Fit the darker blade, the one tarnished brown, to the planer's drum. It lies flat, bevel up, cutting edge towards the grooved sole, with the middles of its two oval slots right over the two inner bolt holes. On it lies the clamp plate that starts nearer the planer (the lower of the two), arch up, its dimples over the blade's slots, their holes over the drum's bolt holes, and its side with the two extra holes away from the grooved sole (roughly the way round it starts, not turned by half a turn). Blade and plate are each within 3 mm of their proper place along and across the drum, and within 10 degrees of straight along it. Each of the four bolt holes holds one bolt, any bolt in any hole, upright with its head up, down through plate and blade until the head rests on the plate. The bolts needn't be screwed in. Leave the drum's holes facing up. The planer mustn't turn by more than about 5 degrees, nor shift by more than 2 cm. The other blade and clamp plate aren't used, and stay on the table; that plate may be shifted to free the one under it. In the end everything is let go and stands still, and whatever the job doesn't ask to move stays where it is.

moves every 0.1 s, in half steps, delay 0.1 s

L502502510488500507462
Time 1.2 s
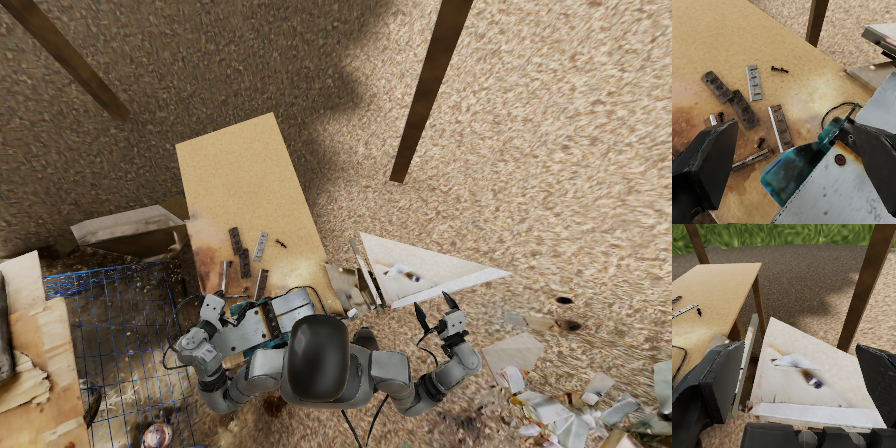C569 R561734286463523590593506536080e546742220 L427737287536557574591498458080e424735224

L502504523476498511462
L502504523474498512475
L501514521476496509493
L499518522478496508500
L499514520481496507500
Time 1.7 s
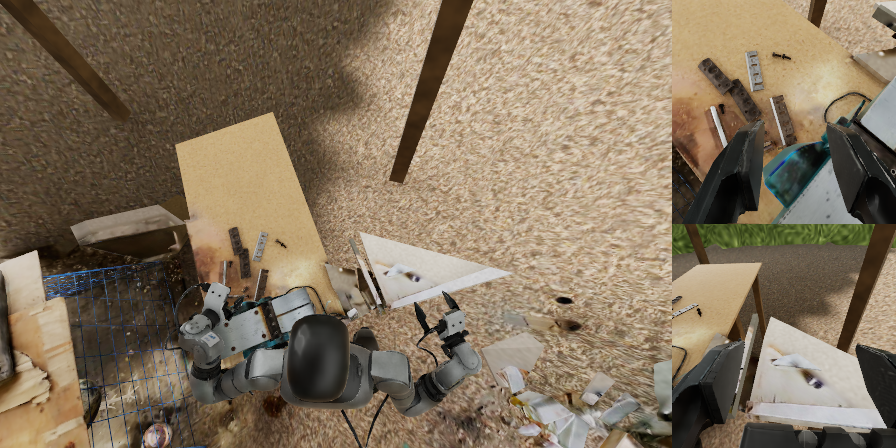C569 R561734286463523590593506536080e546742220 L427738291531570565591499458043e417729231

L499516515485496506500e480460514
L501514515487496505500
L505514519484498504500
L502516523484498504500
L501516519486498503500
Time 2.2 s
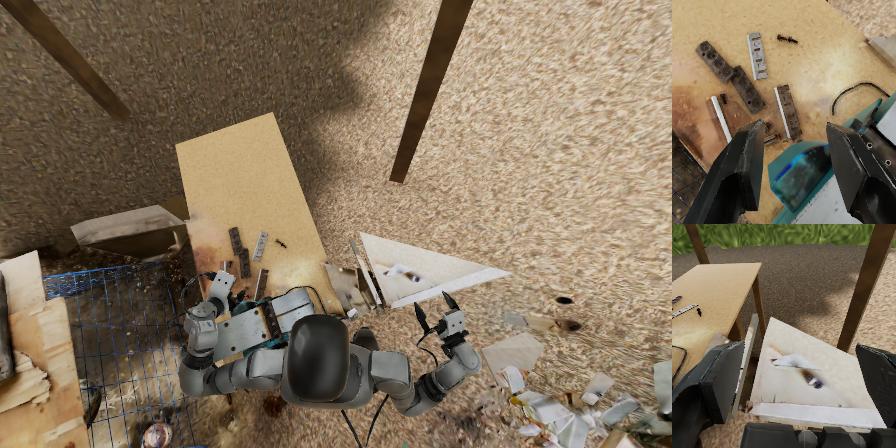C569 R561734286463523590593506536080e546742220 L427742296525579556591499460042e413721236

L500520517487496505500
L501522519487496505500
L501524521485498506500
L500522517487496505500
L497524516487496505500
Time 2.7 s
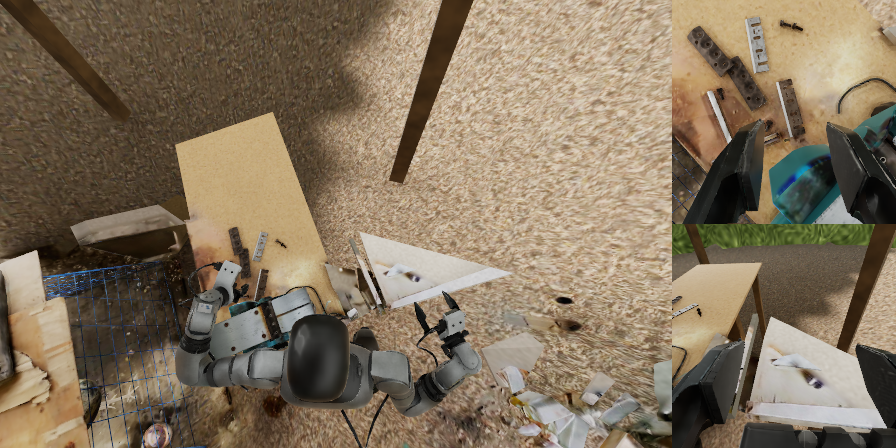C569 R561734286463523590593506536080e546742220 L428747300521585548592499461042e411716243

L499524515487496505500e498470522
L499526520488496507500e498462522
L502516516493498503500
L504516516494498500500
L503518518494496502500
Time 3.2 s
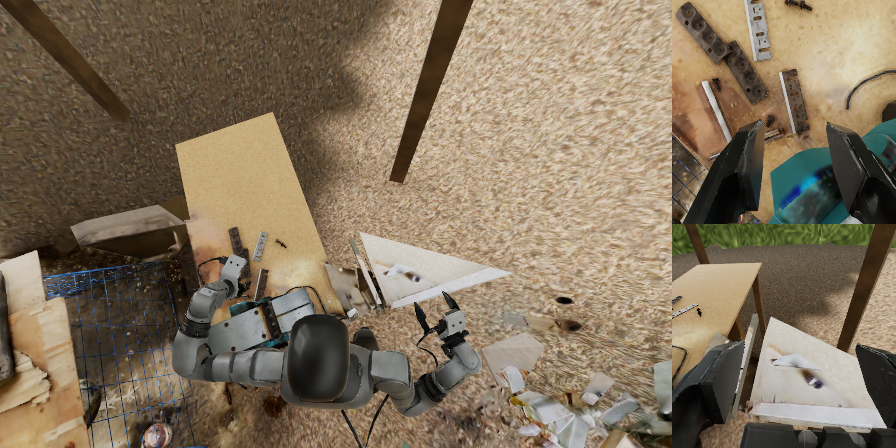C569 R561734286463523590593506536080e546742220 L427752302517590540593499463042e411711247

L501516519493496505500e503458520
L501522515491496503500e504456522
L499524515491496503500
L506526515494496500500
L498532507489494504500
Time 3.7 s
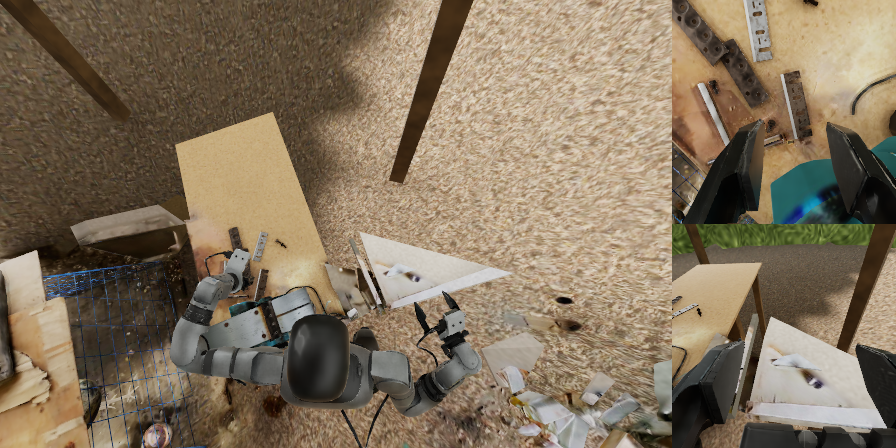C569 R561734286463523590593506536080e546742220 L429757306514593535593499464042e411706253

L495534504487494505500
L495530510489494506500
L493530509490494508500e509512529
L493522511492494507500e506502523
L497522510493494505500
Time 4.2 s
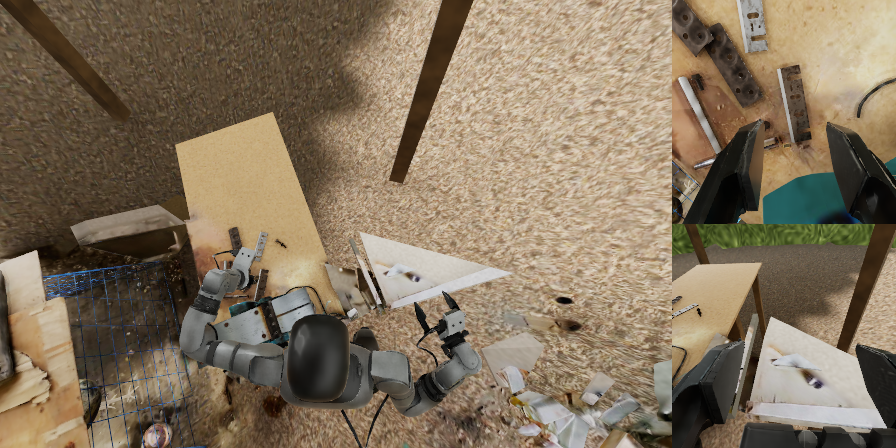C569 R561734286463523590593506536080e546742220 L430764307512596527594498467042e413712259

L501526508493494503500
L506526511494494502500
L502524512495494504500
L499522513496494506500
L499522513496494506500e510502522
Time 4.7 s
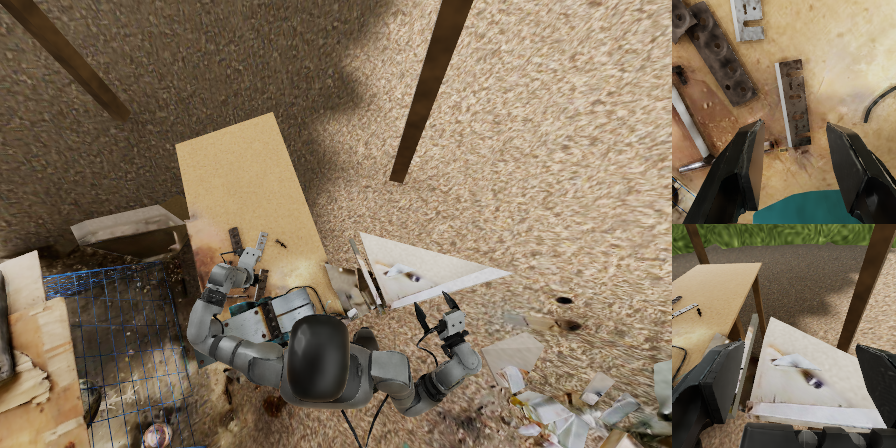C569 R561734286463523590593506536080e546742220 L431772308508598519596497471042e415715264

L499520515496494506500e510498522
L502516512497494503500
L503516507496494501500
L505512509499494498500
L505510513500494500500
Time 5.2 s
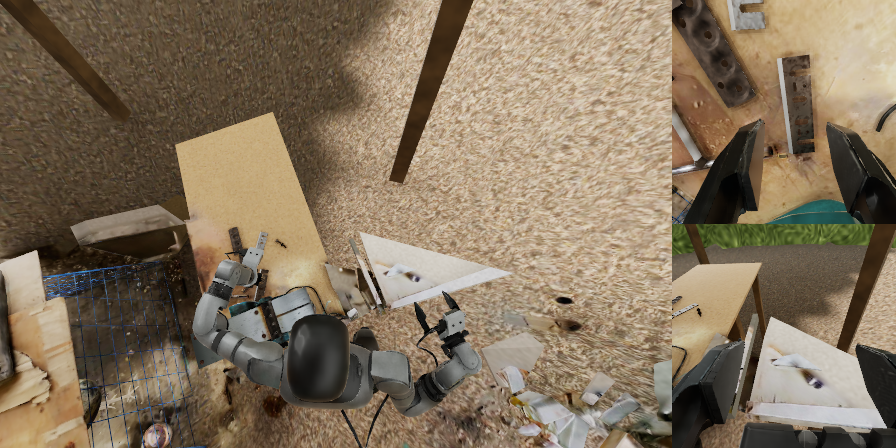C569 R561734286463523590593506536080e546742220 L431778308504599513597499474042e418717267

L504508516503494501500
L502508512501494502500
L501504515e504492511
L504504511500496500500e504490511
L504502511
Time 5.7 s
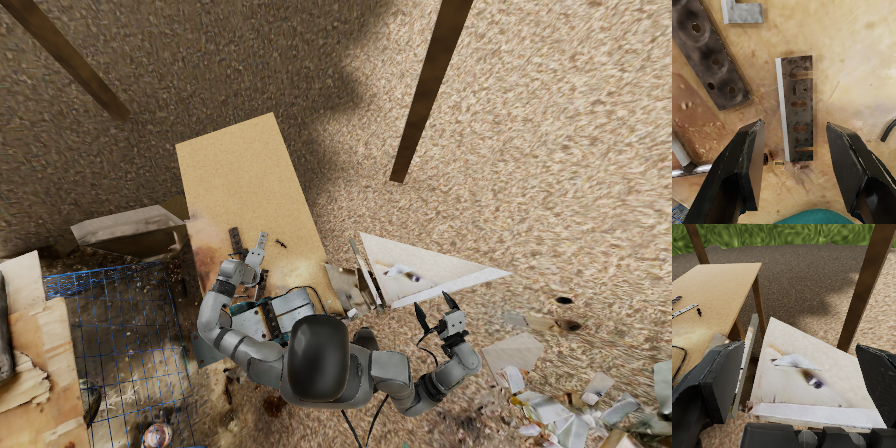C569 R561734286463523590593506536080e546742220 L431782308502599511597500477042e419719269

L503504509500496500500
L507500512
L507498514504496499500
L504496516
L505498513501496497500
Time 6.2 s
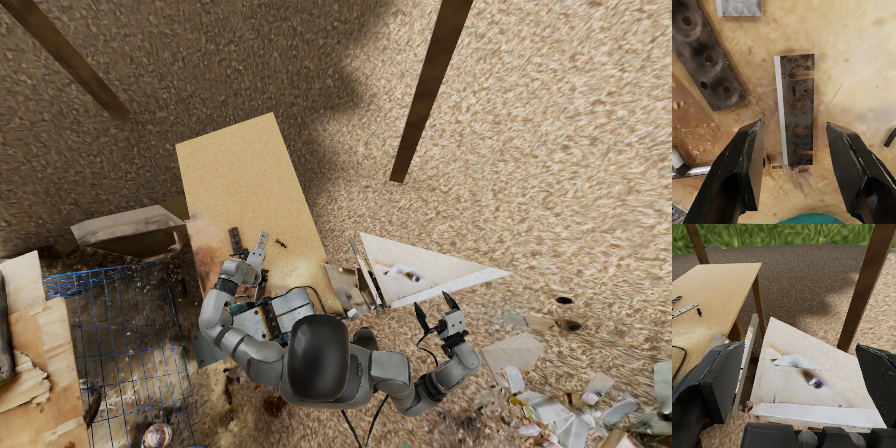C569 R561734286463523590593506536080e546742220 L432784308501600508598500480042e420719270

L505500513
L505500513
L501498515503498501500
L503496514
L503498514504496500500
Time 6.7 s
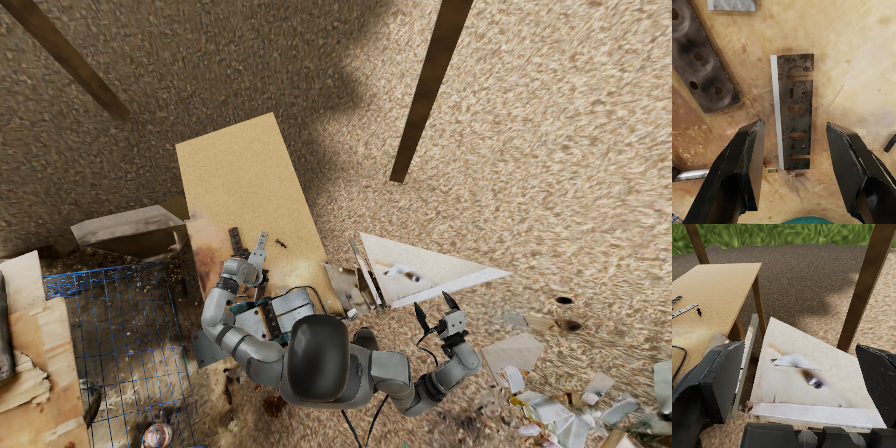C569 R561734286463523590593506536080e546742220 L432786307502600506598499481042e421720271

L503496514
L505498513502496499500
L506496515
L505494513
L501490515
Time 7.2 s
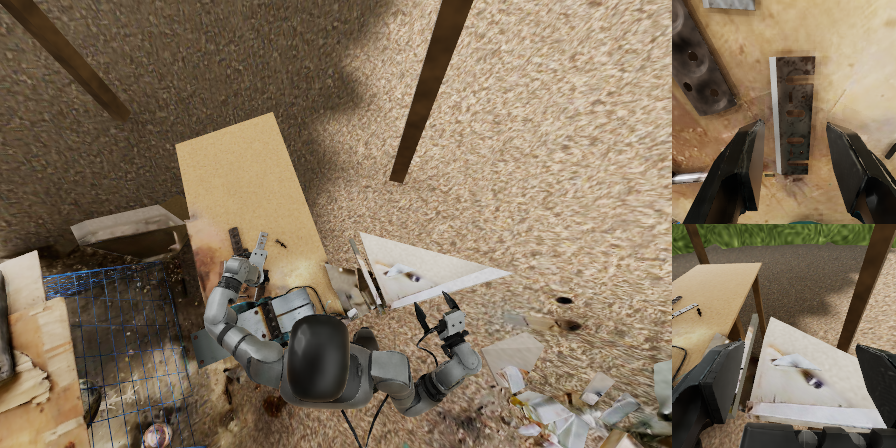C569 R561734286463523590593506536080e546742220 L432787308501600505599500483042e422721272

L503488514
L503490514
L503490514
L502492512
L501494508
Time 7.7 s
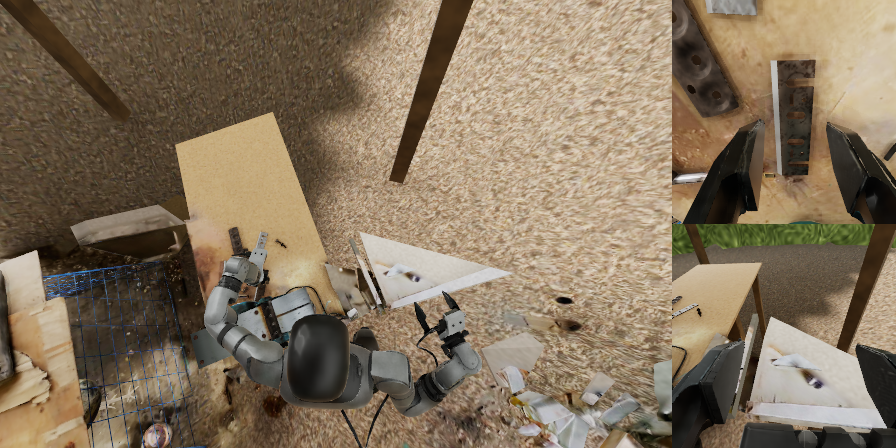C569 R561734286463523590593506536080e546742220 L432787308501600506599500483042e422721273

L500496506
hold
hold
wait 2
L500504496497500499500
L500506494494498500500
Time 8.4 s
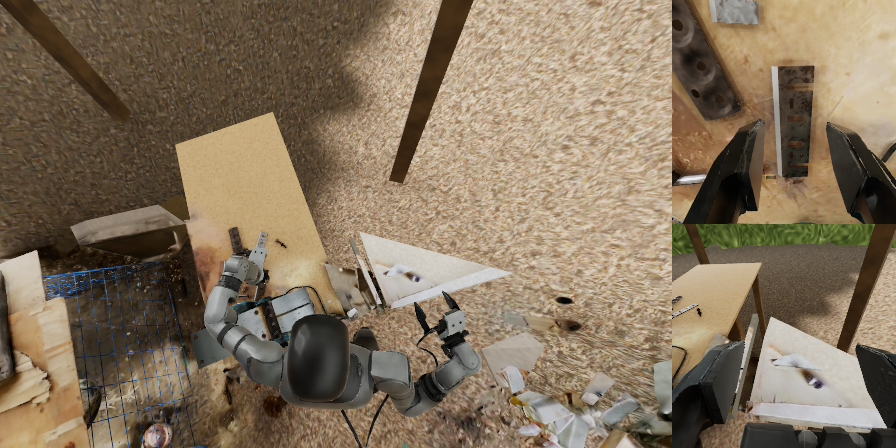C569 R561734286463523590593506536080e546742220 L432786309501600507599500484042e423721273

L499508492490498502500
L500510489490498502500
L496512489490498502500
L497510491490498502500
L497508491492498501500
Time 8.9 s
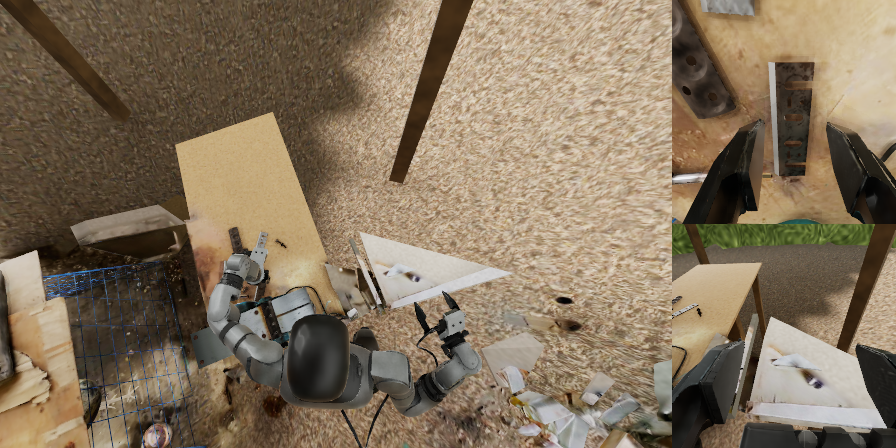C569 R561734286463523590593506536080e546742220 L433788308501600502599499485042e424722274

L497508493494498502500
L498510494
L498512494
L497512497e501494504
L499512496e501494504
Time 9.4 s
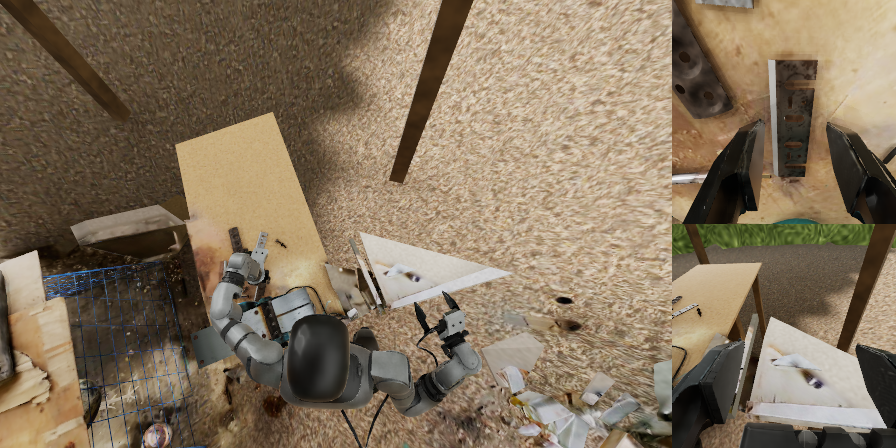C569 R561734286463523590593506536080e546742220 L433789308500600499599500486042e425722276

L500512494
L498512494
L499510496
L499508496
L499506496
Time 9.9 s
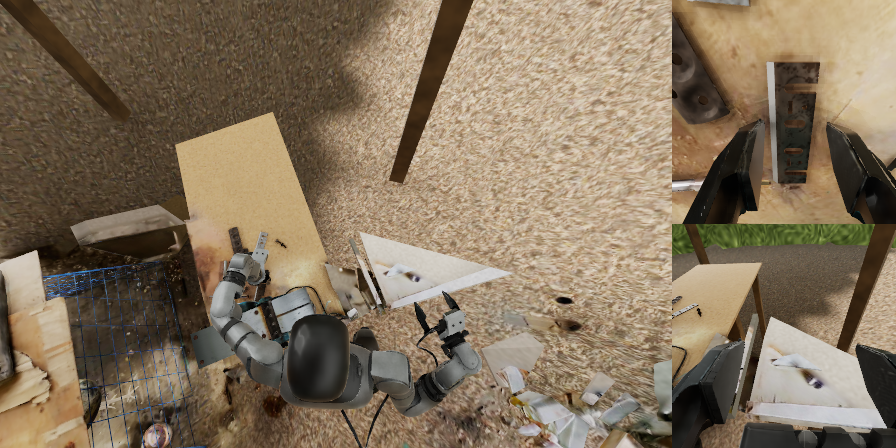C569 R561734286463523590593506536080e546742220 L433791308501600499599499486042e426721276

L499504496
L498504494
L498504494498500501494
L499502496498500501494
L499502496498500501488
L499502498500500500488
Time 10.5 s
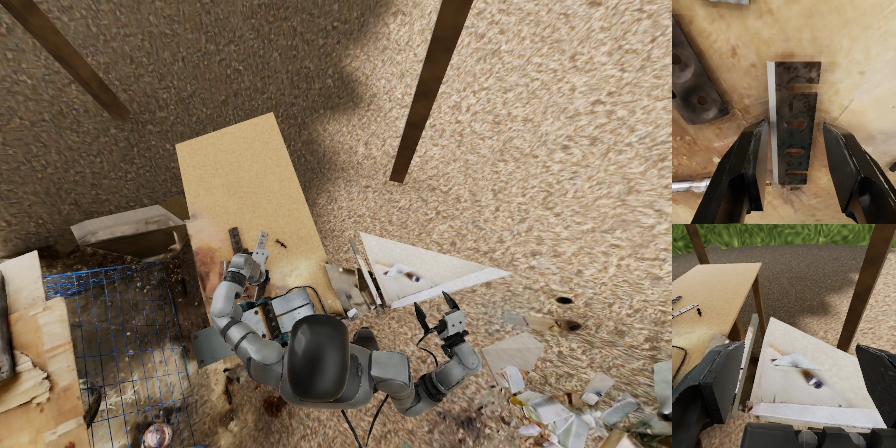C569 R561734286463523590593506536080e546742220 L433791308500600499599499486037e426722276

L500500500500500500488
L502500499499500498488
L501500497499500498488
L502500499499500498494
L502500499500500500494
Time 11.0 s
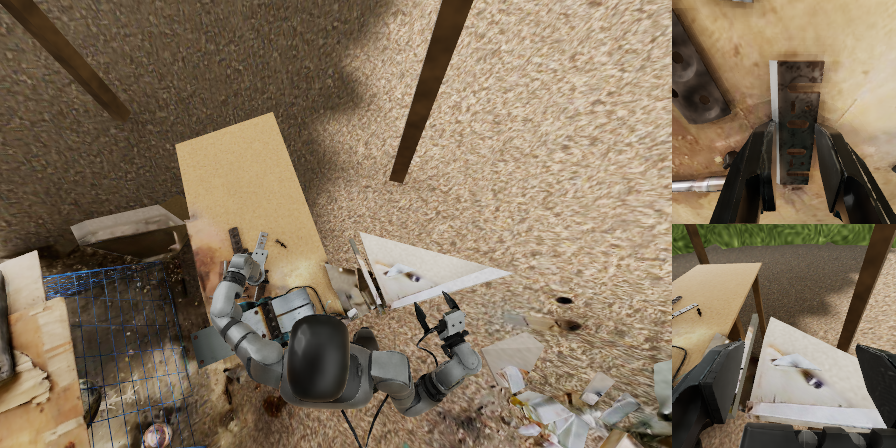C569 R561734286463523590593506536080e546742220 L432791308500600499599500486026e426722276

L500500500500500500494
L500500500500500500504
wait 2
L501490508
L500480517
L499456532
L495438544
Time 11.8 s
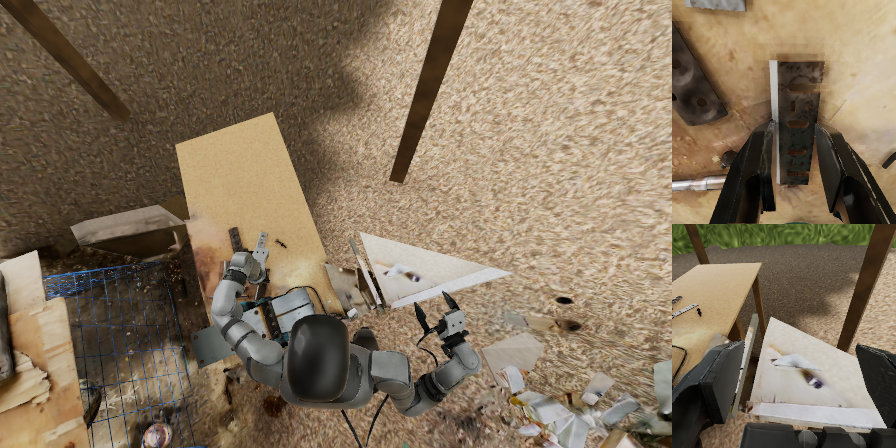C569 R561734286463523590593506536080e546742220 L433790308502600498599498486026e426721277

L493442528499516503500
L492456507500532504500
L490466495500544504500
L496466500501548504500
L499466503501550504500
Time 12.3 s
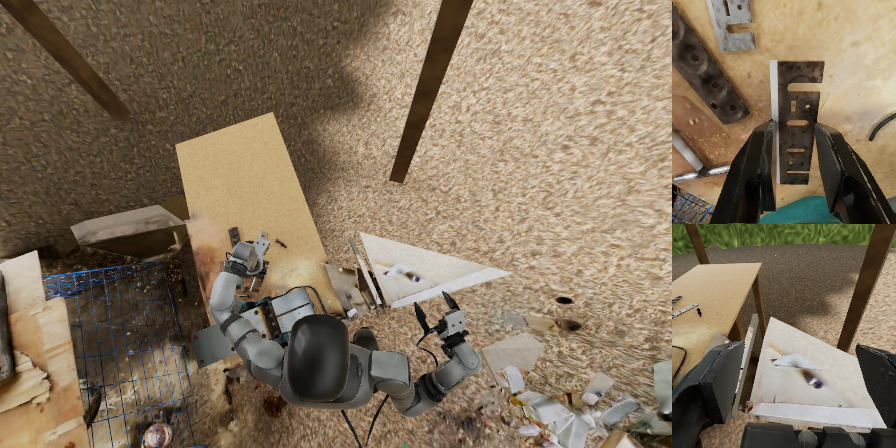C569 R561734286463523590593506536080e546742220 L433779313502600498595498468026e427713280

L500466500503550503500
L502466499503550503500
L502466499503550503500
L504466500503550503500
L506466498503550503500
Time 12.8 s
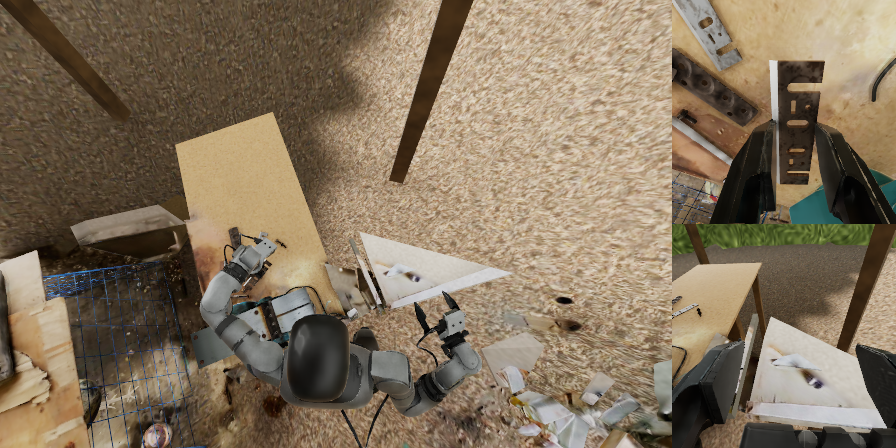C569 R561734286463523590593506536080e546742220 L435771312501600498577498437026e424706279

L506466498503548503500
L507464497503550503500
L509464497504550500500
L511464496504550500500
L513466495504550500500
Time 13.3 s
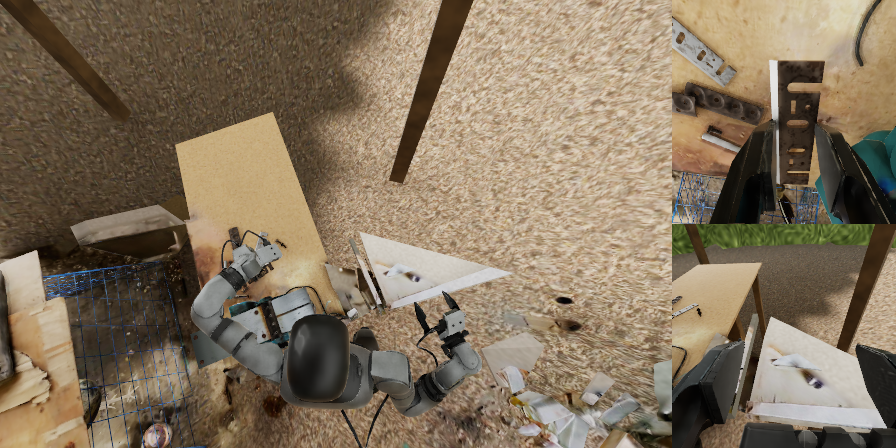C569 R561734286463523590593506536080e546742220 L436765310501600498553498415026e422700276

L514466497505550502500
L516464496505550502500
L518464496504550500500
L519464493504552500500
L519464493503552501500
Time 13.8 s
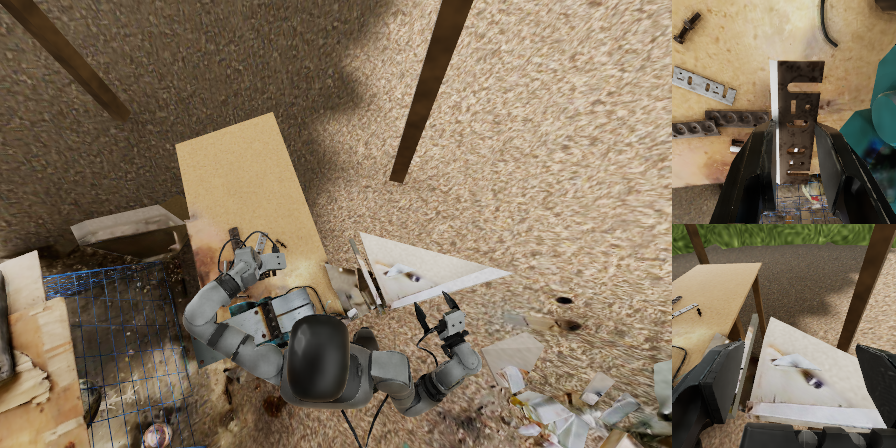C569 R561734286463523590593506536080e546742220 L440757307501600498517498401026e420695271

L521464492504552500500
L522464492504550500500
L522462492504550500500
L522462492504550500500
L524462489504550500500
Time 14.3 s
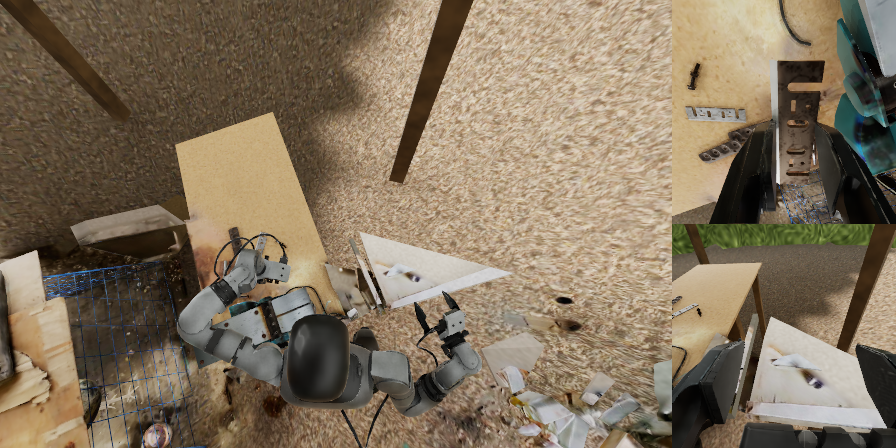C569 R561734286463523590593506536080e546742220 L444751304502600497484497401026e418693268

L527462488506550500500
L530462489506552500500
L527462488504550500500
L529460487504550500500
L530460484504550500500
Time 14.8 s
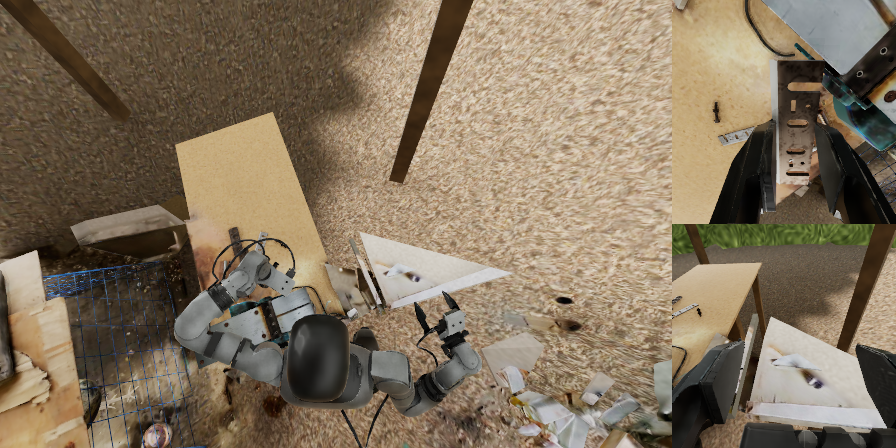C569 R561734286463523590593506536080e546742220 L449743299501600496447497415026e418691265

L532462484506550498500
L534462481504550499500
L524474489504534499500
L514484497502516499500
L505492502
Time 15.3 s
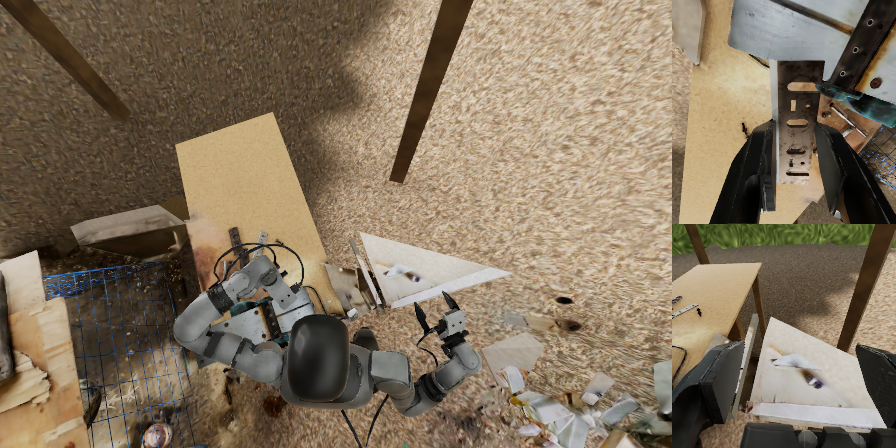C569 R561734286463523590593506536080e546742220 L454737295500600497424498435026e418689265

L504494505
L505494507
L505494507
L502496506
L501496504
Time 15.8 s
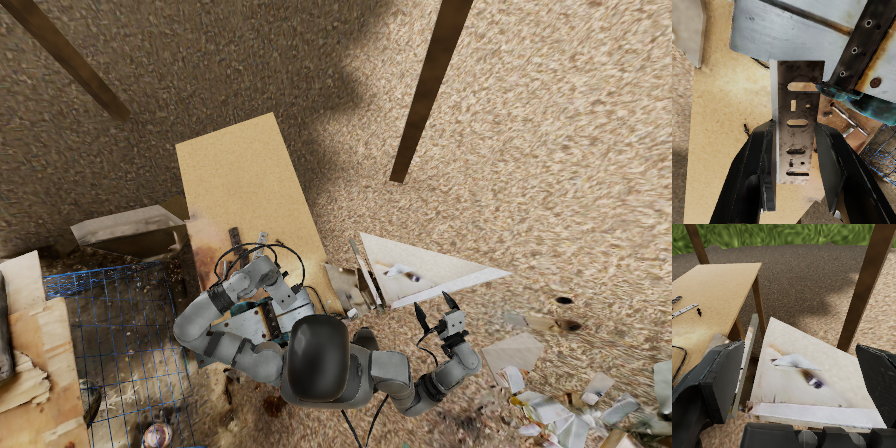C569 R561734286463523590593506536080e546742220 L455737295500600497423498437026e418689265

hold
hold
hold
L505508490495506498500e500500500
L516526462483522494500e500498500
L530544425467538485500e503498501
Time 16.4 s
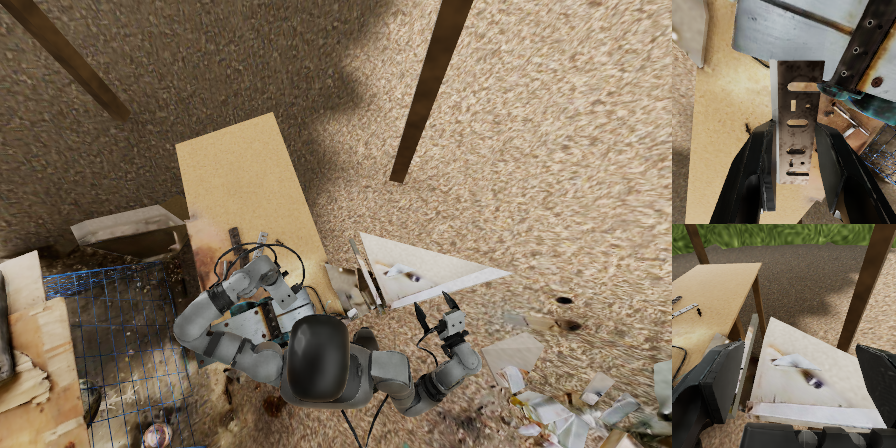C569 R561734286463523590593506536080e546742220 L455737294501600497422499438026e418689265

L539550392453548477500e503496501
L537542382449544472500e503498501
L528526404459530475500e501498502
L514512441474516486500e500500500
L507504472487506494500
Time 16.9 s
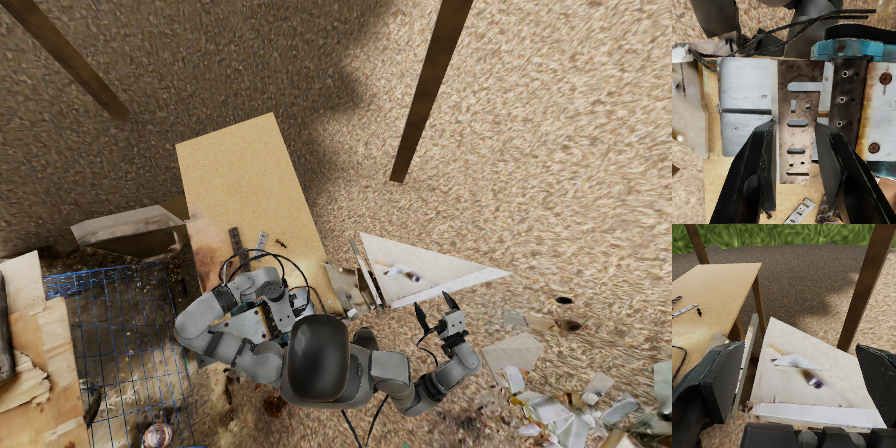C569 R561734286463523590593506536080e546742220 L462744278512595471408499461026e419688266

L503502486493502498500
L500504489
L500504489
L500504489
L499502492
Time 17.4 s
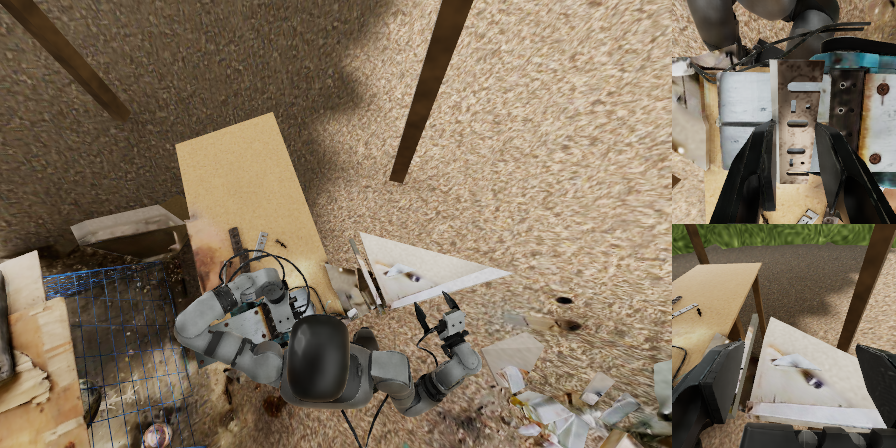C569 R561734286463523590593506536080e546742220 L462744275513593466407500463026e419688266

L500500496
hold
hold
hold
hold
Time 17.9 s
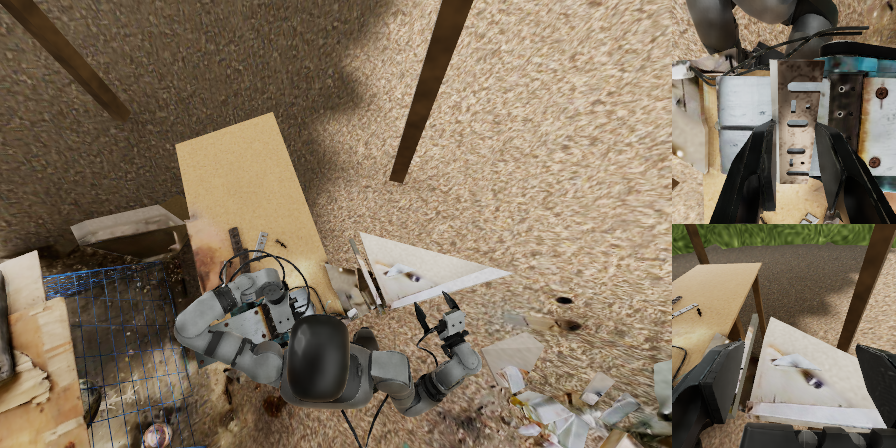C569 R561734286463523590593506536080e546742220 L463744275513593465407499463026e419689266

L499512498
L499524498
L500532500
L499530503
L500528504
L500526504504502500500
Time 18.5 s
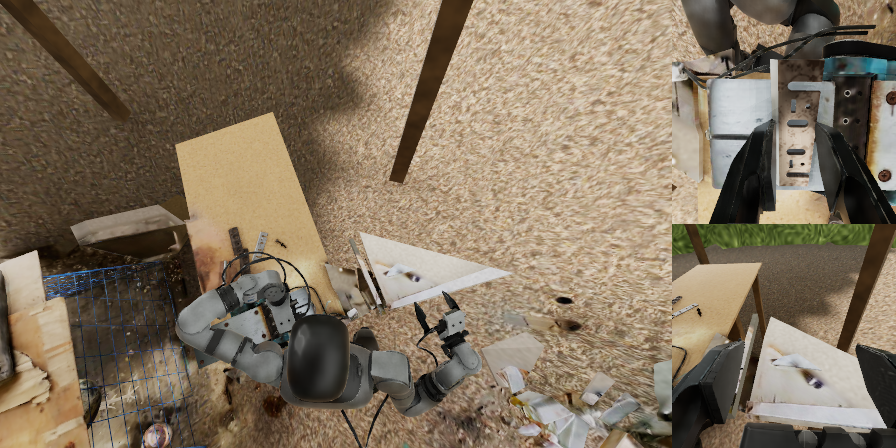C569 R561734286463523590593506536080e546742220 L463749274514592464407499463026e419690267

L500524504
L497520503
L498520505
L497518503
L497512503
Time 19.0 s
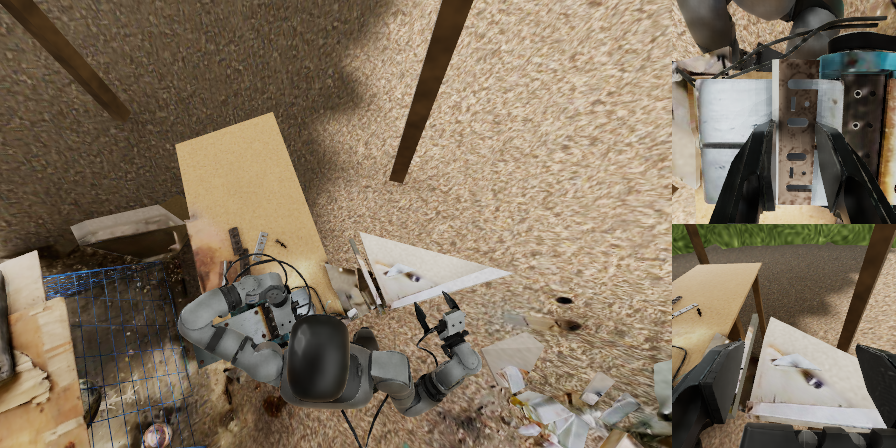C569 R561734286463523590593506536080e546742220 L463753274514592464407500464026e420691269

L498506505
L498504505
L498504505501500502514
L498502505501500502513
L500502504503500501510
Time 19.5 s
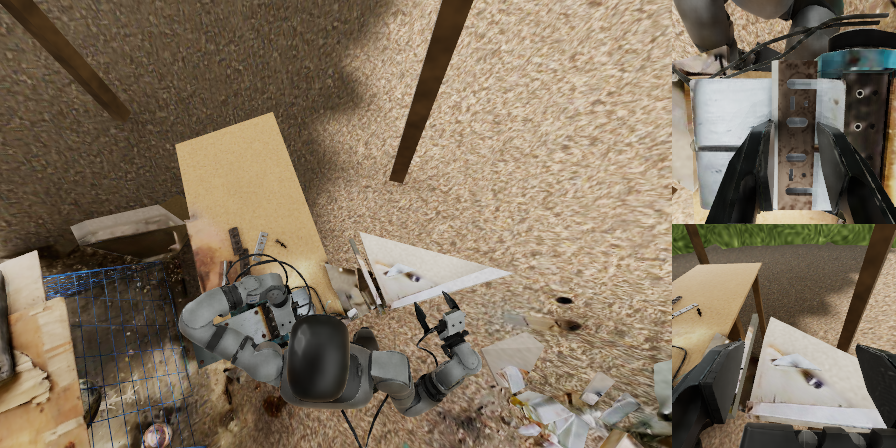C569 R561734286463523590593506536080e546742220 L463754273514592464407500464029e420691269

L500502504
L499502503
L500502504
L500502504
L500494504
L499486503
L499486503502516499494
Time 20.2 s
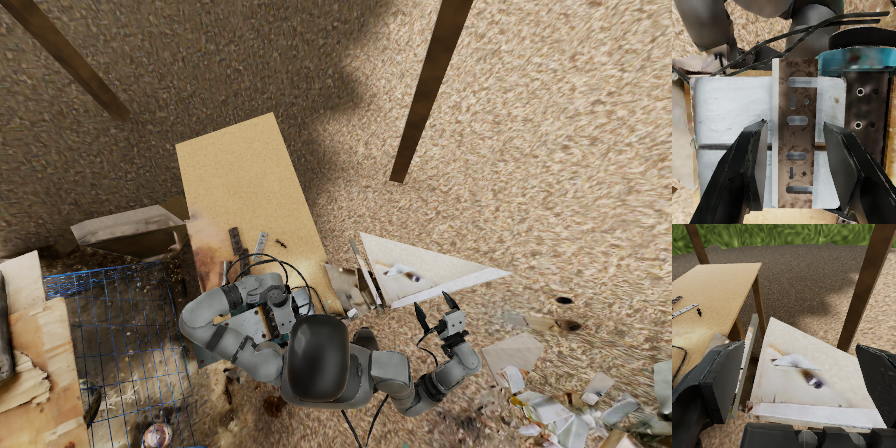C569 R561734286463523590593506536080e546742220 L463754274513593465407500464038e420691270

L500490500500534500494
L501494502502546499488
L496496506504548500488
L495496504504548500489
L495496504504548500495
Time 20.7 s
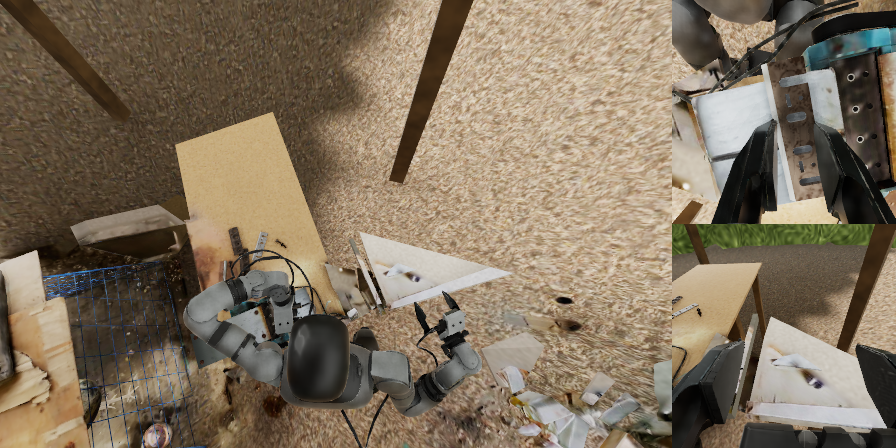C569 R561734286463523590593506536080e546742220 L463752274505593464401500488023e423690273

L496496506504548500500
L496496506504548500500
L496498506504548500500
L496498506504548499500
L496498506504550499500
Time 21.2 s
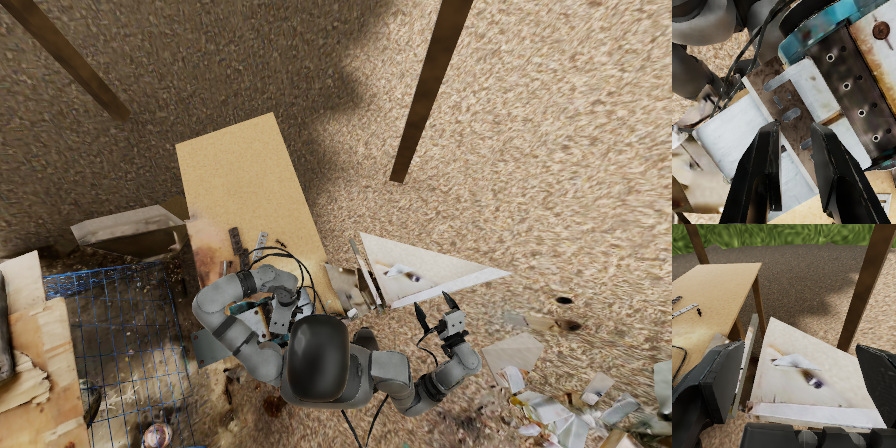C569 R561734286463523590593506536080e546742220 L462752274492594466403500523020e427690279

L496496506504550499500
L496496506504548500500
L496496508504548499500
L496496508506548498500
L496496508506548498500
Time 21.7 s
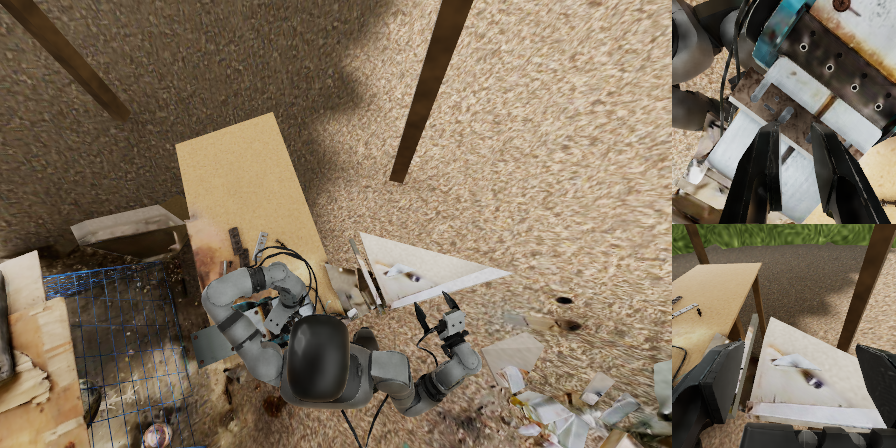C569 R561734286463523590593506536080e546742220 L462752275483594471415501553020e432690282

L496496506506548498500
L496498506504550499500
L496498506504550499500
L495496504502550499500
L495496504503550497500
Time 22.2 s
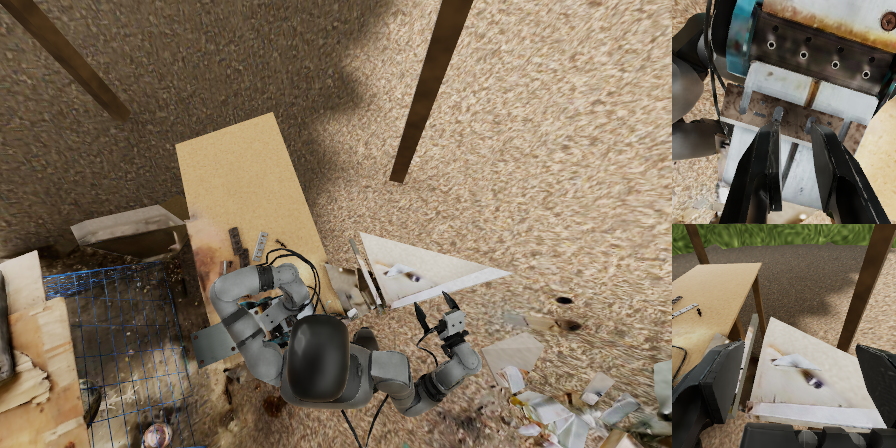C569 R561734286463523590593506536080e546742220 L462752276475595482442500581020e436691285

L495496504501550497500
L498500505502532499500
L500504504502516499500
L499506503
L499504503
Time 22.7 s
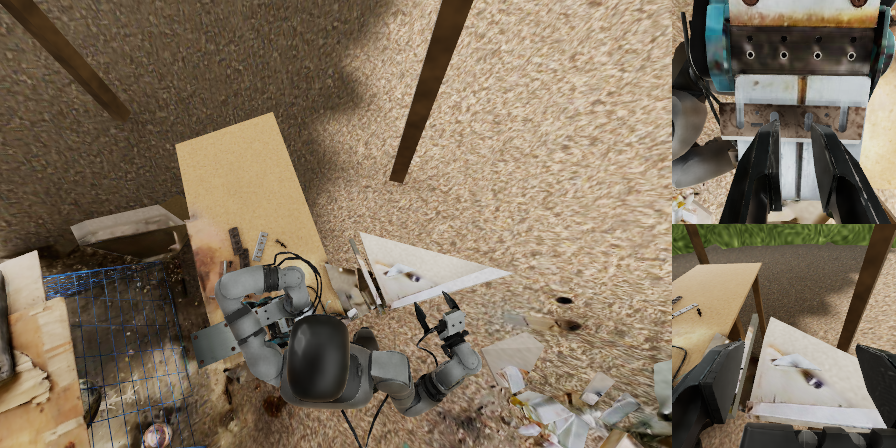C569 R561734286463523590593506536080e546742220 L461752276473596489463500593020e438692287

hold
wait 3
L498502501
L499504498
L499508498
L500508500
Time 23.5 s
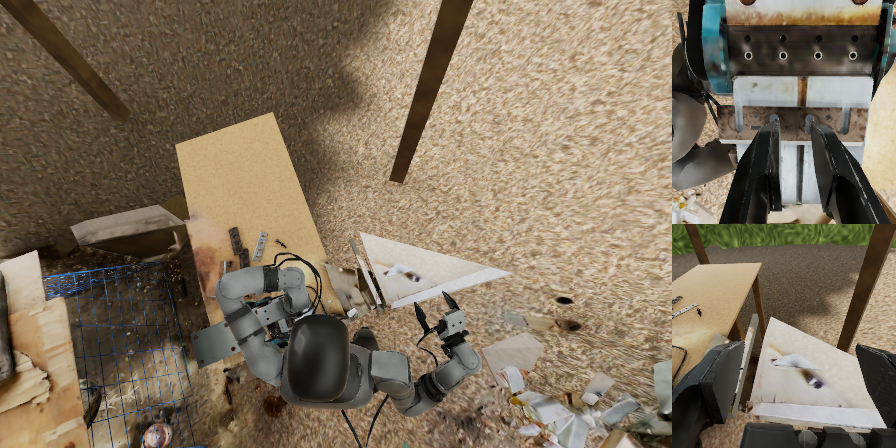C569 R561734286463523590593506536080e546742220 L461753276473596489464500593020e438693287

L501508502
L501506502
L501504502
hold
hold
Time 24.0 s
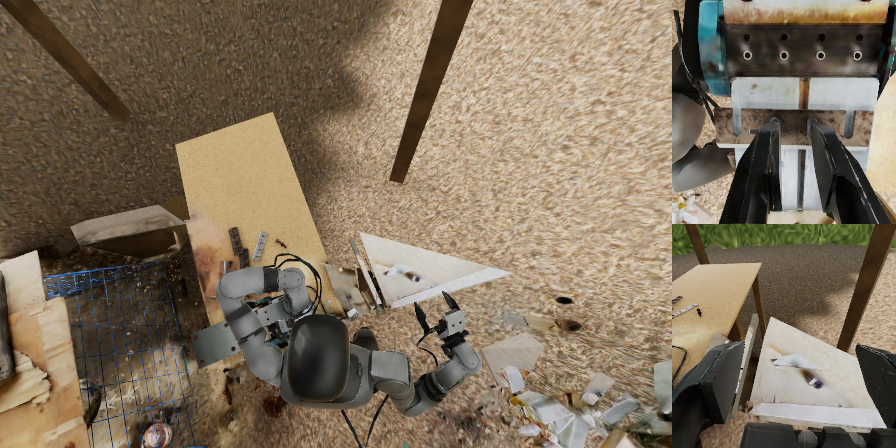C569 R561734286463523590593506536080e546742220 L461754276473596489463500593020e438694287

hold
L503500501500500500494
L501500502500500500494
L501500502500500500490
L500500500502500499494
L500500500502500499494
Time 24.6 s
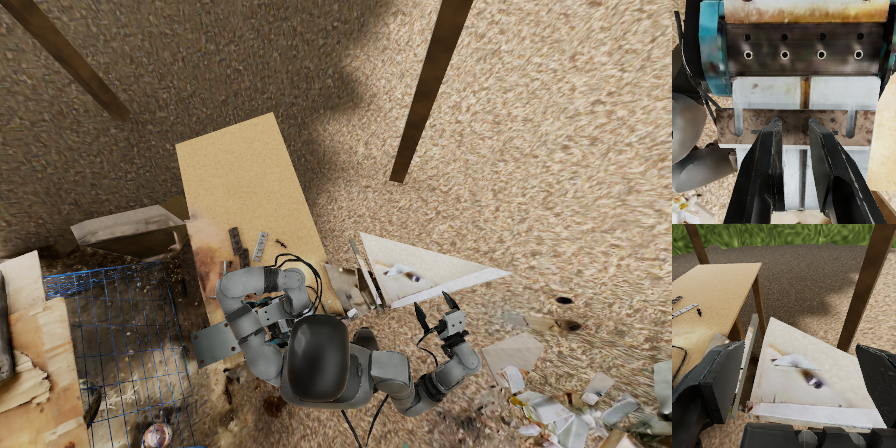C569 R561734286463523590593506536080e546742220 L461754276473596489464501593017e438694287

L501500502500500500494
L499500503501500502504
hold
hold
hold
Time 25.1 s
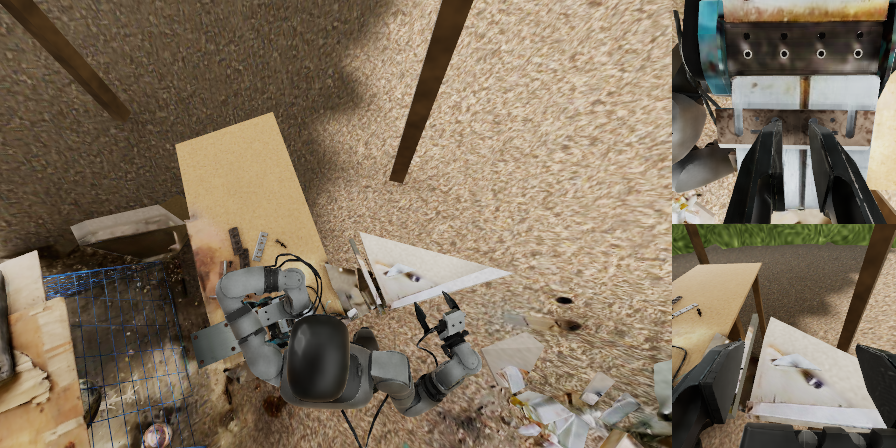C569 R561734286463523590593506536080e546742220 L461754276473596489464501593017e438694287

L496494500
L493488498500498500500
L483488494
L478492487
L474496486
L474498488
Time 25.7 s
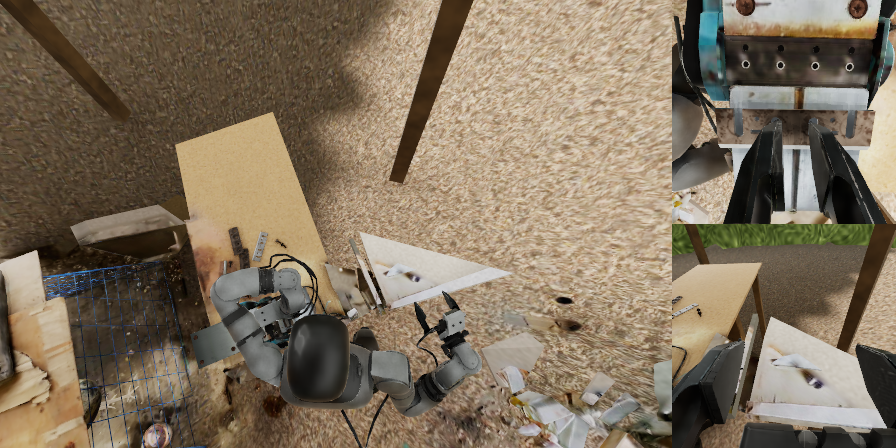C569 R561734286463523590593506536080e546742220 L459753276474596490462499592017e435693286

L475498490
L479498491
L481498490
L482498492
L484498491
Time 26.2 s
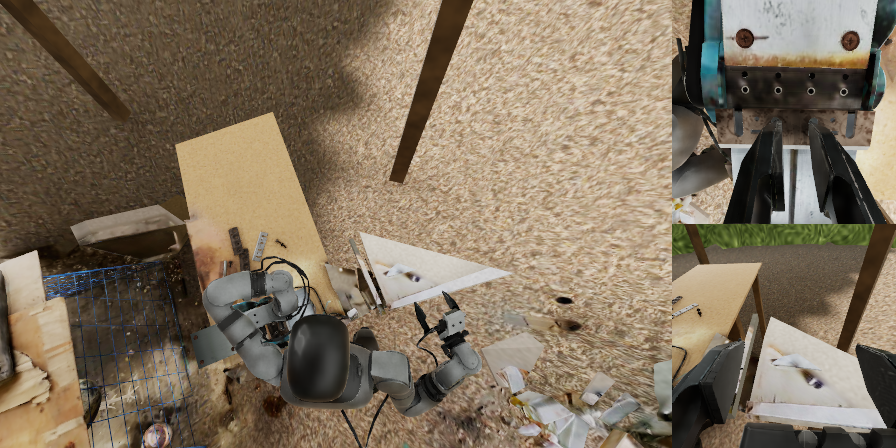C569 R561734286463523590593506536080e546742220 L454753275474596490462499592017e431693283

L485500493
L486500492
L487500494
L489498493
L491498493
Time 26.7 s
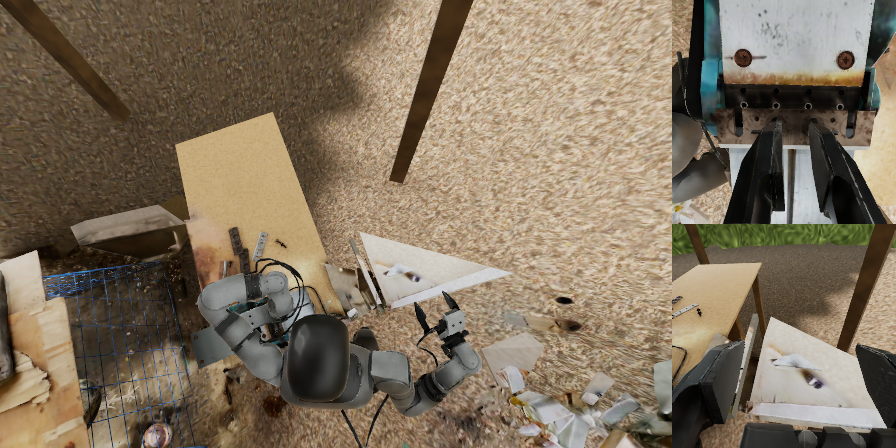C569 R561734286463523590593506536080e546742220 L451752274473596490462499592017e428693281

L491498493
L491500493
L489500493
L491500493e498490494
L492498495e498488494
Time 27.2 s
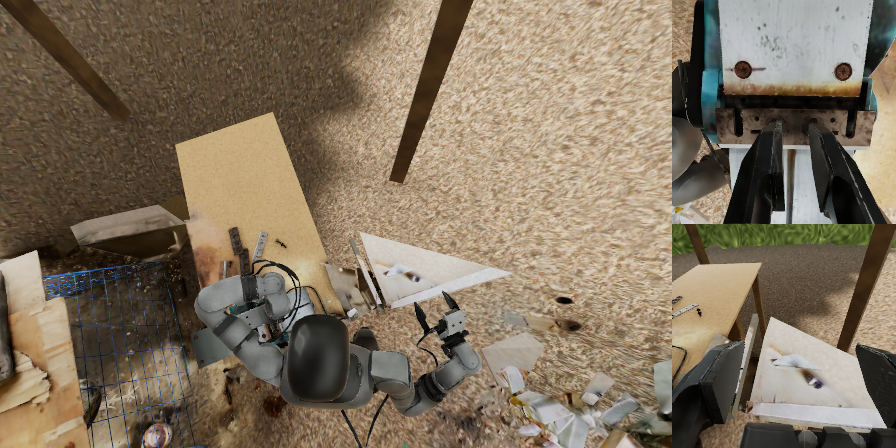C569 R561734286463523590593506536080e546742220 L449752273473596490462499592017e427693279

L492502495
L493506492
L493508492
L493506494
L496504495
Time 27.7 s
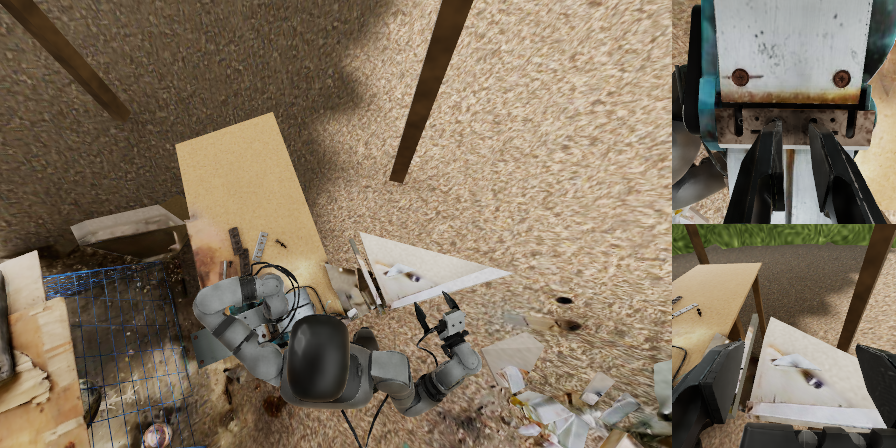C569 R561734286463523590593506536080e546742220 L448753273473596490462499593017e426693278

L499500496
L500500496
L500500494
L500500494
L499500496
hold
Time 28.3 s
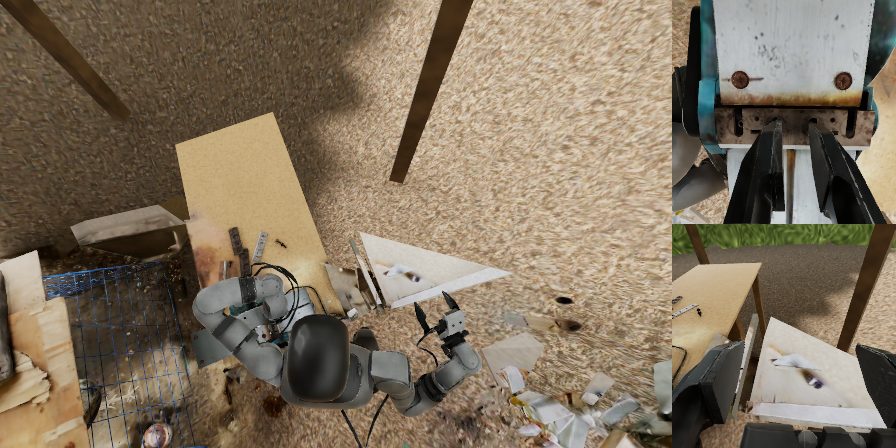C569 R561734286463523590593506536080e546742220 L448754273473596490462499593017e426693278

hold
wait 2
L500502500
L502506499
L502508499
L503508501
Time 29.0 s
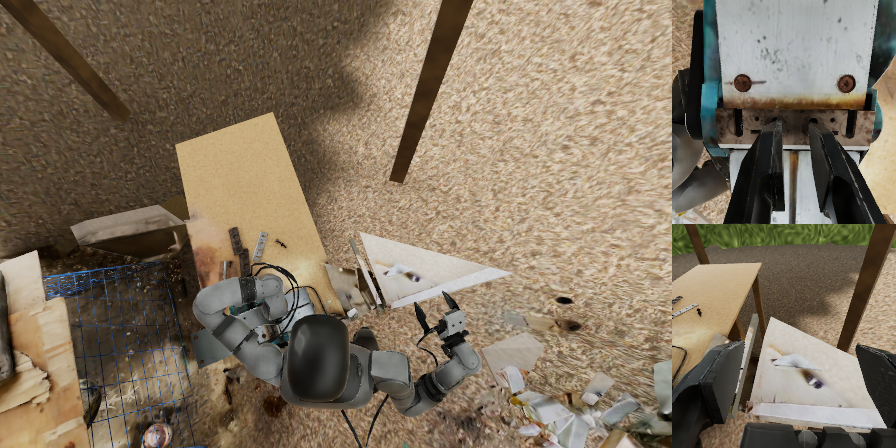C569 R561734286463523590593506536080e546742220 L448754272473596489463500593017e426694278

L501508502
L501508502
L501506502
L503504503
L508504504
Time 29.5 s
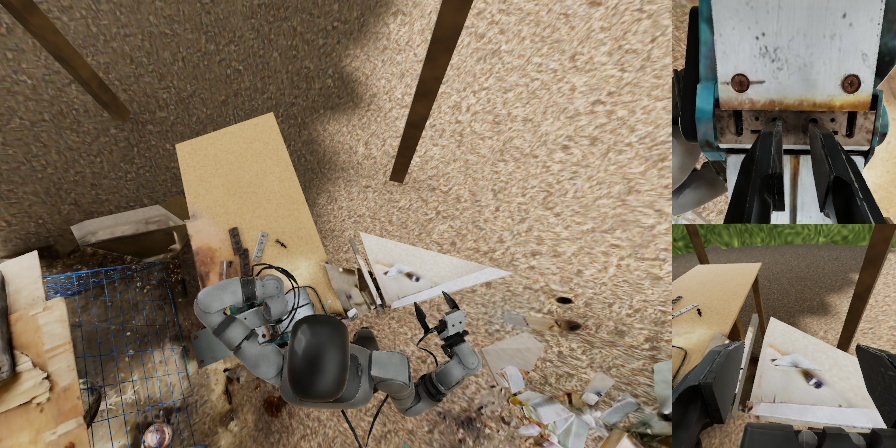C569 R561734286463523590593506536080e546742220 L448756272473596489463500593017e426695279

L508504504e512490508
L505504502e508490505
hold
hold
hold
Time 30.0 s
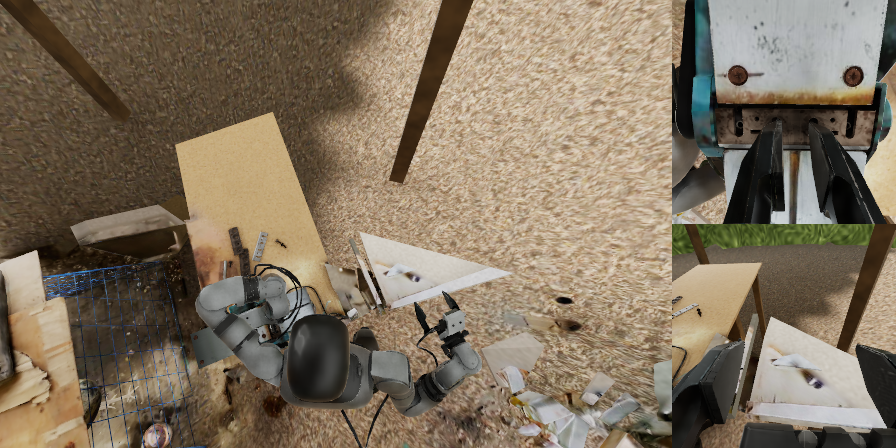C569 R561734286463523590593506536080e546742220 L449756273473596489463500593017e427694280

hold
L500500500500500500514
hold
hold
L500498500501500502495
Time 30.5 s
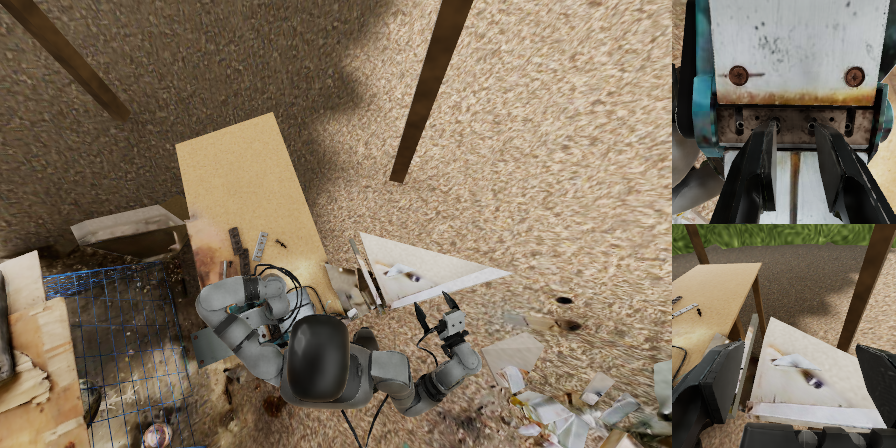C569 R561734286463523590593506536080e546742220 L449756273473596489463500593026e427694280

L500498500501500502495
hold
hold
hold
hold
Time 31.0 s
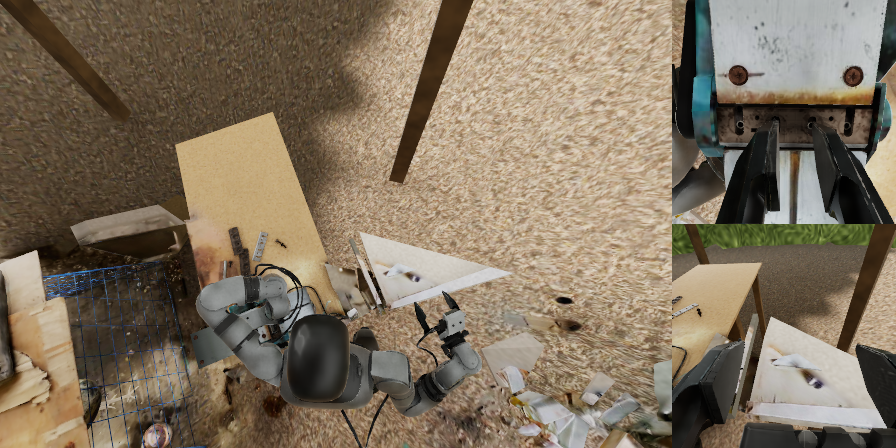C569 R561734286463523590593506536080e546742220 L449756273473596489463500593022e427693280

L500498500
L501496502
L501486502
L500478500
L500484500
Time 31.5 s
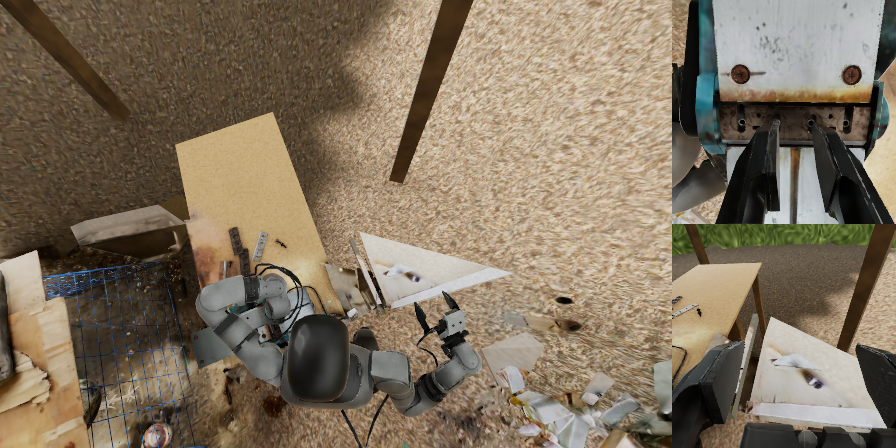C569 R561734286463523590593506536080e546742220 L449755273473596490463500593022e428693280

L499494498
hold
hold
hold
L498500501500500500522
L499500498500500500522
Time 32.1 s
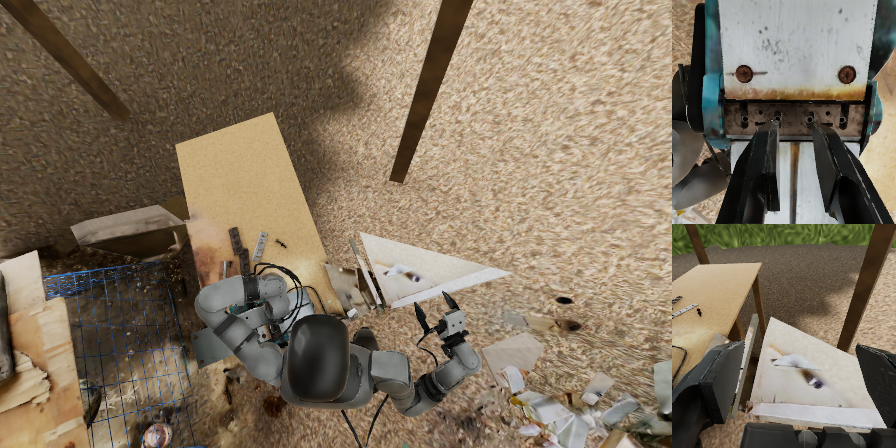C569 R561734286463523590593506536080e546742220 L449753273473596489463500593026e428691279

L500500500500500500513
hold
hold
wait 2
L503492503504488492500
L507484508506476487500
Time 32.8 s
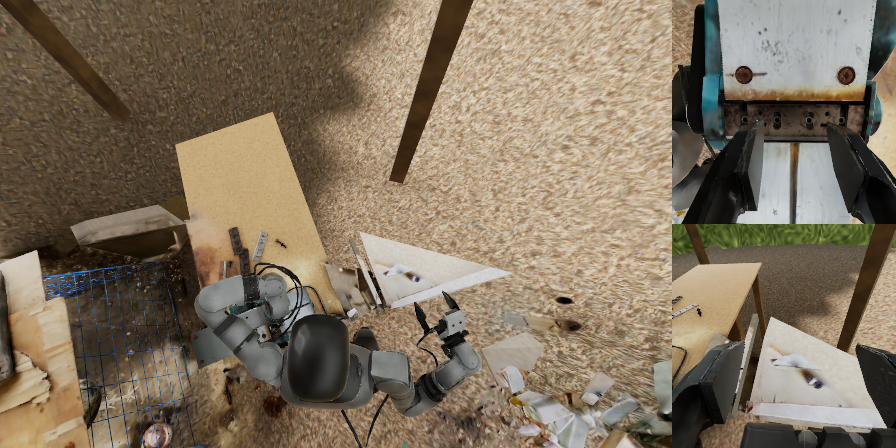C569 R561734286463523590593506536080e546742220 L449753273473596489462500593043e427691279

L518472519508468482500
L528464528510468481500
L538452539510468481500
L545446547513466482500
L533462532507478489500
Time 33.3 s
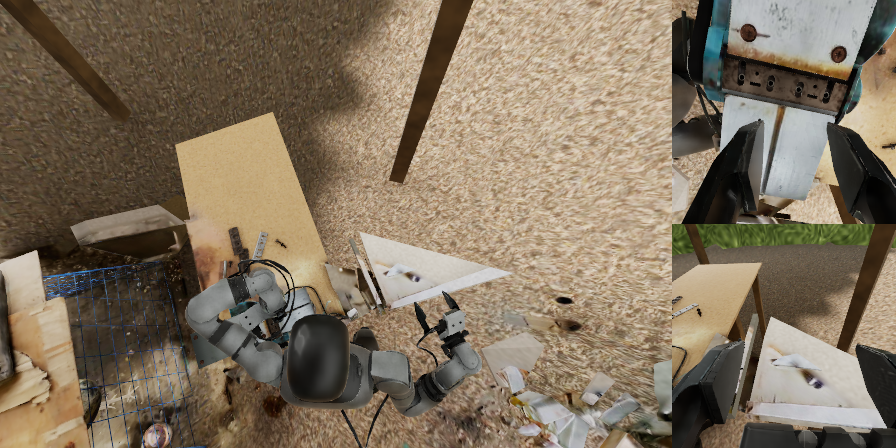C569 R561734286463523590593506536080e546742220 L454746278487599492443499582043e424688274

L516484515502488495500
L504496505
L502498506
L501498504
L501498504
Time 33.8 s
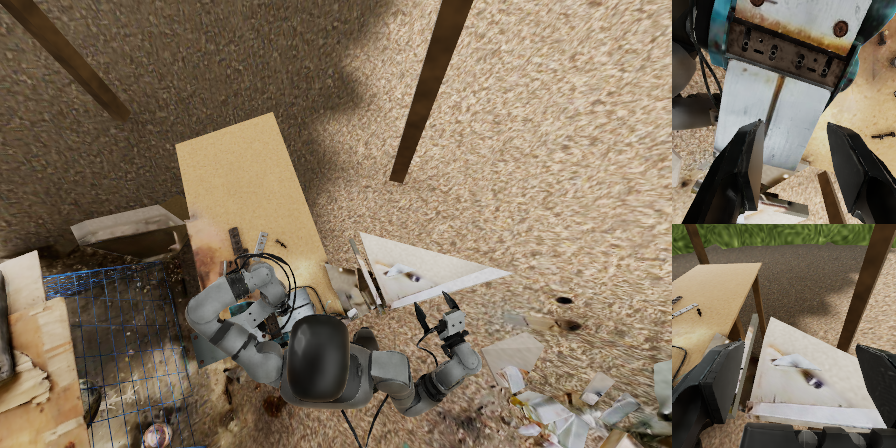C569 R561734286463523590593506536080e546742220 L457743281491599493437500578043e426685274

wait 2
L502500506501498497500e501502502
L506504517502492495500e501506504
L510512533506486493500e501510508
L511520552507478491500e502518512
L513526570510470488500e501524515
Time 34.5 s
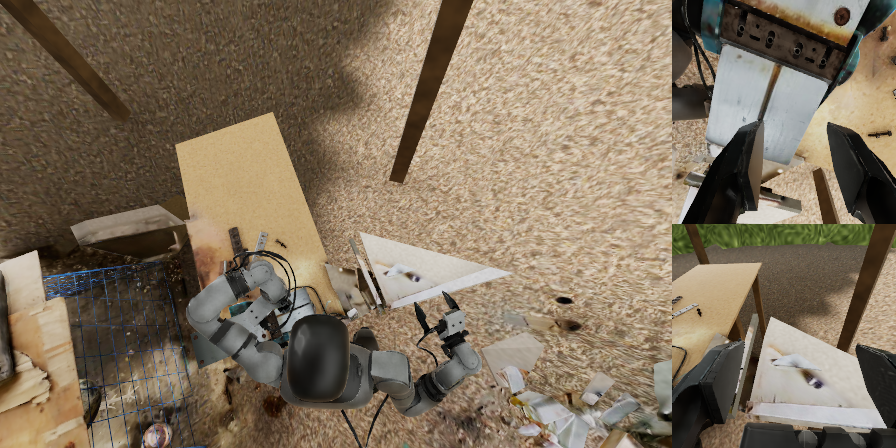C569 R561734286463523590593506536080e546742220 L458744284494600494432501574043e426686275

L511532586513464484500e499530515
L505536600517458483500e499534515
L494540611521454482500e499538513
L482544618522450483500e498542511
L463550618522448485500e498546511
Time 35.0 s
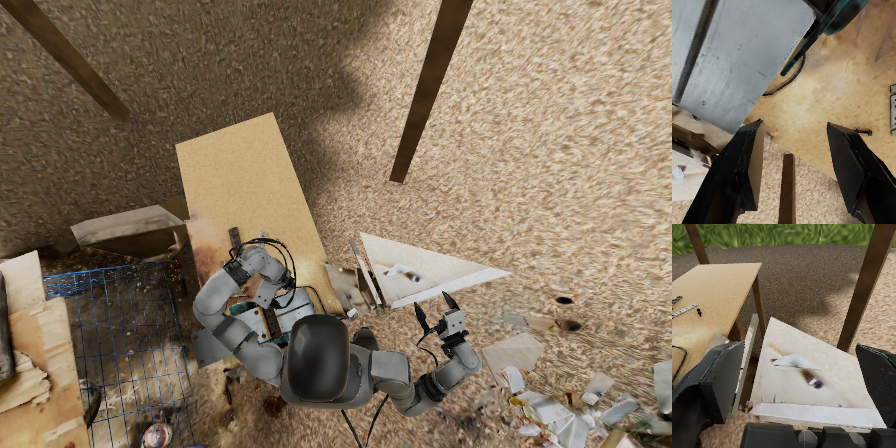C569 R561734286463523590593506536080e546742220 L459753301506600500414505551043e426694278

L448554613521448488500e499548509
L426558604522448492500e497548503
L413560588520450497500e496548501
L398564570518452502500e497548497
L390564549515456505500e498548494
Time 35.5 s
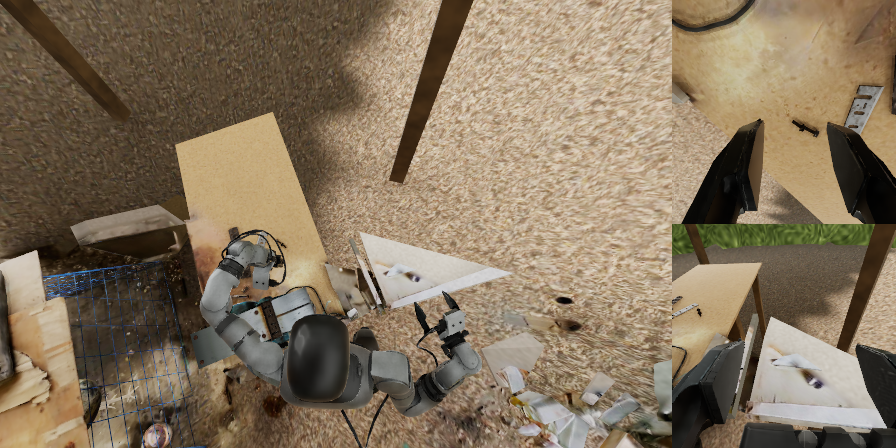C569 R561734286463523590593506536080e546742220 L446769320510599513401508515043e425705280

L385560530512462508500e497544491
L387554512508466510500e497538491
L397546500504472511500e497532491
L410538489502478510500e497526491
L429528486502484510500e497518491
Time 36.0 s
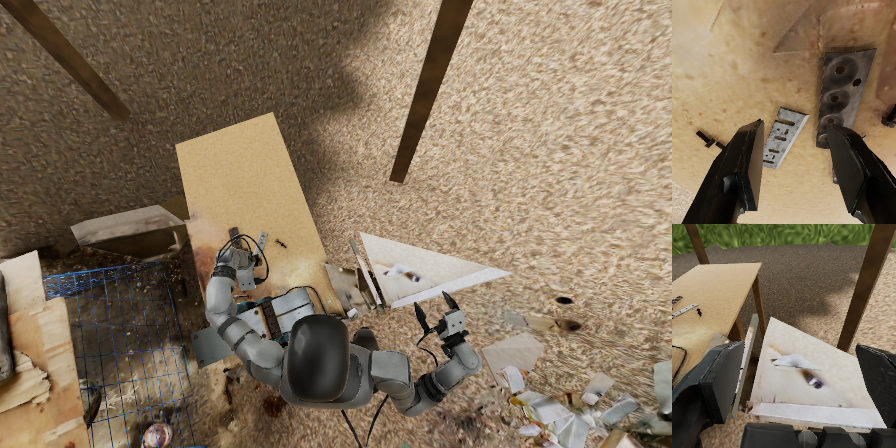C569 R561734286463523590593506536080e546742220 L424783322502598518401504488043e425715278

L451516488501490508500e495510493
L473506497502496506500e497502497
L485500499
L491498499
L494496500
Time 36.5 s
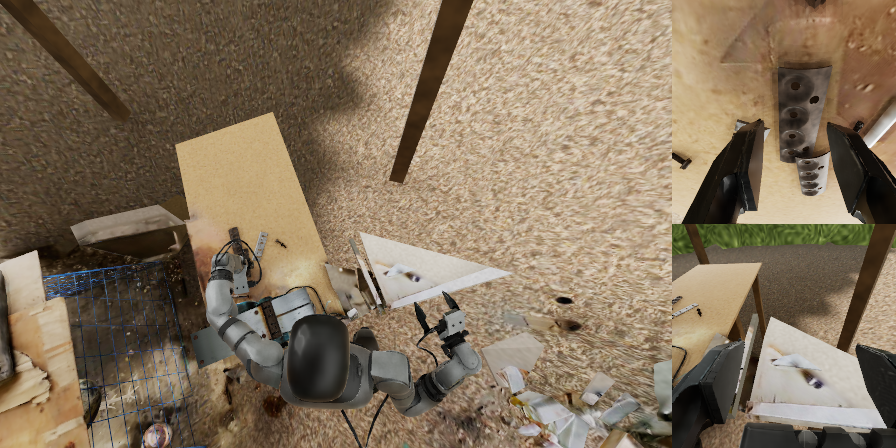C569 R561734286463523590593506536080e546742220 L418787320497598518402501482043e425717277

L493496498
L491496499
L494498500
L494498500
L496498501
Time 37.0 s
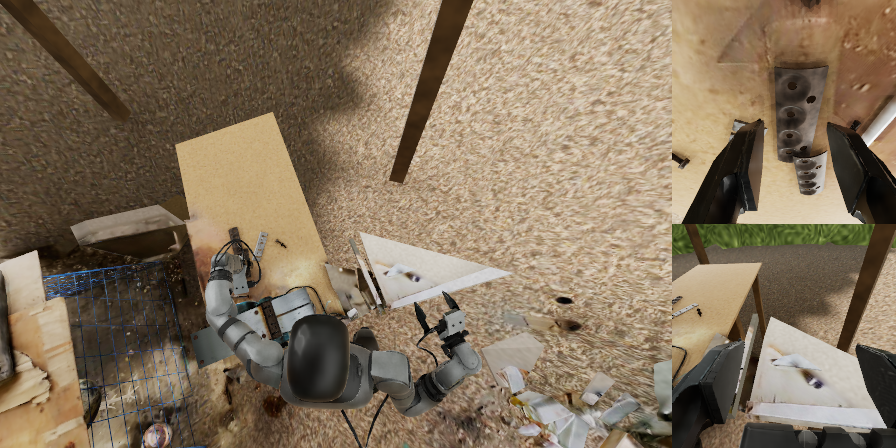C569 R561734286463523590593506536080e546742220 L417786320497598518402500482043e425717277

hold
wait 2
L500502500
L499506498
L499508498
L499512496
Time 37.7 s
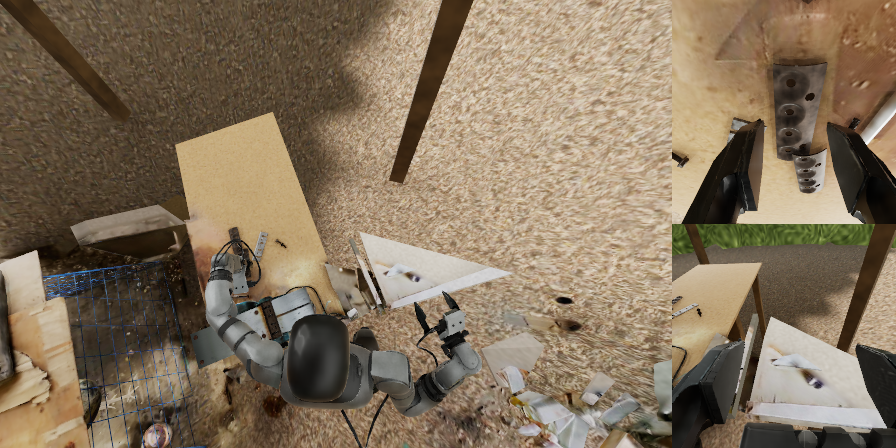C569 R561734286463523590593506536080e546742220 L417786320497598519402500483043e425717277

L498514494
L500514494
L500514496
L500514496
L500514496
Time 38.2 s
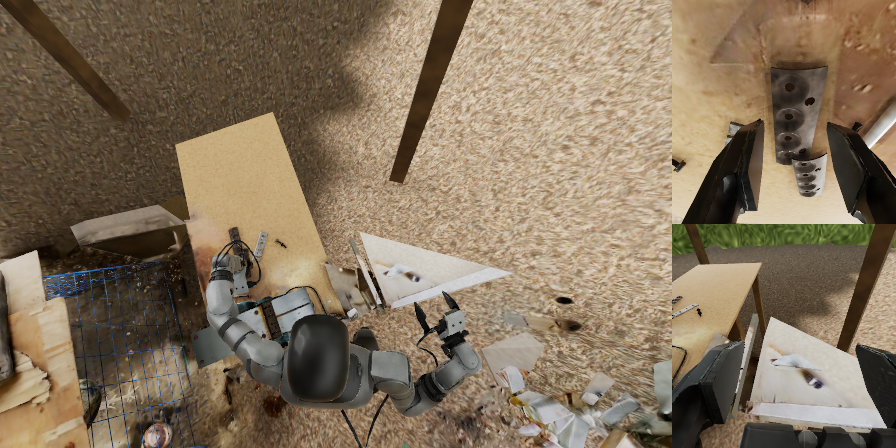C569 R561734286463523590593506536080e546742220 L417788320497598519402500483043e425718277

L498514494
L500514494
L500514496
L500512496
L500510494
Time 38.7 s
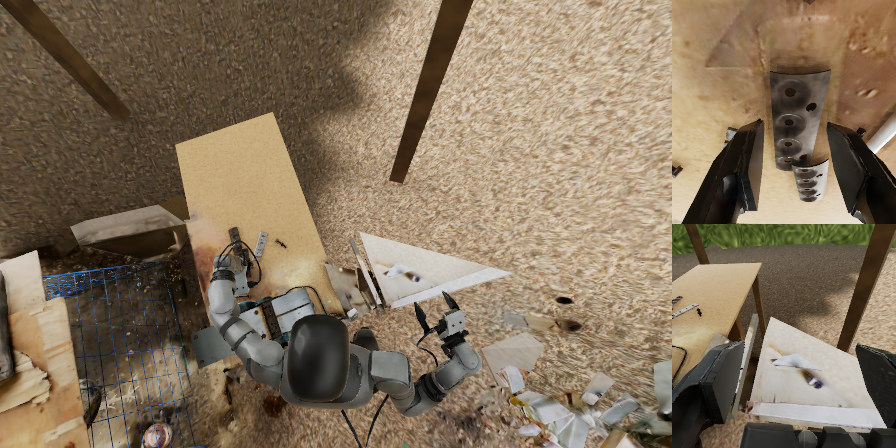C569 R561734286463523590593506536080e546742220 L417790321497598519402500483043e426719278

L500508494
L500508494
L500506496
L500506496497502499494
L500504496497502499494
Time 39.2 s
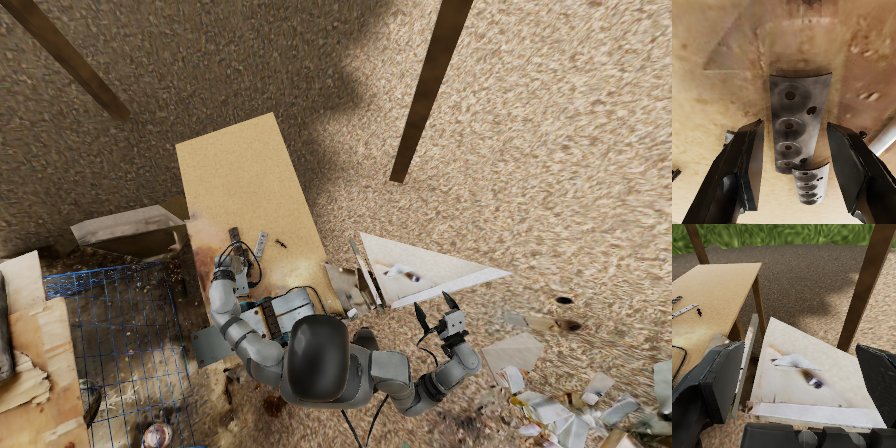C569 R561734286463523590593506536080e546742220 L417790320497598519402500483042e426719278

L500502496500500500488
L501500497500500500488
L503500501502500499488
L503500503501500497488
L505500502501500497494
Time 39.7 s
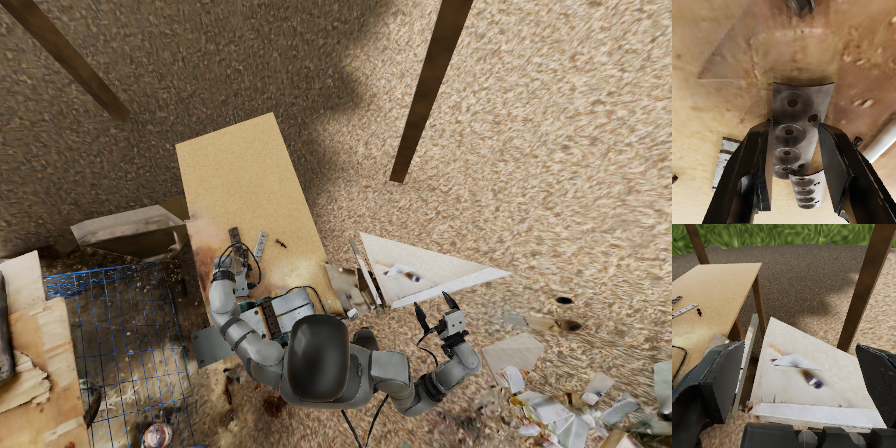C569 R561734286463523590593506536080e546742220 L416791319496598518401499483030e426719277

L503500501500500500494
L501500502500500500494
L501500502500500500504
hold
hold
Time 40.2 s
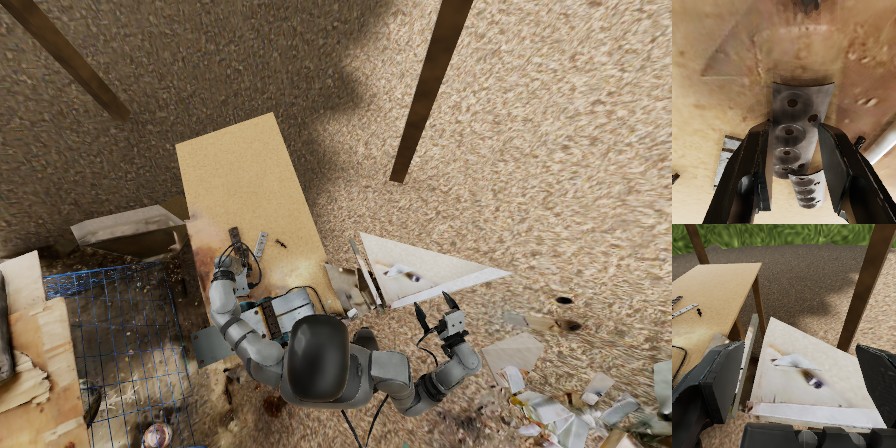C569 R561734286463523590593506536080e546742220 L416791320497598519401500483030e426720278

hold
L502494489491500499500
L502488478484500497500
L499490479485500499500
L495490474487500500500
L496488472487500500500
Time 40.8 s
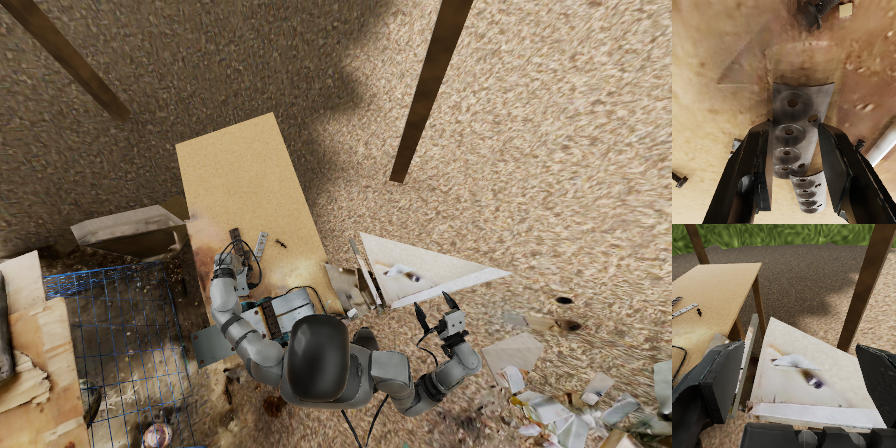C569 R561734286463523590593506536080e546742220 L418790317499599512401501483030e427718279

L499486475489500500500
L501468487494496500500
L501448497500494500500
L504422505504490499500
L511408507504488499500
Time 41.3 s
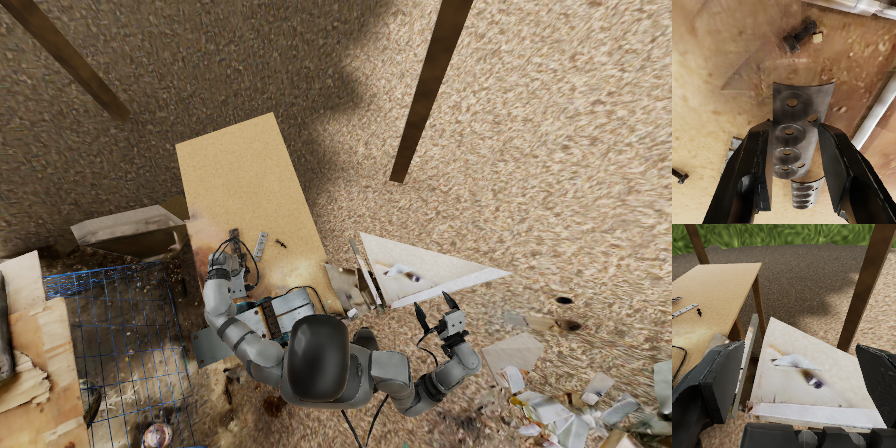C569 R561734286463523590593506536080e546742220 L416785314497600507402499482030e424715277

L520406514506486498500
L525410516505486496500
L533420526505486496500
L535426532507484497500
L525454523505488496500
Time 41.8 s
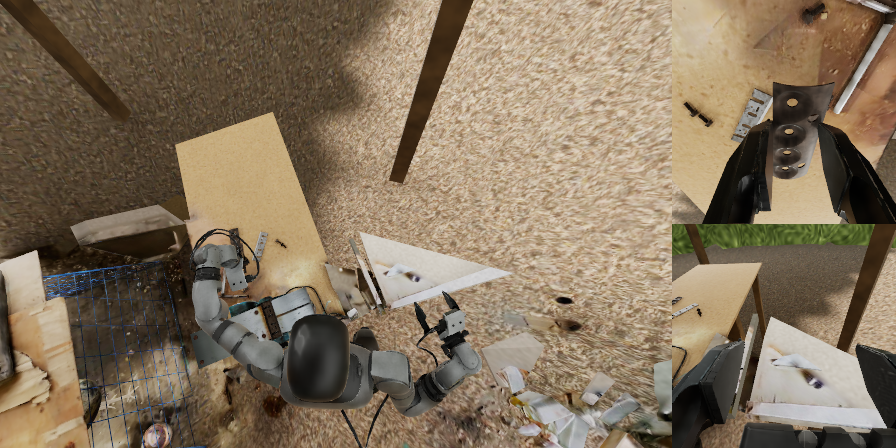C569 R561734286463523590593506536080e546742220 L420765318495599510404498472030e421708275

L515478512502492495500
L503492503
L503496501
L503496501
L503496501
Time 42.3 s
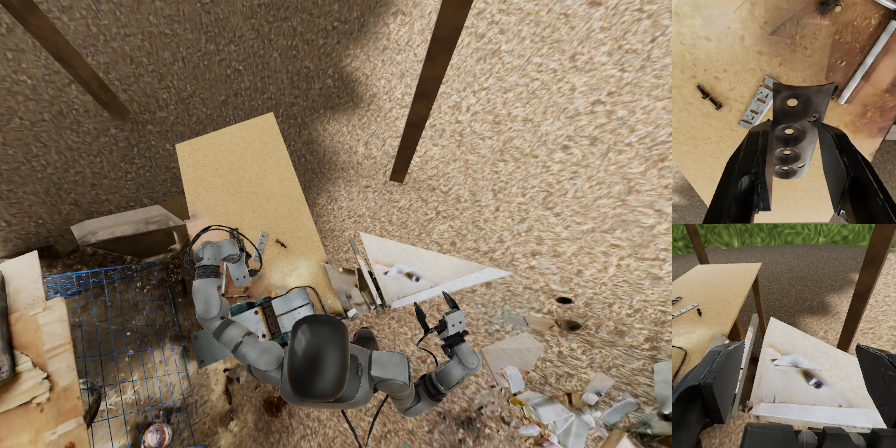C569 R561734286463523590593506536080e546742220 L422761320495599511406499467030e422707276

L503496501
L501496502
hold
hold
hold
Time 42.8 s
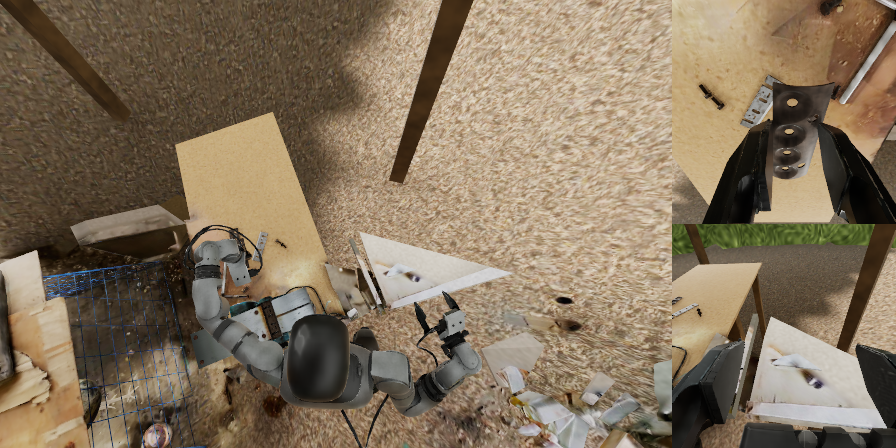C569 R561734286463523590593506536080e546742220 L423761320496599511406500467030e422706276

hold
L501496504503502501500e499498498
L510488509504504500500e499494498
L523478517509506501500e499488498
L541468523512508498500e499482498
L555460522513510495500e499476496
L568456517512512493500e498472494
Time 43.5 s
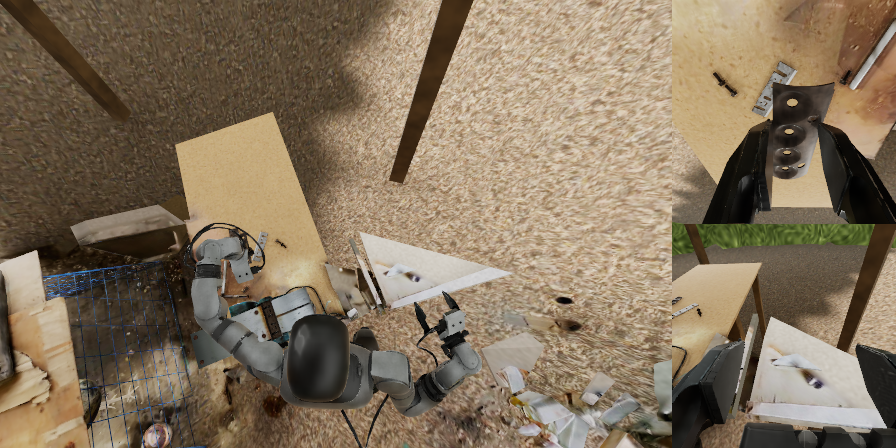C569 R561734286463523590593506536080e546742220 L425757323496599517405502470030e422704276

L577456506510512492500e497470493
L586460489505512490500e496468489
L587466470499508485500e495466487
L588474450490506485500e496466482
L582482429482502485500e495468481
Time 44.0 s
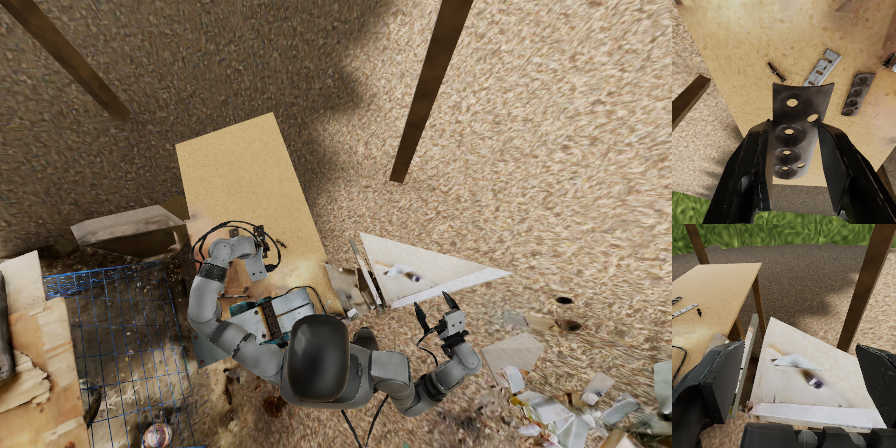C569 R561734286463523590593506536080e546742220 L441745325504596526403509479030e421697274

L578492411472500487500e495472481
L567500394464496488500e494474479
L559506382458494490500e494478479
L547508374452490492500e494480477
L537512369449490495500e494484479
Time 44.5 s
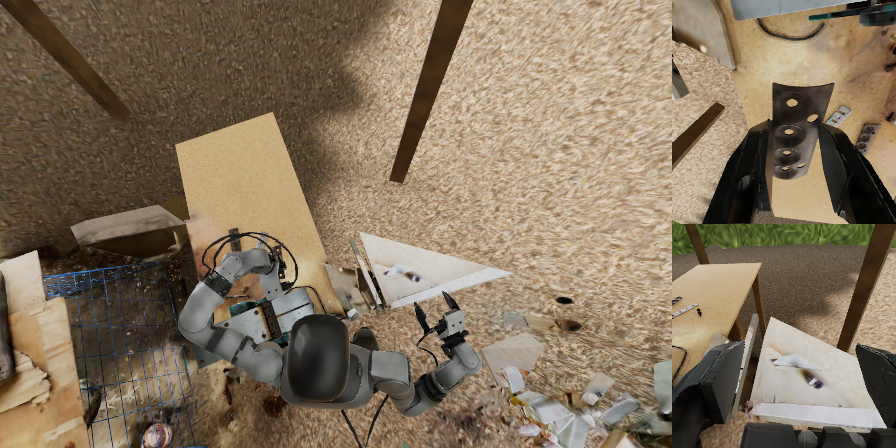C569 R561734286463523590593506536080e546742220 L456740305513599508404514475030e420689269

L528510370448490498500e495488481
L522508375447492501500e496490482
L515506386452492503500e497494486
L508502401457494505500e498496488
L503502422465496504500e497498491
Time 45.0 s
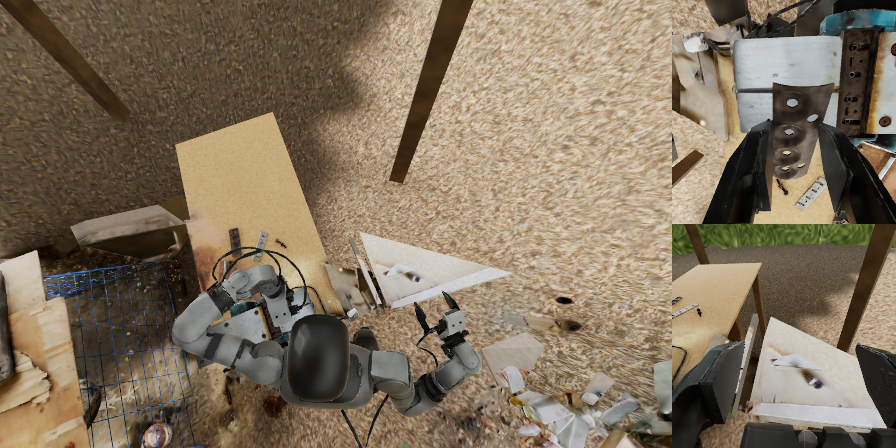C569 R561734286463523590593506536080e546742220 L462740281515596478406506465030e418687264

L502502448475498503500e499498498
L500504472485498501500e500498500
L501504485492498501500
L499504492494500502500
L500502494
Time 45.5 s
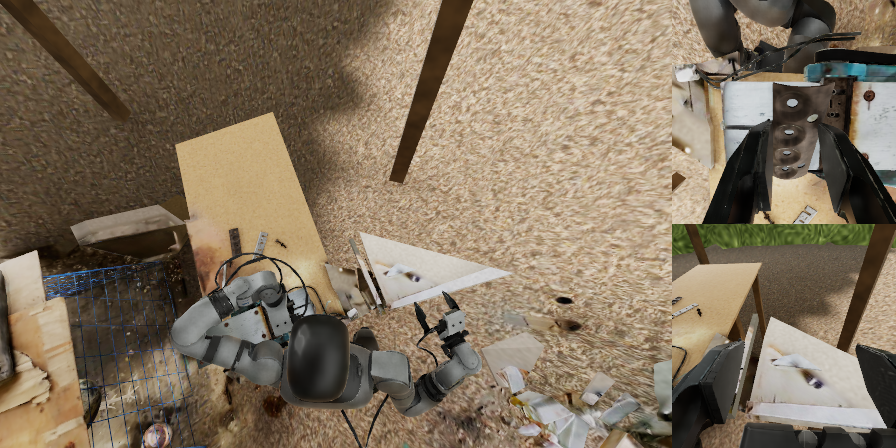C569 R561734286463523590593506536080e546742220 L462740273514593467407501463030e418686262

L500502494
L500502494
L500502496
L500502496
hold
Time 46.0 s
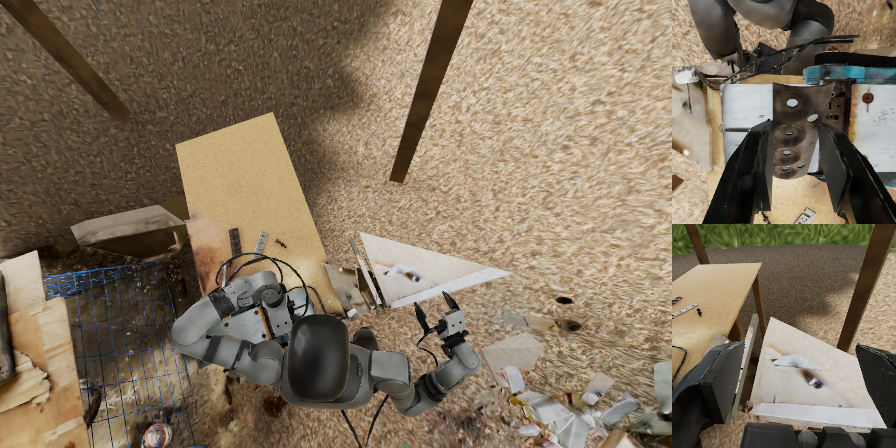C569 R561734286463523590593506536080e546742220 L462740273514593466407500463030e418686263

hold
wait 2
L500512500
L500522500
L499528503
L497528503
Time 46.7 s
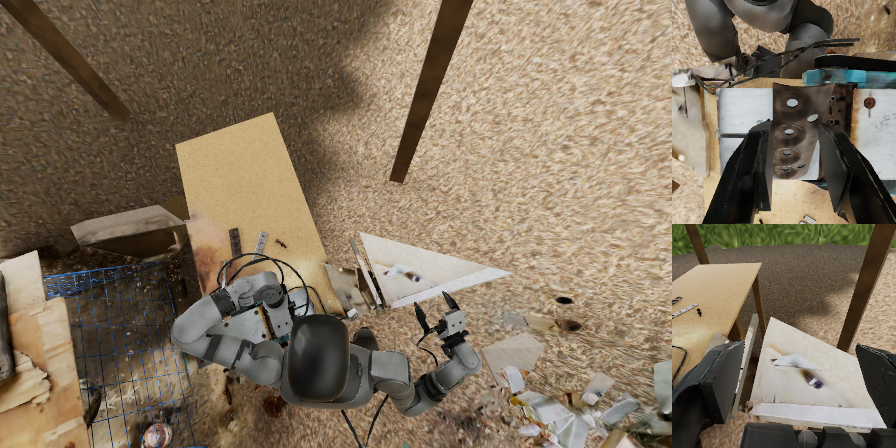C569 R561734286463523590593506536080e546742220 L462742272514592464407500463030e418686263

L497524503
L499522503
L499520503
L499520503
L497518503
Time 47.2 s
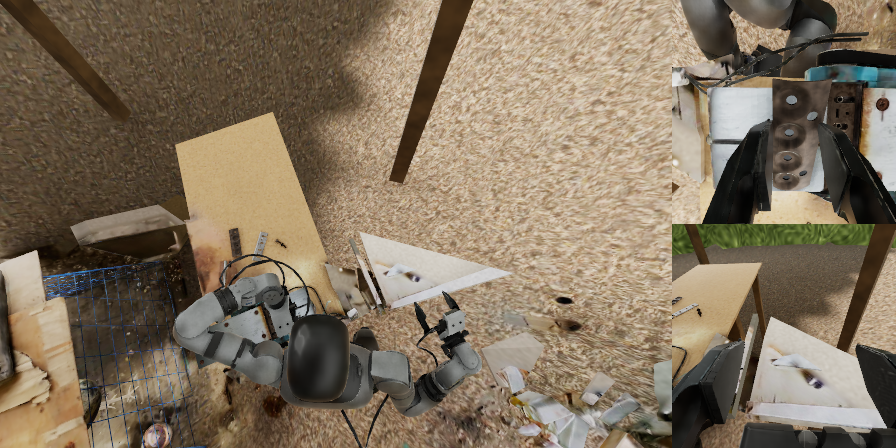C569 R561734286463523590593506536080e546742220 L463747272514592465407500463030e419687265

L497516503
L497514503
L497514503
L497514503
L497512503
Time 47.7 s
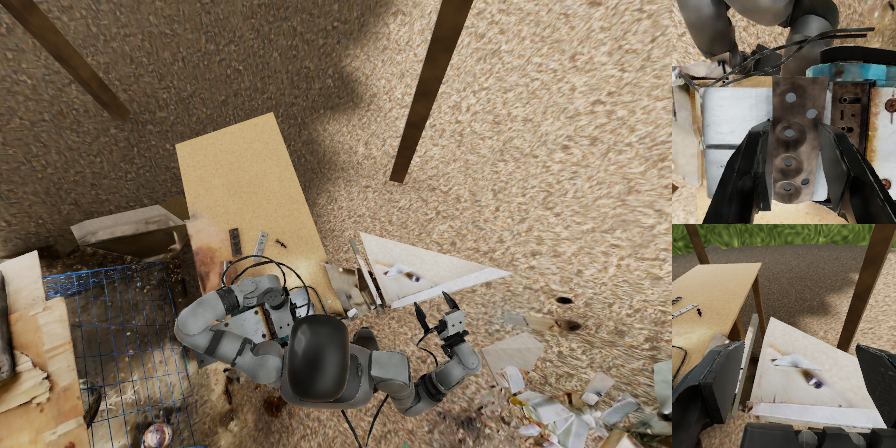C569 R561734286463523590593506536080e546742220 L463750272514592465407500464030e419688266

L497510503
L498510505
L498510505
L498510505
L498510505
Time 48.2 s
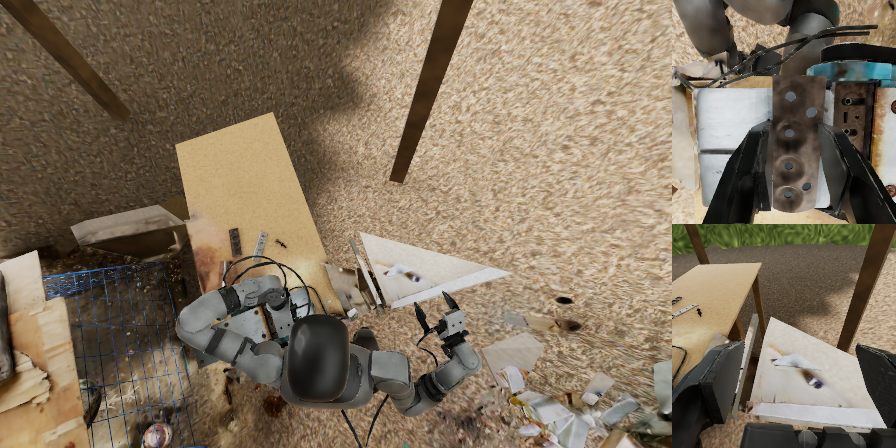C569 R561734286463523590593506536080e546742220 L463752272514592464407500464030e420688267

L497512503
L497512503
L497512503
L497510503
L497506503
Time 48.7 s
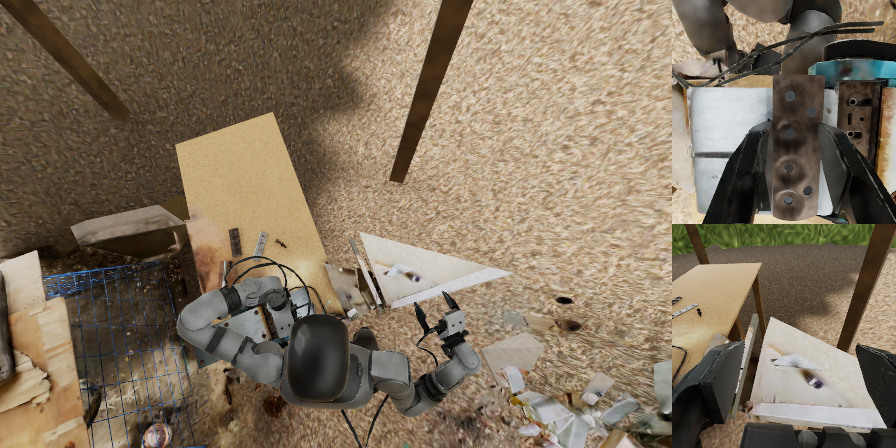C569 R561734286463523590593506536080e546742220 L463754272514593465407500464030e420689268

L498504505
L498502505
L497502503
L497502503
L497502503
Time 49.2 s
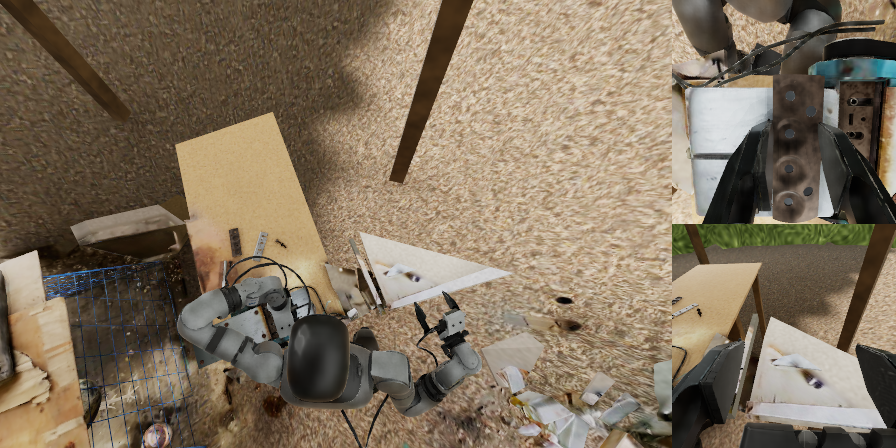C569 R561734286463523590593506536080e546742220 L463754272514593465407500464030e420689268

L497502503
L497502503
L496498501501498502500
L494492502501496502500
L485492499
L478494493
L477496489
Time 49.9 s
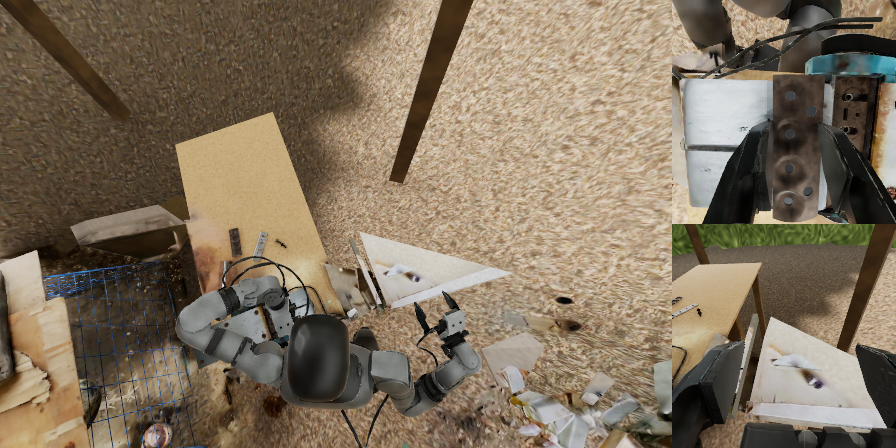C569 R561734286463523590593506536080e546742220 L461754272514593466408499461030e419689267

L478498491
L480498492
L488498496
L488498496
L488496496
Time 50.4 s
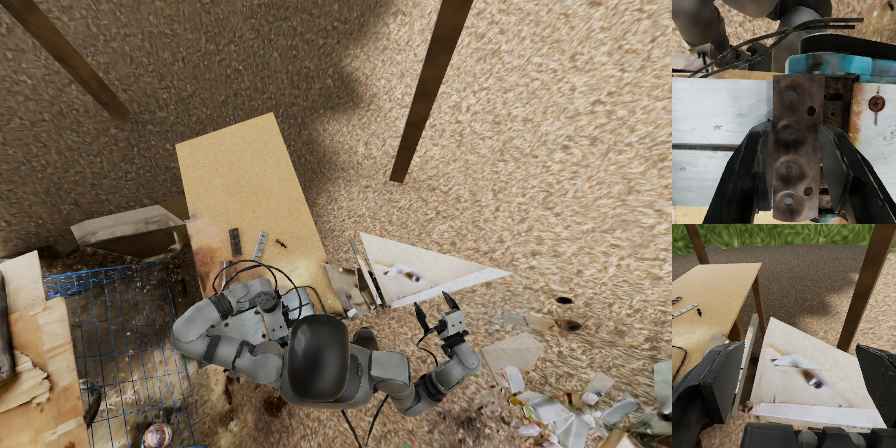C569 R561734286463523590593506536080e546742220 L457754270514593465408499461030e416691262

L488496496
L488498496
L490498495
L490498495
L490498497
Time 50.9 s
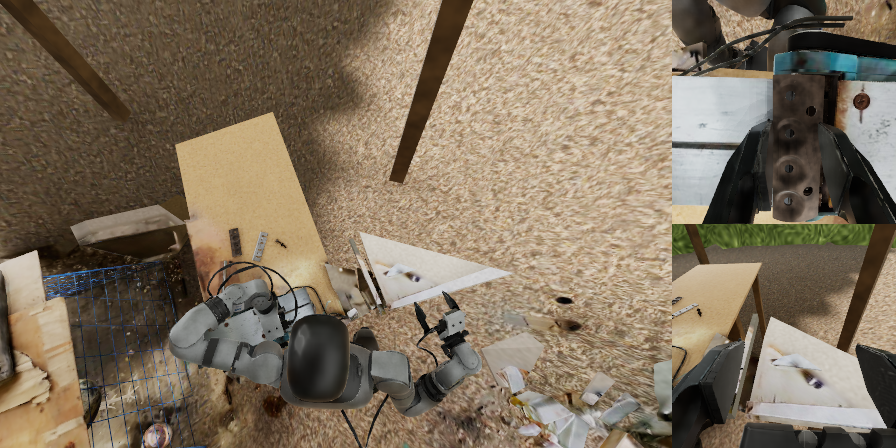C569 R561734286463523590593506536080e546742220 L454754270514593465408499461030e415692259

L490498497
L493496498
L492496496
L492498496
L492498496
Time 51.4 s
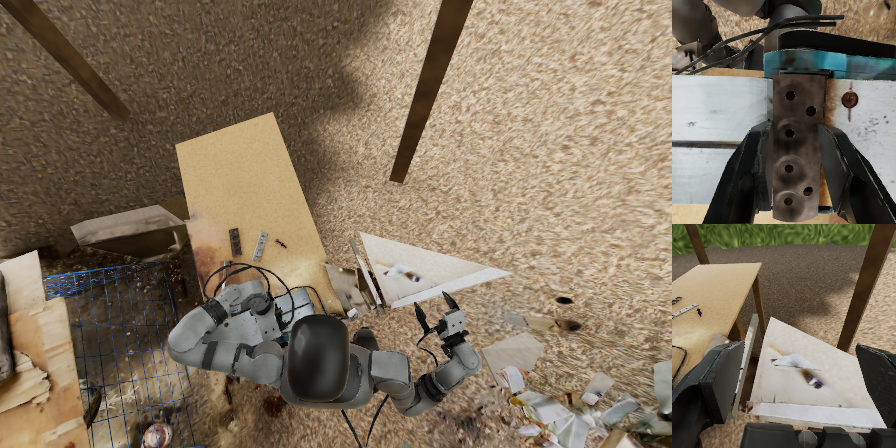C569 R561734286463523590593506536080e546742220 L452754269514593465408499461030e414693257

L493498498
L495498498
L497500497
L497502497
L497504499
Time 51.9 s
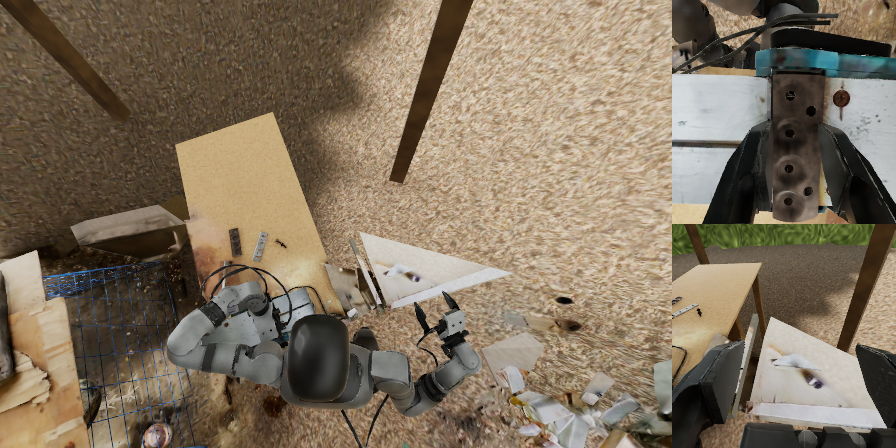C569 R561734286463523590593506536080e546742220 L450754269514593466408499461030e414693255

hold
hold
hold
hold
hold
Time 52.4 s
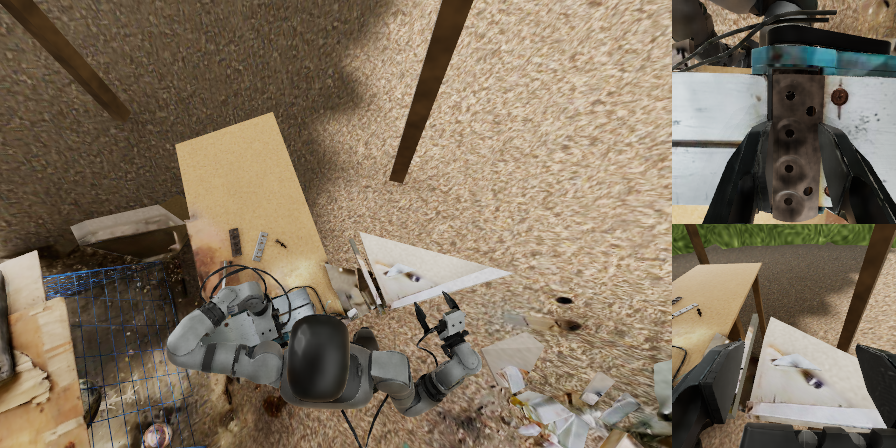C569 R561734286463523590593506536080e546742220 L450754269513593466408499462030e414693255

L503502497
L504504494
L503504497
L501504497
hold
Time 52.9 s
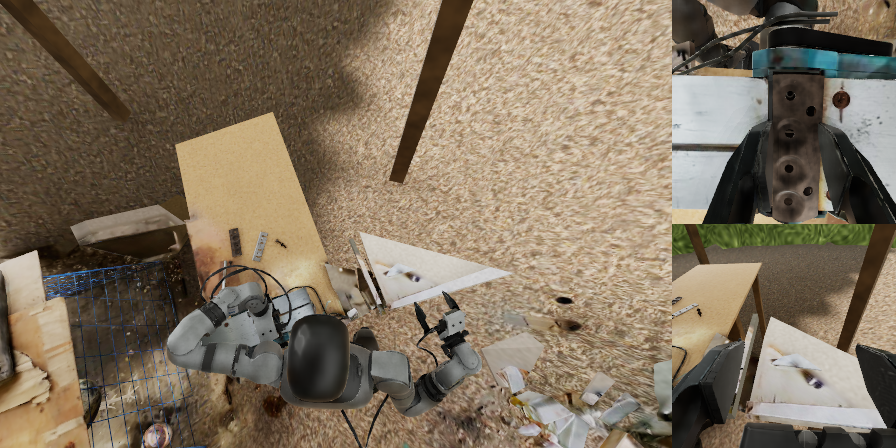C569 R561734286463523590593506536080e546742220 L450755268514593466408500462030e414693255

hold
hold
hold
L502502499
L501504497
hold
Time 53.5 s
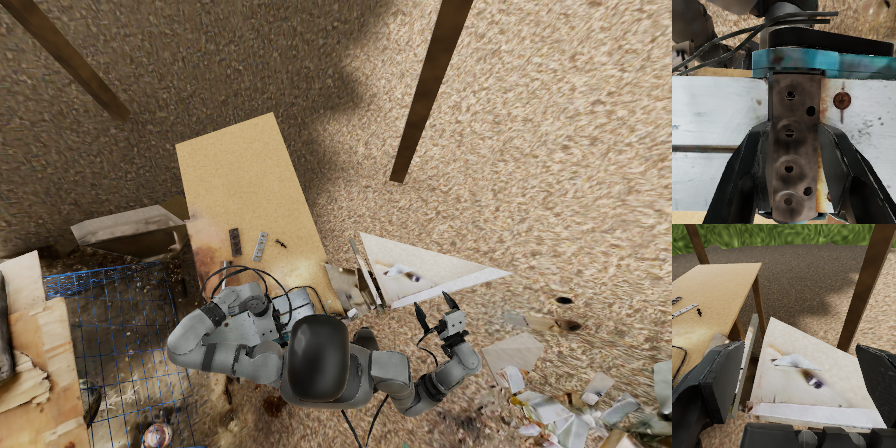C569 R561734286463523590593506536080e546742220 L450755268514593466408499462030e414693255

hold
hold
hold
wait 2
L500500500500500500514
L500500500500500500508
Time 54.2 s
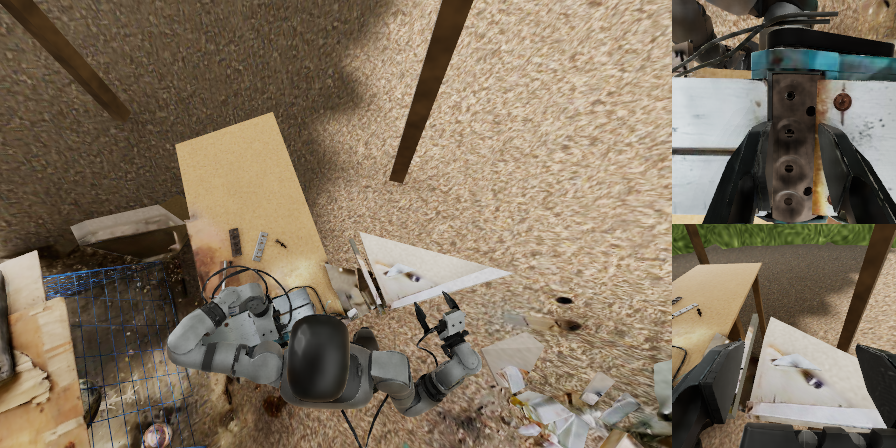C569 R561734286463523590593506536080e546742220 L450755268513593466407499462032e414693256

hold
hold
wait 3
L500496500
L500492500
L500488500
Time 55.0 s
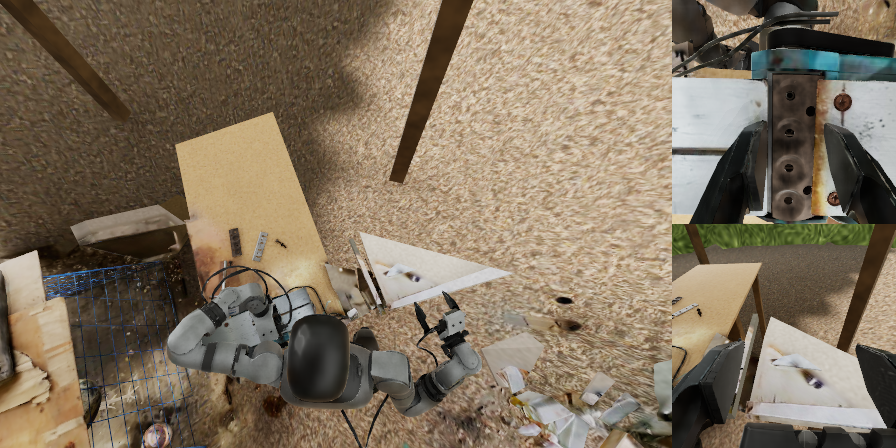C569 R561734286463523590593506536080e546742220 L450755268513593466407499462038e414693255

L503484501
L509474512502490499494
L515462522506482500494
L524448542506478500488
L532440557504478500489
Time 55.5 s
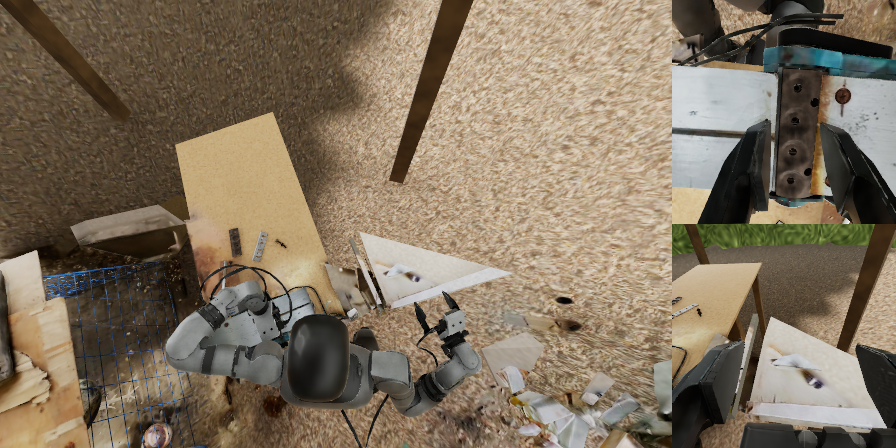C569 R561734286463523590593506536080e546742220 L451751270515594469410500456031e413693254

L524458542503486501493
L511478524502490499500
L503492507
L502494506
L502494506
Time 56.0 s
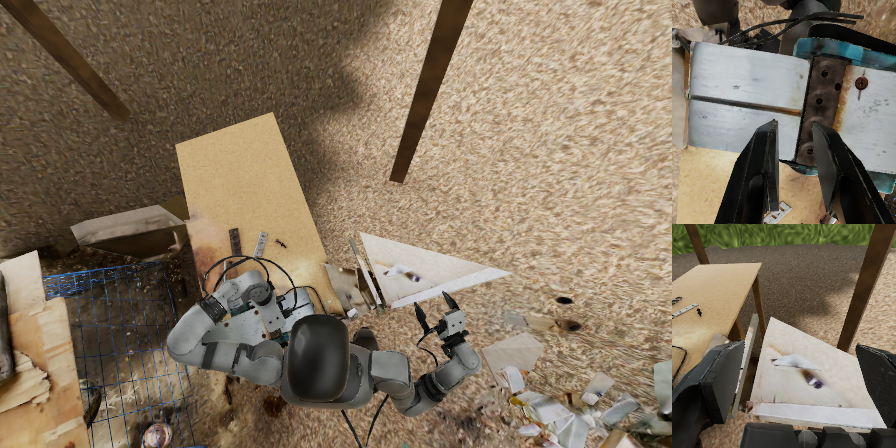C569 R561734286463523590593506536080e546742220 L455745276516594471413500450023e415691257

L500496506
L500496504
hold
hold
hold
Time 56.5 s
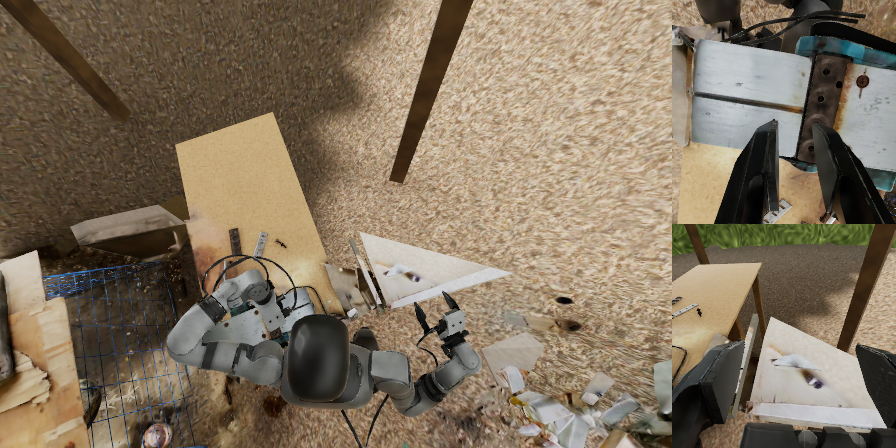C569 R561734286463523590593506536080e546742220 L455744276517594471414500450023e415690257

hold
L500502504501498502500e501500502
L494504517500488504500e503498507
L486510537501474508500e506498515
L477516558501460515500e508498522
L468522576503448518500e509500531
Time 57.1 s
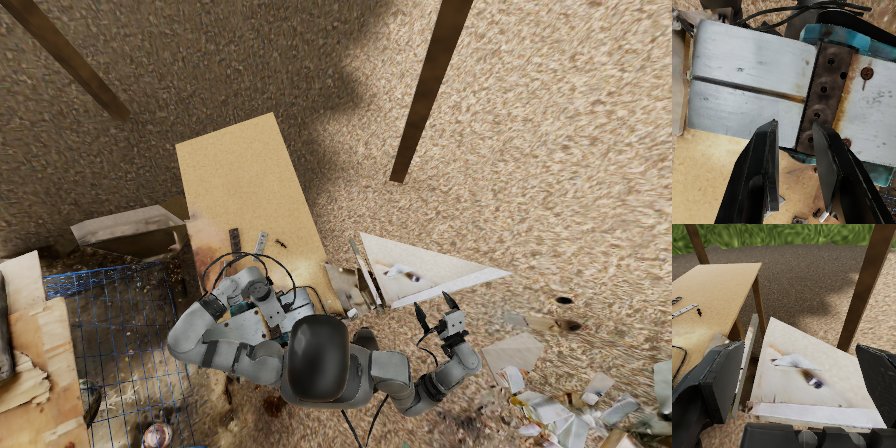C569 R561734286463523590593506536080e546742220 L453745280516595472418497443023e416690259

L460524594506440521500e514502537
L454526605511430524500e515508541
L447532611512424526500e517514545
L441538611512418526500e518524549
L436542609512416526500e521532550
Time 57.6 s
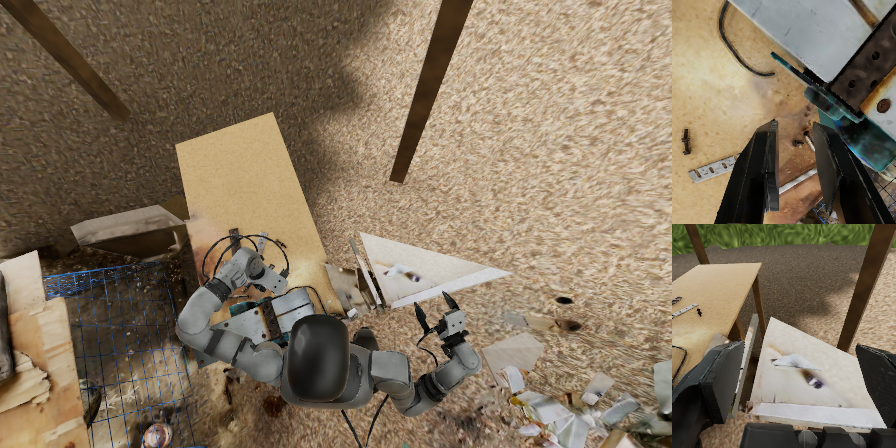C569 R561734286463523590593506536080e546742220 L445753298511597479454486412023e419692268

L432546598514412525500e520540544
L430552581512410526500e521548539
L427558561508410527500e521554535
L427562540503412526500e521558528
L429562516501414525500e520558520
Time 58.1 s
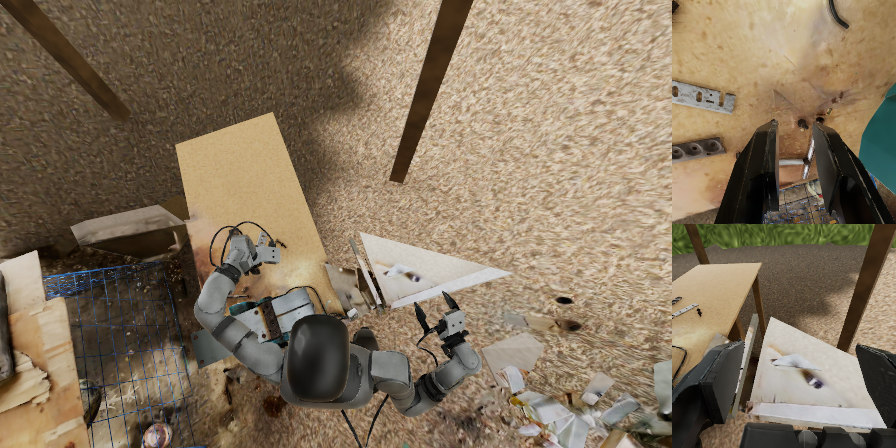C569 R561734286463523590593506536080e546742220 L434766312504599484510484402023e423702277

L432562495496418525500e518558513
L438558476492424524500e515554507
L445552467491432522500e517548504
L452540462491442521500e511538500
L461530465492456518500e508528499
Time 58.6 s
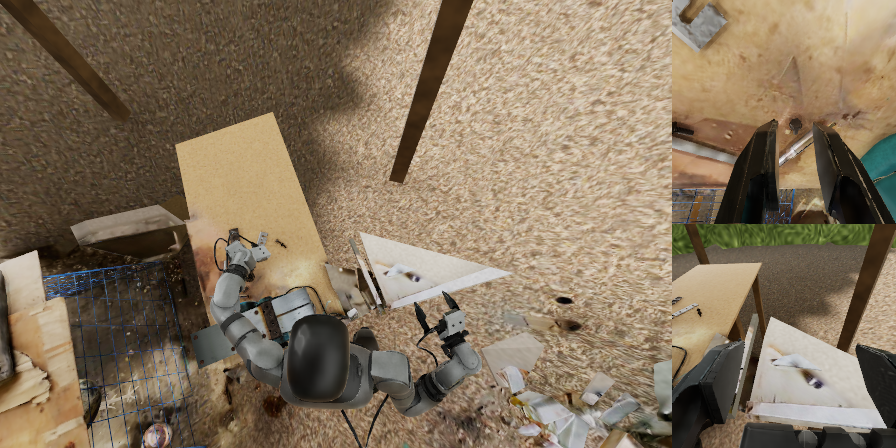C569 R561734286463523590593506536080e546742220 L423783308499597476567483428023e428716280

L474516476494472513500e506516498
L479504489497486510500e501506497
L484498497500496506500
L485496501
L483496500500500506500
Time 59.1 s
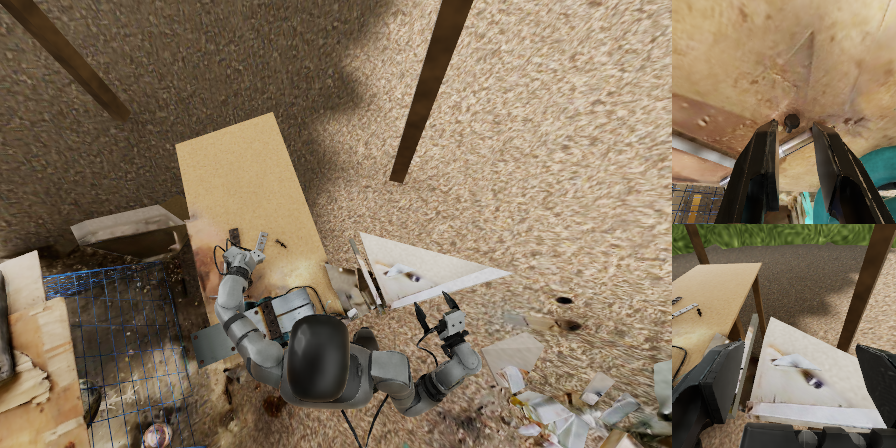C569 R561734286463523590593506536080e546742220 L421786304499596473579484440023e429719280

L483496500500500506500
L483496500500500506500
L489496500
L491496499
L496498500
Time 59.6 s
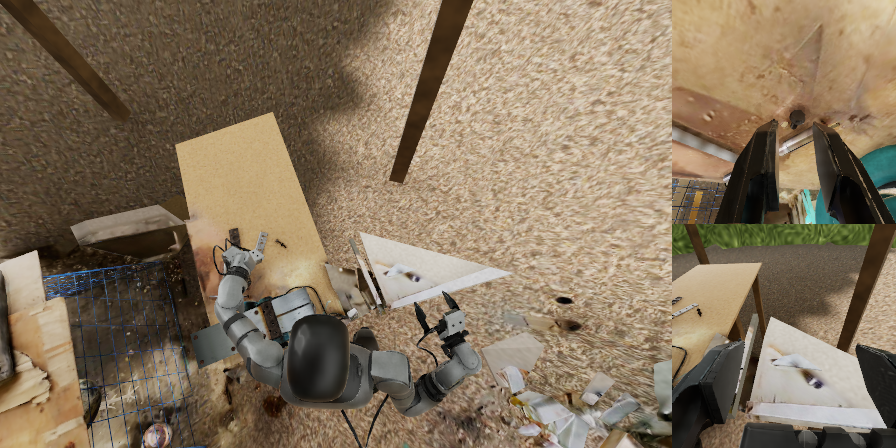C569 R561734286463523590593506536080e546742220 L420786304498596473579485440023e429719280

hold
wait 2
L502502499500502500500
L500504496500504500500
L502506493499506498500
L501508491
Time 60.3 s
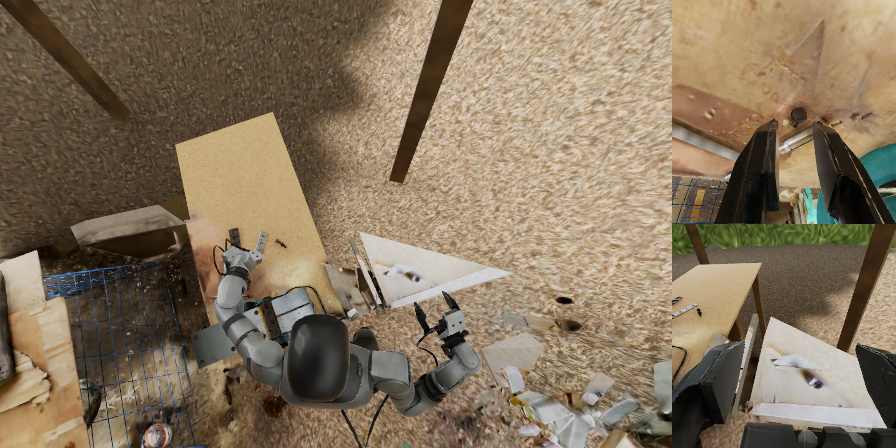C569 R561734286463523590593506536080e546742220 L419786304496596473578486440023e429719280

L504508492499504498500
L505508492499504498500
L505508492499504496500
L505508492
L504508494
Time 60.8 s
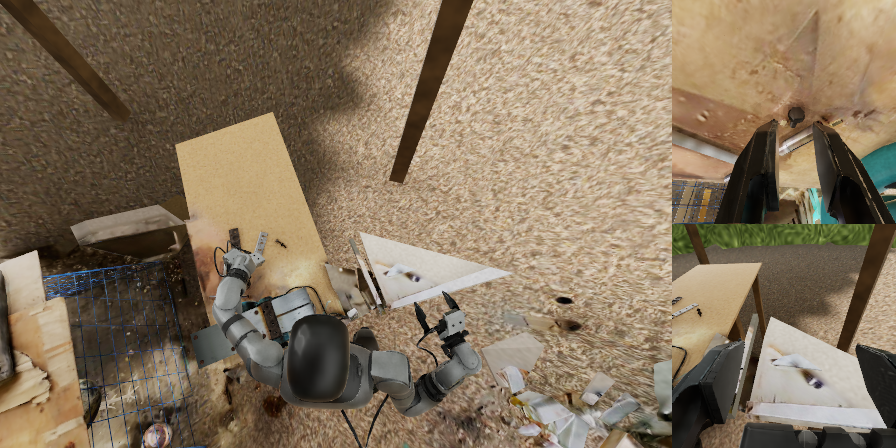C569 R561734286463523590593506536080e546742220 L419787303496596472576485437023e428720279

L503510497
L503510497
L505512496
L505512496
L506512498
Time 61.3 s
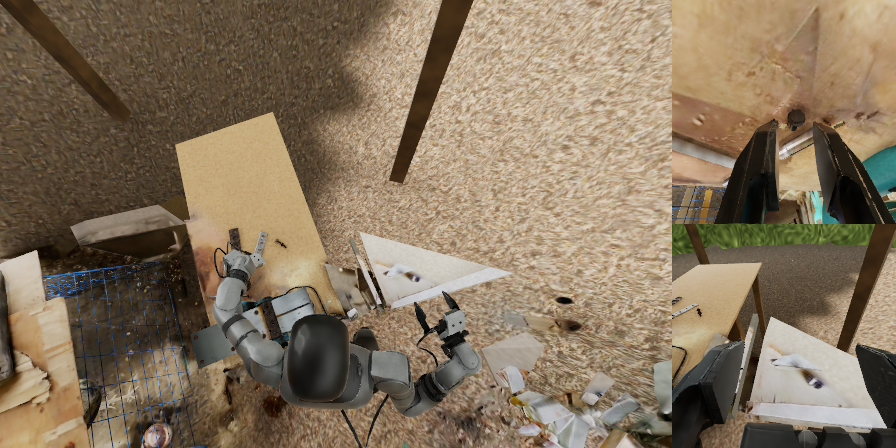C569 R561734286463523590593506536080e546742220 L419788302496596472576485436023e428720279

L506510498
L506508498
L506506498
L506504498
L506504498
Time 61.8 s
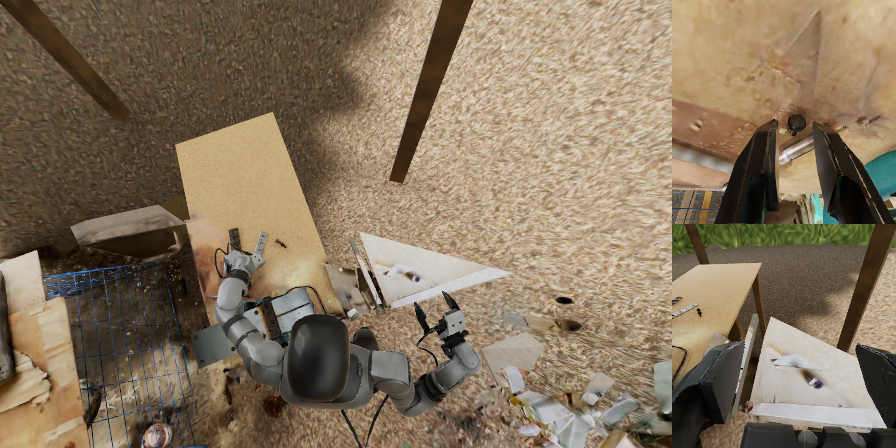C569 R561734286463523590593506536080e546742220 L419789302496596472576485436023e428721279

L505504496
L503502497
hold
hold
hold
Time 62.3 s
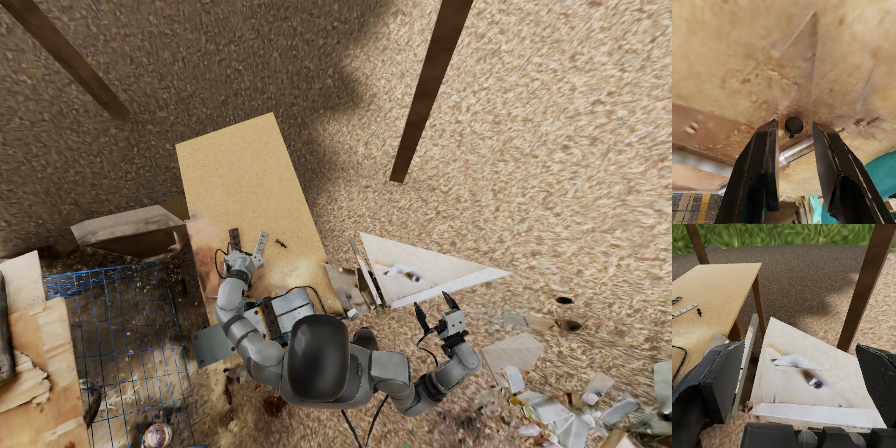C569 R561734286463523590593506536080e546742220 L420790302497596472576484437023e428721279

L500504500
L499506498
L500508500
L500504500
hold
L502502499501502502494
L502502499501502502494
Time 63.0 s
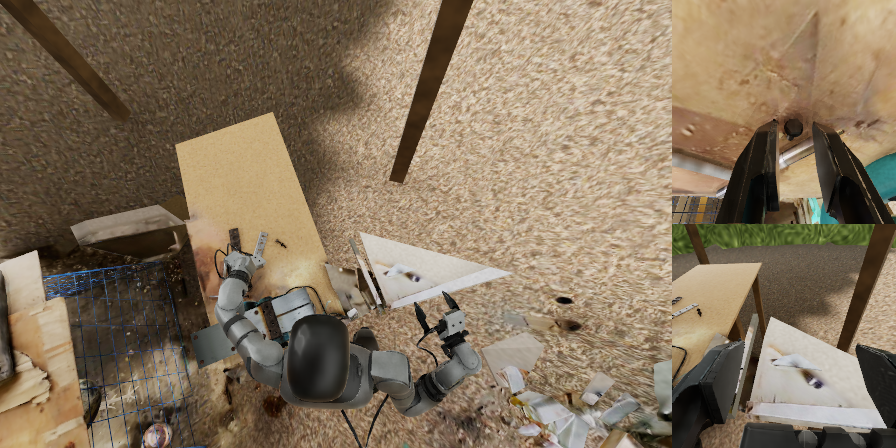C569 R561734286463523590593506536080e546742220 L420791302497596472576484437022e429722279

L502502499500502500489
L501502497497500499490
L501502497497500499492
L499502498500500500493
L502502499500502500495
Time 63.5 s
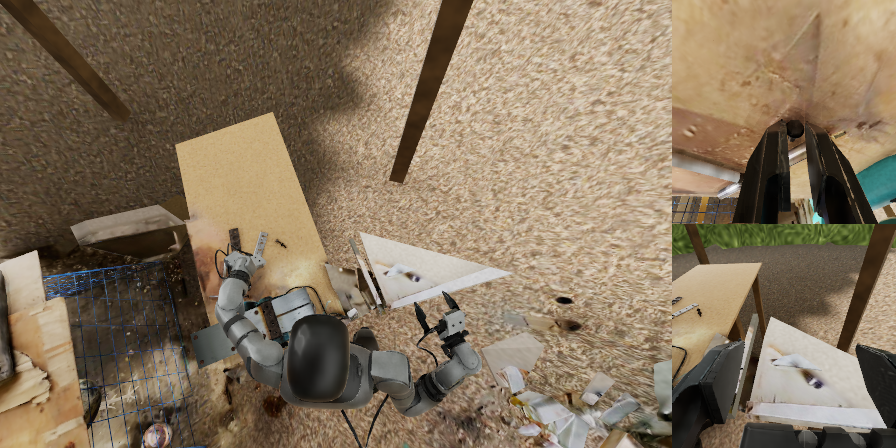C569 R561734286463523590593506536080e546742220 L420791302497596472576484437012e429722279

L502500499500502500495
L499500498500500500504
hold
hold
hold
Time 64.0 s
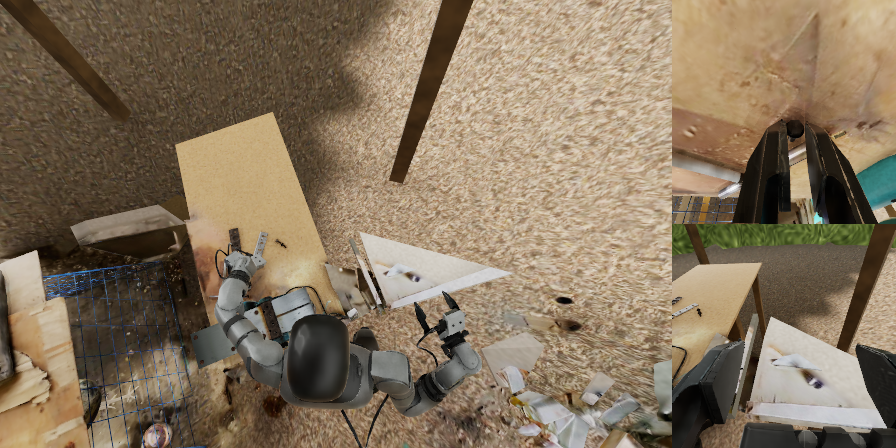C569 R561734286463523590593506536080e546742220 L420791302496596472576485436012e428721279

L497492503
L496484508
L492468514
L489452523
L488438519508496499500
L491432510515492494500
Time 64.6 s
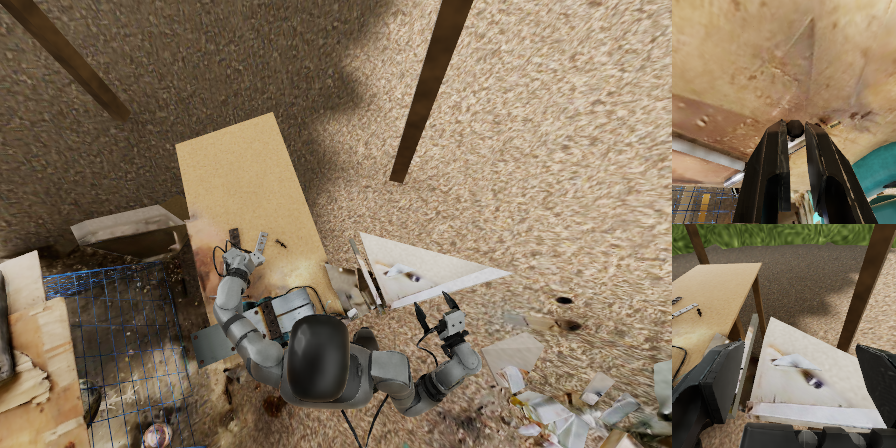C569 R561734286463523590593506536080e546742220 L419786304498596472576483437012e427718279

L500418506526486488500
L515406512534484483500
L521398518539484479500
L525396521541484478500
L528400524544484480500
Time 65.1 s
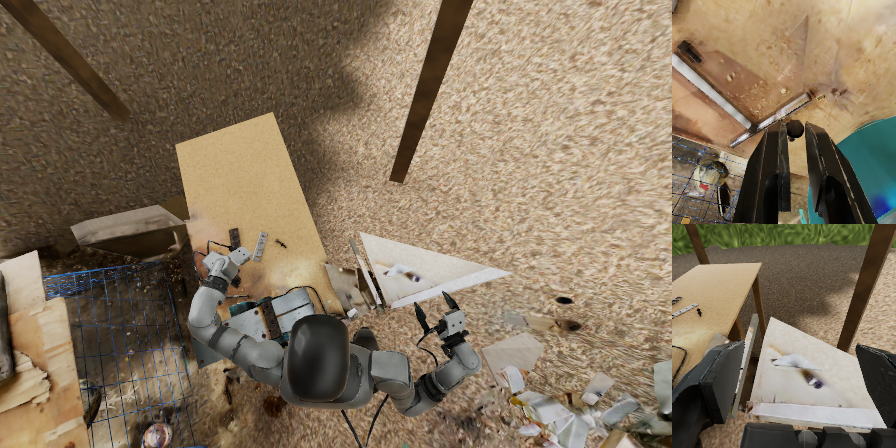C569 R561734286463523590593506536080e546742220 L417768304508599491582488444012e417707269

L529402526544484480500
L529406527544484480500
L530410529544484481500
L533414532545484483500
L536418534545486483500
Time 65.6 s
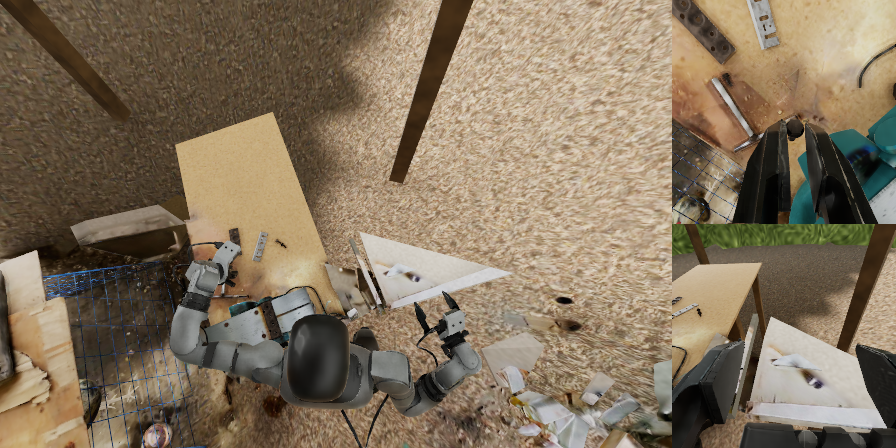C569 R561734286463523590593506536080e546742220 L421749308519596523588494453012e413698257

L540422539545486483500
L540426539545486483500
L543432542546486485500
L545434545548486486500
L533456532533492490500
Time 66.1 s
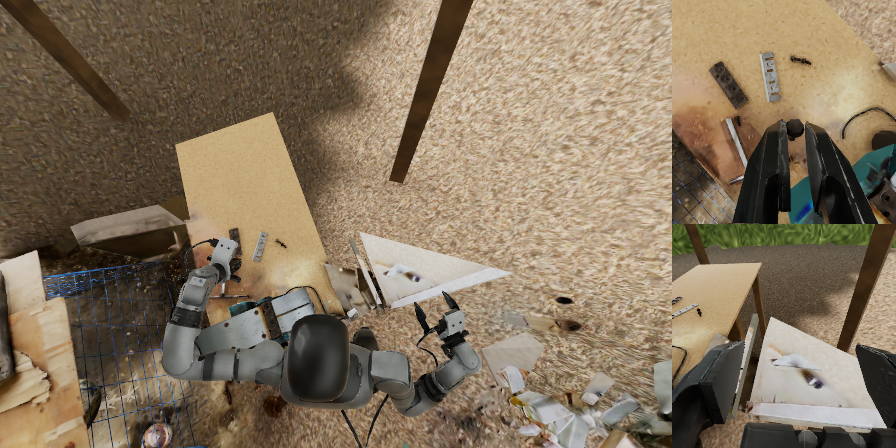C569 R561734286463523590593506536080e546742220 L427737313522584550592498461012e413692249

L518474519517496494500
L506486511507500497500
L501488508
L500488506
L500488504
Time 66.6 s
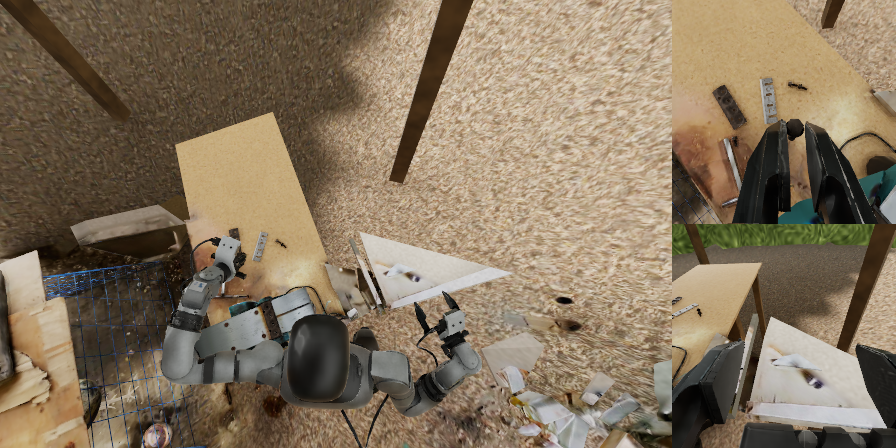C569 R561734286463523590593506536080e546742220 L431733317524576561593499464012e414691247

L500490504
L500492504
L499494503
L499496503
hold
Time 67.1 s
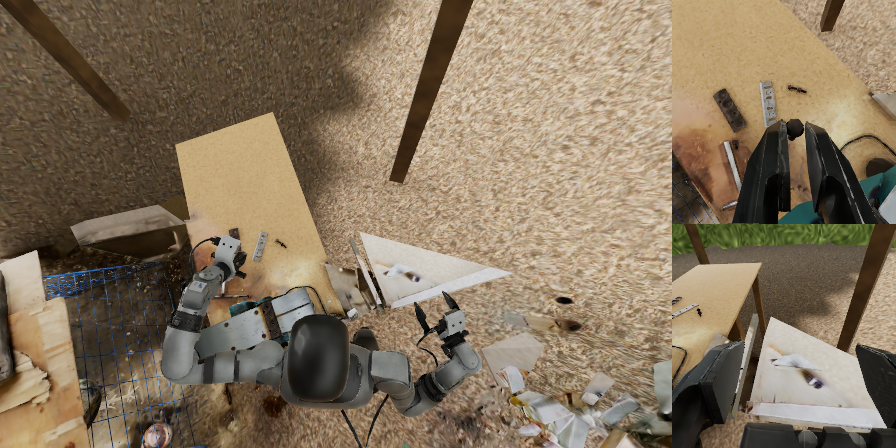C569 R561734286463523590593506536080e546742220 L431732318524575562593499464012e414691247

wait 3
L502502499e500500500
L507502502500504500500e499502503
L518506504501510497500e498502507
L530510506501516497500e498506511
L540512511502522495500e497508516
L550516509504526492500e499510520
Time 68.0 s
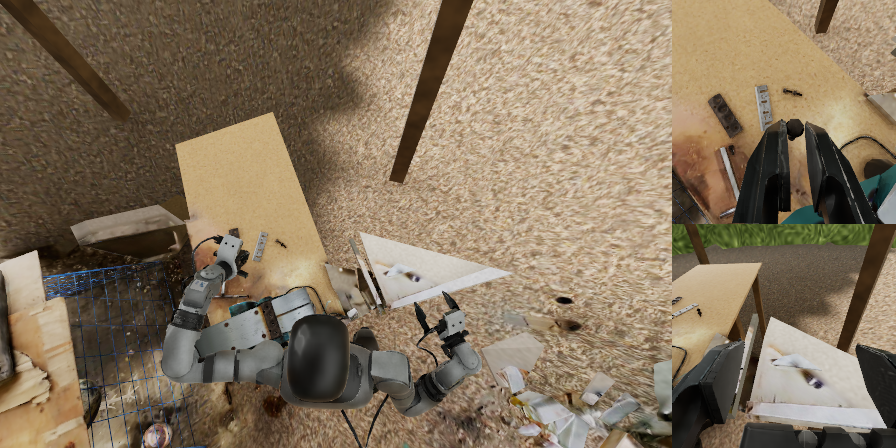C569 R561734286463523590593506536080e546742220 L434732318529574561591498459012e413691248

L558518506505530492500e498512518
L565518503507534489500e496516518
L573520496505540485500e497524520
L574524487504542482500e494530519
L577520482507544478500e495536515
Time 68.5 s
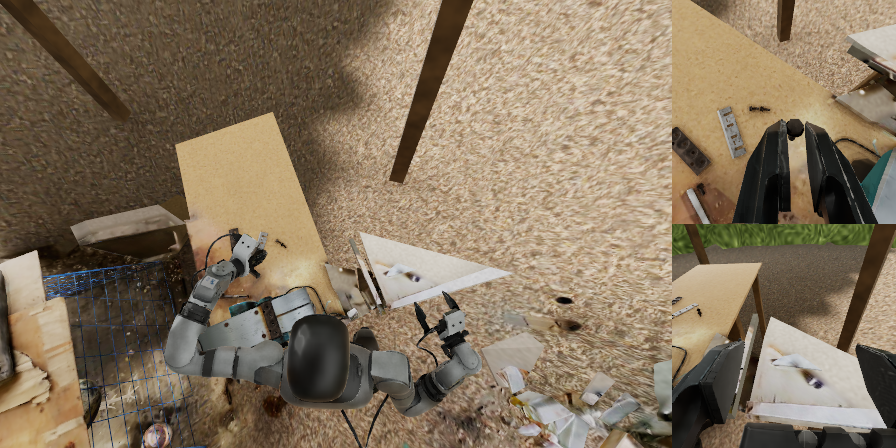C569 R561734286463523590593506536080e546742220 L447737319549569553579491439012e413695252

L581500483514544474500e493544509
L578482481521544471500e493546503
L569476474524542472500e494544496
L558482461522542473500e495542487
L549484454522540473500e495542481
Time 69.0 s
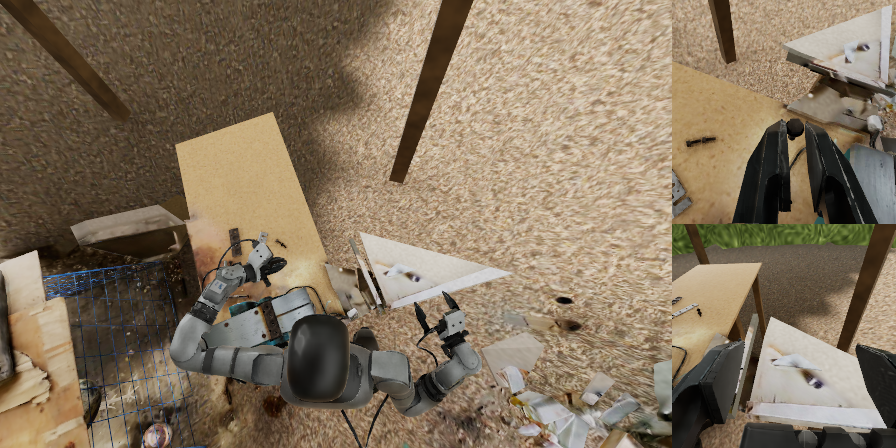C569 R561734286463523590593506536080e546742220 L461742312575554538555480419012e411705252

L536482448522536473500e497542474
L525484442521534475500e498540465
L514484439523530481500e499534458
L504486437524528485500e502528452
L495490434524524489500e501522446
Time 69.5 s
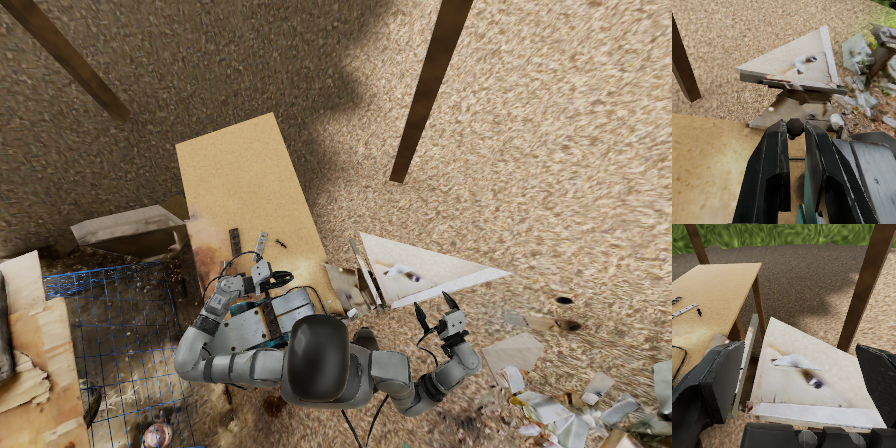C569 R561734286463523590593506536080e546742220 L466741302589537526534481408012e411713246

L488492432523522494500e504516443
L482496430522522501500e506510442
L480500429519520506500e508504442
L479504427516518509500e511498443
L478508429513518512500e511492445
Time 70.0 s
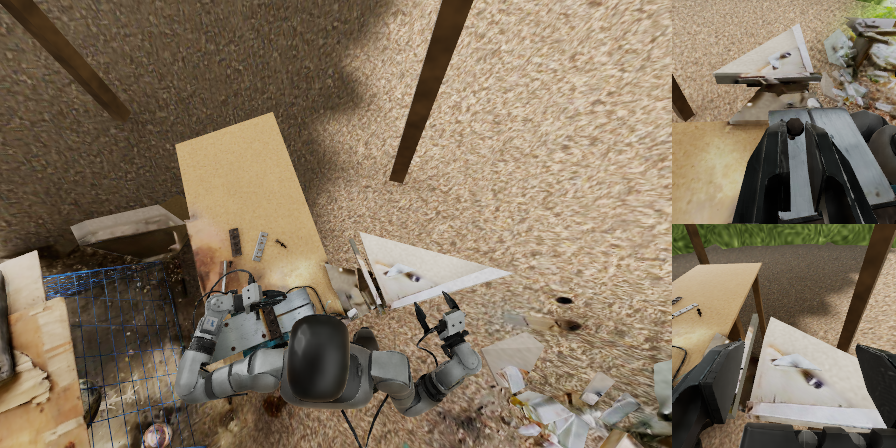C569 R561734286463523590593506536080e546742220 L461742288593531518522491403012e412717234

L479508431512518515500e512488451
L480510435508516516500e511484455
L481508439506514515500e513482459
L484506446503514514500e511484466
L490504455502512512500e509486473
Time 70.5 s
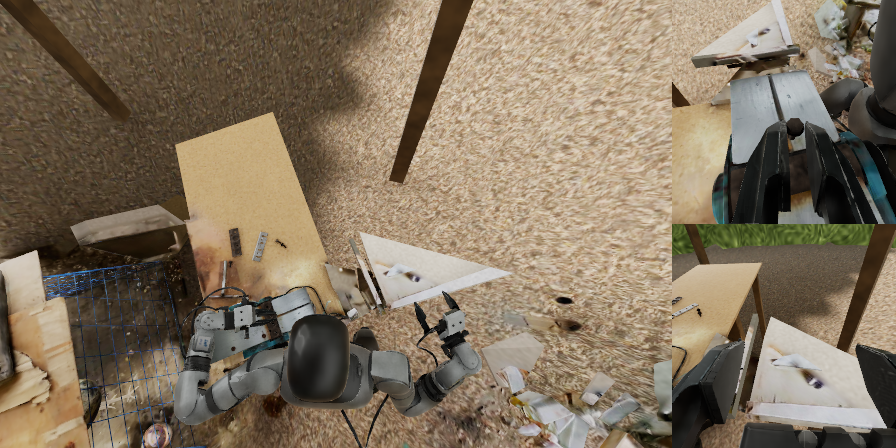C569 R561734286463523590593506536080e546742220 L454745273590542512513500401012e415714223

L495504463499510509500e508488480
L500502472500508504500e506492487
L504500482e504496492
L506500487
L507500489
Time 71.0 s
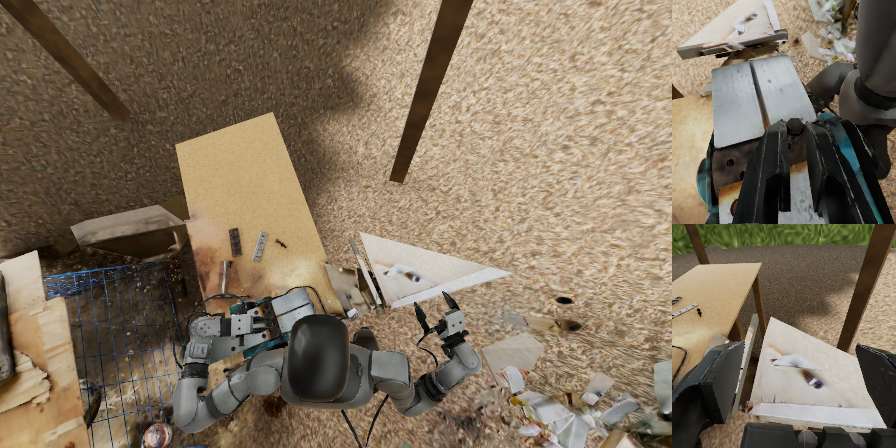C569 R561734286463523590593506536080e546742220 L451746269587548508508502400012e416712219

L507500491
L507500491
L507500491
L507500491
L506500493
L503498497
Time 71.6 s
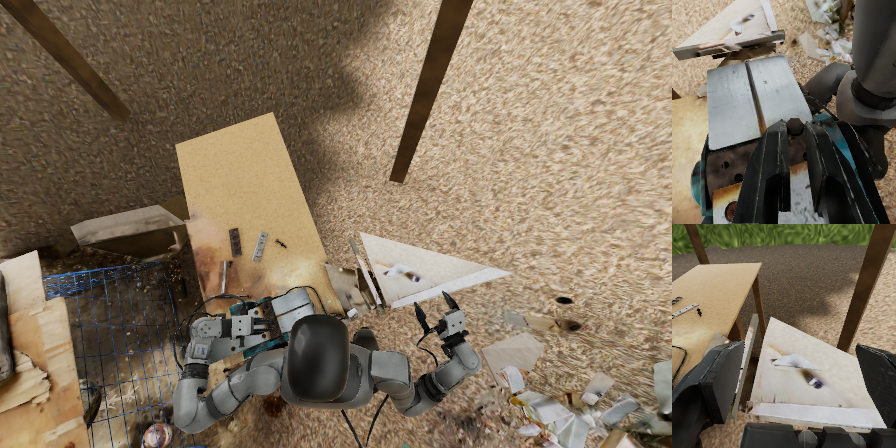C569 R561734286463523590593506536080e546742220 L452746268588547507507501400012e416712219

hold
hold
R499500503e501500502
R490502508501494502500e501502504
R478504517503488503500e503504509
R466506528504482505500e504506516
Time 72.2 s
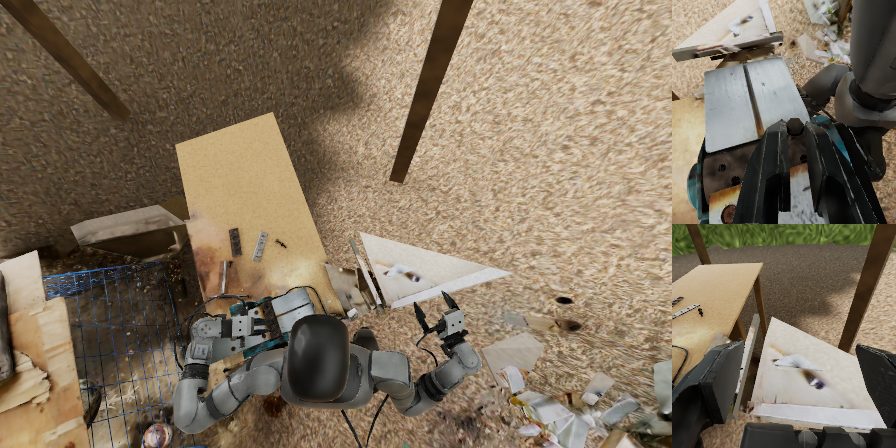C569 R560734286462523589592506538080e546742220 L452746267588547507507501400012e416712219

R453506535507476506500e505506519
R443508541507470508500e506508523
R429508544509464507500e506508528
R414506545510460509500e507508531
R403506543511456511500e506508534
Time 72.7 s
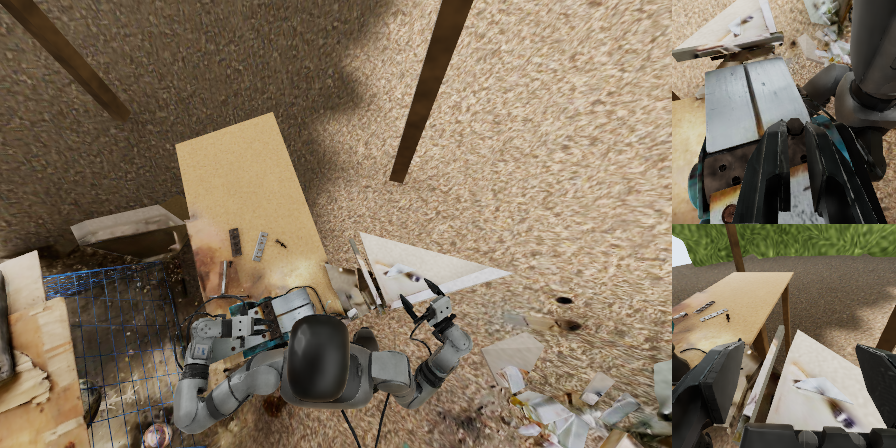C569 R549736294444516581582508556080e547744225 L452746267588547507507501400012e416712219

R391504539511452511500e506508538
R381502531512448510500e505508541
R374500521512446510500e505508541
R369500510512446510500e503506542
R367500498510446509500e501504542
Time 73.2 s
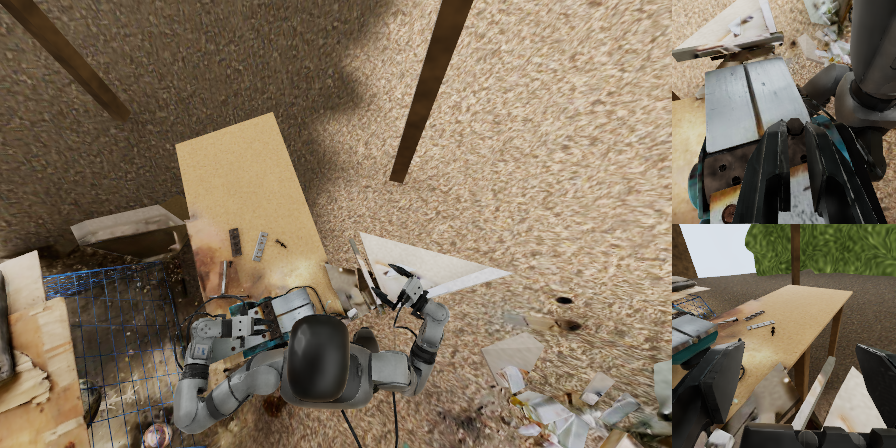C569 R526737301418506557557508582080e548746233 L452746267588547507507501400012e416712219

R367502487510446509500e501504542
R369502476509446507500e502502544
R376504465507446508500e501500542
R383504454507448506500e498500541
R393508448506450504500e498498539
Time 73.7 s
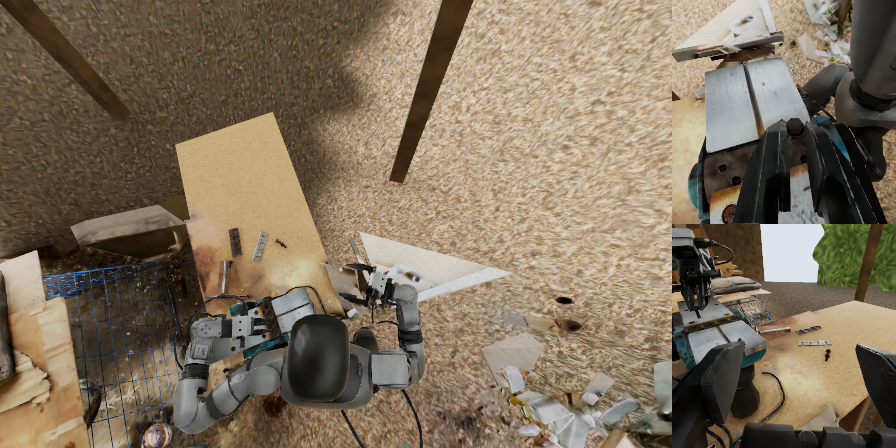C569 R499738298403500522522504597080e549746242 L452746267588547507507501400012e416712219

R404510442505454502500e499498537
R418512439505456502500e497496533
R430510438503460503500e498498529
R441508445503466501500e497498527
R453508449503472501500e498496522
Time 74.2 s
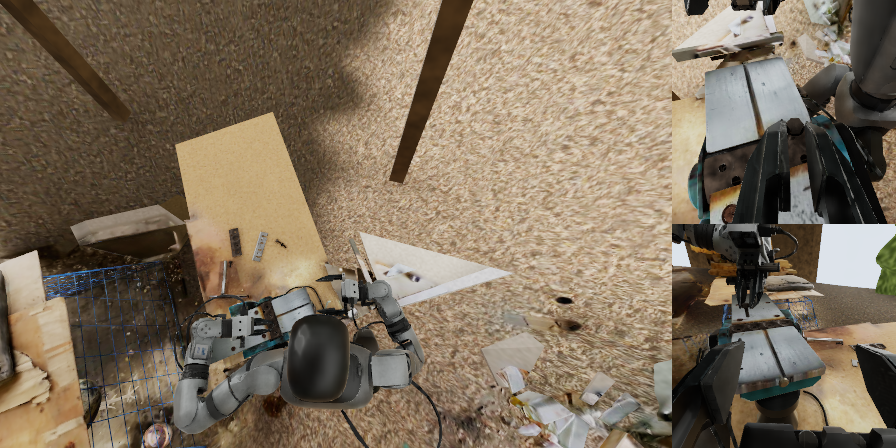C569 R481742286400500491491502600080e549746248 L452746267588547507507501400012e416712219

R462506456503476501500e499498520
R472504466501482502500e497498516
R482498479501488502500e496498512
R490494491501492502500e496500508
R495492498
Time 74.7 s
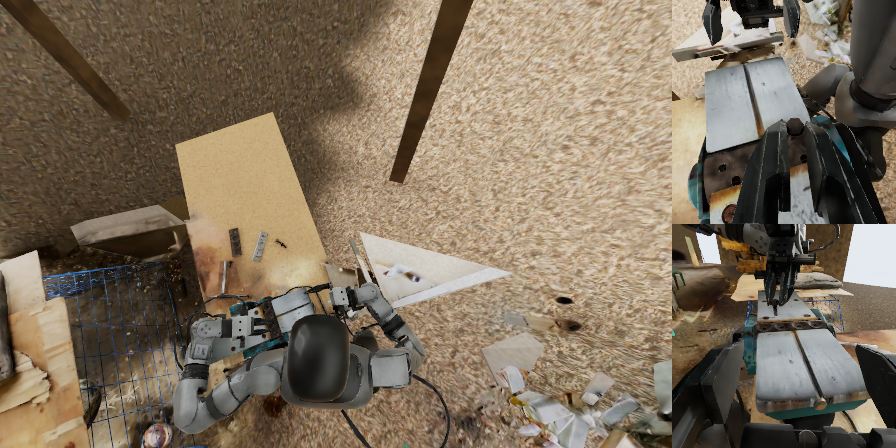C569 R476745279402501478478503598080e548745251 L452746267588547507507501400012e416712219

R496492500
R496490500
R496490500
R497492499
R497494499
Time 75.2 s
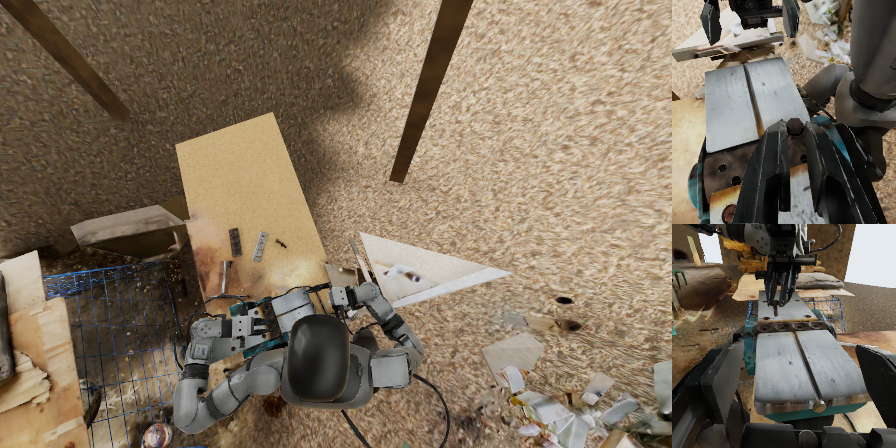C569 R475744279403501477477502597080e548745252 L452746267588547507507501400012e416712219

R497496499
R500498500
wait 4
L503504497498500501500
L504506492496500500500
L505508490
L503510490496500500500
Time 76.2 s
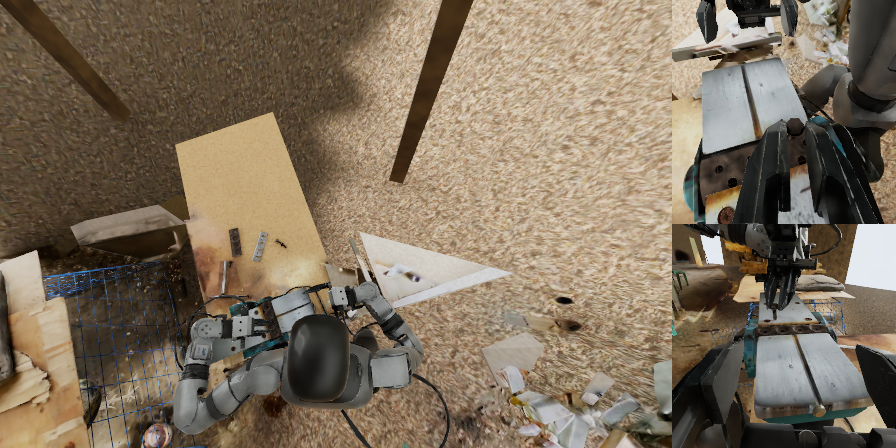C569 R475744279403500476476501597080e548745252 L453746267588547506507500400012e416712219

L503510490e495480504
L503508490496500500500e494476507
L504506492
L503504497
L502506495499500498500
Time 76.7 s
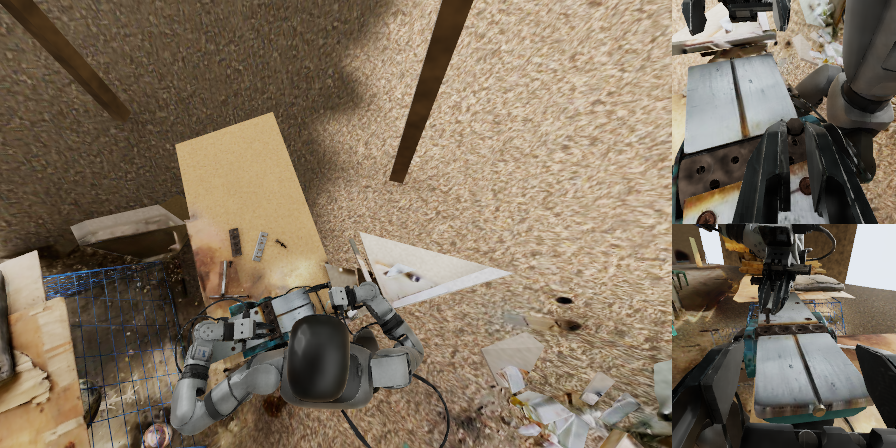C569 R475744279403500476476502597080e548745252 L453747265588546504507497400012e415709219

L502506493497500499500
L502508493e496486506
L500510496e496486508
L499510498
L499510503
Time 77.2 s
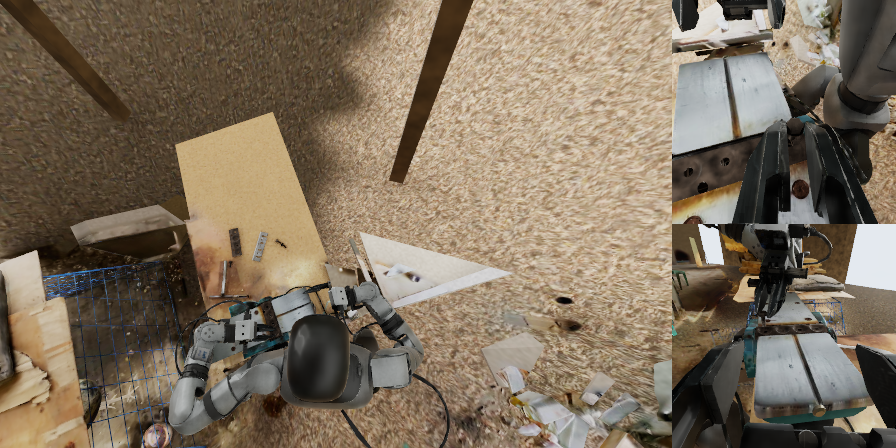C569 R475744279403500476476502597080e548745252 L454749263589546504507495400012e415707220

L498510501
L497512499
L497508499
L500506500
hold
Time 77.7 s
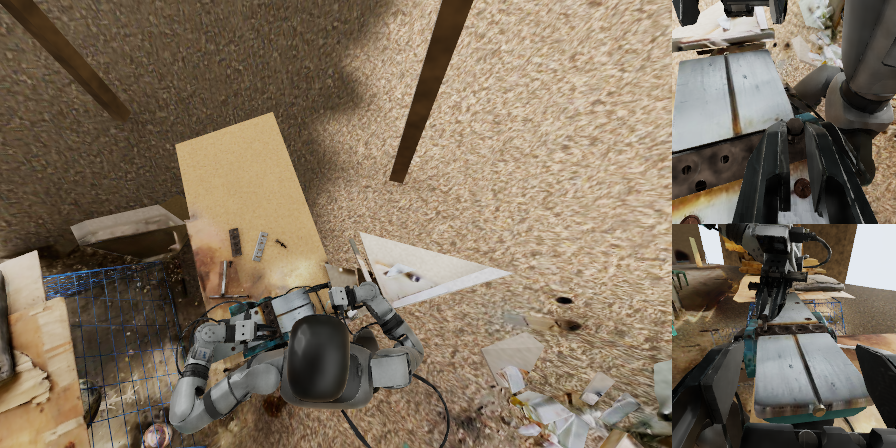C569 R475744279403500476476502597080e548745252 L454750264589545504507495400012e415708220

hold
hold
hold
hold
hold
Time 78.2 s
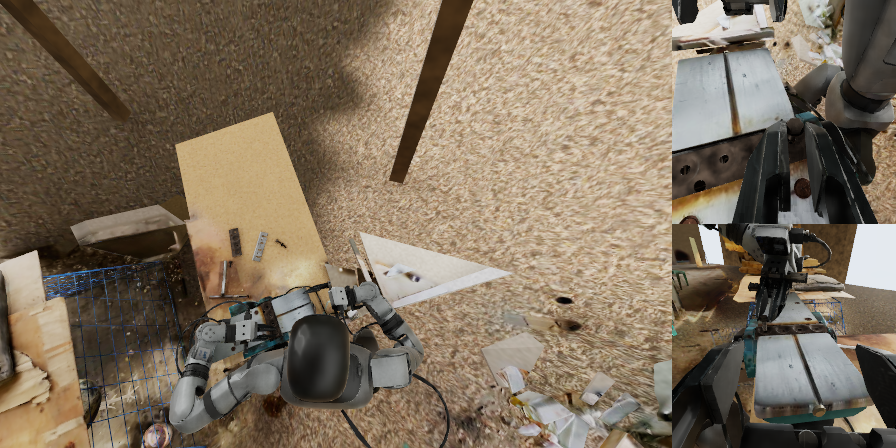C569 R475744279403500476476502597080e548745252 L454750264589546504507495400012e415708220

hold
L498504501
L498506501
L497508499
L499508498
L500506500
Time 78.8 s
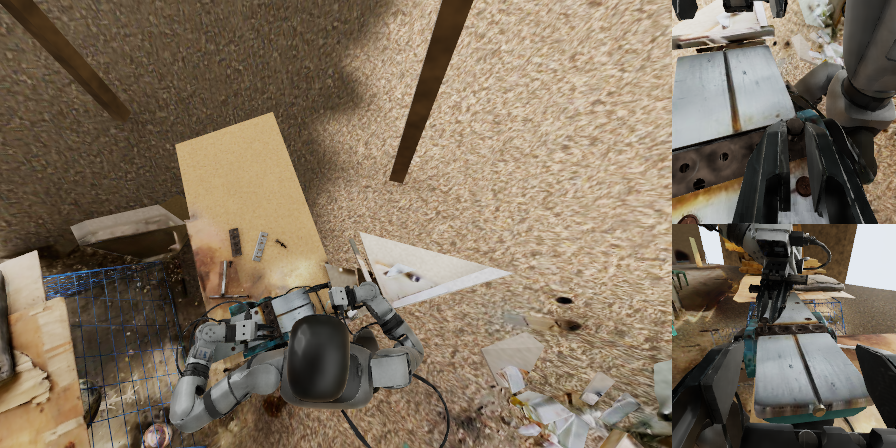C569 R475744279403500476476502597080e548745252 L454751264589546504507496400012e415709220

hold
hold
hold
hold
L499504498
L499506498
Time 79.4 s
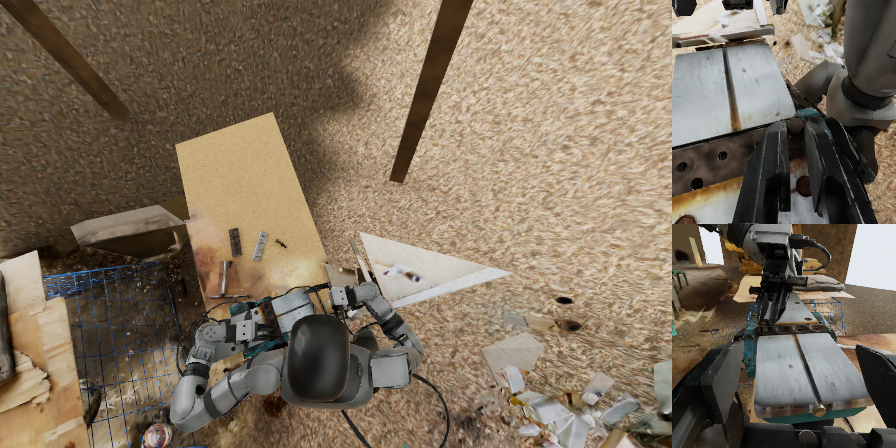C569 R475744279403500476476502597080e548745252 L454752264589546504507496400012e415709221

L500506500
hold
hold
hold
hold
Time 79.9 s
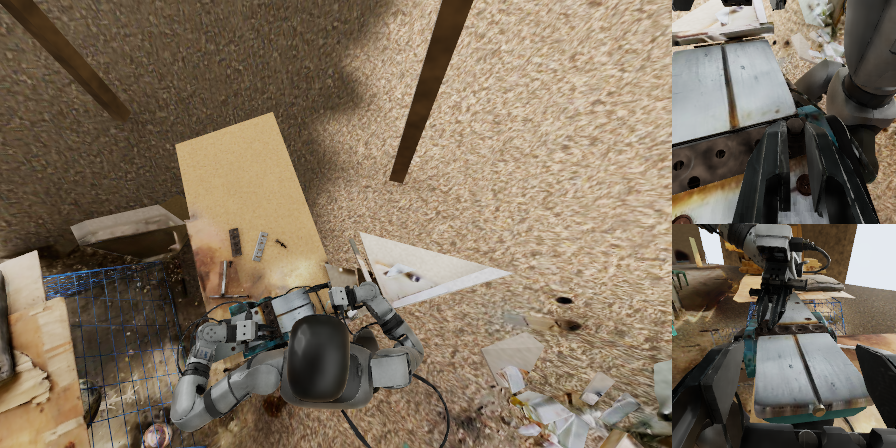C569 R475744279403500476476502597080e548745252 L454753264589546504507496400012e415710221

L500504500
L500506500
L499506498
L499504498
hold
hold
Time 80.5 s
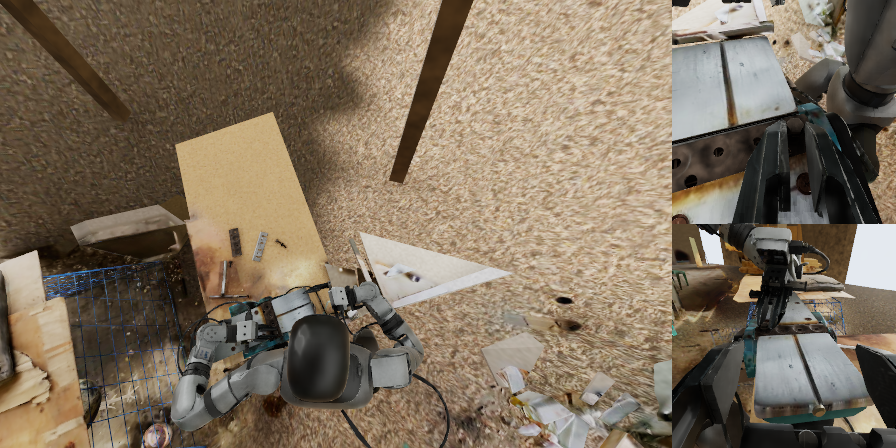C569 R475744279403500476476502597080e548745252 L454753263589546504507496400012e415710221

hold
L500500500500500500514
L500500500500500500506
hold
hold
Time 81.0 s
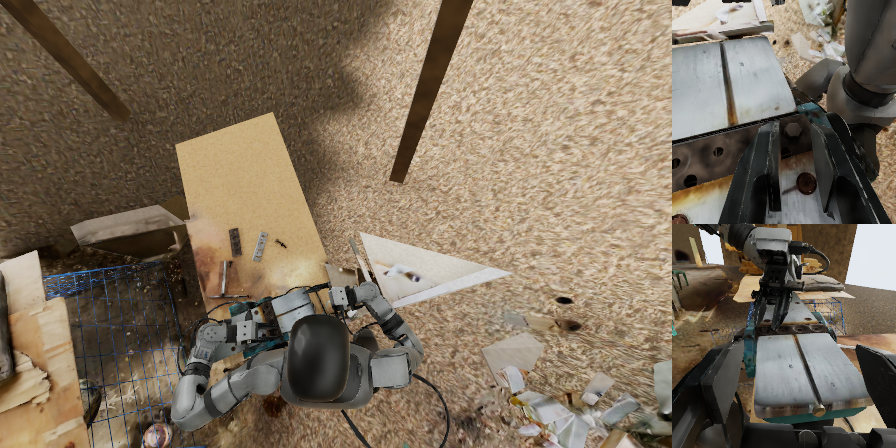C569 R475744279403500476476502597080e548745252 L454754263589546504507496400019e415710221

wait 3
L500496500
L500490500
L500486500
L503484501
L508476505501514491506
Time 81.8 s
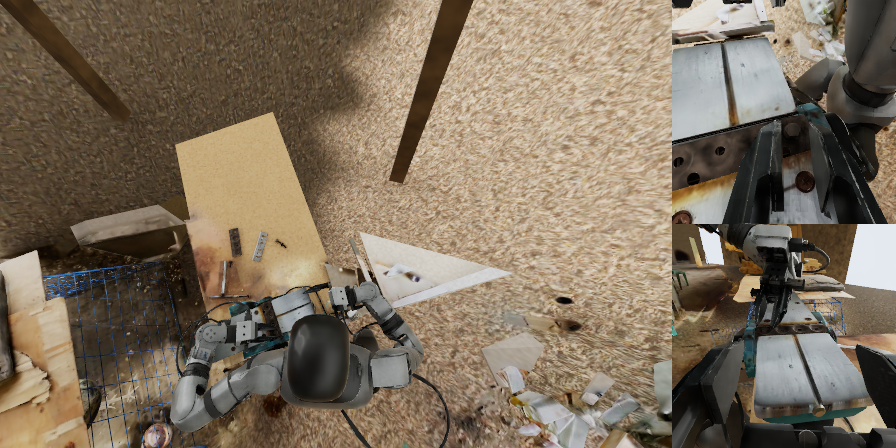C569 R475744279403500476476502597080e548745252 L453753263588547504507496400018e415710220

L514468508501526485506
L525456516502536482500
L535450519499536481500e479480576
L548442527497536480500e482468590
L557436532497534480500
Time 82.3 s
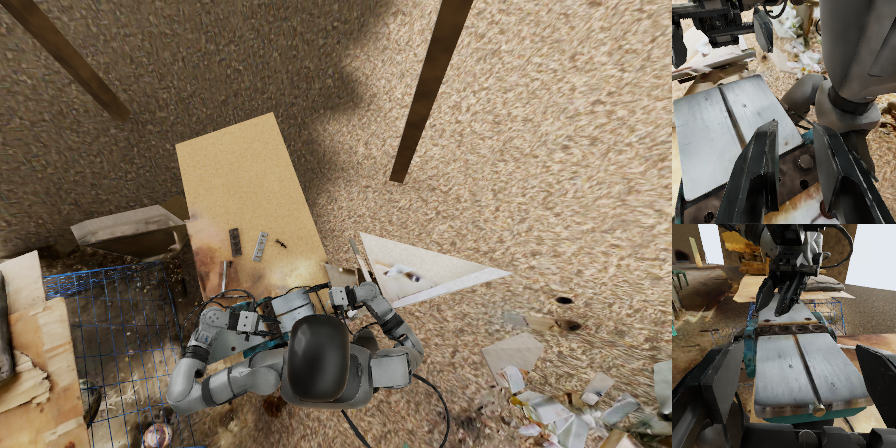C569 R475744279403500476476502597080e548745252 L458745266591539484484498401023e412708231

L550446532497522482500
L540458521495514487500
L531472514492508490500
L528476511493506492500e502502527
L526478512492508495500
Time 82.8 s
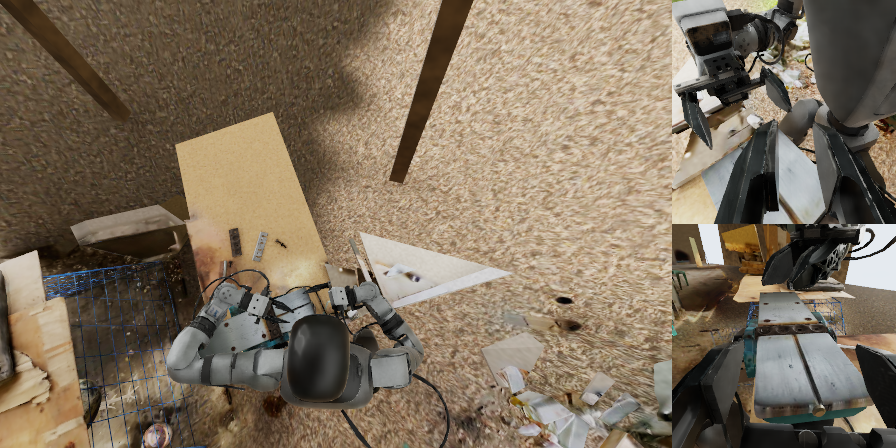C569 R475744279403500476476502597080e548745252 L468734273590530469467502406023e411703247

L528478511490508495500
L518486508491506499500
L506496500492504501500
hold
hold
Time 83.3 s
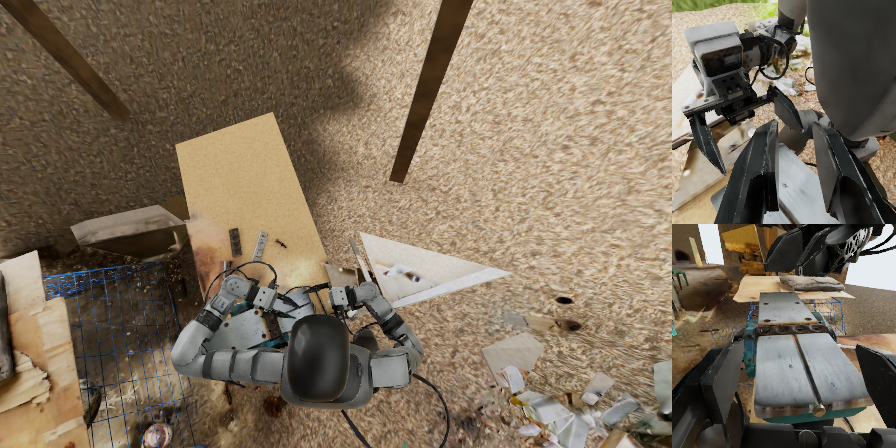C569 R475744279403500476476502597080e548745252 L472732275590526464463499407023e411708250

L501496502
L501496502
hold
hold
hold
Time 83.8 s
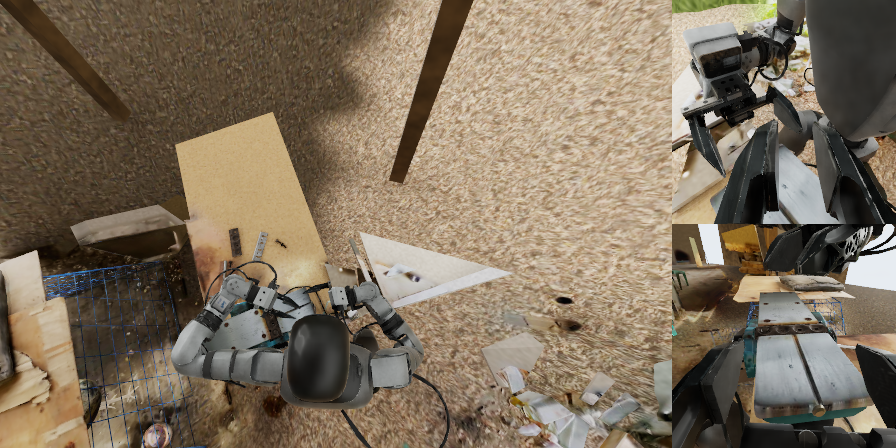C569 R475744279403500476476502597080e548745252 L472731275589526464463499407023e411708250

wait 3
L501500504500498500500e500498500
L503500514499492498500e500500500
L507498530499482496500e500506500
L507498547497472493500e500512500
L507498566498462490500e501518502
L505498583498454488500e501522504
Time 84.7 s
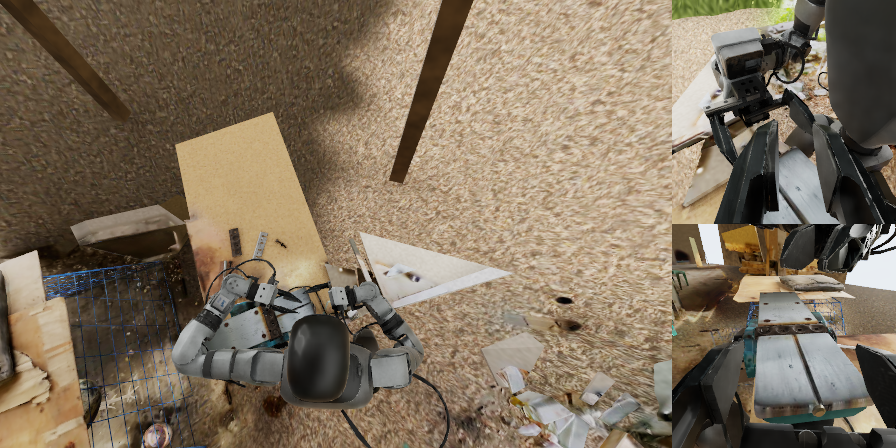C569 R475744279403500476476502597080e548745252 L473731278592524470470500405023e411709250

L500498598494446485500e503526507
L492500610492440484500e503528509
L484504619489434483500e506530511
L475510627486430484500e507532512
L466516632484428485500e510534515
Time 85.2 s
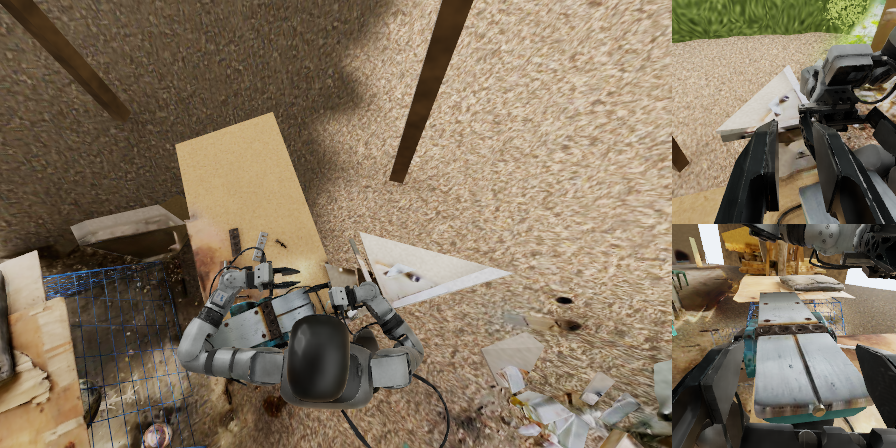C569 R475744279403500476476502597080e548745252 L472730302598512513514497401023e412715252

L456524634479426484500e511536519
L446534631475424486500e515536522
L438548626472424487500e517534523
L434560616469426490500e519534527
L435572605465428492500e522532530
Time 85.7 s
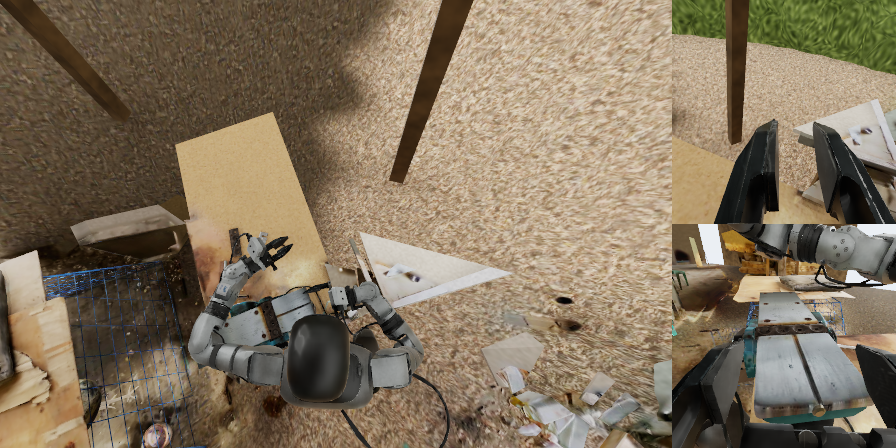C569 R475744279403500476476502597080e548745252 L463736330578508562562478425023e415722257

L438582591460432496500e524530531
L443592577457436499500e528528534
L450598559456440502500e530526534
L457602544453444505500e532522535
L466600530452450507500e533520537
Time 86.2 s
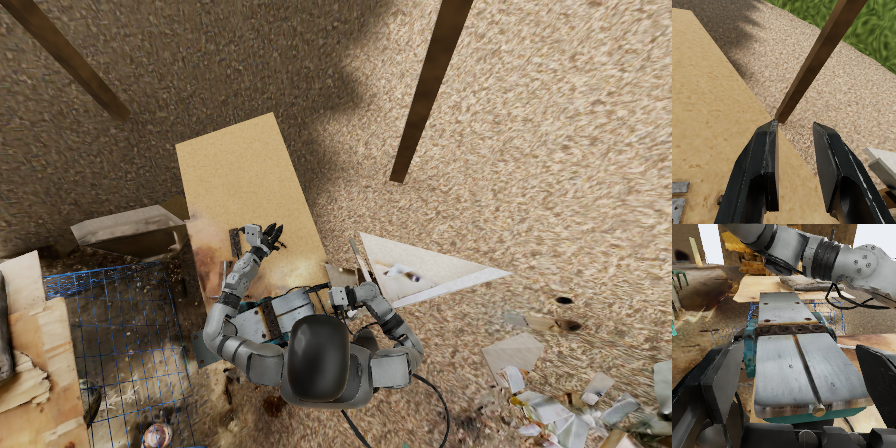C569 R475744279403500476476502597080e548745252 L451754348540530587588461473023e421729264

L476598515451456512500e535516536
L484594502452462516500e535514536
L491586493453468517500e536510534
L494576485456472520500e536506534
L499566479459476522500e535504532
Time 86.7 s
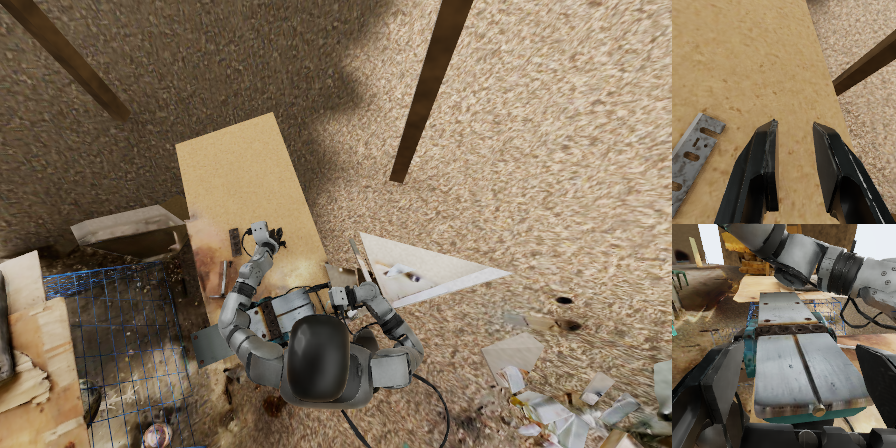C569 R475744279403500476476502597080e548745252 L447773350510561578593466515023e428732271

L502554476462480523500e534502528
L505542475465486521500e533500526
L505532475470490522500e531498525
L504524477473492521500e527498522
L508518480477494519500e526498518
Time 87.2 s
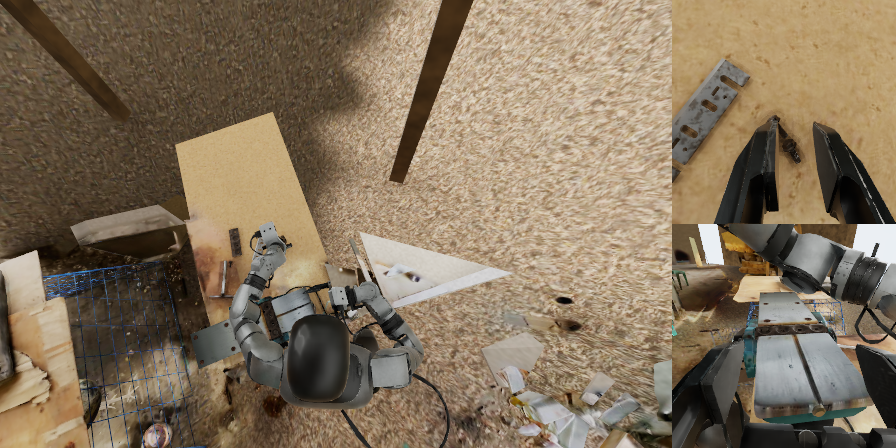C569 R475744279403500476476502597080e548745252 L447783345491579561593484533023e434733276

L507510485483496517500e521496516
L505504490488500515500e516496513
L505500496493502511500e512496508
L506498500496502506500e508498505
L506496504
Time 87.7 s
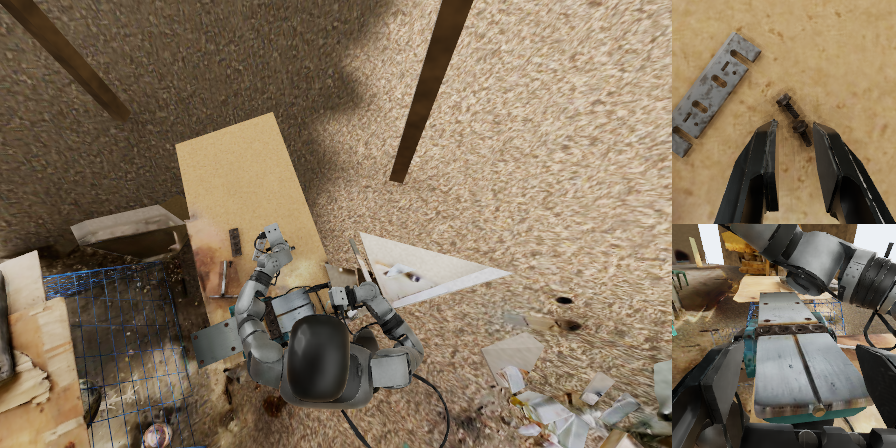C569 R475744279403500476476502597080e548745252 L447786341481585549592499539023e438733279

L507494506
L507492508
L507492508503504503500
L506494504
L503496503
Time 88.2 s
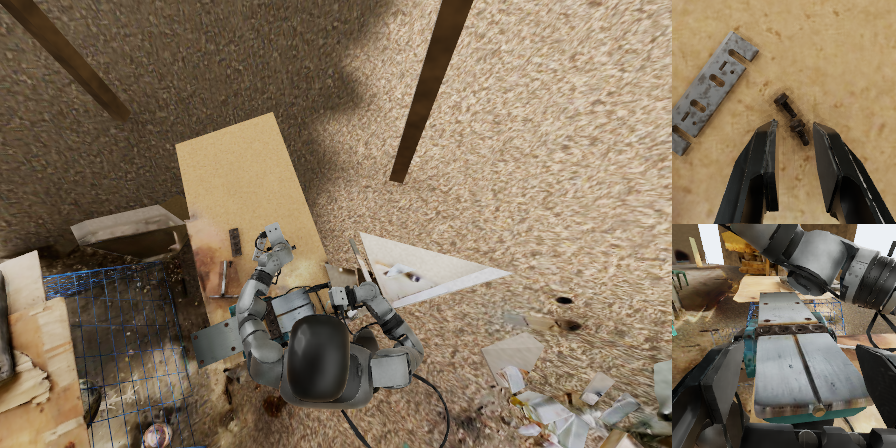C569 R475744279403500476476502597080e548745252 L447786341481585548592499539023e439732279

L503496503
hold
hold
hold
L502504499497492497500
L503508501494484496500
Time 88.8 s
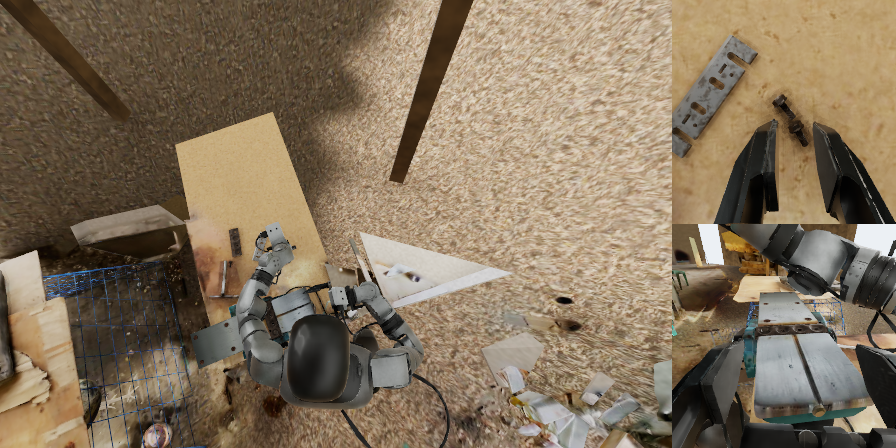C569 R475744279403500476476502597080e548745252 L448786342480585549593500538023e439732280

L498510501492482495500
L494510500492480495500
L493510498492480495500
L497512499491478493500
L495512498494484496500
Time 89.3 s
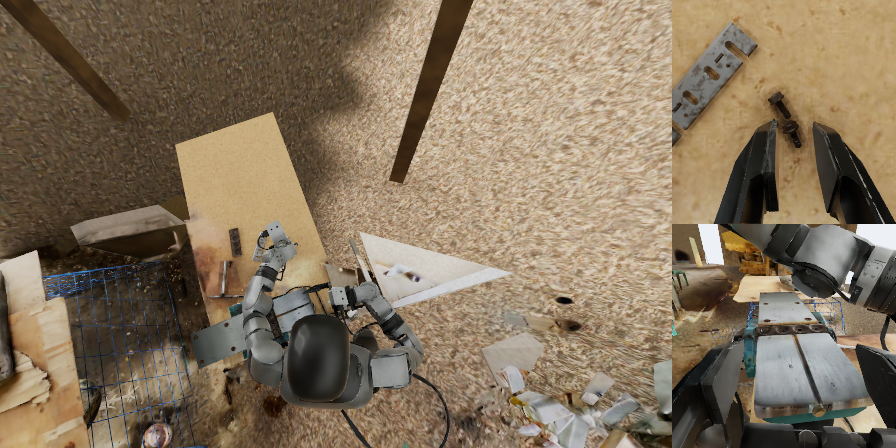C569 R475744279403500476476502597080e548745252 L449787342477588542588500548023e443732282

L495512498497490497500
L495510498
L497512499e510510498
L497510499e510508498
L495512498
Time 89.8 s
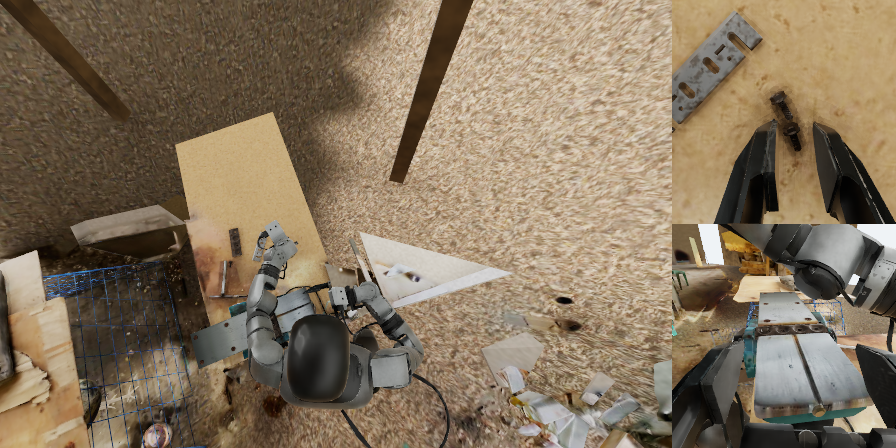C569 R475744279403500476476502597080e548745252 L449789343477589540585498553023e446731283

L490512495
L494512496
L499508496
L499506496
hold
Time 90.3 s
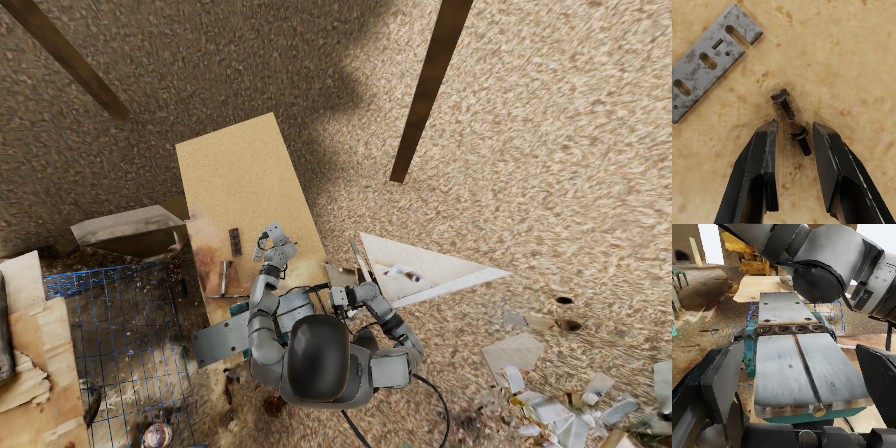C569 R475744279403500476476502597080e548745252 L448790342477589539585499553023e447732283

hold
L499502498500502500494
L499502498500502500494
L497502499498500501488
L497502499498500501490
L495502498498500501492
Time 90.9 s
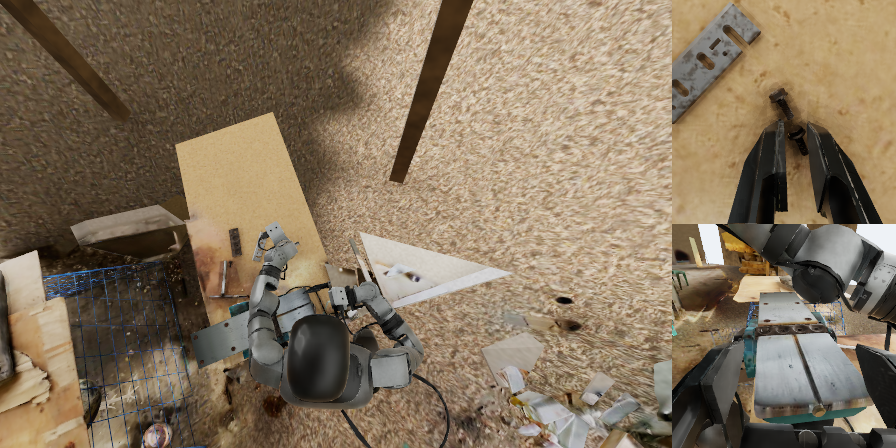C569 R475744279403500476476502597080e548745252 L448791342477589539585499553014e447732283

L500502500500500500493
L500500500500500500495
L500502500500500500495
L502502499500500500504
hold
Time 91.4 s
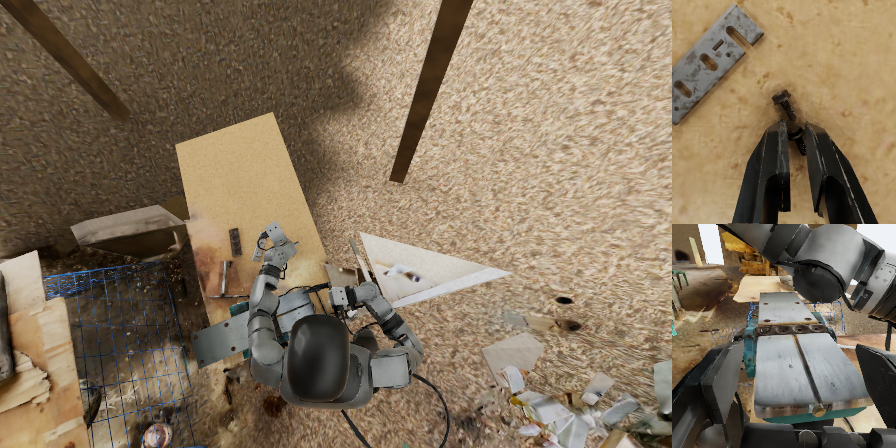C569 R475744279403500476476502597080e548745252 L448791342477589539585499553012e447732283

hold
hold
L500486496498510501500
L500472494498522501500
L500464489497536499500
L507460489499542496500
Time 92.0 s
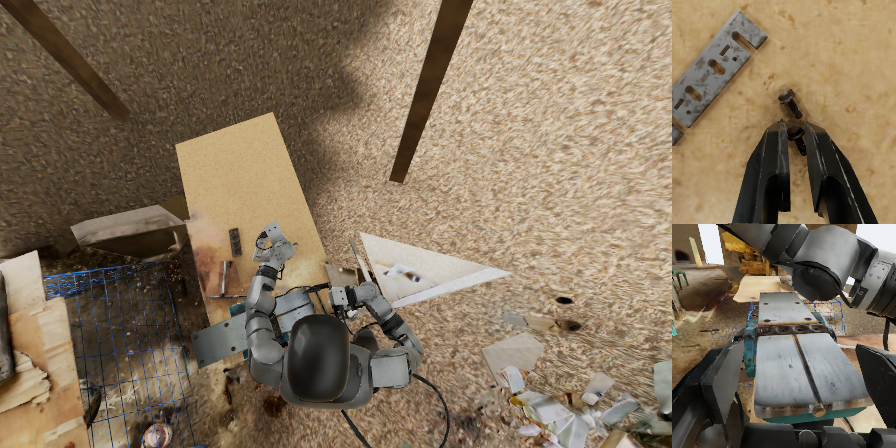C569 R475744279403500476476502597080e548745252 L447789341478589540589501546012e444732282

L509466484496548495500
L512470481494550496500
L508476476494548496500
L508476476494548496500
L506478476495548498500
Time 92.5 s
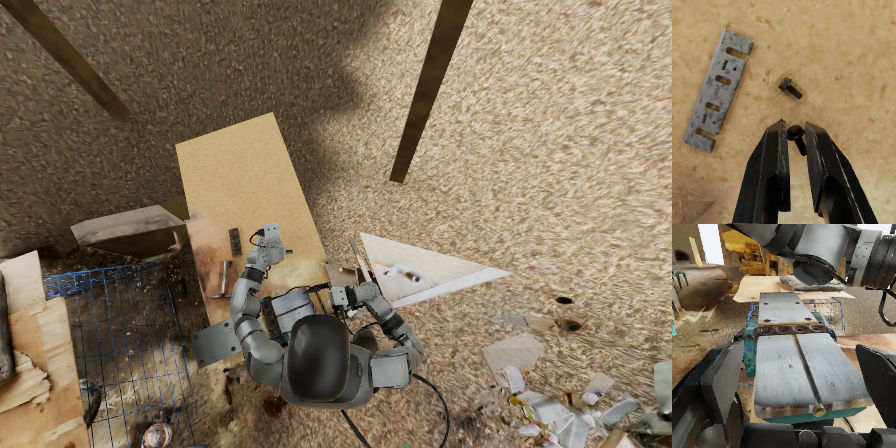C569 R475744279403500476476502597080e548745252 L447783338492591541598501518012e435729280

L502484471494548500500
L499484475494546500500
L499484475496546500500
L497490474494546502500
L496492472494546502500
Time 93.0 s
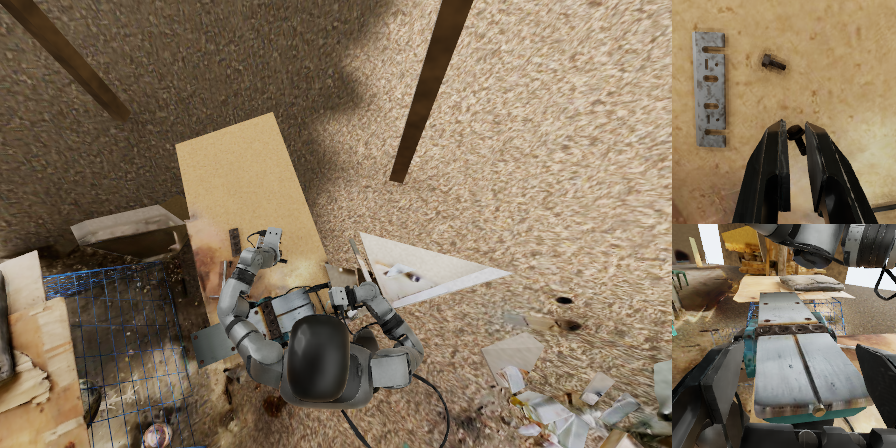C569 R475744279403500476476502597080e548745252 L447780331507593536598500482012e429724278

L497496474495546504500
L492498473495546504500
L493500475495546504500
L494502477497546503500
L494506479498544505500
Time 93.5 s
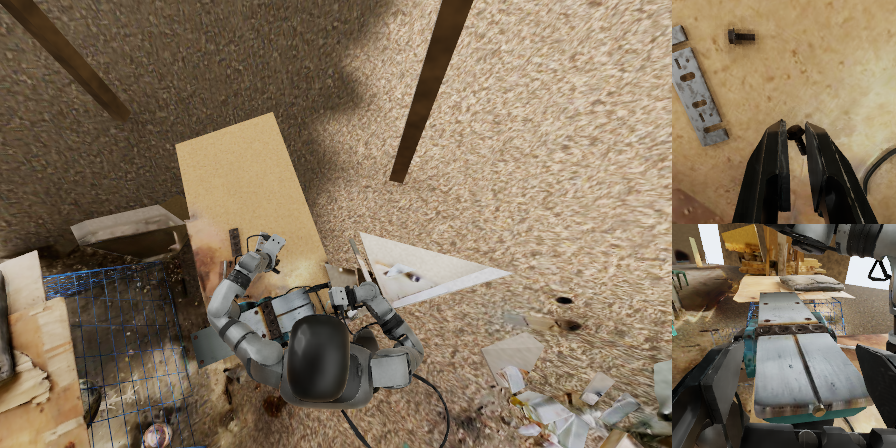C569 R475744279403500476476502597080e548745252 L446781324516595526586499449012e425719276

L493506481498542505500
L495502491500530504500
L494502496500528504500
L494504496500528504500
L492504496501528504500
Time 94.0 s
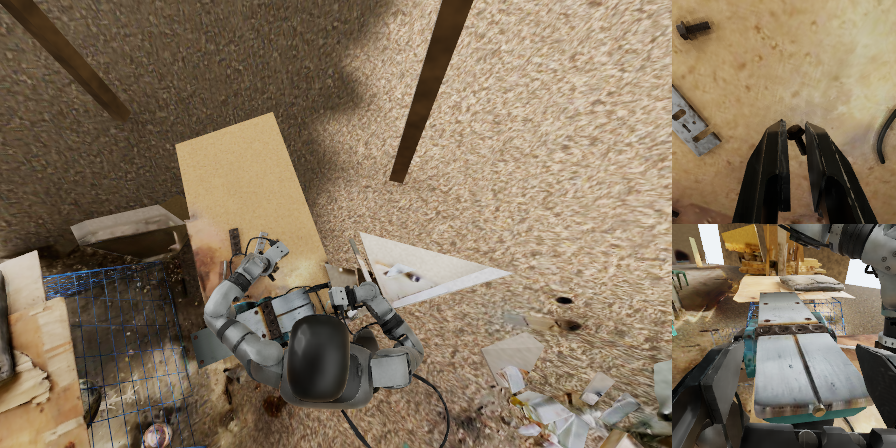C569 R475744279403500476476502597080e548745252 L446784318520597515566498425012e423717276

L492504496501526504500
L494504500501524504500
L496504500501522504500
L494504502501520504500
L495504504503518503500
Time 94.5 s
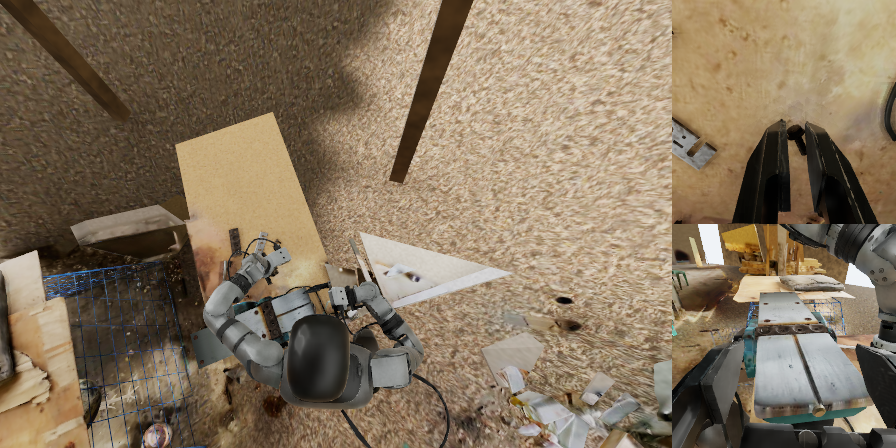C569 R475744279403500476476502597080e548745252 L445786315520598509550498413012e423717276

L496502508503516503500
L496502508503514503500
L496502508503512503500
L496502508503512503500
L497500510503512501500
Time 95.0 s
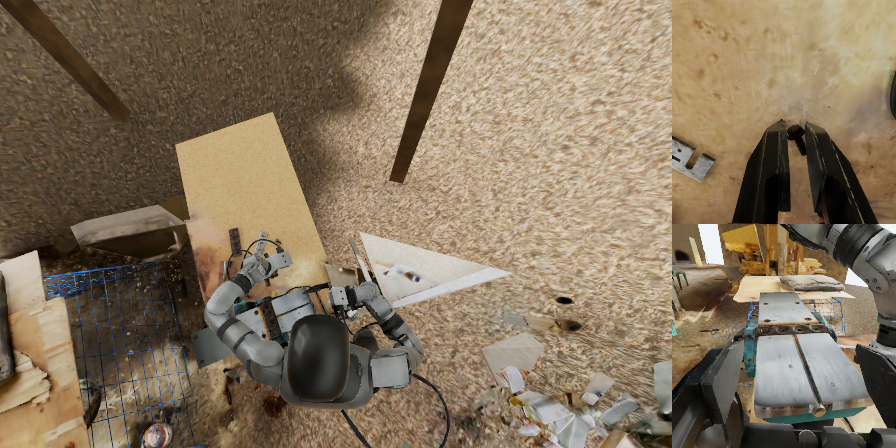C569 R475744279403500476476502597080e548745252 L445788314518598506539499408012e424717276

L497500510503508501500
L497500510503504501500
L498500511504504500500
L498500511
L497502510504504500500
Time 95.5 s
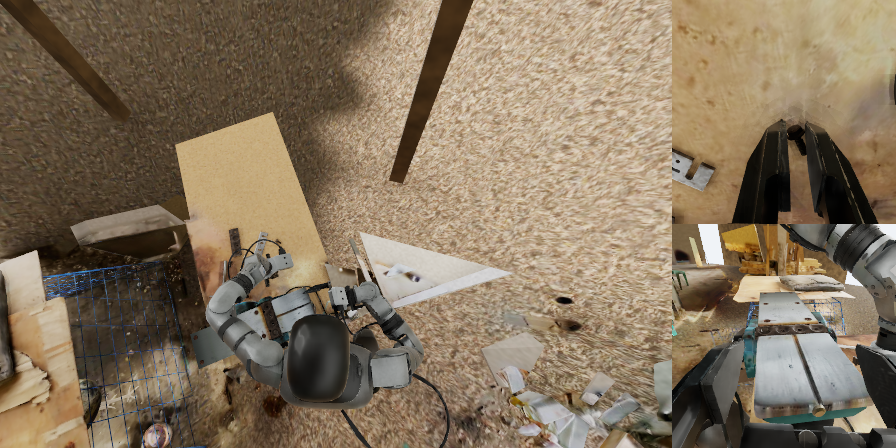C569 R475744279403500476476502597080e548745252 L445790314517598504532499405012e425718277

L498504507
L496504506503504501500
L496502506
L496498508
L496498508502498499514
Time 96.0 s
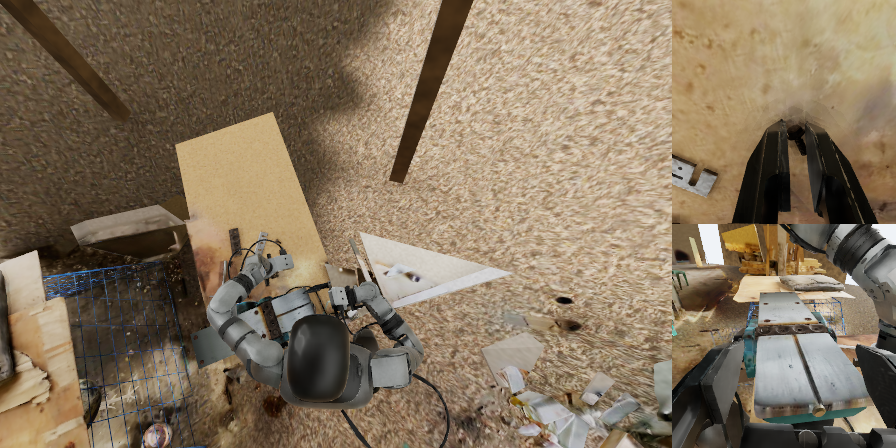C569 R475744279403500476476502597080e548745252 L445791314517599504529500404012e425718277

L496496508502496499511
L496496508502496499507
L498496507
L498498505
hold
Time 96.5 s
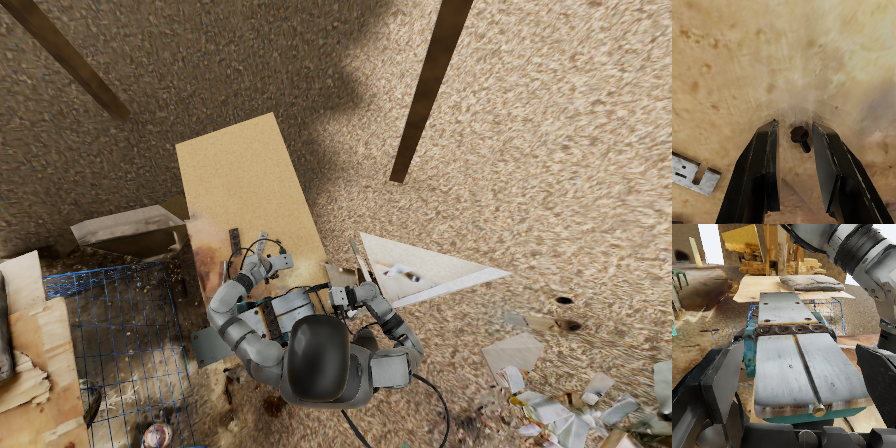C569 R475744279403500476476502597080e548745252 L445791315517598505530500404022e425718277

L500500500495490510500
L499500498491480522500
L497498497488472530500
L496498495487470533500
L492500495483468534500
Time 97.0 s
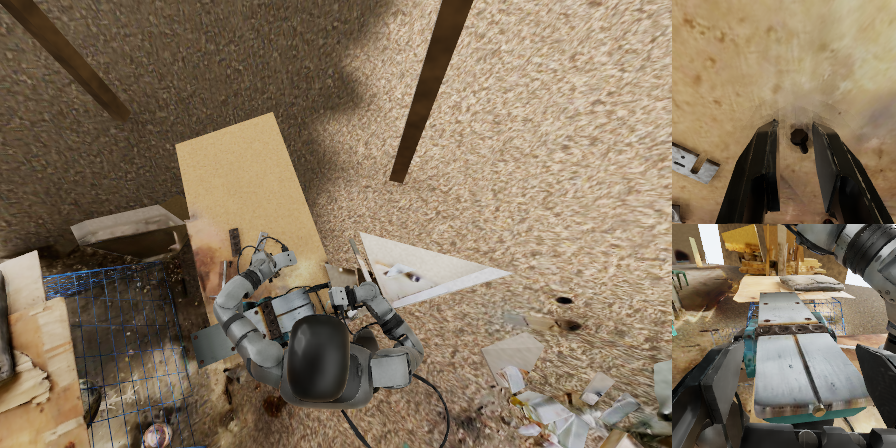C569 R475744279403500476476502597080e548745252 L445791315505600502540500408022e430719281

L486498497483468534500
L482498498482468532500
L482496496482468532500
L481496501487478522500
L479496501495488515500
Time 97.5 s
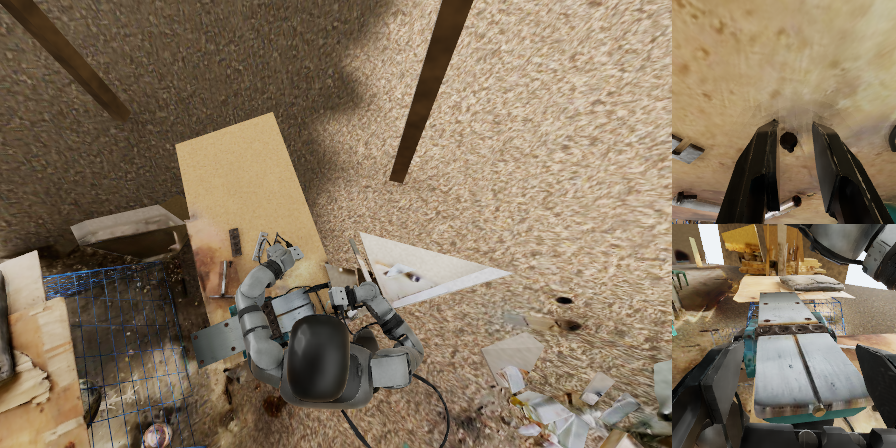C569 R475744279403500476476502597080e548745252 L446791315485598487558498419022e442721287

L482496503500496506500
L491496503
L493496505
L493498505
L495498504
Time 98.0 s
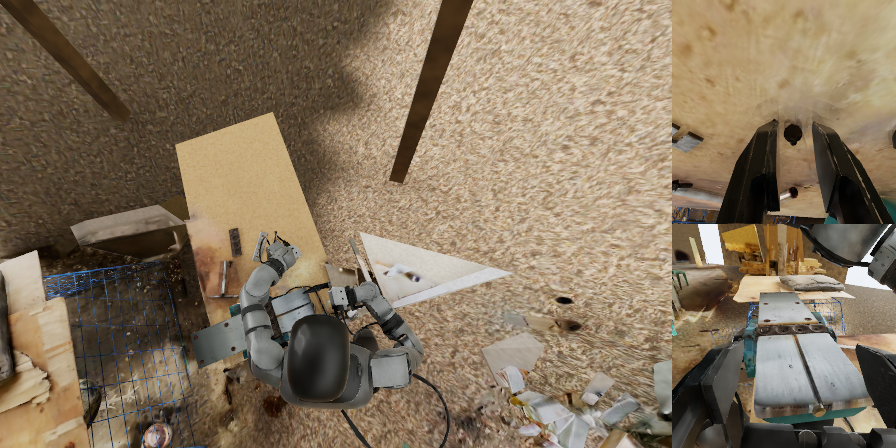C569 R475744279403500476476502597080e548745252 L444791314482597485561499421022e445722288

L497498503
L499498503
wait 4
L497500499
L497502497
L496504495499500503500
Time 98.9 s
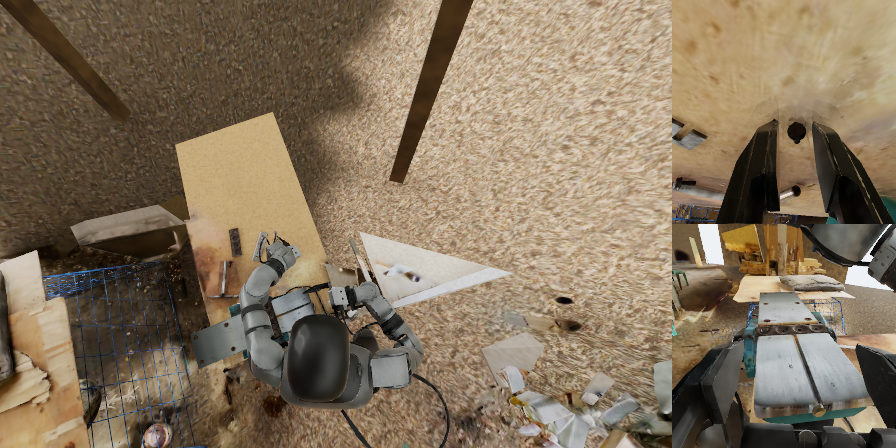C569 R475744279403500476476502597080e548745252 L443791315481597486561500421022e445721288

L498504494
L500504494
L502504495
L500504496497500499494
L502504495497500499494
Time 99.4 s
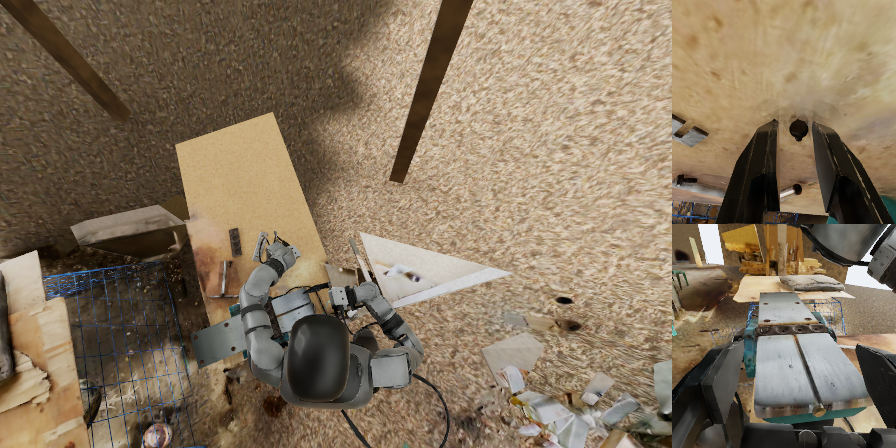C569 R475744279403500476476502597080e548745252 L443791315480597486561501421022e445721288

L502504495497500499489
L500504496500500500490
L500504496500500500492
L501504497499500498493
L501502497497500499495
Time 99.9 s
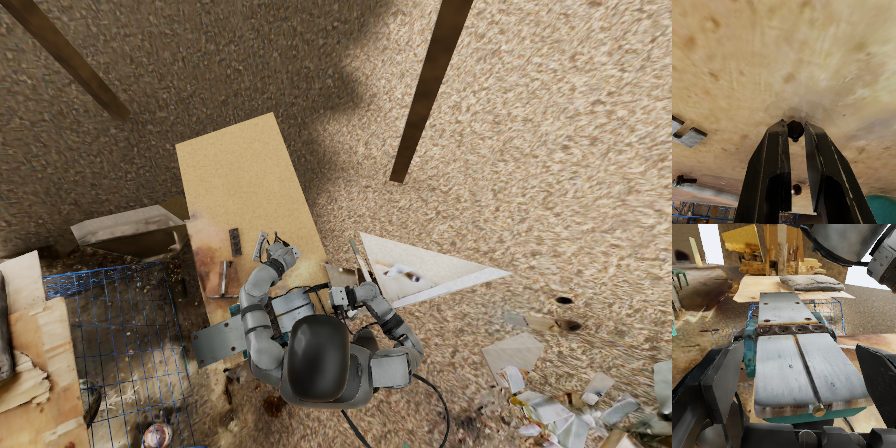C569 R475744279403500476476502597080e548745252 L443791315480597486561501420011e445721288

L501502497497500499495
L500502496500500500504
L501502497
L501502497
hold
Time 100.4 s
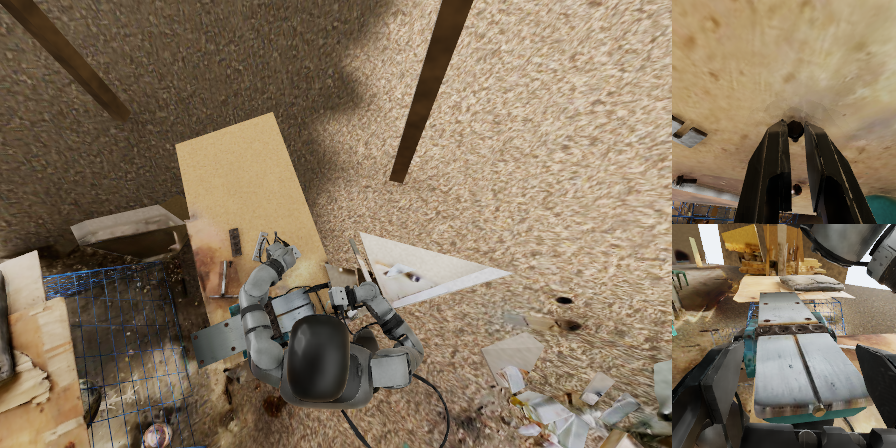C569 R475744279403500476476502597080e548745252 L443791315480597486561501420011e444721288

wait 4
L499498498
L501494497
L499470498504496492500
L500448500512490485500
L500420506521484477500
L514406510527484471500
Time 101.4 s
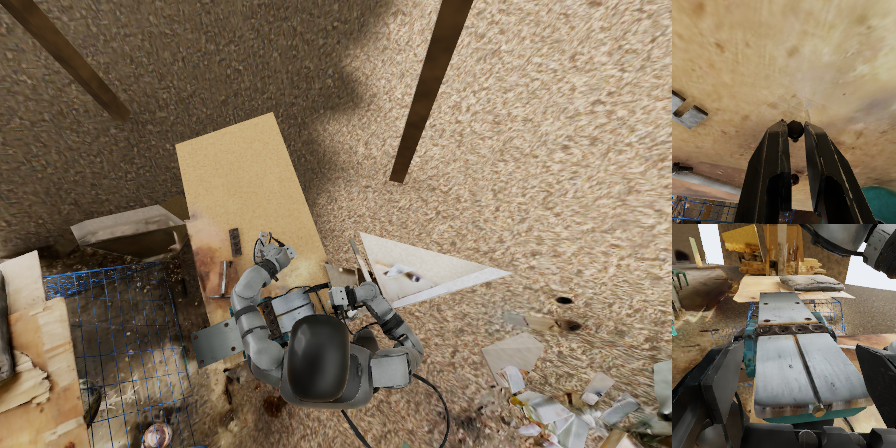C569 R475744279403500476476502597080e548745252 L441786313485598488565500424011e438718286

L518398513531484467500
L520398514532484467500
L520406514534484466500
L516410513535484468500
L515412518538484469500e457464448
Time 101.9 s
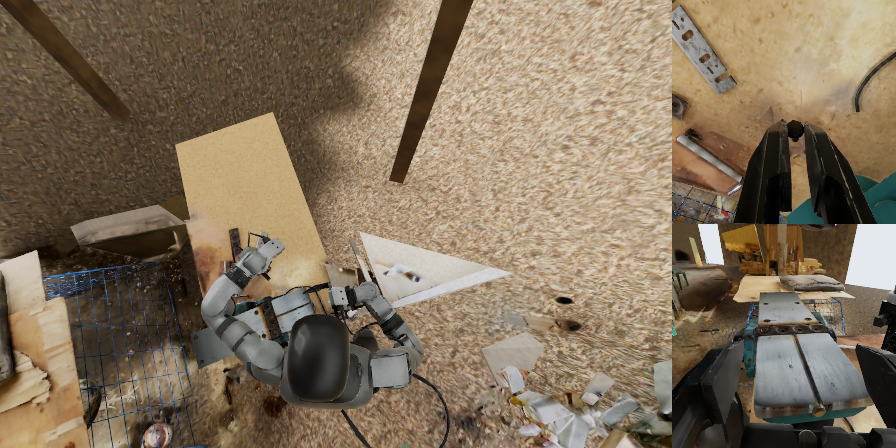C569 R475744279403500476476502597080e548745252 L441768314506600507575500434011e423710277

L514414520540482470500e463460446
L518424519540482470500
L523430521540484470500
L519434523543484471500
L514434527543482473500
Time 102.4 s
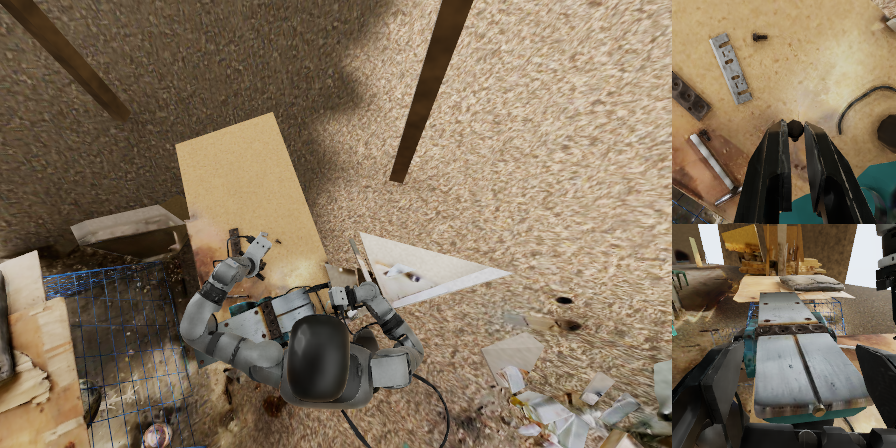C569 R475744279403500476476502597080e548745252 L441755315519593531584501445011e415704266

L515440529544484475500
L518444532545484477500
L514452531542486480500
L514456531540486481500
L510468522527492488500
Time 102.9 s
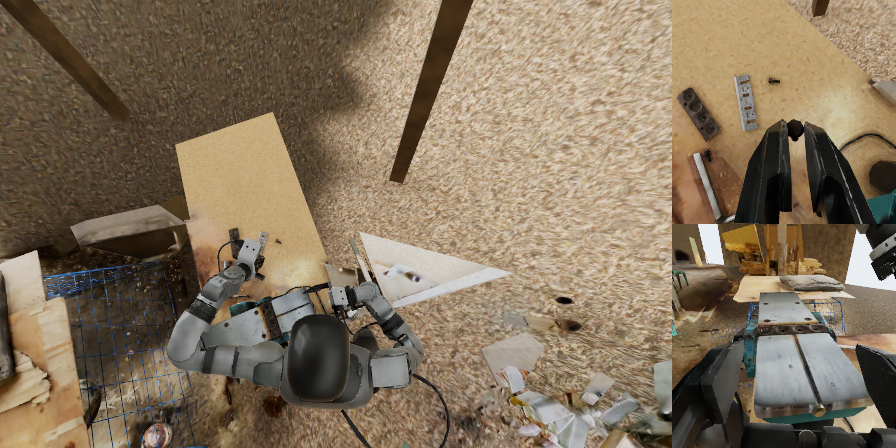C569 R475744279403500476476502597080e548745252 L441747319527576559591500459011e413697254

L507478514517496494500
L505484509507498497500
L500488506
L500490504
L500490504
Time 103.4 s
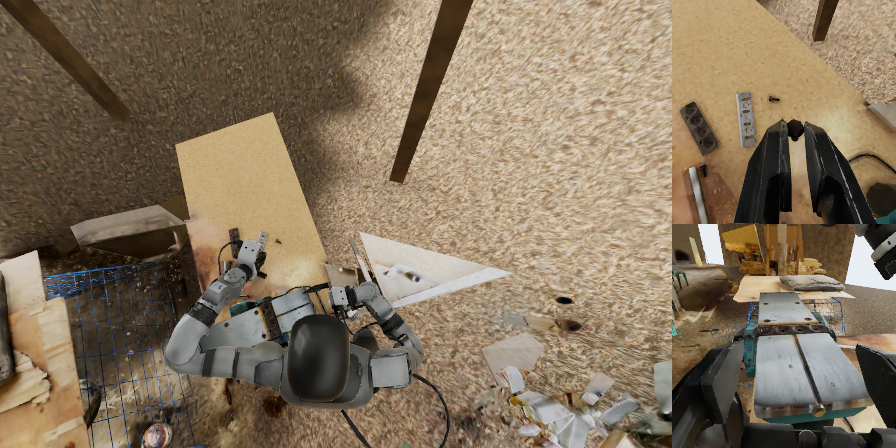C569 R475744279403500476476502597080e548745252 L443745321528570566592499461011e413696252

L500490504
L499494503
L498496501
hold
hold
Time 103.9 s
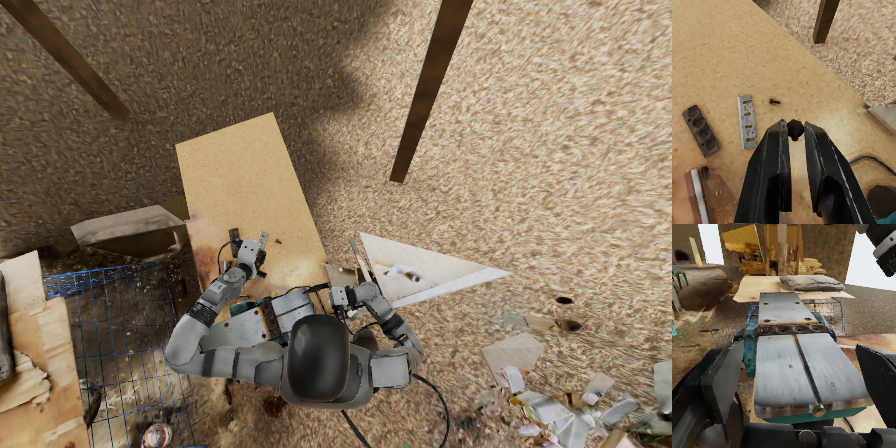C569 R475744279403500476476502597080e548745252 L443743321528569567592500462011e413695252

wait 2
L502500499502502499500e500500500
L509502501501506497500e501502502
L522502502504512494500e500508504
L533504503505518490500e498514507
L544500503508522486500e496518508
L554496501510528481500e496522508
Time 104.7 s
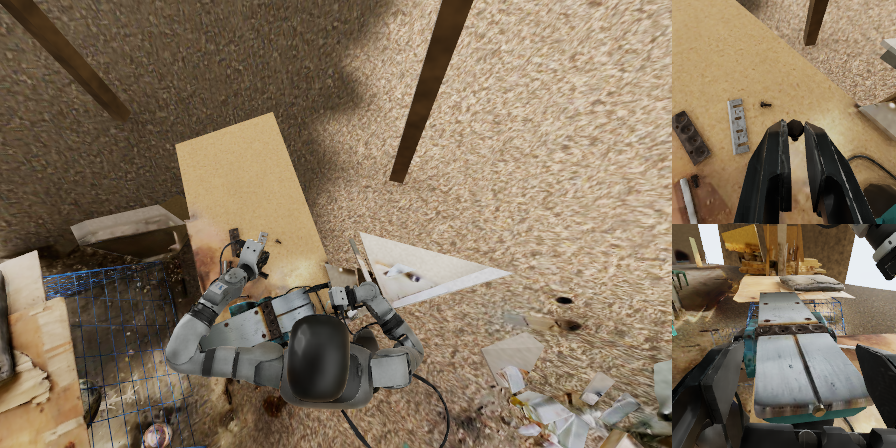C569 R475744279403500476476502597080e548745252 L445744321533568565590497457011e413696252

L558488502516532479500e496526506
L561482499519534476500e494530502
L561476492520536473500e495534498
L556472485522538473500e495536493
L547468478524540474500e495536487
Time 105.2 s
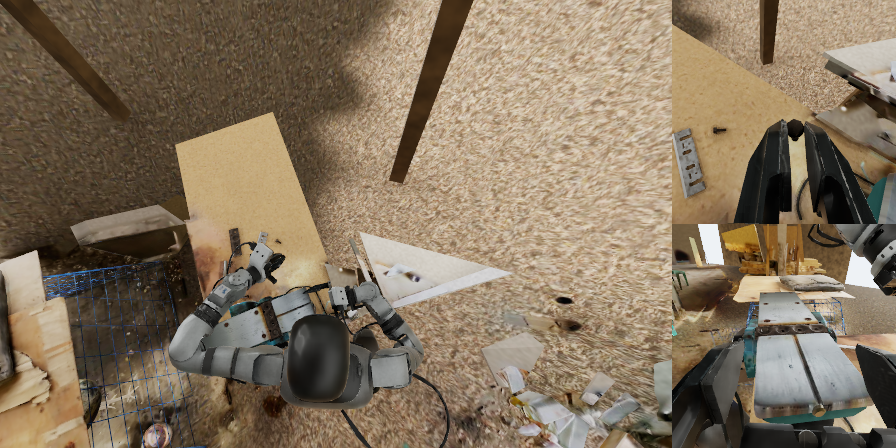C569 R475744279403500476476502597080e548745252 L457745319558557559577486438011e412702253

L538468469525538476500e495536481
L526468461526536478500e496534472
L516468456527536481500e496532465
L505472449529534485500e498528460
L494480443527532492500e500524455
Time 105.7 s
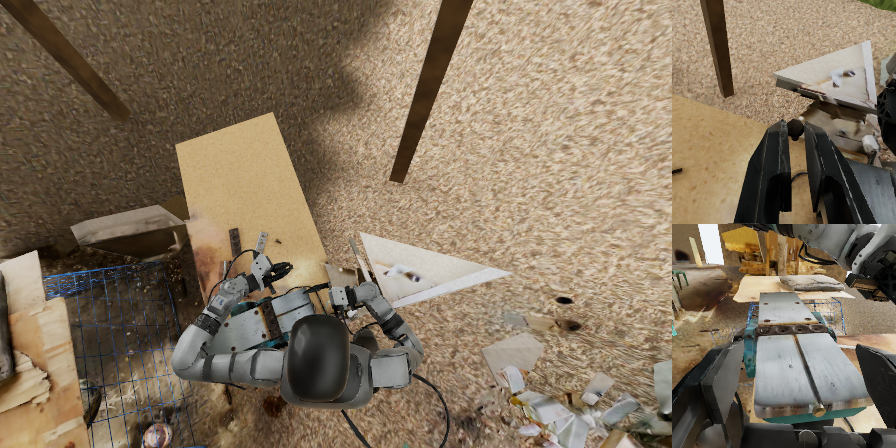C569 R475744279403500476476502597080e548745252 L464742309582535545553483417011e411710246

L484488435525530499500e501516451
L477492434523528504500e502510448
L472500429521528509500e504504447
L466504427516526513500e506500449
L464510426511524519500e507494450
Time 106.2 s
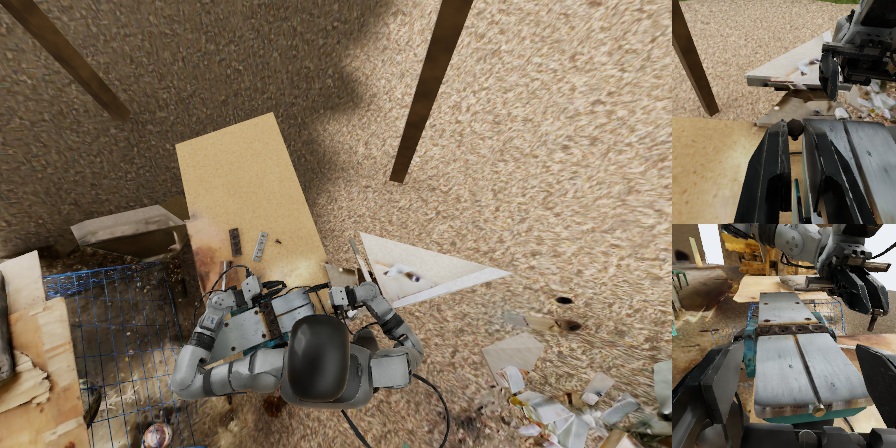C569 R475744279403500476476501597080e548745252 L459742294590531532535495406011e411713235

L465514428508522521500e509490454
L467514433506520521500e509488460
L470514441503518520500e508488465
L474512448500516517500e507488472
L480510458499512513500e507490478
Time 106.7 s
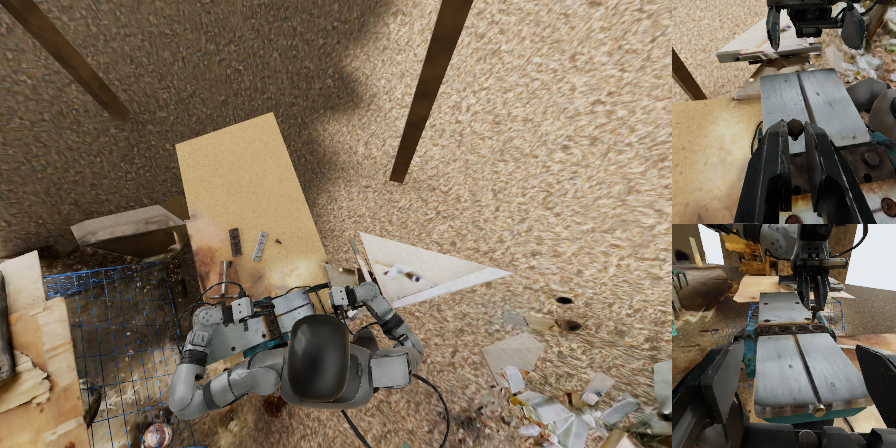C569 R475744279403500476476501597080e548745252 L452745280588544520521503402011e413710226

L488506473498506507500e505494485
L494504485e503498490
L499502492
L499504492
L499504492
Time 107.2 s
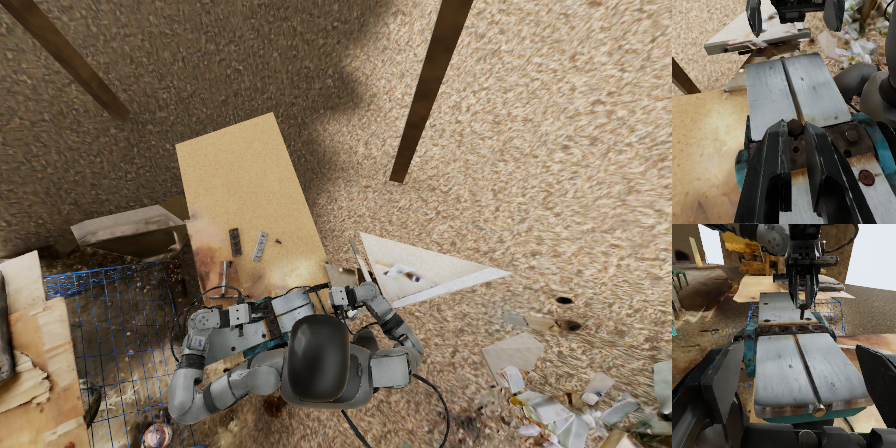C569 R475744279403500476476501597080e548745252 L450746277586548516516504401011e413709224

L499504492
L502502493
L502502495
L501500497
hold
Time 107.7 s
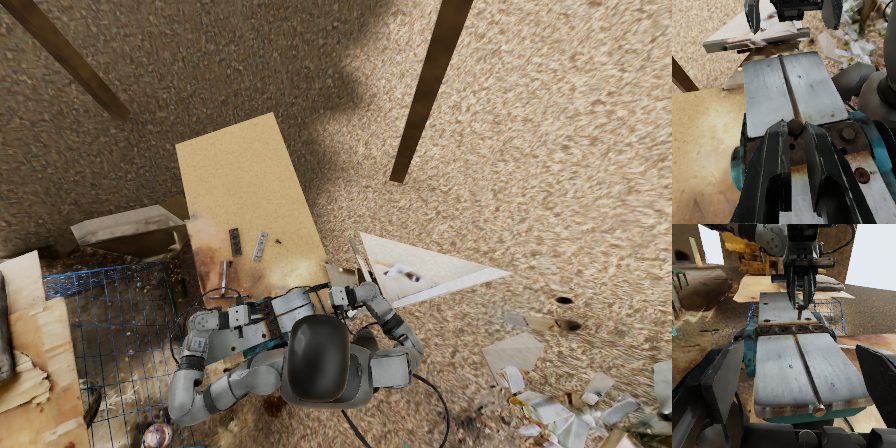C569 R475744279403500476476501597080e548745252 L449746276586548516517503402011e414709224

hold
L498502507
L496502512
L494504517
L492504518
L491504516
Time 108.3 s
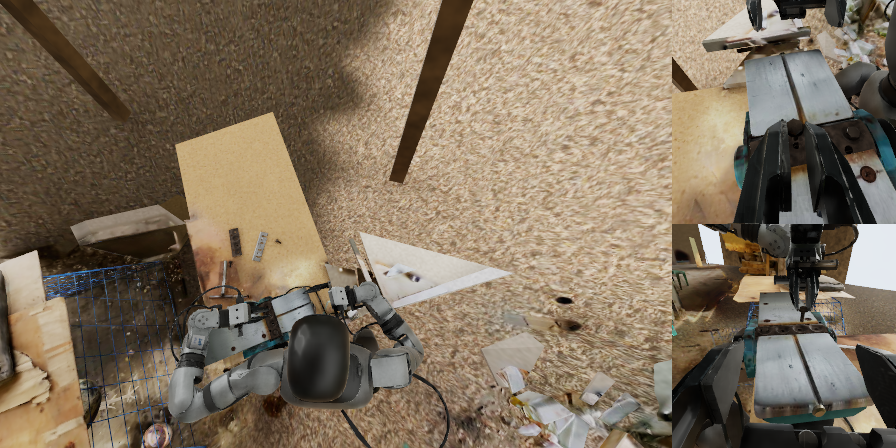C569 R475744279403500476476501597080e548745252 L449747277586548516516503401011e413710225

L492502514
L494502513
L494500513
L494500513
L493500511
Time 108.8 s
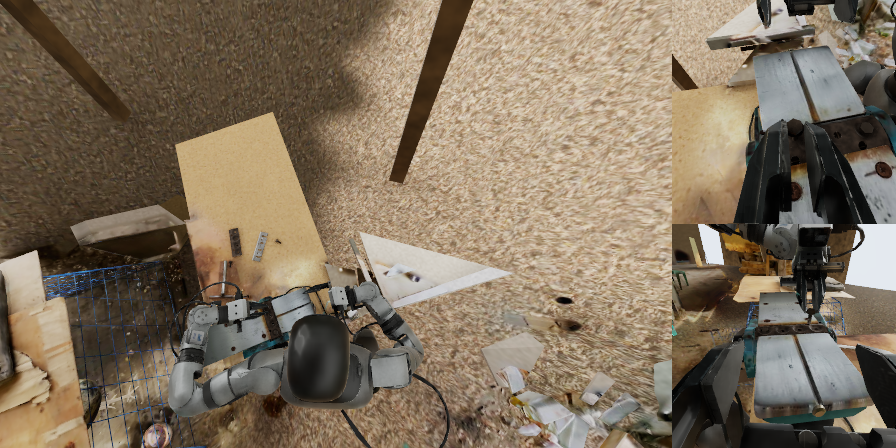C569 R475744279403500476476501597080e548745252 L448748280586548516517502401011e412710228

L495500510
L495500510e496490517
L496500512e496490517
L494500513
L495502510
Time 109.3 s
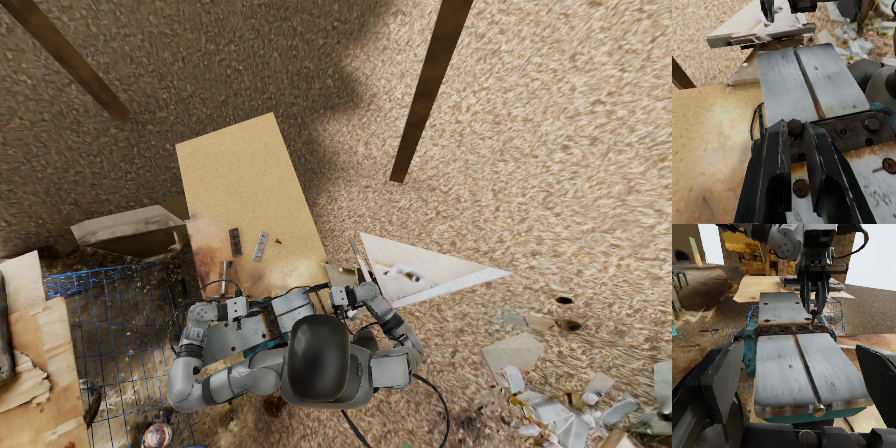C569 R475744279403500476476501597080e548745252 L447748281586548514516502401011e412709230

L496504508
L498506505
L498506505
L498506505
L498504505
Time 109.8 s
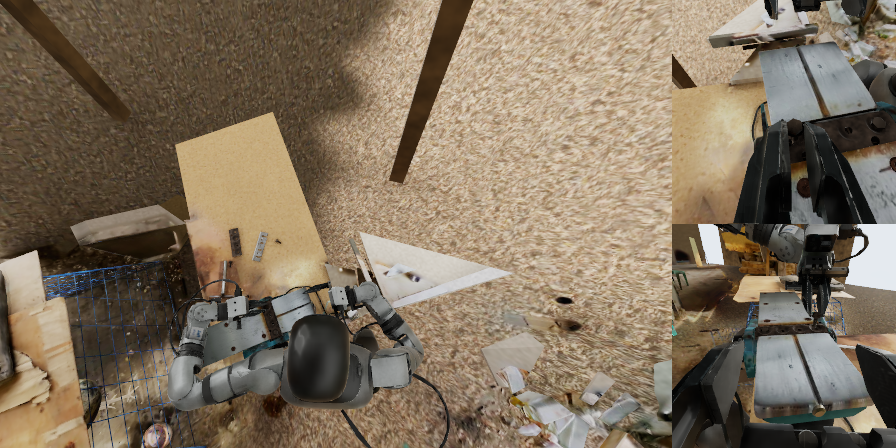C569 R475744279403500476476501597080e548745252 L447749281587547515516502401011e411710231

L498502505
L497500503
L497500503
L497500503
L499500503
L499498503
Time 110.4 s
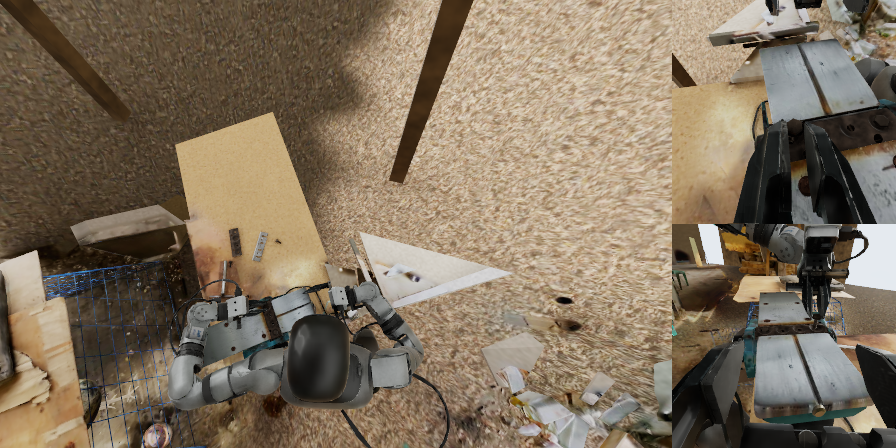C569 R475744279403500476476501597080e548745252 L447750282587547516517502401011e411710231

hold
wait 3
L500504500
L500506500
L500510500
L500510500
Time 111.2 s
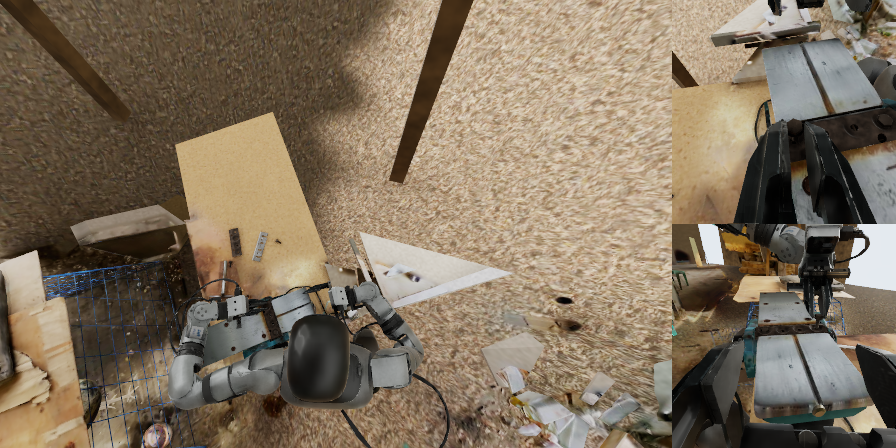C569 R475744279403500476476501597080e548745252 L446750282587547516517503401011e411711232

L500510500
L499506498
L499504498
hold
hold
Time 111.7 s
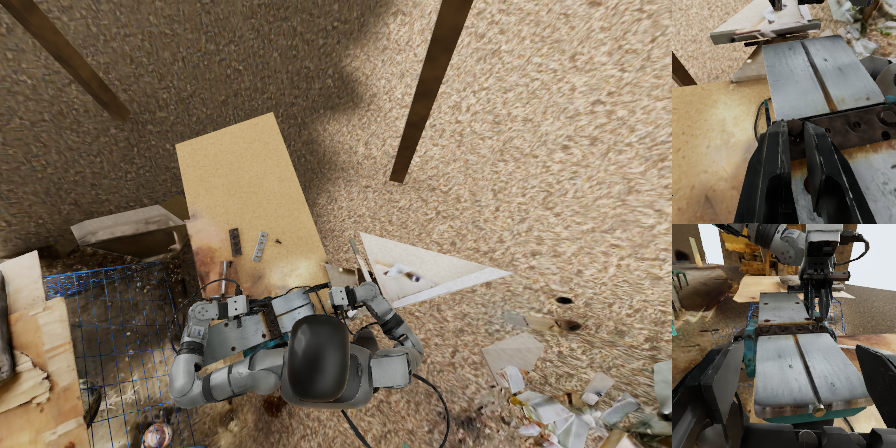C569 R475744279403500476476501597080e548745252 L446751282587548516517502401011e411711232

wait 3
L500504500
L500506500
L500508500
L500506500
hold
hold
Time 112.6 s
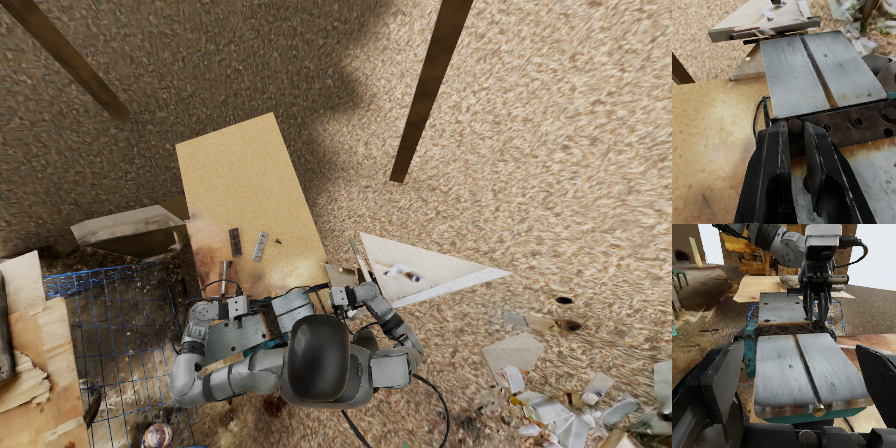C569 R475744279403500476476501597080e548745252 L446752282586548516516502401011e411712232

hold
hold
L500502500
L500506500
L500504500
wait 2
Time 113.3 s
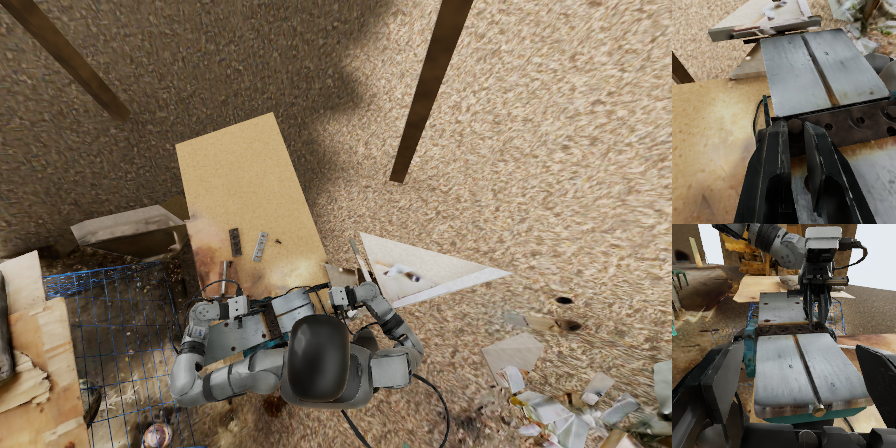C569 R475744279403500476476501597080e548745252 L446753282587548516517503401011e411713233

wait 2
L500504500
L500508500
L500508500
L499504498
L499502498500502500514
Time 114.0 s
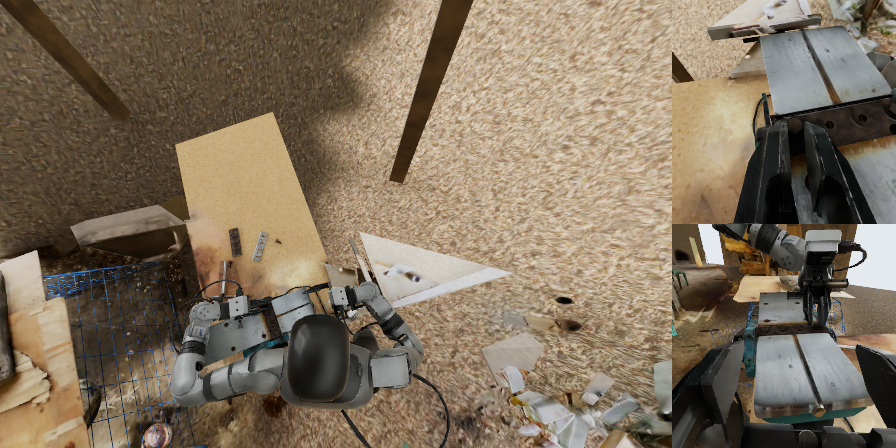C569 R475744279403500476476501597080e548745252 L446754282587548516517502401011e411713233

L500500500501502502507
hold
hold
hold
hold
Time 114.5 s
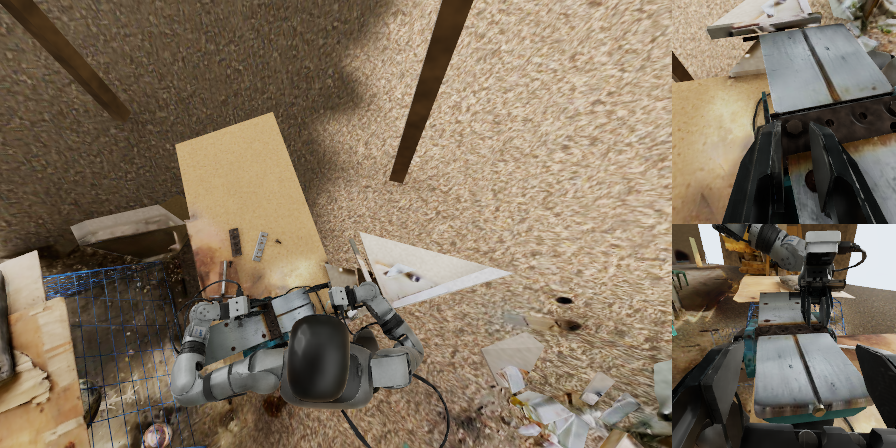C569 R475744279403500476476501597080e548745252 L446754282586548515516503401018e411713233

hold
L500496500
L500492500
L500488500
L501484502
L511468511500502489506
L521454518500504483506
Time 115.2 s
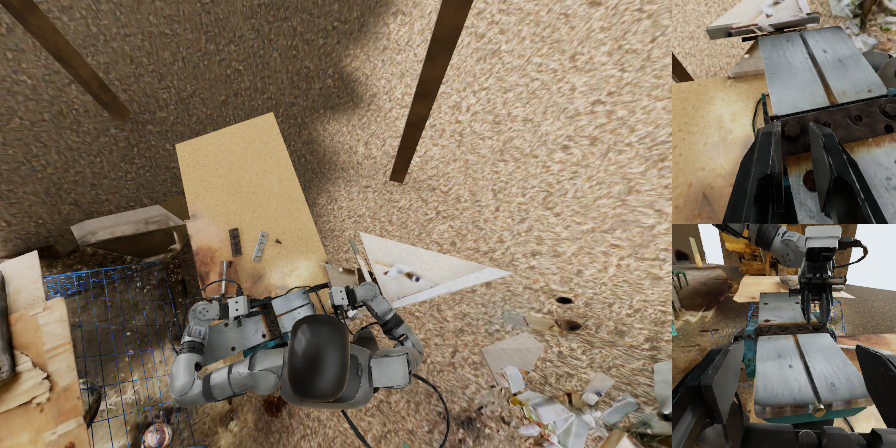C569 R475744279403500476476501597080e548745252 L446752282586549515515503401019e411711233

L540436534501506478500
L555426544499506479500
L568416556499506479500
L573418558497504480500
L563432549496502484500
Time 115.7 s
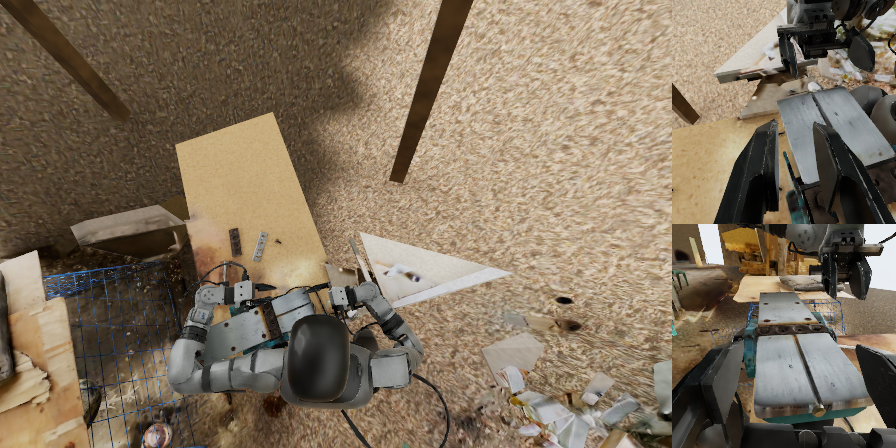C569 R475744279403500476476501597080e548745252 L457738291592538509509503400023e410708241

L548450538493498488500
L536464529492496490500
L532468529493498492500
L535472530493498494500
L535474532491498493500
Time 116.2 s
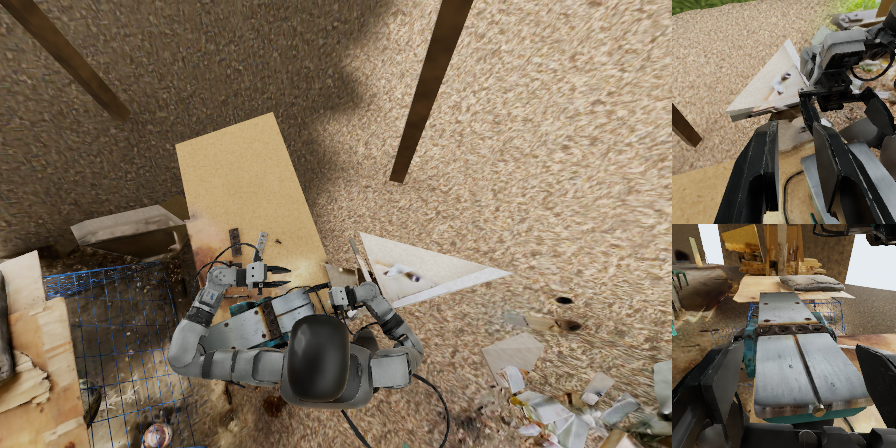C569 R475744279403500476476501597080e548745252 L467725300595530508507504400023e411704250

L522490519490498497500
L505502509492498501500
L497506503
L498498505
L498498505
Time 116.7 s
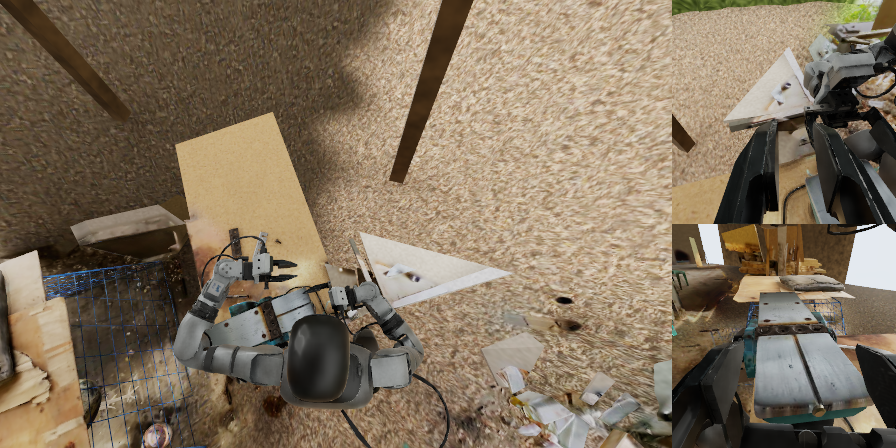C569 R475744279403500476476501597080e548745252 L471723302596529506507499400023e412708254

L498498505
L500496504
L500496504
hold
hold
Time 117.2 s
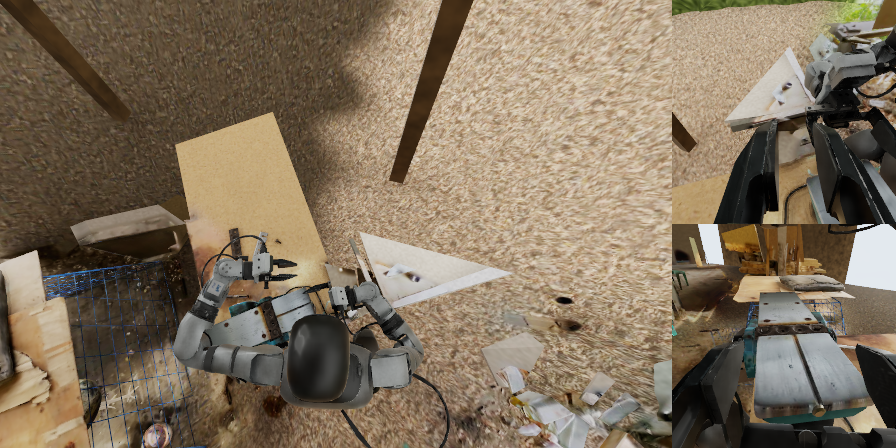C569 R475744279403500476476501597080e548745252 L471723303596529507507499400023e412708255

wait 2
L501498502502498499500e500500500
L499498513501492497500e500502500
L494496530502484493500e501508504
L490494548500474489500e503514507
L484494566499466485500e503520509
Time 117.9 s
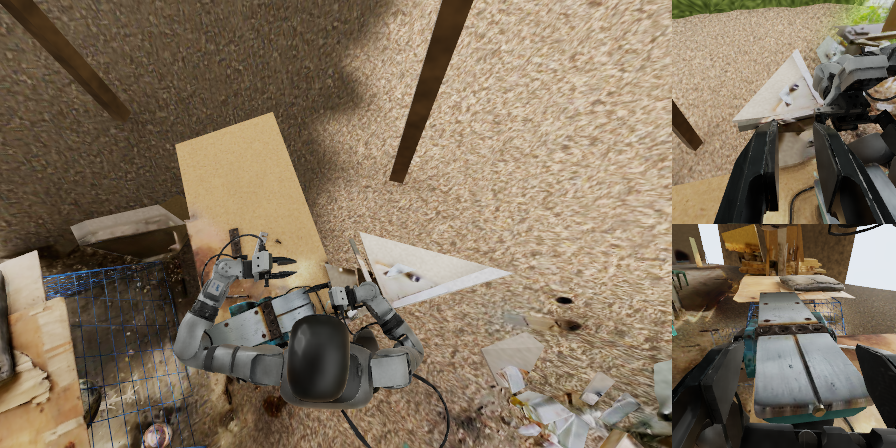C569 R475744279403500476476501597080e548745252 L471722306595527513513500401023e412709255

L479494580498458484500e505522513
L468496593497450480500e506526515
L459502601494444479500e508528516
L450510606492440478500e511532519
L442518609488436479500e515532522
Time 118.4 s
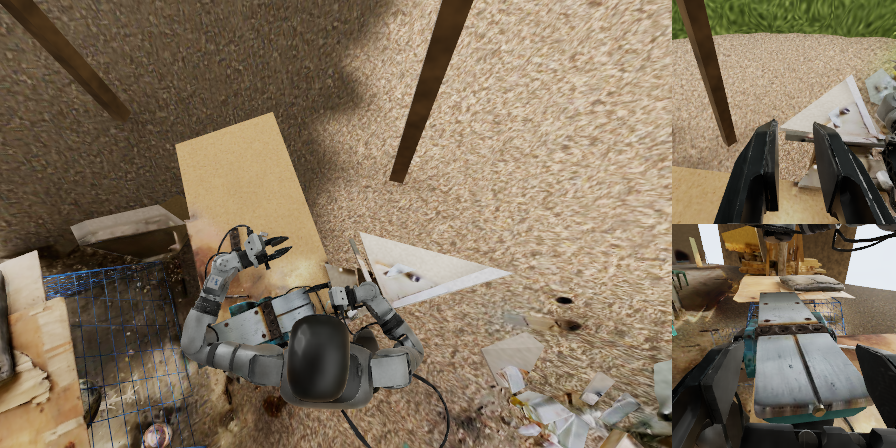C569 R475744279403500476476501597080e548745252 L466722322590516541542496409023e413714258

L436530609483434478500e518534525
L432542604478432481500e521532528
L429558597474432482500e524532530
L430572586468434484500e526530531
L434584576465436487500e530530534
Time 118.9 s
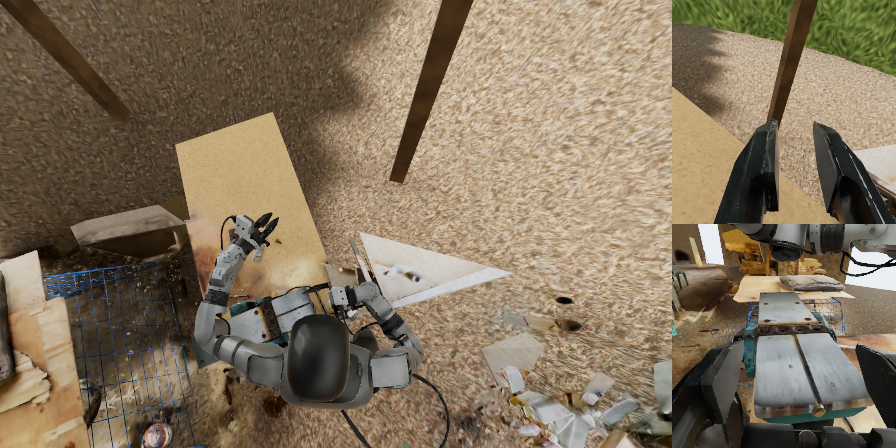C569 R475744279403500476476501597080e548745252 L451731348557514581581474447023e418723264

L442596562460438489500e534528534
L453604545457440493500e536526534
L464610528454446498500e538522533
L475610514453452500500e540518532
L484608502451456505500e542514533
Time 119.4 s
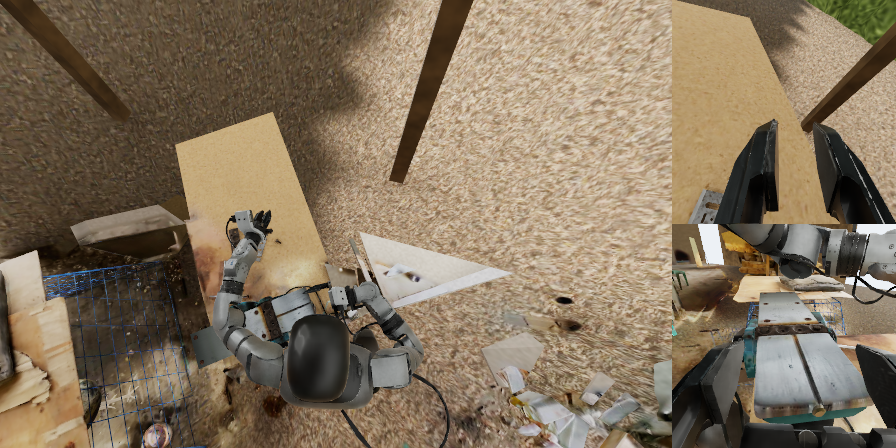C569 R475744279403500476476501597080e548745252 L441751359522535591592461493023e425729271

L494602489452460507500e542512533
L502594478450466510500e543508529
L508584469454472513500e542506527
L513572465456478514500e539504526
L514560463459482517500e538502522
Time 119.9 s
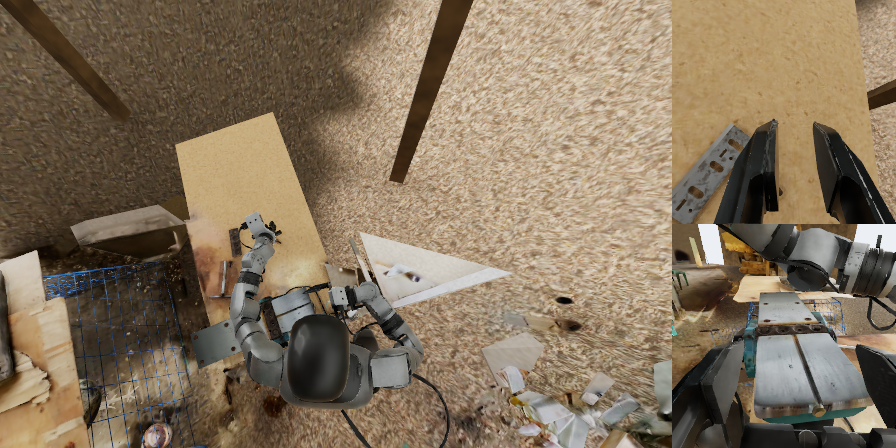C569 R475744279403500476476501597080e548745252 L439775355491569572588472537023e435732278

L516546464464486518500e536498521
L517536466468488516500e532498518
L515524471474492516500e527496516
L514518475478496515500e524498512
L511508483485498512500e516496509
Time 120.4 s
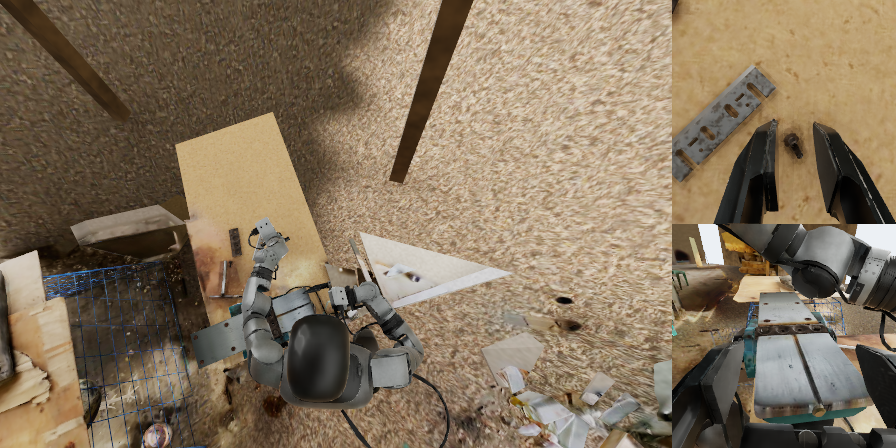C569 R475744279403500476476501597080e548745252 L442785347476583550585493553023e442732282

L512502491492502507500e511498507
L507494502498502505500e506498504
L509492507
L509492507501504504500
L505488509503504503500
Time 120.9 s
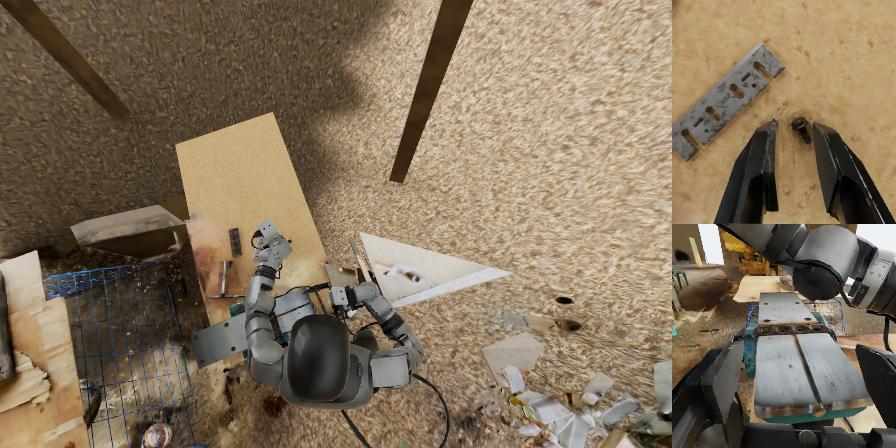C569 R475744279403500476476501597080e548745252 L442787344472586543584499555023e444732282

L508488510503506503500
L507490508503506503500
L504494505
L503496503
hold
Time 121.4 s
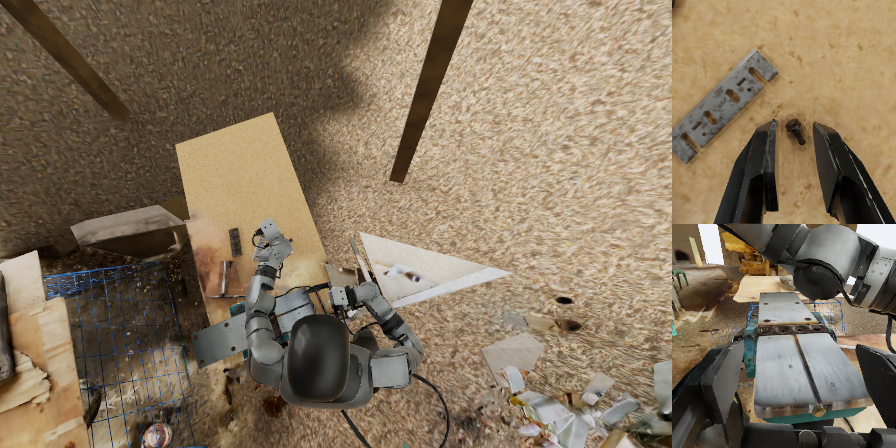C569 R475744279403500476476501597080e548745252 L443786345472585545585500553023e444732283

hold
L498504501
L498508501
L496510501500502500500
L498512501
L500510500
L500510500
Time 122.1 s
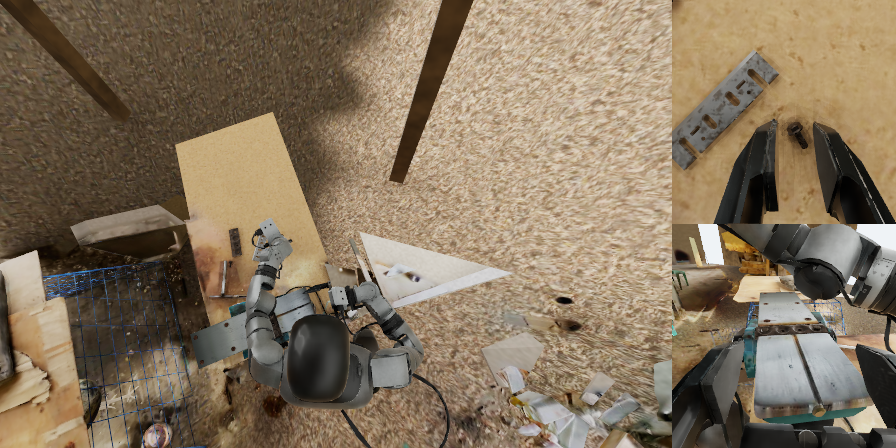C569 R475744279403500476476501597080e548745252 L443787346472585545585500552023e445732283

L500508500
L500510500
L499510498
L499512498
L500510500
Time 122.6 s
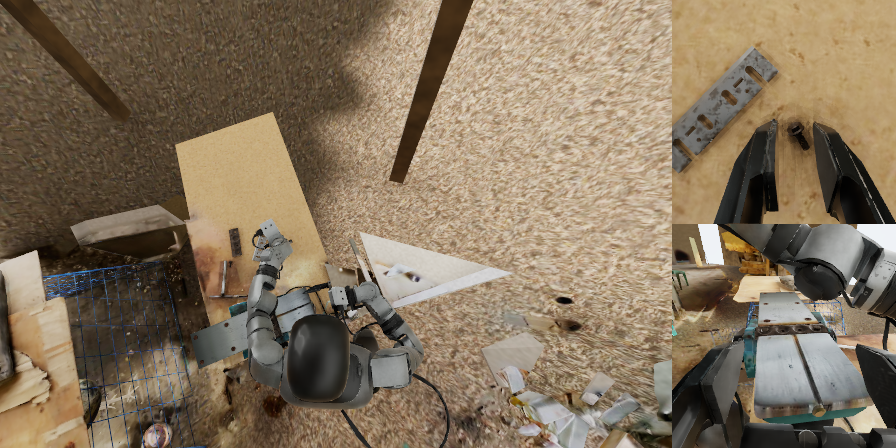C569 R475744279403500476476501597080e548745252 L443789345473585545586500552023e446732283

L499512498
L500512500
L500510500
L499506498
L499504498
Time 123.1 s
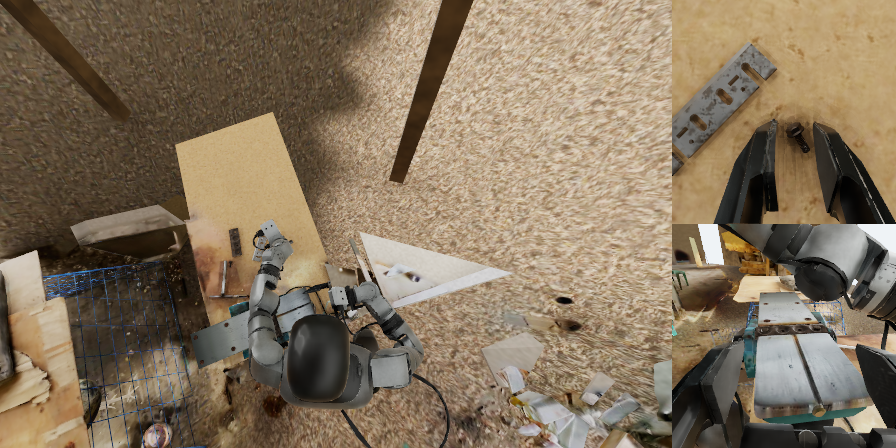C569 R475744279403500476476501597080e548745252 L443790346473585545586500552023e447731284

hold
L499504498
L499504498500502500494
L499504498500502500494
L499502498500502500488
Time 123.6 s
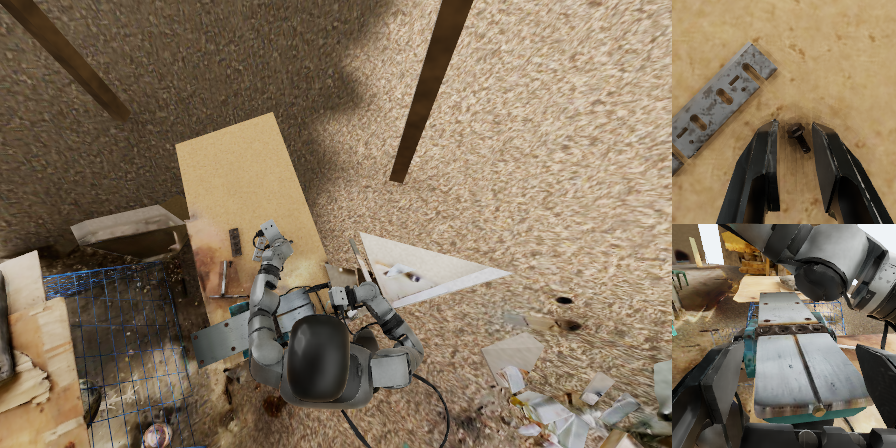C569 R475744279403500476476501597080e548745252 L443790346473585546586500552020e447731284

L497502497500500500490
L499502498500500500492
L499500498500500500493
L499502498500500500495
L500500500500500500495
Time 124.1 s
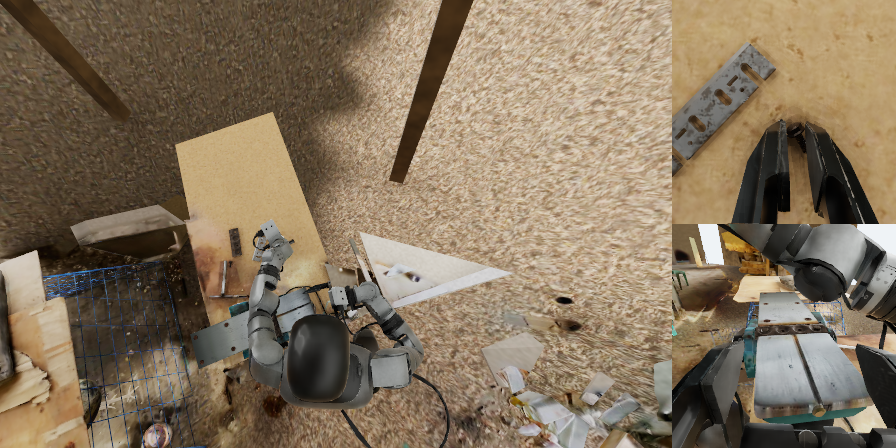C569 R475744279403500476476501597080e548745252 L443791346473585546586499551012e447732284

L499500498500498500504
hold
hold
hold
hold
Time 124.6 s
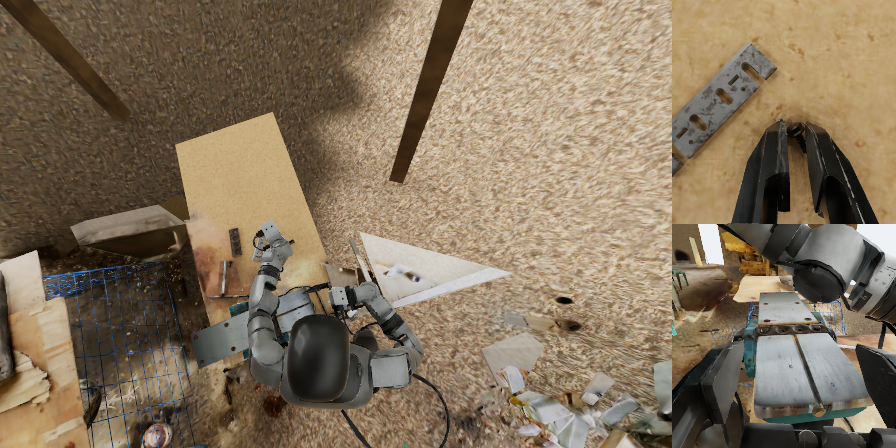C569 R475744279403500476476501597080e548745252 L443791346473584546586500551012e447732283

L500492500500510500500
L499482498500520500500
L503478497500534500500
L509480497502544499500
L512484493502548499500
L512486491500548500500
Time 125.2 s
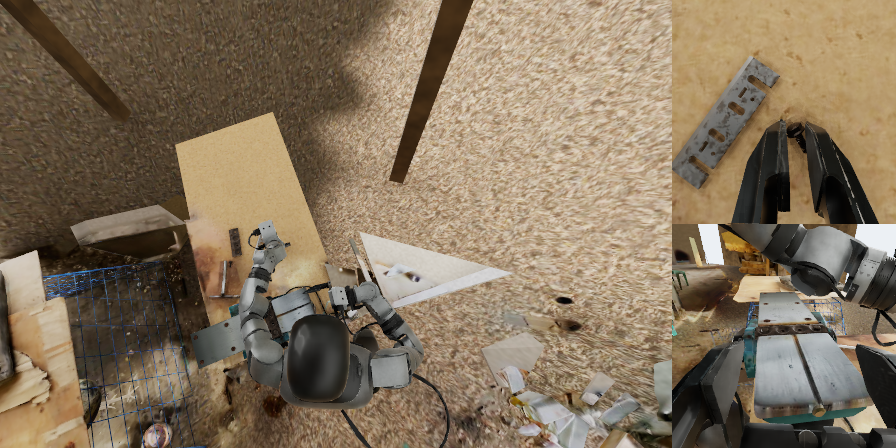C569 R475744279403500476476501597080e548745252 L441787345481584551594500535012e439731281

L510486488500548500500
L507488485500548500500
L506488483500548500500
L508490482500548500500
L505490479500546500500
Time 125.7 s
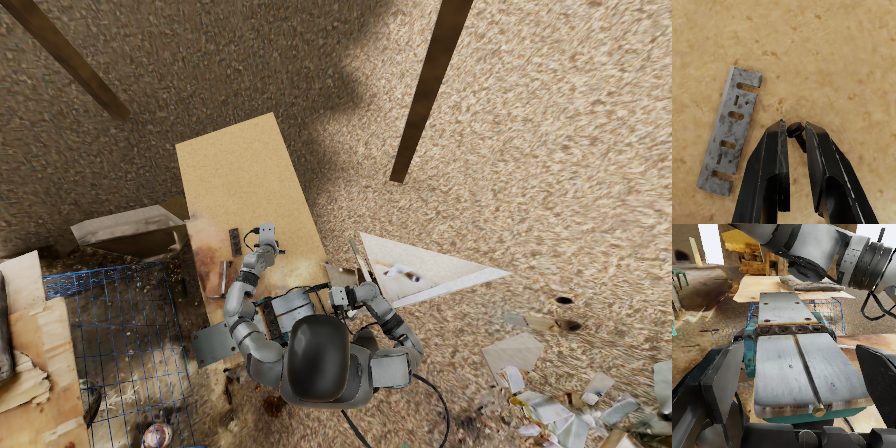C569 R475744279403500476476501597080e548745252 L442785342498584554600500504012e432729277

L504492477500546500500
L504492475498546501500
L504492475498546501500
L501492474500544500500
L502488478502544499500
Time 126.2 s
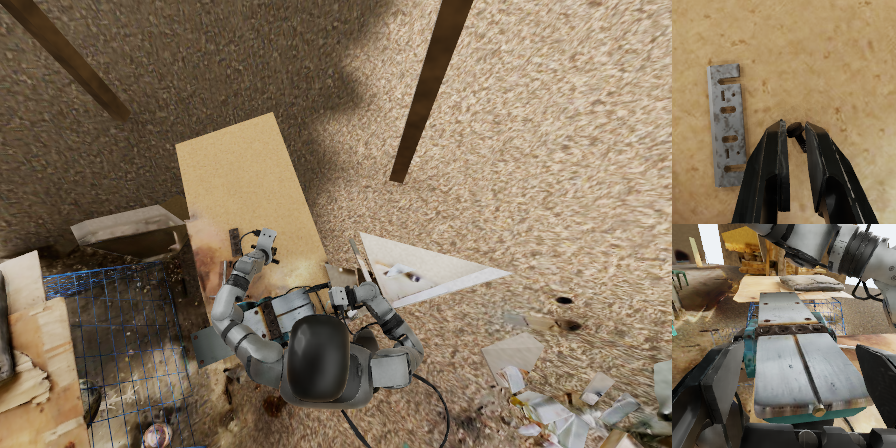C569 R475744279403500476476501597080e548745252 L443783335518585549594499466012e425724274

L502490478503546501500
L499494475499546503500
L500494477499546503500
L500494477499544503500
L498496477500544504500
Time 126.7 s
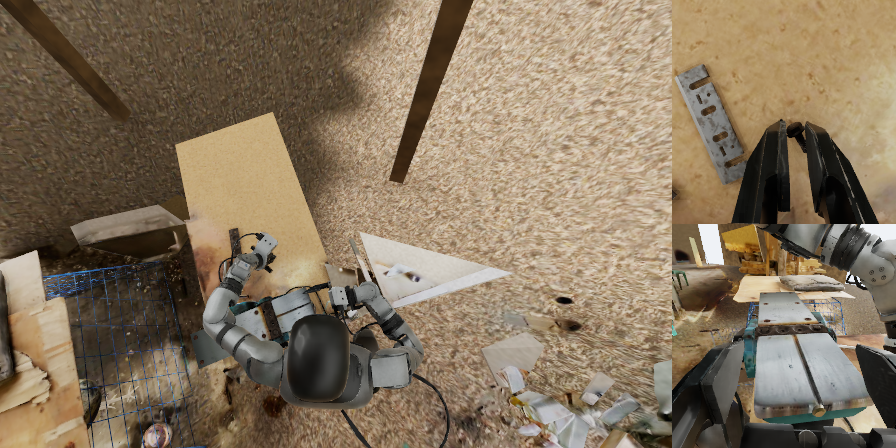C569 R475744279403500476476501597080e548745252 L443783329532586540579499439012e422721272

L497496475500544506500
L498498477500544506500
L494500479500544506500
L496498489500528504500
L492500490500526506500
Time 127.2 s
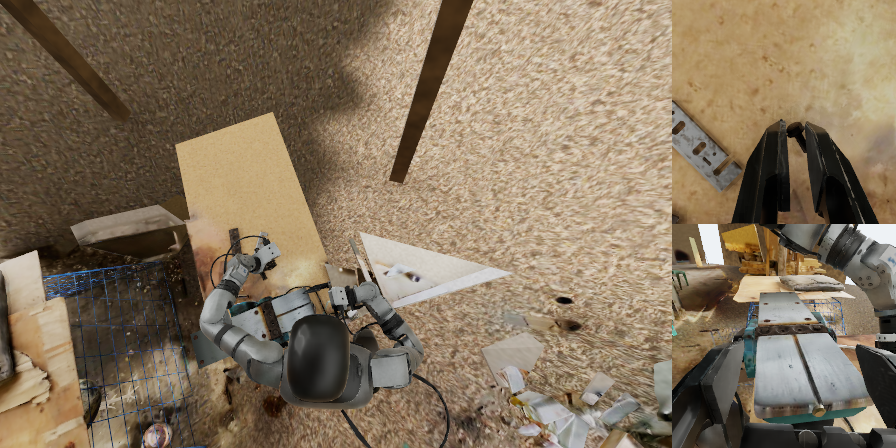C569 R475744279403500476476501597080e548745252 L444784322542588524552498414012e421719271

L496502489500526506500
L493502492500526506500
L495504493501524508500
L496506495501522508500
L497506493501522508500
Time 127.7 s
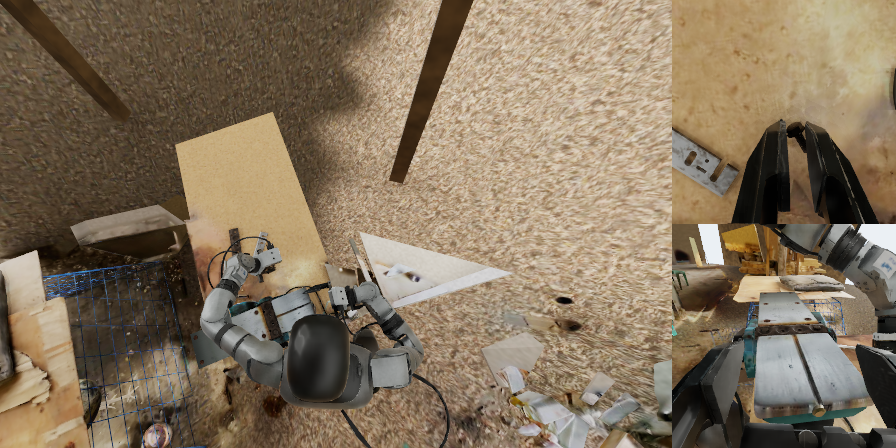C569 R475744279403500476476501597080e548745252 L444785318541590514534499406012e421719272

L497504497500518506500
L497504499500514506500
L497506499500512506500
L496506500500512506500
L496506501502510506500
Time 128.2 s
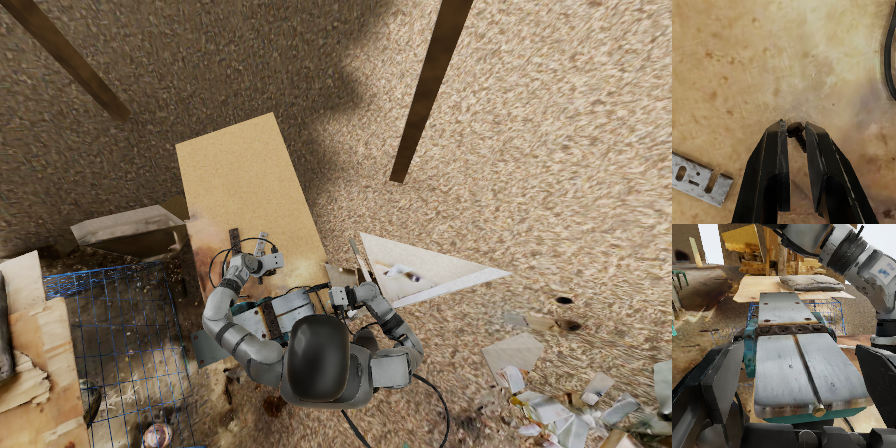C569 R475744279403500476476501597080e548745252 L445787316538592507521499402012e422720273

L496504501502510506500
L496502501501508504500
L497502503501508504500
L498502505501506504500
L496502506
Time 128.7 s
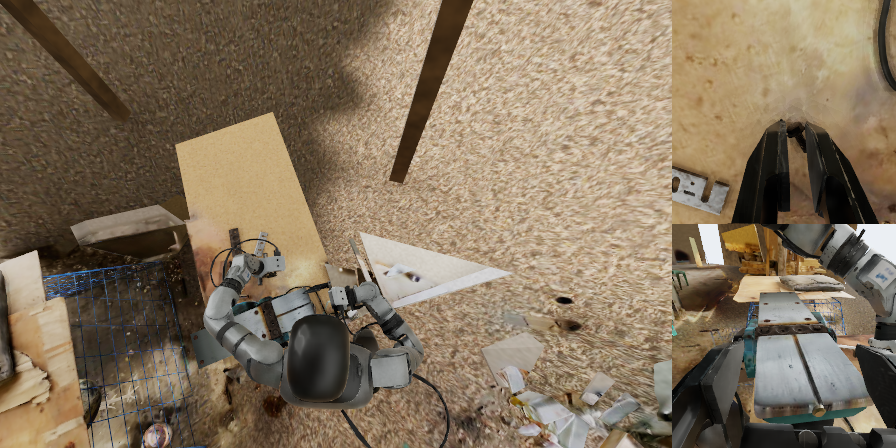C569 R475744279403500476476501597080e548745252 L445789315536593504513499401012e423720273

L496502506
L498504505503502501500
L498506505
L495506504501502504500
L495506504
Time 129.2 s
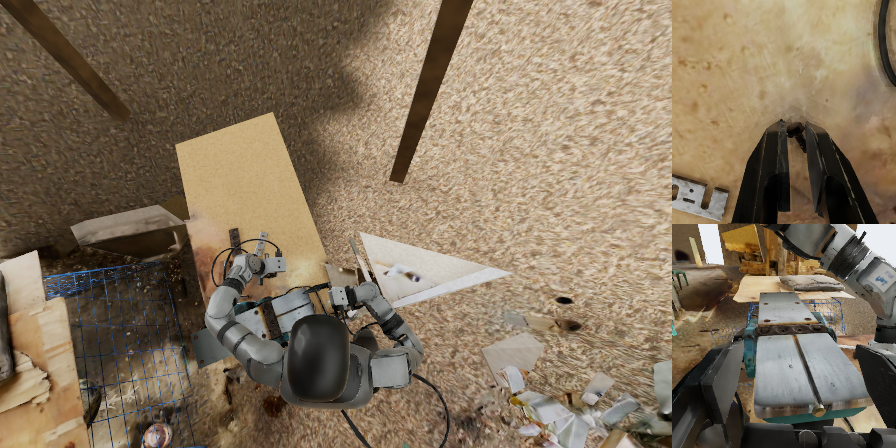C569 R475744279403500476476501597080e548745252 L445790314535594503510499400012e423721274

L495504504
L496502506
L494500507503498501514
L494500507502498499511
L494500507500498500507
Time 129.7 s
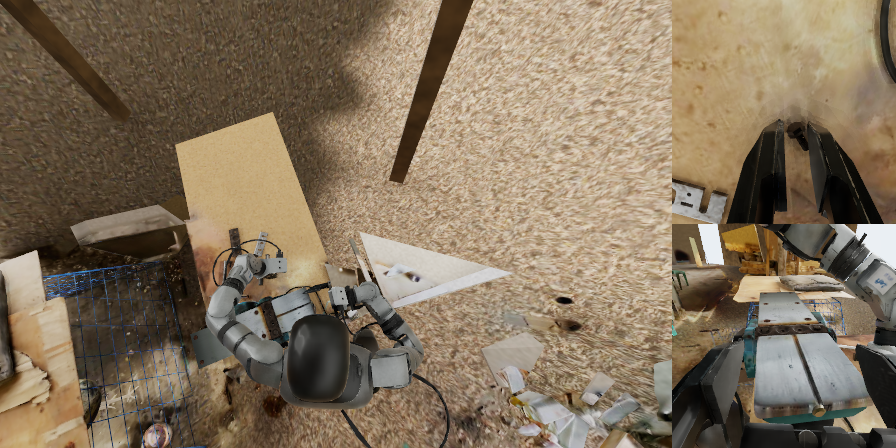C569 R475744279403500476476501597080e548745252 L445791314534594502508499400019e423721274

L495500504
L497498503
L499498503
L496498501500490511500
L496498501499480520500
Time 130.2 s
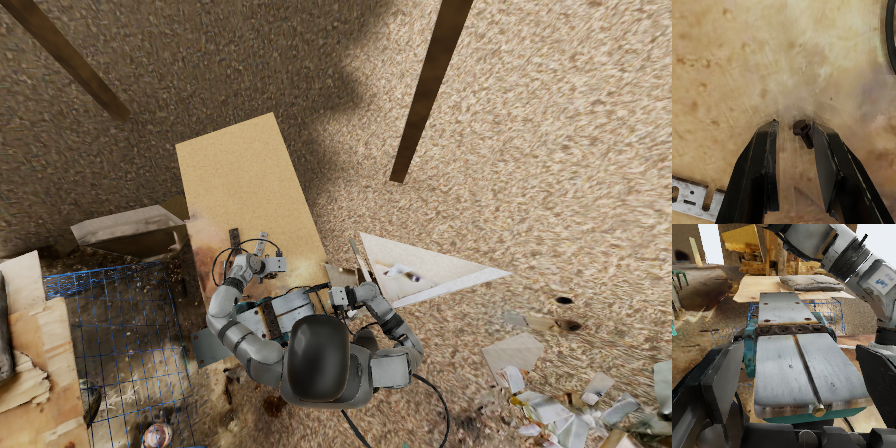C569 R475744279403500476476501597080e548745252 L445791315534594503509500400022e424721274

L497498499495474527500
L497500499494470530500
L497500497491468533500
L500500496488468532500
L499500496487468533500
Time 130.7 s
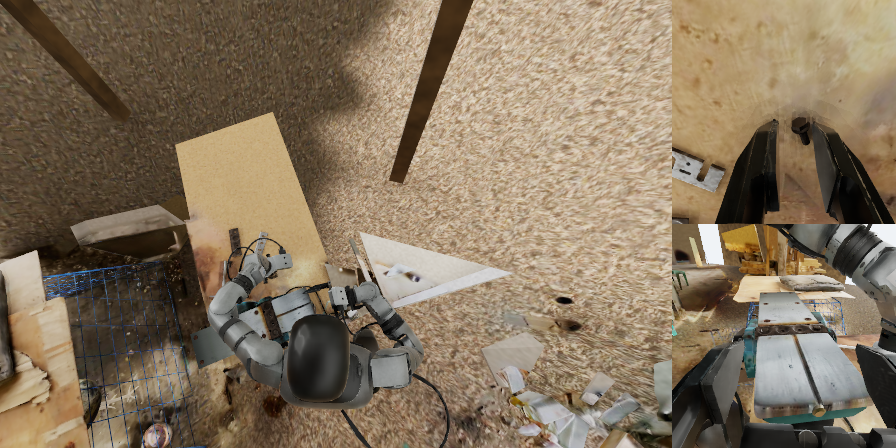C569 R475744279403500476476501597080e548745252 L444790315513599504529500404022e426720277

L494500496487466533500
L492500496487466533500
L485498499485464533500
L485498499482466532500
L484498497481466530500
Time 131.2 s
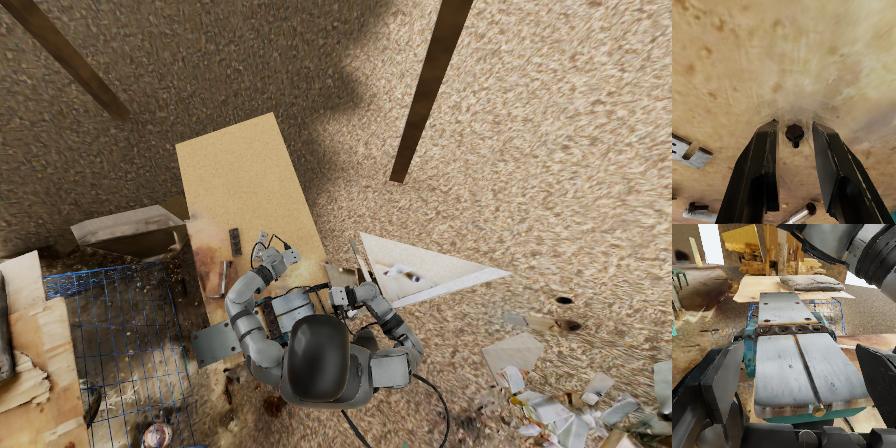C569 R475744279403500476476501597080e548745252 L445791315491599494550499413022e436722284

L483496500489476521500
L484496502497488514500
L485496501498496507500
L495496504
L496496506
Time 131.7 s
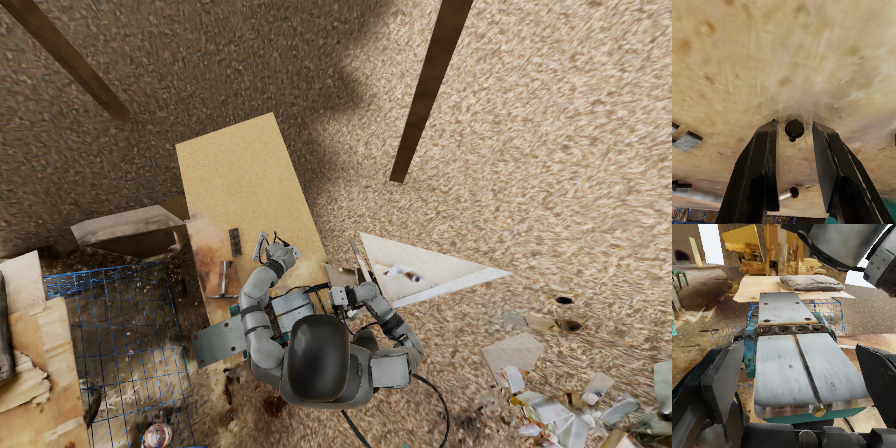C569 R475744279403500476476501597080e548745252 L444791314483597484562498421022e444723287

L496496506
L498496505
L500498504
hold
hold
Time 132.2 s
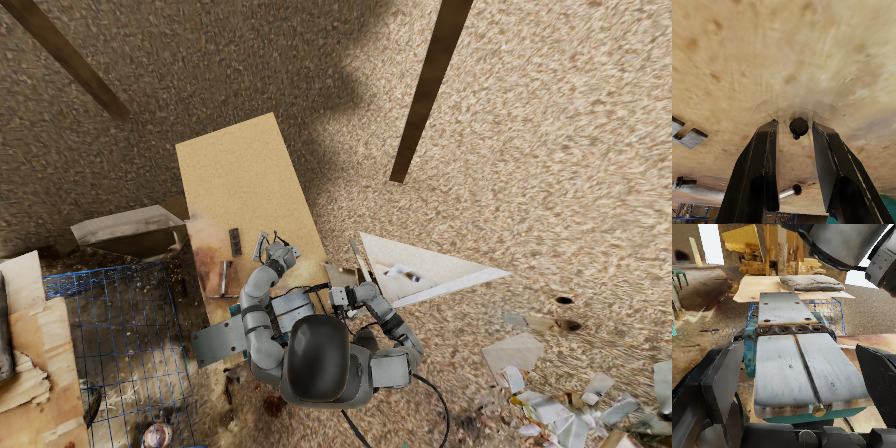C569 R475744279403500476476501597080e548745252 L443791315481597485561499421022e445723288

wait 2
L501502497
L503502497
L507504495502502499500
L506506493
L504506494
L502504493
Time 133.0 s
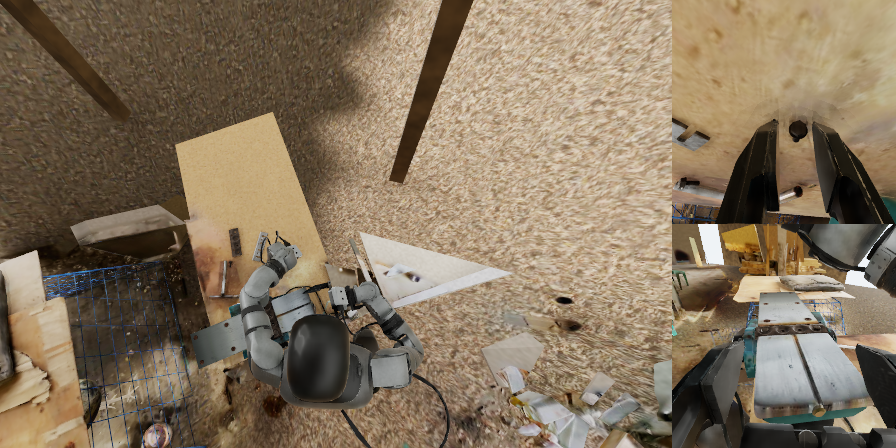C569 R475744279403500476476501597080e548745252 L444791315481597487560501420022e445723288

L500504494497498499494
L500504494497498499494
L500504494497498499489
L500504494497498499490
L500502496500498500492
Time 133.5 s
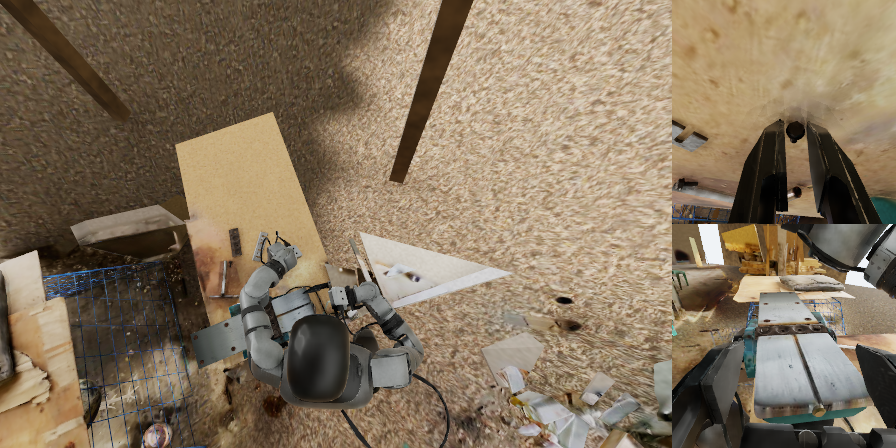C569 R475744279403500476476501597080e548745252 L444791315481597486560501420013e445723287

L500502496500498500493
L500502496500500500495
L499502498498500501495
L499502498498500501504
hold
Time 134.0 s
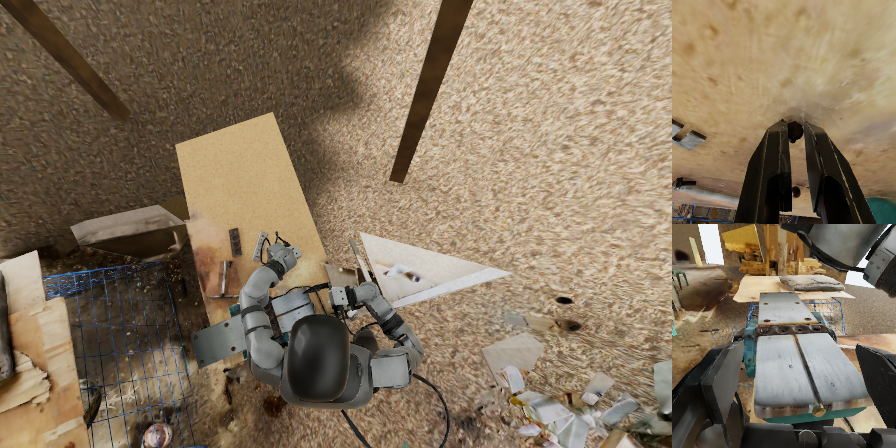C569 R475744279403500476476501597080e548745252 L444791315481597487561501420011e444723287

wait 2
L501498497
L502494499
L500474500507496491500
L499454503515492482500
L498434507524486474500
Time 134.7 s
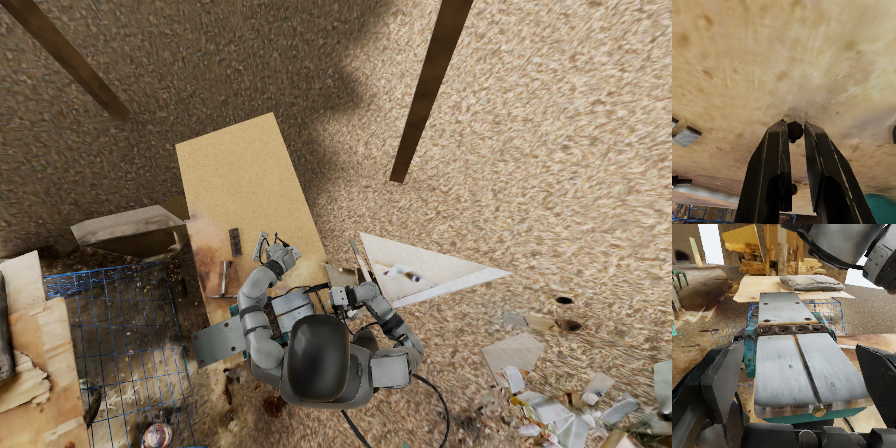C569 R475744279403500476476501597080e548745252 L443789314483598487563500422011e441722286

L513430506527488469500
L510426509531486467500
L510424515534488466500
L505424519536486465500
L504424522537486467500
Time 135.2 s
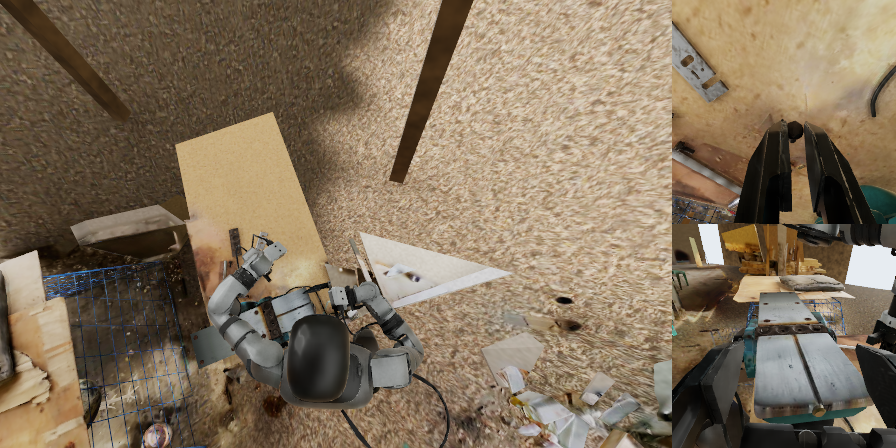C569 R475744279403500476476501597080e548745252 L440776313503600504573500431011e425715277

L499424526539486468500
L496424529540486470500e459462443
L490424531542486469500e465458440
L492428531542486469500
L492432531542486469500
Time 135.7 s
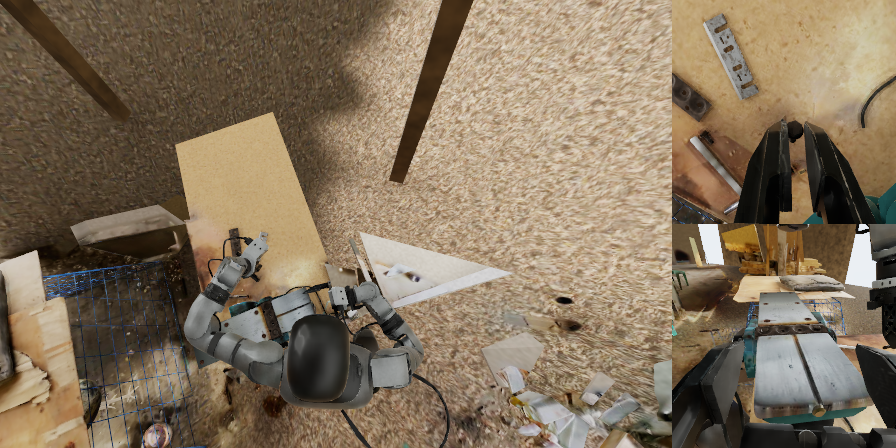C569 R475744279403500476476501597080e548745252 L435763316520594529581500442011e415709264

L489426538545486473500
L484428542546486474500
L484430542547488476500
L482432543545488479500
L479434542542488482500
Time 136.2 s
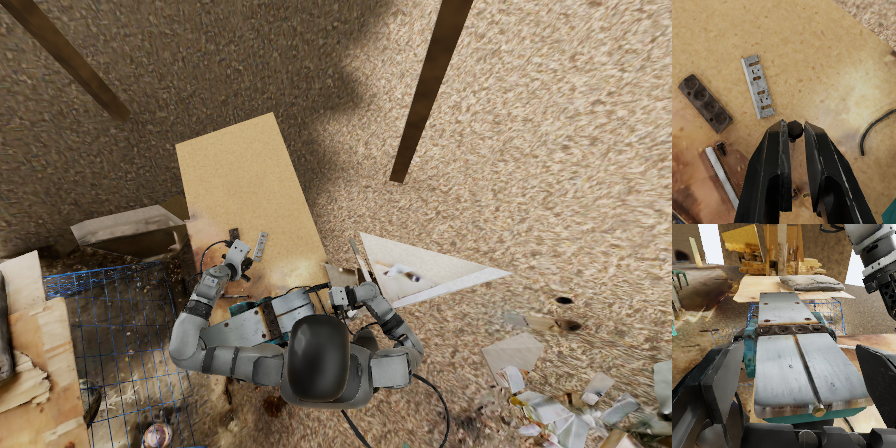C569 R475744279403500476476501597080e548745252 L430754319531579553587499451011e412701253

L489450534531492486500
L494468524519496493500
L499482513507498497500
L496488508
L498488507
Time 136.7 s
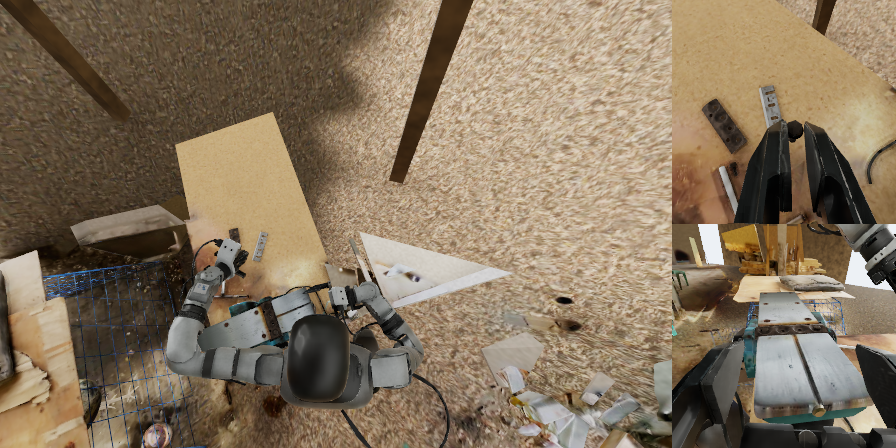C569 R475744279403500476476501597080e548745252 L428749323533569565589499455011e412697251

L498488507
L498490507
L500492504
L499496503
hold
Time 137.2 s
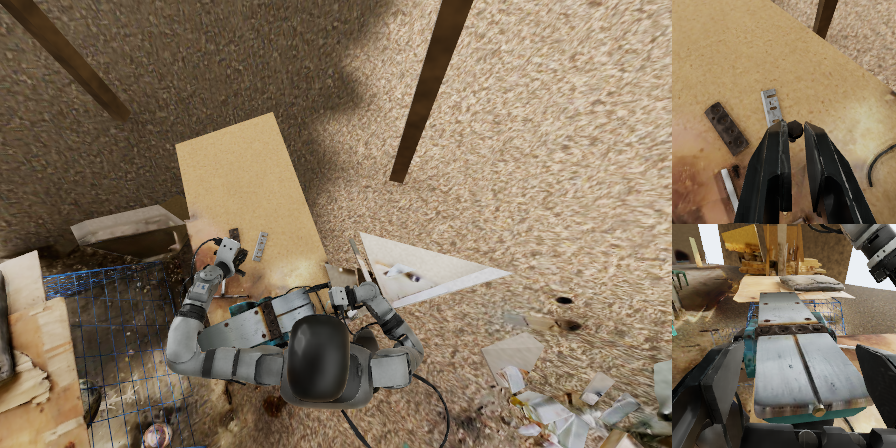C569 R475744279403500476476501597080e548745252 L428748324533568566590500455011e412697251

hold
L506500498502502499500e500500500
L522504496502510495500e498504501
L548506491502522489500e496514501
L571508484504534482500e494526500
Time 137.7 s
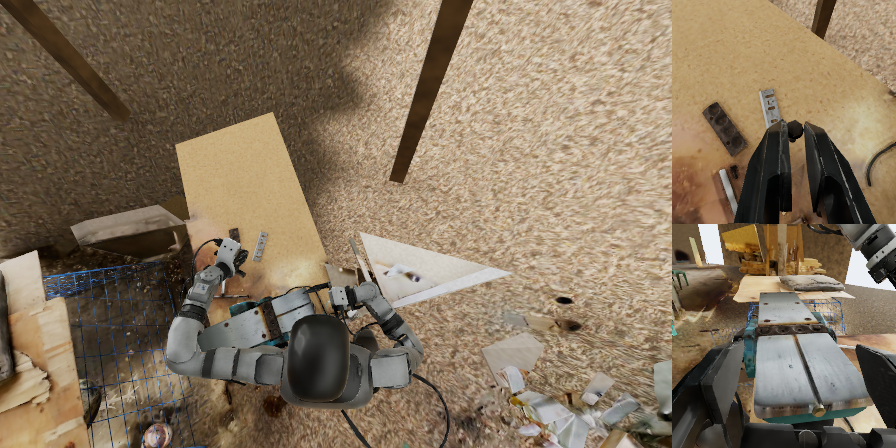C569 R475744279403500476476501597080e548745252 L428748324534567566589499455011e412697251

L585510471505544479500e492534496
L595500463510550475500e492538490
L597488451516554473500e494542483
L588478439519556471500e495542474
L573474428522554473500e495542463
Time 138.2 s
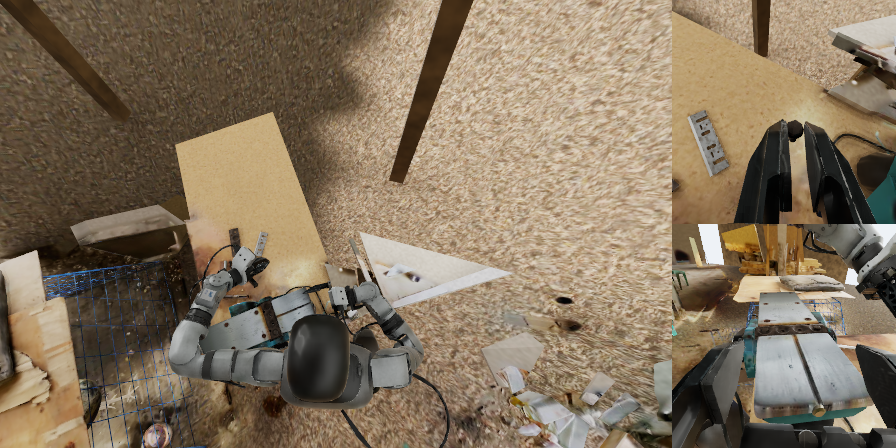C569 R475744279403500476476501597080e548745252 L445751317562557553571486432011e411704250

L556466422525552476500e497538456
L538468413525550482500e499532447
L520470409524546491500e504524441
L506476406523542500500e506516436
L495484406520536508500e508508435
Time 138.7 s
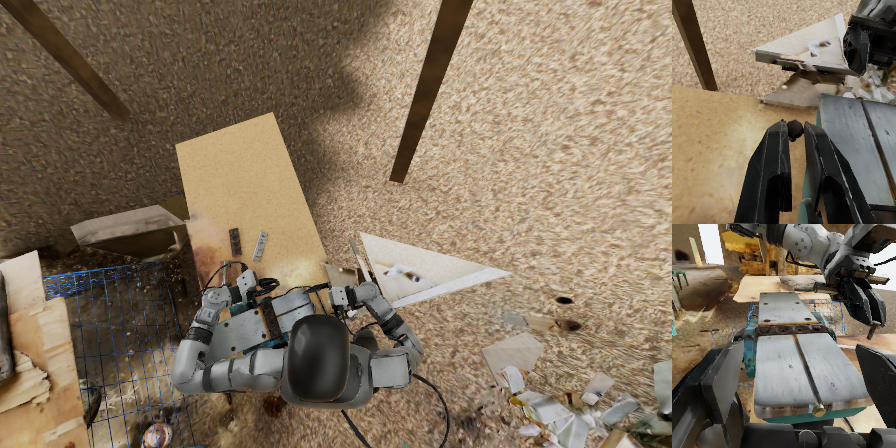C569 R475744279403500476476501597080e548745252 L454747297587539531539487409011e411712238

L488490411518532513500e511500438
L485496418514528516500e512494446
L484500429511524517500e511492455
L487500443506520515500e511492466
L492500460503514509500e507494478
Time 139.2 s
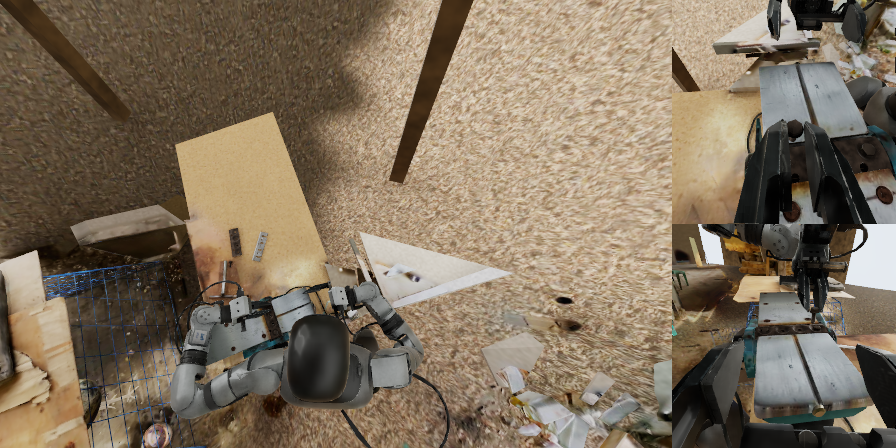C569 R475744279403500476476501597080e548745252 L450746280587545518521498402011e413712226

L500500477500508504500e504496488
L503502486
L505502490
L505504490
L505504490
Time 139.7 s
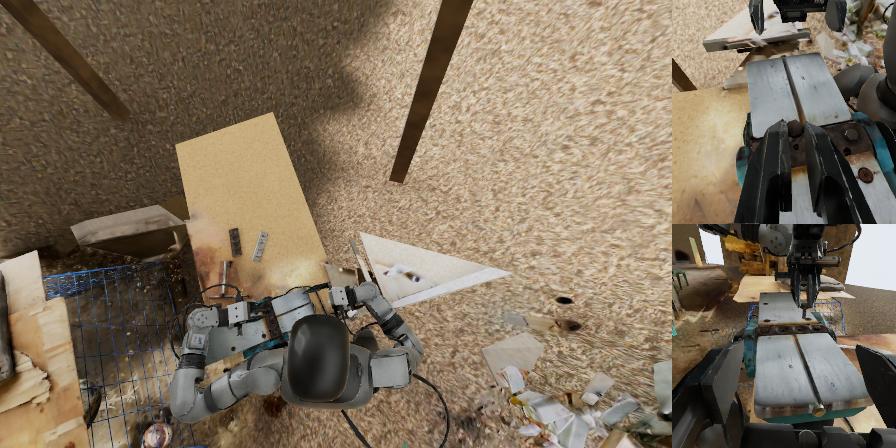C569 R475744279403500476476501597080e548745252 L449745277586548515517501401011e413711224

L505504490
L505502492
L504502494
hold
hold
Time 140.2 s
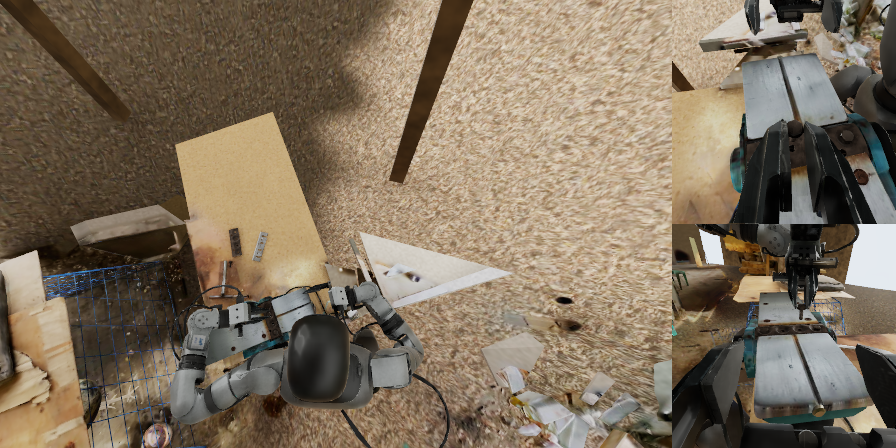C569 R475744279403500476476501597080e548745252 L449746276587548514516500401011e414711224

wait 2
L500502500
L498506501
L498508501
L496510501
L497508503
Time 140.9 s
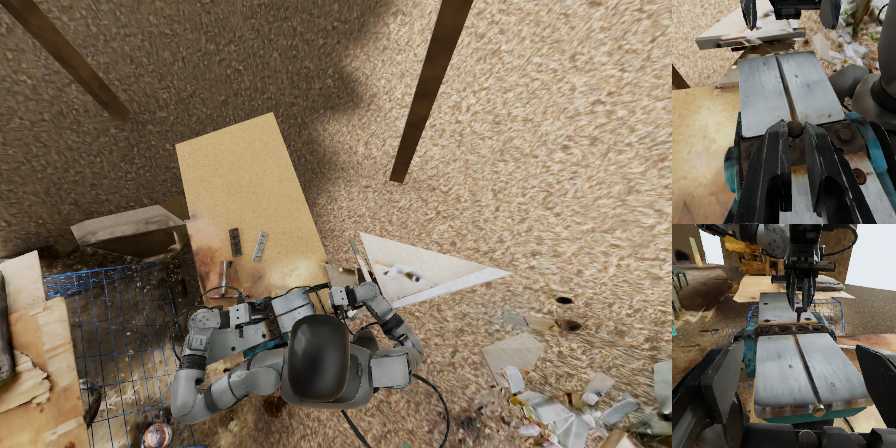C569 R475744279403500476476501597080e548745252 L450747275587548513516498401011e414712224

L497506503
L497506503
L497506503e496490508
L497508503e496490508
L499508503
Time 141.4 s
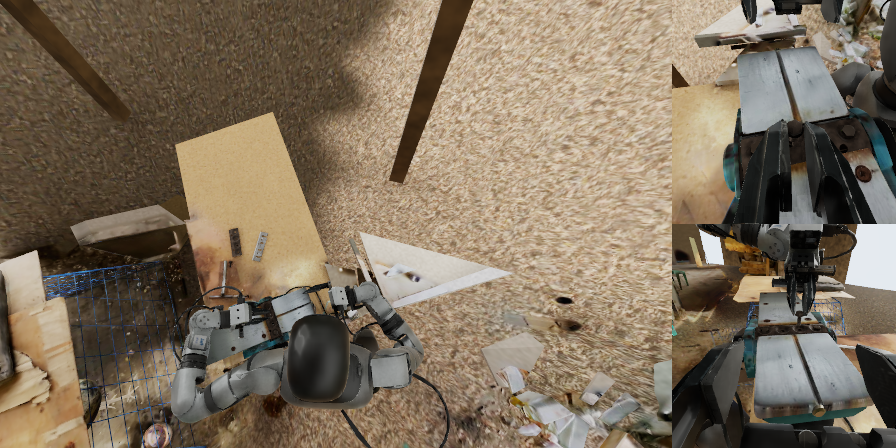C569 R475744279403500476476501597080e548745252 L449749275587548513516499401011e413712225

L500504504
L499502503
L498500505
L498500505
L500500504
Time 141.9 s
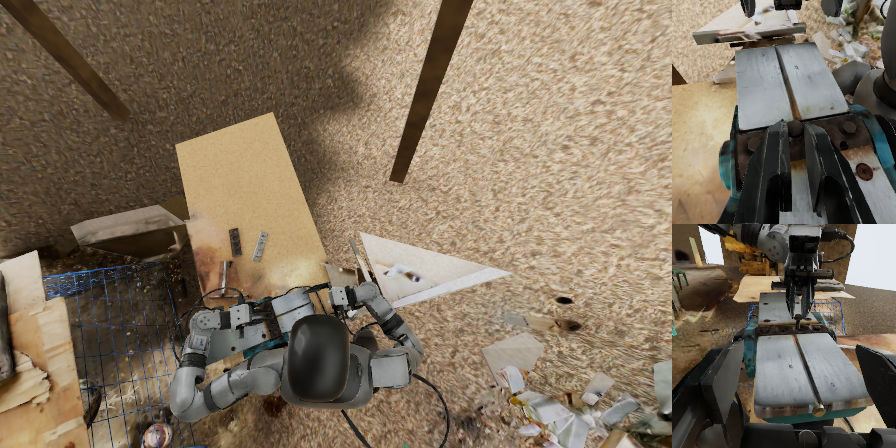C569 R475744279403500476476501597080e548745252 L449750275587548513516498401011e413711225

hold
hold
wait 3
L499500503
L500502504
hold
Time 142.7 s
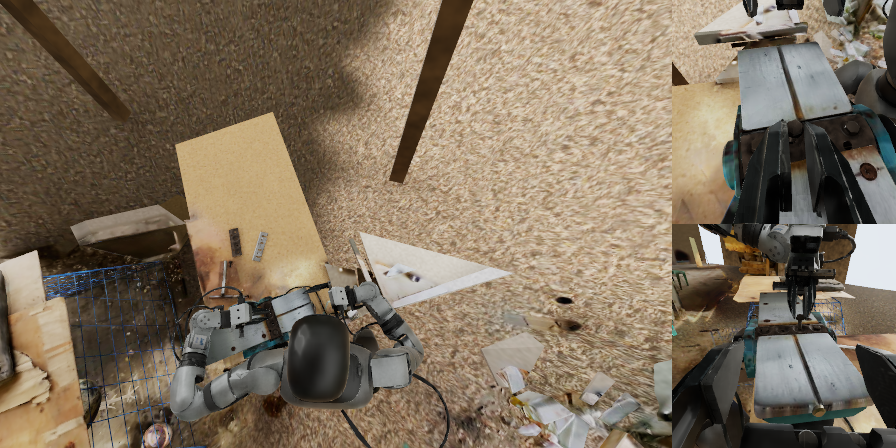C569 R475744279403500476476501597080e548745252 L449750276587548514516499401011e413711225

hold
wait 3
L500502500
L500506500
L500508500
L499508498
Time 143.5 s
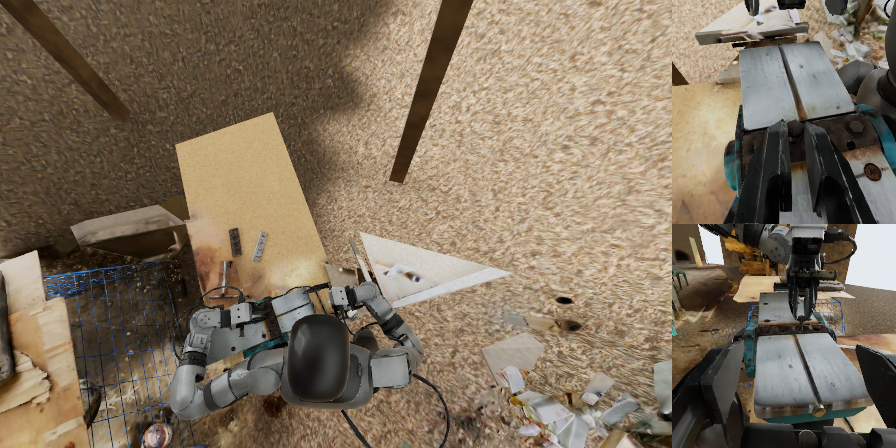C569 R475744279403500476476501597080e548745252 L449750276587547514516499401011e413712226

L499504498
hold
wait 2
L499504498
L499506498
L499508498
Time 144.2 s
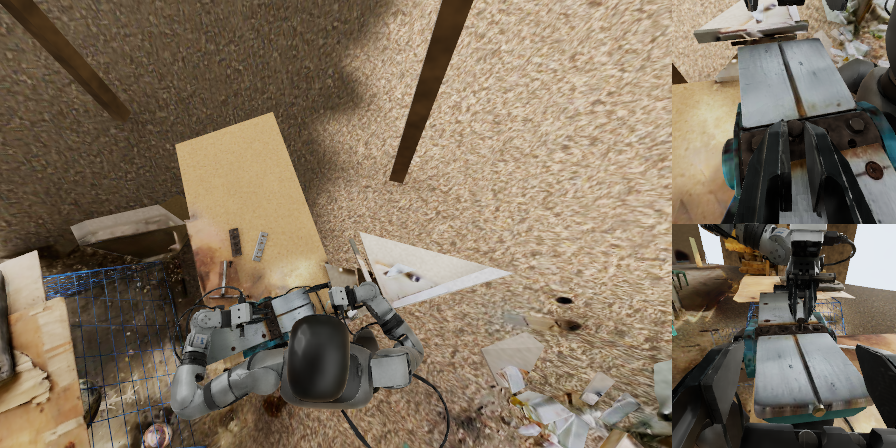C569 R475744279403500476476501597080e548745252 L449751276587548514516499401011e413712226

L500508500
L500504500
hold
hold
hold
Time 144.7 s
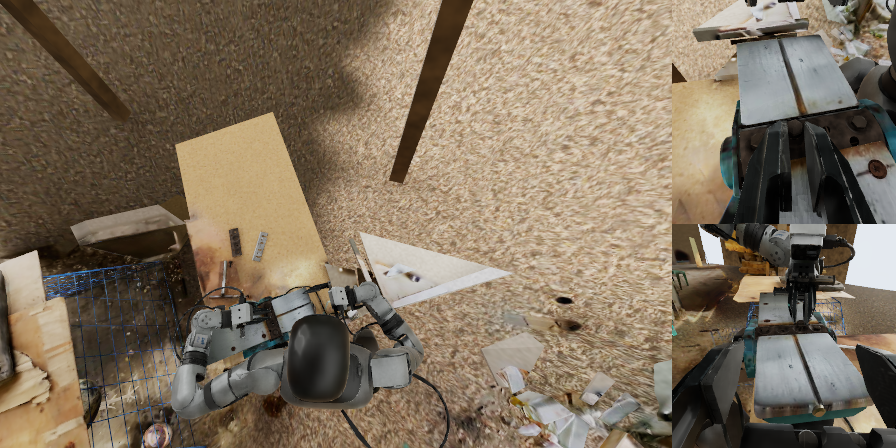C569 R475744279403500476476501597080e548745252 L449752276587548514516499401011e413713226

L499504498
L499506498
L500508500
L500504500
hold
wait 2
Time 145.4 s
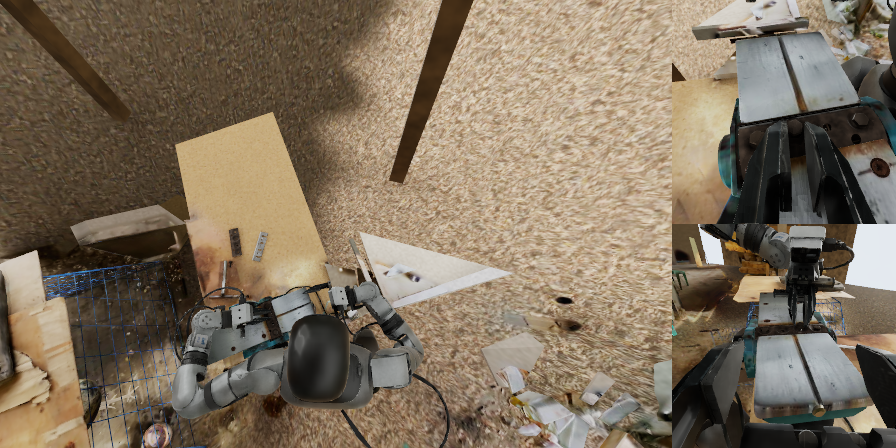C569 R475744279403500476476501597080e548745252 L449753276587548514516499401011e413713226

L500504500
L500506500
L500506500
hold
L500502500502500499514
L500500500502500499507
hold
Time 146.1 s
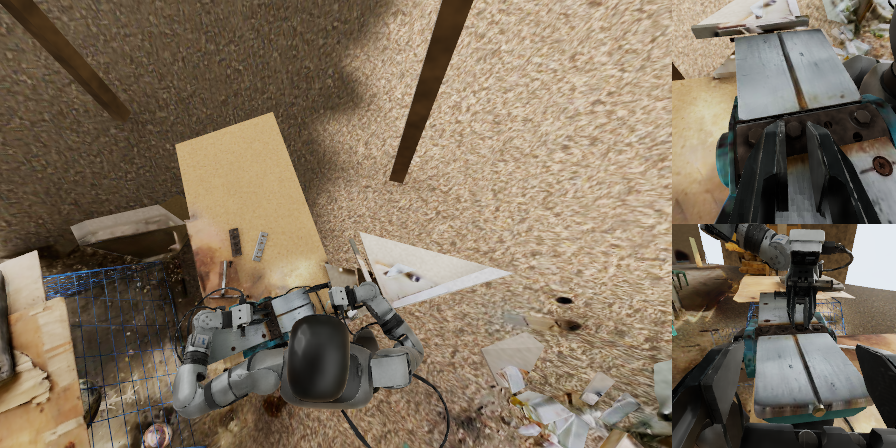C569 R475744279403500476476501597080e548745252 L449754276587548514516499401017e413714227

hold
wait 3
L500496500
L500492500
L502486499
L503484501
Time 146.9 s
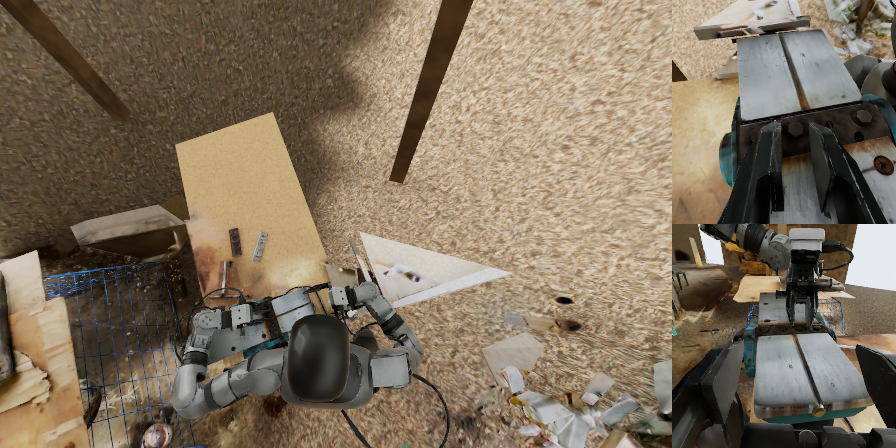C569 R475744279403500476476501597080e548745252 L449753276587548515516500401018e413714227

L504468518500506494500
L506456532501514487500
L508440557501514485500
L509432571500512483500
L509436571497508486500e491466580
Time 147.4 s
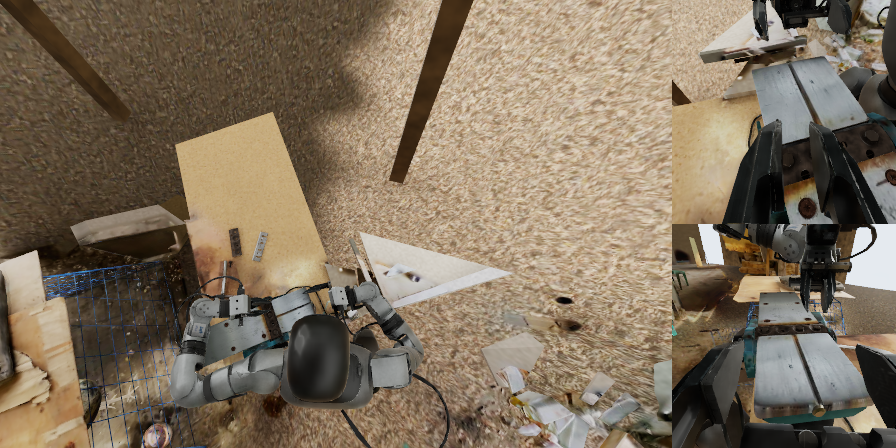C569 R475744279403500476476501597080e548745252 L450746281590544509509502400018e411713232

L507446564495504487500e497468572
L501472536493500492500
L497490516495498493500
L496502501495498498500
L500496504
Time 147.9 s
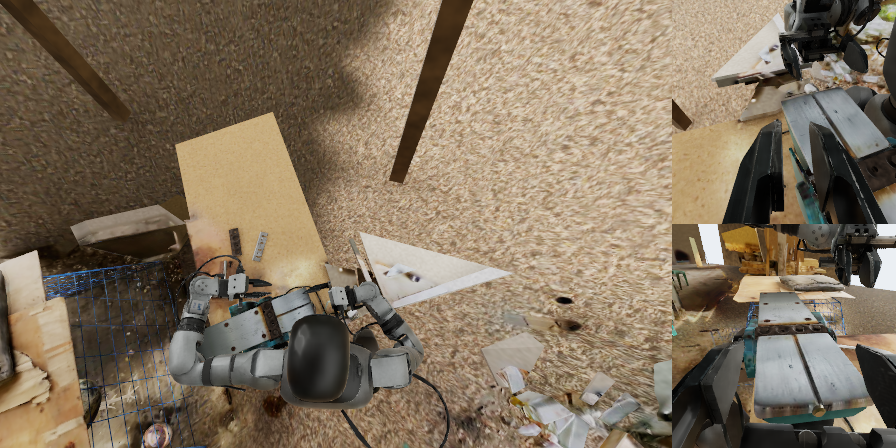C569 R475744279403500476476501597080e548745252 L452737292593537503504500400018e410708245

L500494504
L500494504
L500496504
L499496503
hold
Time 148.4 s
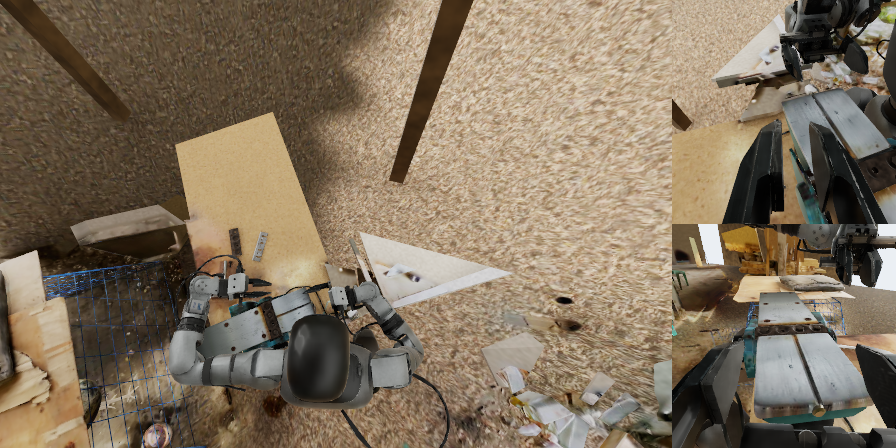C569 R475744279403500476476501597080e548745252 L452737292593537504504500400018e410708245

hold
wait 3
L496504508498494501500e500500500
L485512529496480501500e501508502
L467526559493458503500e501518504
L443542587489438504500e501530508
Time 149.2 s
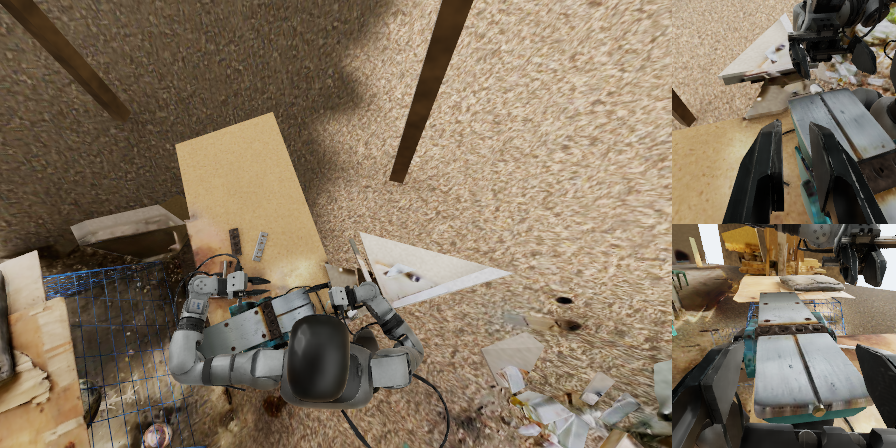C569 R475744279403500476476501597080e548745252 L450737296592537510511499401018e411709246

L419566605481422505500e503538514
L399588612473410508500e506544523
L383612605464404511500e512546532
L378632590456404514500e515544539
L378642569450408521500e520542548
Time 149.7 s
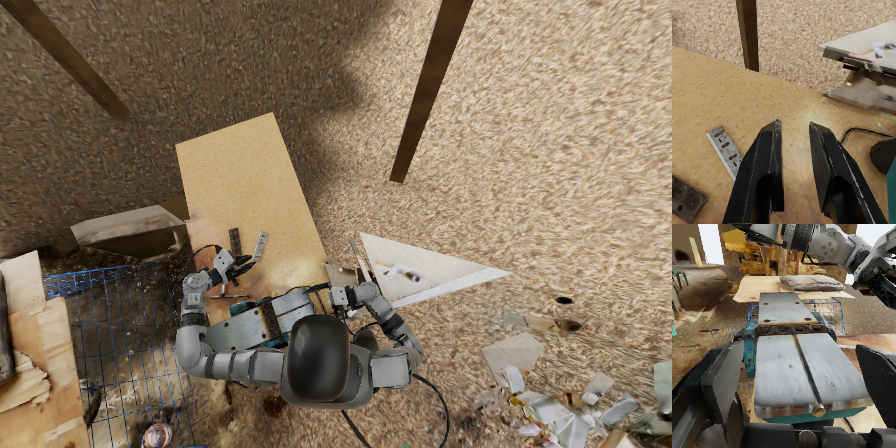C569 R475744279403500476476501597080e548745252 L432751319570545556566488426018e412717250

L386648544445416525500e523536556
L398642519443426530500e526528559
L410626499442436534500e529520560
L425606481445448535500e528512553
L439580474453460535500e526506548
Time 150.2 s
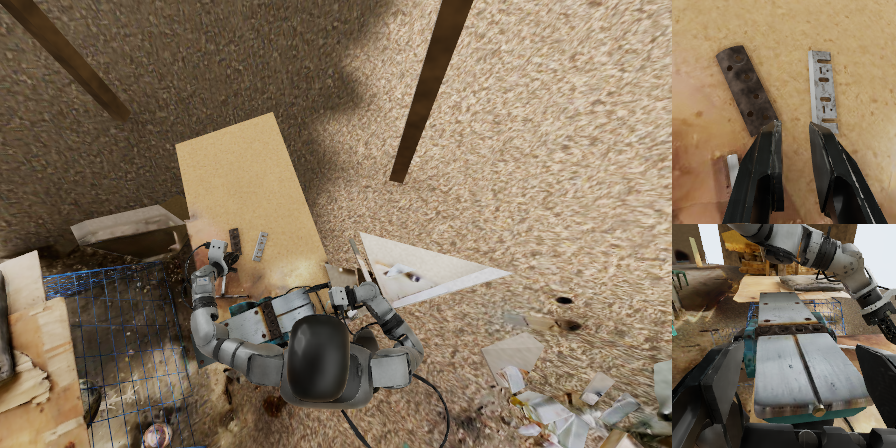C569 R475744279403500476476501597080e548745252 L412775330527572564596484477018e417724261

L452554473462474531500e520502537
L469532480474486522500e515500524
L485516488486494514500e509500514
L493508494493500509500
L500502500498504505500
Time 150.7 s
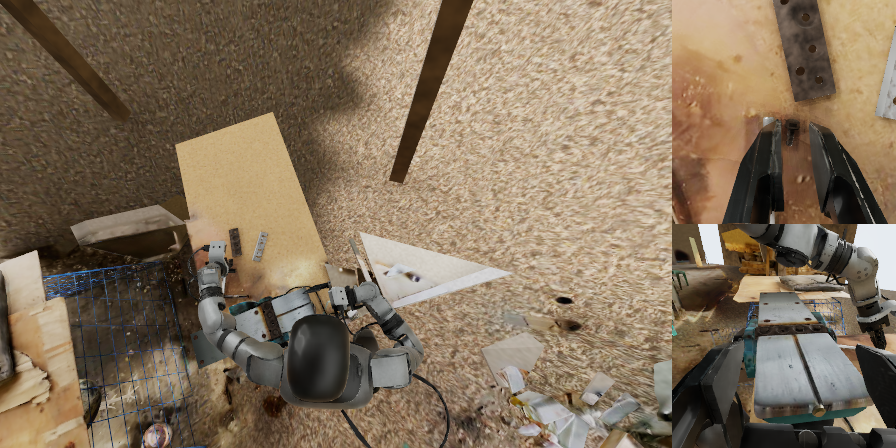C569 R475744279403500476476501597080e548745252 L403786326502588548600498500018e421724268

L503502501497504503500
L504500505
L501500504
hold
hold
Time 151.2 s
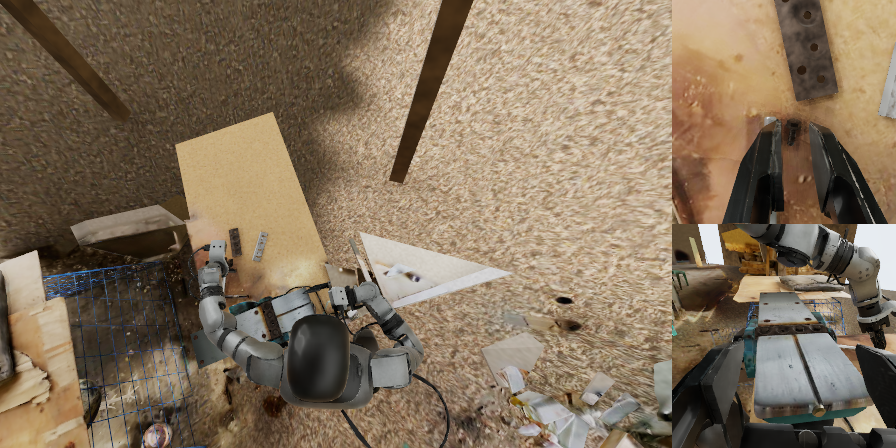C569 R475744279403500476476501597080e548745252 L403786326501588547600499500018e421724269

hold
hold
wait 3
L501502497
L502502495
L504504494
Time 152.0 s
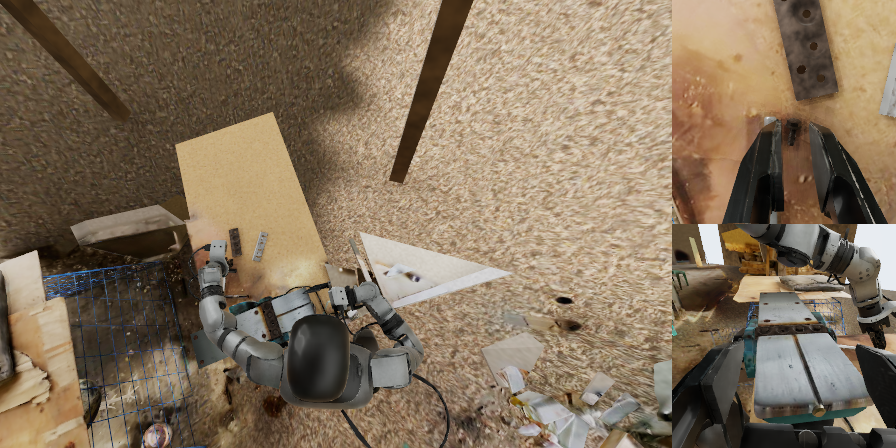C569 R475744279403500476476501597080e548745252 L403786326501589546600500499018e421724269

L502502495
L500502494
L500502494
L500502494
L500500494
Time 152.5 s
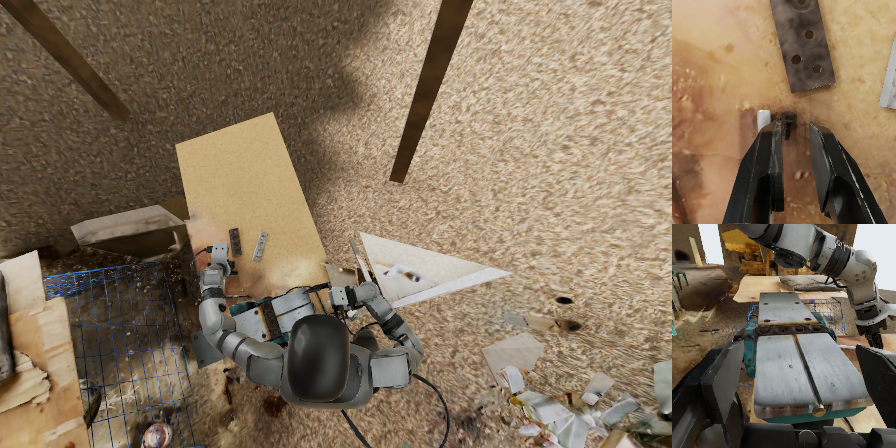C569 R475744279403500476476501597080e548745252 L404788324501589546600500498018e420725267

L500500494
L499500496
hold
L495498498
L497498499
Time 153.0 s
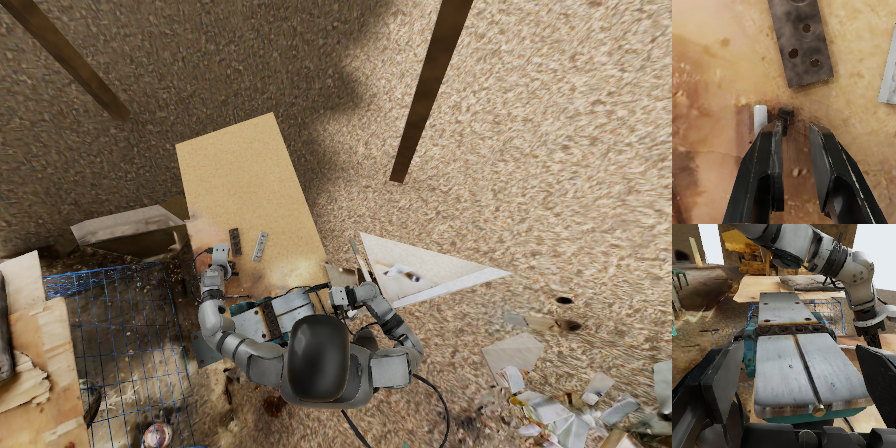C569 R475744279403500476476501597080e548745252 L405788323501589546600500498018e420725266

L497498499
hold
hold
hold
hold
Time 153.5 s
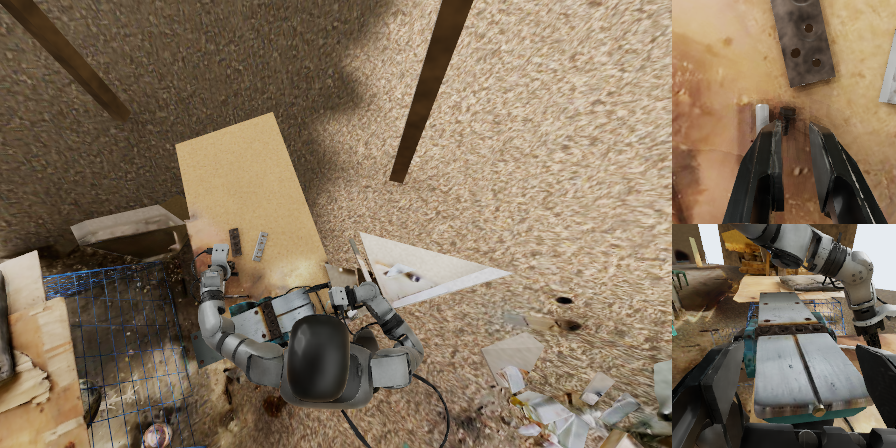C569 R475744279403500476476501597080e548745252 L405788323501589546600500499018e420725266

L497502499
L496504500
L496508500
L497508497
L502508499
L503508501
L503512501
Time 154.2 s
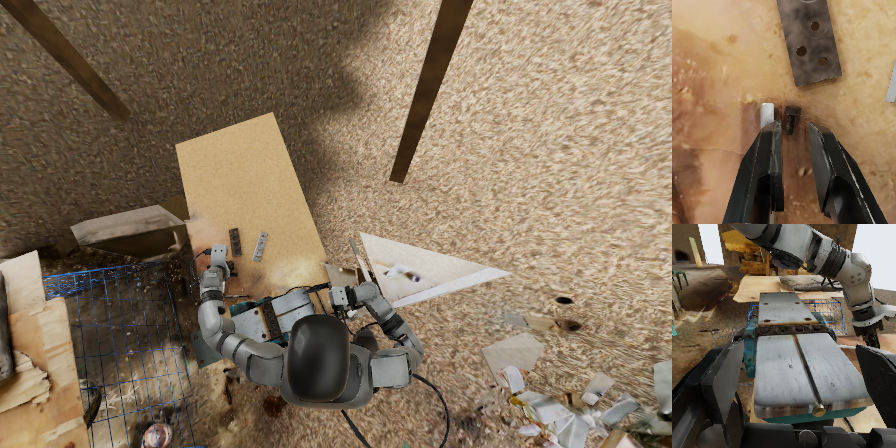C569 R475744279403500476476501597080e548745252 L404789323501588547600500499018e420726266

L502512499
L503510501
L503506501
L503506501
hold
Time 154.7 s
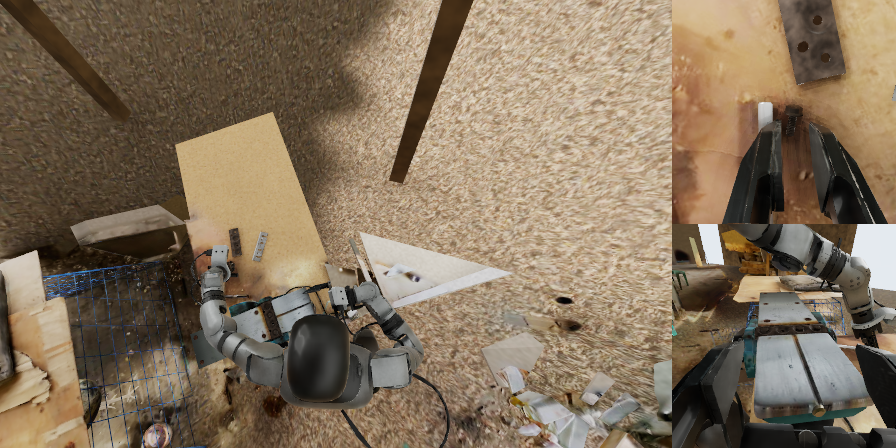C569 R475744279403500476476501597080e548745252 L404790323501588547600500500018e421727266

hold
L502502499501502502494
L504502500501502502494
L504502500500502500491
L501500502500500500492
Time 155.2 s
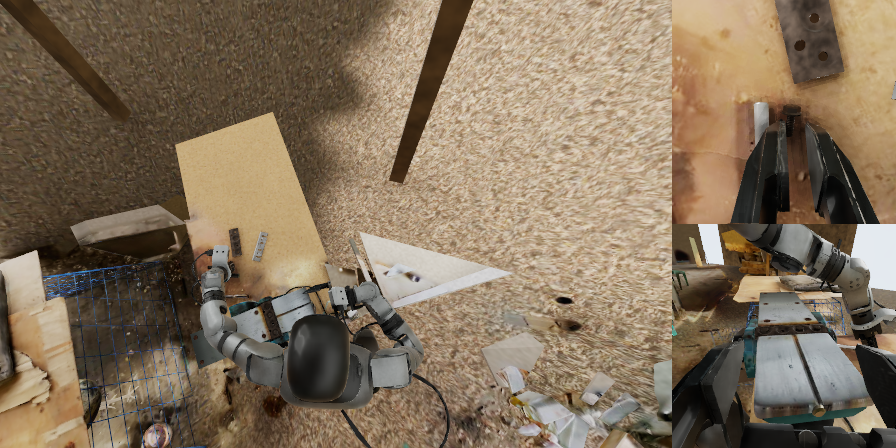C569 R475744279403500476476501597080e548745252 L404791323501588547600500498011e421727266

L500500500500500500494
L500502500500500500495
L502500499
L499500498
L499500498500500500504
hold
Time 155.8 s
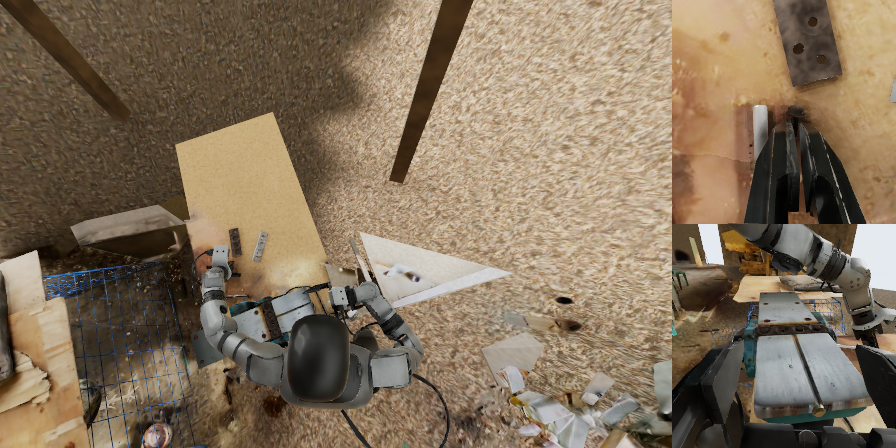C569 R475744279403500476476501597080e548745252 L404791323501588547600500498005e421726266

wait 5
L507482497494504500500
L515462494490510502500
L532450488484520502500
L548448491481530501500
L550464490478534499500
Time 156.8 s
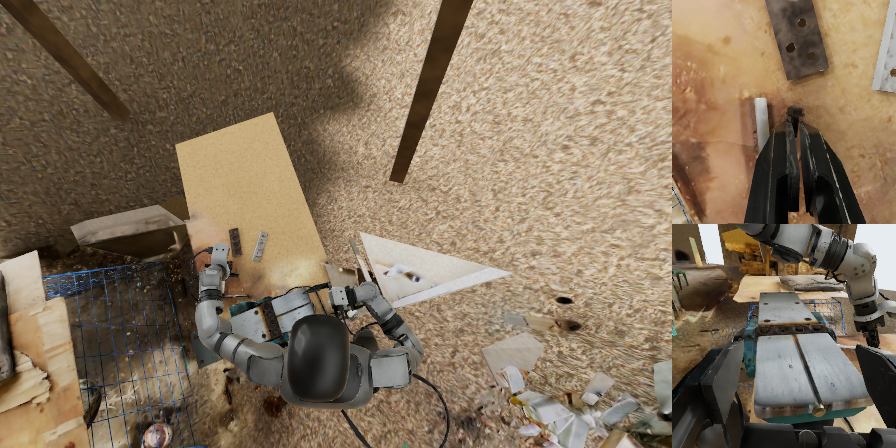C569 R475744279403500476476501597080e548745252 L406784321502591541600502491005e418723265

L542478487479532501500
L527490486484526504500
L525492486485530506500
L528496490485536506500
L528500490486540507500
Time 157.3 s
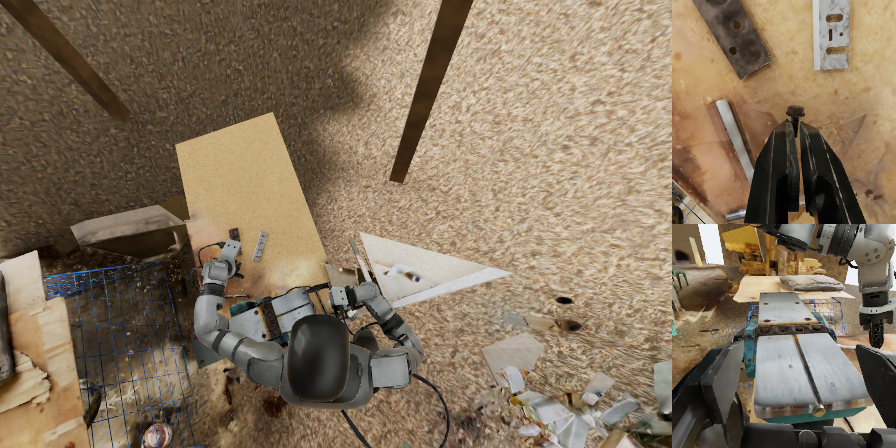C569 R475744279403500476476501597080e548745252 L414780319509595529596499471005e418719267

L526506488486540509500
L524508491488542509500
L523510494490544508500
L525514493490546508500
L526516495493544509500
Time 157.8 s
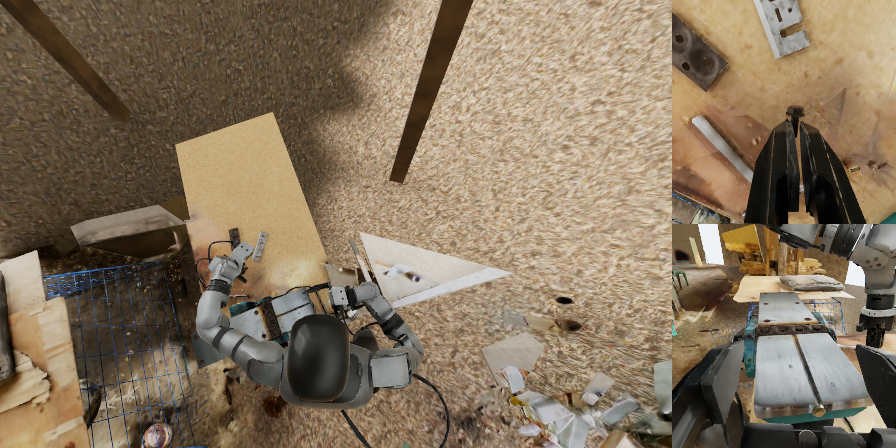C569 R475744279403500476476501597080e548745252 L419782316511598514582499442005e419717270

L517510500496530506500
L516510503498528505500
L516510503498528505500
L516510503496528506500
L517508504498528505500
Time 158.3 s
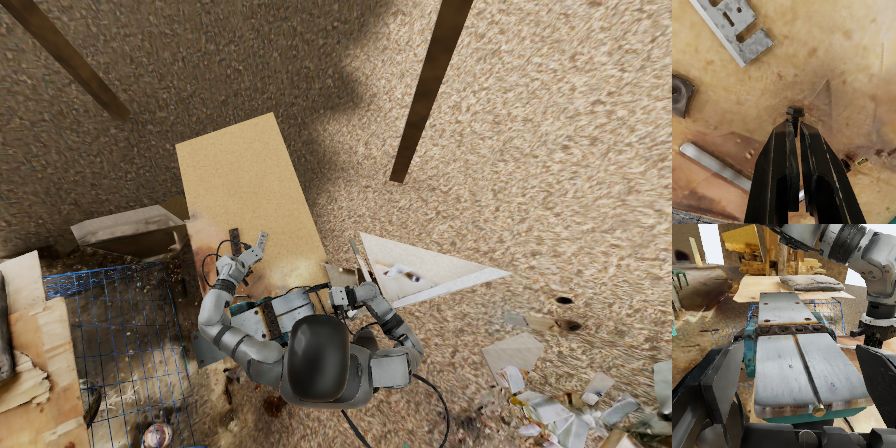C569 R475744279403500476476501597080e548745252 L422785314508599507566499425005e420718271

L515508505498526505500
L512508504500524504500
L515508505500524504500
L509504507501516504500
L509504507501512502500
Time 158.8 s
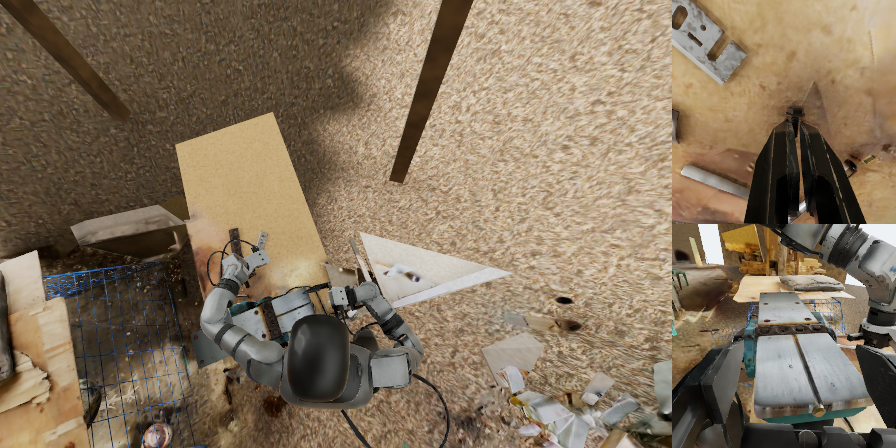C569 R475744279403500476476501597080e548745252 L424788313506600503553499415005e421719272

L507504508503508501500
L509506507502508499500
L507506508503506501500
L505506507501506502500
L502504506
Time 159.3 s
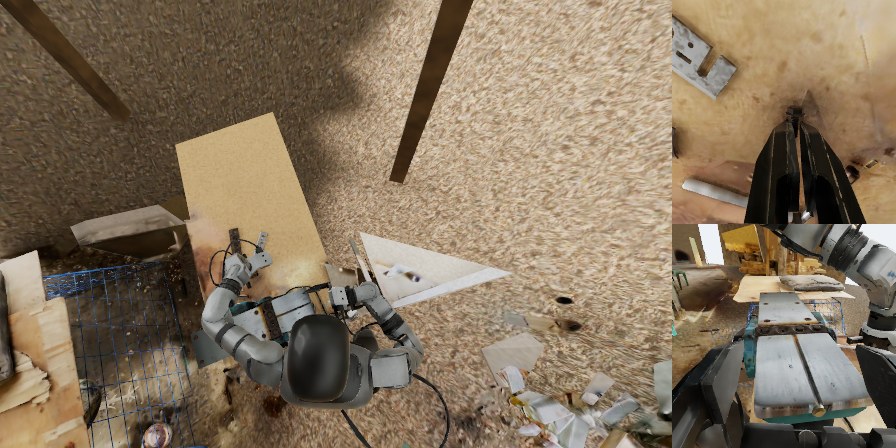C569 R475744279403500476476501597080e548745252 L426789313506600502548499412005e421720272

L502500506
L503498507502502499519
L503498507502502499519
L503498507502502499513
L502498506
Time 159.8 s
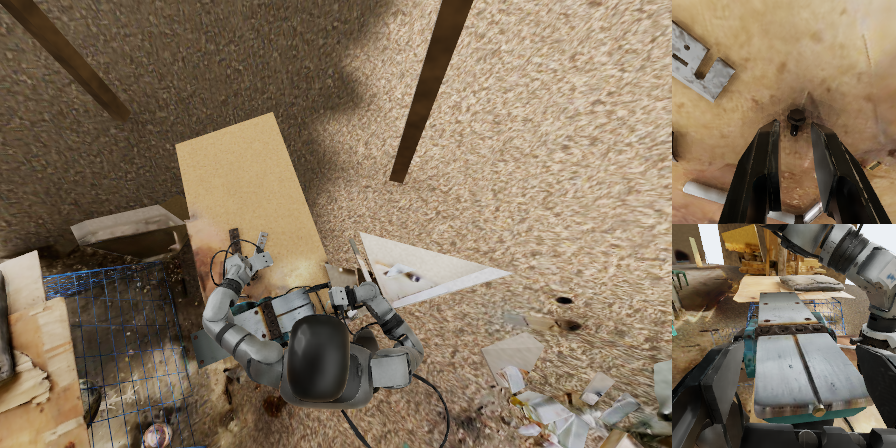C569 R475744279403500476476501597080e548745252 L426790313505600502547500412021e422720272

L502498506
L501498504
hold
L503500503496500508500
L505500502493500515500
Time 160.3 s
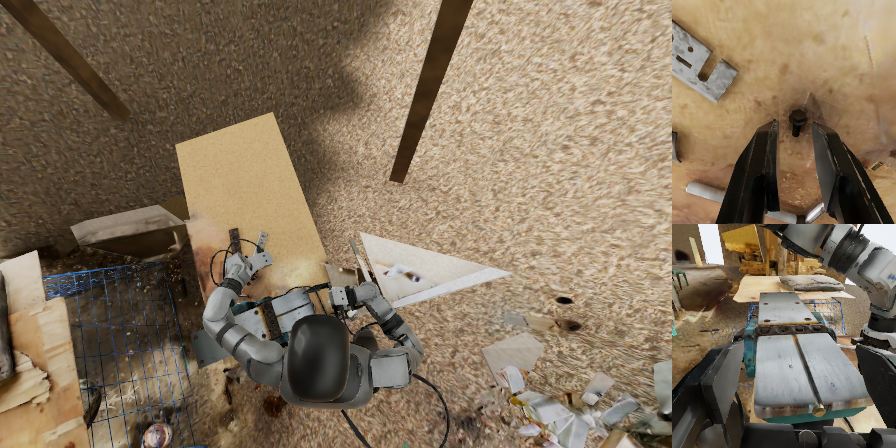C569 R475744279403500476476501597080e548745252 L426789313505600503547500412022e422720272

L502504499490500519500
L496506495487500522500
L499506496487500522500
L494504496488498524500
L494504496489498523500
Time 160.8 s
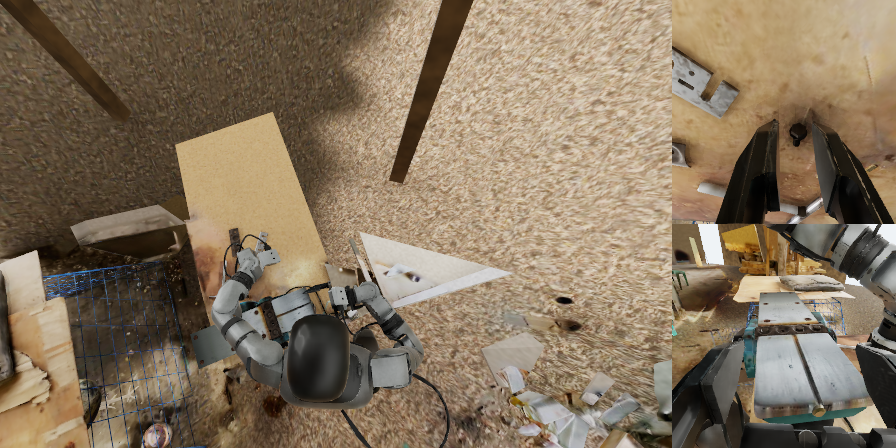C569 R475744279403500476476501597080e548745252 L428790315493600496545500411022e427721278

L494504496489500523500
L495504498489500521500
L490502497491500516500
L490502497495498510500
L490500497
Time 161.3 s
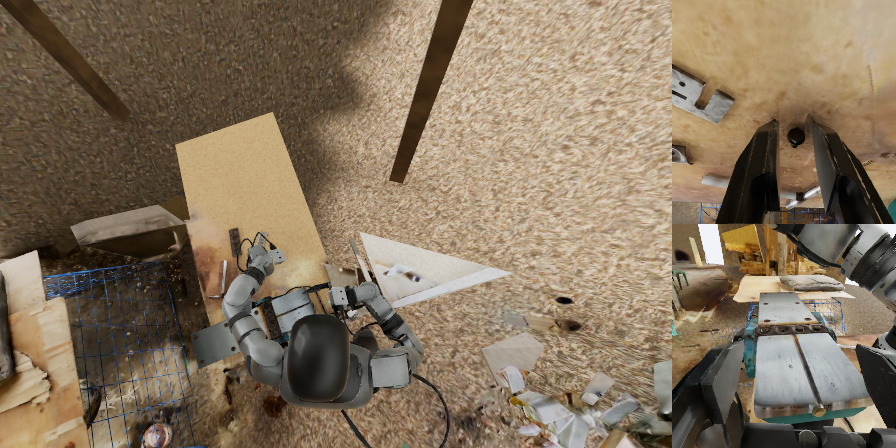C569 R475744279403500476476501597080e548745252 L429790315480597489545499411022e433723282

L496500500
L496500500
L496500500
hold
hold
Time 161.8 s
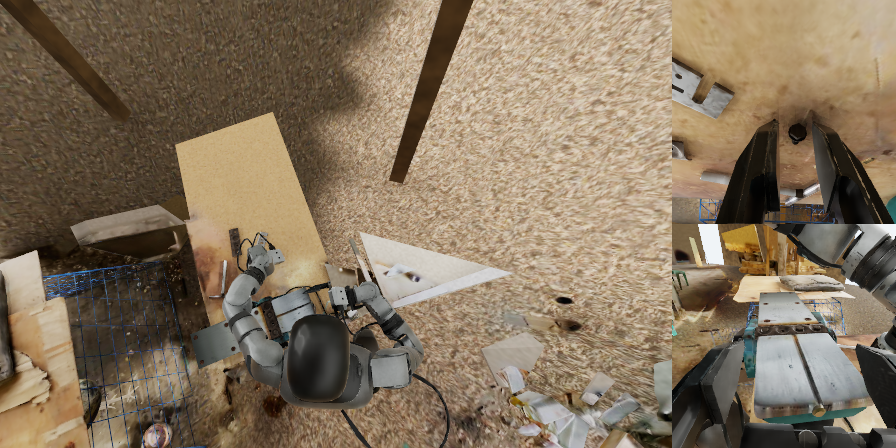C569 R475744279403500476476501597080e548745252 L428791314479597489545499411022e433723282

hold
L497500499
L497502497
L497504493
L495504491
L495506491
L498504494
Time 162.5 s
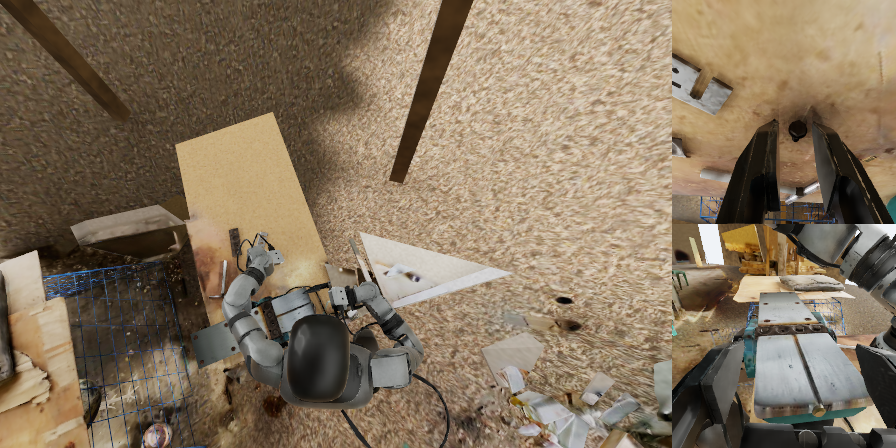C569 R475744279403500476476501597080e548745252 L427791314478597489545500411022e433723282

L500504494
L500504494501500497494
L500504496501500497494
L501502497499500498489
L502502499499500498490
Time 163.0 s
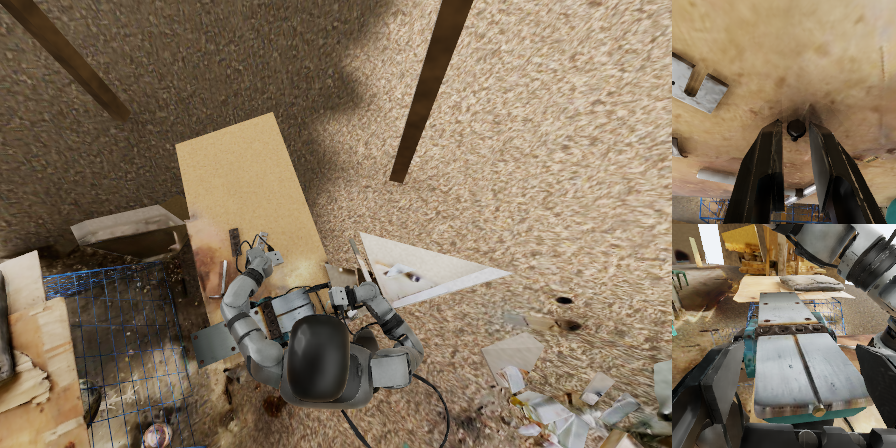C569 R475744279403500476476501597080e548745252 L427791313478597490545501411016e432723281

L504502499499500498492
L502500499500500500493
L502500499500500500495
L501500497500500500495
L499500498500500500504
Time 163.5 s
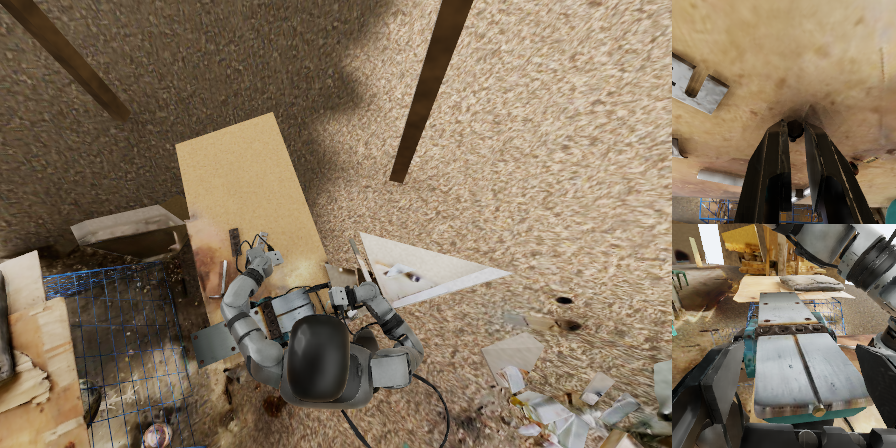C569 R475744279403500476476501597080e548745252 L427791313478597490545501411011e432723281

hold
hold
hold
L500496500
L500492500
L500470500505498490500
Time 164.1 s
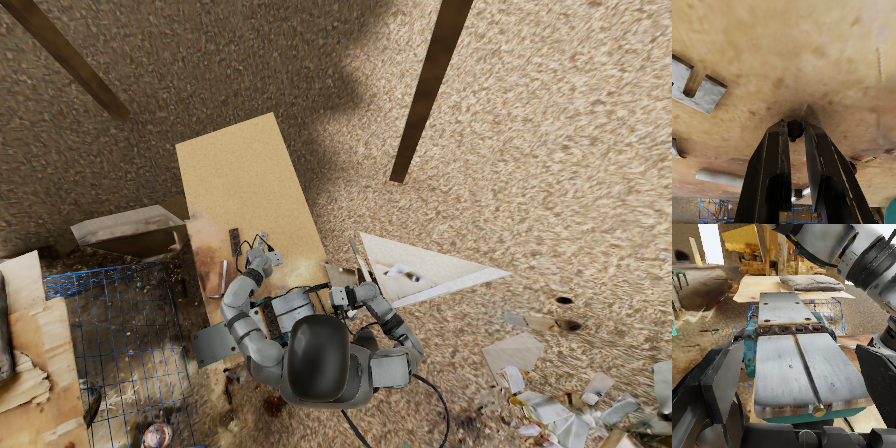C569 R475744279403500476476501597080e548745252 L427791313479597490545500411011e431722280

L500450500510496481500
L506428504517496470500
L519418506520498463500
L524414506523498457500
L527414505524498457500
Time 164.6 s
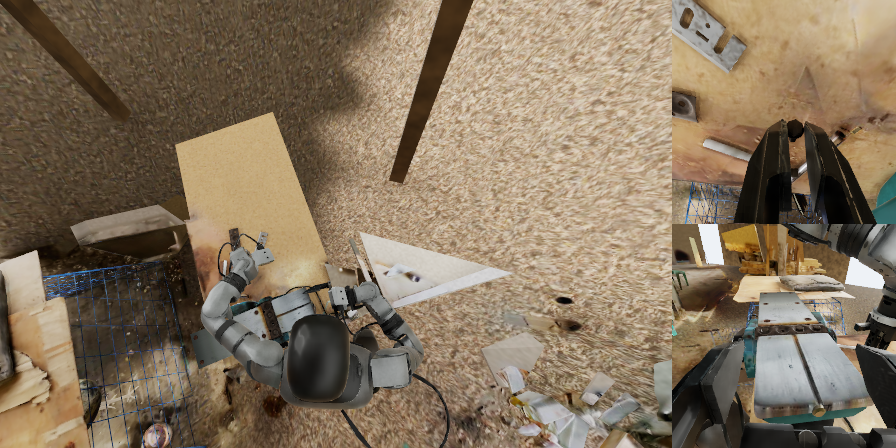C569 R475744279403500476476501597080e548745252 L424778312494600498550501413011e421714274

L531420503524498457500
L532420505525498459500
L534422506527498458500
L534422505527498458500
L536426504529498457500
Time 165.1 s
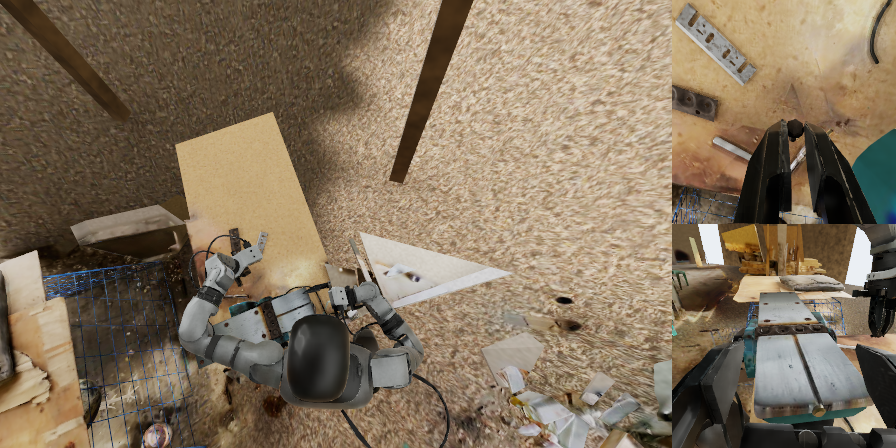C569 R475744279403500476476501597080e548745252 L428763311522597514553500415011e414705262

L538426505529498457500
L543430506529498457500
L543432506529496457500
L544436503530496459500
L543438501530496459500
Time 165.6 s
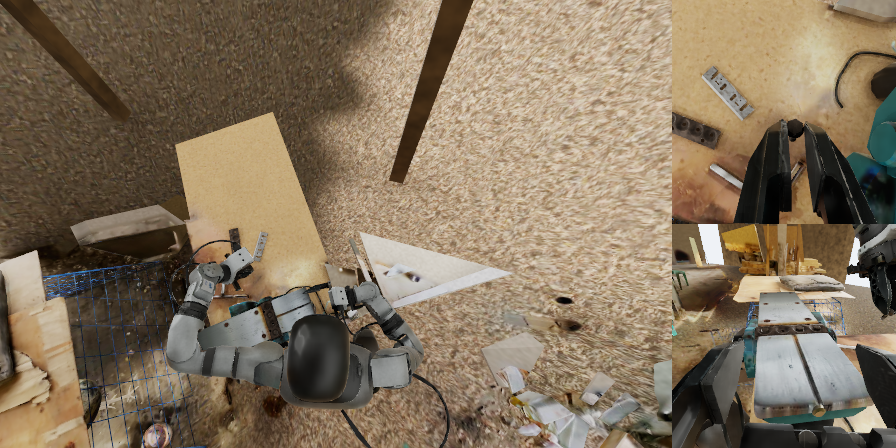C569 R475744279403500476476501597080e548745252 L433751310545584530556499417011e413696252

L546444498530496459500
L544446498530494459500
L546450498530494459500
L545454496528494460500
L529472498517494472500
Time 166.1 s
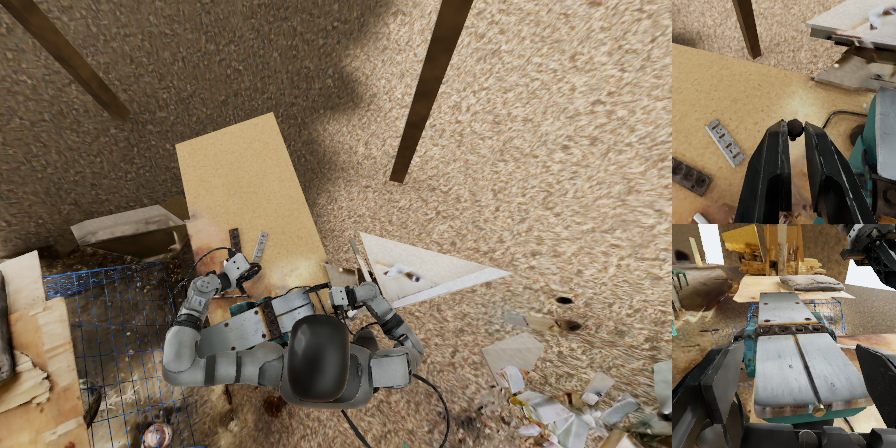C569 R475744279403500476476501597080e548745252 L443738309566558548559500419011e414689246

L511486500510496486500
L499496503502496495500
L496498501
hold
hold
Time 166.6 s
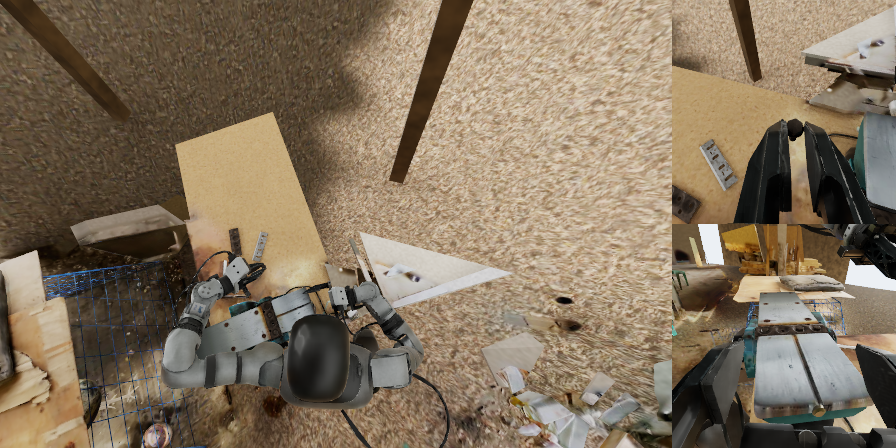C569 R475744279403500476476501597080e548745252 L446736309570549552560500420011e415688245

hold
hold
hold
hold
L502500495501504502500e500502500
L509506479503518501500e498506501
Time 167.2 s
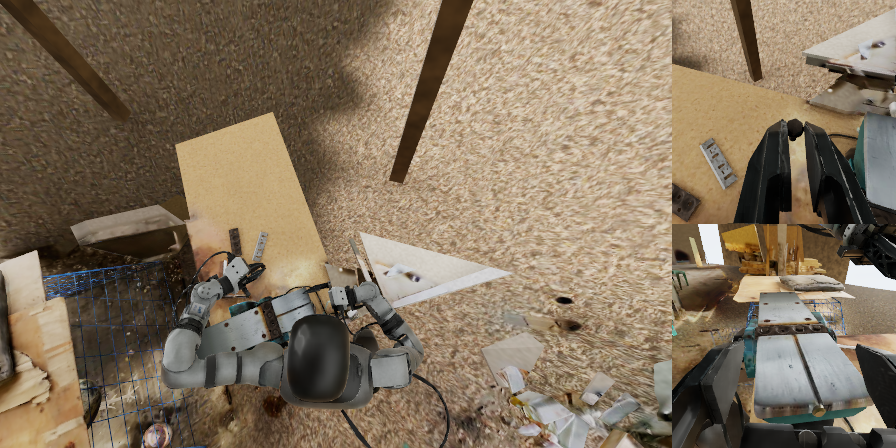C569 R475744279403500476476501597080e548745252 L446736309570549553561499420011e415688245

L519516454504536500500e495512504
L527528424504554500500e493518505
L530536397505570502500e492520507
L529544372501580502500e492522507
L521548356496584501500e493522509
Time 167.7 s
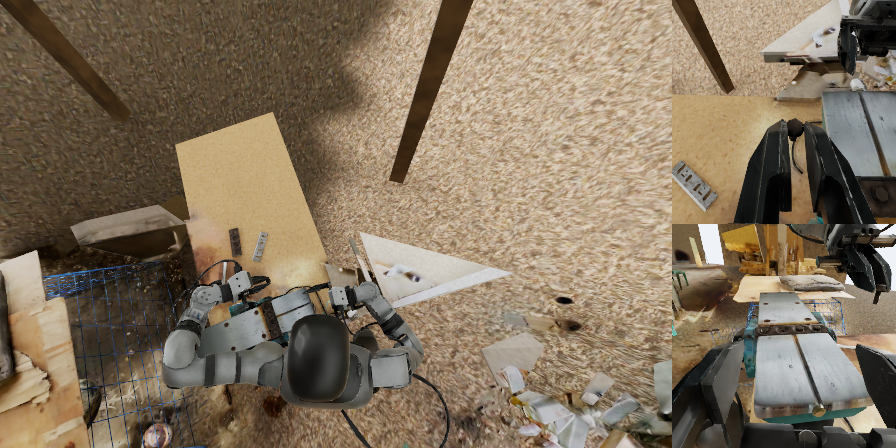C569 R475744279403500476476501597080e548745252 L450738298581547534537503407011e414690245

L511542353494580500500e494520507
L502532369492568501500e495516504
L497522407494548500500e497510503
L498514448494526500500e499506503
L499508475496512500500
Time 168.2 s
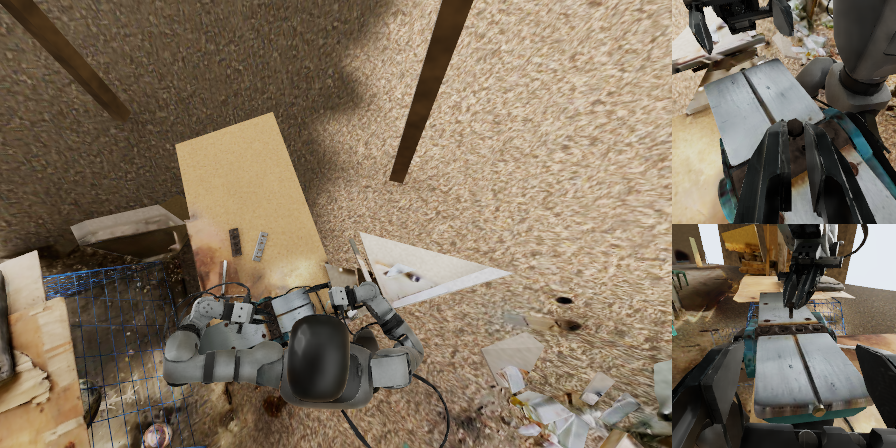C569 R475744279403500476476501597080e548745252 L452745272587547488486501401011e413694246

L501504487
L501504491
L502504493
L502504493
L502504495
L500502496
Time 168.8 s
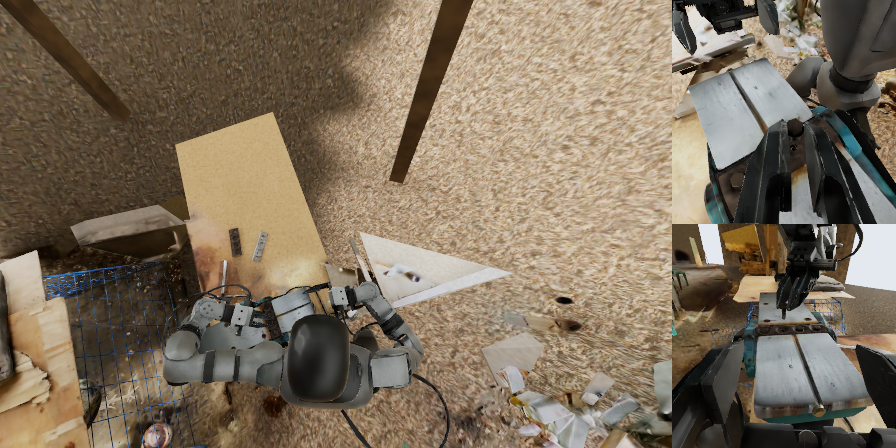C569 R475744279403500476476501597080e548745252 L452746270587547484481500402011e413694247

hold
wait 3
L501502502
L501506502
L498508501
L496510501
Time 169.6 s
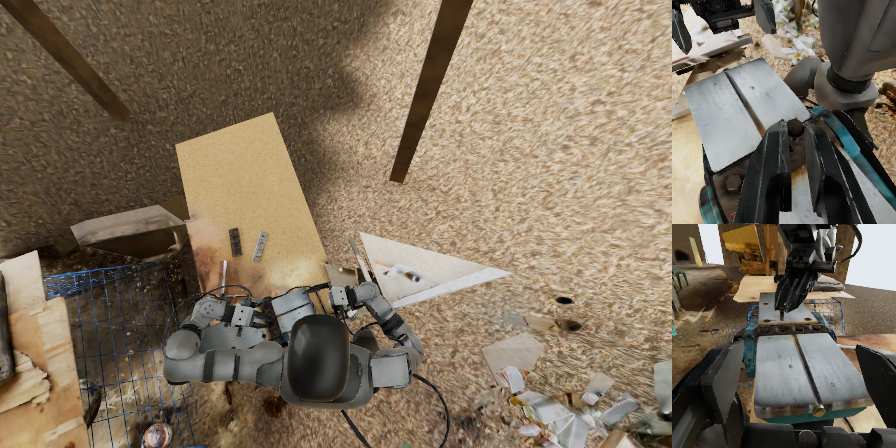C569 R475744279403500476476501597080e548745252 L452747269587547482480499402011e413695247

L498510501
L498510501
L497510499
L497510499
L497510499
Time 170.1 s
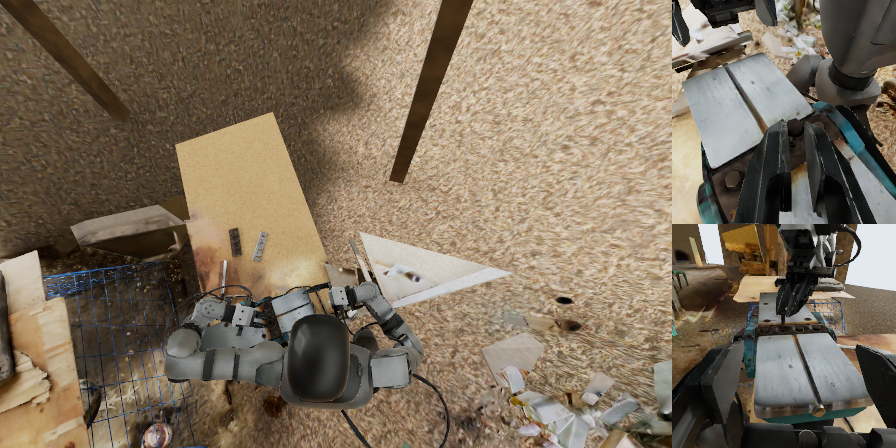C569 R475744279403500476476501597080e548745252 L452748270587547483480500402011e412696248

L500510500
L499510498
L499506498
L497504499
hold
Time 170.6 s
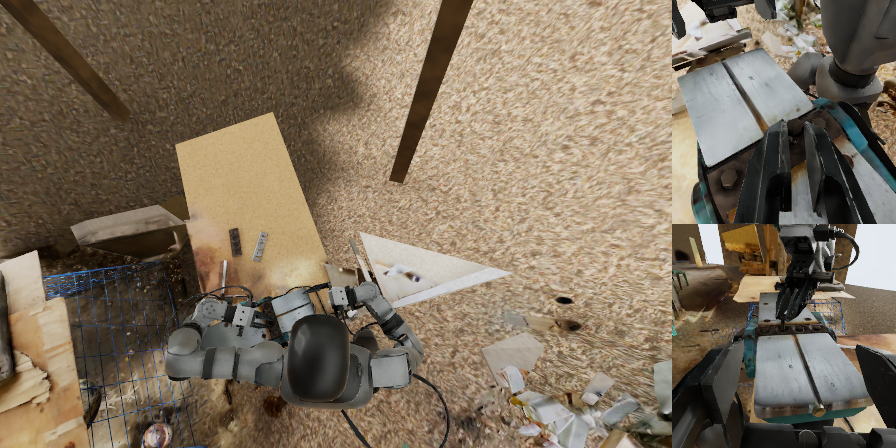C569 R475744279403500476476501597080e548745252 L452750270587547483480500402011e412697249

hold
hold
hold
L500504500
L500506500
L500508500
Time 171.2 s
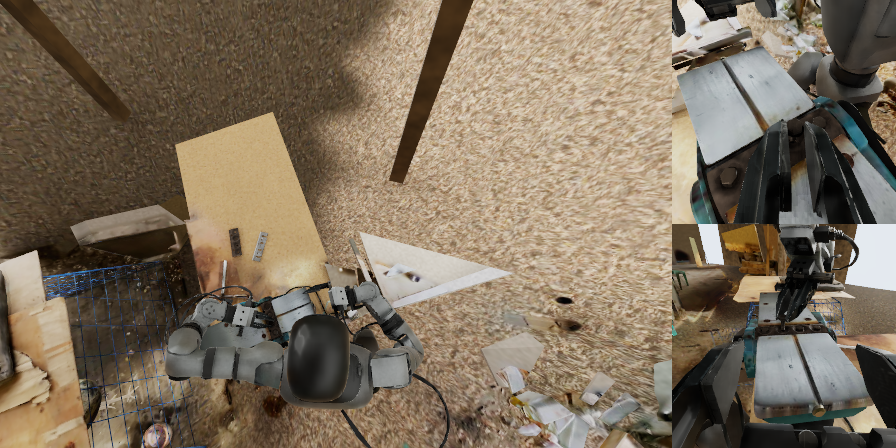C569 R475744279403500476476501597080e548745252 L452750270587547483481500402011e412697249

L499508498
L499508498
L499504498
hold
hold
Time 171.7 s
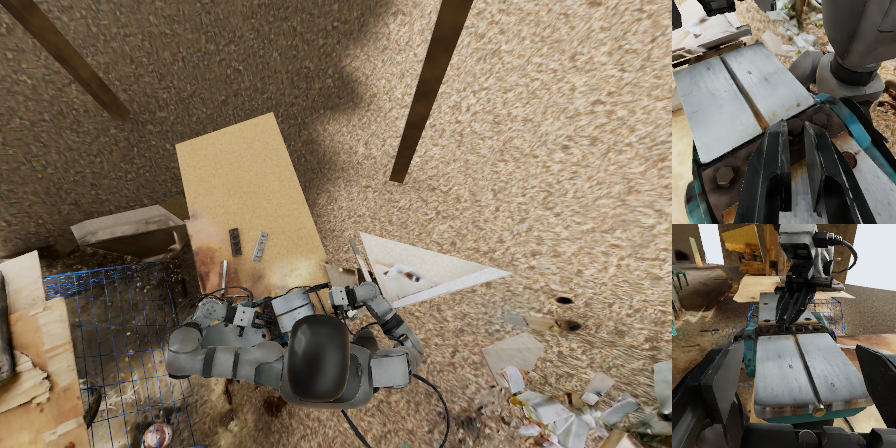C569 R475744279403500476476501597080e548745252 L452752269587547483481500402011e412698250

hold
L500504500
L500506500
L500508500
L500506500
hold
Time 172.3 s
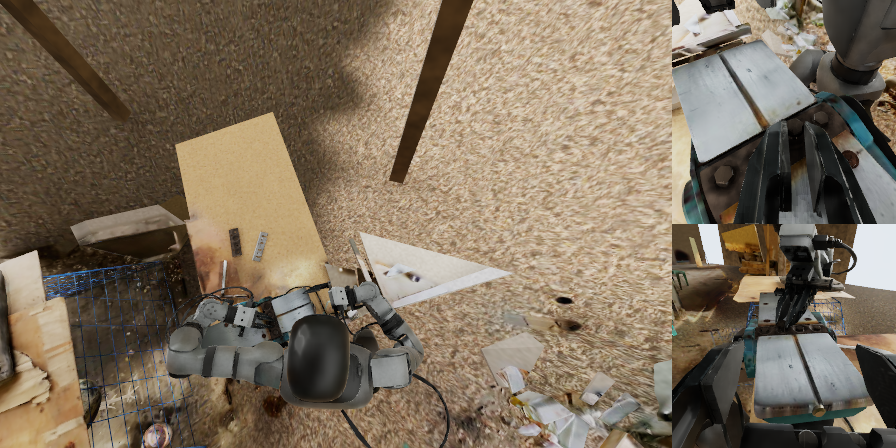C569 R475744279403500476476501597080e548745252 L452753269587547483481500402011e412698250

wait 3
L500502500
L500506500
L500506500
L498504501
hold
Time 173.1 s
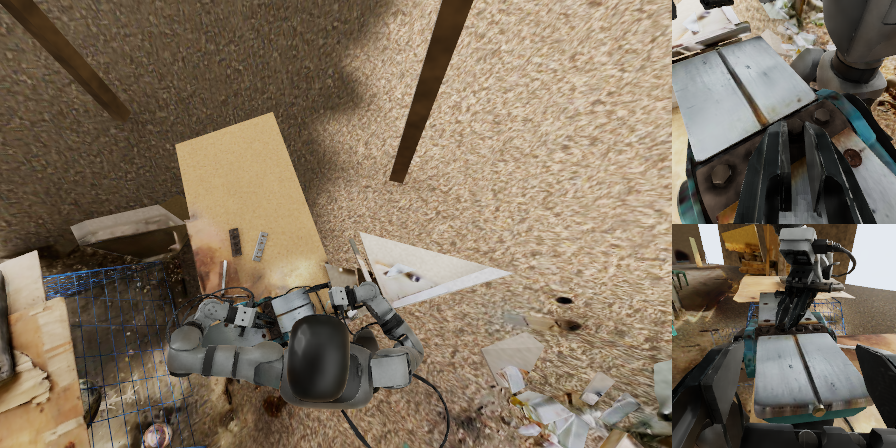C569 R475744279403500476476501597080e548745252 L452754269587547483481500402011e412699251

hold
hold
hold
L500500500500498500514
L500500500500498500507
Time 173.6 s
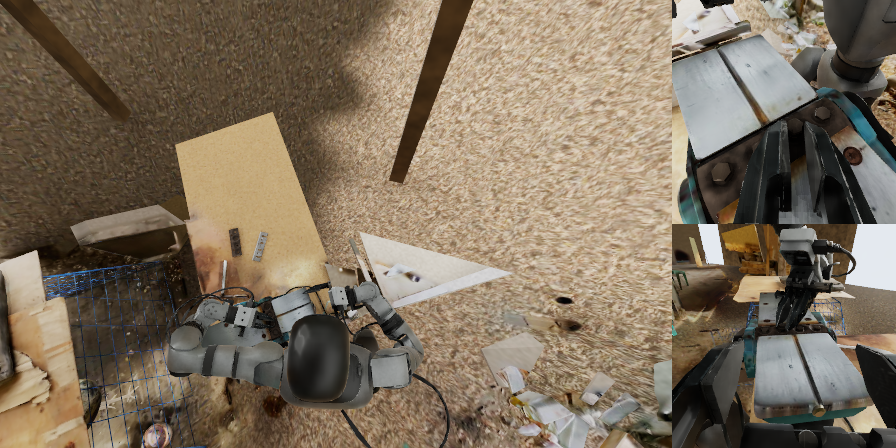C569 R475744279403500476476501597080e548745252 L451754269587547483481500402013e412699251

hold
hold
hold
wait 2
L500496500
L500490500
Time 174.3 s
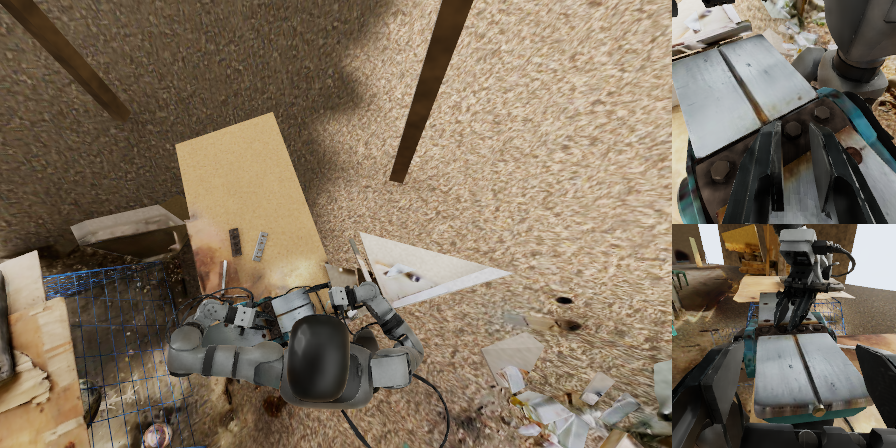C569 R475744279403500476476501597080e548745252 L451754270587547483481500402018e412699251

L500486500
L503484501
L503478503
L503470503
L498454505499496496540
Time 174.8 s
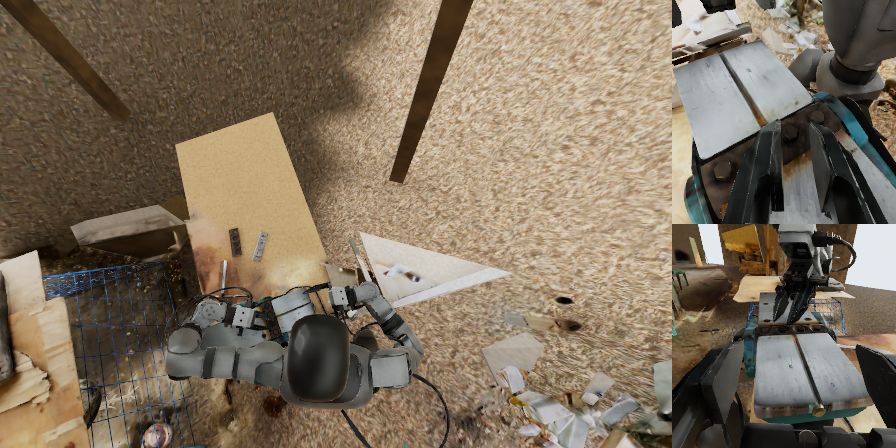C569 R475744279403500476476501597080e548745252 L451751269586548484482499402018e412697249

L495442508498494494540
L480434516499490492539
L469432524499490492520
L475454520502492493508
L487476516501496497500
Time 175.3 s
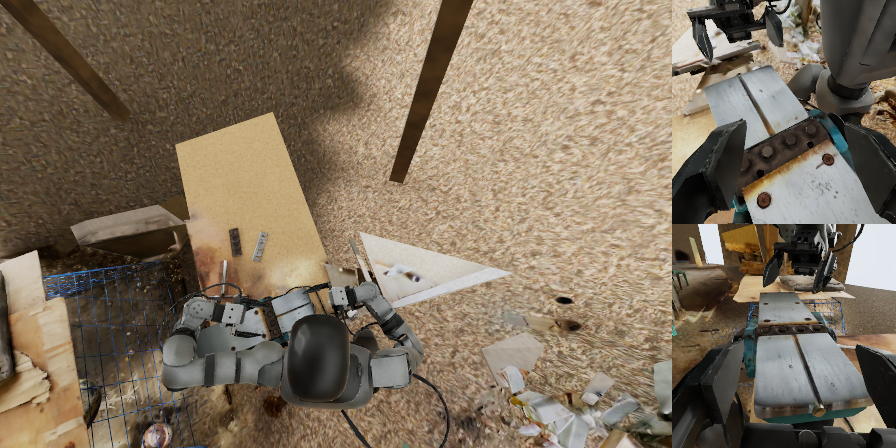C569 R475744279403500476476501597080e548745252 L447739271588545487486498401069e414691244

L498492505
L498496505
L500498504
L500498504
L500498504
hold
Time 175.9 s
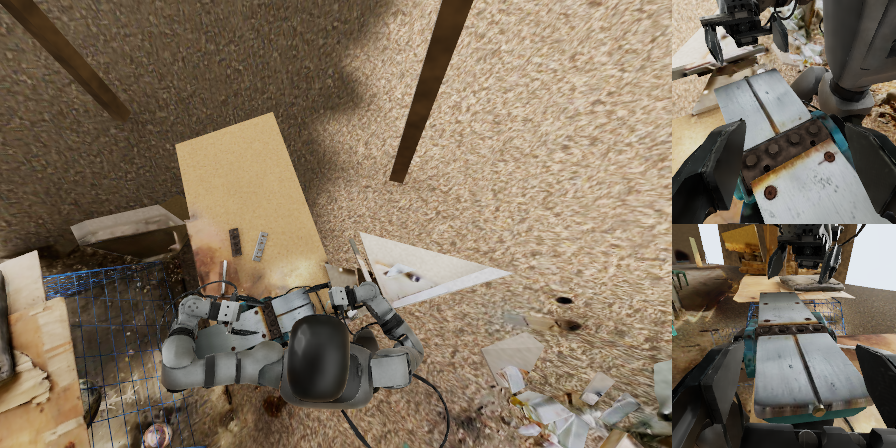C569 R475744279403500476476501597080e548745252 L446737272589544488487499401069e414691244

hold
hold
hold
hold
hold
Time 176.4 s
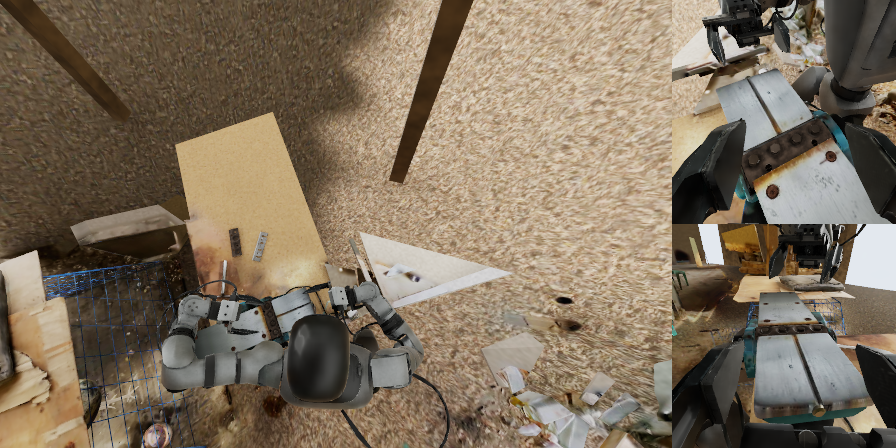C569 R475744279403500476476501597080e548745252 L446737272589544488487499401069e414691244

hold
hold
hold
hold
hold
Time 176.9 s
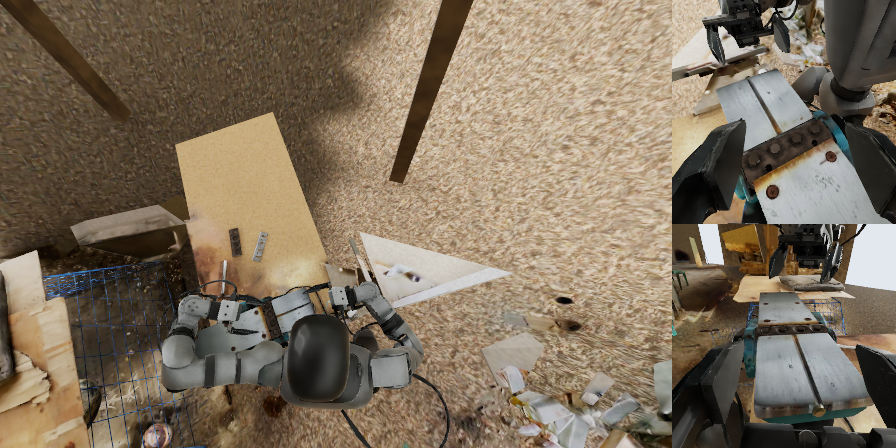C569 R475744279403500476476501597080e548745252 L446737272589544488487499401069e414691244

hold
hold
hold
hold
hold
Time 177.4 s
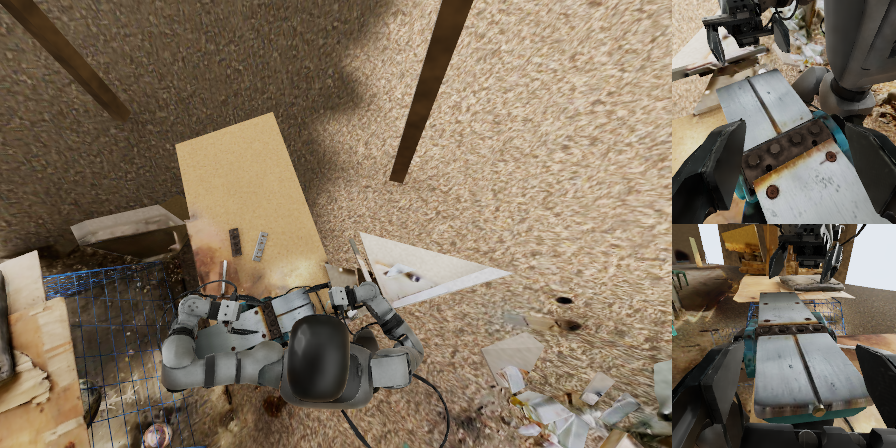C569 R475744279403500476476501597080e548745252 L446737272589544488487499401069e414691244

done
